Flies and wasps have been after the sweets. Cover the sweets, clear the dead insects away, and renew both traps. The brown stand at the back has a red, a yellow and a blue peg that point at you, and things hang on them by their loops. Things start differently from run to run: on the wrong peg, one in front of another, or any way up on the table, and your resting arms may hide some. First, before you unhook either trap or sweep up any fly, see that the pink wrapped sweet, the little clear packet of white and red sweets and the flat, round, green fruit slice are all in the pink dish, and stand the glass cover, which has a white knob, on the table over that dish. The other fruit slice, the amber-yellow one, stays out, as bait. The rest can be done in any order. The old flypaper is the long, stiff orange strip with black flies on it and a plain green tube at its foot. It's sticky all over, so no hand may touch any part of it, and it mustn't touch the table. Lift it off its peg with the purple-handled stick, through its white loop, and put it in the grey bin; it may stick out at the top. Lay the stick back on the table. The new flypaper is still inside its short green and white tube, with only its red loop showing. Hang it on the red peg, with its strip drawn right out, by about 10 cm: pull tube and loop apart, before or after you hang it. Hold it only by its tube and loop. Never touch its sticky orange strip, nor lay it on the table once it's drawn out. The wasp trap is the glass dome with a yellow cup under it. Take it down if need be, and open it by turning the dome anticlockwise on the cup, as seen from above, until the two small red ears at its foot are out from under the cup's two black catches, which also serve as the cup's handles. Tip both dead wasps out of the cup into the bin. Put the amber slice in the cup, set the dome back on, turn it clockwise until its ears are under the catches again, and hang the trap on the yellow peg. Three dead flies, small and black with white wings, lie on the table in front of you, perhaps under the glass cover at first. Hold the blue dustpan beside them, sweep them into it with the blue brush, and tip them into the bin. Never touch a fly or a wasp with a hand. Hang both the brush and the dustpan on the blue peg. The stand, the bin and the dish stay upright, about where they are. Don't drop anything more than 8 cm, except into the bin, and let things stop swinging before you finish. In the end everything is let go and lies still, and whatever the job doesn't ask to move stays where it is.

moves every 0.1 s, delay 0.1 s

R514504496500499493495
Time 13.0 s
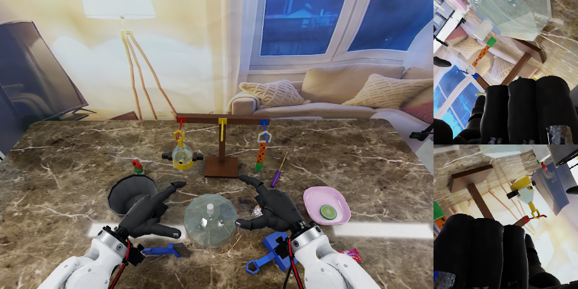C546 R515633327407535510489499401096e582604213 L474639323598518502499496600100e410605212

R528508492500497487495
R527507493500498488500
R526507492501498488495
R530509490501497486495
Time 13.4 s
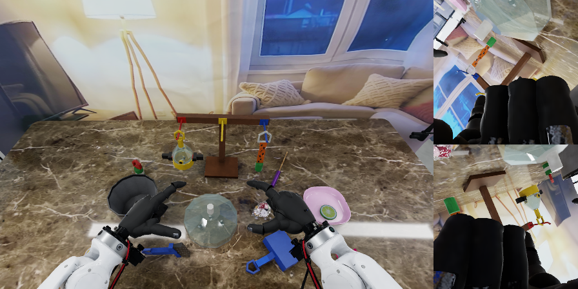C546 R525636325414550507493502400089e588600211 L474639323598518502499496600100e410605212

R526507492500497488500
R525507492500497488495
R530508491500497486495
R526507492500498488500
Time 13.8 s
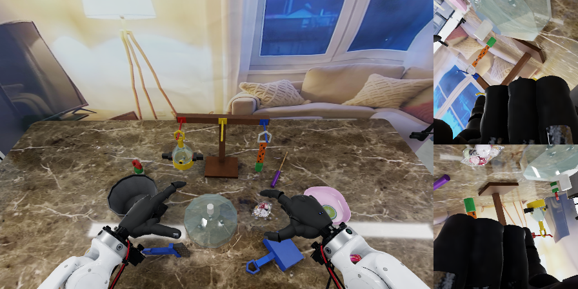C546 R537639322425566504497503400081e596594210 L474639323598518502499496600100e410605212

R525507492500497488495
R530509490500497486495
R526507492500498488500
R525507492500498489495
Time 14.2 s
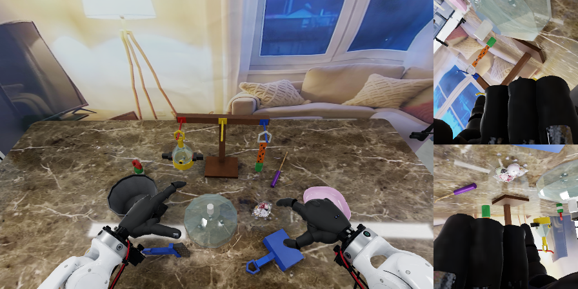C546 R547642319437578502501504400076e602587209 L474639323598518502499496600100e410605212

R530508491500497486494
R526507493500497488500
R525507492500497488495
R530508490500497486495
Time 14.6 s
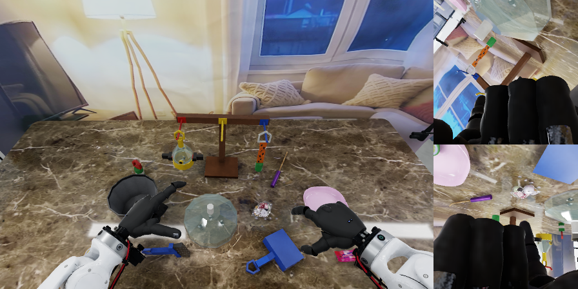C546 R558645316452588500506504400067e607581208 L474639323598518502499496600100e410605212

R525507492500498489500
R525507492501498489495
R531509491501497486495
R527508492500498488500
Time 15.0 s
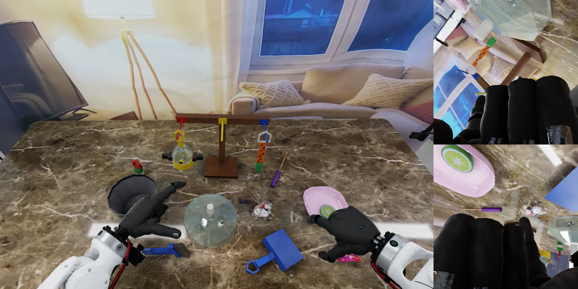C546 R569648313469595500511504401059e610575207 L474639323598518502499496600100e410605212

R526507492499498489496
R526507492500498488495
R526507492500498489500
R514505494500499494500
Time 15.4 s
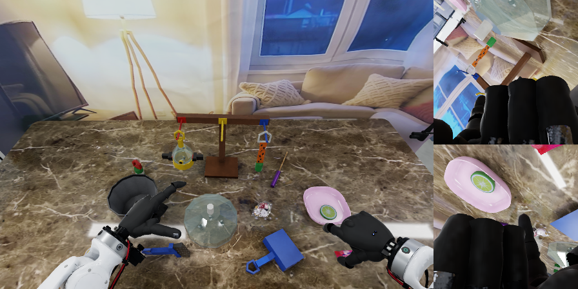C546 R579651310484599500514502401054e612570206 L474639323598518502499496600100e410605212

R512504496500499495495
R513504496500498494495
R514504497500499494500
R511503497500499495500
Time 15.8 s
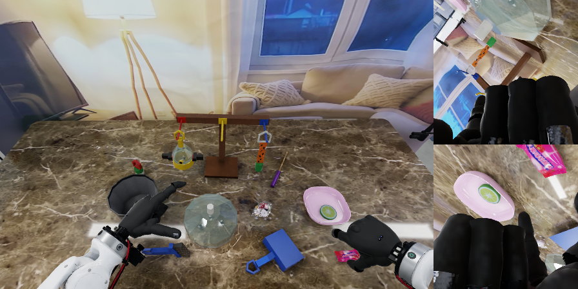C546 R584652309492600500516501401049e613568206 L474639323598518502499496600100e410605212

R509502497500499496500
R508502498500500497500
R508502498500500497500
R508503498500499496500
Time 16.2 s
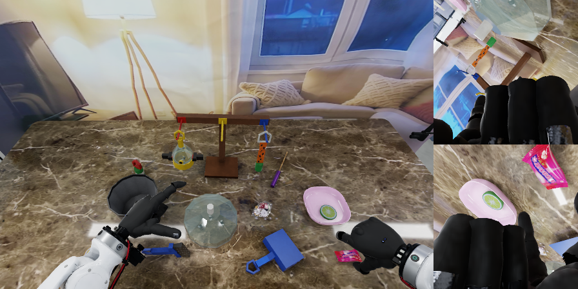C546 R587653308497600500517501401049e613567206 L474639323598518502499496600100e410605212

R508503498500499496500
R505501498
R502500499
hold
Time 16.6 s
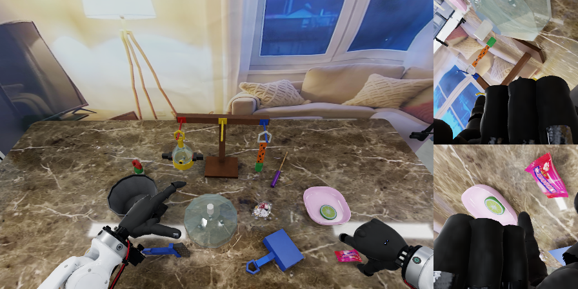C546 R589654307500600500518500402049e613567205 L474639323598518502499496600100e410605212

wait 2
R501510502500506500500
R501518504500510500500
R499517502499509501500
R498513502500504501500
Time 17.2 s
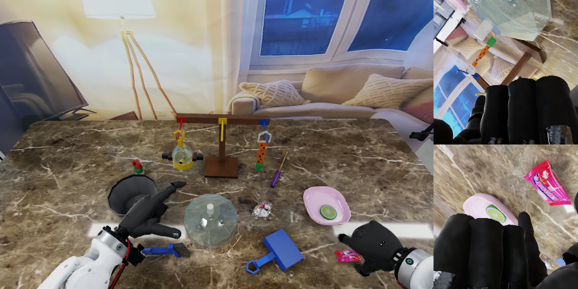C546 R589658308500600500508500400049e612570206 L474639323598518502499496600100e410605212

R499512501
R500512500
R500507500
R500506500
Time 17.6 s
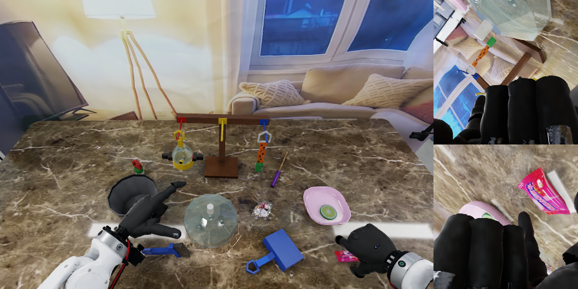C546 R589662308500600500507500400049e611573206 L474639323598518502499496600100e410605212

R500507500
R500506500
R500505501
R500505501
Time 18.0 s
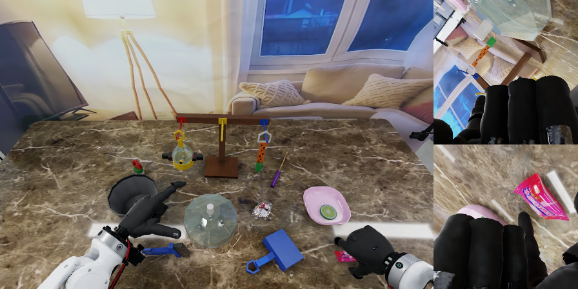C546 R589664308500600500507500400049e610574207 L474639323598518502499496600100e410605212

R500504500500500500491
R500502500500500500491
R500502500500500500487
R500503500500500500490
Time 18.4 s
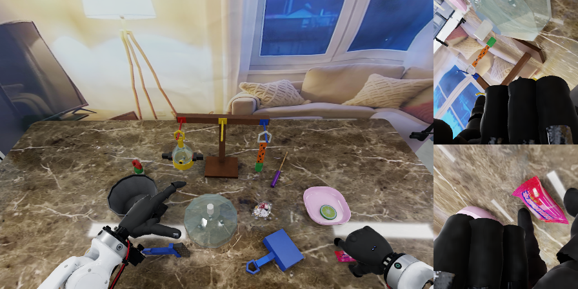C546 R589665308500600500507500400033e610575207 L474639323598518502499496600100e410605212

R499502500500501500470
R500502499500501500473
R500502499499500500474
R500501499499500500474
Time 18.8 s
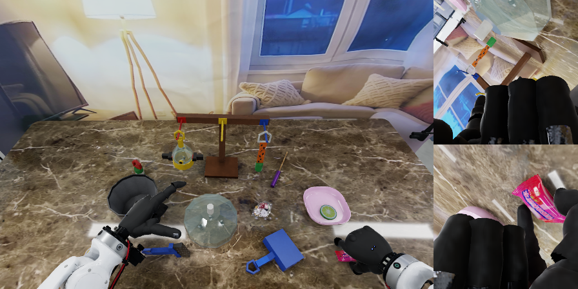C546 R589666309500600501507501400029e610575207 L474639323598518502499496600100e410605212

R500501498499500500474
R500501498
R500502499
R500502499
R500501499
R500502498
R500501498
R500501498
R500502498
R500502499
hold
R500501499
R500501498
R500502498
R500502498
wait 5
R499485502
R498468504500502500490
R492467519502505500490
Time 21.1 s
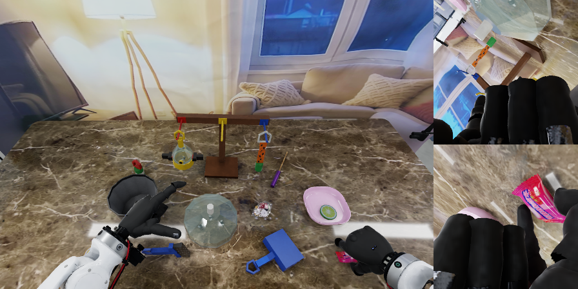C546 R589661309500600499505499400029e610575207 L474639323598518502499496600100e410605212

R488477530502507500490
R486483532502507501490
R485484534502509501490
R485487536502512501490
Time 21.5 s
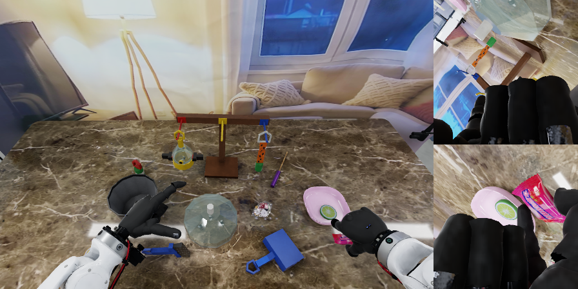C546 R585655319501600498493498400029e609578211 L474639323598518502499496600100e410605212

R486487532503510501490
R486488533502510501490
R487489536502513500490
R490489529503510500490
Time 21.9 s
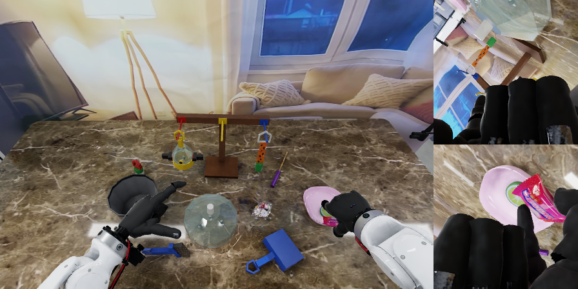C546 R581652331501600498475499403029e604588218 L474639323598518502499496600100e410605212

R494495529502509501490
R499502534501511500490
R498501534502510501490
R498505526502507501490
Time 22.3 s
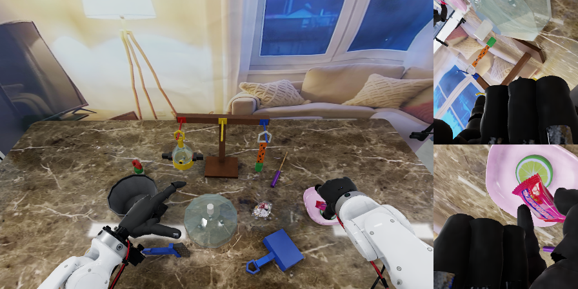C546 R579653342500600499462499407029e598596227 L474639323598518502499496600100e410605212

R501510520501505500490
R501511515500504500490
R502507513501503500490
R501506508
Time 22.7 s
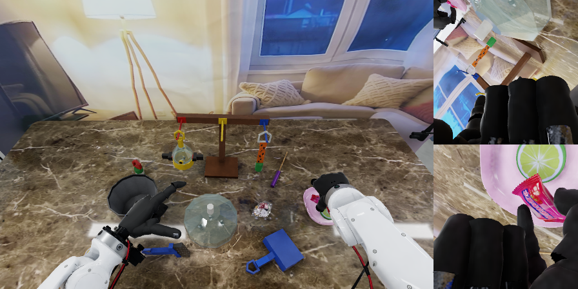C546 R579658347500600499457499410029e593600233 L474639323598518502499496600100e410605212

R500505504
R500505502
R500504503
R500504503
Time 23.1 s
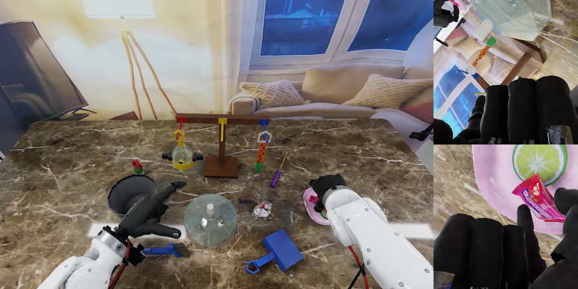C546 R580661347500600499457499410029e592601234 L474639323598518502499496600100e410605212

R500504503
R500502503
R500501503
R500500502501501500516
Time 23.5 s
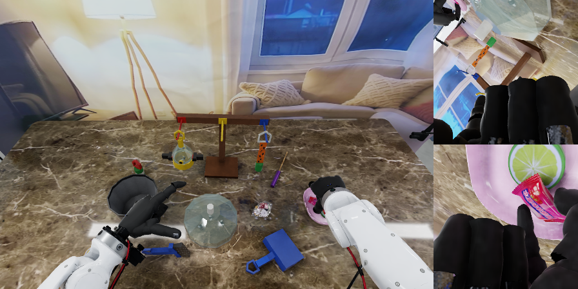C546 R579663348500600500457500410029e591601234 L474639323598518502499496600100e410605212

R500500501500501500516
R500500501500500500513
R500498502
R500497503
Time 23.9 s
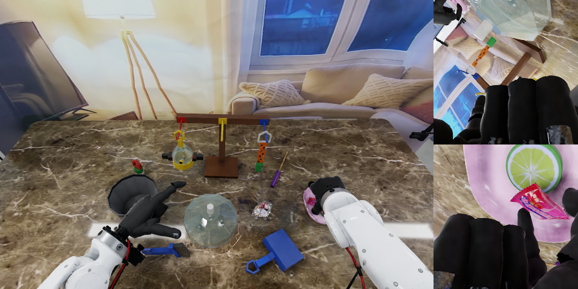C546 R579663348500600499456499410039e591602234 L474639323598518502499496600100e410605212

R500497503
R500497503
R500497502
R500497502
R500498502
R500498502
R500498502
R500498502
R500498502
R501498501
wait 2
R499480500500499500500
R498461500500497500500
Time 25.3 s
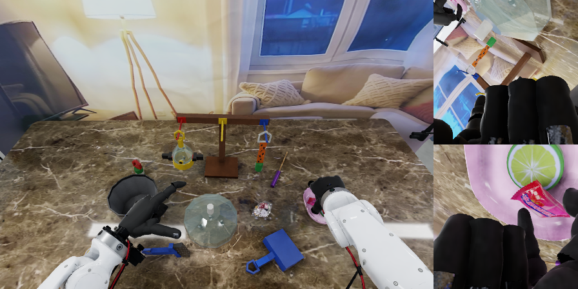C546 R579661348500600499457499410039e592601234 L474639323598518502499496600100e410605212

R491466501501490500500
R484483500501483500500
R481497497500481500505
R481500497500481500505
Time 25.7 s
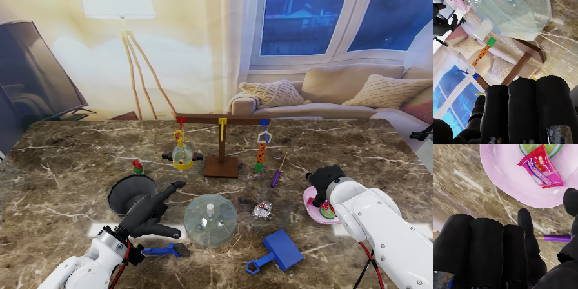C546 R574651348500600500476500403041e597597234 L474639323598518502499496600100e410605212

R481502496500481500505
R483502497500482500500
R483502498499482500505
R482501499499481499500
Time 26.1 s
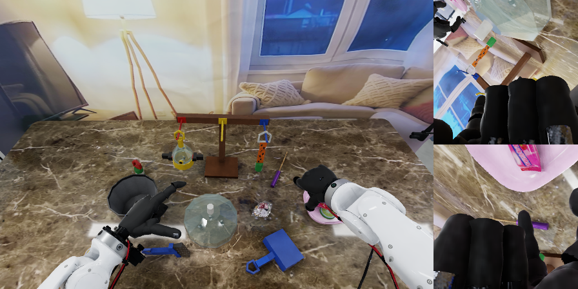C546 R565652347499600500504500400047e601593235 L474639323598518502499496600100e410605212

R482501499500481499500
R483501499501482500500
R483501499500482500505
R483501500500481499505
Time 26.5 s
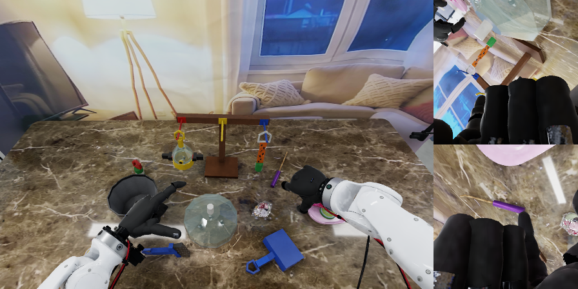C546 R557652346499600500531500405050e603591240 L474639323598518502499496600100e410605212

R483500501500481499505
R483501500500482499500
R483501500500482500505
R482501500500481500500
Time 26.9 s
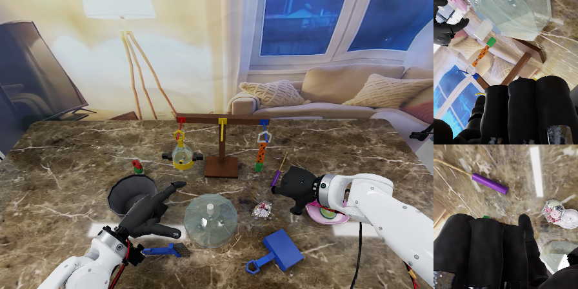C546 R549653345500600500556500417056e602590247 L474639323598518502499496600100e410605212

R482500501500481500500
R481500501500482500500
R482500501500484500505
R484500500500486500505
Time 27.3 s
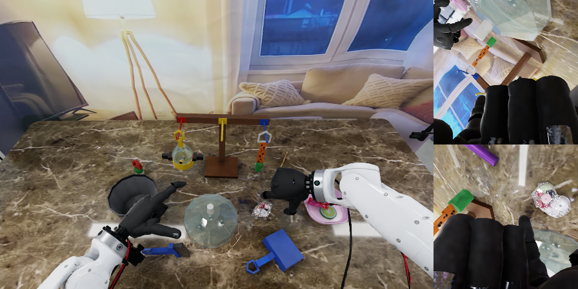C546 R542653344500600500576500435059e601588255 L474639323598518502499496600100e410605212

R488500501500488500500
R494500501500494500500e501491513
R495500501500495499500e502491511
R496502500500493498500
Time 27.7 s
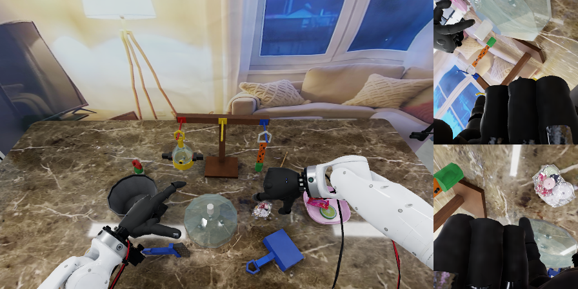C546 R538653344500600500584500445061e599586261 L474639323598518502499496600100e410605212

R493501500500493500500
R493500500500493500500
R493501500500493500500
R494500501500495500500
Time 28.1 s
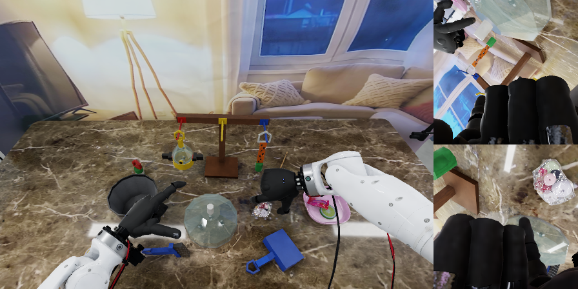C546 R535653344500600500589500454061e598584265 L474639323598518502499496600100e410605212

R497500500e501494506
R500500500e503494503
R503501501
hold
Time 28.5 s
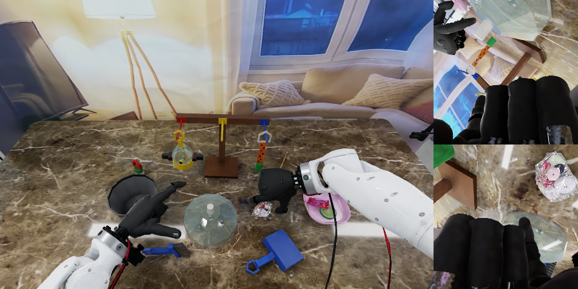C546 R534653344499600500590500456061e598583267 L474639323598518502499496600100e410605212

hold
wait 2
R501510500500504500500
R502518500500507500500
R501518498500505500500
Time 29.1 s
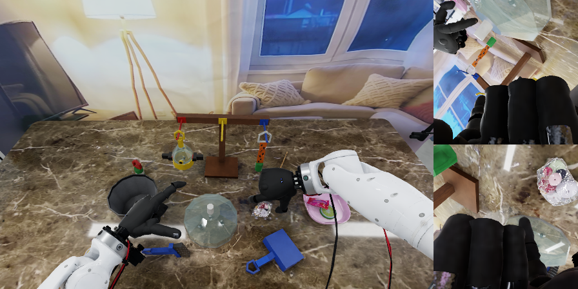C546 R535656345500600501588500452061e598584266 L474639323598518502499496600100e410605212

R500515498
R500513500
R499512498
R499508498
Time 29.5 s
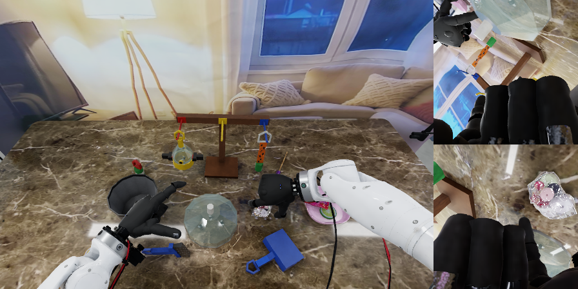C546 R535661345500600501587501450061e596586266 L474639323598518502499496600100e410605212

R499507499
R499508499
R499507499
R499506499
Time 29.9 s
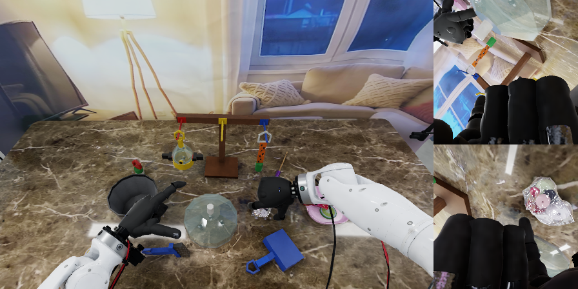C546 R535664345500600501587501450061e595587266 L474639323598518502499496600100e410605212

R499505499
R499503499499500500492
R499502499499500500492
R499501500500500500487
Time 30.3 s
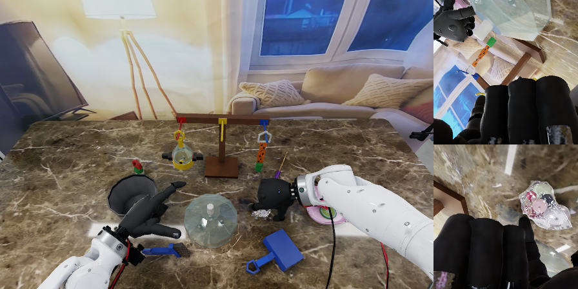C546 R535665344500600500587500450056e594587266 L474639323598518502499496600100e410605212

R499501500500500500490
R499502500500500500487
R499502499500500500490
R499501499500500500464
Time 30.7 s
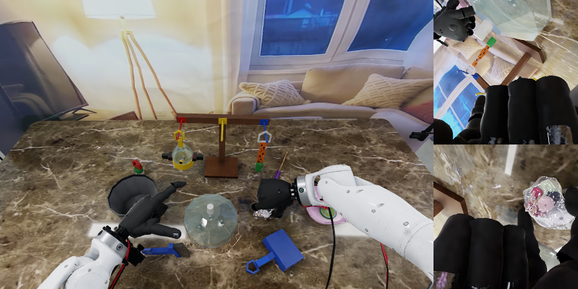C546 R535665345500600500586500450038e594587266 L474639323598518502499496600100e410605212

R499501499500500500466
R499501499500500500466
R499501499500500500466
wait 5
R505482499
R510464499500502500490
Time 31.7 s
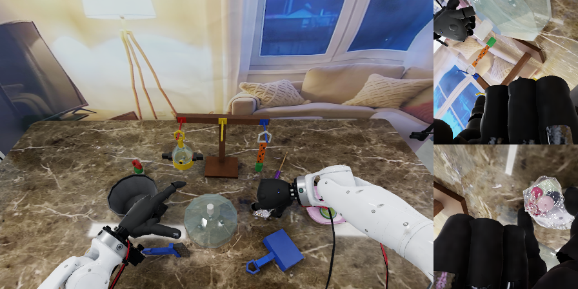C546 R535664343500600499587500450038e596586265 L474639323598518502499496600100e410605212

R523467503501505500490
R531481503501506500490
R537490501500506500490
R524492501501504500490
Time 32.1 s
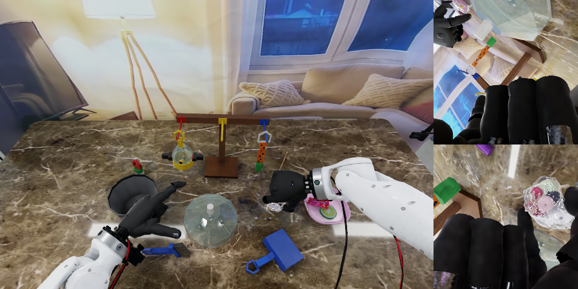C546 R546655344500600500583500444038e602582261 L474639323598518502499496600100e410605212

R524494503501504500490
R530495505500505501490
R539495507500507500490
R526496506501505500490
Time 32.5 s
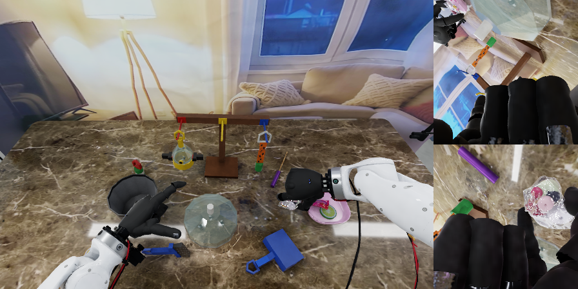C546 R558653345500600500579500438038e606580258 L474639323598518502499496600100e410605212

R525496505501504500490
R532495505500505500490
R541494507500506500490
R526495506501504500490
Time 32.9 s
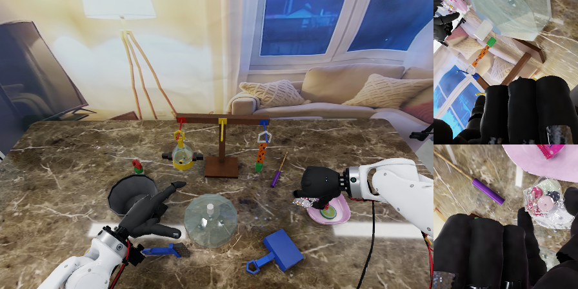C546 R569652347499600500575500434038e608577257 L474639323598518502499496600100e410605212

R526495506501503499490
R532494505501503500490
R539494506501504500490
R527496505
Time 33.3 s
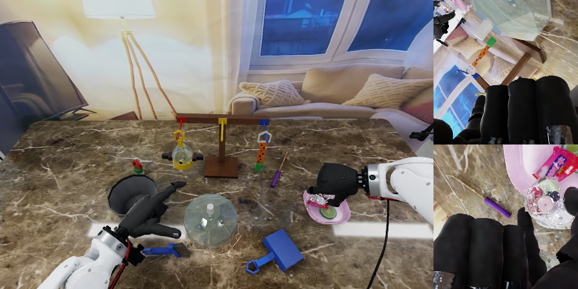C546 R580651348499600501572501431038e608576258 L474639323598518502499496600100e410605212

R521500504
R520503504
R520505504500502500490
R515503504
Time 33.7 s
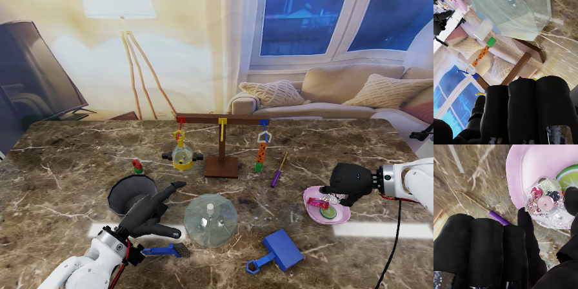C546 R588653349500600500571501430038e608575260 L474639323598518502499496600100e410605212

R508501503
R503503503
R500505503
R500506502
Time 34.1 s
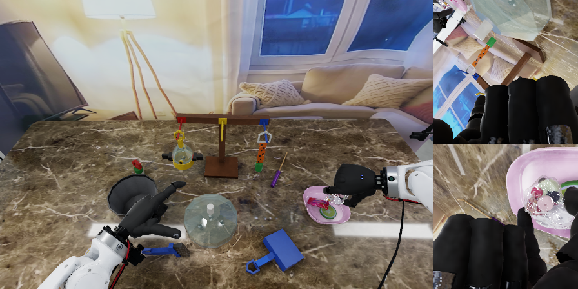C546 R590655349500600500570500429038e606576262 L474639323598518502499496600100e410605212

R501504502
R501504502
R500504502
R500503502
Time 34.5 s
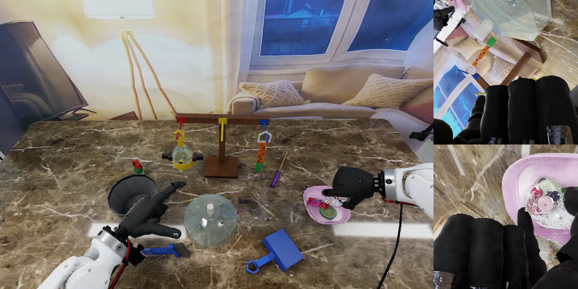C546 R590658349500600500570500429038e605577263 L474639323598518502499496600100e410605212

R501502502
R501500502501500500516
R500498502501500500516
R500497502500500500513
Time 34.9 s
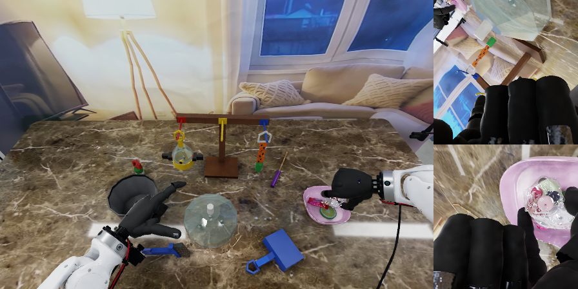C546 R590659350500600501571501429045e604578264 L474639323598518502499496600100e410605212

R501498501
R501498502
R501498502
R501498502
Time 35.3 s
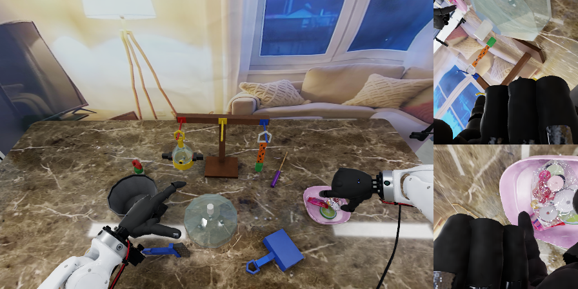C546 R590659350500600500571500429048e604578264 L474639323598518502499496600100e410605212

R501498501
R500498501
R500498502
R501498501
R501498501
R501498502
R501498501
R501498501
R500497502
R500497502
R500498501
R501498501
R501498501
R501498501
R501498501
R501498501
R501498501
R501498501
R501498501
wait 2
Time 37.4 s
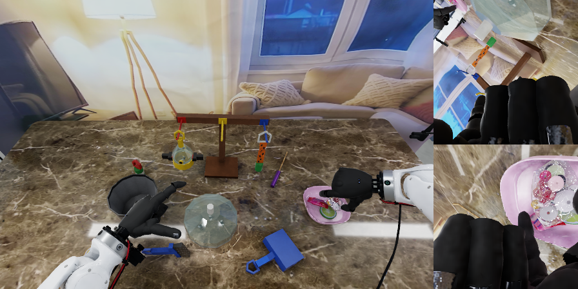C546 R590659350500600500571500429048e605577263 L474639323598518502499496600100e409605211

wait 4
R499485500 L494500488
R498470500 L489500476
R498472500 L489501476
R484485498 L489500477
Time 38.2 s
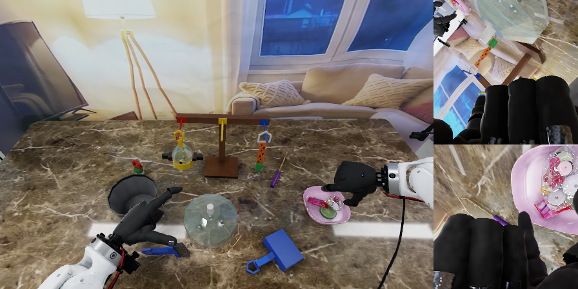C546 R590649350500600501570501429048e608575260 L471639316598518502499496600100e407602207

R470493497 L488499475
R465495496 L488501475
R465498496500500500500 L489501475
R464500496 L488500475
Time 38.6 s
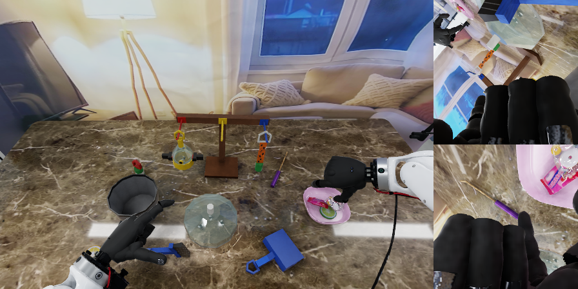C546 R578646350500600501569501428048e610574256 L467638307598518502499495600100e404597200

R462501496 L488500475
R462500496 L493501485
R461500496 L497501494
R461500495500500500500
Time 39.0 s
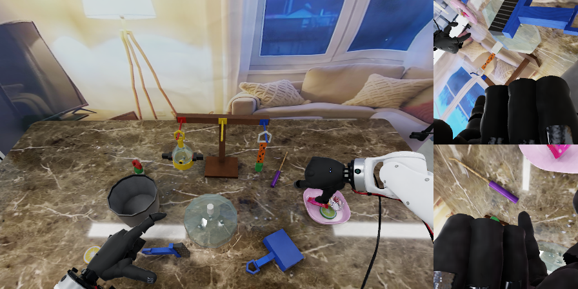C546 R563646349500600501569500428048e609577254 L464639300598518502499496600100e402593195

R461497494500501500496
R462495492
R463495492e498503500
R463494491e498504500
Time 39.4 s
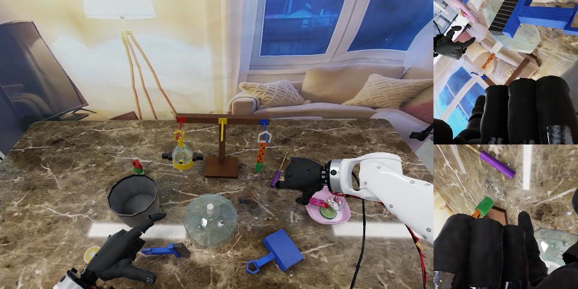C546 R549644346500600501568500427047e608579254 L464639300598518502499496600100e402592195

R463493489500500500500
R463492489
R463493489
R463493490500501501500
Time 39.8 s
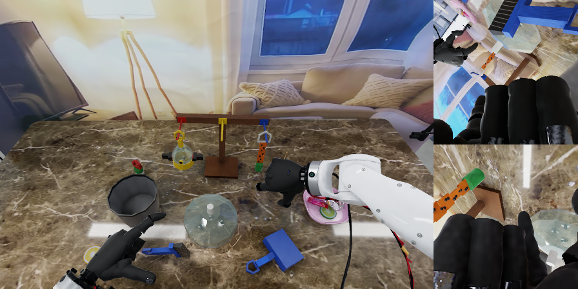C546 R535641342501600501568500426047e606582254 L464639300598518502499496600100e402592195

R462494490
R462496490499500501495
R462497490499500501495
R462497491
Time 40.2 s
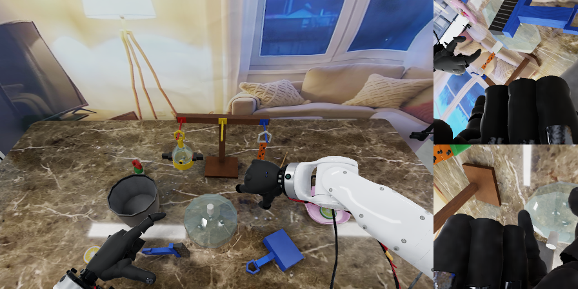C546 R520639339500600500566500425041e601587256 L464639300598518502499496600100e402592195

R461498491
R461498492500500500500
R464499493
R476499495
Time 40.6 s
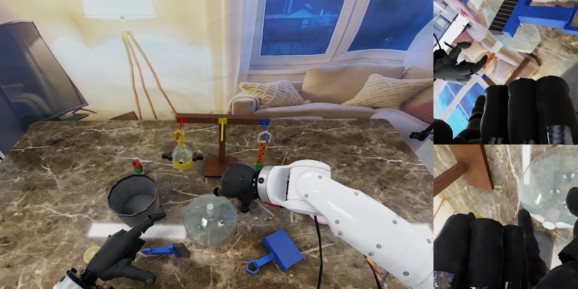C546 R506638336500600500566500425041e595592258 L464639300598518502499496600100e402592195

R481500496
R482500497
R481500496
R485500497500501500500
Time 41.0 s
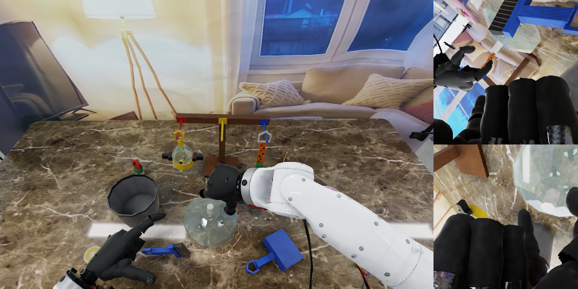C546 R499637334500600500566500425041e591594260 L464639300598518502499496600100e402592195

R488500498
R490500498
R492500498
R492500498
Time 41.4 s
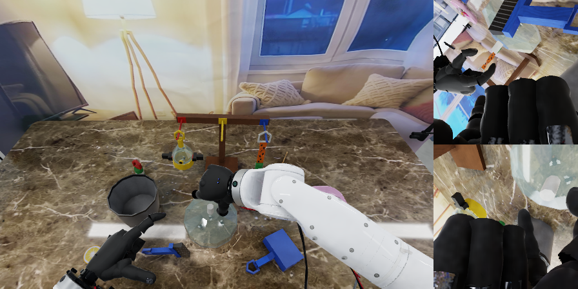C546 R495637334500600500566500425041e588596261 L464639300598518502499496600100e402592195

R492500498
R492500498
R495501499
R497501500
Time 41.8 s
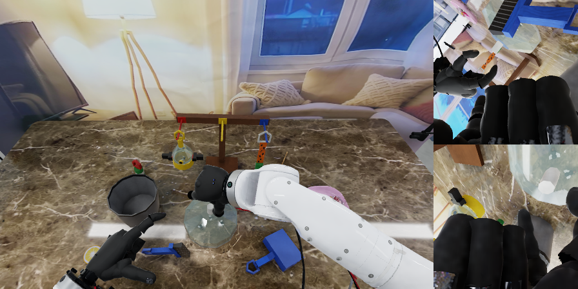C546 R493637333500600500566500425041e587597261 L464639300598518502499496600100e402592195

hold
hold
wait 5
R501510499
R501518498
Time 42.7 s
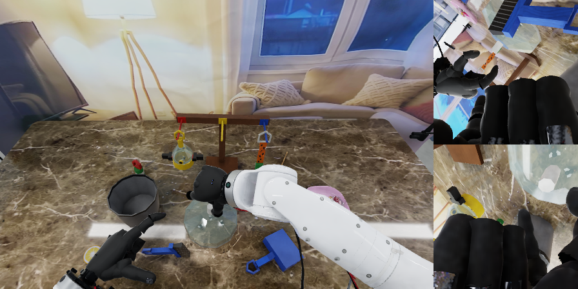C546 R492638334500600501566501424041e586597261 L464639300598518502499496600100e402592195

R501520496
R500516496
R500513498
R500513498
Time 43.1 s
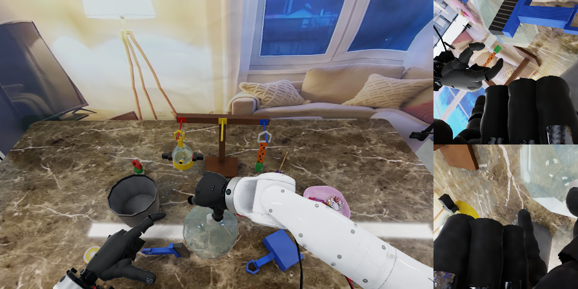C546 R492643334499600501566502425041e586598260 L464639300598518502499496600100e402592195

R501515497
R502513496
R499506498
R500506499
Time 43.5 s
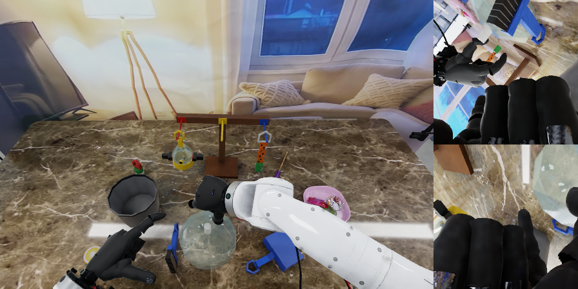C546 R493647333500600501565500424041e585598260 L464639300598518502499496600100e402592195

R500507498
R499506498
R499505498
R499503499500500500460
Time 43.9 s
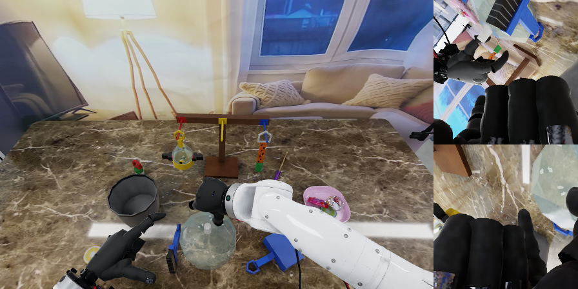C546 R493649333500600500566500424041e585598260 L464639300598518502499496600100e402592195

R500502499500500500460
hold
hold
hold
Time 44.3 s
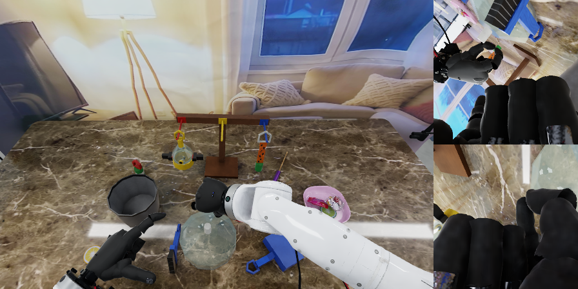C546 R493650333500600500566500424000e585598260 L464639300598518502499496600100e402591193

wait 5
R500488499500500500518 L500500485
R500476498500500500518 L500500470
R499476500501500501511 L500501472
R498479495501500501517 L500501472
R498482489500499500516 L499500470
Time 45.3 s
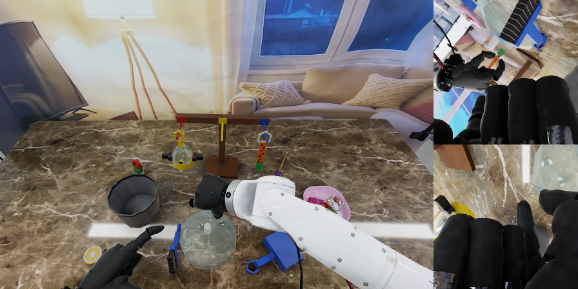C546 R493643331500600500565500424023e587598259 L464638290598518502499495600100e402587188

R496484489500499500507 L500502472
R498490486500500500507 L500501486
R498494483500500501507 L500500496
R498497484
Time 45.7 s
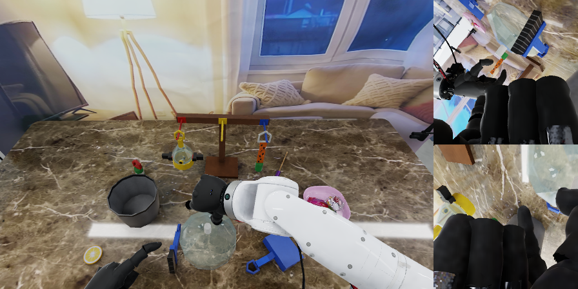C546 R492638325500600500566500425035e588597257 L464639283598518502499496600100e402583184

R499498487
R499499489
R499499491
R499499492
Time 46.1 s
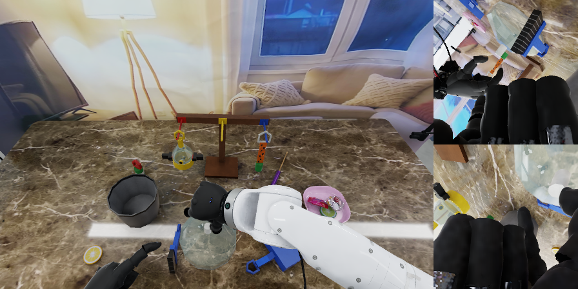C546 R491638321500600500566500425035e590597255 L464639283598518502499496600100e402583184

R499498492
R499499492
R499499493
R500499496
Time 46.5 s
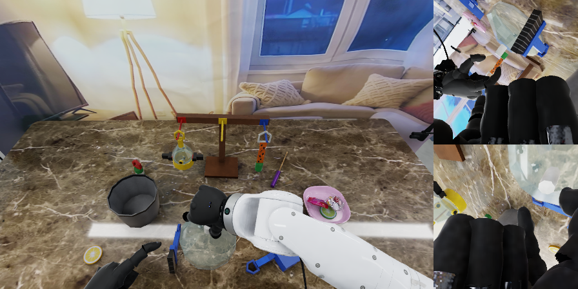C546 R491638318500600500566500425035e590598254 L464639283598518502499496600100e402583184

hold
hold
hold
R500509501
R499518501
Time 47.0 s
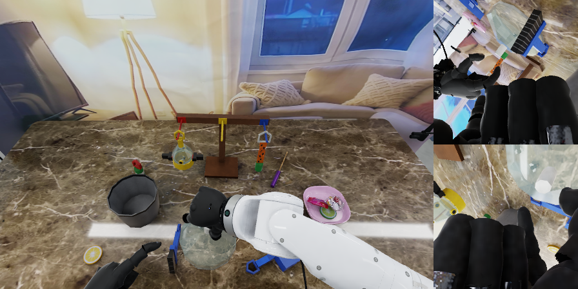C546 R491638318500600501566501425035e591598253 L464639283598518502499496600100e402583184

R499519499
R499515499
R499513500
R499512500
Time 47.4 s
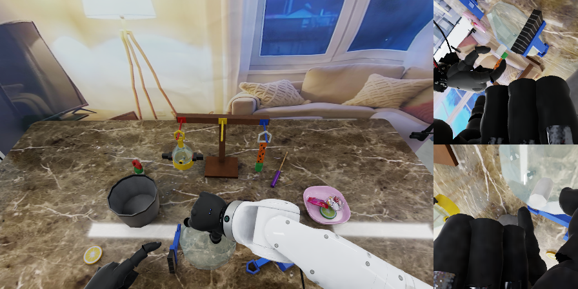C546 R491645318500600500566500425035e590598252 L464639283598518502499496600100e402583184

R499509499
R499505499
R499505499
R499506500
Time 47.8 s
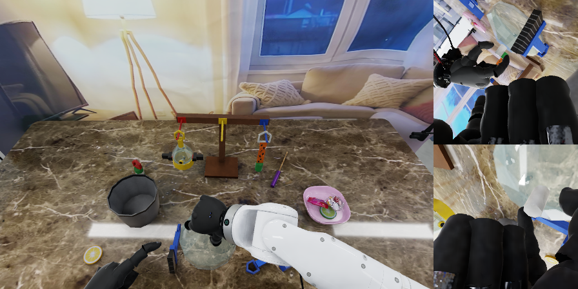C546 R491648318500600500566500425035e590599252 L464639283598518502499496600100e402583184

R499506500
R499505500
R499505500
R499503500500499500463
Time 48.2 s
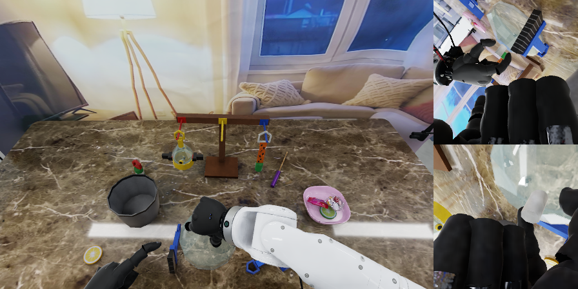C546 R492650318500600500566500425035e589599252 L464639283598518502499496600100e402583184

R499501500500499500463
R499500500500500500489
R499500500500500500489
R499500500500500500489
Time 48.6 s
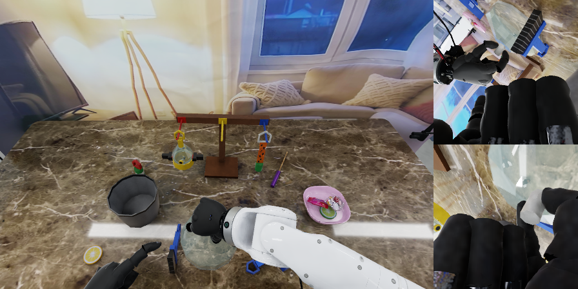C546 R491650318500600500566500425016e589599252 L464639283598518502499496600100e402583184

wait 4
R500481500
R500463501
R512462508502503501490
R526474512502506501490
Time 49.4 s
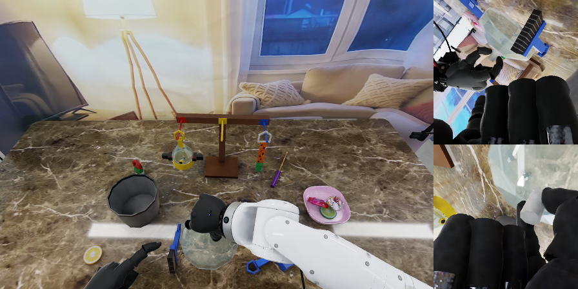C546 R493640318500600500565500424016e592597252 L464639283598518502499496600100e402583184

R530486510501507500490
R530492510501507500490
R533495510500507500490
R536496511500508500490
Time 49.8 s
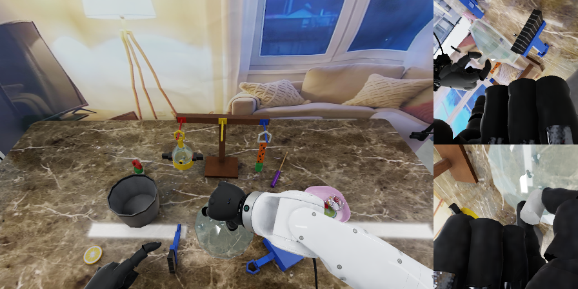C546 R506638322500600500557499418016e598593249 L464639283598518502499496600100e402583184

R535495512501508500490
R535496511501507500490
R535496511500507500490
R536496511500508500490
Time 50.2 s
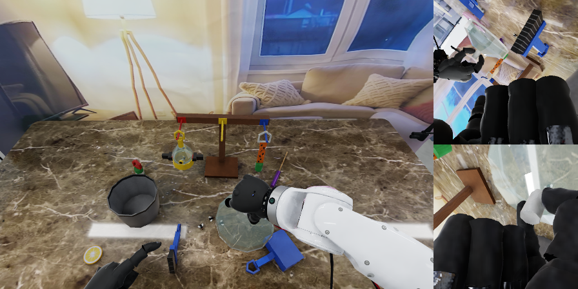C546 R520637327500600499548499412016e605587245 L464639283598518502499496600100e402583184

R536495512501508500490
R536496512501508500490
R536497512500507500490
R537498511500506500490
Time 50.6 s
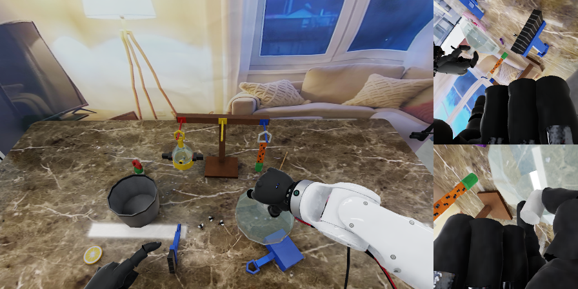C546 R533635331500600499538500408016e610581242 L464639283598518502499496600100e402583184

R538497512501506500490
R538498511501504499490e509487491
R537499511500503499490e508487493
R537499510
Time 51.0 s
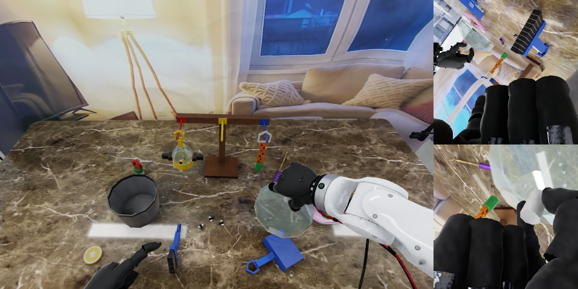C546 R548635335500600500533500406016e614575239 L464639283598518502499496600100e402583184

R538499510
R539500510501501500490
R538500510
R538500510
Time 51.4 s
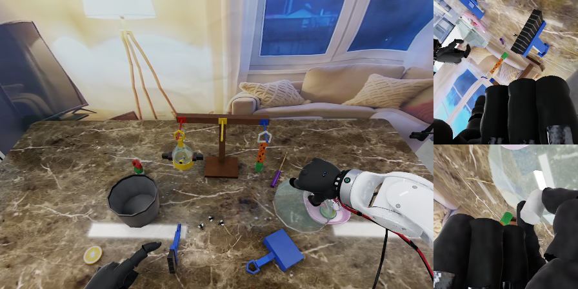C546 R562636339500600500532500405016e617569238 L464639283598518502499496600100e402583184

R536499510
R531499509
R524498507
R519498507
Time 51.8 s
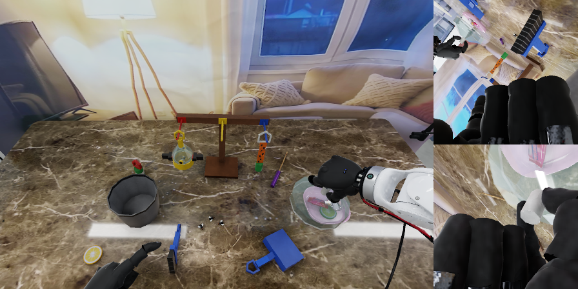C546 R574636342500600500532500405016e618566238 L464639283598518502499496600100e402583184

R517498506
R514498506
R511498505
R509497505
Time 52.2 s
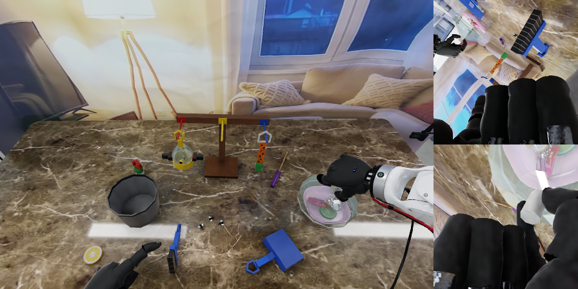C546 R580637343500600500532500405016e618566238 L464639283598518502499496600100e402583184

R507498504
R507498504
R507498504
R506498503
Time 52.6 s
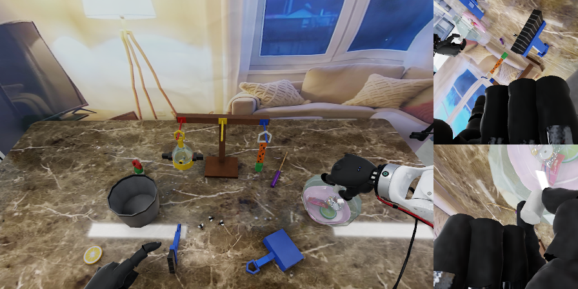C546 R582637344500600500532500405016e618566239 L464639283598518502499496600100e402583184

R503498503
R500497502
R499497502
R500497502
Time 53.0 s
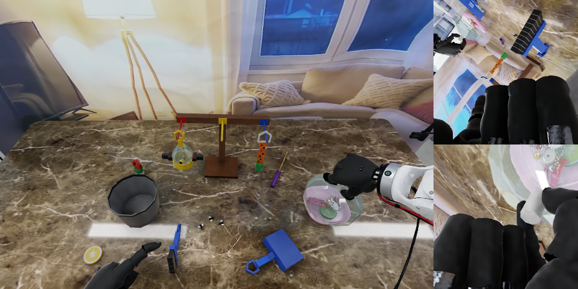C546 R583637345500600500532500405016e618566239 L464639283598518502499496600100e402583184

R499497501
R499497501
R499498501
R500498502
R500498502
R500498501
R500497501
R500497501
R500498501
R499498501
R499498501
R499498501
R499498501
R499498501
R500498501
R500498501
R500498501
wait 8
R500503501
R500506502
R500509501
R500509501
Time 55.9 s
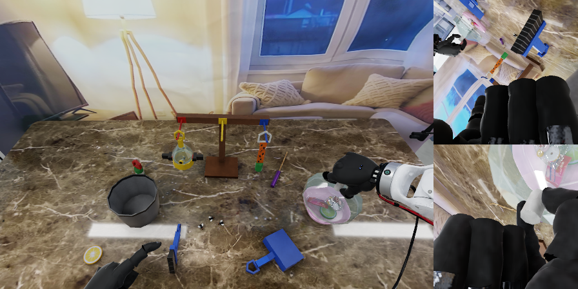C546 R583638345500600501532501405016e618567239 L464639283598518502499496600100e402583184

R500509501
R500509501
R500509501
R500508501
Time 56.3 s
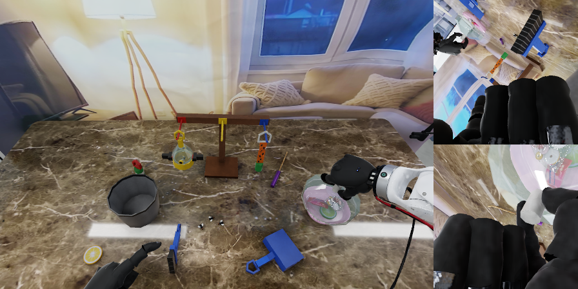C546 R583641346500600501532501405016e617569240 L464639283598518502499496600100e402583184

R500508500
R500509499
R500509499
R500509500
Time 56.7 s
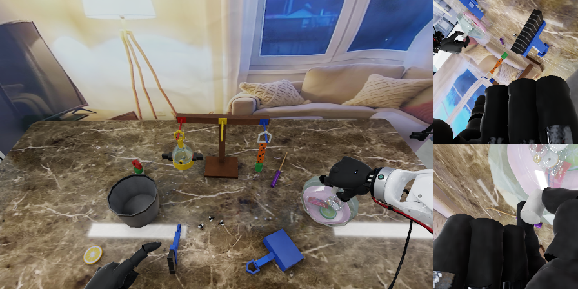C546 R583643346500600500532500405016e616571240 L464639283598518502499496600100e402583184

R500509500
R500508500
R501508499
R501509500
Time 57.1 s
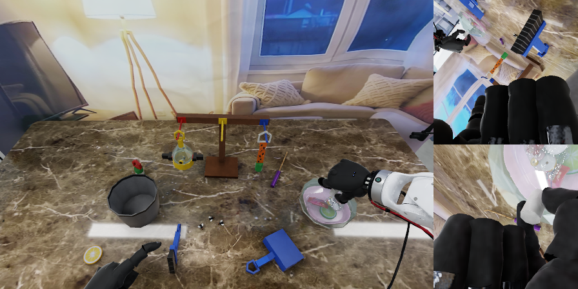C546 R583646346500600501532501405016e615573241 L464639283598518502499496600100e402583184

R500509499
R500508499
R500507500
R500508500
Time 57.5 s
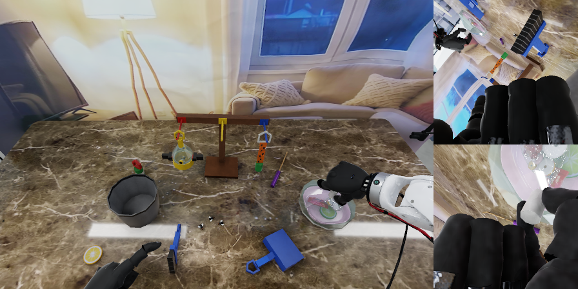C546 R583648346500600500532500405016e614574241 L464639283598518502499496600100e402583184

R500508500
R501506499
R500504499
R500502499
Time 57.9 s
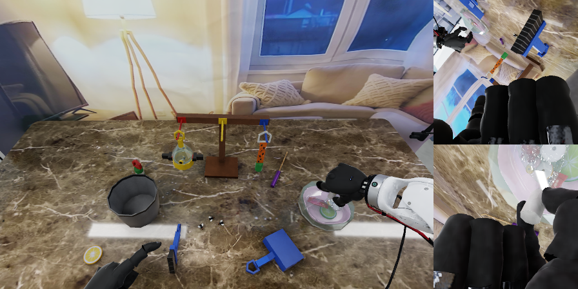C546 R583650346500600501532501405016e614575241 L464639283598518502499496600100e402583184

R500502499
R500503499
R500503499
R500502499
R500502499
R500502499
R500502499
R500503499
R500502499
R500502499
R501502499
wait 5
R500501499499500499520
R500501499499500499520
R500501500500500500511
hold
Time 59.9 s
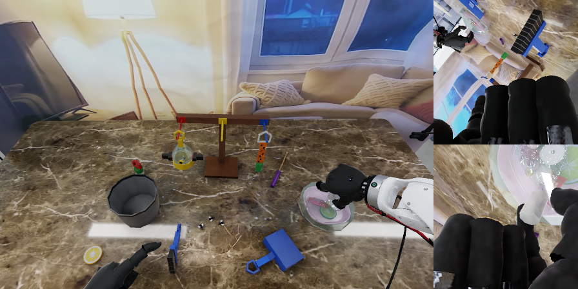C546 R583650346500600500531500405028e614575241 L464639283598518502499496600100e402583184

hold
hold
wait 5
R499486501500499500500 L486500505500502505500
R499473502500498499500 L471500509501504509500
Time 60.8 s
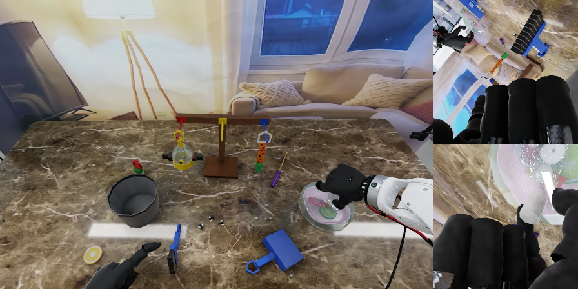C546 R583649346500600500532500405028e614574241 L462639283598520501500496600100e400582185

R500467505 L466499511502505511500
R499473511503494497500 L467500510501505511500
R497479517505489495500 L465501510501505511500
R497483519505490496500 L467501510501505511500
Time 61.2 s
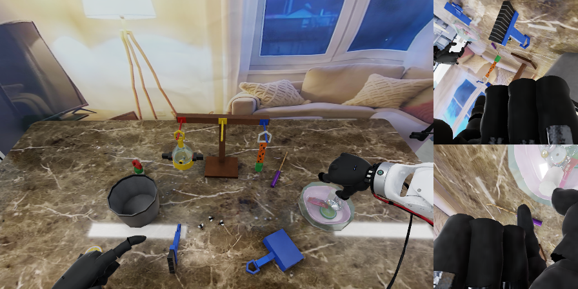C546 R582639350505600504541501409028e615571243 L449638288594534495508494600100e393577189

R495490517504490496500 L466501510501504511500
R495496515504489495500 L465501511501505511500
R494499513504490496500 L466501510501504511500
R494501511504491496500 L466501511501504511500
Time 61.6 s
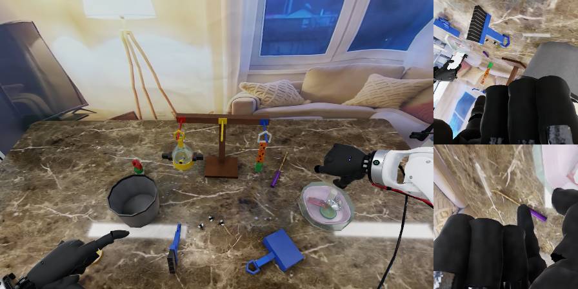C546 R580636356510599511554504416028e613573248 L435638292587548490515494599100e386573194

R493504510504490495500 L465501510501505511500
R493505509504490496500 L466501510501505511500
R492505510504490496500 L466500511501504511500
R492505511504489495500 L465500512501505511500
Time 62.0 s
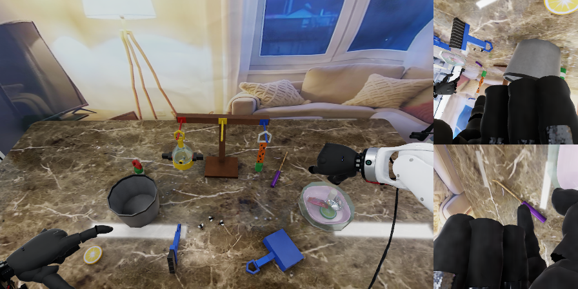C546 R577639359515597519567504426028e611575253 L422638295578560484523496597100e381569199

R492504510504490496500 L466500512501504511500
R485508512504491496500 L465500512501504511500
R477514513504490495500 L465500511501505511500e486484519
R473514512503490496500 L466499512501504510500e486482520
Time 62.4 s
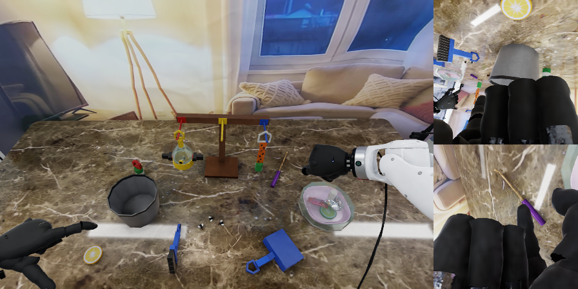C546 R571643363518594527578503437028e607577260 L408638299567571480530499595100e378566204

R474514511503492497500 L480500506501502506500
R472516511503493497500 L493501501
R471517509502493498500
R480510506501496499500 Le496491505
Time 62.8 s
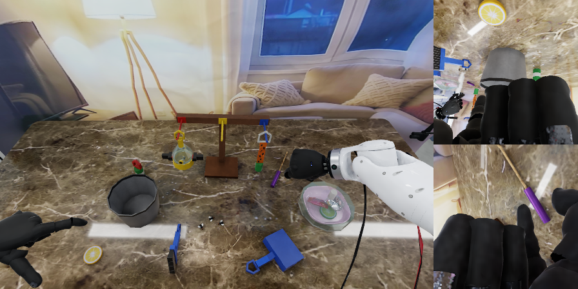C546 R560649367519593533584502446028e601580266 L404638301563575479532500595100e375562208

R486507506501497498500 Le495490506
R487508506502497498500
R485508505501497499500
R488507504
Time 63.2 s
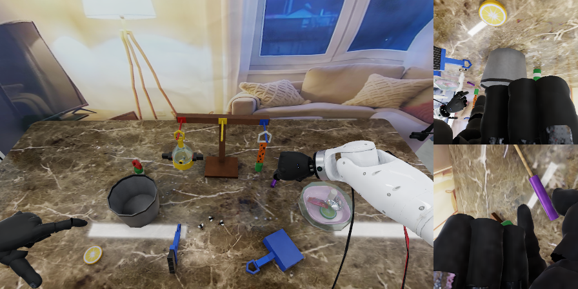C546 R554653369520592535587501450028e596582270 L404639300563575479532500595100e374560209

R491505504501498499500
R493504503 Le497493505
R494503502 Le496492505
R494503502501499500500
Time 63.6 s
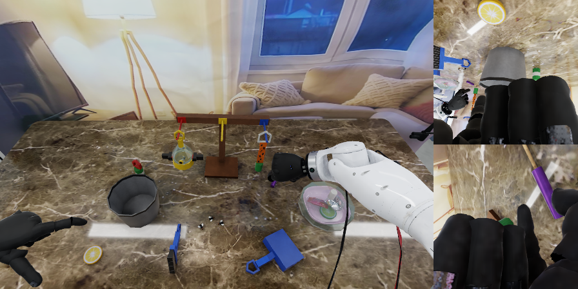C546 R550655370519591536588500452028e594583272 L403638301563575480531500595100e373559209

R495503503
R495504502500499499500
R496502502
hold
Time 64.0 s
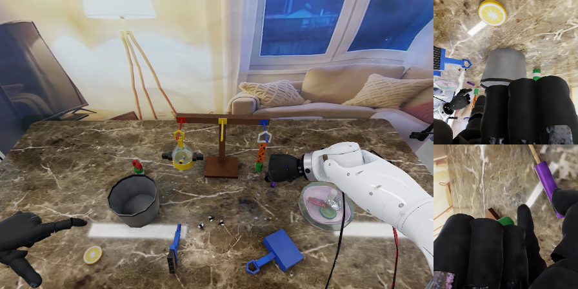C546 R548656371520591537588500453028e592584273 L403638300563575479532500595100e373558210

hold
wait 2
R503508504500499500500
R505515508
R505513507
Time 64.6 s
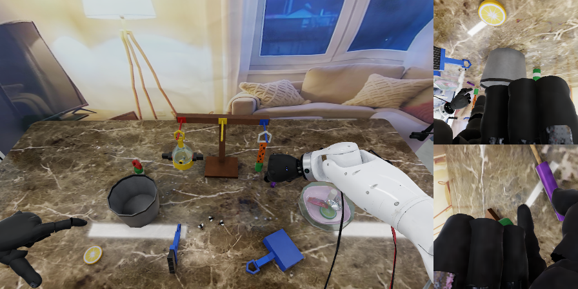C546 R549659373519591537589500454028e590584275 L403638301563575479531500595100e373558210

R504510506
R503510505
R502509504
R502508503
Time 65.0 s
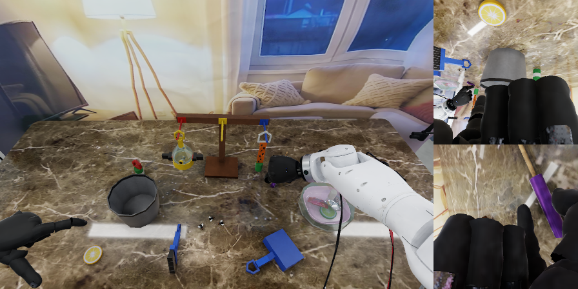C546 R550663374519591537589500454028e585584278 L403638301563575479531500595100e373558210

R502507503
R502505502
R501503502
R501503502
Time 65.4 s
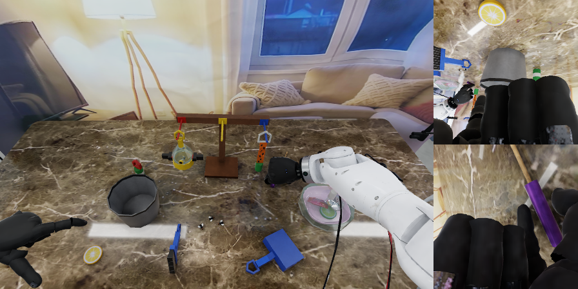C546 R551665375520591537589500454028e583585280 L403638301563575479531500595100e373558210

R500505501501500500487
R500506501500500500487
R500506499500500500492
R501503500
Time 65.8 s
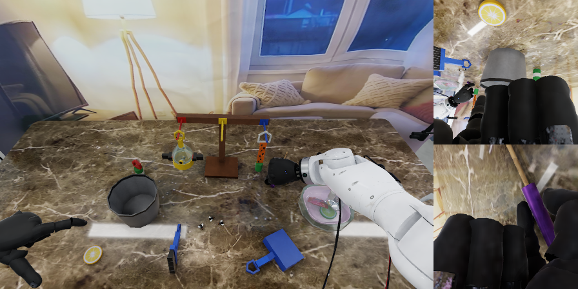C546 R551667376519591538589500454017e581585281 L403638301563575479531500595100e373558210

R501502500500500500486
R501502499499500500487
R500501499500500500492
R500501499500500500492
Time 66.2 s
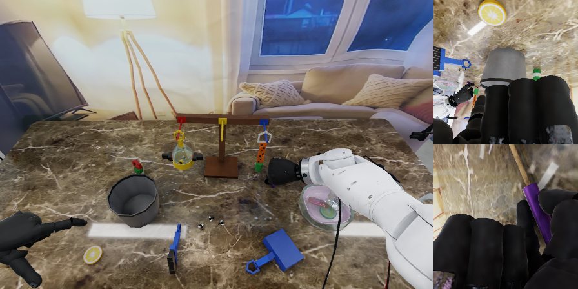C546 R551667376519591538589500454012e581585281 L403638301563575479531500595100e373558210

R500501499500500500492
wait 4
R500484497
R499468494500499500492
R496468484501496500492
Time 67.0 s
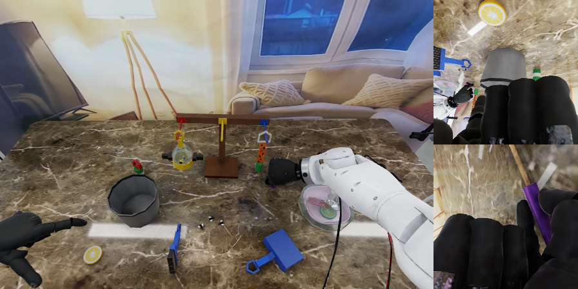C546 R551662374520591537589500454012e586584277 L403638301563575479531500595100e373558210

R492478473501494500492
R491488469500494500492
R491488469500494500492
R491486468501493500492
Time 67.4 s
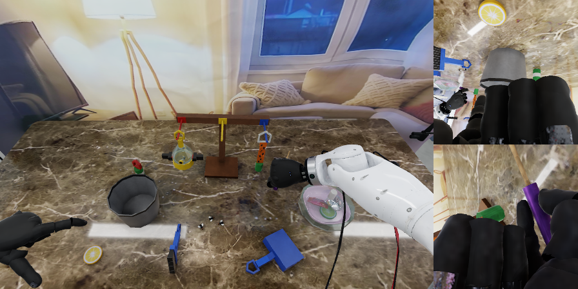C546 R548655363517590540592500462012e597582269 L403638301563575479531500595100e373558210

R492487470501494500492
R489482467500493500492
R485476463500491500492
R481467467501491500492
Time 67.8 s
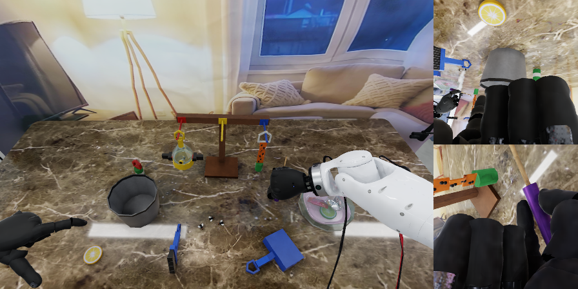C546 R544648349513590542596499472012e605577261 L403638301563575479531500595100e373558210

R479463473501491500492
R478458478502490500492
R478456480502489500492
R479454487502486500492
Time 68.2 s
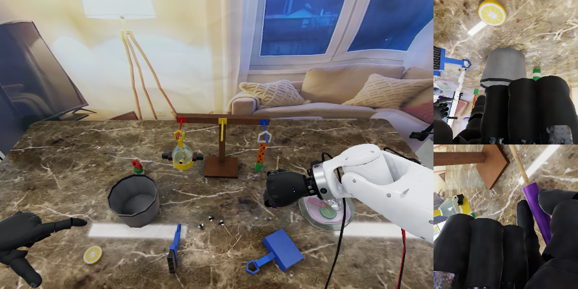C546 R536633339507590544599499486012e611572258 L403638301563575479531500595100e373558210

R482454493502484500492
R491471500502491500492
R497489502
hold
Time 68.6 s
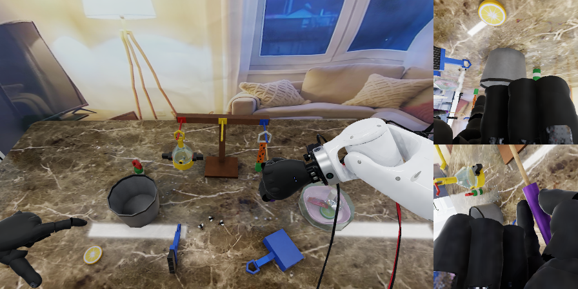C546 R532621337501589546600499499012e611568260 L403638301563575479531500595100e373558210

hold
R500499508
R500499515499500499492
R501498521
R501498523
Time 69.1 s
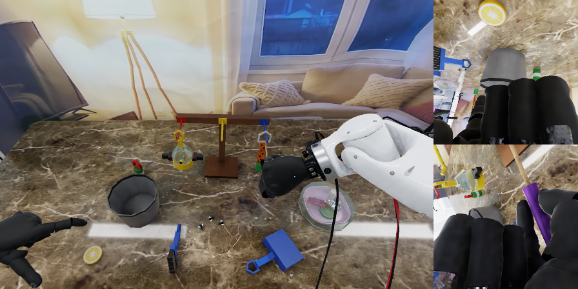C546 R532621341502589545600498500012e609569263 L403638301563575479531500595100e373558210

R501498521
R500498518
R502496512
R505494508
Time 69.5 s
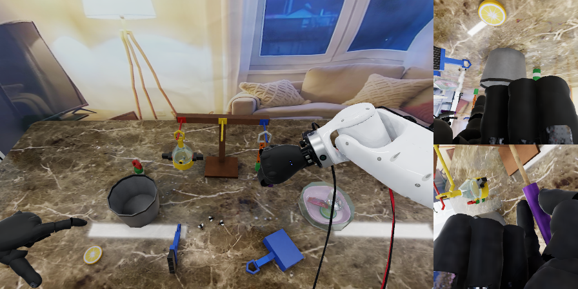C546 R532621348502589545600498499012e606569268 L403638301563575479531500595100e373558210

R507493504
R508493502
R505492501
R502491501
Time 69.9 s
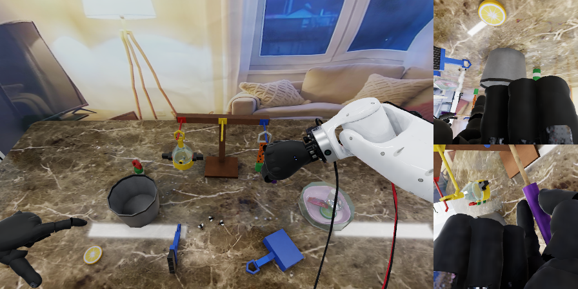C546 R535619349502589545600498499012e607568268 L403638301563575479531500595100e373558210

R500489501502500501492
R500489501
R499488500502500500492
R498486499503500500492
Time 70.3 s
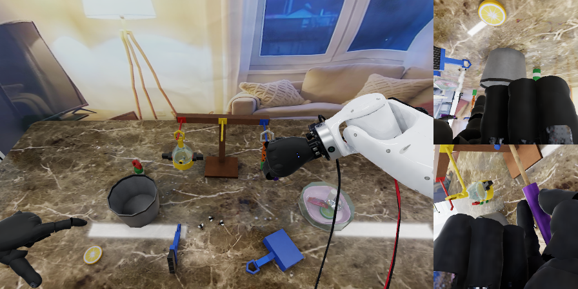C546 R534615348502589546600498499012e608567267 L403638301563575479531500595100e373558210

R498489500
R500495501
hold
hold
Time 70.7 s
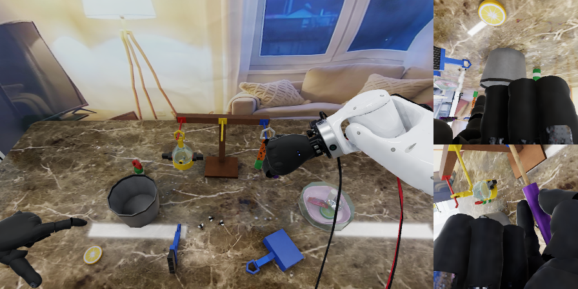C546 R534613348502588548600498500012e608567267 L403638301563575479531500595100e373558210

hold
hold
hold
hold
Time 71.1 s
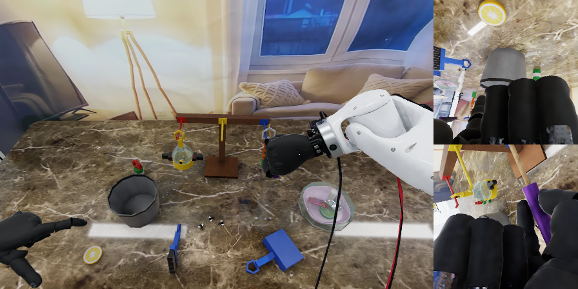C546 R534613348502588548600498500012e608567267 L403638301563575479531500595100e373558210

hold
hold
hold
hold
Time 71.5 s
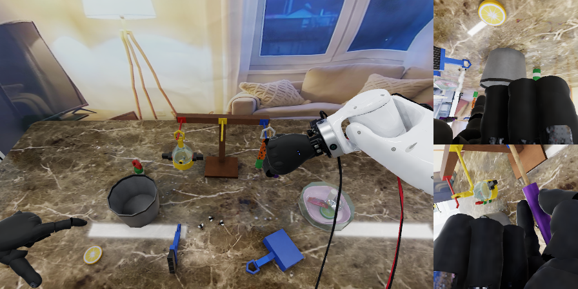C546 R534613348502588548600498499012e608567267 L403638301563575479531500595100e373558210

hold
hold
hold
hold
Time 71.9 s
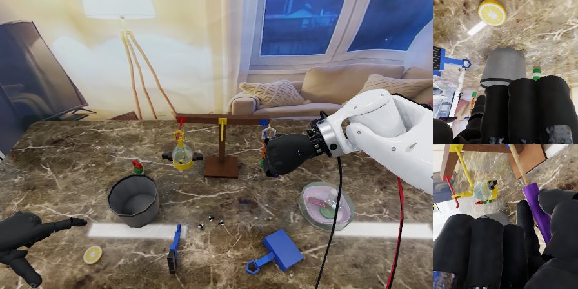C546 R534613348502588548600498499012e608567267 L403638301563575479531500595100e373558210

hold
hold
hold
hold
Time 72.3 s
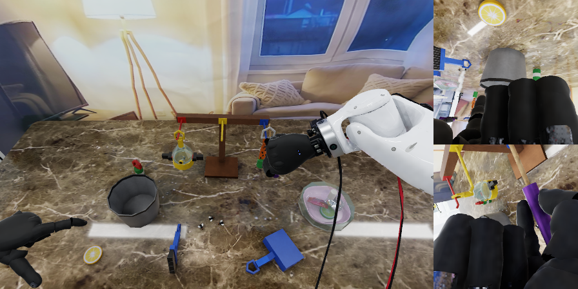C546 R534613348502588548600498499012e608567267 L403638301563575479531500595100e373558210

hold
hold
hold
hold
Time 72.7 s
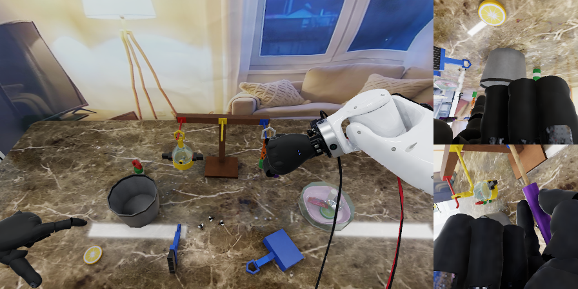C546 R534613348502588548600499499012e608566266 L403638301563575479531500595100e373558210

hold
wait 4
R499501491
R498501482502500500493
R496502476503499500493
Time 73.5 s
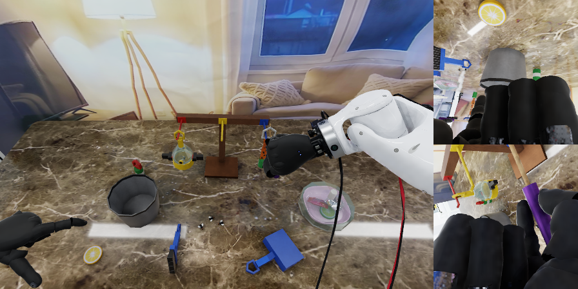C546 R534612346502587550600499499012e610566264 L403638301563575479531500595100e373558210

R496502476502499500493
R496500476502499499493
R497499476502499499493
R494499475502500500493
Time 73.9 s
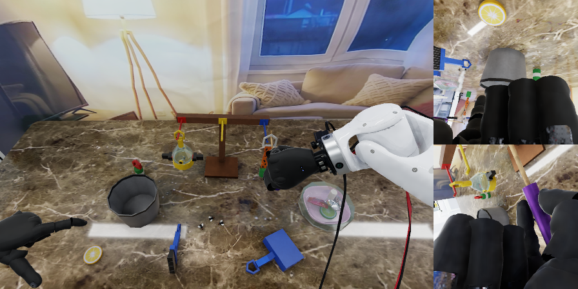C546 R533612337502585553600498499012e614564257 L403638301563575479531500595100e373558210

R493499475
R480501479
R469503485500501500493
R472502488
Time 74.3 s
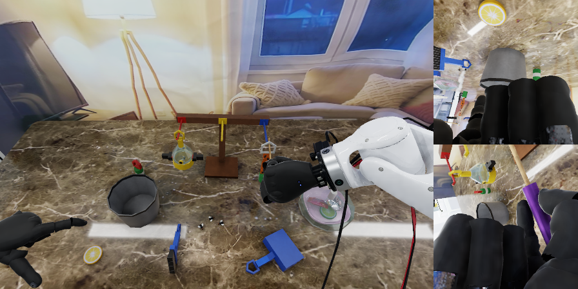C546 R527612330504584554600498497012e615564254 L403638301563575479531500595100e373558210

R471502489500500501493
R467503492
R469502491500500501493
R469501491499501500493
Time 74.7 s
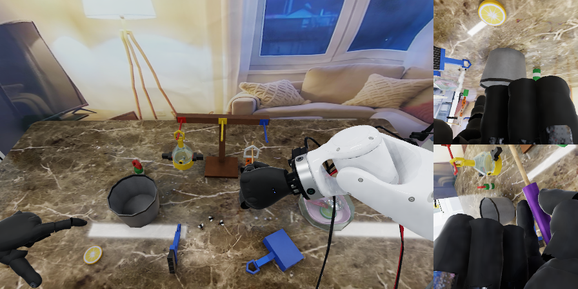C546 R516612327504584555600499495012e611570258 L403638301563575479531500595100e373558210

R465501491
R468499491500500501493
R470496492
R467493492500501500493e483508520
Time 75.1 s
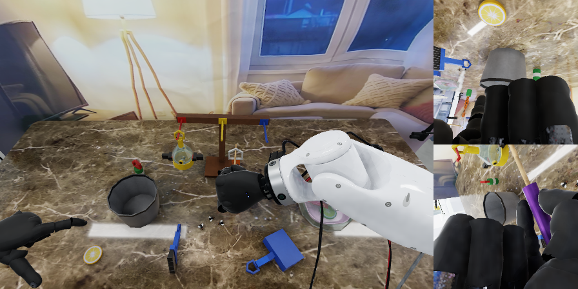C546 R505612325506584554600498492012e605576264 L403638301563575479531500595100e373558210

R470492493e487501520
R471485495501501500493
R467477496
R462470495500501501493e472503529
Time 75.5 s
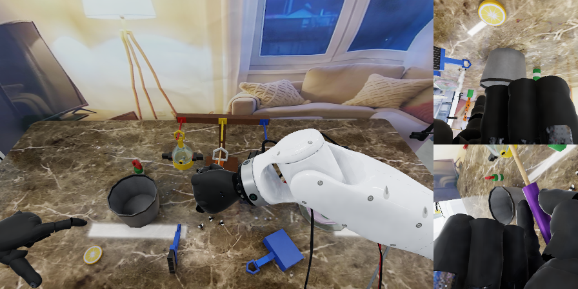C546 R492607323508584553599497489012e597579272 L403638301563575479531500595100e373558210

R464468498501502501493e472496532
R465468498502502500493
R465470497
R464476498501501500493e470486529
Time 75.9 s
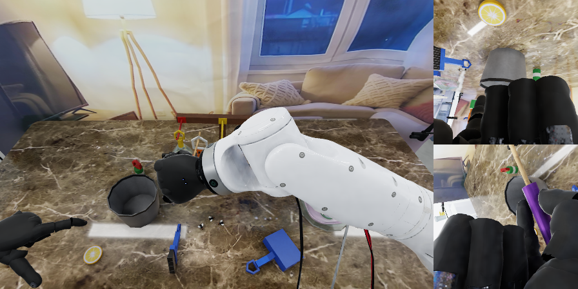C546 R479595321509585552599498486012e585578283 L403638301563575479531500595100e373558210

R464483499501502500493e473480529
R473491498
R472497497501500500493
R467501497500501500493e474486517
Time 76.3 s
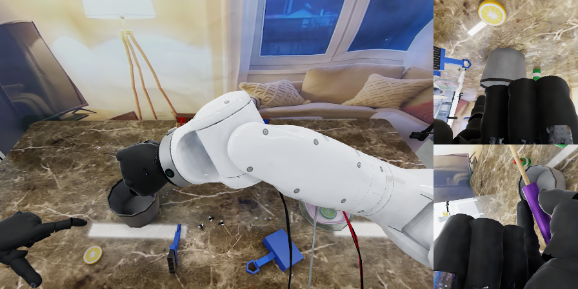C546 R466590321510584553599498483012e574574291 L403638301563575479531500595100e373558210

R471501496e479482516
R473503498502501499493
R468506497
R472506494500500499493
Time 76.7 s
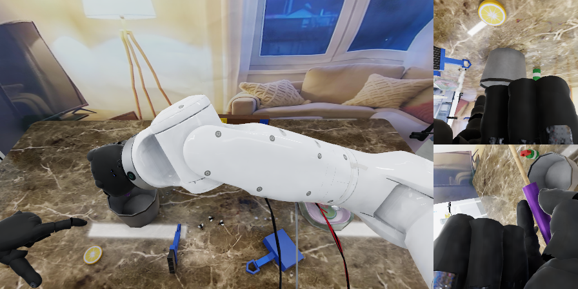C546 R454591320511584553598499481012e564570296 L403638301563575479531500595100e373558210

R472506496500501499493e474492507
R467507497e470492507
R472507496500501499493
R472507497
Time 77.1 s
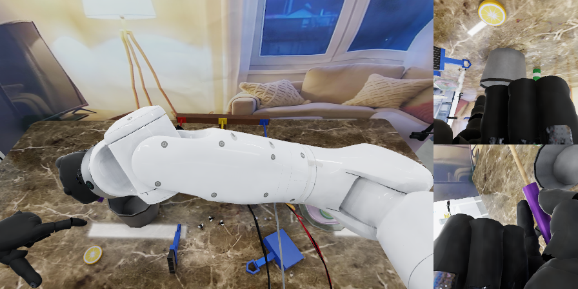C546 R442593318512584552598498480012e552569298 L403638301563575479531500595100e373558210

R468508497
R473507496500501500493
R476514497
R474522498
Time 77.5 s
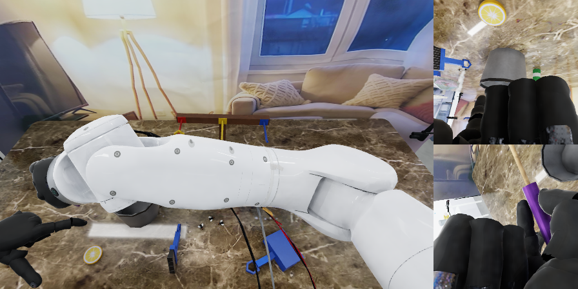C546 R432596318513584553597499478012e542570297 L403638301563575479531500595100e373558210

R483519496
R491523497
R493531501
R492537499
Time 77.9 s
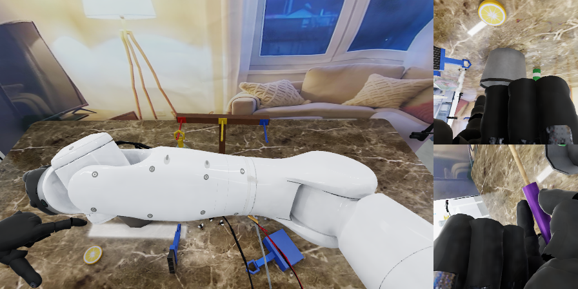C546 R426605318513584553597499478012e537572295 L403638301563575479531500595100e373558210

R490534499499500500493
R489531499498500500493
R489530500
R488529501498500500493
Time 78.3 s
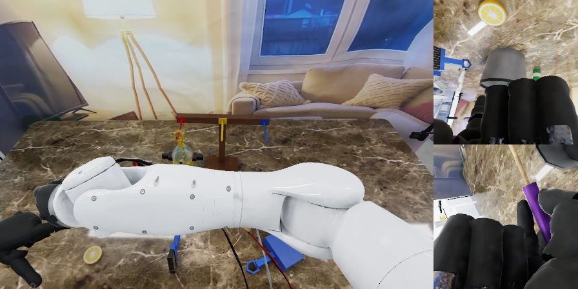C546 R422617319513585551597499477012e534575293 L403638301563575479531500595100e373558210

R488529501
R493524500498500500493
R498518498497500500493
R507515496 L504497501
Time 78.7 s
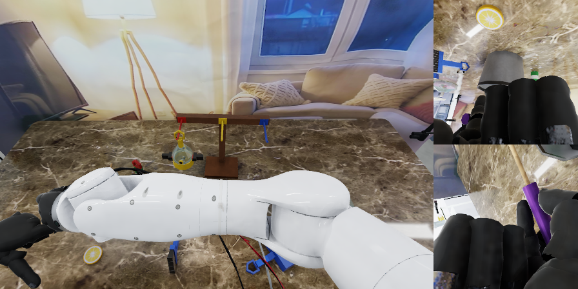C546 R418625320511587548597500477012e532577291 L402640300561576479530502595100e373558210

R515514494498500499493 L506495501
R524515492 L505494502
R530517491497500498493 L502494504
R530517488497499498493 L501495505
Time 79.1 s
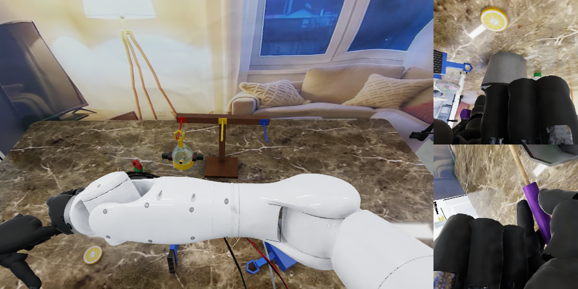C546 R426628318511588546597500477012e538579292 L403639300562575478532501595100e373558210

R528513488 L501496503
R526510489498499500493
R526511489
R522513490498499501493e524511493
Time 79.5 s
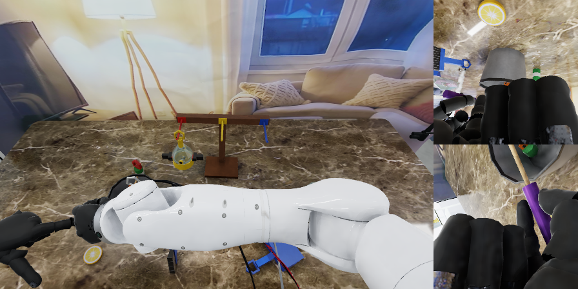C546 R437633315512589544597498477012e549582291 L403638301563575479531500595100e373558210

R519513490e520510492
R518513491
R516512492499500500493
R509509493
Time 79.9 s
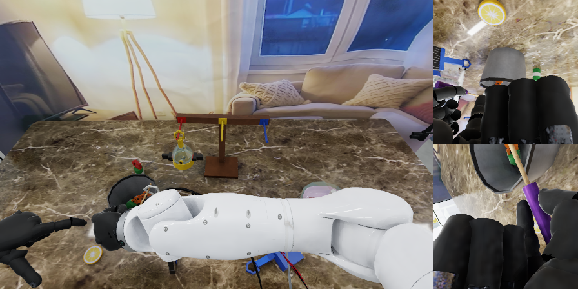C546 R445637313511590543597499477012e556584289 L403638301563575479531500595100e373558210

R502504495
R496501485
R493501475
R493501478
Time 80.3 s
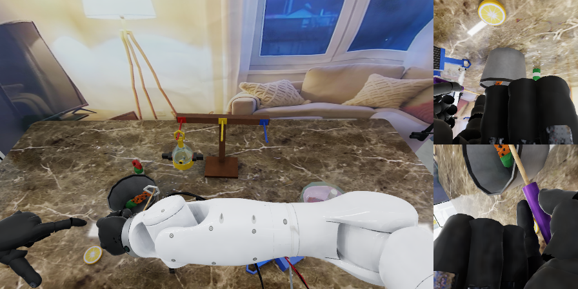C546 R445638309512590543597498477012e558586288 L403638301563575479531500595100e373558210

R494500481
R495501481
R493501478
R495501486
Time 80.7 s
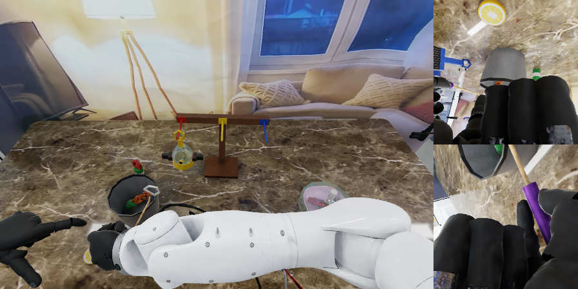C546 R443639303512590542597498477012e556588287 L403638301563575479531500595100e373558210

R496500489
R496500488
R495500487
R496500488
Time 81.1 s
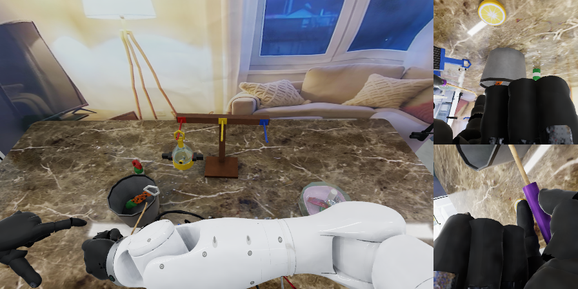C546 R442639299511590542597498477012e555589286 L403638301563575479531500595100e373558210

R497500489
R497500489
R496500490
R497500492
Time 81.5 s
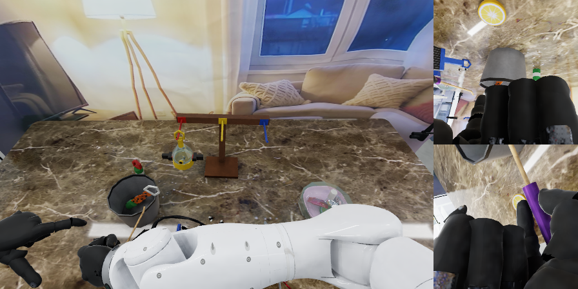C546 R442639297512590542597498477012e554590285 L403638301563575479531500595100e373558210

R498500495
R499500497
R499500497
R499500497
R499500497
R499500498
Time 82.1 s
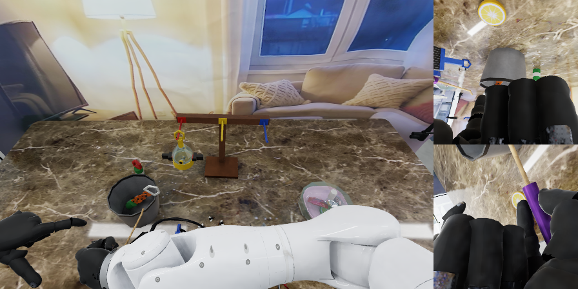C546 R441639296511590542597498477012e554590285 L403638301563575479531500595100e373558210

hold
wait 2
R515501500500499500493
R530502502499498500493
R537503505499498500493
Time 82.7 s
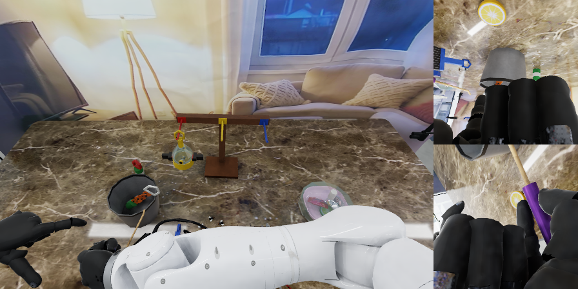C546 R447639295510590542598499479012e560589285 L403638301563575479531500595100e373558210

R536502506500497500493
R536502506501497500493
R536503507501498499493
R536503509500497500493
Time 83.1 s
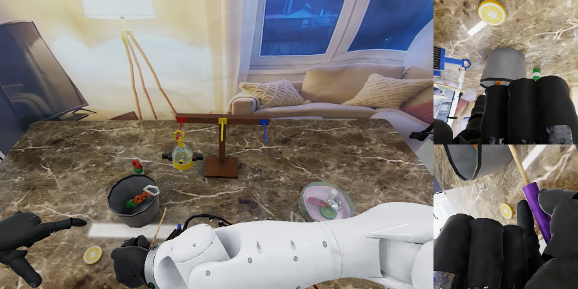C546 R461640298509590542598499483012e574585284 L403638301563575479531500595100e373558210

R535503513500497500493
R535504516500498499493
R533504517500498499493e527488490
R532505520500498499493e525488490
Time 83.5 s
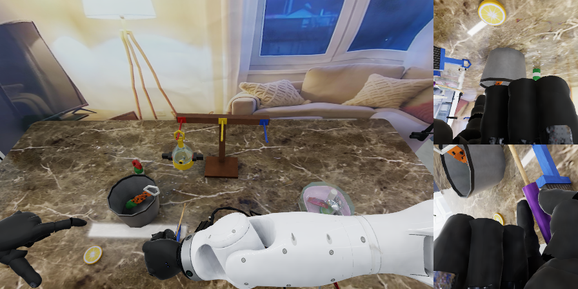C546 R474642303506590542599499488012e586579281 L403638301563575479531500595100e373558210

R531506522500498500493
R532506524500498500493
R533506525500498499493
R532506524
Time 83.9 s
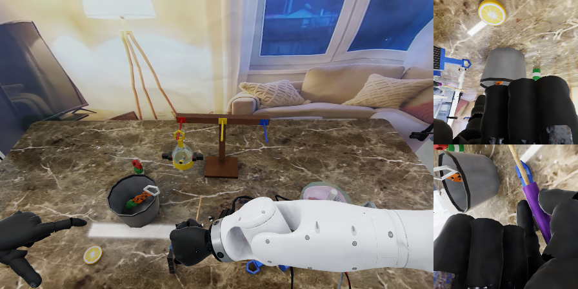C546 R485644310504591542600499492012e594574278 L403638301563575479531500595100e373558210

R532506524501499499493
R532507523500498500493
R532507523500498500493
R533507523
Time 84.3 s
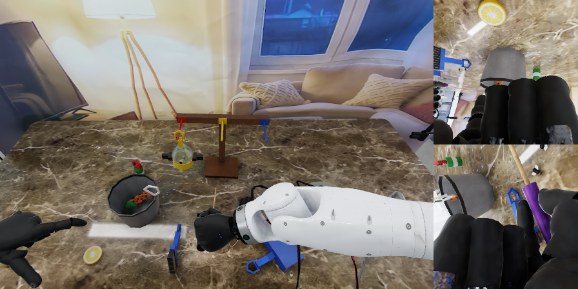C546 R497647319502591542600500496012e599570277 L403638301563575479531500595100e373558210

R533508522500499499493
R533508521
R533508521501499499493
R533509521
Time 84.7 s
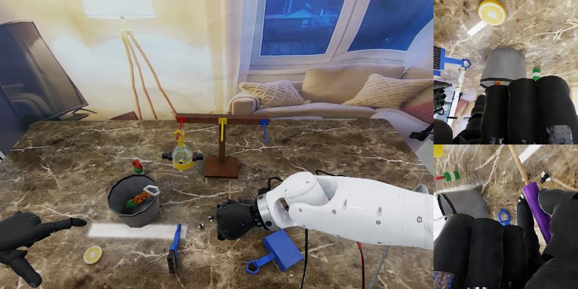C546 R509650326501591542600499499012e602567275 L403638301563575479531500595100e373558210

R533509521500499499493
R533509521
R534509521500500499493e501502497
R534509520500499499493e500504498
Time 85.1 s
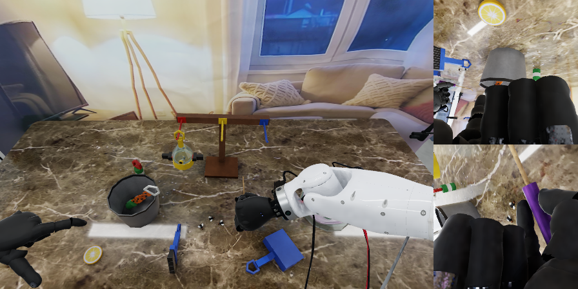C546 R521653334501591542600499501012e602566275 L403638301563575479531500595100e373558210

R533509520
R533509520500500500493
R531509519
R519506512
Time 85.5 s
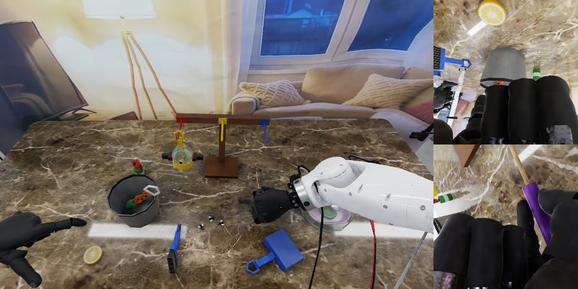C546 R534657341500591542600499503012e601567276 L403638301563575479531500595100e373558210

R515508509500499500493
R514511508
R517513510
R513511507
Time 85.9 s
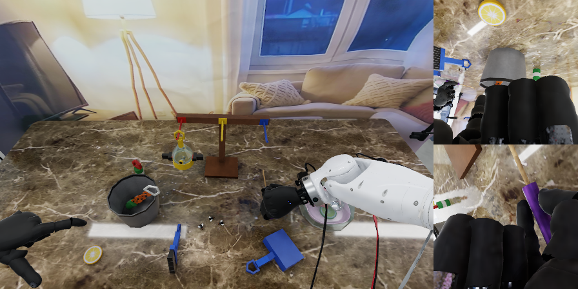C546 R539661345499591542600500504012e599569277 L403638301563575479531500595100e373558210

R507510503
R503511500
R501509499
R501507500
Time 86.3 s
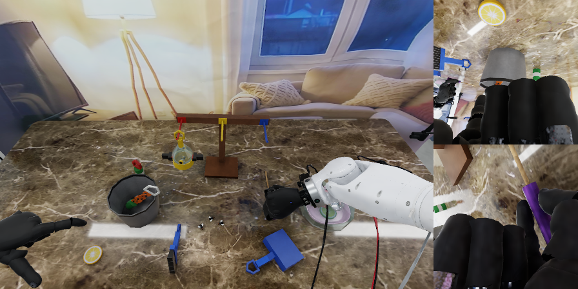C546 R541664346499591542600499503012e597571278 L403638301563575479531500595100e373558210

R501506500
R501506499
R501505499
R501501500500500499514
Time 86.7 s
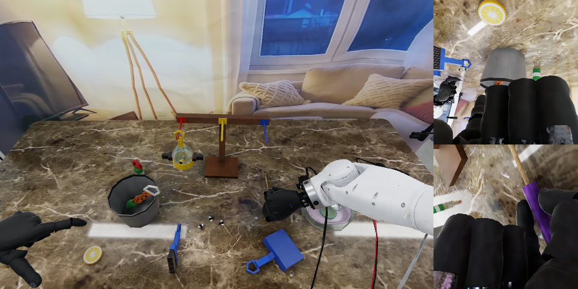C546 R541666346499591542600499503012e596572279 L403638301563575479531500595100e373558210

R501499500500500500509
R501497500500500500515
R502495501500500500511
R501496501500500500505
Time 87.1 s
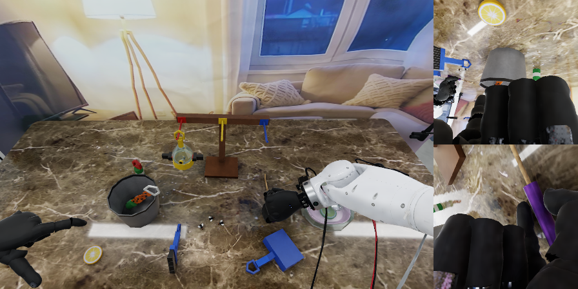C546 R541666345499591542600499504024e596572279 L403638301563575479531500595100e373558210

R501498502
hold
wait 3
R500484499 L506497501505502502492
R499469498499501501500 L512494502511503504492
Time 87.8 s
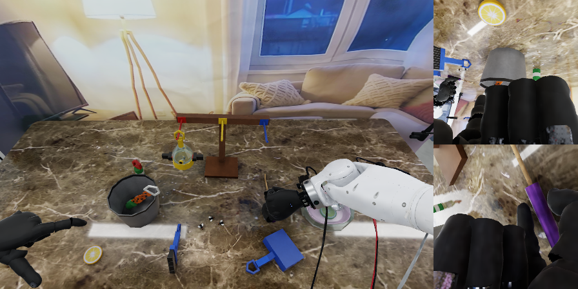C546 R541664345500591541600499504024e597571278 L404638300561577480533498594096e374559208

R499467500 L513492502512502503500
R493477490497506507500 L515490502514503503500
R488485479494511512500 L517489503517504504500
R488494471492512512506 L519488503518504504493
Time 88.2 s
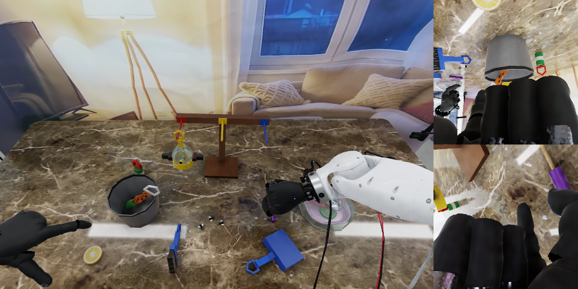C546 R538653342494593537600508495024e604567273 L410635302555583494538481590092e377562203

R488498470491511512506 L519488503518504504493
R488498471491511512505 L520489502518504504494
R488498473492512512500 L521490501517504505500
R488497474491513511505 L521489501517504505500
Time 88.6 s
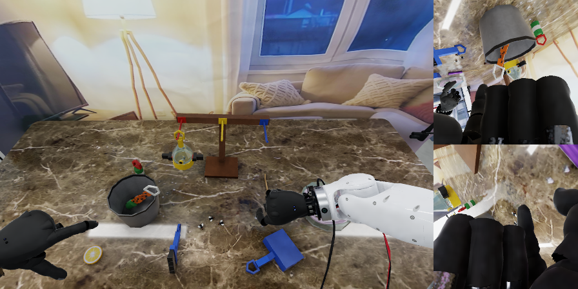C546 R533652331483595528594524476031e609567265 L417631303548587514546462581082e380565198

R489498475489513509500 L521488502518504504500
R489496477489513508500 L520489502518504504492
R489496478489513507500 L520490502518505505492
R491498478487513506506 L520489502517505505494
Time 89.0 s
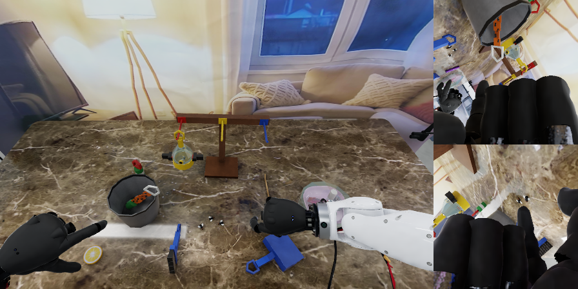C546 R529650322476596516584529454034e612567259 L424626304542584534554447565073e382568195

R493499479487513505506 L520489502517504504500
R496501480487512504505 L520489502518504504495
R497503480486512504500 L520490502518505504500
R499504481486513503500 L520489503518505505500
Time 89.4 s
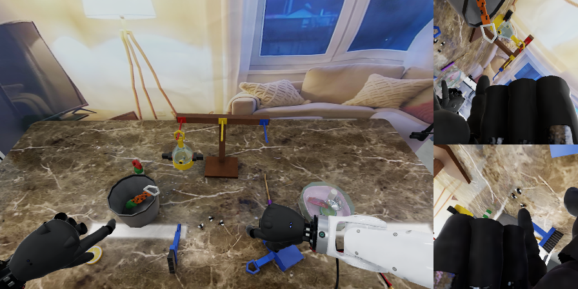C546 R527650315472596502571522434041e615566254 L432622305538576552562437546066e384571195

R499505481486512502500 L520489503518504505500
R500505481486512502500 L520489502518504504493
R500505481486513503500e503500487 L520489502518505504492
R501506480486512503505e503501487 L519490503517505505493
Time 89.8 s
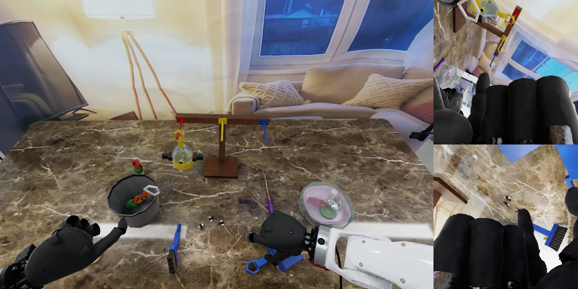C546 R527652308467594488557509418041e616565250 L440617306536563569570433525058e386576196

R501507480486512503505 L519490503517504505500
R501504488492507501500 L519489503518504505500
R500501495497502500500 L519489503518505505500
L519489503518505505493
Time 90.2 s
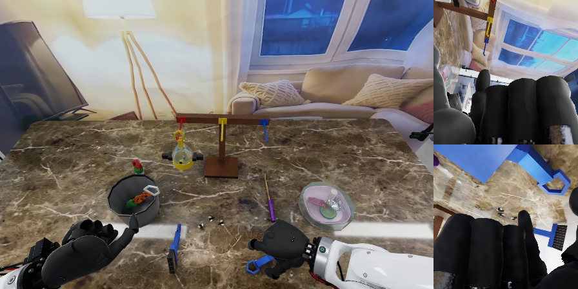C546 R527654303464591480548500412045e617565247 L447613307536547581577436503053e389582199

L519490503518504505493
L519490503518504505495
L518489503518504505500
L517490503516504504495
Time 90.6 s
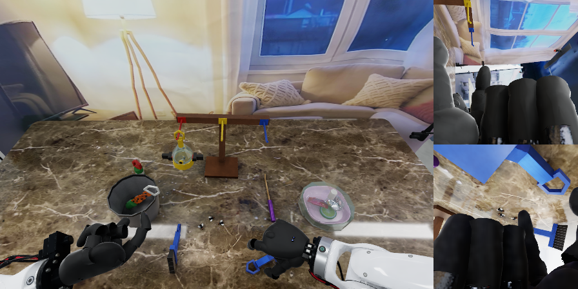C546 R527654303464591480547500412045e617565247 L455609308537528589582445483043e392588202

L515492503513504504500
L512494503511503503500
L506496502507502501500e508509503
L506497501505502501500
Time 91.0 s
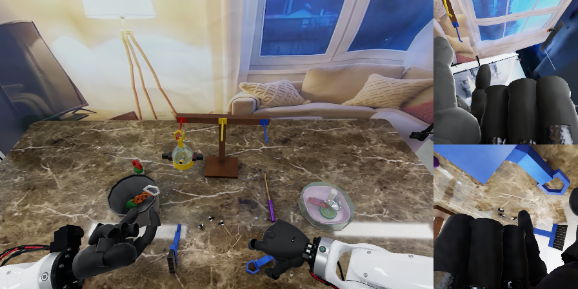C546 R527654303464591480547500412045e617565247 L460606309540515590583452471039e394592206

L506497501506501502500
L506496501507501502500
L507497501506502502500
L507497501506502502500
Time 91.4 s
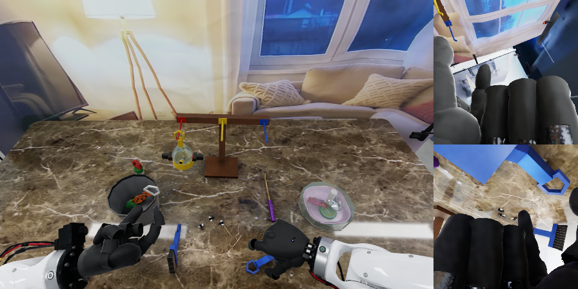C546 R527654303464591480547500412045e617565247 L462605310541509591584457466039e396595207

L506497501506502502500
L504499500503501501500
hold
hold
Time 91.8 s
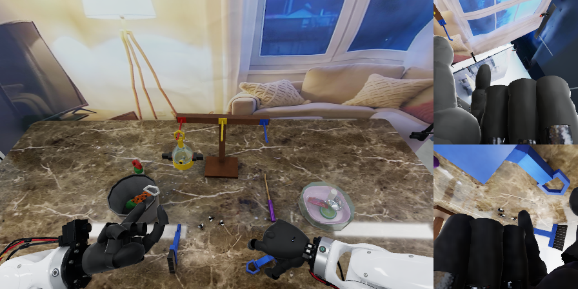C546 R527654303464591480547500412045e617566247 L463604310542505590584460463039e397596208

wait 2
R497509498501499500500
R495516496
R495517495
R495514495
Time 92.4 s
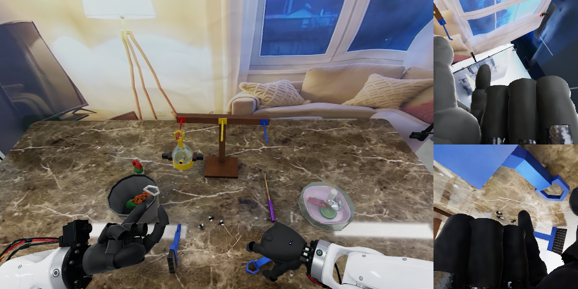C546 R526658302464591481548500412045e615568248 L463604310543505590584460463039e397596208

R495512497
R495511496
R497509497
R497508497
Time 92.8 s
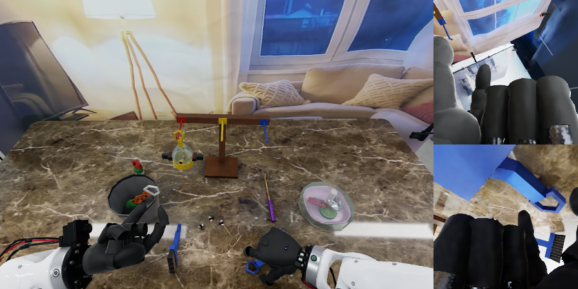C546 R524662301464591481548500412045e614571249 L463604310543505590584460463039e397596208

R497508498
R497507498
R498505498
R498505498
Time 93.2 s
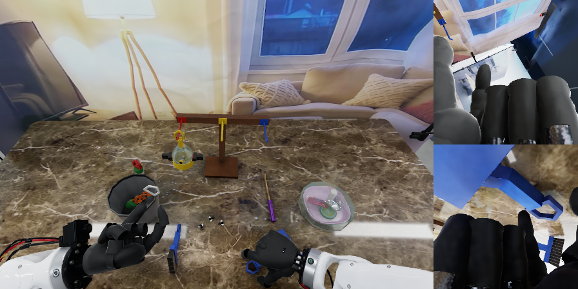C546 R523664301464591481548500412045e613573249 L463604310543505590584460463039e397596208

R498503499500499500460
R499502499500499500460
R500501499500499500476
R500501499500499500476
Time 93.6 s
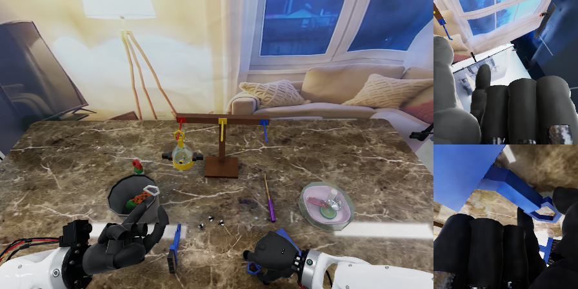C546 R523665300464591480548500412028e613573250 L463604310543505590584460463039e397596208

R500501500500499500476
hold
hold
hold
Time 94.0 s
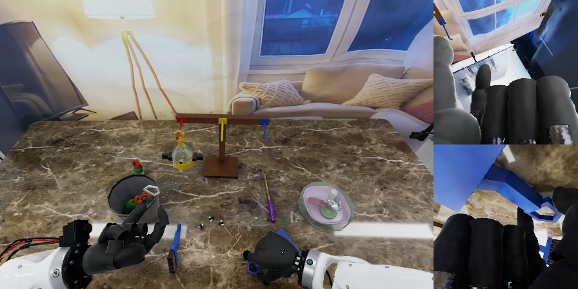C546 R523665301464591480549500413028e613572250 L463604310543505590584460463039e397596208

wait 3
R498486500499500500490
R496471501497499501490
R494466504
R487468510496498503490
R480470512491497505490
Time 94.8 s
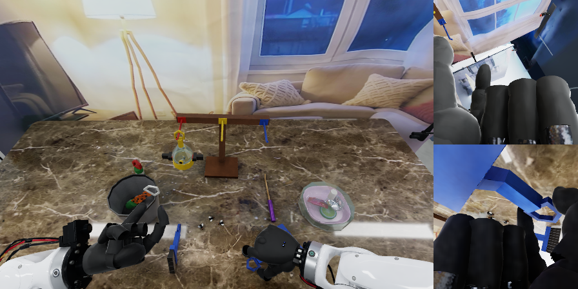C546 R521655300463589473550494414028e615569250 L463604310543505590584460463039e397596208

R478470516491496505490
R477471516491496505490
R476471516490496506490
R478473516492496505490
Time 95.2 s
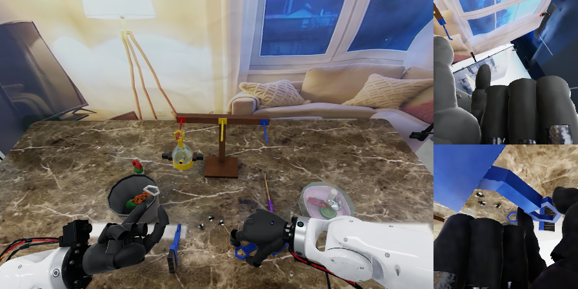C546 R512645305459580456556484419028e612569256 L463604310543505590584460463039e397596208

R479473517492496505490
R477472516490496506490
R479474516491496505490
R479474516491496505490
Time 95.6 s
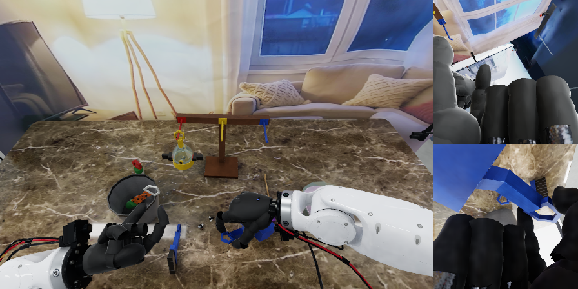C546 R503635310457569442562476425028e608572263 L463604310543505590584460463039e397596208

R477473516490496505490e483509520
R478474515491496505490e483509519 Le504503498
R478474515491496505490 Le504503498
R478474516490496505490
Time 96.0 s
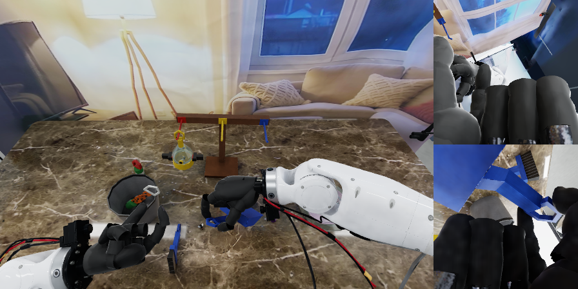C546 R494626314457556429568469434028e601574271 L464604310543505590584460463039e398596208

R479474515491497505490
R479475515491497505490
R478473515490496505490
R479474514491496505490
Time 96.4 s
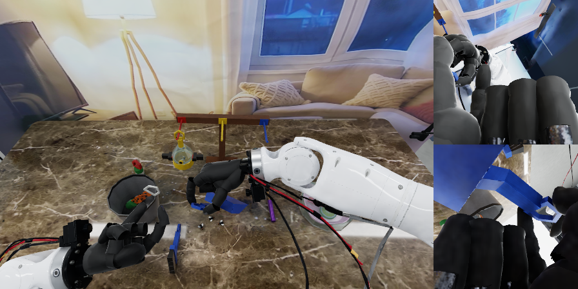C546 R485616319458541419574464443028e592575280 L464604310543505590584460463039e398597208

R479475514490496505490
R477474514489496505490
R478475514491497505490
R479476514491497505490 L504500509
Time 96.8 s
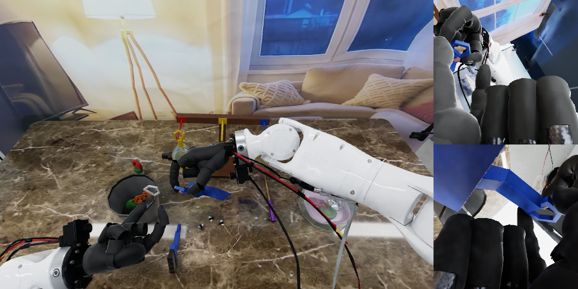C546 R477606324460525412579461453028e581574288 L463604310543505590584460463039e399597209

R481477513491496505490 L508501516
R483479512492497504490 L509499518
R486483510494498503490 L507499515
R493491505497499502490 L507500514
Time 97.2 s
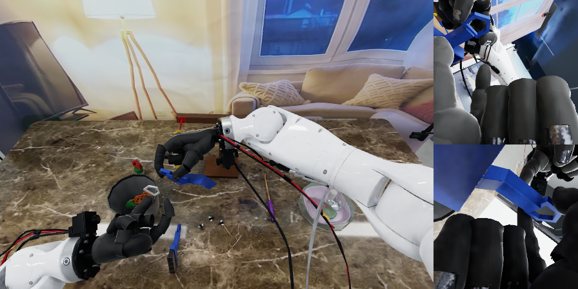C546 R470599328464512407583460462028e571574292 L466604316543505590584460463039e400600213

R498496502 L506500513
R500498501 L505499511
R500497501 L505500509
R499497500 L504500508
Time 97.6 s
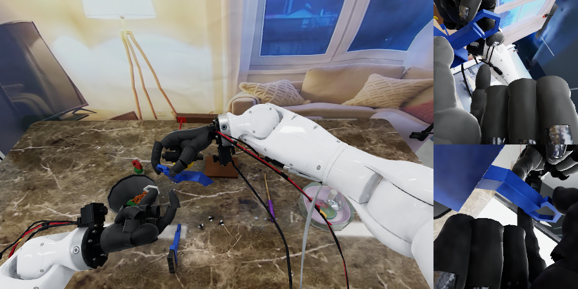C546 R470598328464511407584460463028e569574293 L468605320543505590584460463039e402602217

R499497500 L504500507
R499497500 L504500507
R499497500 L504500507
R500497500 L502499505
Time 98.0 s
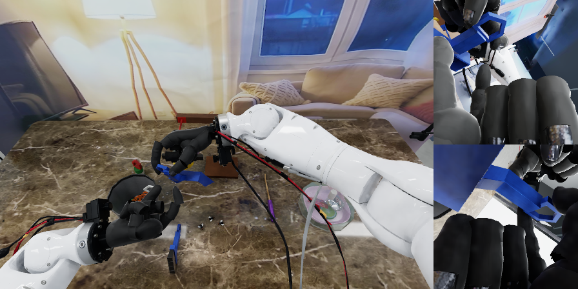C546 R469598328464511407584460463028e569574293 L470605323543505590584460463039e403603219

R500498500 L501499503
hold
hold
hold
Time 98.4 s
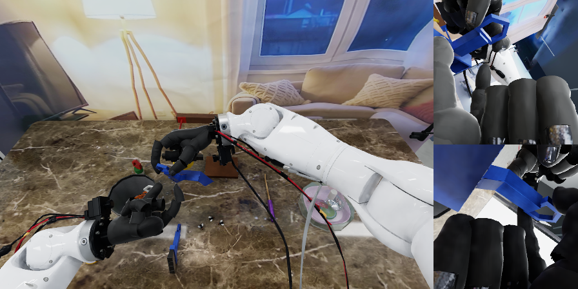C546 R469598328464511407584460463028e569574293 L470605323543505590584460463039e404604221

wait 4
L505501506501499501500
L509502511
L510500512
L505500508
L503500507
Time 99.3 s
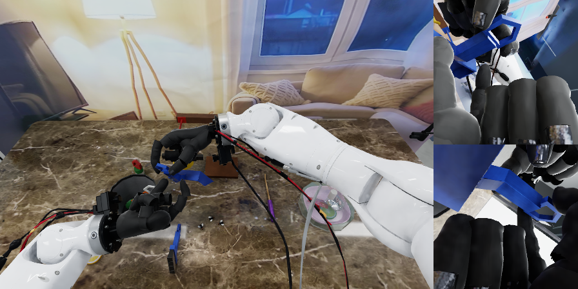C546 R469598328464511407584460463028e569574293 L473605327542505591584461463039e406605224

L503501507
L504500507
L504500506
L503500506
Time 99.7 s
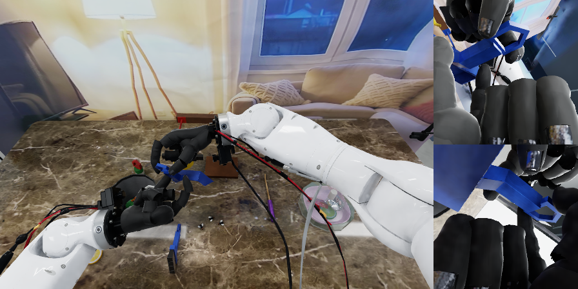C546 R469598328464511407584460463028e569574293 L474605330542505591584461463039e407606226

L503500506
L502500504
L502500503
L501501501501500501463
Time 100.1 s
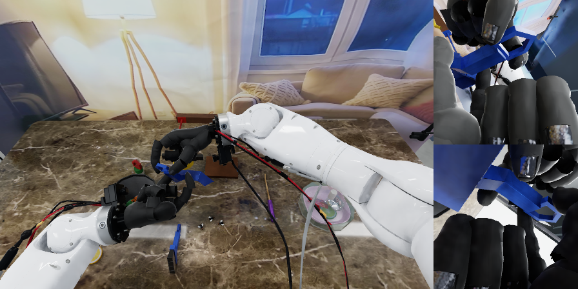C546 R469598328464511407584460463028e569574293 L475605332542505591584461463039e408607228

L500501500501500500463
L500500500500500500490
L500500500500500500490
L499500500500500500490
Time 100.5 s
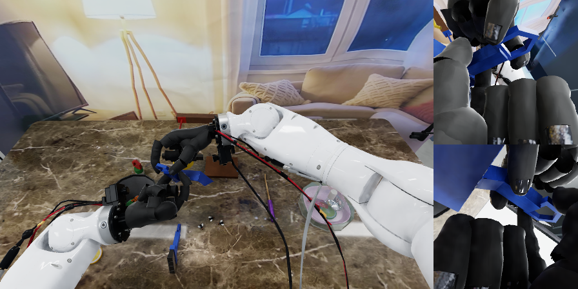C546 R469597328464511407584460463028e569574293 L475605332542504591584461463014e408607228

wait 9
R500500500500500500514
R500500500500500500505
hold
hold
hold
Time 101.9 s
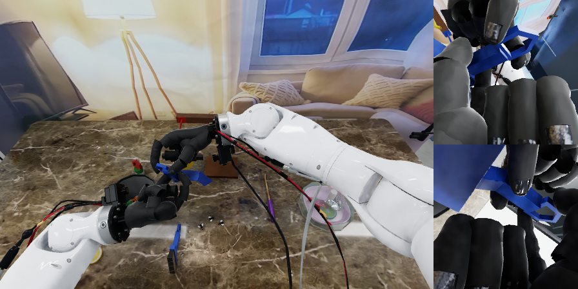C546 R469597328464511407584460463029e569574293 L475605332542504591585462463014e408607228

hold
R500500500500500500514
R500500500500500500514
R500500500500500500506
hold
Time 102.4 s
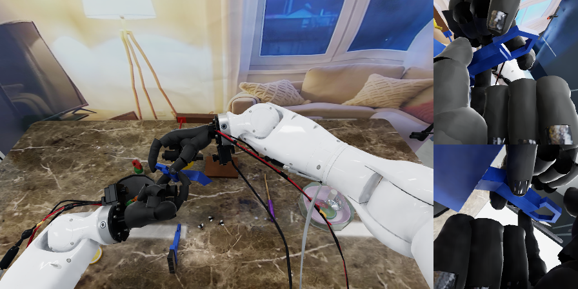C546 R469597328464511407584460463040e568573294 L475605332542504591585462463014e407606227

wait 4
R505499511 L493504492492498498490
R509498523 L485507484485496495490
R510503528505502497500 L480510479482496495490
R509509525509504494500 L480511479482496495490
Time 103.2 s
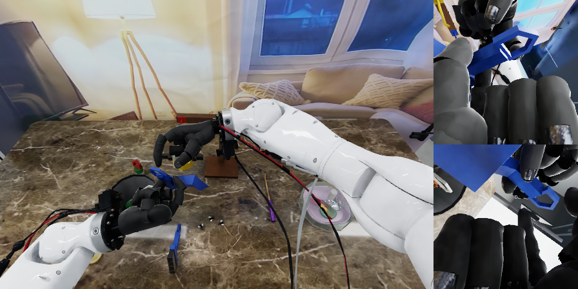C546 R472598335464513408583460462040e567572295 L470608327539518590583451474014e405604220

R504516511512504492500 L480510479482496495490
R500522497515504490500 L481510479482496495490
R498524488516503490500 L480510480482495495490
R498524486515502491500 L480510480482495495490
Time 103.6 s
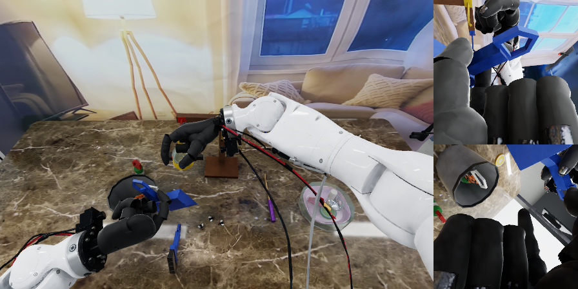C546 R473606337461538416574459447040e571570294 L462612320536538585579440494014e400598208

R497525486516501492500 L480510479482496495490
R497526486517500492500 L480509479482496495490
R497524486517498494496 L480510479482496495491
R497524487516496496500e506510492 L480510479483496495491
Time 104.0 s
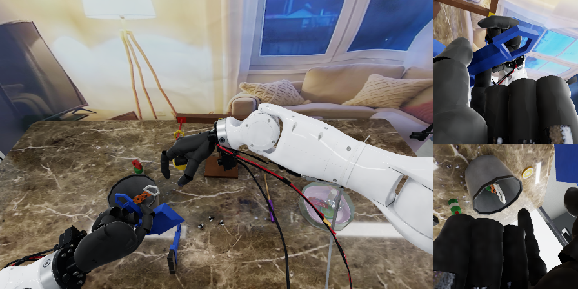C546 R472616333466562429570466437040e578571291 L454615311535556575573434515014e397590197

R497525487516493497500e503512493 L480510480482496495491
R497524488516492498500 L480510480482495495491
R497523488515491499500 L480510480482495495491
R497524488514489500500 L480510480482496495491e492474485
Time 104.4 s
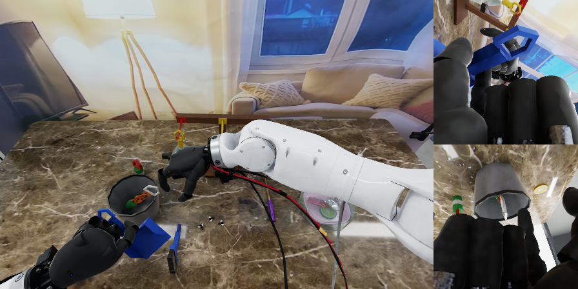C546 R472626330475579444576480438039e579574289 L447620303537571560565434537014e395581190

R497524488513487500500 L488506488490498498491e493483493
R497524488512486500500 L496502495
R498524489510485501495
R498524490508484501495
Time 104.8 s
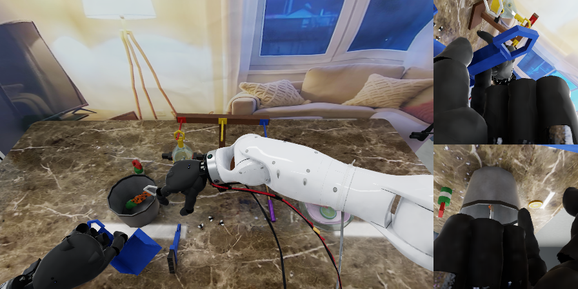C546 R471635326484588456587492452036e576576289 L444621300537575554563437544014e393576187

R498523491507483501500
R497522492506483501500
R498514496503491500500
R499511497503492500500
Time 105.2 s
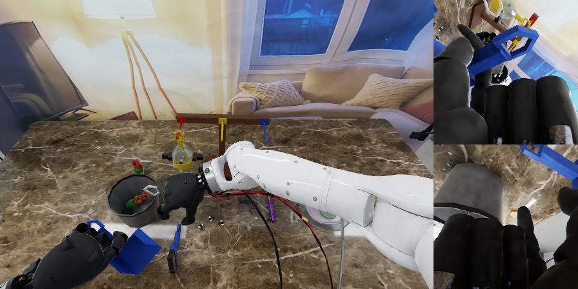C546 R470643323492592461595496470033e570578291 L443621300537575554564437544014e393576187

R499512496504489501500
R498513495503489500500
R499508498502494500500e489491508
R499506498502495500500e491489508
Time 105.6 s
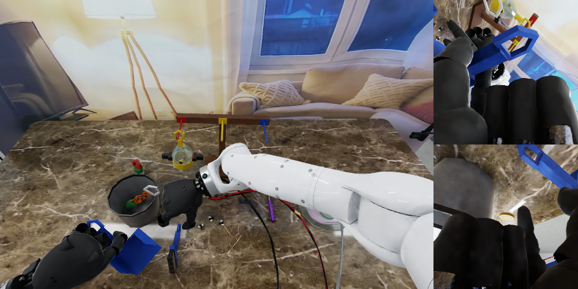C546 R469647321494593464599499483033e565577293 L443621300537575554564437544014e393576187

R501508499503494499500
R500509498503493500500
R500508498502494500500
R499508498502494500500
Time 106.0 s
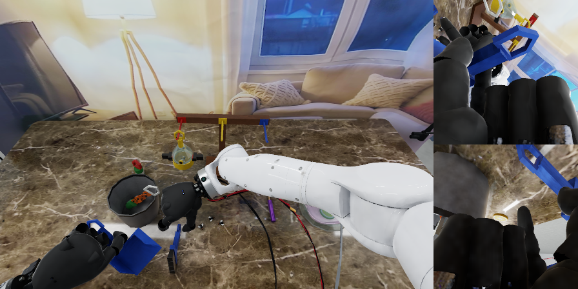C546 R470650320497594467600500492033e561575295 L443621300537575554564437544014e393576187

R499507498502494500500
R500504499502497500500e493493504
Re498494504
hold
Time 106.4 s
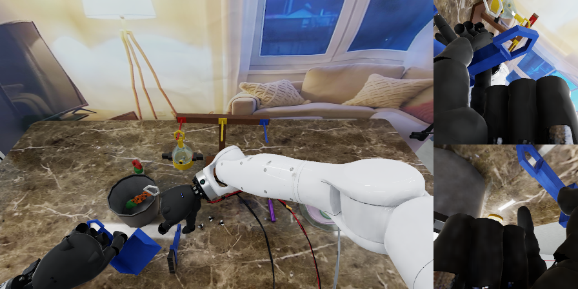C546 R470652320499595469600500496033e558574295 L443621300537575554564437544014e393576187

hold
hold
R499510496
R499517494
R499518493
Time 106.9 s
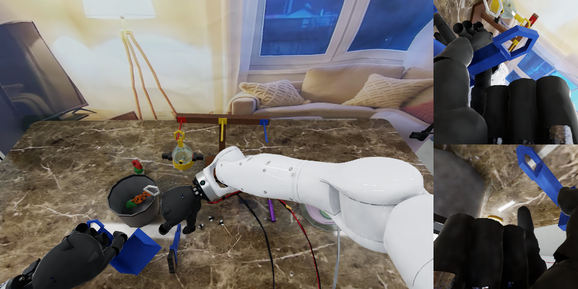C546 R469655319499595470600500497033e557574295 L443621300537575554564437544014e393576187

R500515494
R500513496
R500512496
R499510496
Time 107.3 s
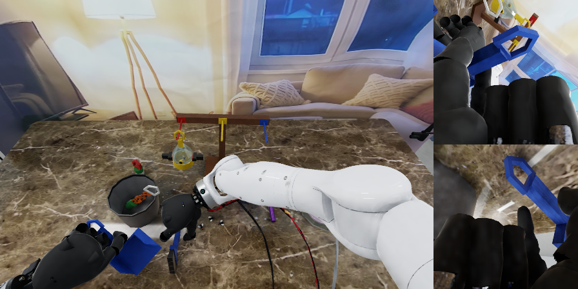C546 R469660318499595469600500497033e555577294 L443621300537575554564437544014e393576187

R500506497
R500506497e494499501
R500507498e493499501
R501507498
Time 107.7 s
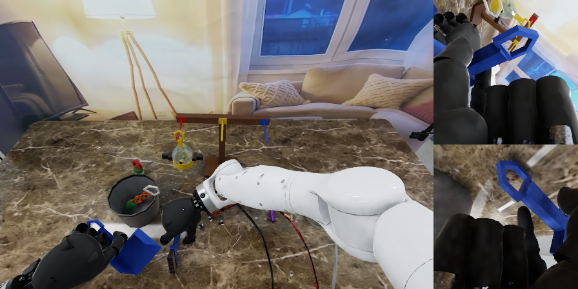C546 R469662316499595469600500497033e554578294 L443621300537575554564437544014e393576187

R500505499
R499504498
R500503498499499500468
R500502499499499500468
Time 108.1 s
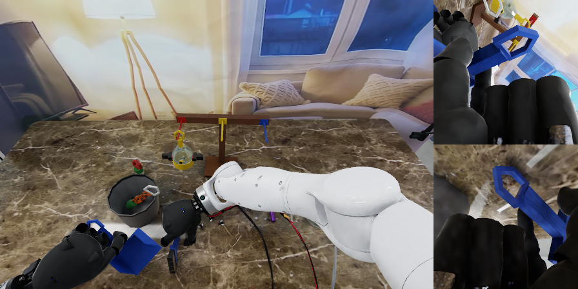C546 R469663316499595469600501497011e553578294 L443621300537575554564437544014e393576187

R500502500500500499494
R500502499500500499494
R500501499500500500494
hold
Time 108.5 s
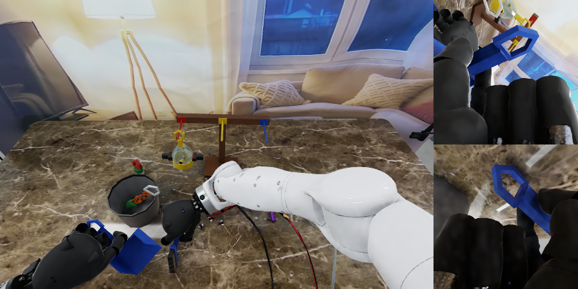C546 R469663316499595469600500497011e553577294 L443621300537575554564437544014e393576187

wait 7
R502486500502500500494
R504471501505499500494
R502469504505499502494
R504478507510498503494
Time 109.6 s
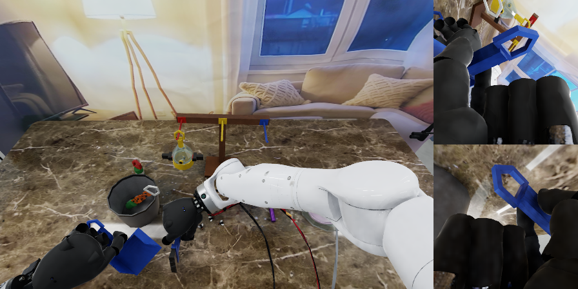C546 R471656316499596473600501498011e560574295 L443621300537575554564437544014e393576187

R510486508516498503494
R513486509518497503494
R513487508518497503494
R514487508518497503494
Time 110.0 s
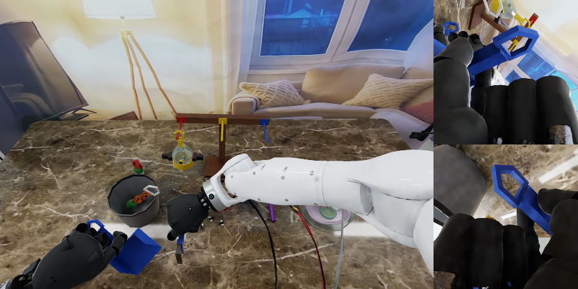C546 R475652320495600498600505502011e571568295 L443621300537575554564437544014e393576187

R515487508518497503494
R515486509518497503494 L503506504497493499491
R515485509518497503494 L506512507495486498491
R516484509518498502494 L510512507494484497491
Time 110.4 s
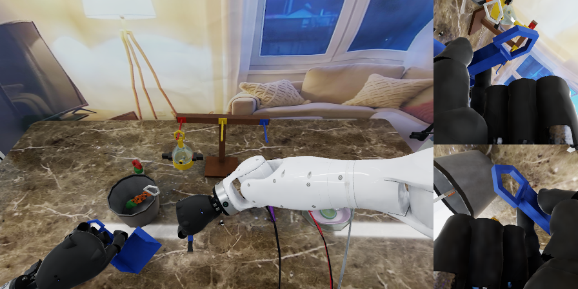C546 R481647324490596525599508509011e581564293 L444624302532577555558438553014e397578185

R516484509518498502494 L510511507494483497491
R515484509518497503494 L510511508495483497491
R516485510518497503494e521496487 L511512508494484496491
R516487510518497503494e520498486 L511512508494484496491
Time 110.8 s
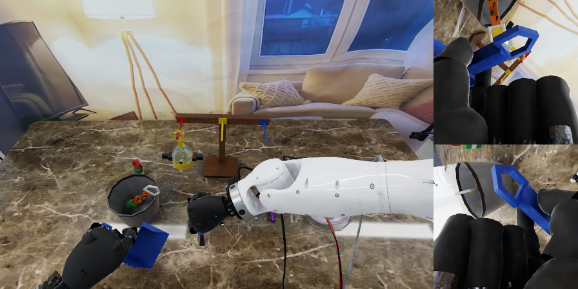C546 R488641328485586549598508516011e590560289 L446630305520582554541443571014e406584182

R515488509517498504494 L511511509494484496491
R514492508517498503494 L512511509493485495491
R515496507518498502494 L512511510493485495491
R514499506518498503494 L512511510492486494491
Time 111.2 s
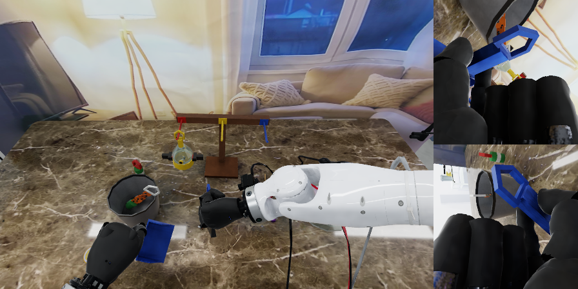C546 R494637332478568570597508522011e596560284 L449635308512587549520450584014e418590181

R514502505517498503494 L512512510492486493491
R514505505516498502494 L511513511491486493491
R514506506517498502494 L511514511490487492491
R514507507517498503494 L512513512490488492491
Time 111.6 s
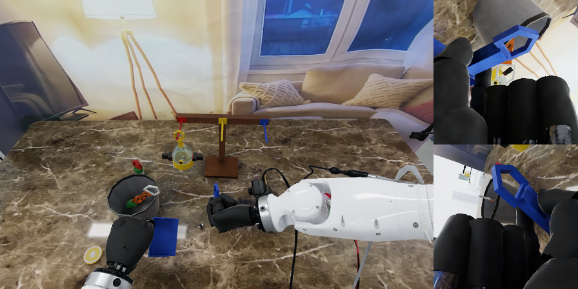C546 R498638334472546584596506528011e599562280 L452641312512592538497462592014e431597184

R514509506517498503494 L512514512490489492491
R515510507517498502494 L512514513489490491491
R515510507517499502494 L512515513489491491491
R512511506515499502494 L511513513490492492491
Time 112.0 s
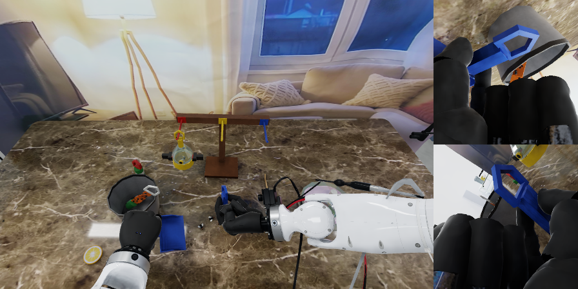C546 R504640337467521592594502533011e599566278 L456648316518595525479479595014e442603191

R509513504511499502494 L510512511490493492491
R507511504508499501494 L507508510493495494491
R504506504504500500494 L504507508495496496491
R501501503 L503507505496497497491
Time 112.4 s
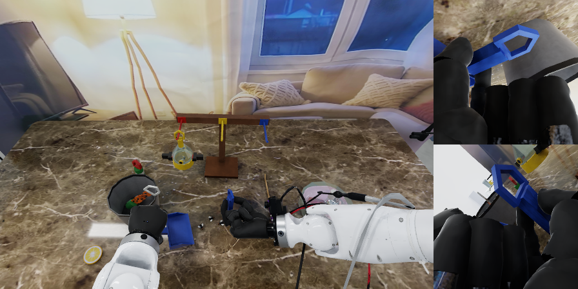C546 R507645337465509593594500535011e598570278 L459653319525596515470493595014e449606198

R499498503 L503507504497498498491
R499499502 L502506504498498498491
R499499502 L502506504498498498491
R499499502e496494508 L502506504497498498491
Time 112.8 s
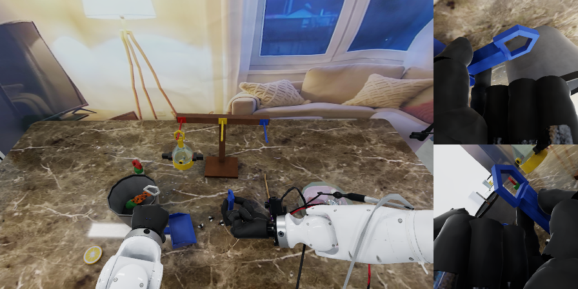C546 R507645337465509593594500535011e597570278 L460656320528595512467498594014e451607200

R499498503e495493509 L502505503498498498491
R500498503 L501502503e497502504
R500498503 Le495502502
R500499502
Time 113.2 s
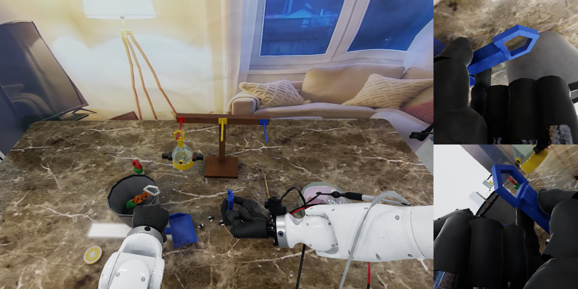C546 R506645337465509593594500535011e597569280 L459657321529595511465500594014e451608202

R500499503 L502499500
R500499503 L502499500
R500499502 L502499501
R500499502
R500498502
R500499502
R500499502
R500499502
R500499502
R500499502
R500499502
R500499502
hold
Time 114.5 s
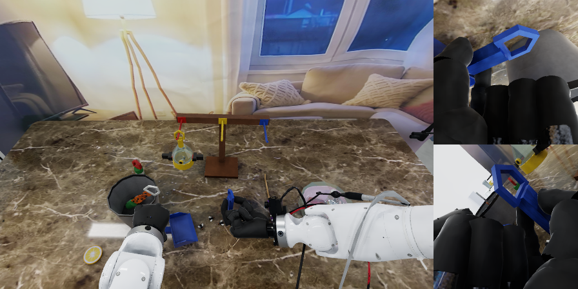C546 R506644338465509593594500535011e596569280 L460657321529595511465500594014e451608202

hold
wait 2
R499505501500501500494 L500506500501499500491
R498510502501502500494 L501511501501498500491
R498512500 L501512500
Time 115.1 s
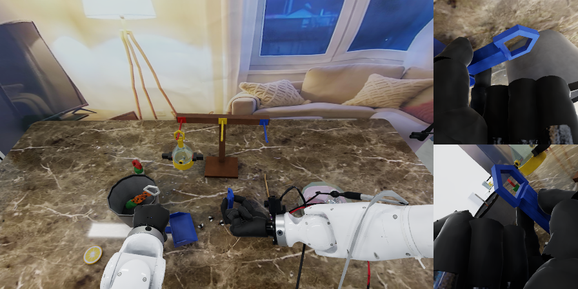C546 R506646339467508594594500533011e596570280 L460659321529595512464499593014e451608202

R499511498 L501510500
R497507498 L500507500
R495506498e492499508 L499507500
R486503495e489498510 L498505501
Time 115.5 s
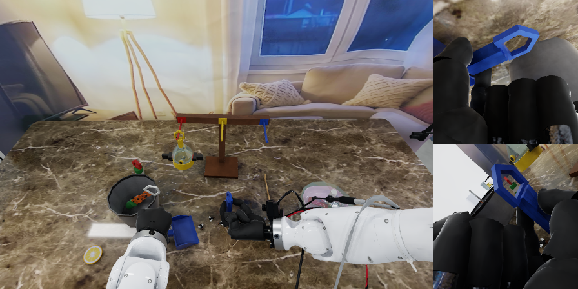C546 R505649339468508594595500532011e593572281 L461662321529595512464499593014e451608203

R479502491 L498505500
R475500489 L498503499
R474500489 L498502499
R474500489 L498502499
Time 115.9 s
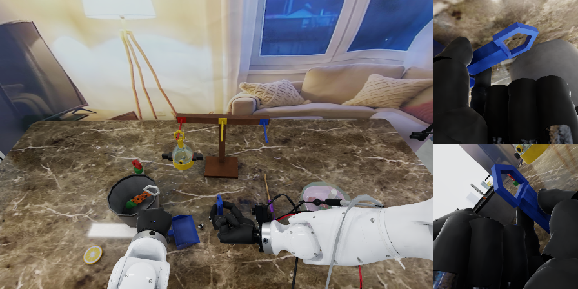C546 R497650336467508594594499533011e589572284 L461663321529595512464499593014e451608203

R474500489e485501510 L498502499
R477500491e485500510 L498502499
R480500491 L498501499
R483500493 L498501499
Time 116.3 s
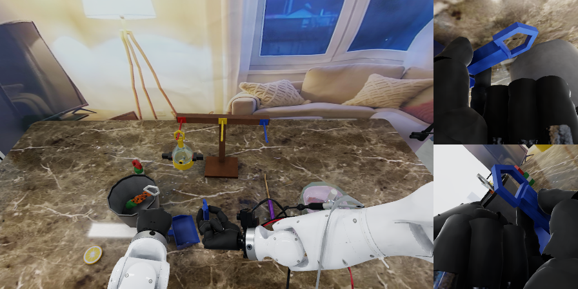C546 R488649332467508594594499533011e584573287 L461663321529595513464499593014e451608203

R484500492 L498501499
R483499492
R483498493e488498508
R483498493e486497509
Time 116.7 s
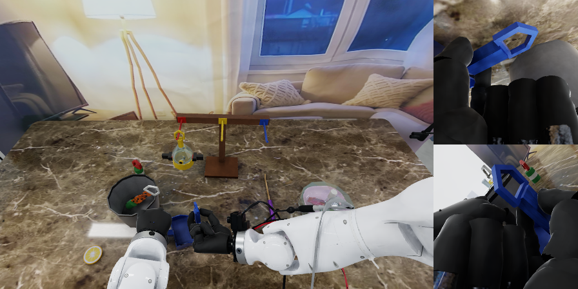C546 R481649330468508594595500532011e580574288 L460663321529595512464499593014e451608203

R483499492
R491493495
R498487497
R511482504
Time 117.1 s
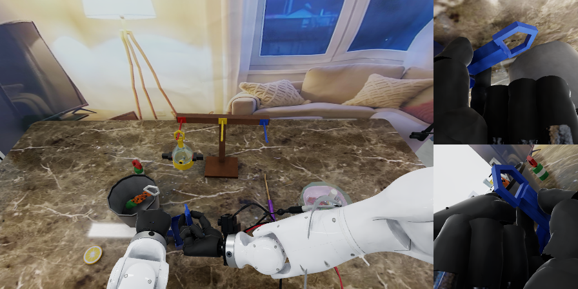C546 R477647328467508594594500533011e579572290 L460663321529595512464499593014e451608203

R521480507
R527479510
R528480509e520475498
R531485507499508501494e520484493
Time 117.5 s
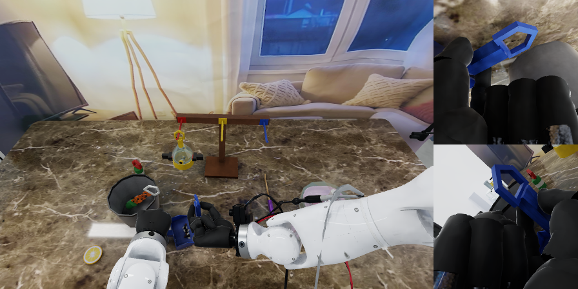C546 R487639332467508594594500533011e586566289 L460663321529595512464499593014e451608203

R534490504499516503494
R535494499499518504494
R535494498498518504494
R535493500498519503494
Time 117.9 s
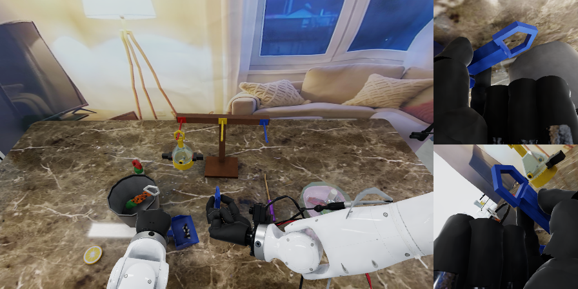C546 R501635334491508599600504509011e594563285 L460663321529595512464499593014e451608203

R534493500498519503494
R519496498499511502494
R520496499499510502494
R529494501499515502494
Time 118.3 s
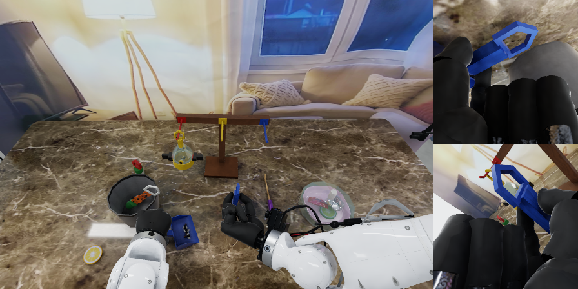C546 R512632335511509599599508488011e599563280 L460663321529595512464499593014e451608203

R521497500499511501494
R519496499499511501494
R529493502499516501494
R522495500499511501494
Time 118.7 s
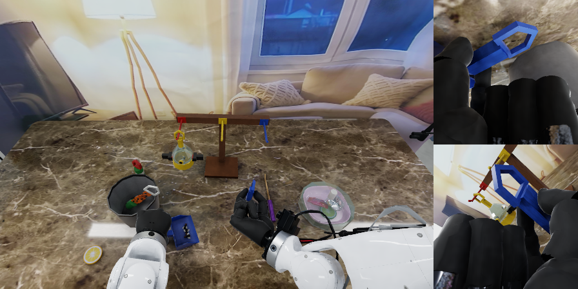C546 R524630336532510594594508467011e603564276 L460663321529595512464499593014e451608203

R521495500500511501494e508503488
R530494501499515500494e509504486
R523496500499511500494
R522494500499511500494
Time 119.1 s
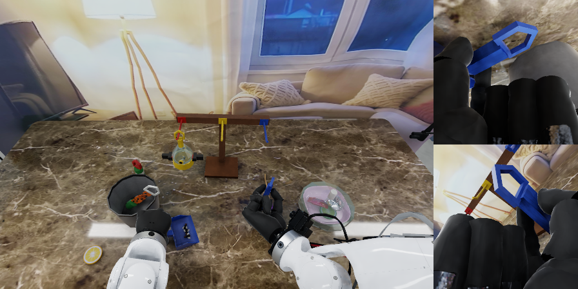C546 R533628337547511588587508452011e606564272 L460663321529595512464499593014e451608203

R530494501499515500494
R524494501500512500494
R524495501499511499494
R530493501498514498494
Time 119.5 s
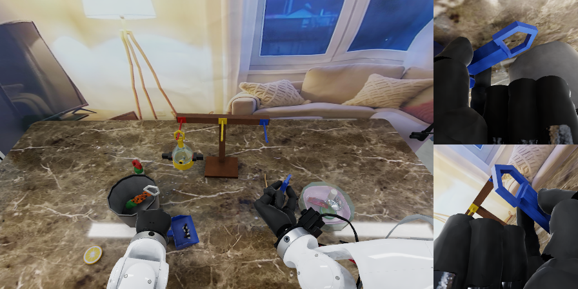C546 R544626338562512577577507437011e607564270 L460663321529595512464499593014e451608203

R526493502499512498494
R524493502500511498494
R527494502499512498494
R526494501499511498494
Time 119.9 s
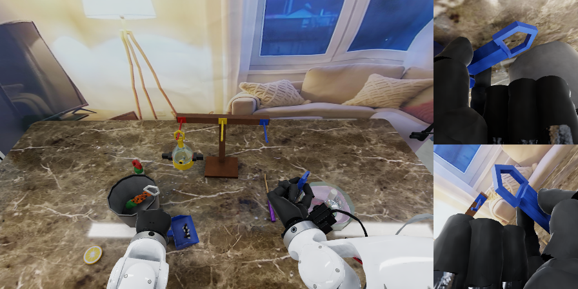C546 R556624339576510564564503423011e609563268 L460663321529595512464499593014e451608203

R514495501500506499494e504502493
R511496501500505499494e503502493
R513498500499506499494
R513497500499506499494
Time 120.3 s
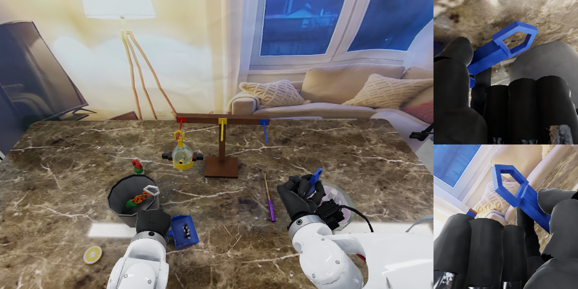C546 R562622340582509556556501417011e610563266 L460663321529595512464499593014e451608203

R510497500500504499494
R508497500500503499494
R508498501500503499494
R508498501500503499494
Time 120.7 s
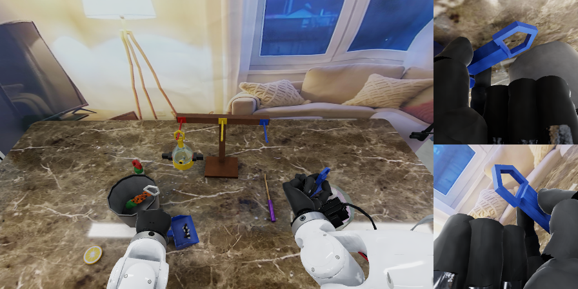C546 R565622340585509552552500415011e610563266 L460663321529595512464499593014e451608203

R508498501500504499494
R509497501500504499494
R505498501
R502499500
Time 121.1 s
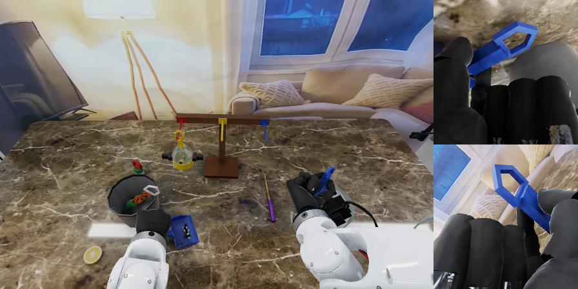C546 R568621340587508548549500413011e610563266 L460663321529595512464499593014e451608202

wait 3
L499492500502500495491
L498485499505500489491
L490477494505500489491
L485473487504499490491
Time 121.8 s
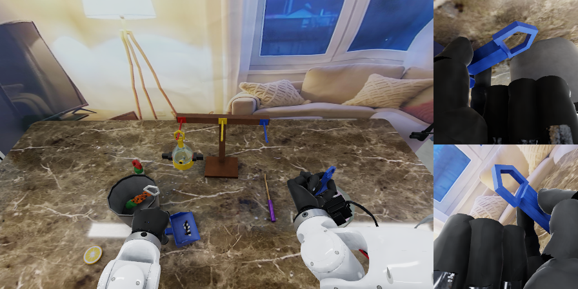C546 R568621340587508548548500412011e610562266 L460658320541590516464499593014e450607199

L479468481502499495491
L475467476
L473466476500500502491
L472466478
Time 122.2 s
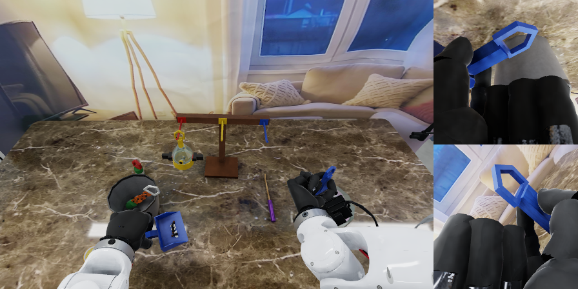C546 R568621340587508548548500412011e611562266 L451645312544588518464499593014e446603191

L468468490499500503491
L463471500499499504491
L463474510500499504491
L466479514500500504491e481513519
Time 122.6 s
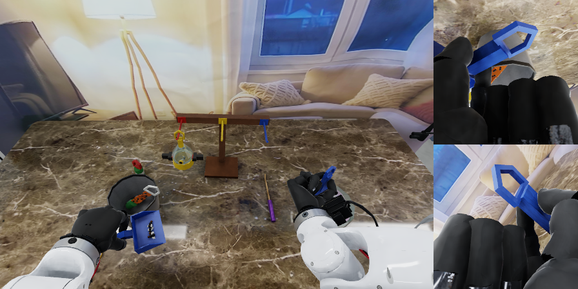C546 R568621340587508548548500412011e611562266 L439634309542590516464500593014e441602189

L472483514501500503491e482511519
L472488518500499504491
L471492522499499504491
L475493521500500503491
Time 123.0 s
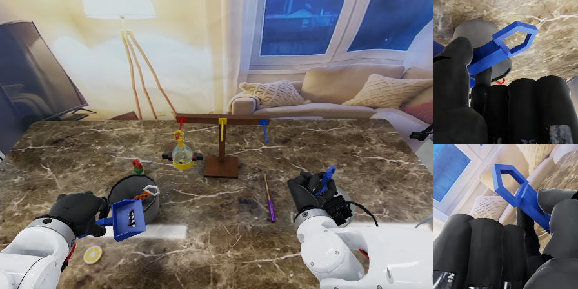C546 R568621340587508548548500412011e611562266 L428629316538591515464500593014e434607198

L477498523500500504491
L478503527499500504491
L481504525499500503491
L482504527499500505491
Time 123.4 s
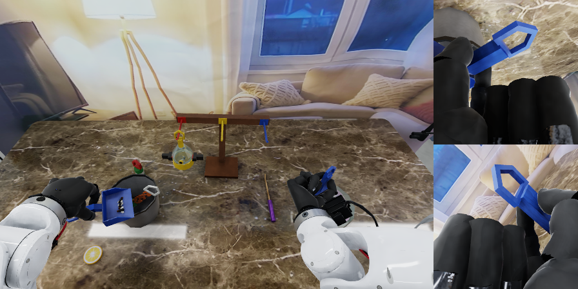C546 R568621340587508548548500412011e611562266 L419630325533593514465499594014e429610209

L481506530498500507491
L486505525498500506491
L496498514496500510491
L502494508494500515491
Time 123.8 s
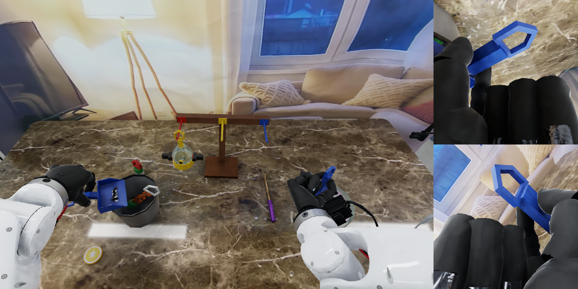C546 R568621340587508548548500412011e611562266 L412632333521597509463499593014e424612219

L509490507495502516491
L511489506496502515491
L511490504496501514491
L511490504496501513491
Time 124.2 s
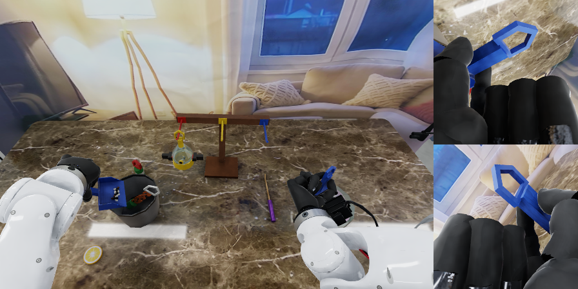C546 R568621340587508548548500412011e611562266 L414628335499600501464499593014e422612227

L511491505496501513491
L511492505495501514491
L513492505494501516491
L514491506494501517491
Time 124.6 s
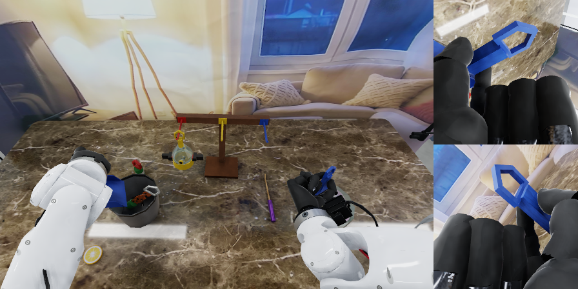C546 R568621340587508548548500412011e611562266 L417624336477597493464498593014e422612234

L516491506494501517491
L516491506494501517491
L511495504497502510491
L506498503499501503491
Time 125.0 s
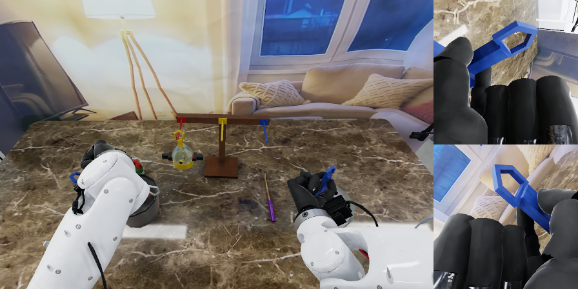C546 R568621340587508548548500412011e611562266 L422621338458590487466498594014e424611242

hold
hold
hold
hold
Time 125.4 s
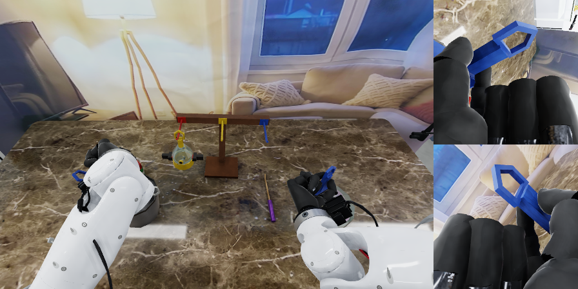C546 R568621340587508548548500412011e610563267 L422621338457589486466498594014e425611244

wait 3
R487500508500498500494 L500489500
R474500515500496500494 L500478500
R471500517500496501494 L500474501
R471500518500496501494 L500485501e516503501
R469500519500495500494 L500495501e518504495
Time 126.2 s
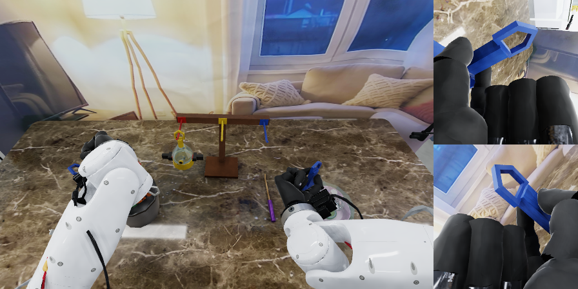C546 R558622345585508552553500415011e605565272 L422613338456589486466497594014e427611246

R471500517500496500494 L501502499
R472500517500496500494 L499502499
R471500518500496500494 L499501500
R473499517500496500494 Le514503495
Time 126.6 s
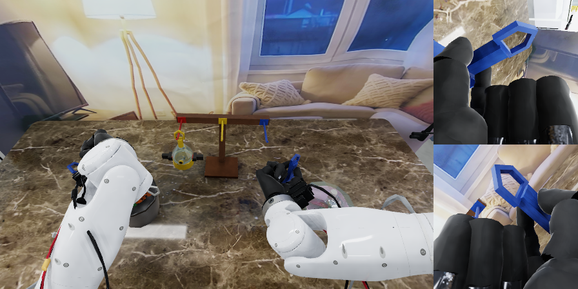C546 R546622352581508557558499418011e599568277 L422614338457589486466498594014e431612245

R483499511e491507505 Le517503494
R487500509501498500494e493507503 L500503499
R487502508 L499501499
R486501507500498501494
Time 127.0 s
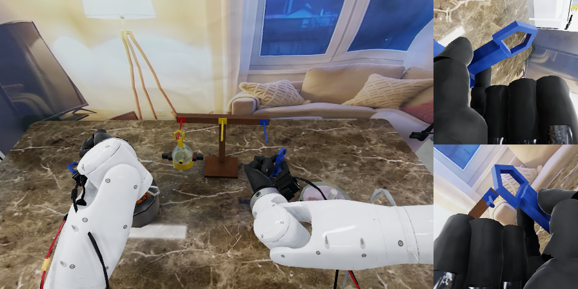C546 R540621356580507560560500420011e595570280 L422614338457589486466498594014e435613244

R488501506 Le511501496
R491501506 Le513502495
R492500505500499500494 L500502499
R493500505 L498501500
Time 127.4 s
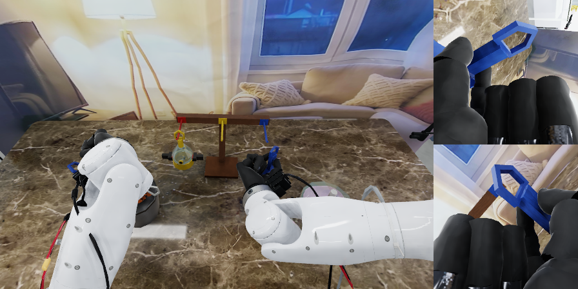C546 R536622358579508561561500421011e592571282 L423614338457589486466498594014e438613243

R493500505499499500494
R492500505 Le508501497
R494499504500499500494 Le510501496
R497499502 L500502499
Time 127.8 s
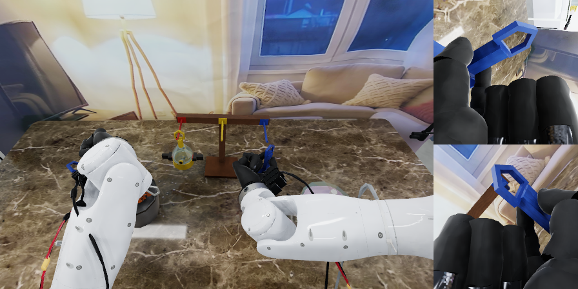C546 R533622359578508562562499422011e591571283 L422613338456589486466498594014e440613243

hold
hold
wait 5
R500501510500502501494
R500503520500503502494
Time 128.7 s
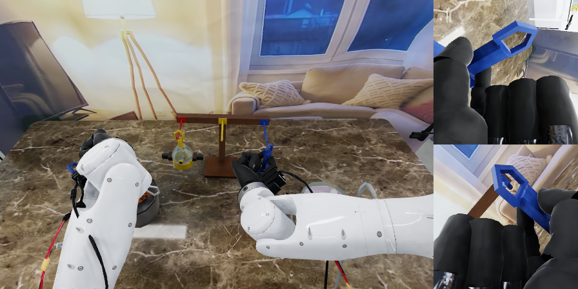C546 R533622360578508562562499422011e590571284 L422614338457589486465498594014e441613243

R501504525501502502494
R502505525
R502504526
R501501526
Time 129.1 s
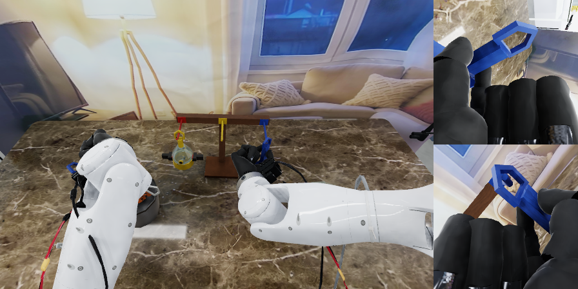C546 R533625370579509561561501421011e586572286 L422614338457589486465498594014e441613243

R502500526
R502500524
R502499516
R501499513
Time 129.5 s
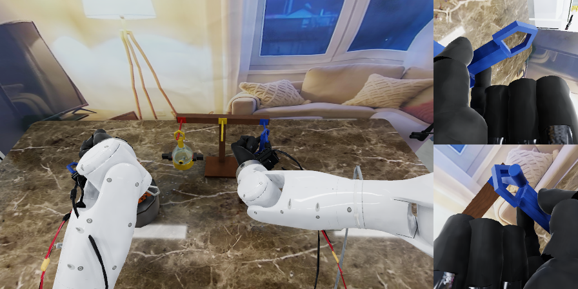C546 R534625379579509561561501421011e582572289 L422614338457589486465498594014e441613243

R500501512
R501500512
R501500509
R501500508
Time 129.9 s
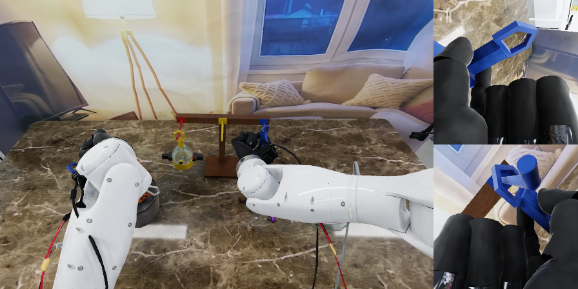C546 R534625384579509561561501421011e580572290 L422614338457589486465498594014e441613243

R500502506
R500505505
R499506504
R499505501
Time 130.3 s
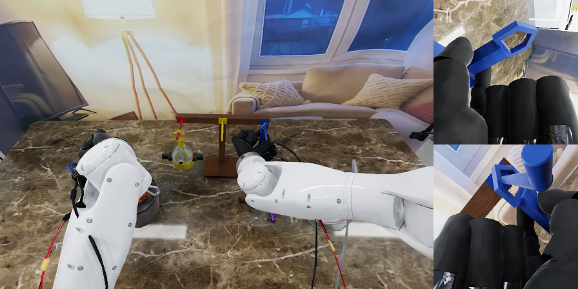C546 R534626386579509561561501421011e579572290 L422614338457589486465498594014e441613243

R500504499
R500503499
R500503499499501500521
R500503499499501500521
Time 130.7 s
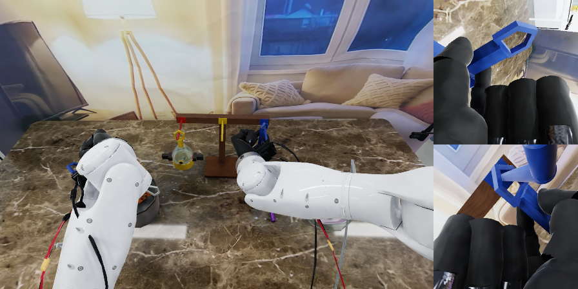C546 R534626386579509560561501420012e579572290 L422614338457589486465498594014e441613243

R500503498499500501511
R500502499
R500502499
R500502499
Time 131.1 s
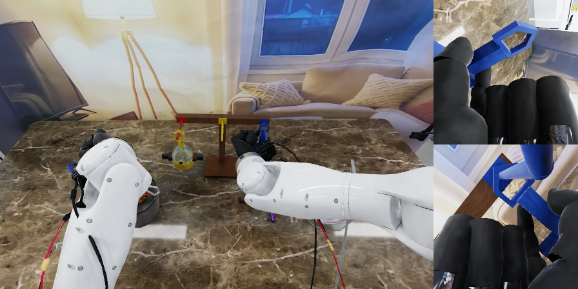C546 R534627386579509561561501421024e578572290 L422614338457589486465498594014e441613243

R500502499
R500502499
hold
hold
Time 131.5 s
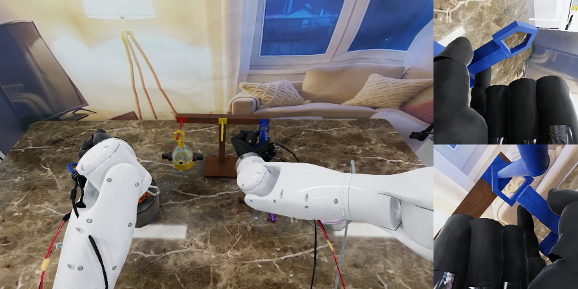C546 R534627386579510560561501421024e578573290 L422614338457589486465498594014e441613242

hold
R491499492 L513493498501505501491
R481498485 L526485497503510503491
R474498482 L533482497504512504491
R486500477 L533482496503512504491
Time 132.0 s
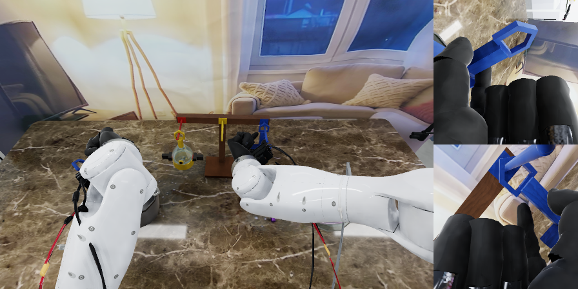C546 R529626381579510560560501420024e579573290 L430609337453588493475494597014e441614241

R500502472 L534482496503513504491
R508505470 L533482496503512504491
R513507470 L532485497503512505491e502500496
R518507469 L532486498504512505491
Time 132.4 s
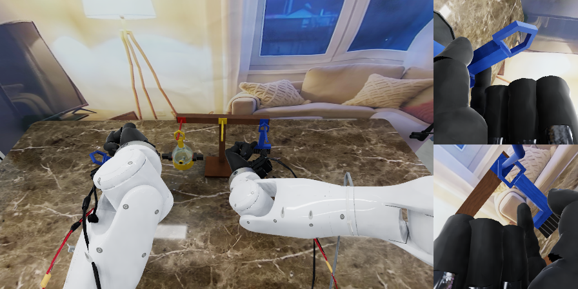C546 R531627370579510560560502420024e583574287 L442602336447584506492489599013e440614240

R521507470 L532488498503512504491
R520507471 L530491499503512504491
R521507470 L530493500504512504491
R520507471 L528494500503512504491
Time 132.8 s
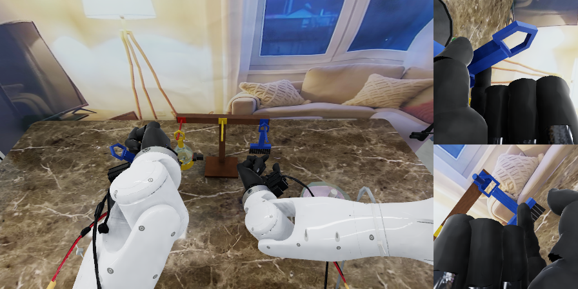C546 R540630359579510560560502420024e592574281 L454598336444581518510484598013e439614240

R520508470e519502480 L527497501503512504491
R521507470e519502479 L527499503504512505491e482498508
R522508470 L526501503503512505491e482497509
R521507471 L525503504503512505491
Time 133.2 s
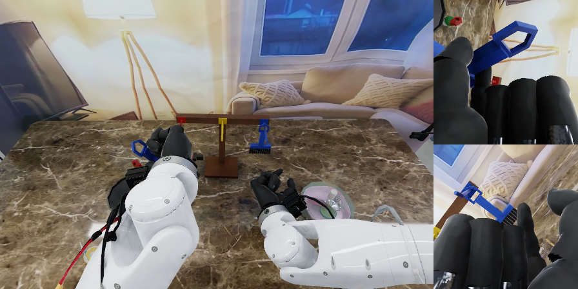C546 R548632348579510560561502420024e599573274 L465597337443576531527481594013e434613241

R521508470 L525505504503512504491
R521508470 L524507504503512505491
R521508470 L523507505504511505491
R521507469 L524507505503511505491
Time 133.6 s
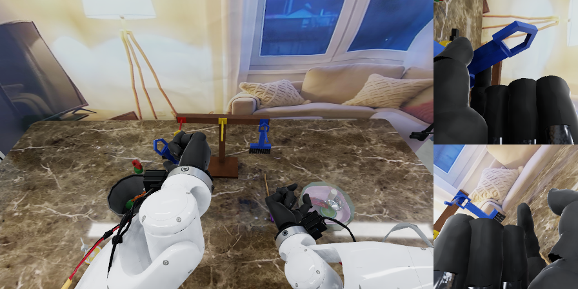C546 R557635336579510561561502421024e606571267 L475599339445571544543479588013e428612244

R521507470 L524507504503512505491
R521508470 L523506505503512504491
R522508470 L523507505503511505491
R521508470 L522507505504511505491
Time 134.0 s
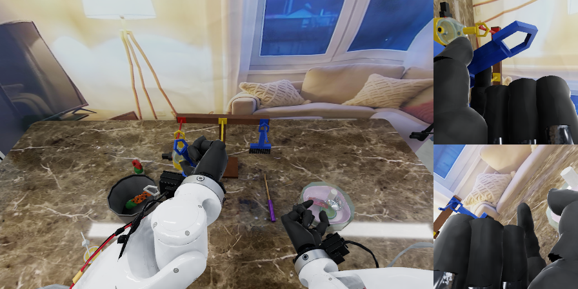C546 R565637325579510561561502421024e610569260 L484602341449566556559479578013e423610247

R512504482 L528509505504514505491
R504502493e503501492 L531510507504516506491
Re501502495 L520506505503510504491
L518507506503509505491
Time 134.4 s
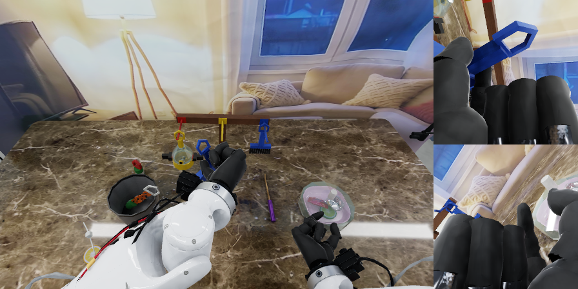C546 R569639321579510560560501420024e613568257 L495605343457560568573479565013e420608252

L528510507504514506491
L518508505503510504491
L517509507503510505491
L526512510505514506491
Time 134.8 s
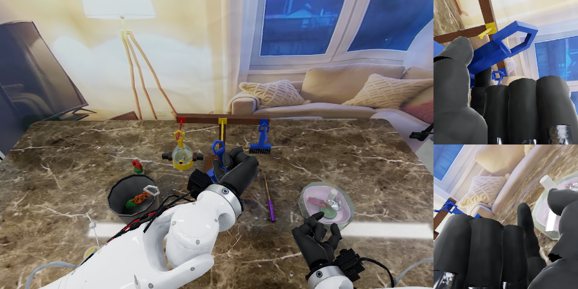C546 R569639321579510560560501420024e613569256 L504608345466554577584481551013e418605257

L517509508503509504491
L516510509503509505491
L525513511504514506491
L516511509503509504491
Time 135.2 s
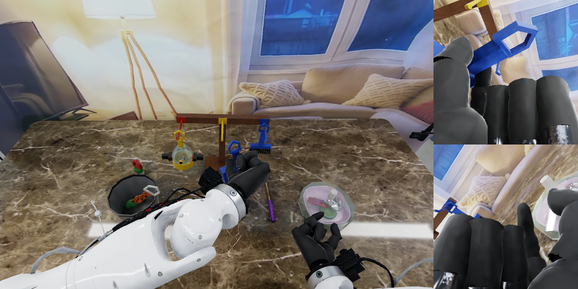C546 R569639320579510560561501420024e613569256 L514613349477548585593485534013e418602263

L515511510503509504491
L524514512504514506491
L515511511503509505491
L514510511503508504491
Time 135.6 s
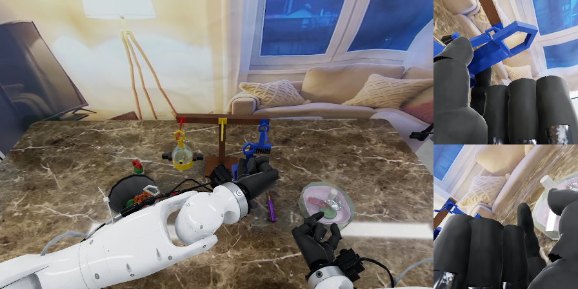C546 R569639320579510560561501420024e613569256 L520617353486543589597490520013e419599269

L519511510503511504491
L516512511503510504491
L508506507502505502491
L507506505502504502491e503491512
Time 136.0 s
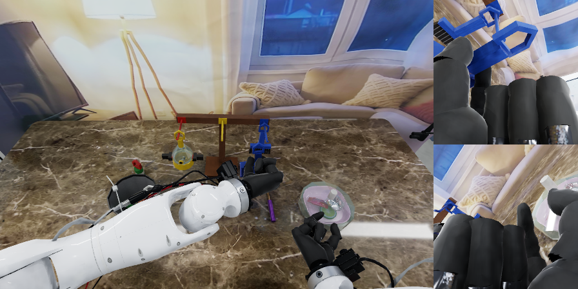C546 R569639320579510560561501420024e613569256 L526621356496540592600494507013e422596273

L510506505502506502491e504490513
L508506506502505503491
L506504505502504502491
L506504504501504502491
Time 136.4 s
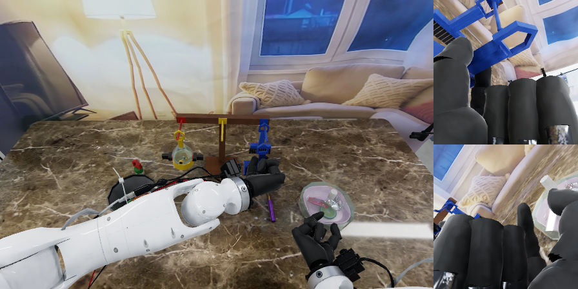C546 R569639320579510560561501420024e613569256 L530623358502538593600496500013e423594277

L505504505501503502491
L505503504501503501491
L506503503501503501491
L504503503e502493508
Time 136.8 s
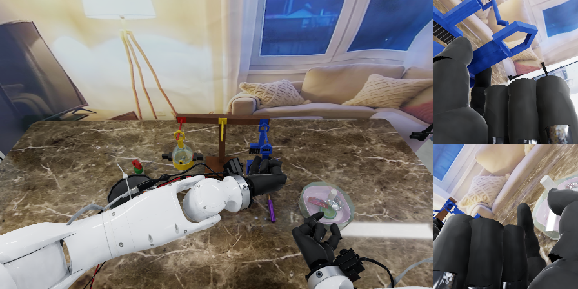C546 R569639320579510560561501420024e613569256 L532625359505537593600498495013e425593279

L501501502e500494506
hold
hold
hold
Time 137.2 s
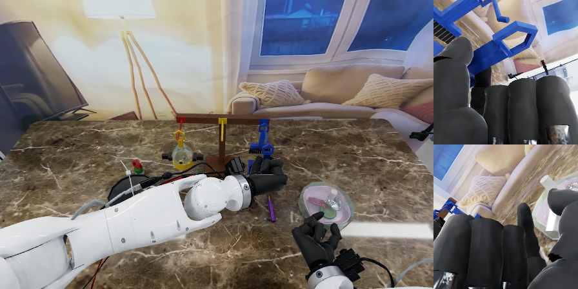C546 R569639320579510560561501420024e613569256 L533625359506537593600498495013e426591280

L501500509500500502491
L502500518
L503501522
L501503521
L500503514
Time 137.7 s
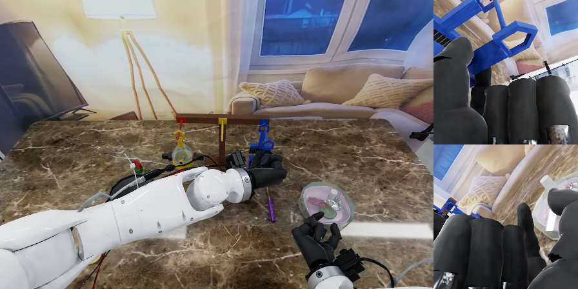C546 R569639320579510560561501420024e613569256 L534626366506537593600500494013e429590282

L500503511
L501503510
L500502510
L500502509
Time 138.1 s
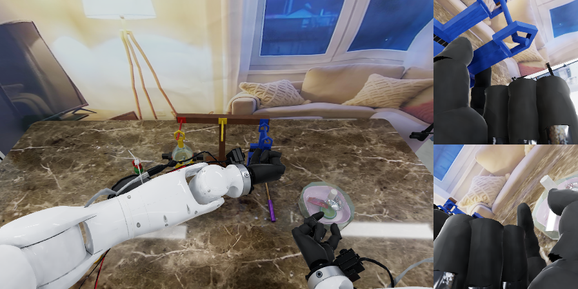C546 R569639320579510560561501420024e613569256 L534628370505537593600500494013e432590284

L500501507
L500503505
L500505504
L501505503
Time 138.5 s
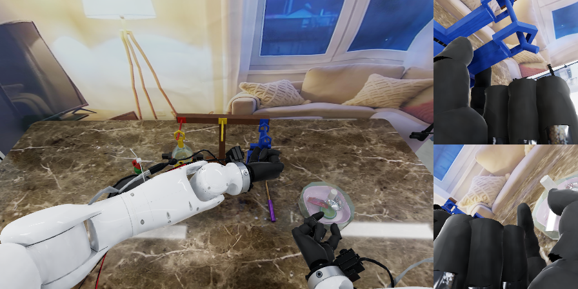C546 R569639320579510560561501420024e613569256 L533629372505537593600500495013e434589284

L501503501
hold
L500501500500500501521
L500501500500500501521
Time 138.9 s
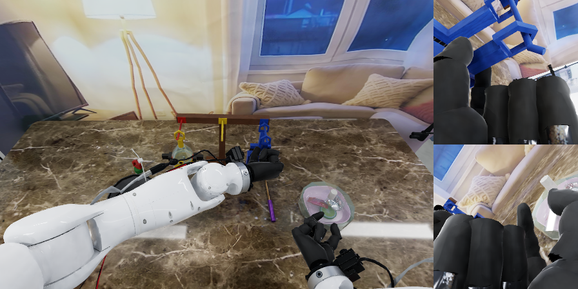C546 R569639320579510560561501420024e613569256 L533629373505537593600500495014e435589284

L500501499500500501512
hold
hold
hold
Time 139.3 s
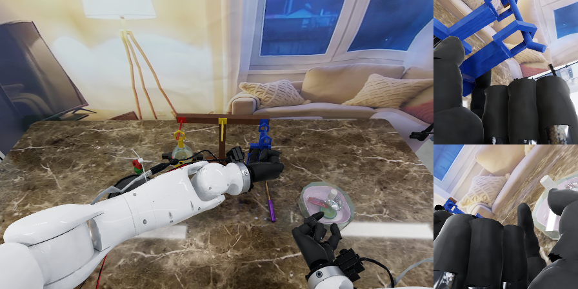C546 R569639320579510560561501420024e613569256 L534630373505537593600501495026e435589284

hold
hold
hold
hold
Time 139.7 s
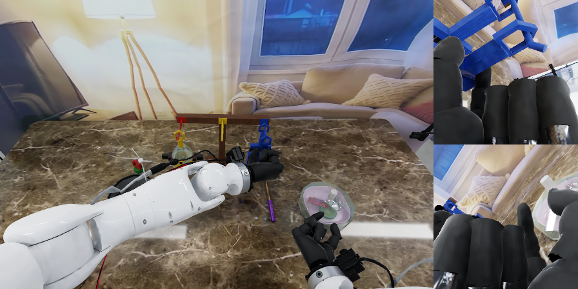C546 R569639320579510560561501420024e613569256 L534630373505537593600501495026e435589284

hold
hold
hold
hold
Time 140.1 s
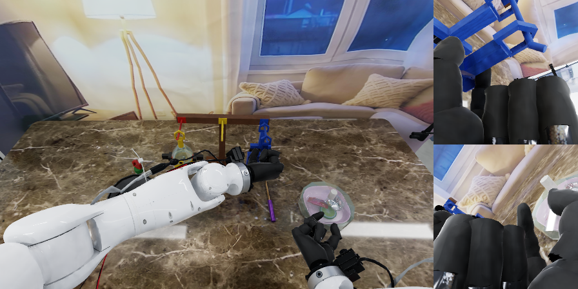C546 R569639320579510560561501420024e613569256 L534630373505537593600501495026e433590284

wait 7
L499495486
L498489473499500499500
L500489468
L496496471494499493500
L491502473490496487500
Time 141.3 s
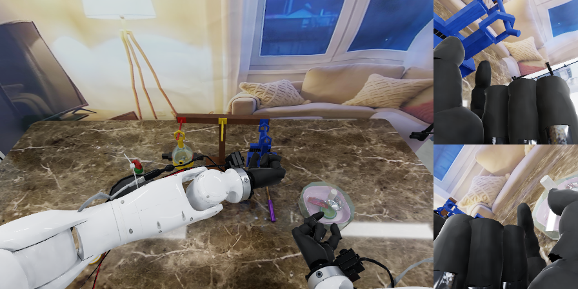C546 R569639320579510560561501420024e613569256 L532626362505539592600497496026e427592280

L487506478488494485500
L488508483488494485500
L487508486488494485500
L487509487487494486500
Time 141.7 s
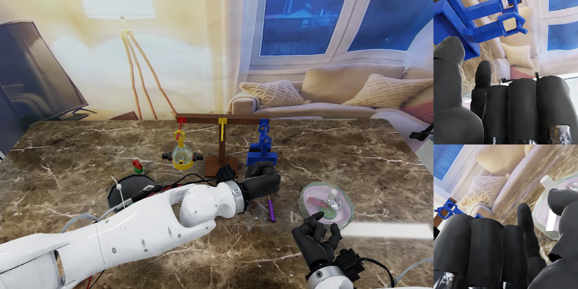C546 R569639320579510560561501420024e613569256 L527629355508553584597476507026e421597273

L487509487488494486500
L487508487488494485500
L486509486487494485500
L486508486488494486500
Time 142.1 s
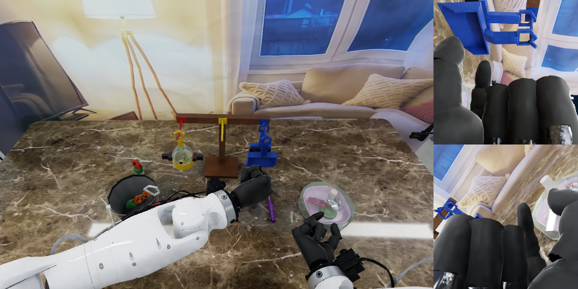C546 R569639320579510560561501420024e613569256 L522632350513565575589458521026e418601265

L487508486488494486500
L487509486488494485500
L487509487488494485500
L487509487488494486500
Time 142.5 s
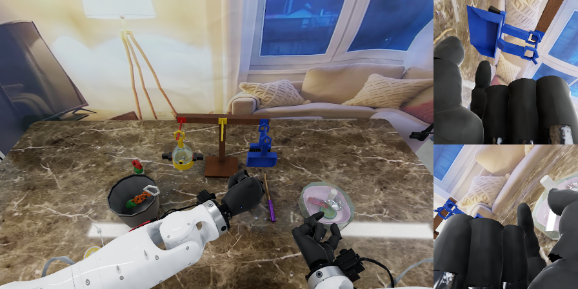C546 R569639320579510560561501420024e613569256 L517636344522573564576446536026e415604257

L487508487488494486500
L487508486488494485500
R486495502500502507500 L487508487489495486500
R472491504500503514500 L487508487489495487500
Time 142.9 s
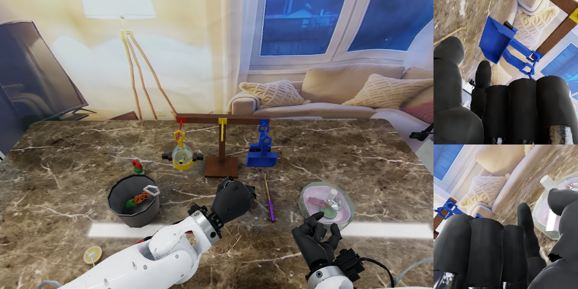C546 R568638321580512559559502419024e612569257 L512639339533578553560439551026e413606249

R473491504501501512500 L490505492493496492500
R475492504501501513500 L491505492493496491500
R470491505500503516500 L490506490491495488500
R475492504500502512500 L491506492493496492500
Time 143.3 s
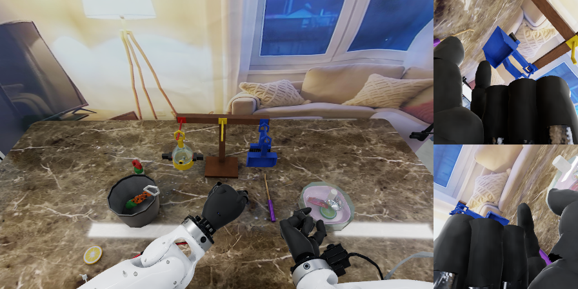C546 R556635322577529557555514418024e610572259 L508641335542578546547438562026e411607243

R475491504500502513500e494509501 L491506491492496491500
R472491505500503517500e493512502 L488505489490495487500
R466489507501503520500 L486509487489494486500
R468491507500503520500 L486509487488494486500
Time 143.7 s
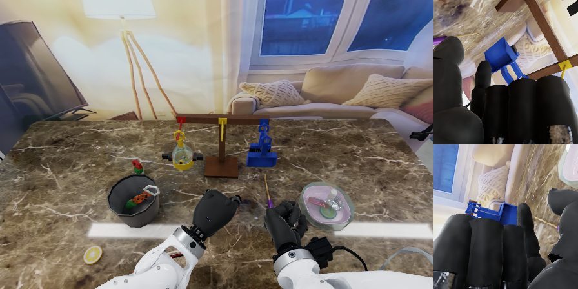C546 R545631324571545554547526416024e607576261 L504644331552576539533440573026e410607236

R471491507500503520500 L486508487488494486500
R472490508500503520500 L485508487489494486500
R474491508500503519500 L485509487488494486500
R474491509501503519500e491512501 L485509487488493486500
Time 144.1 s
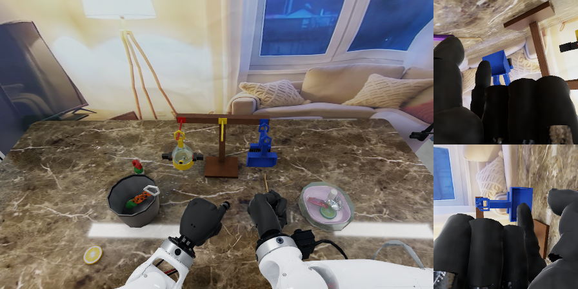C546 R534627327558564551534537414024e603579264 L499647325565570530514449585027e409607228

R474492508501503520500e491513500 L486508487489493486500
R476493508500503520500 L486509486488494486500
R477493509500503519500 L486508487488494486500
R476492509500503519500 L485508487489494486500
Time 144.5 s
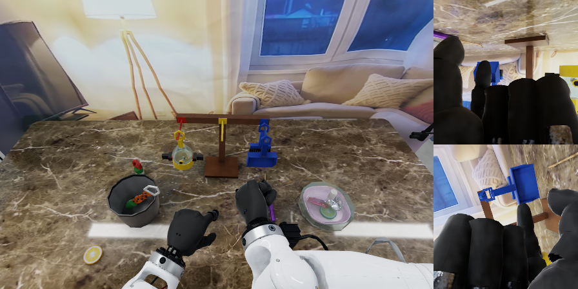C546 R524624330540578549519545413024e599583265 L494650320576559526497464593027e409606220

R476493509500503519500 L485508487488494486500
R476492509500503519500 L485509487488494487500
R476493509500503519505 L485508487489493487500
R476493509500503519505e485517495 L485508487488493486500
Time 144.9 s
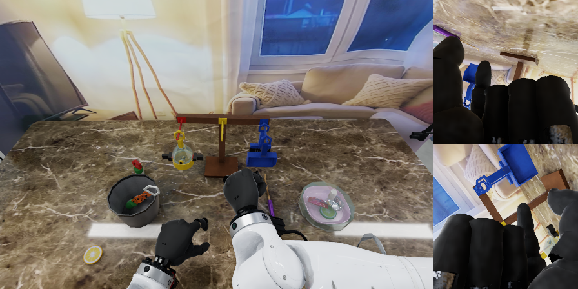C546 R514621334519586547502548412026e594588266 L489654314585547523483482597027e408605213

R477494510500503519500e484520492 L485508487488494486500
R478495510500504520500 L485508488489494486500
R479496512500504519500 L490506492494496493500
R479497514500504519500 L495503497
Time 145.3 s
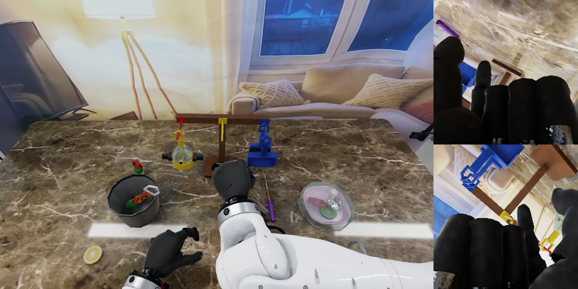C546 R504618338496588547485546412028e587594264 L485656309591534523475500597027e408603208

R481498517500504519500e479522485 L498500501
R482498518500503519500e477526479 L498500501
R485503518499504520500 L498500501
R485502520499505519500 L498500501
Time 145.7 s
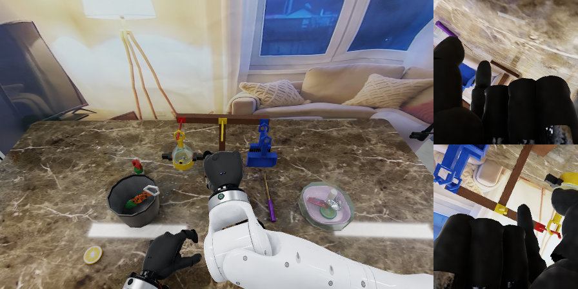C546 R496617345473584547469539413028e579601260 L484657309591534523475500597027e408603208

R484501522500504518500e469520484 L498500501
R484501522500504519500e464523477
R487507521498505520500
R487506523499504519500
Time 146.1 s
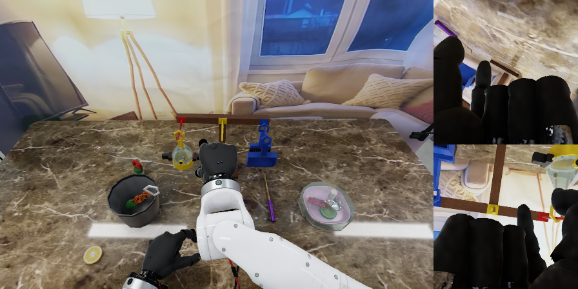C546 R489617353453574549456528415028e566608254 L484656309591534524475500597027e408603208

R486505524499504519500e456513482
R486505524499504519500e452510483
R488507522498504518500
R491506519498504515500
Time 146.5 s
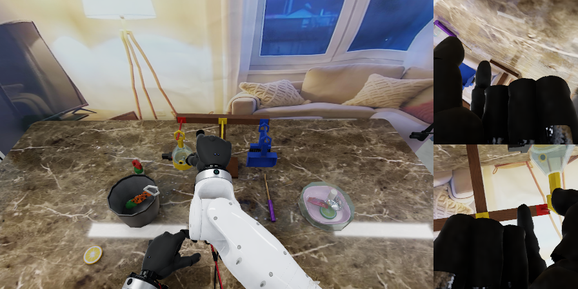C546 R482618363437559551446515417028e551611250 L484656309591534524475500597027e408603207

R492504515499503512500
R495503508500502506500
R496503507499501505500
R495502508499501507500
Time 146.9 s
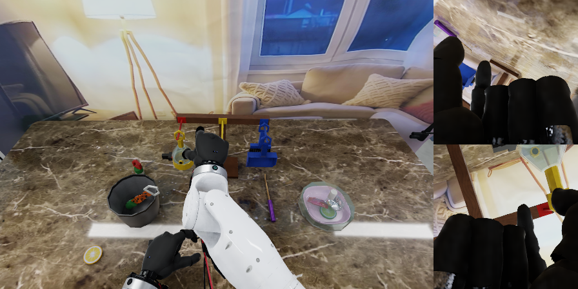C546 R480619367432551552443507418028e543611249 L484656309591534524475500597027e408603207

R496501508500501506500e485498499
R496501507500501505500
R496502506499501505500
R496503506499501505500
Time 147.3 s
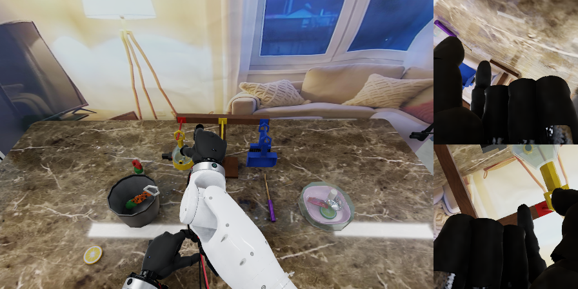C546 R478619370428546553442502419028e539611250 L484656309591534524475500597027e408603207

R496500507500501505500
R497500505500501503500
R498500502
hold
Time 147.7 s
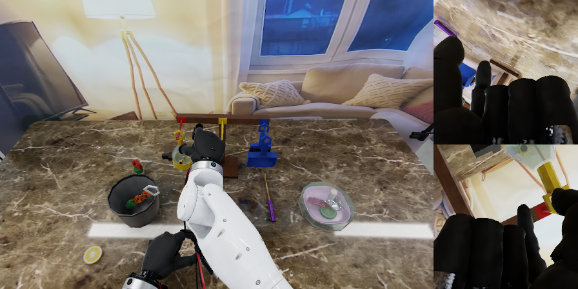C546 R477619371427543553441500419028e536610250 L484656309591534524475500597027e408603207

hold
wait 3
R493503504500501500500
R486506508500502500500
R485506507
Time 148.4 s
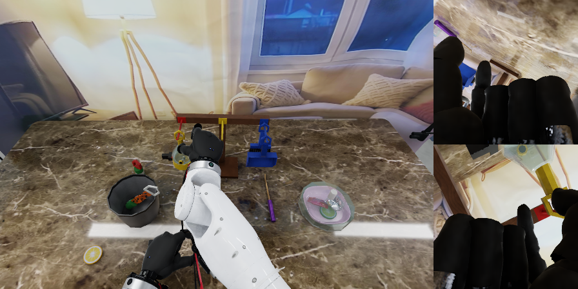C546 R474620373428542555439500420028e534609252 L484656309591534524475500597027e408603207

R489505507
R492505507
R493504506
R494503504e502497510
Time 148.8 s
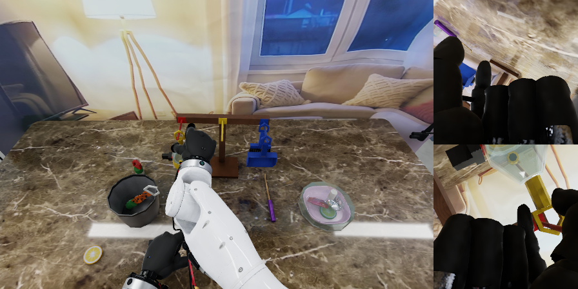C546 R470622375428543555439500421028e530607255 L484656309591534524475500597027e408603207

R495503504e503497511
R495502504
R495503503
R495502502
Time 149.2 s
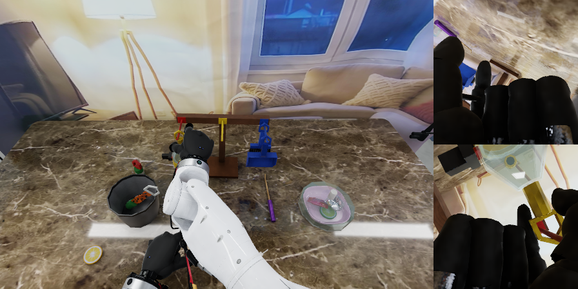C546 R469623377428543555439500421028e530606258 L484656309591534524475500597027e408603207

R496501502
R498501502500500501470
R499500501500500501470e504499505
R500500500500500500490e505500504
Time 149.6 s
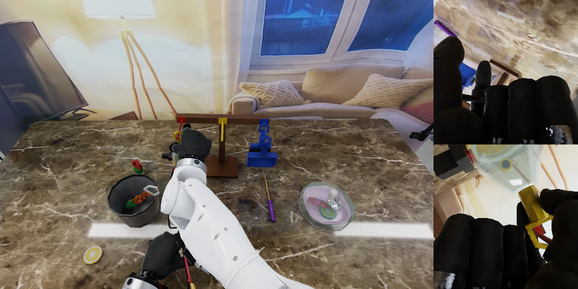C546 R468624378427542555439498421014e529605259 L484656309591534524475500597027e408603207

R500500500501500498490
R500500500500500499490
hold
hold
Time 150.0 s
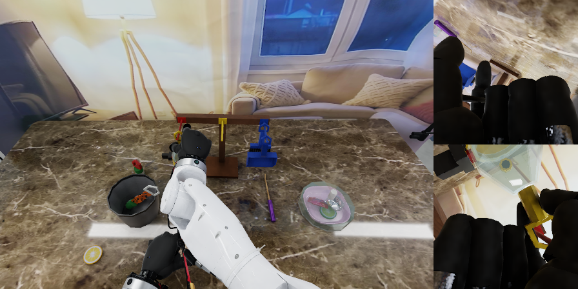C546 R468624378428542555439499421014e530605259 L484656309591534524475500597027e408603207

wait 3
R499495488
R498489477
R496488469
R497490467
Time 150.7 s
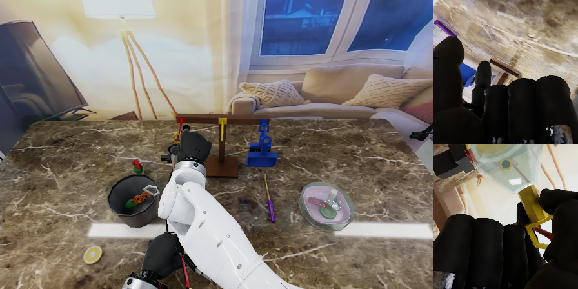C546 R468620371429543555439499421014e533608254 L484656309591534524475500597027e408603207

R505496466
R512499466500498501490
R513502474
R517502477501497500490
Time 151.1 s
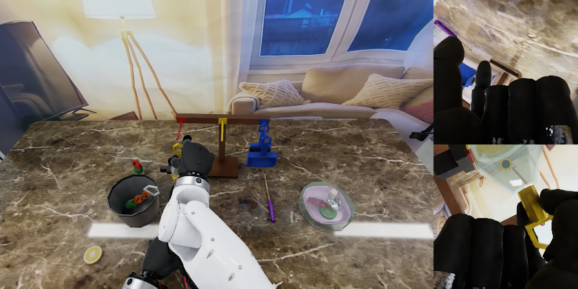C546 R471620358428543554440499420014e540612245 L484656309591534524475500597027e408603207

R522502475501496500490
R527504473500497500490
R516502481e515503478
R517502482500498500490e515501477
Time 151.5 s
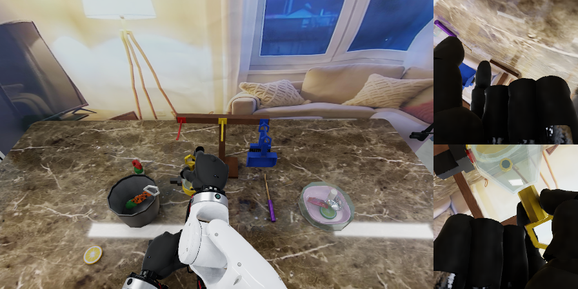C546 R480621349425543551443500418014e551614236 L484656309591534524475500597027e408603207

R524502480500497500490
R530505477500497500490
R520503484
R521503485501499500490
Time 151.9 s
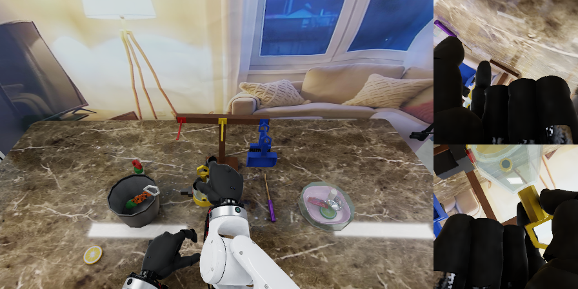C546 R489623342424543548446499416014e560613227 L484656309591534524475500597027e408603207

R526502483501497500490
R533506481
R522503487500499500490
R520504486500498500490
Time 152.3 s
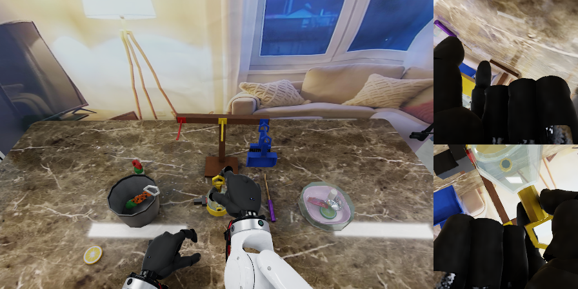C546 R499624336422543546449500414014e570610220 L484656309591534524475500597027e408603207

R525504482501496501490
R532507479501497500490
R522504486
R507510483500496499490
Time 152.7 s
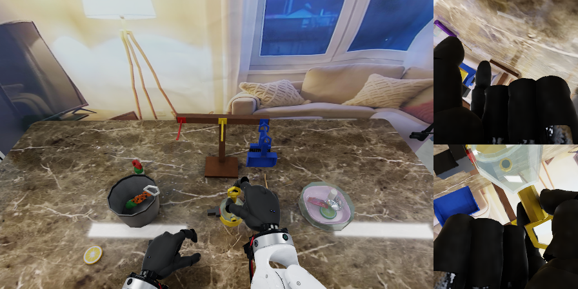C546 R508626329420543543453500412014e579606214 L484656309591534524475500597027e408603207

R498516476501492500490
R498522471500491500490
R499515482499495500490
R496514488499496499490
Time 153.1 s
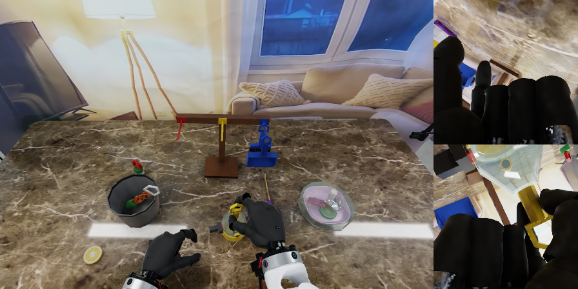C546 R508632320416543535462501407014e583603210 L484656309591534524475500597027e408603207

R492515489501496500490
R493517489500496500490
R494514491500497500490
R495510494500498500490
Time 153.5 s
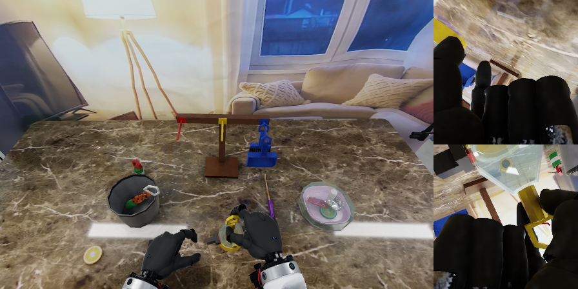C546 R505638317415543530467502406014e584602210 L484656309591534524475500597027e408603207

R497509497
R498507499
R499507500
R499504500
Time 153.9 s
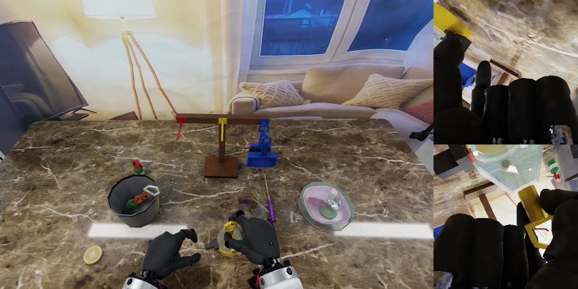C546 R504642315415543529468501405014e583603210 L484656309591534524475500597027e408603207

R500503501
R499504501
R499504501
R499503500
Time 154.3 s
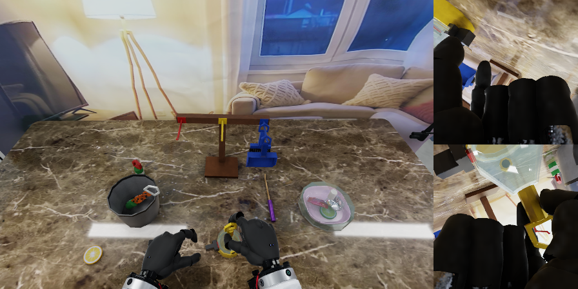C546 R504643316415543529468501405014e582603210 L484656309591534524475500597027e408603207

hold
hold
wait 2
L511504503500501499496
L522509507500503499500
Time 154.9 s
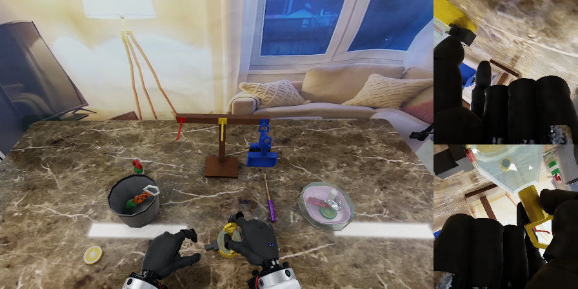C546 R504643316415543530468502405014e582603211 L485657310591534524474500597027e410604208

L525509507
L521508505
L515505503499501500488
L510503502499501500488
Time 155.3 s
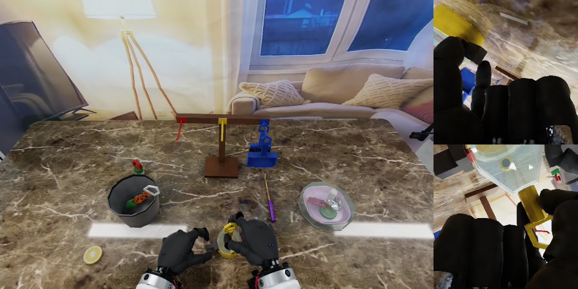C546 R504644316415543530468502405014e583603211 L493660312592534522477500597019e414607211

R500500500500491500491 L504502501
R500500499500483500491 L502501500
R502500500500480499491
R502500500500481499491
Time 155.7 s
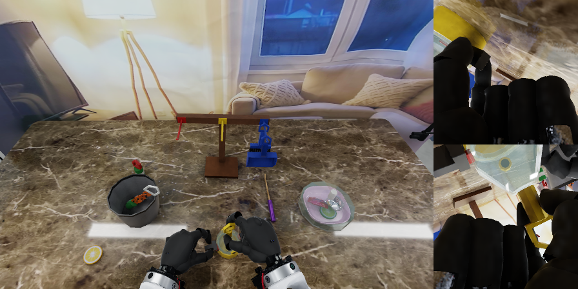C546 R504643315410542512487501401014e588602216 L494661313592534522477501597014e415608212

R503500501501481499491
R503500501501481499491
R502500501500481499491
R502500502500481499491
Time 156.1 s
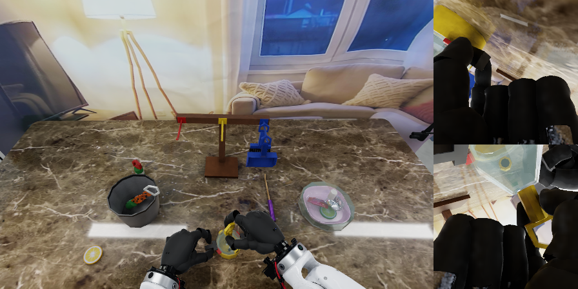C546 R504644314410542487515501401014e594599226 L494661313592534521477501597014e415608212

R502499502501481499491
R502499502501481499491
R502500502500480500491
R502500502500480500491
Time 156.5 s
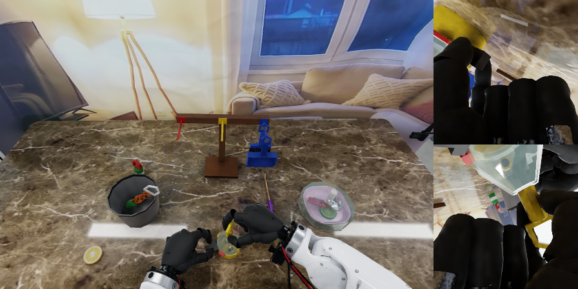C546 R504643313418542461543501410014e595598237 L494661313592534521477501597014e415608212

R501500503501481499491
R501499503501482499491
R501495503501485499491
R501491503501489500491e502489526
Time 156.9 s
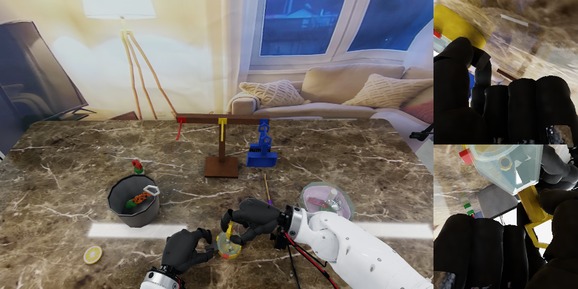C546 R505643313431543441565501424014e593597249 L494661313592534521477501597014e415608212

R500486503501495500491e509487518 L500500500500500500487
R501486503 L500500500500500500487
R500488501
R499489501
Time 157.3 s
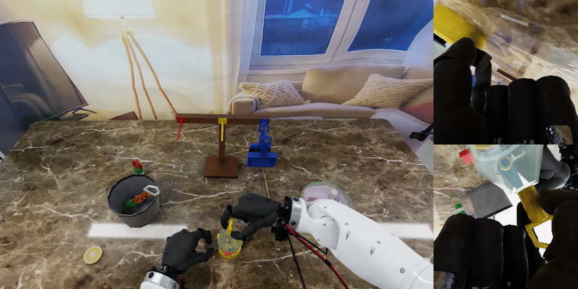C546 R505639313434543438569501427014e595594254 L494661313592534521477501597009e415608212

R500489501
R500489501e509489507
R500489501e510487508
R500491501
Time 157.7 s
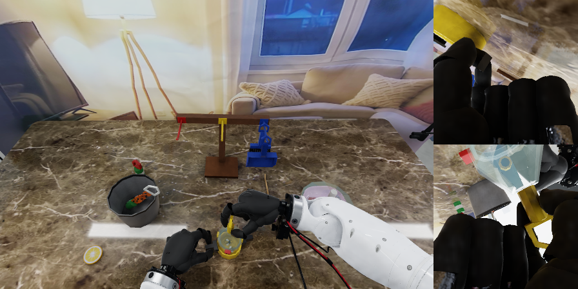C546 R505636313434543438568501427014e597592255 L494661313592534521477501597009e415608212

R499494501
R499496501
R499497501
R499497501
R500497501
R500497501
R499497501
R499497501
R500497501
R500497501
R499497501
R499497501
R500497501
R500497501
R499497501
R499497501
R500497501
R500497501
R499497501
R499497501
R500497501
R500497501
R499497501
R499497501
R500497501
R500497501
R499497501
R499497501
R500497501
R506494488500504501491 L493491501
R513491475500508501491 L486481503500499500496
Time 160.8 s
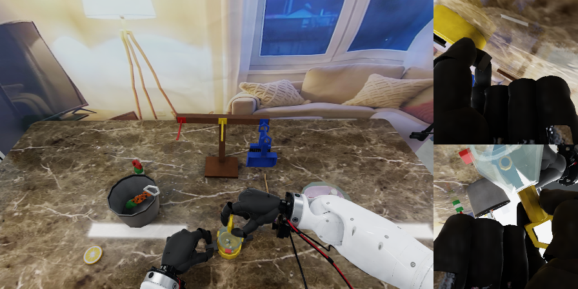C546 R505635313432543440567501426014e600589253 L494660312592534520478501598009e414607212

R517491465500509500491 L482476505
R510493475500506501491 L488483503
R510493481500507501491 L483483504
R513491483500511501491 L476480505500499500496
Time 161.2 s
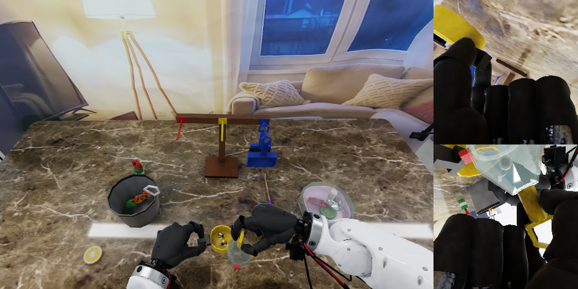C546 R511633303426543449557502418014e609582242 L488652314592534521477501597009e409604210

R516491479500512500491 L470476507
R509494484500507500491 L480483504
R510498483500507500491 L480483504501498500496
R515500483500510501491 L476480504
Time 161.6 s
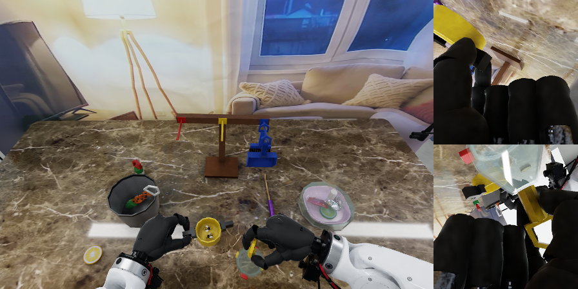C546 R517631297419543460545502411014e615574235 L479645316591534523475501597009e402600209

R518504477499511501491 L470476506
R511502484499508500491 L480483505
R512508480499507500491 L480483505
R517511478500509501491 L476480505500499500496
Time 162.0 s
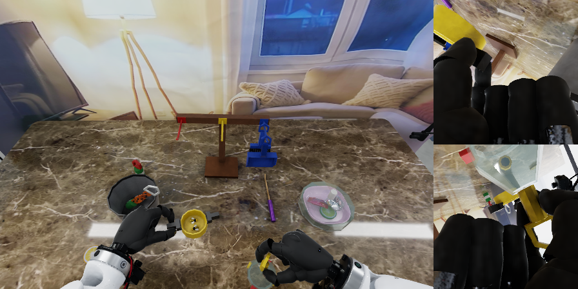C546 R523633290414543472532502405014e618568231 L469637317591533524475501597009e396594207

R520518472499510500491 L471476507
R513512481499507500491 L481483504
R505505491 L480483505500499501496
L476480506
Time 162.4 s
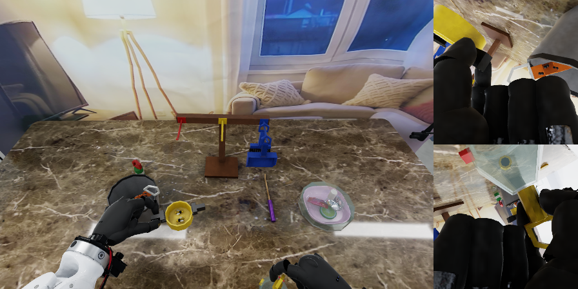C546 R529638283412542480523501403014e619566228 L460630319591534525473501596009e390589207

L472475509501499500496
R500498501 L481483506
R500498501 L482483508501499501496
L479479511
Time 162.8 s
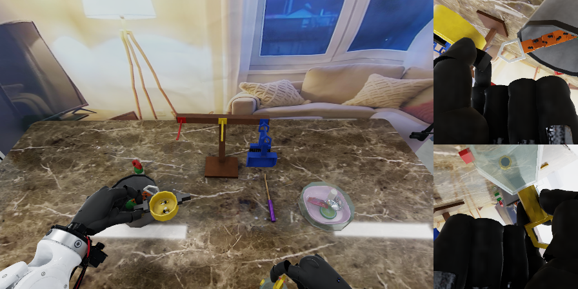C546 R529638283412542480523501403014e619566228 L451622322591534526472501596009e386583206

L475474515
L483482510501499501496
L482484511
L478483514500499500496
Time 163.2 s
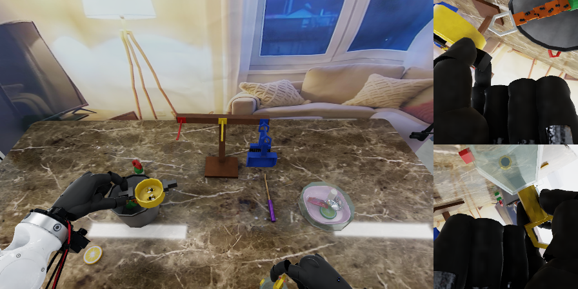C546 R529638283412542480523501403014e619566228 L444615326590534527471501596009e383580207

L472479519
L481486513
L481501513501498500496
L478514516
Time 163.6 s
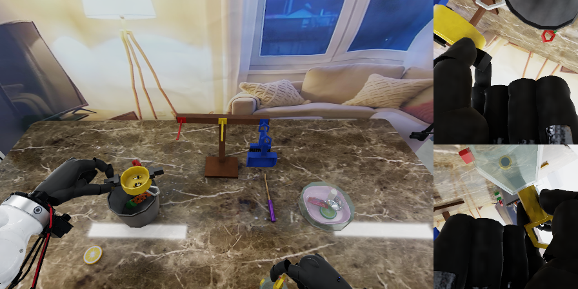C546 R529638283412542480523501403014e619566228 L435610332590534528470500595009e382579209

L473519519500497500496
L482512513
L484515511e499503510
L482520514500499500496e500506513
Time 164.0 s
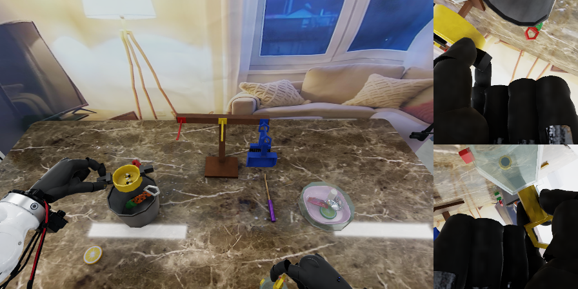C546 R529638283412542480523501403014e619566228 L427617337589534530468500595009e382581213

L476526516
L485517511
L485517511503498504496
L483520513506498508496
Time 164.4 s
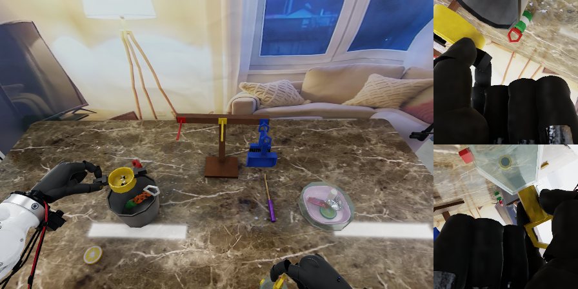C546 R529638283412542480523501403014e619566228 L420625342588536532467498594009e383584217

L489512508509498511496
L500499501511499514496
L506493497511500514496
L507494495511500514496
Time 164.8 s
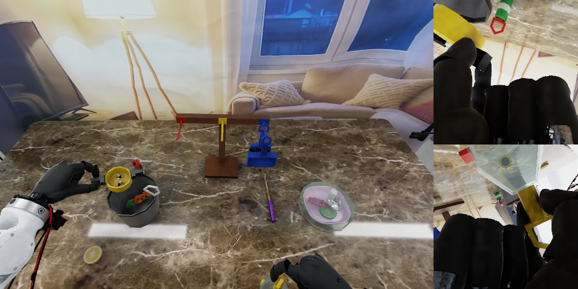C546 R529638283412542480523501403014e619566228 L418627344579548539468478592009e384585218

L506494495511500515496
L507494495511500515496
L507494495511500515496
L507495495511501515496
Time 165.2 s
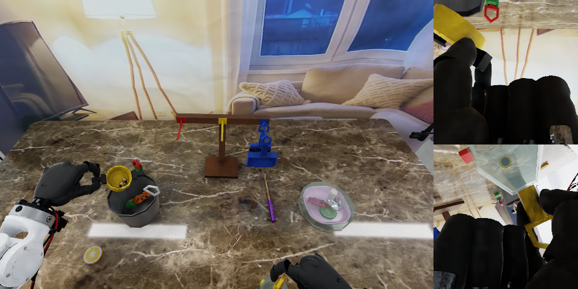C546 R529638283412542480523501403014e619566228 L419624343566558548475456586009e384585216

L508496495511501515496
L507497495511500514496
L508497494510500514496
L509498493510500515496
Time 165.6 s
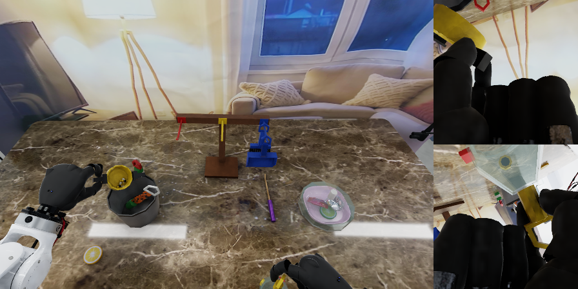C546 R529638283412542480523501403014e619566228 L422623341552563558488439578009e384585215

L510498493511501515496
L509500493511501514496
L509501494511500514496
L509500494511500515496
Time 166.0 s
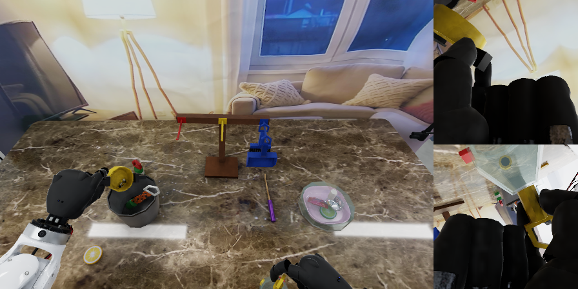C546 R529638283412542480523501403014e619566228 L425622338537563568504426567009e385586215

L509500494511500515496
L509501494511500515496
L509502494511500515496
L509502494511500515496
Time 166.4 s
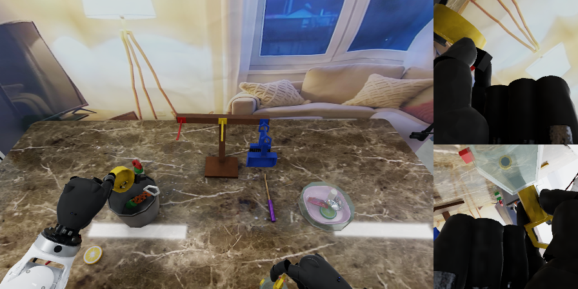C546 R529638283412542480523501403014e619566228 L429622336522558578523419554009e386587215

L508502494511500514496
L508503495511500514496
L508504495511500515496
L507504495511500515496e513513495
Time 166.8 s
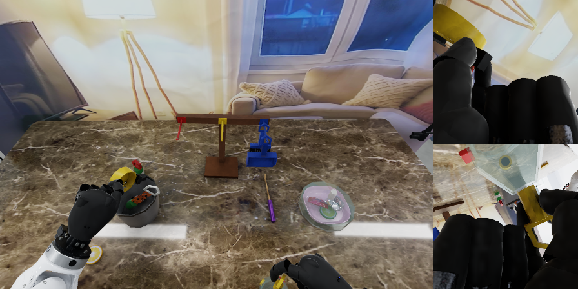C546 R529638283412542480523501403014e619566228 L433623333511548587542418540009e389590215

L507504495510499515496e517515492
L504504496511498514496
L503504496511499514496
L504505496511499515496
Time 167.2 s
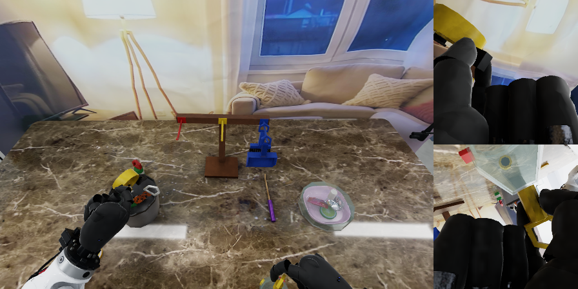C546 R529638283412542480523501403014e619566228 L436624331501535594560425527009e395595213

L506505495511499515496e522516492
L506505496511499515496e527518490
L499503498506499508496
L496500501
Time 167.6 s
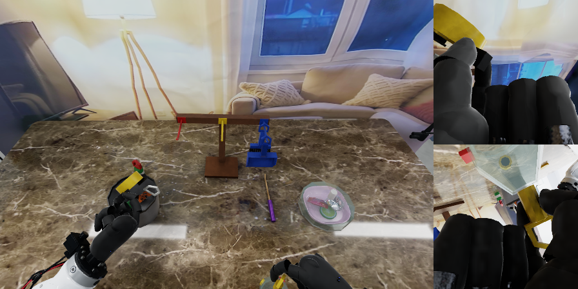C546 R529638283412542480523501403014e619566228 L439626329496521598574435518009e400599212

L495497503495500494496
L493496505491500487496
L495495504490501485496e502499493
L496496503489501485496e505501490
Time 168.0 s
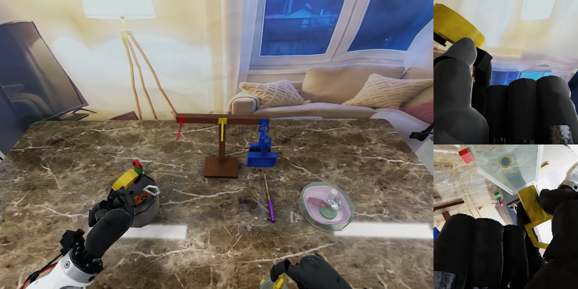C546 R529638283412542480523501403014e619566228 L437625331500533595563427525009e399598211

L492494504490499485496
L492493505490500485496
L493494504490501485496
L493494504490500486496
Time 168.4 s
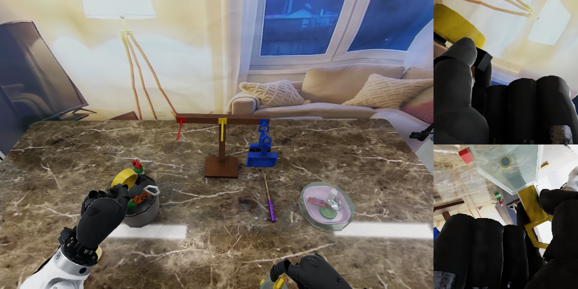C546 R529638283412542480523501403014e619566228 L433623333509546588544419538009e399598209

L496497502494500492496
L496497503495500493496
L494498504493500490496
L494496503494500491496
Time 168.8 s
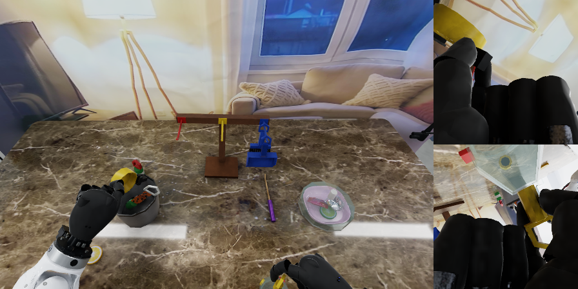C546 R529638283412542480523501403014e619566228 L431623335516553583532418547009e398596208

L494497503494500491496
L494498504493500490496
L494498504493500491496
L496498502496500495496
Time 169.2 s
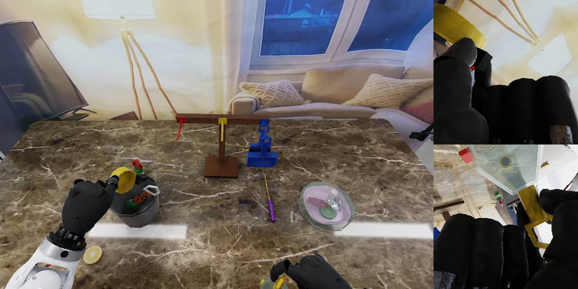C546 R529638283412542480523501403014e619566228 L429623336524559577521419555009e397596208

L498498500
hold
hold
R500501499 L496499503496500494496
R500503498 L492499506491500487496
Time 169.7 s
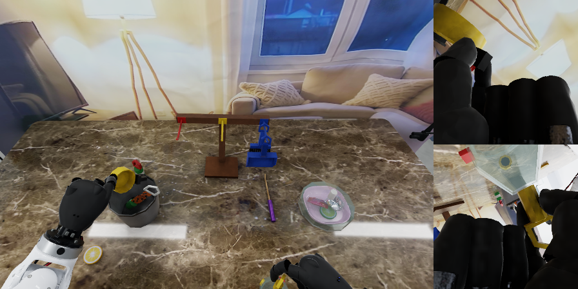C546 R529638283412542480523501403014e619566228 L428623336527560575517420558009e396595208

R500503499 L491498507490500485496
R500502499 L491497506490500485496
L491498506490500486496
L491498506490500486496
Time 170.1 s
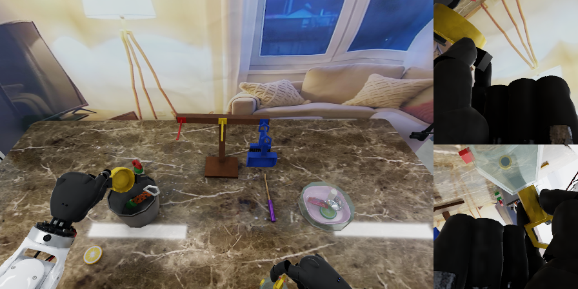C546 R529638283412542480523502403014e619566228 L425623339542563565499429570009e396595208

L492499506489500485496
L492498507490500485496
L492498507490500486496
L491500506490500486496
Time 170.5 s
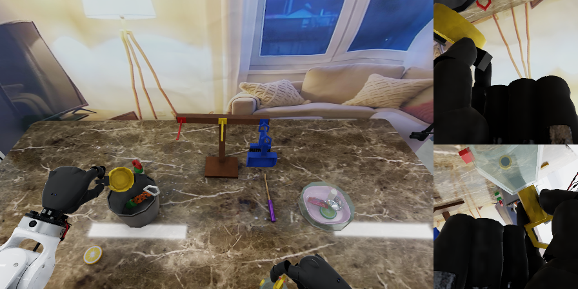C546 R529638283412542480523501403014e618566228 L422623341556562554484444581009e395594209

L491501506490500486496
L491502506490499486496
L492502506490499485496
L493503506490500485496
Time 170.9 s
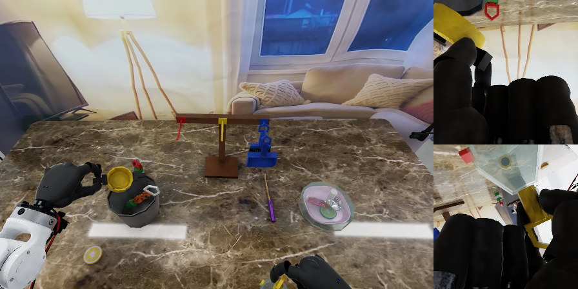C546 R529638283412542480523501403014e618566228 L420625342570555545473462588009e394595211

L492504506490500485496
L492503506490500486496
L504491499493500491496
L516478493497501496496
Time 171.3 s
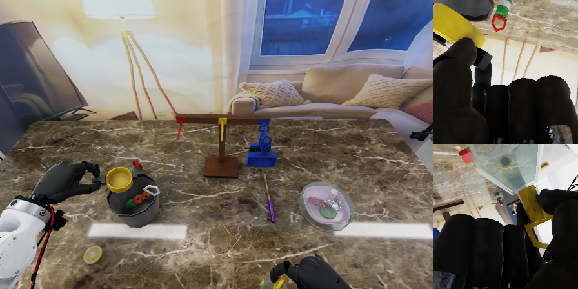C546 R529638283412542480523501403014e618566228 L418626344580547538467481592009e394595213

L525472489499502498496
L515483493
L515483493500501498496
L519479491498501498496
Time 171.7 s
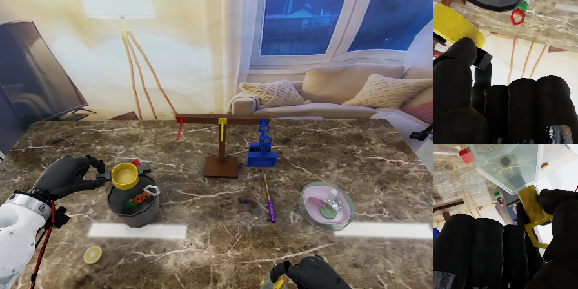C546 R529638283412542480523501403014e618566228 L426618340581545536468483593009e394594210

L525473488498502498496
L516482492
L518487491500501498496
L524488487499501498496
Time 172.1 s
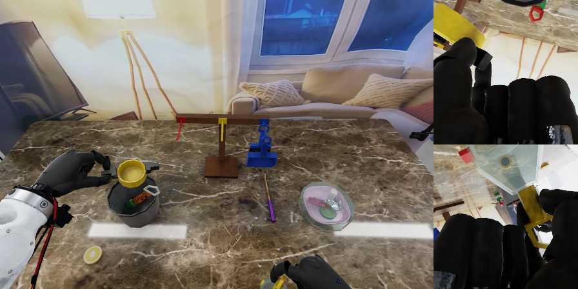C546 R529638283412542480523501403014e618566228 L433610337583544534469486594009e394593207

L530485484498502497496
L530497482498502497496
L530509481499502498496
L530516480
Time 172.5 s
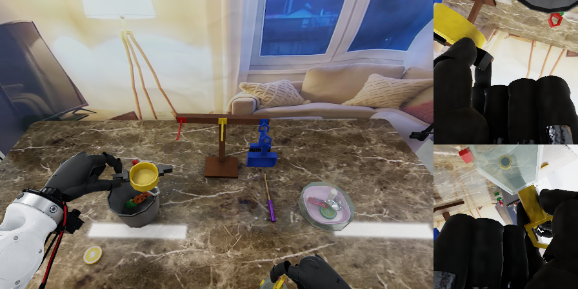C546 R529638283412542480523501403014e618566228 L445608330585543531471488595009e396593204

L519509487
L519512489498501497496
L523518490
L529523487498501498496
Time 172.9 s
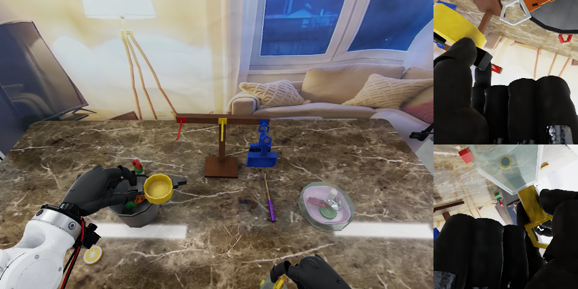C546 R529638283412542480523501403014e618566228 L454614326586542530472490595009e399594201

L518514491
L517515493499501498496
L521521493499501498496
L527526490498502497496
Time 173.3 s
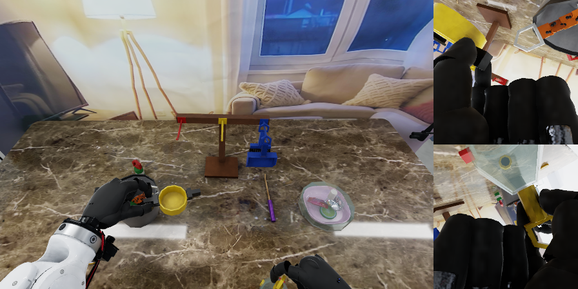C546 R529638283412542480523501403014e618566228 L462621322587540528473492596009e403596200

L517515494
L517516495499501498496
L522520495499501498496
L528526492498501498496
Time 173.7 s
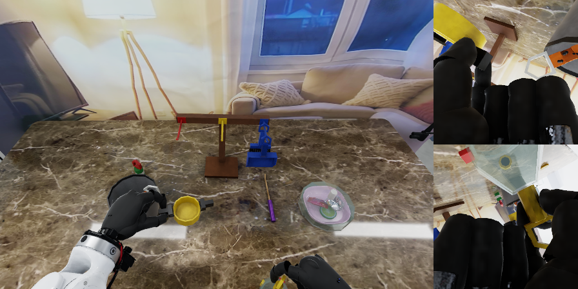C546 R529638283412542480523501403014e618566228 L470629320588539526474494596009e407599200

L517515495
L517516495499501498496
L521520495499501498496
L527526491498501498496
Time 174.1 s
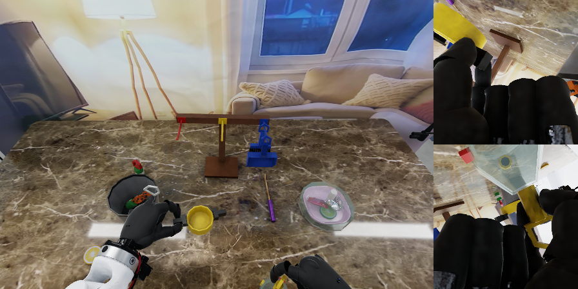C546 R529638283412542480523501403014e618566228 L478637317589537524475496597009e411602201

L517515495
L518516495499501498496
L522520495499501498496
L527526491498502498496
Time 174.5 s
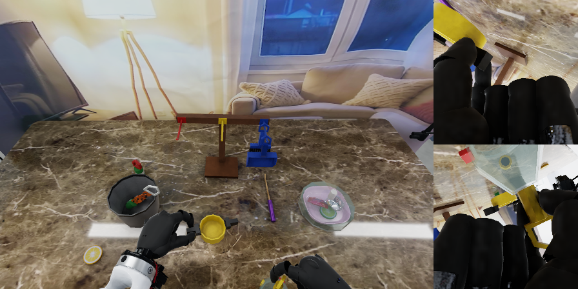C546 R529638283412542480523501403014e618566228 L486645315590536523476498597009e416604202

L517515495
L514518496
L516525497500500499496
L515524495
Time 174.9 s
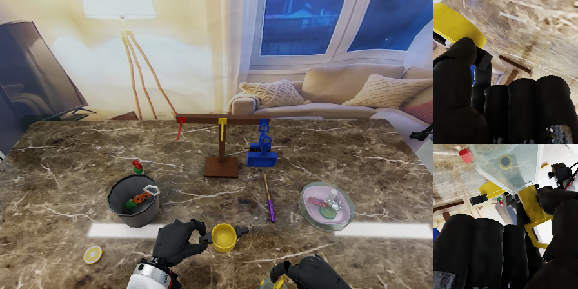C546 R529638283412542480523501403014e618566228 L493654313591535522477500597008e421607203

L507516498
L502511500
L501510500
L502507500
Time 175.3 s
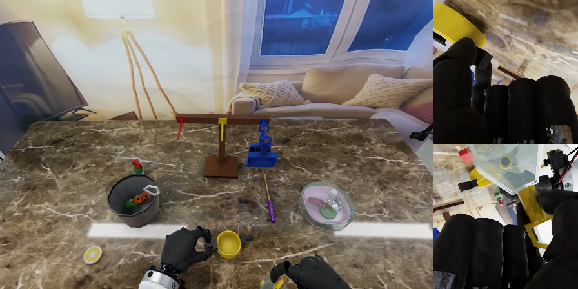C546 R529638283412542480523501403014e618566228 L494659312591535521477500597008e424608205

L502504501
L501503501
L501503500499500500522
L500502499499500500522
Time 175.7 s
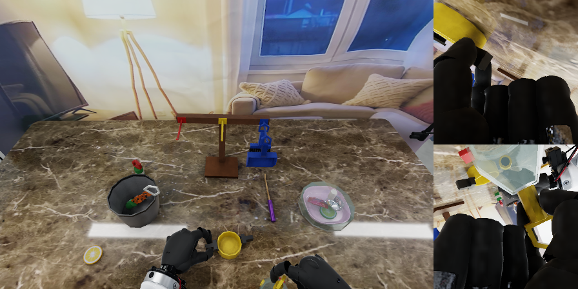C546 R529638282412542480523501403014e618566228 L494660313591534522477500597010e424608206

L500502499500500500512
hold
hold
hold
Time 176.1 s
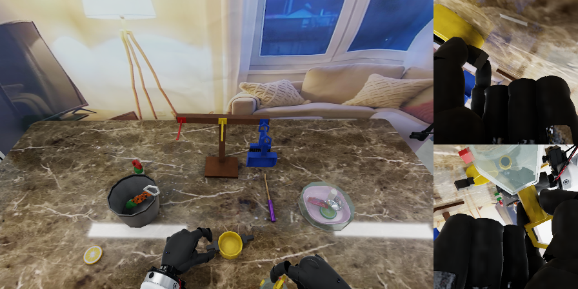C546 R529638282412542480523501403014e618566228 L494661313591534521477500597022e423608205

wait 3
L487495497
L473490495499501501500
L469492495
L468494497500501505505
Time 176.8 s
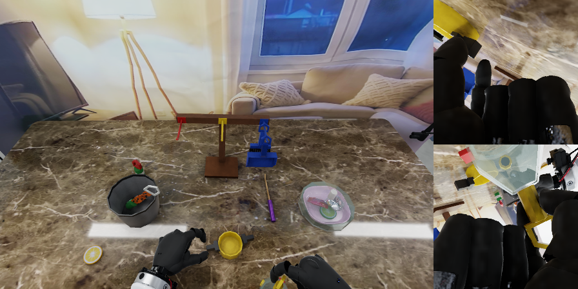C546 R529638282412542480523501403014e618566228 L487658311591535520478500598022e418605203

L465497497499502509505
L461496498499502511500
L475496499499501506500
L476498498499502507506
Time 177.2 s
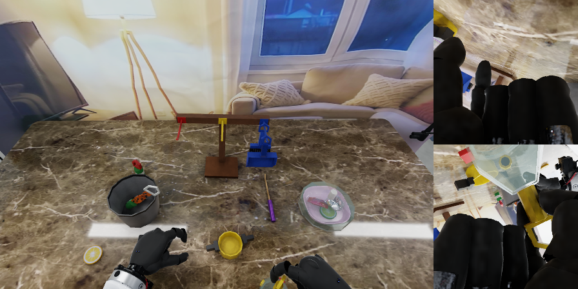C546 R529638282412542480523501403014e618566228 L474657310587546517481499598026e409600201

L469499497499503510506
L461498499499502512500
L475498499499501508500
L475498499499502509507
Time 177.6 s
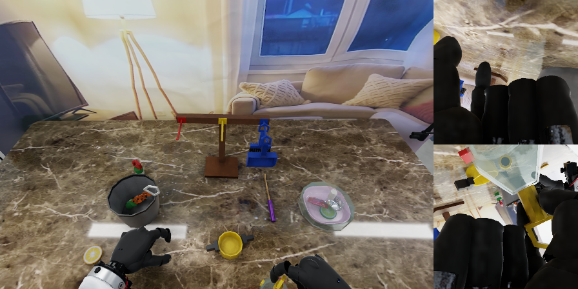C546 R529638282412542480523501403014e618566228 L463656309581557514484499599030e401595201

L469499497498503512507
L466498499499502512500
L470498497498503514507
L470499495498504518507
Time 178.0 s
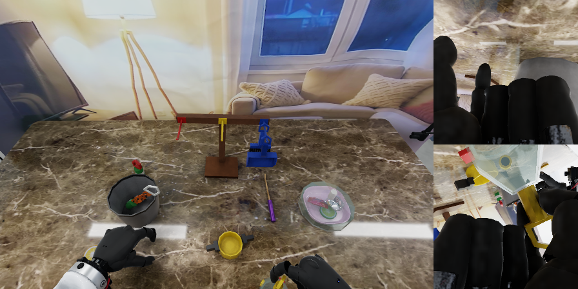C546 R529638282412542480523501403014e618566228 L451657307570571508488500599039e394589201

L471497495498504519508
L473497495498503518506
L471497497499503518509
L469497499499503518507
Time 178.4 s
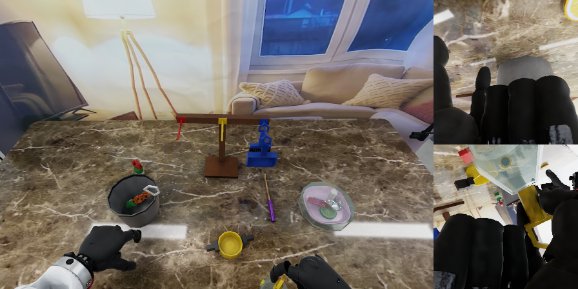C546 R529638282412542480523501403014e618566228 L439656305549587503494500600049e386581203

L466497501499502518507
L465496503500502518505
L476497503500502511500
L477497503500501510506
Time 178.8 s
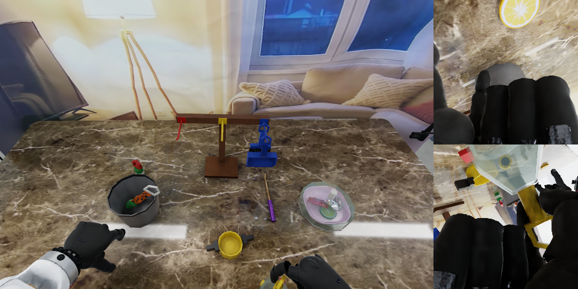C546 R529638282412542480523501403014e618566228 L426655306528596501497500600055e381575206

L473498503499501512506
L475498503500501512500
L486498502500501507500
L489499501499500505506
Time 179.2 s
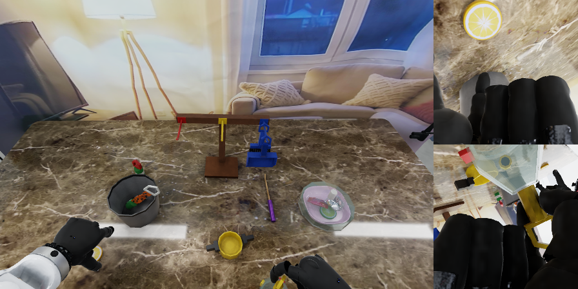C546 R529638282412542480523501403014e618566228 L418654307514599500499500600060e378571208

L486498502500500506506
L486498503500501506500
L489499501500500505500
L490499501500500504500
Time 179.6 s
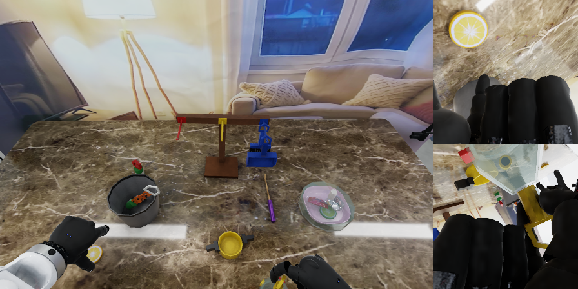C546 R529638282412542480523501403014e618566228 L413654307506600500499500600064e377570209

L492500501500500503500
L491499501500500504500
L491499501500500504500
L492499501500500503500
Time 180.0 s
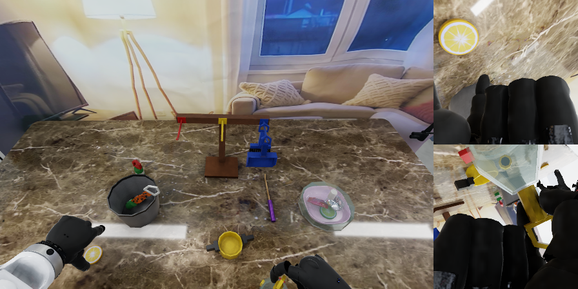C546 R529638282412542480523501403014e618566228 L410654308502600500500500600064e376569210

L495500501
L497500500
hold
hold
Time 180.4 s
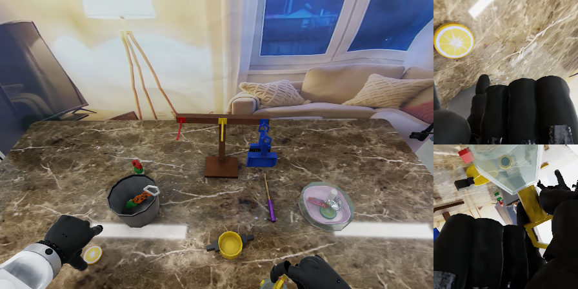C546 R529638282412542480523501403014e618566228 L409654308500600500500500600064e376569210

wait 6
L500509501500500500492
L499516502500500500492
L500516501
L501513501
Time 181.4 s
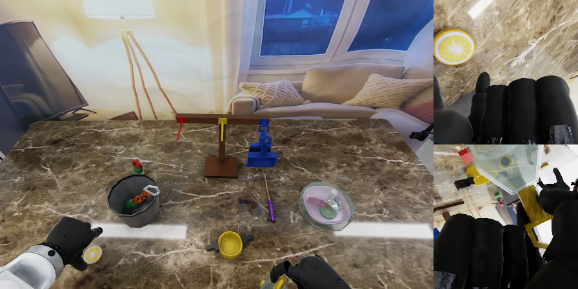C546 R529638282412542480523501403014e618566228 L408658308500600500499500600060e377571210

L501512501
L501511500
L501506500
L501505500
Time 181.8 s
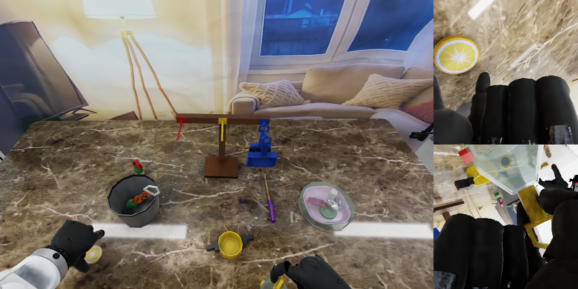C546 R529638282412542480523501403014e618566228 L408662308500600500499500600060e379574210

L501507501
L501507500
L501505500
L502505500
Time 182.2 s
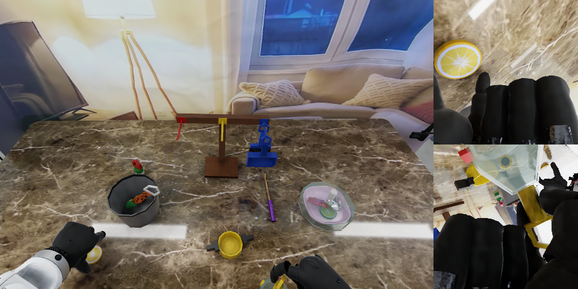C546 R529638282412542480523501403014e618566228 L408664308500600500499500600060e379576210

L502504500500501500491
L502502500500501500491
L501501500500500500488
L501502500500500500491
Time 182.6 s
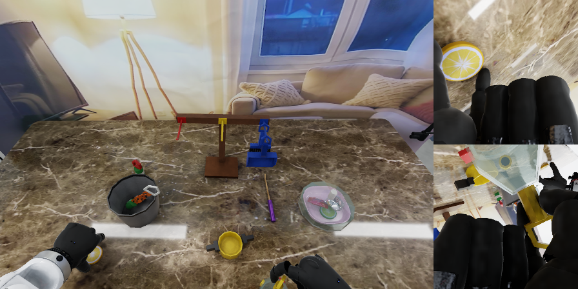C546 R529638282412542480523501403014e618566228 L408665308500600500500500600045e380576210

L501502500500500500460
L501502500500500499460
L500502499500500499460
L500502499
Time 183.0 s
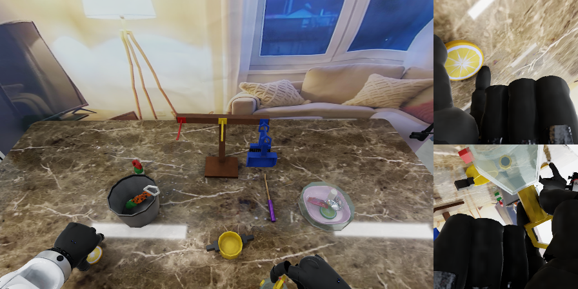C546 R529638282412542480523501403014e618566228 L408665309500600500500500600044e380576210

L500502499
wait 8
L505485499
L509467500499501500490
L523471503500503500490
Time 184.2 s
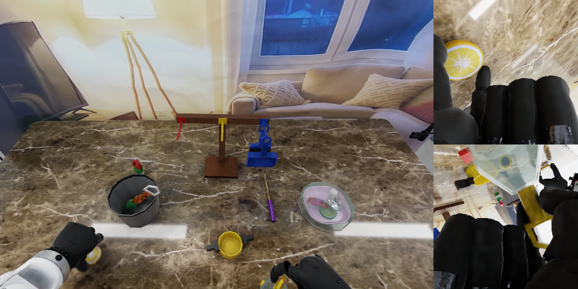C546 R529638282412542480523501403014e618566228 L410659308500600499500501600044e379575211

L533486504501504500490
L538494502500503499490
L539494503500503499490
L540494504501504499490
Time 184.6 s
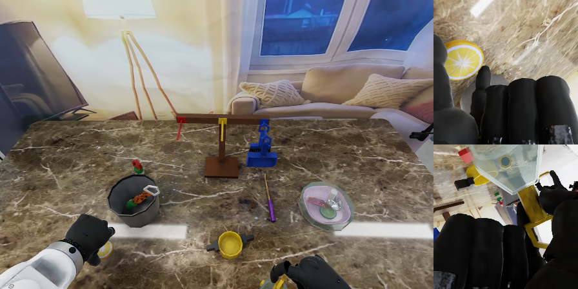C546 R529638282412542480523501403014e618566228 L422655309499600499504501600044e380578212

L539495503501504499490
L539496504500504498490
L540495504500504498490
L539495505501503499490
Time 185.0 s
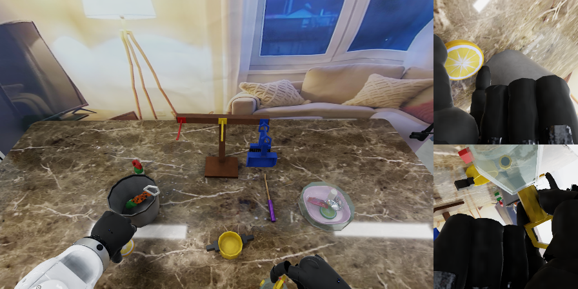C546 R529638282412542480523501403014e618566228 L437653311499600500509500600044e386587215

L539495505500504499490
L539495506500504499490
L538494507501504499490
L539496506500504499490
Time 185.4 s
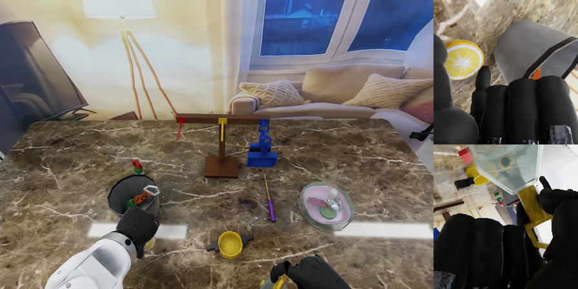C546 R529638282412542480523501403014e618566228 L452651313500600500514500599044e393595219

L538497506500504499490
L538496506500504499490
L538496504500504500490
L539496504501503500490
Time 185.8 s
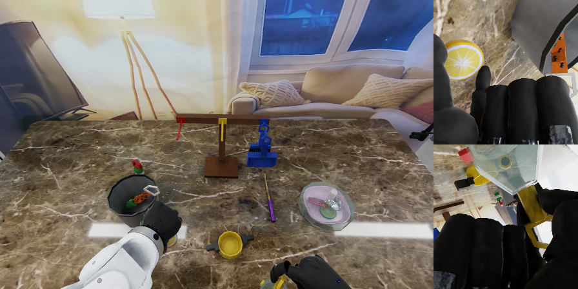C546 R529638282412542480523501403014e618566228 L466650315499600500518500598044e402603224

L539497503500503499490
L539499502500503499490
L538499501500503500490
L539500499500503500490
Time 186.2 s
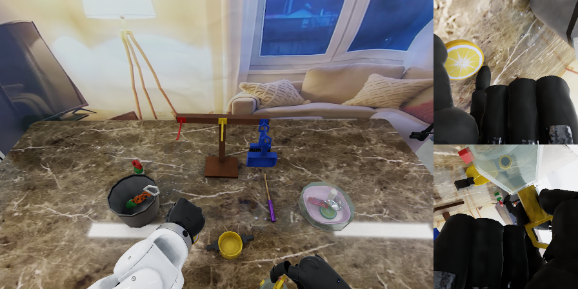C546 R529638282412542480523501403014e618566228 L481649316500600500521500598044e413609229

L539500500
L539501499500503499490
L537500498
L522500499
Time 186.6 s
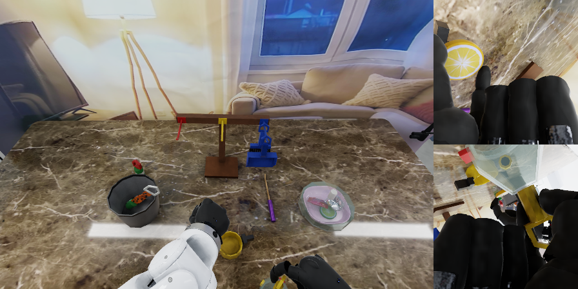C546 R529638282412542480523501403014e618566228 L495649316500600501524499597044e423612232

L518505499
L517509500500501500490
L519509499
L515506500
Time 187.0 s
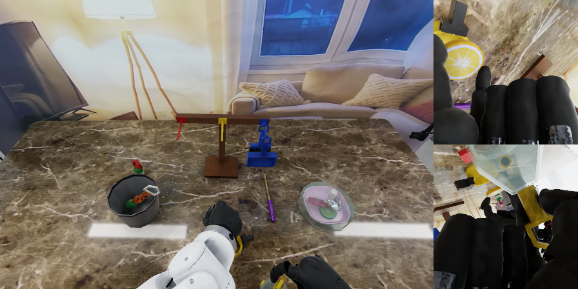C546 R529638282412542480523501403014e618566228 L501652316500600500525500597044e428613233

L509507500
L505508500
L502508500
L502507500
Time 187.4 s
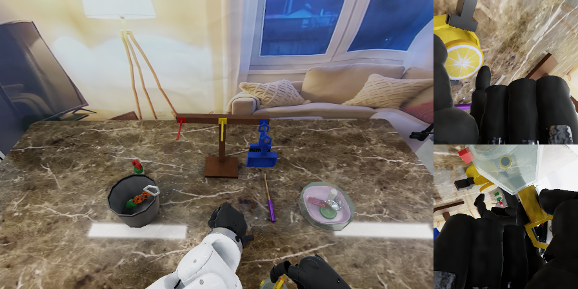C546 R529638282412542480523501403014e618566228 L503655316500600500525500597044e430614234

L502507499
L502507499
L502505499
L502504499
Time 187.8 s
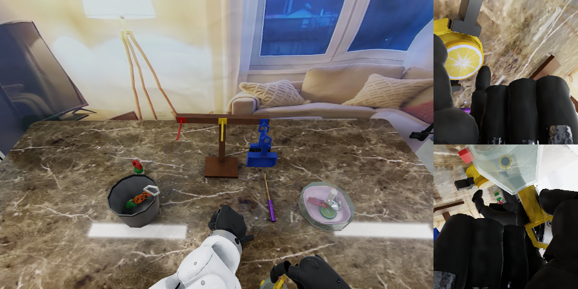C546 R529638282412542480523501403014e618566228 L503658316500600500525500597044e430614234

L503502499500501500516
L502501499500501500516
L503499500500501500512
L503499500
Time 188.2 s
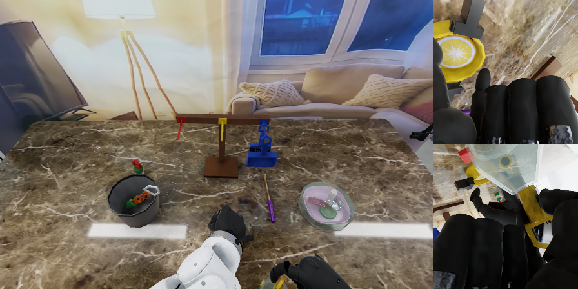C546 R529638282412542480523501403014e618566228 L503658316500600500525500597053e430614234

L502499500
hold
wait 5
L500485499
L499470499499500498500
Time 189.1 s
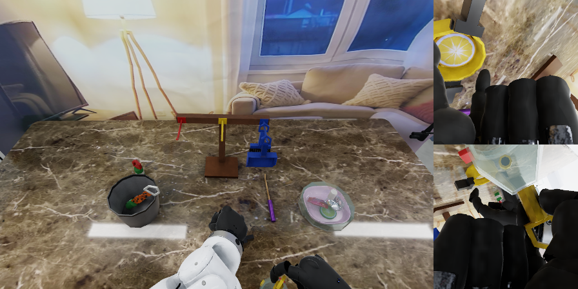C546 R529638282412542480523501403014e618566228 L503656316500600499526501597053e430614234

L499469501500500497500
L491483502498500491500
L485495500494501485500
L479501501493500484495
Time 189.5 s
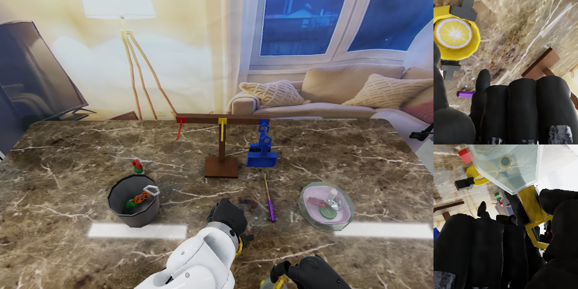C546 R529638282412542480523501403014e618566228 L502649315513599494528502596053e426613232

L479504501494499484495
L481506500494498483500
L482506500494498483500
L485504500496497484494
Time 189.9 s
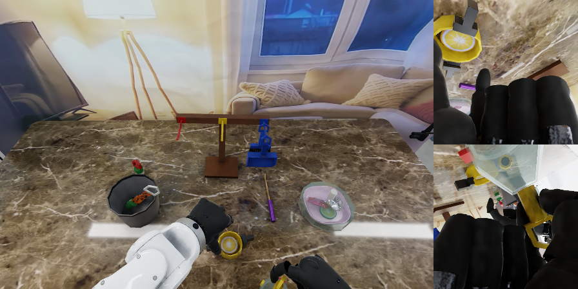C546 R529638282412542480523501403014e618566228 L497650314539591486529503596051e417610225

L486504501496495484494
L490505499496494483500
L490505500497493484500
L492505498497492485495
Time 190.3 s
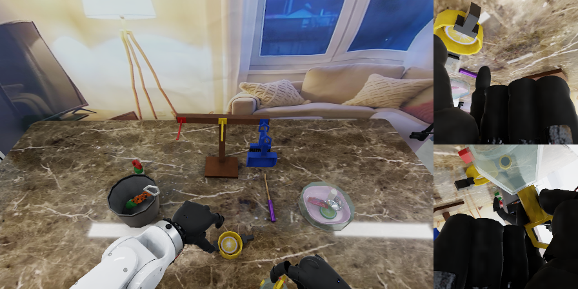C546 R529638282412542480523501403014e618566228 L494650314562577486522500597045e414608218

L492505499497490485495
L494505498498489485500
L494505498498489485500
L494505497498488485494
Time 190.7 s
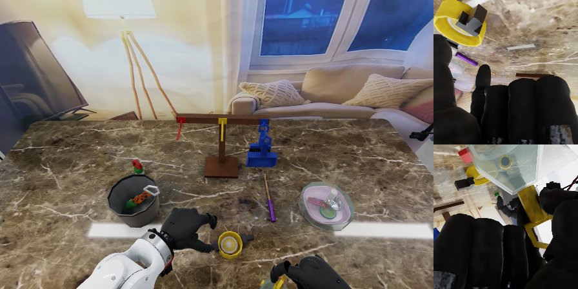C546 R529638282412542480523501403014e618566228 L492650314579560494508499600040e416607211

L493506498499487486494
R487500507500494500491 L493508496499489489495
R474500514500489500491 L493510495499490491500
R469497522502488501491 L494509496499490492500
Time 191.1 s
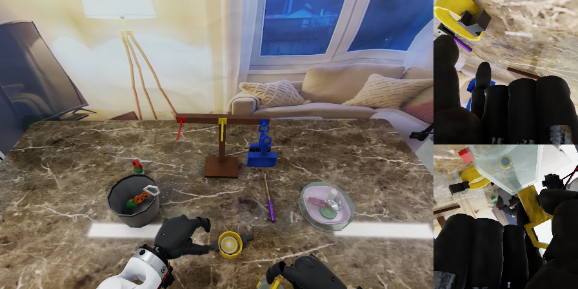C546 R523639284414542472531500405014e617570229 L490652313589545508492498600030e421607204

R473493527502489501491 L494512495500490493500
R477490531501490501491 L492513494500490493500
R479489534501490501491 L492516492499490493500
R487492523502494501491 L494511495500494496500
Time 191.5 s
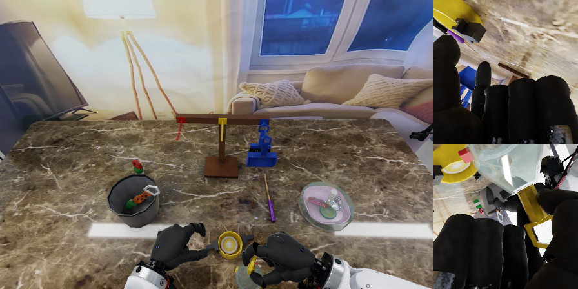C546 R513637293419541458546500411014e612579235 L488656312591535521478499598030e425606200

R489495526502493501491 L497506497
R488499527500491500491 L498502500
R488496532501492501491
R490497525501493501491
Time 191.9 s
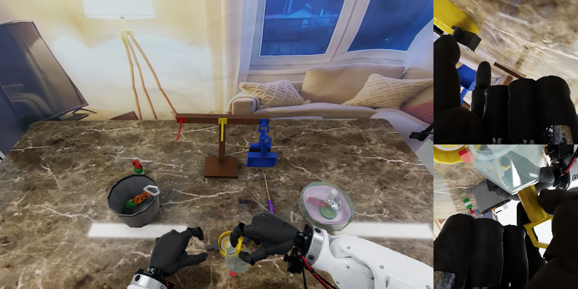C546 R508635303424540449556501417014e607586242 L488657311591534522477500597030e427606199

R494502520501495500491
R497505515501496500491
R499507512500496500491
R499506510500496500491
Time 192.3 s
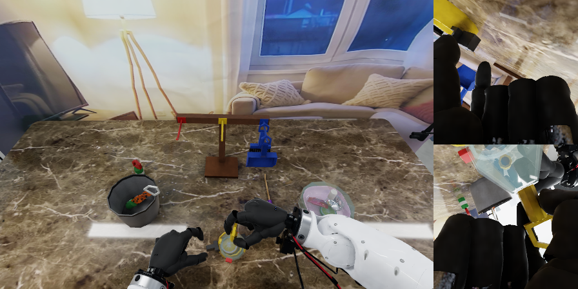C546 R506637309427540444562502421014e601590249 L488657311591534522477500597030e427606199

R499505509
R499504507500498500491
R499504506500497500491e496498514
R499504508e496497516
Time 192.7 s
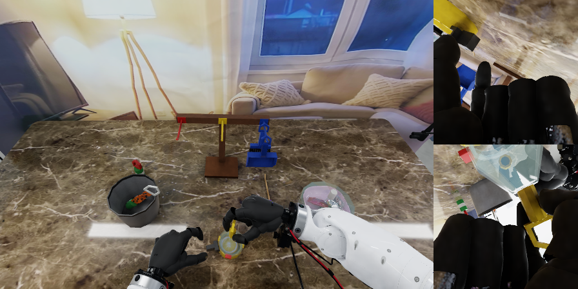C546 R506639312429540441565502424014e599591253 L488657311591534522476500597030e427606199

R499503506500498499491
R499501502
R500500501
hold
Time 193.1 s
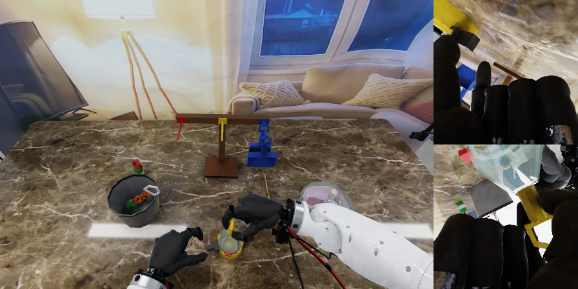C546 R505639313431540440566502425014e598591256 L488657311591534522476500597030e427606199

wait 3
R501504501500502500491
R501508502499504500491
R501509501499503499491 L505503501
R501506500 L510505501
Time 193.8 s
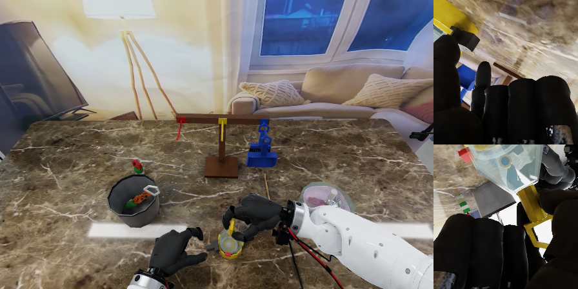C546 R506642314429540442564501423014e597591256 L488658311591535522476500597030e427606199

R500504500 L512505502
R500503500e501495507 L509502502
R500503500e502494508 L507502502500500500495
R502504500 L508502502500500500495
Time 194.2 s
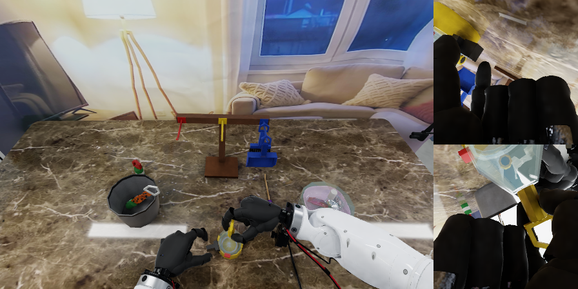C546 R505643313429540442564501423014e597591256 L491660311591535523476500597027e429607200

R502504501 L509502502
R501504501 L508501502
R500503500 L505500501
R500502500 L504500501500500500490
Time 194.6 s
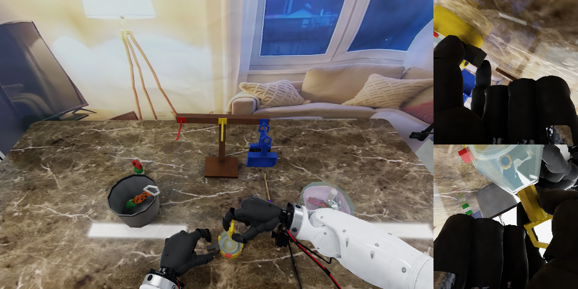C546 R506643314429540442563501423014e597590258 L494661312591535522476500597025e431608201

R501502499e502495506 L504501501500500500490
R501502499e502495506 L504500501
R502503499 L502499501
R501502500 L502499501
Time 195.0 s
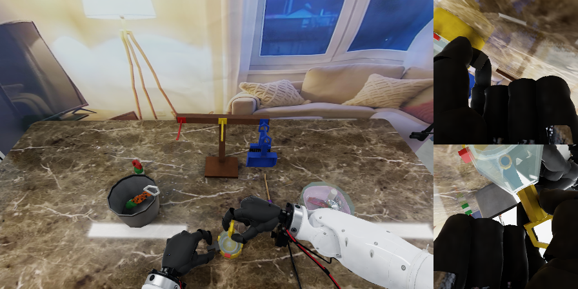C546 R505643314429540442564501423014e597589259 L494661312591535523476500597014e431608201

R501502500
R501502500
R501502500
R501502500
R501502500
R501502500
R501502500
R501502500
R501502500
R500502500499508500491
R500502501499515500491
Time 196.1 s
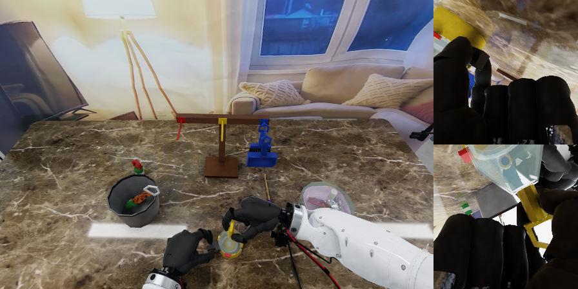C546 R505643315426540446560501420014e599589257 L495661312591535523476500597014e431608202

R500502497499517500491
R500502497499518500491
R500502497499518500491
R500502497499518500491
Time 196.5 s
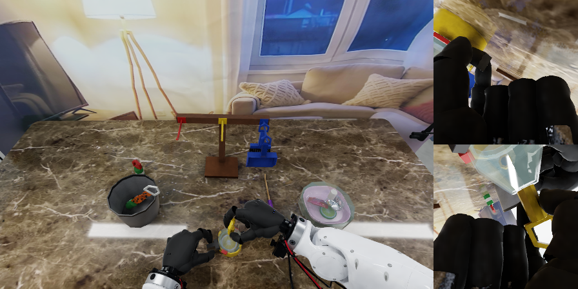C546 R505643316414540467537501407014e602589250 L495661312591535523476500597014e431608202

R500502497499518500491
R500502497499518501491
R500502496499517501491
R499502496499517500491
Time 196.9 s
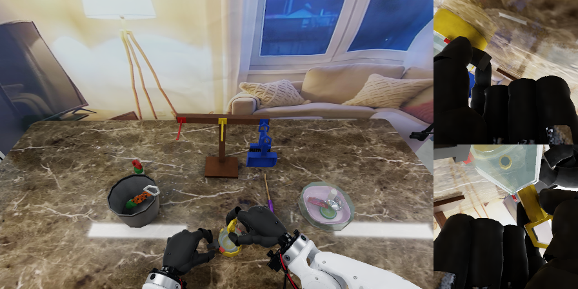C546 R505643316409540491511502401014e603590242 L495661312591534523476500597014e431608202

R499502497499518500491
R499502497498518501491
R499502497498518501491
R499502497499518501491
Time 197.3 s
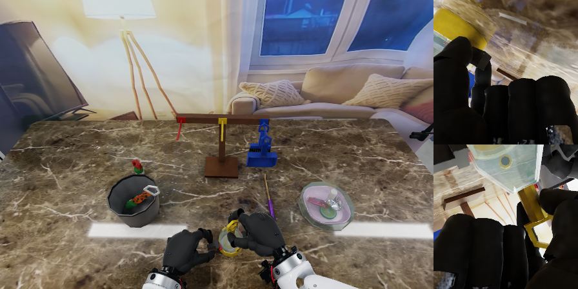C546 R505643317410540515484502401014e600594236 L495661312591534523476500597014e431608202

R499502497499518501491
R499502497498518501491
R498502497498510502491e486511484
R498502496499503502491e493505491
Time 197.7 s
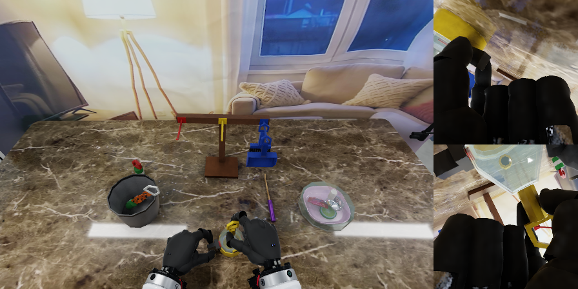C546 R505643317415540534463502407014e595599231 L495661312591535523476500597014e431608202

R500502498
R500502498
R500502498
R500502498
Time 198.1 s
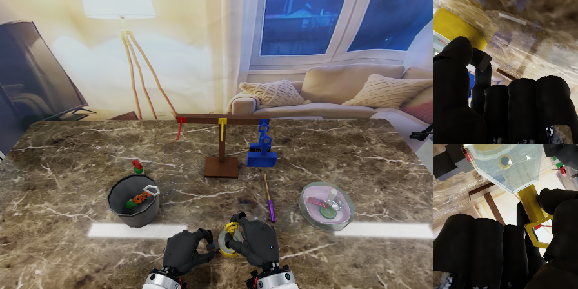C546 R505643316415539535463502407014e593600230 L495661312591535523476500597014e431608201

R500502498
R500502499
R500502499
R500502499 L494498499500500500513
R500502499 L488495497500500500513
R500502499 L476489497500499500506
R500502498 L468485497499498501500
R500502498 L470485498
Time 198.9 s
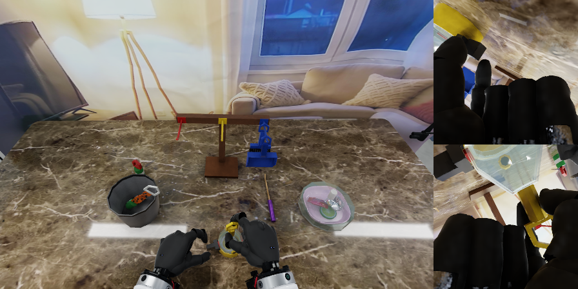C546 R505643316415539535463502407014e593600229 L487657311591535522476501597022e427606199

R500502499 L477479506498497503500
R500502499 L482473514497496505500
R500502499 L483466519498495505500
R500502499 L489478512499497504500
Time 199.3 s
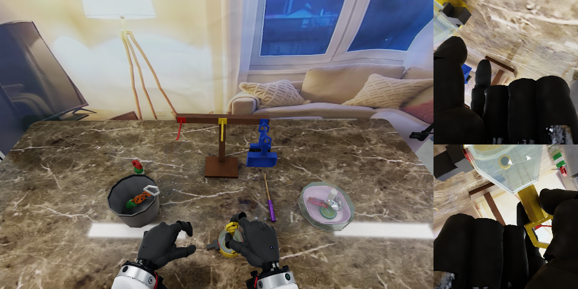C546 R505643316415539535463502407014e594600229 L480648314588541525471504596022e424604196

R500496499 L489478512499497504505
R500489499 L486475516496495505505
R499483500 L484465521497494505500
R498484501 L490474515500497503500
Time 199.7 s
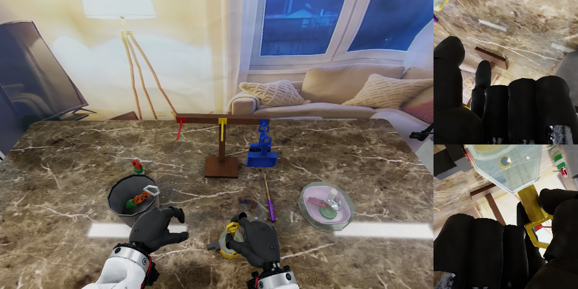C546 R505642316415541534462500407014e594599229 L475640319583549527465508593026e423605198

R498483510501501501491 L490476515500497504500
R498481518501503501491 L485476517496495506500
R497476524502504502491 L484467523497494506500
R496481517502502502491 L490476516500496504500
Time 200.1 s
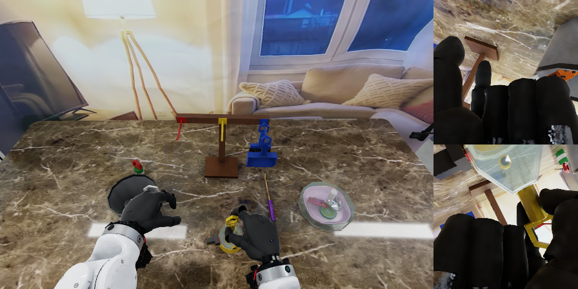C546 R505637320417541537459499409014e594599231 L469631325577557529459510591026e422607204

R496482521502503501491 L488479518499496504505
R496482528502505501491 L483481521495495506505
R495478534503506502491 L481473527497494507500
R497485523502504502491 L488480519500496504500
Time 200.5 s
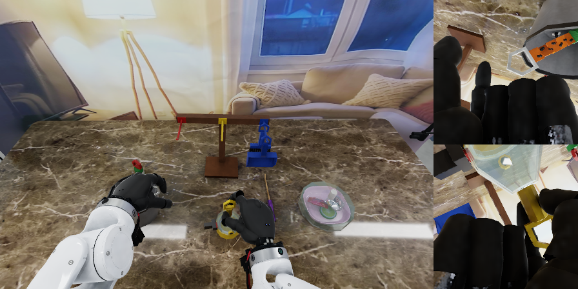C546 R503633329419541542454500411014e590602235 L463624332570565531452511587030e420610215

R497485523502503501491 L487487519499497504500
R496484529501505501491 L480493523495495507500
R496479535502506502491 L476490531495493509500
R497483523502503501491 L486491521498496505500
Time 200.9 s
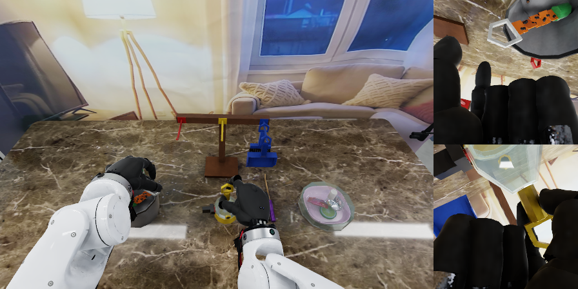C546 R502629339421540546449499414014e585605239 L455621341561573531445512582030e418611227

R497485523502504501491 L486492521498496505507
R496483528502505501491e480508511 L480495524495494507507
R495479534502506501491 L476491530495493508500
R498484523502504501491 L486492521498496505500e506498525
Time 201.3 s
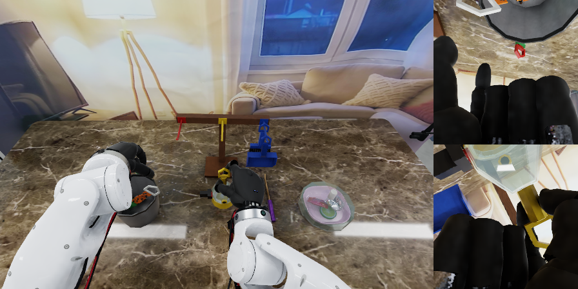C546 R500626349424541551443499418014e579607244 L448619349552580530438512577035e417609241

R497483524503504501491 L487498520497495505500e509498522
R497482531502505501491 L483506522494493507500
R496478535502506502491 L481505525495493508500
R498484522502503501491 L484511524494493508506
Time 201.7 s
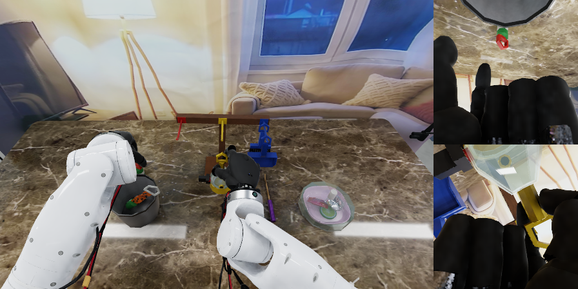C546 R499621359428540556438499421014e573608249 L441621358541586529430510571035e419607252

R499491508 L485518524493492509506
R500494502e495503495 L488518520494493508500
R500494502e494503494 L489520519494494508500
R500495501 L489523519494493508500e521495520
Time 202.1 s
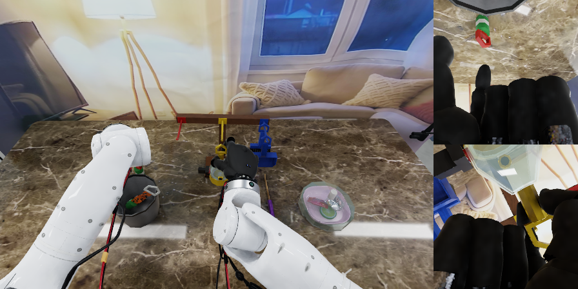C546 R499620361428540557438499422014e570608251 L435628366527593524422506563040e423605261

R500494501 L490522517494493507500e522495518
R500494501 L495513510497496504500
R500494502 L493509509498497504506
R500493502 L494510509498497504506
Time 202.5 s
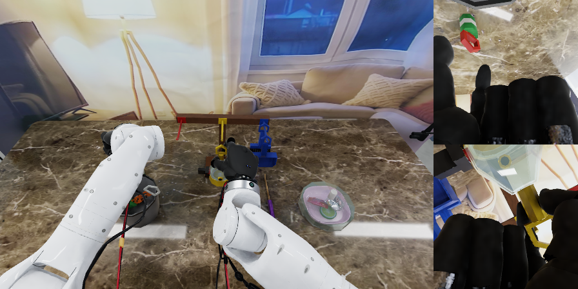C546 R499620360428540557438499422014e569609250 L431635370518596520418504557042e429602268

R500493502 L495510509497497504500
R500493501e495502496 L496508508498497503500
R500493501e494503495 L498506507499498502500e513497507
R499494501 L498505506499498502500e513498505
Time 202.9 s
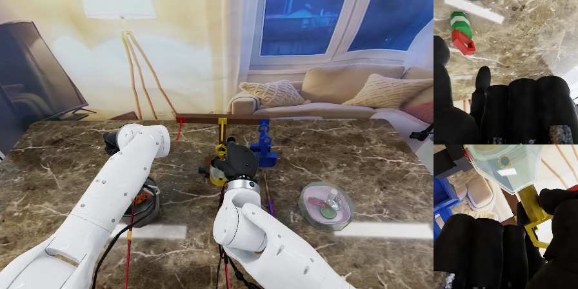C546 R499620360428540557438499422014e569609250 L429639373512598517416501554044e432600271

R499494502 L498505505498498501500
R500493502 L496504505499498502500
R500494502 L496503505499498502500
R500494502 L498503504
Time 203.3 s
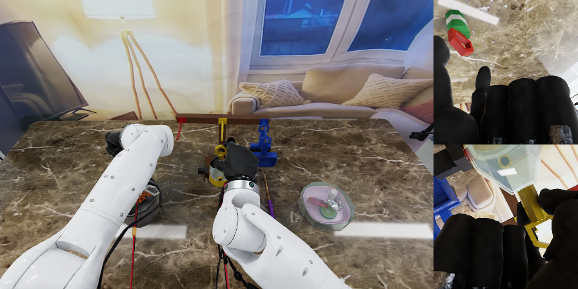C546 R499620360428540557438499422014e568610249 L428642374509599514414501551044e435599273

R500493502 L500500503
R500493501 Le506501499
R500493501 Le505501499
R500493502
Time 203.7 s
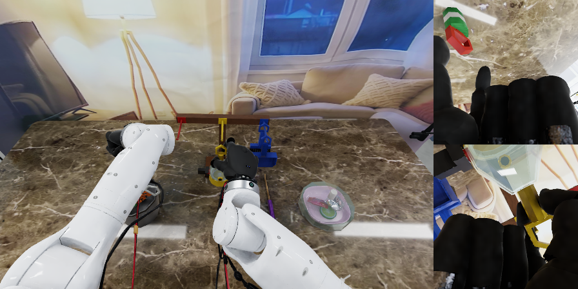C546 R499621360428540557438499422014e568610249 L428641375509599514414500551044e436599274

R500493502
R500493502
R500493502
R500493502
R500494501
R500496501
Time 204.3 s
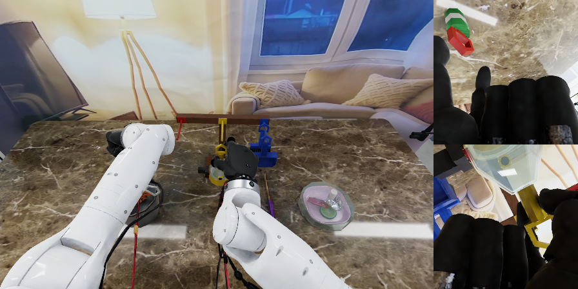C546 R499620361428540557438499422014e568610249 L428642375509599514414500551044e436599274

R500498500
hold
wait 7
R501499510501498499491
R501498519502495498491
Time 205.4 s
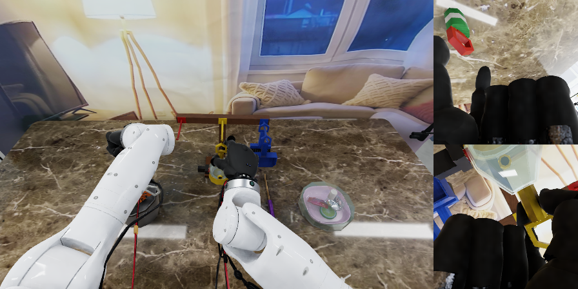C546 R498619362427539556439500421014e568609251 L428642375509599515414500551044e436599274

R504502524501497497491
R505505523
R502505515
R501505512
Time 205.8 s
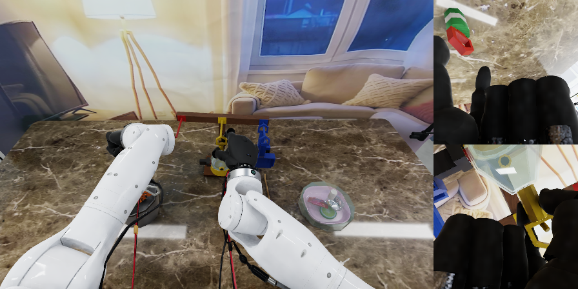C546 R499619370426540555441503419014e568608255 L428642375509599515414500551044e436599274

R501505512
R501504511
R501502510
R501502508
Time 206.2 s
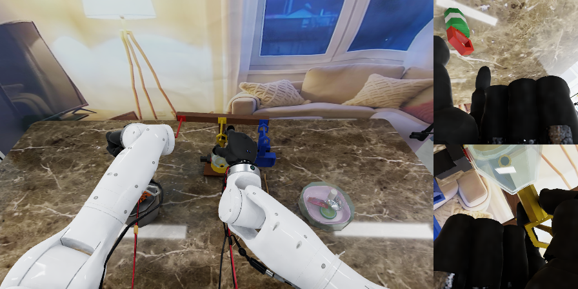C546 R499621373426540555441503419014e566607258 L428642375509599515414500551044e436599274

R501504506
R500507504
R500508504
R501505503
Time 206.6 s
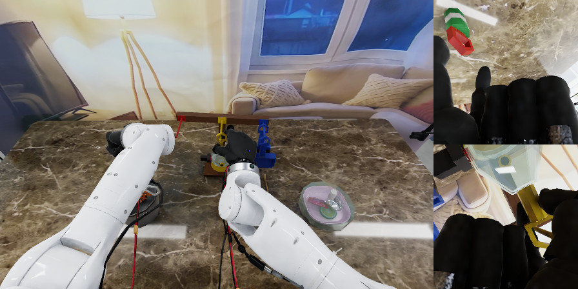C546 R499623375426540555441503419014e565607259 L428642375509599515414500551044e436599274

R501502502
R501501501499500500521
R501501501499500500521
R502501501500500500511
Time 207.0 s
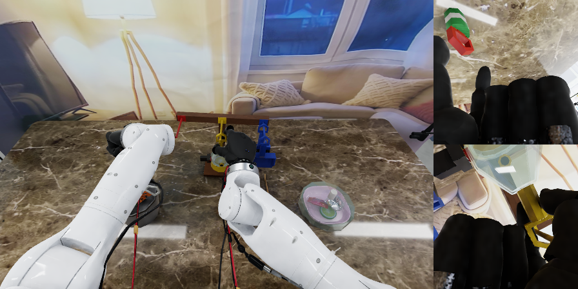C546 R499623376426540554442503419026e564607259 L428642375509599515414500551044e436599274

R502502500
R502503500
R502503500
R502503500
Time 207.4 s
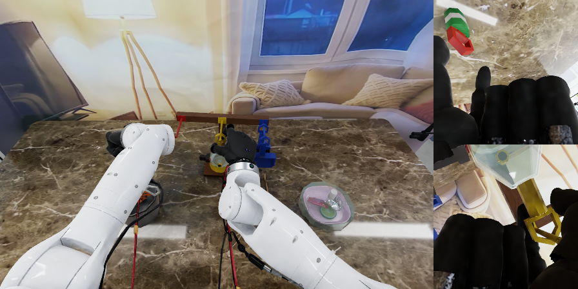C546 R499623376426539555442503419027e565607259 L428642375509599515414500551044e437599274

R502503500
R501503500
R501503500
R501503500
R501503500
R501503500
R501502500
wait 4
R511495491 L500509502497498502500
R521488483 L500517504494497504500
R522487482 L502517504493497504500
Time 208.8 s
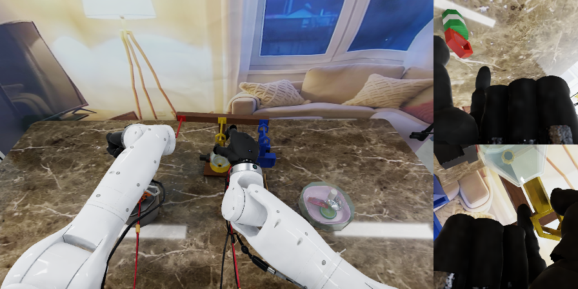C546 R504621373427540555441503419027e569607257 L428645376506599511413500549044e438597276

R515489483506497496500 L502515503496498502500
R511491481512495491500 L502516503
R506495483514494489500 L501515501
R500498485513493489500 L501511500
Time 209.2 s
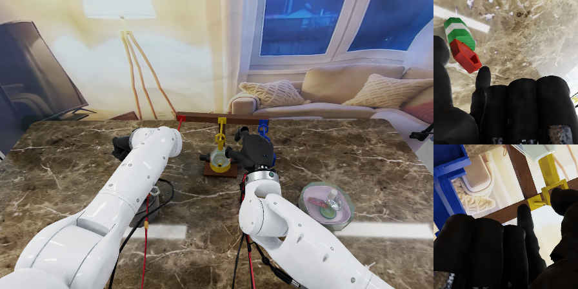C546 R509617366427540556447520418027e578605252 L428652377504600508412500547044e442594280

R500499487513493488500 L501507501e509500500
R501500487514493488500 L501505501e509500499
R500500488514493489500 L503504499500500499460
R500500488513494489500 L501502499500500500460
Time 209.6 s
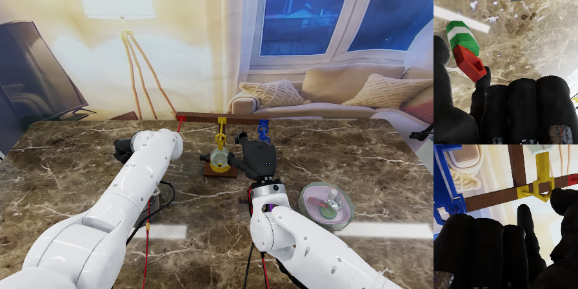C546 R509616361428540557460545420027e584603251 L428654377504600508412500547029e444593280

R501499489514494488500 L501500500500501500475
R500498489514493488500 L501500500499500500475
R501498489514493488505 L501500500499500500475
R501498489514494489505
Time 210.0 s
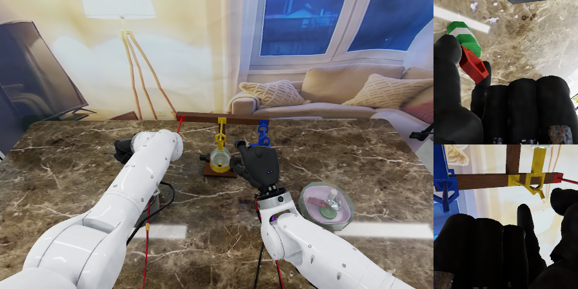C546 R510615356430539559477566429029e587600252 L428654377504600508412500547029e445593280

R501499489513494489500
R500498489513493489500 Le506501498
R501497489514493488500 Le507502498
R501497490514494488500 L502502499
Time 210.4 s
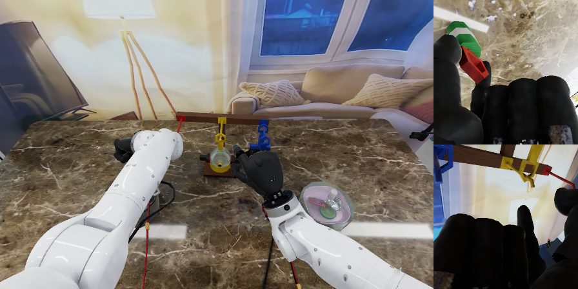C546 R510614352431539561495582442031e590598253 L428653377504600507412500547029e446593280

R501498490514494489500
R500497489514493489500
R501498489514493488500
R501497490514494488500
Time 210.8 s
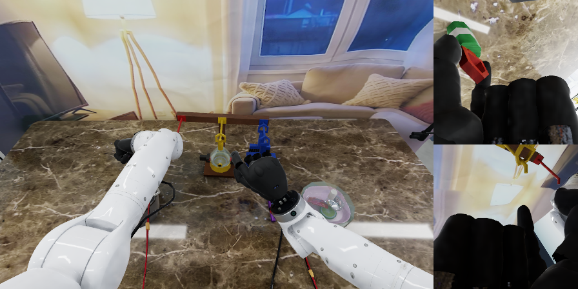C546 R510613347431537562514591461031e593595255 L428654377504600507412501547029e446593280

R501497490514494489500e504495502
R501496489514493489500e504496502
R503496491514494489505
R502496491514494489505
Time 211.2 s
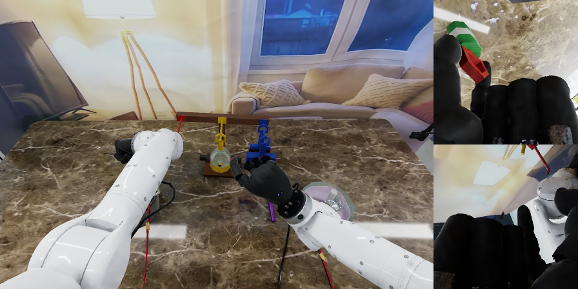C546 R511612342431536563532593482033e595592257 L428654377504600507412501547029e447593280

R501496490514494489500 Le506501498
R501497489514494489500 Le506501498
R501496489514493489500 L502502499
R500495489515493489500
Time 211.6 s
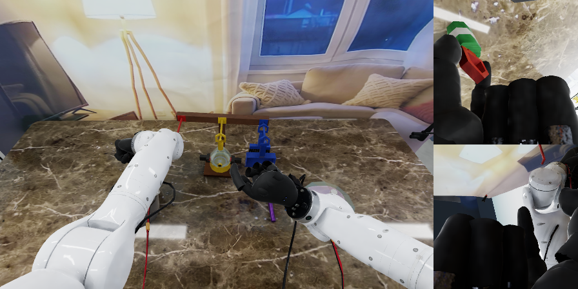C546 R512612338431534564547588504035e598588258 L428654377504600507412500548029e448593280

R500495489515493489500
R500495488514493489500
R500495488514493489500
R500495488514493489500
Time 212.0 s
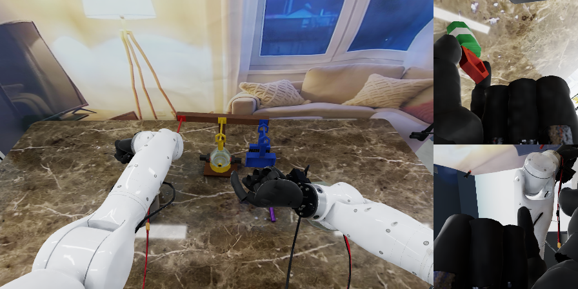C546 R512611333431531565559576527035e602584260 L428654377504600507412500548029e448593280

R500495488514493489500
R500494488514493489500
R499494489514494489505
R499495489515494489505
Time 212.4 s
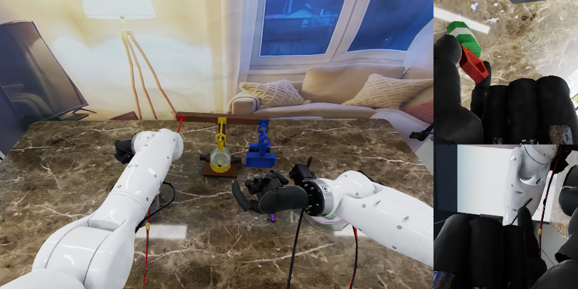C546 R513609329430530565567558546037e605579260 L428654377504600507412500548029e448593280

R500495488515493489500
R500494488514493489500 Le505501498
R500494489514493489500 Le505501498
R499495488514493489500e509482501
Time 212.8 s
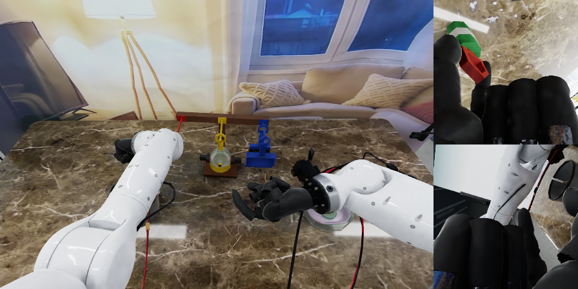C546 R513609324428528564570535563039e609574260 L429654377505600507412501547029e449593280

R499496493508496494500e506486502
R499496493507496495500
R500498492509496493500
R500496492509496493500
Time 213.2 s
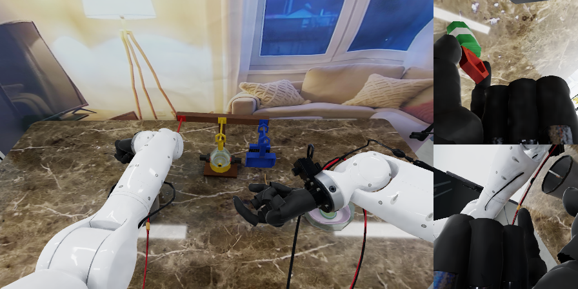C546 R513608321427527563568519571039e611569260 L429654377505600507412501547029e449593280

R499496492508496494500
R499496493509496493500
R499496493509496493500
R499495495506497496500
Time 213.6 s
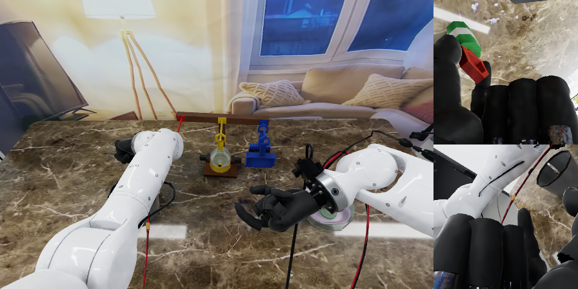C546 R514607318427526563565503576039e612566259 L428654377504600507412501547029e449593280

R499497498503498498500
hold
hold
hold
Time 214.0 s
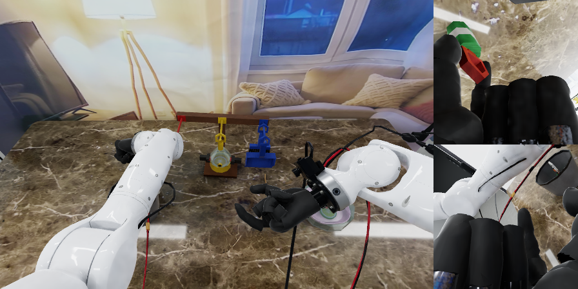C546 R514606318426526562564500576039e612566260 L428654377504600507412501547029e449594279

hold
R492502506 L501485499501501500490
R484505513 L503470498
R483505514 L504467500501502500490
R485506512 L511469497502505499490
R486507513 L516470492502508498490
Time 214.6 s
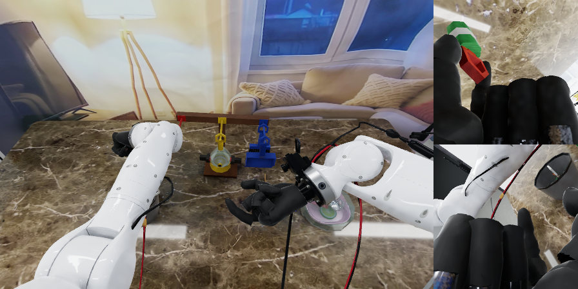C546 R507608322426526562564500577039e608569264 L431642376505600507414501551029e449597276

R485507514 L519470491502509498490
R490504509 L512480495501505499490
R496502503 L513480494501506498490
L518475491501508498490
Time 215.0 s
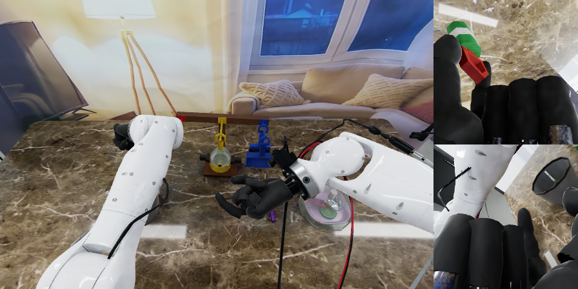C546 R503609326426526562564500577039e605572268 L437633373509599507420503560029e449600271

L521469491502509498490
L514480494502506498490
L515481493502506498490
L520478489501509498490
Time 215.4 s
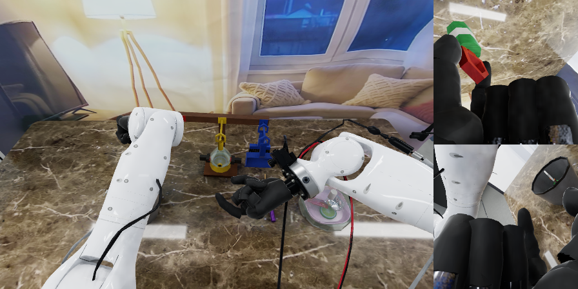C546 R503610326426526562564500577039e605572268 L443624370512599508426503568029e449602268

L525473488501510498490
Re501495502 L517482492501506498490
Re501494502 L518485491501507499490
L523483486501509499490
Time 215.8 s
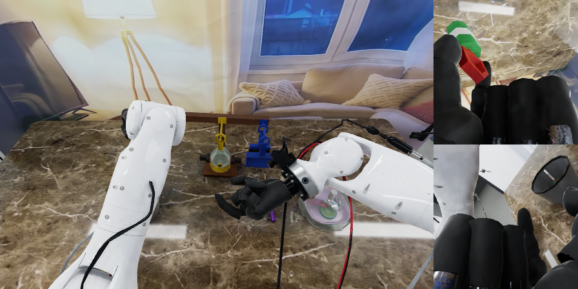C546 R503610326426526562564500577039e605571268 L450616366515599507435504576029e451604266

L529479484502510498490e513504489
L519486489501507499490e512502492
L520490488500507499490
L524488484500509500490
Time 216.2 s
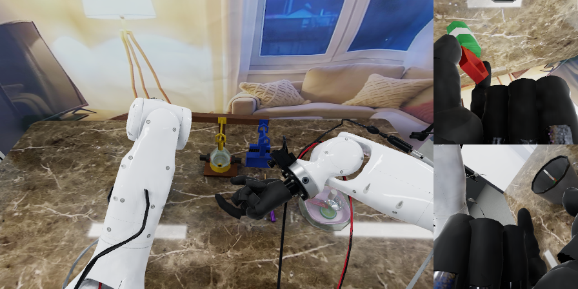C546 R503610326426526562564500577039e605571269 L459610361517598507444504583029e454605263

L531485482501511499490
L521490488501507499490
L520490487501508500490
L525488483500510500490
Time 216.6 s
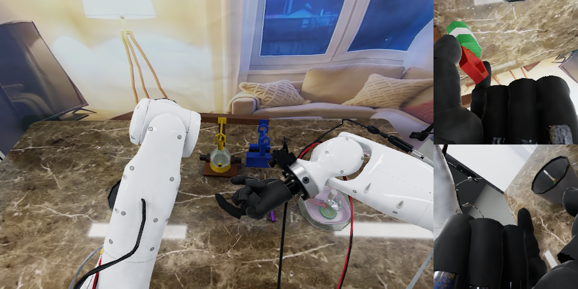C546 R503610326426526562564500577039e605571269 L468605355518598506455503589029e456606260

L531485481501512500490
L520491489501508500490
L519494487501511501490
L524493482501516502490
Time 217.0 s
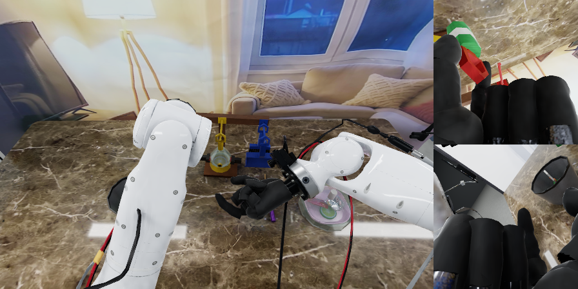C546 R503610326426526562564500577039e605571269 L477601349518598504469502595029e457607258

L524494481501519502490
L520498484501519502490
L516501486502518502490
L515502486502519502490
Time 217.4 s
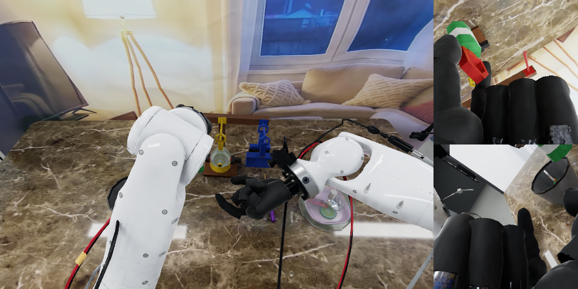C546 R503610326426526562564500577039e605571269 L486600342515599501496500600029e455609254

L513503486502519503490
L511503488502518503490
L507502493501510502490
L505502494501509501490e499502495
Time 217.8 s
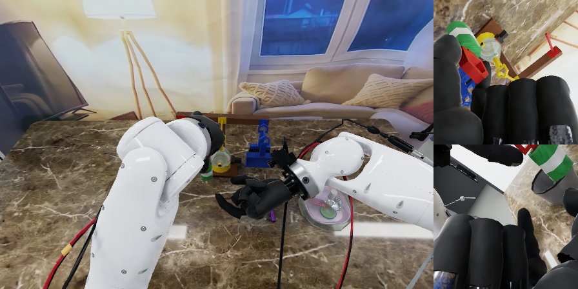C546 R503610326426526562564500577039e605571269 L491601338512599499519498598029e451610251

L508502492501512502490e499502494
L507503492500511501490
Re501495502 L504501496500506500490
Re501495502 L502501498501505501490
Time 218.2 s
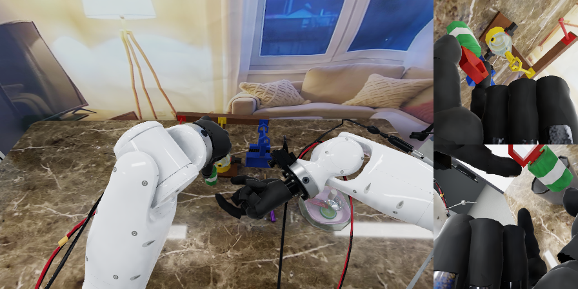C546 R503610326426526562564500577039e605570269 L494602335510599498533498594029e450611250

L504501496501507501490
L504502495501507501490
L504501495501507501490
L505502495500508501490
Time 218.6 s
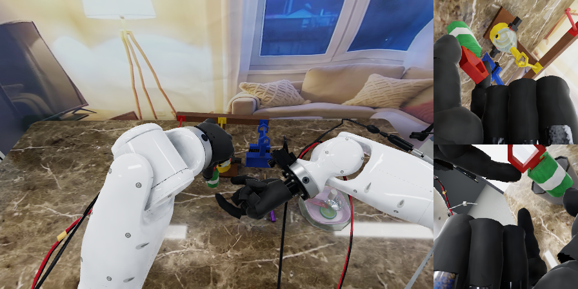C546 R503610326426526562564500577039e605569269 L495603334508600499542498591029e448611250

L503501498500504501490
hold
hold
hold
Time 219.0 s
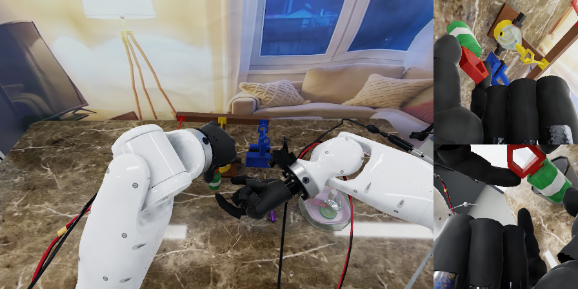C546 R503610326426526562564500577039e605570270 L496603333507600498546498589029e447611250

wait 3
R495504506500500501500
R490507511500499501500
R489507512
R494504507
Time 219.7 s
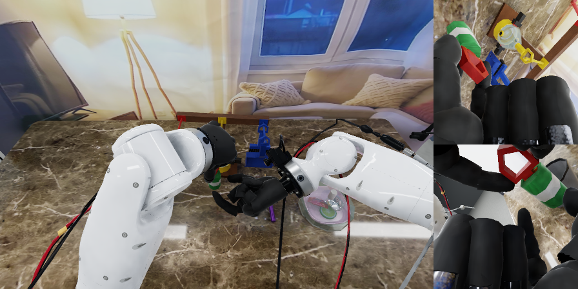C546 R500612329425525562564501577039e602571272 L496603333507600498546498589029e447611250

R494503505
R493503505
R493503504
R494503504
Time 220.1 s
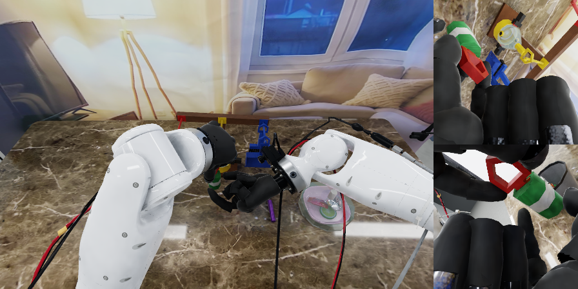C546 R498612332425525562564501577039e600572274 L496603333507600498546498589029e447611250

R495503503
R496502503
R496502503
R496502502
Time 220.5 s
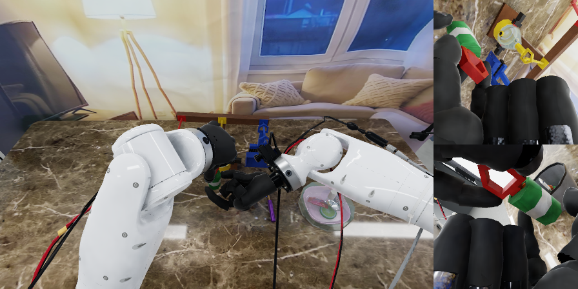C546 R496613333425525562564501577039e598573276 L496603333507600498546498589029e447611250

R497502501
R498502501500499500460
R499501500500499500460
R499500500500500500477
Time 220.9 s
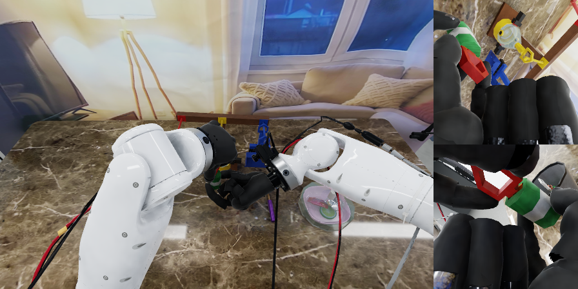C546 R496614333425525561563501578027e597574276 L496603333508600499546498589029e447611250

R500500500500500500477
R500500500500500500477
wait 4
R500501500 L500497500
R500503500 L500494500
R500508501 L500486500
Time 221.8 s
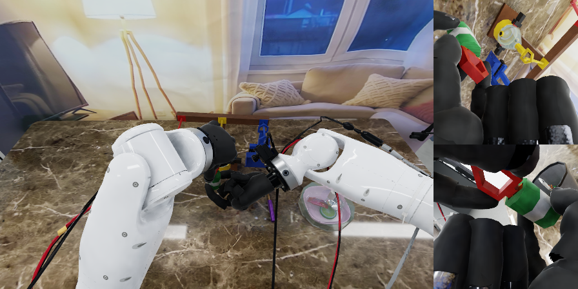C546 R495614333424525561563501578027e597574276 L496603333507600498546499589029e448611251

R500514501 L501480500
R501516502 L501477501
R501514502 L501479501
R501510501 L501483501
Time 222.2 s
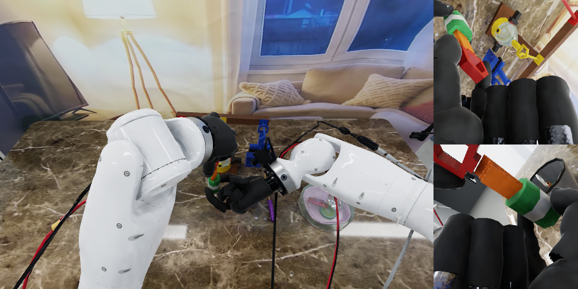C546 R495618333424524561562501578027e596575277 L496596333506600497546499589029e450609254

R501509501 L502486501e497496511
R501509501 L501487501e495496512
R500508501 L501488501
R501508500 L501490501
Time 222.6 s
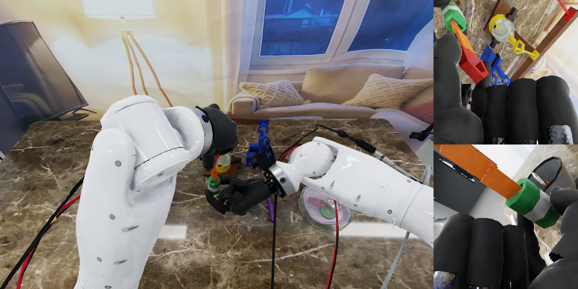C546 R495620333424524561563501578027e595576277 L496592333507600497546499589029e451608258

R501508500 L501490500
R501509499 L501489500
R501507500 L501491501e494497509
R501506500 L501493501e491498508
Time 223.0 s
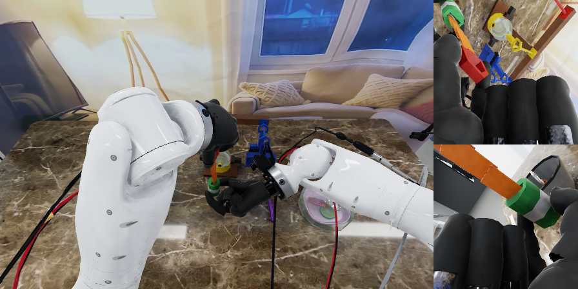C546 R495622333425524561563501578027e594577277 L496589333507600497546499589029e451607260

R500504500 L500494501
R501504499 L501495500
R501504499 L501497500
R501504499 L501497500
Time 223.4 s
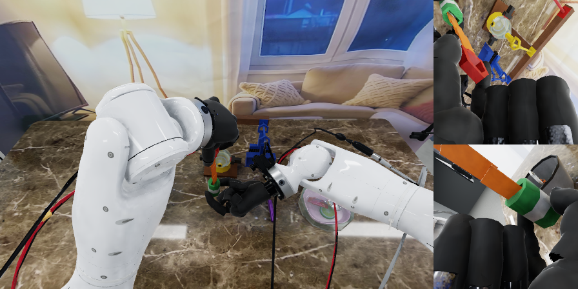C546 R495623334425524561563501578027e594577277 L496589333507600498546499589029e449606262

R501504499 L501497500
R501504499 L501497500
R501503499 L501497500
R500502499 L501497500
L501498501
L501498501
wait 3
R500502499
L501498500
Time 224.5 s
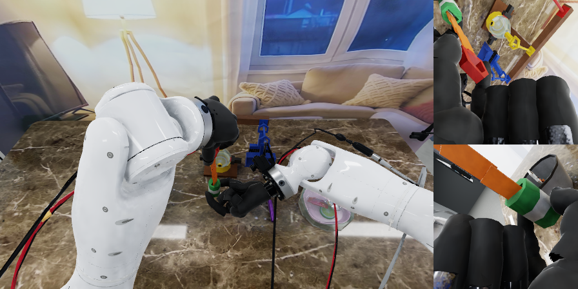C546 R495623334425525561563501577027e594577277 L496588333507600498546499589029e449606262

L500498500
R500501500 L500498500e491498505
L500498500e491499505
hold
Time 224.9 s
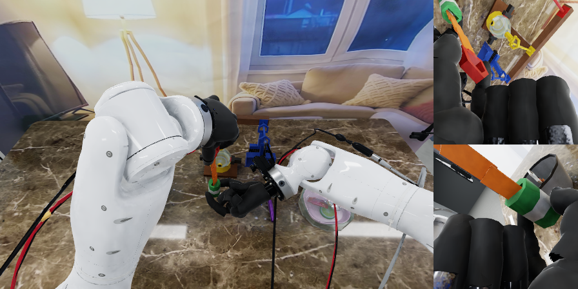C546 R495623334425524561563501577027e594577277 L496588333507600498545499589029e448606263

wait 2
R500502499
R500502499
R501502499
R501502499
R501502499
R501502499
R501502499
R501502499
R501502499
R501502499500500499514
R501502499500500499507
R501503499
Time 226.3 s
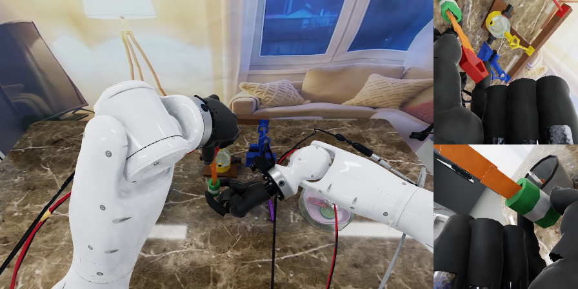C546 R495624334425525561563500577029e594577277 L496587333508600499546498589029e447606264

L500502500
L499503500
L499503500
R500498501500499501515 L499503500
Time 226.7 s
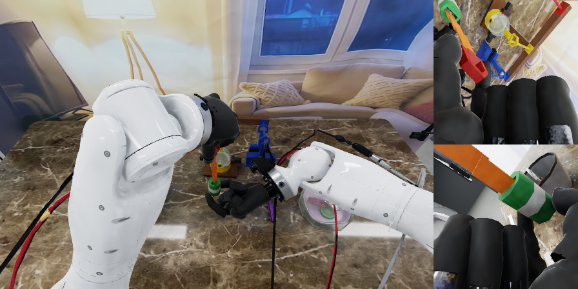C546 R496624333425525561563500577029e594577277 L496587333508600499546497589029e447606264

R500499501500499501515 L499503500
R499498501500500500507 L499503500
R499497501 L499503500
R499497501 L500502499
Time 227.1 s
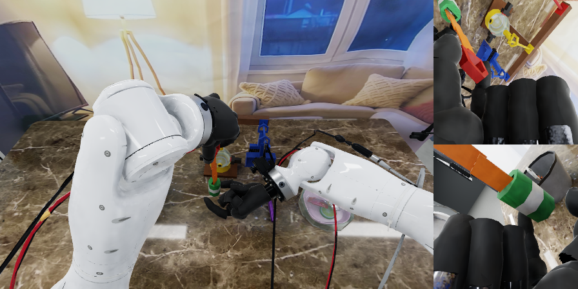C546 R496625333425526561563501578041e594577276 L496587333508600499546498589029e447606264

R499497501
R499497501
R499497501
R508495494
R516492487
R523491483
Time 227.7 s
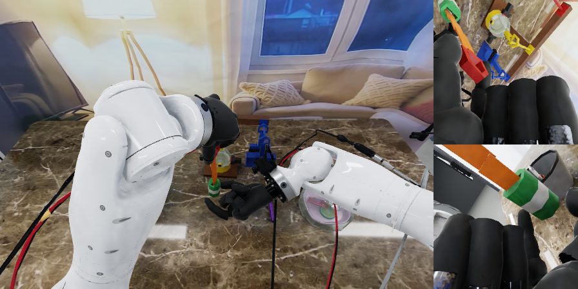C546 R499624330425526560563500578041e597576274 L496587333507600498546498589029e446606264

R524490481 Le490498505
R526489479 L492507509500505500490e476499505
R526489478 L483514519501510500490
R515492487 L475518524500509500490
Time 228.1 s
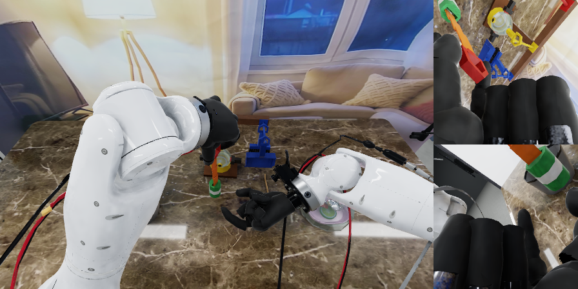C546 R509620322425526560563500578041e605572267 L494590336508600498553498585028e440605265

R504496496 L476519523499509500490
R499497500 L477519523499509500490e461492506
R500497501 L477518523499509500490e458488508
R500497501 L475517524500510501490
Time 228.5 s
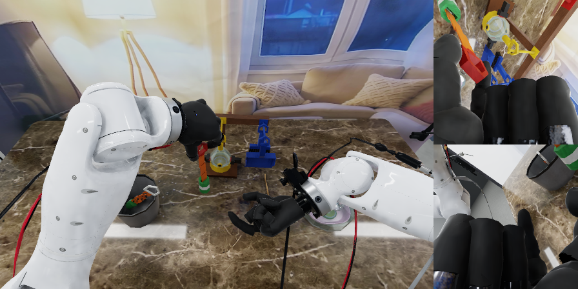C546 R511620321425526560563500578041e608570265 L486598344508600496565498576028e428603266

R500498501 L477517523499510500490
L476518523499509500490e469483509
L477517524499510500490e467480511
L478516521499509501490
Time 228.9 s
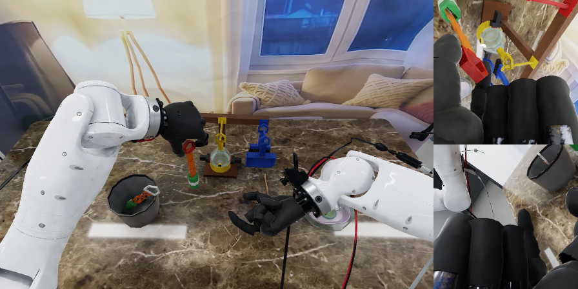C546 R511619321425526561563500578041e608570265 L478605353507600494577498564028e416598268

L483513518500507500490
L487510514500506500490e478480509
L491506508499504501490e478480508
L491505507500503501490
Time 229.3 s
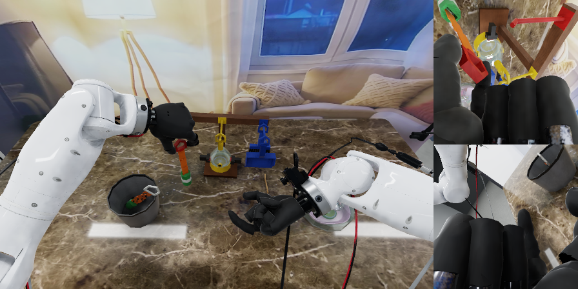C546 R511619321425525561563500578042e608570265 L472610358506599492582499558028e409592272

L494504507500504500490
L493505507e488485506
L493504507500502501490
L494504506500503500490
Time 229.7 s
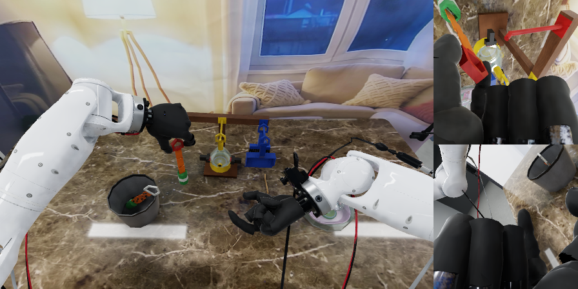C546 R511619321425525561563500578042e608570265 L470612361506600492584499554028e405587274

L495503505500503500490
L494502505e488484506
L495502505500502500490e488483506
L496501503
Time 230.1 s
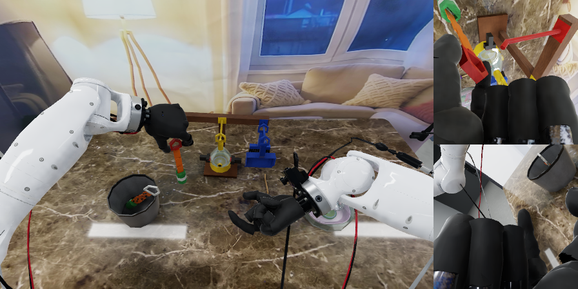C546 R511619321425525561563500578042e608570265 L469613362506599492586499551028e402583275

L498500501
hold
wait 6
L500501510501500500490
L499502520502499501490
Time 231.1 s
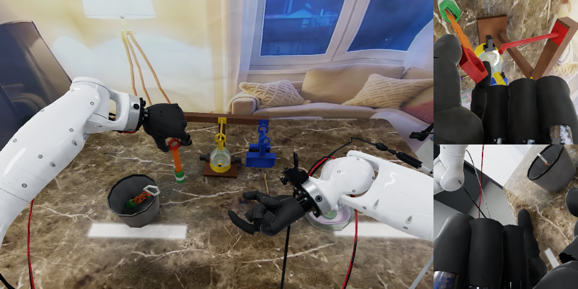C546 R511619321425525561563500578042e608570265 L468613364506600492586499550028e402580277

L500505524
L501506521e504481516
L501506515e499479513
L497506513
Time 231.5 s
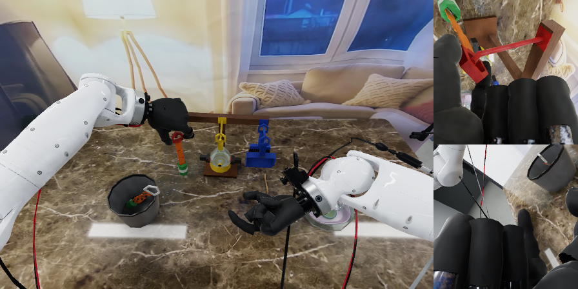C546 R511619321425525561563500578042e608570265 L469615372506600493586498551028e405577282

L499505512
L501504510
L501504508e501486508
L500503506e498485507
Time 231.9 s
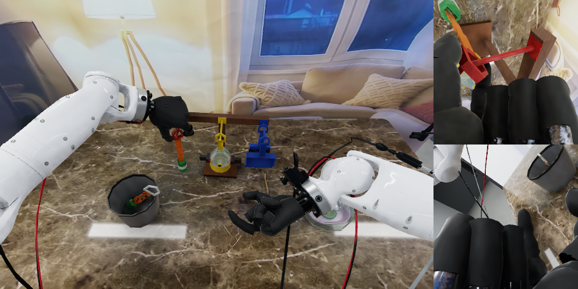C546 R511619321425525561563500578042e608570265 L469617376507600493586498551028e406573285

L497505504
L499507503
L500509502
L500506502e499492503
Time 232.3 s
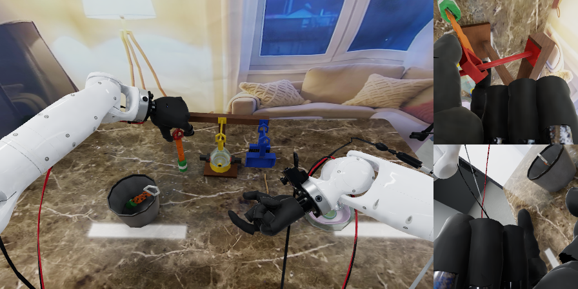C546 R511619321425525561563500578042e608570265 L468619377505600494586499551028e406570287

L500503501e498492503
L499503499
L500503499500501500521
L500503499500500500521
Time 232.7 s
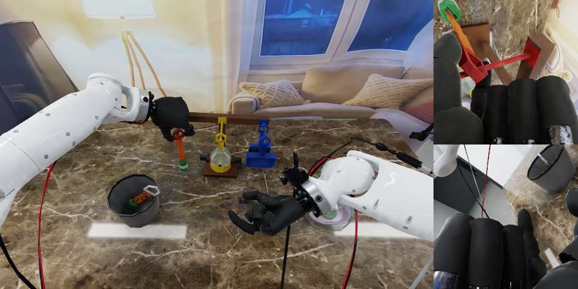C546 R511619321425525561563500578042e608570265 L469619378506600494586498551028e406568287

L499503499499500500517
L499502499
L499502500
hold
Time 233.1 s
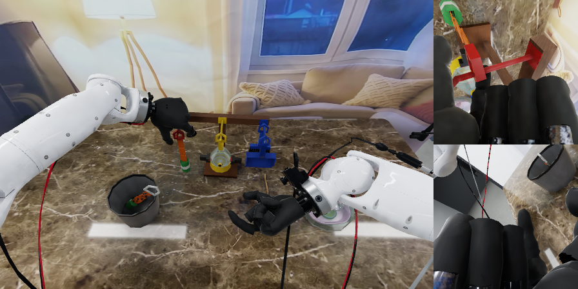C546 R511619321425525561563500578042e608570265 L468619378506600493586498551041e406568287

hold
hold
hold
hold
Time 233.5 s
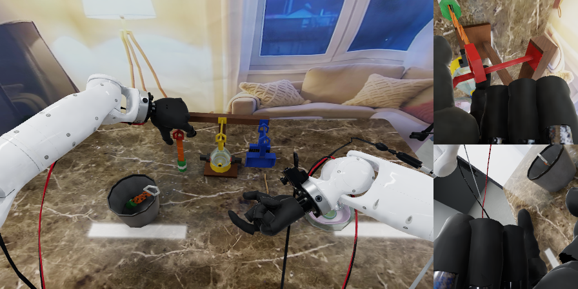C546 R511619321425525561563500578042e608570265 L468619378506600493586498551041e406568287

hold
hold
hold
hold
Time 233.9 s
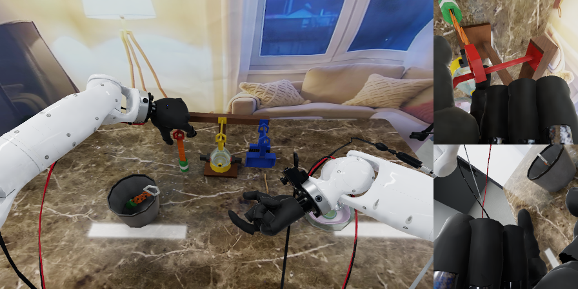C546 R511619321425525561563500578042e608570265 L468619378506600493586498551041e406568287

hold
hold
hold
hold
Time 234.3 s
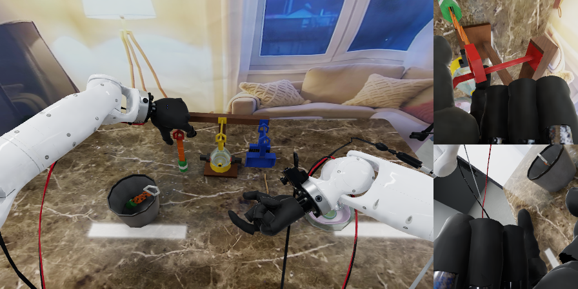C546 R511619321425525561563500578042e608570265 L468619378506600493586498551041e406568287

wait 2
L499482501
L498463502
L490453494502500503500
L482456484502500506500
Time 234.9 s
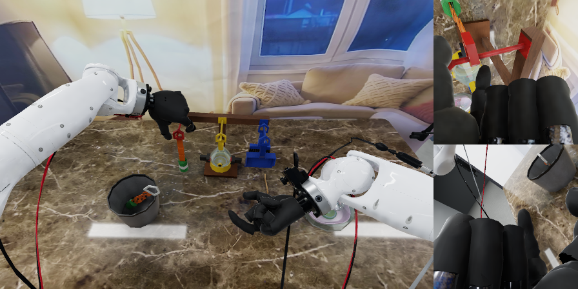C546 R511619321425525561563500578042e608570265 L467609376504600492586500551041e402564286

L479468476502500508500e469476486
L481476475502501508500e470474485
L480484474502501510500
L483493471501501512500
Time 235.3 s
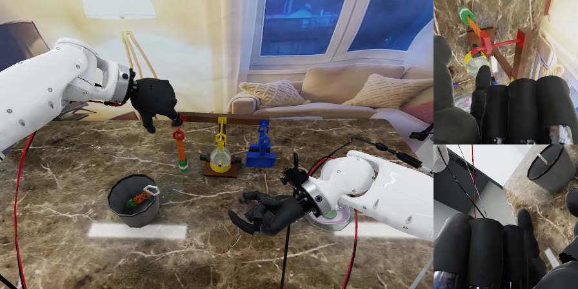C546 R511619321425525561563500578042e608570265 L459599366493600494586510551041e392557281

L485500468501501514500
L490503474501501512500
L490506475501501510500e487486488
L487509473501500510500e485486485
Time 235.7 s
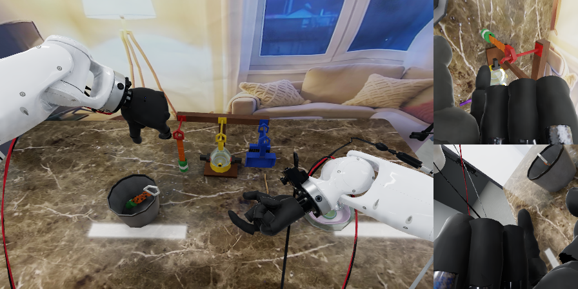C546 R511619321425525561563500578042e608570265 L454599355476597495583523550041e386554275

L485511472501500511500
L492507482501501506500
L494506486500501504500
L492508487500500504500
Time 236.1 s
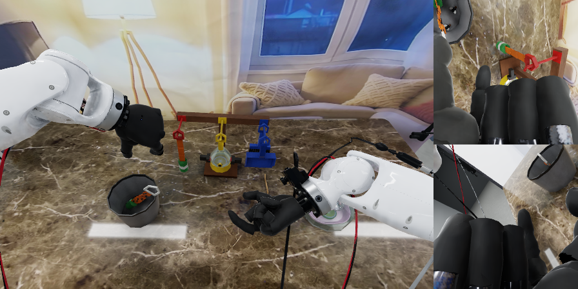C546 R511619321425525561563500578042e608570265 L449603347466594496580532550041e382551271

L493509486500500504500
L494508488500500504500
L496506490e496493495
L496505492500500502500e496492496
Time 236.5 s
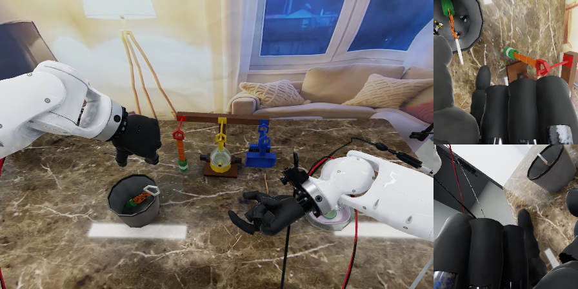C546 R511619321425525561563500578042e608570265 L447606342461592496579535550041e380550268

L495503494
L496503494500500502500
L497503494
L497503494500500502500
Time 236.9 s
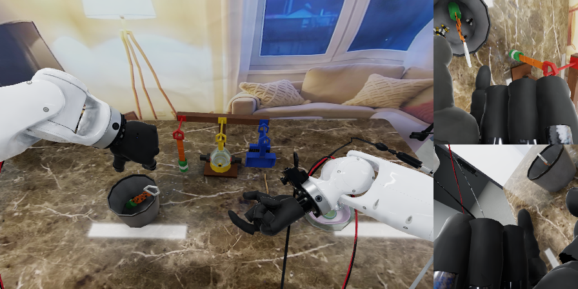C546 R511619321425525561563500578042e608570265 L446607340459591496578537550041e379549267

L497502497
L499502499
hold
hold
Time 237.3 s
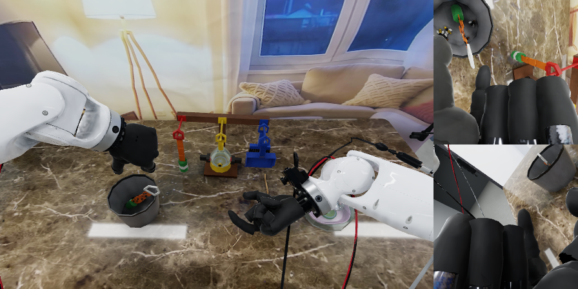C546 R511619321425525561563500578042e608570265 L445607339458591496578538550041e379549267

hold
hold
hold
hold
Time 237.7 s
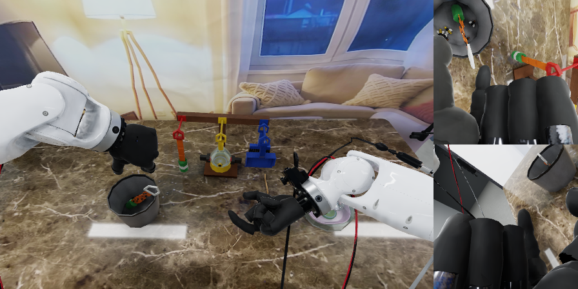C546 R511619321425525561563500578042e608570265 L445607339458591496578538550041e379549267

hold
hold
hold
hold
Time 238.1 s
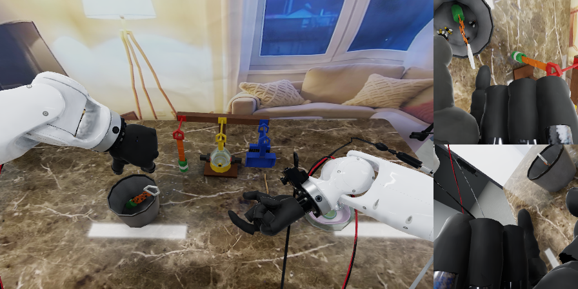C546 R511619321425525561563500578042e608570265 L445608339458591496578538550041e379549267

hold
hold
hold
hold
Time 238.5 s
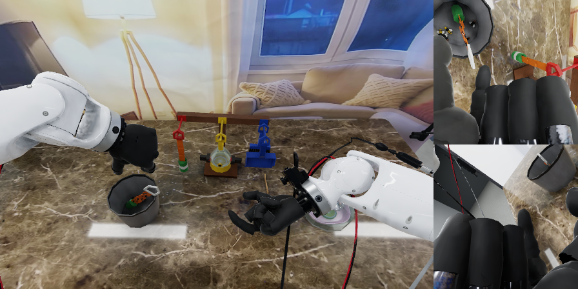C546 R511619321425525561563500578042e608570265 L445608339458591496578538550042e379549267

done
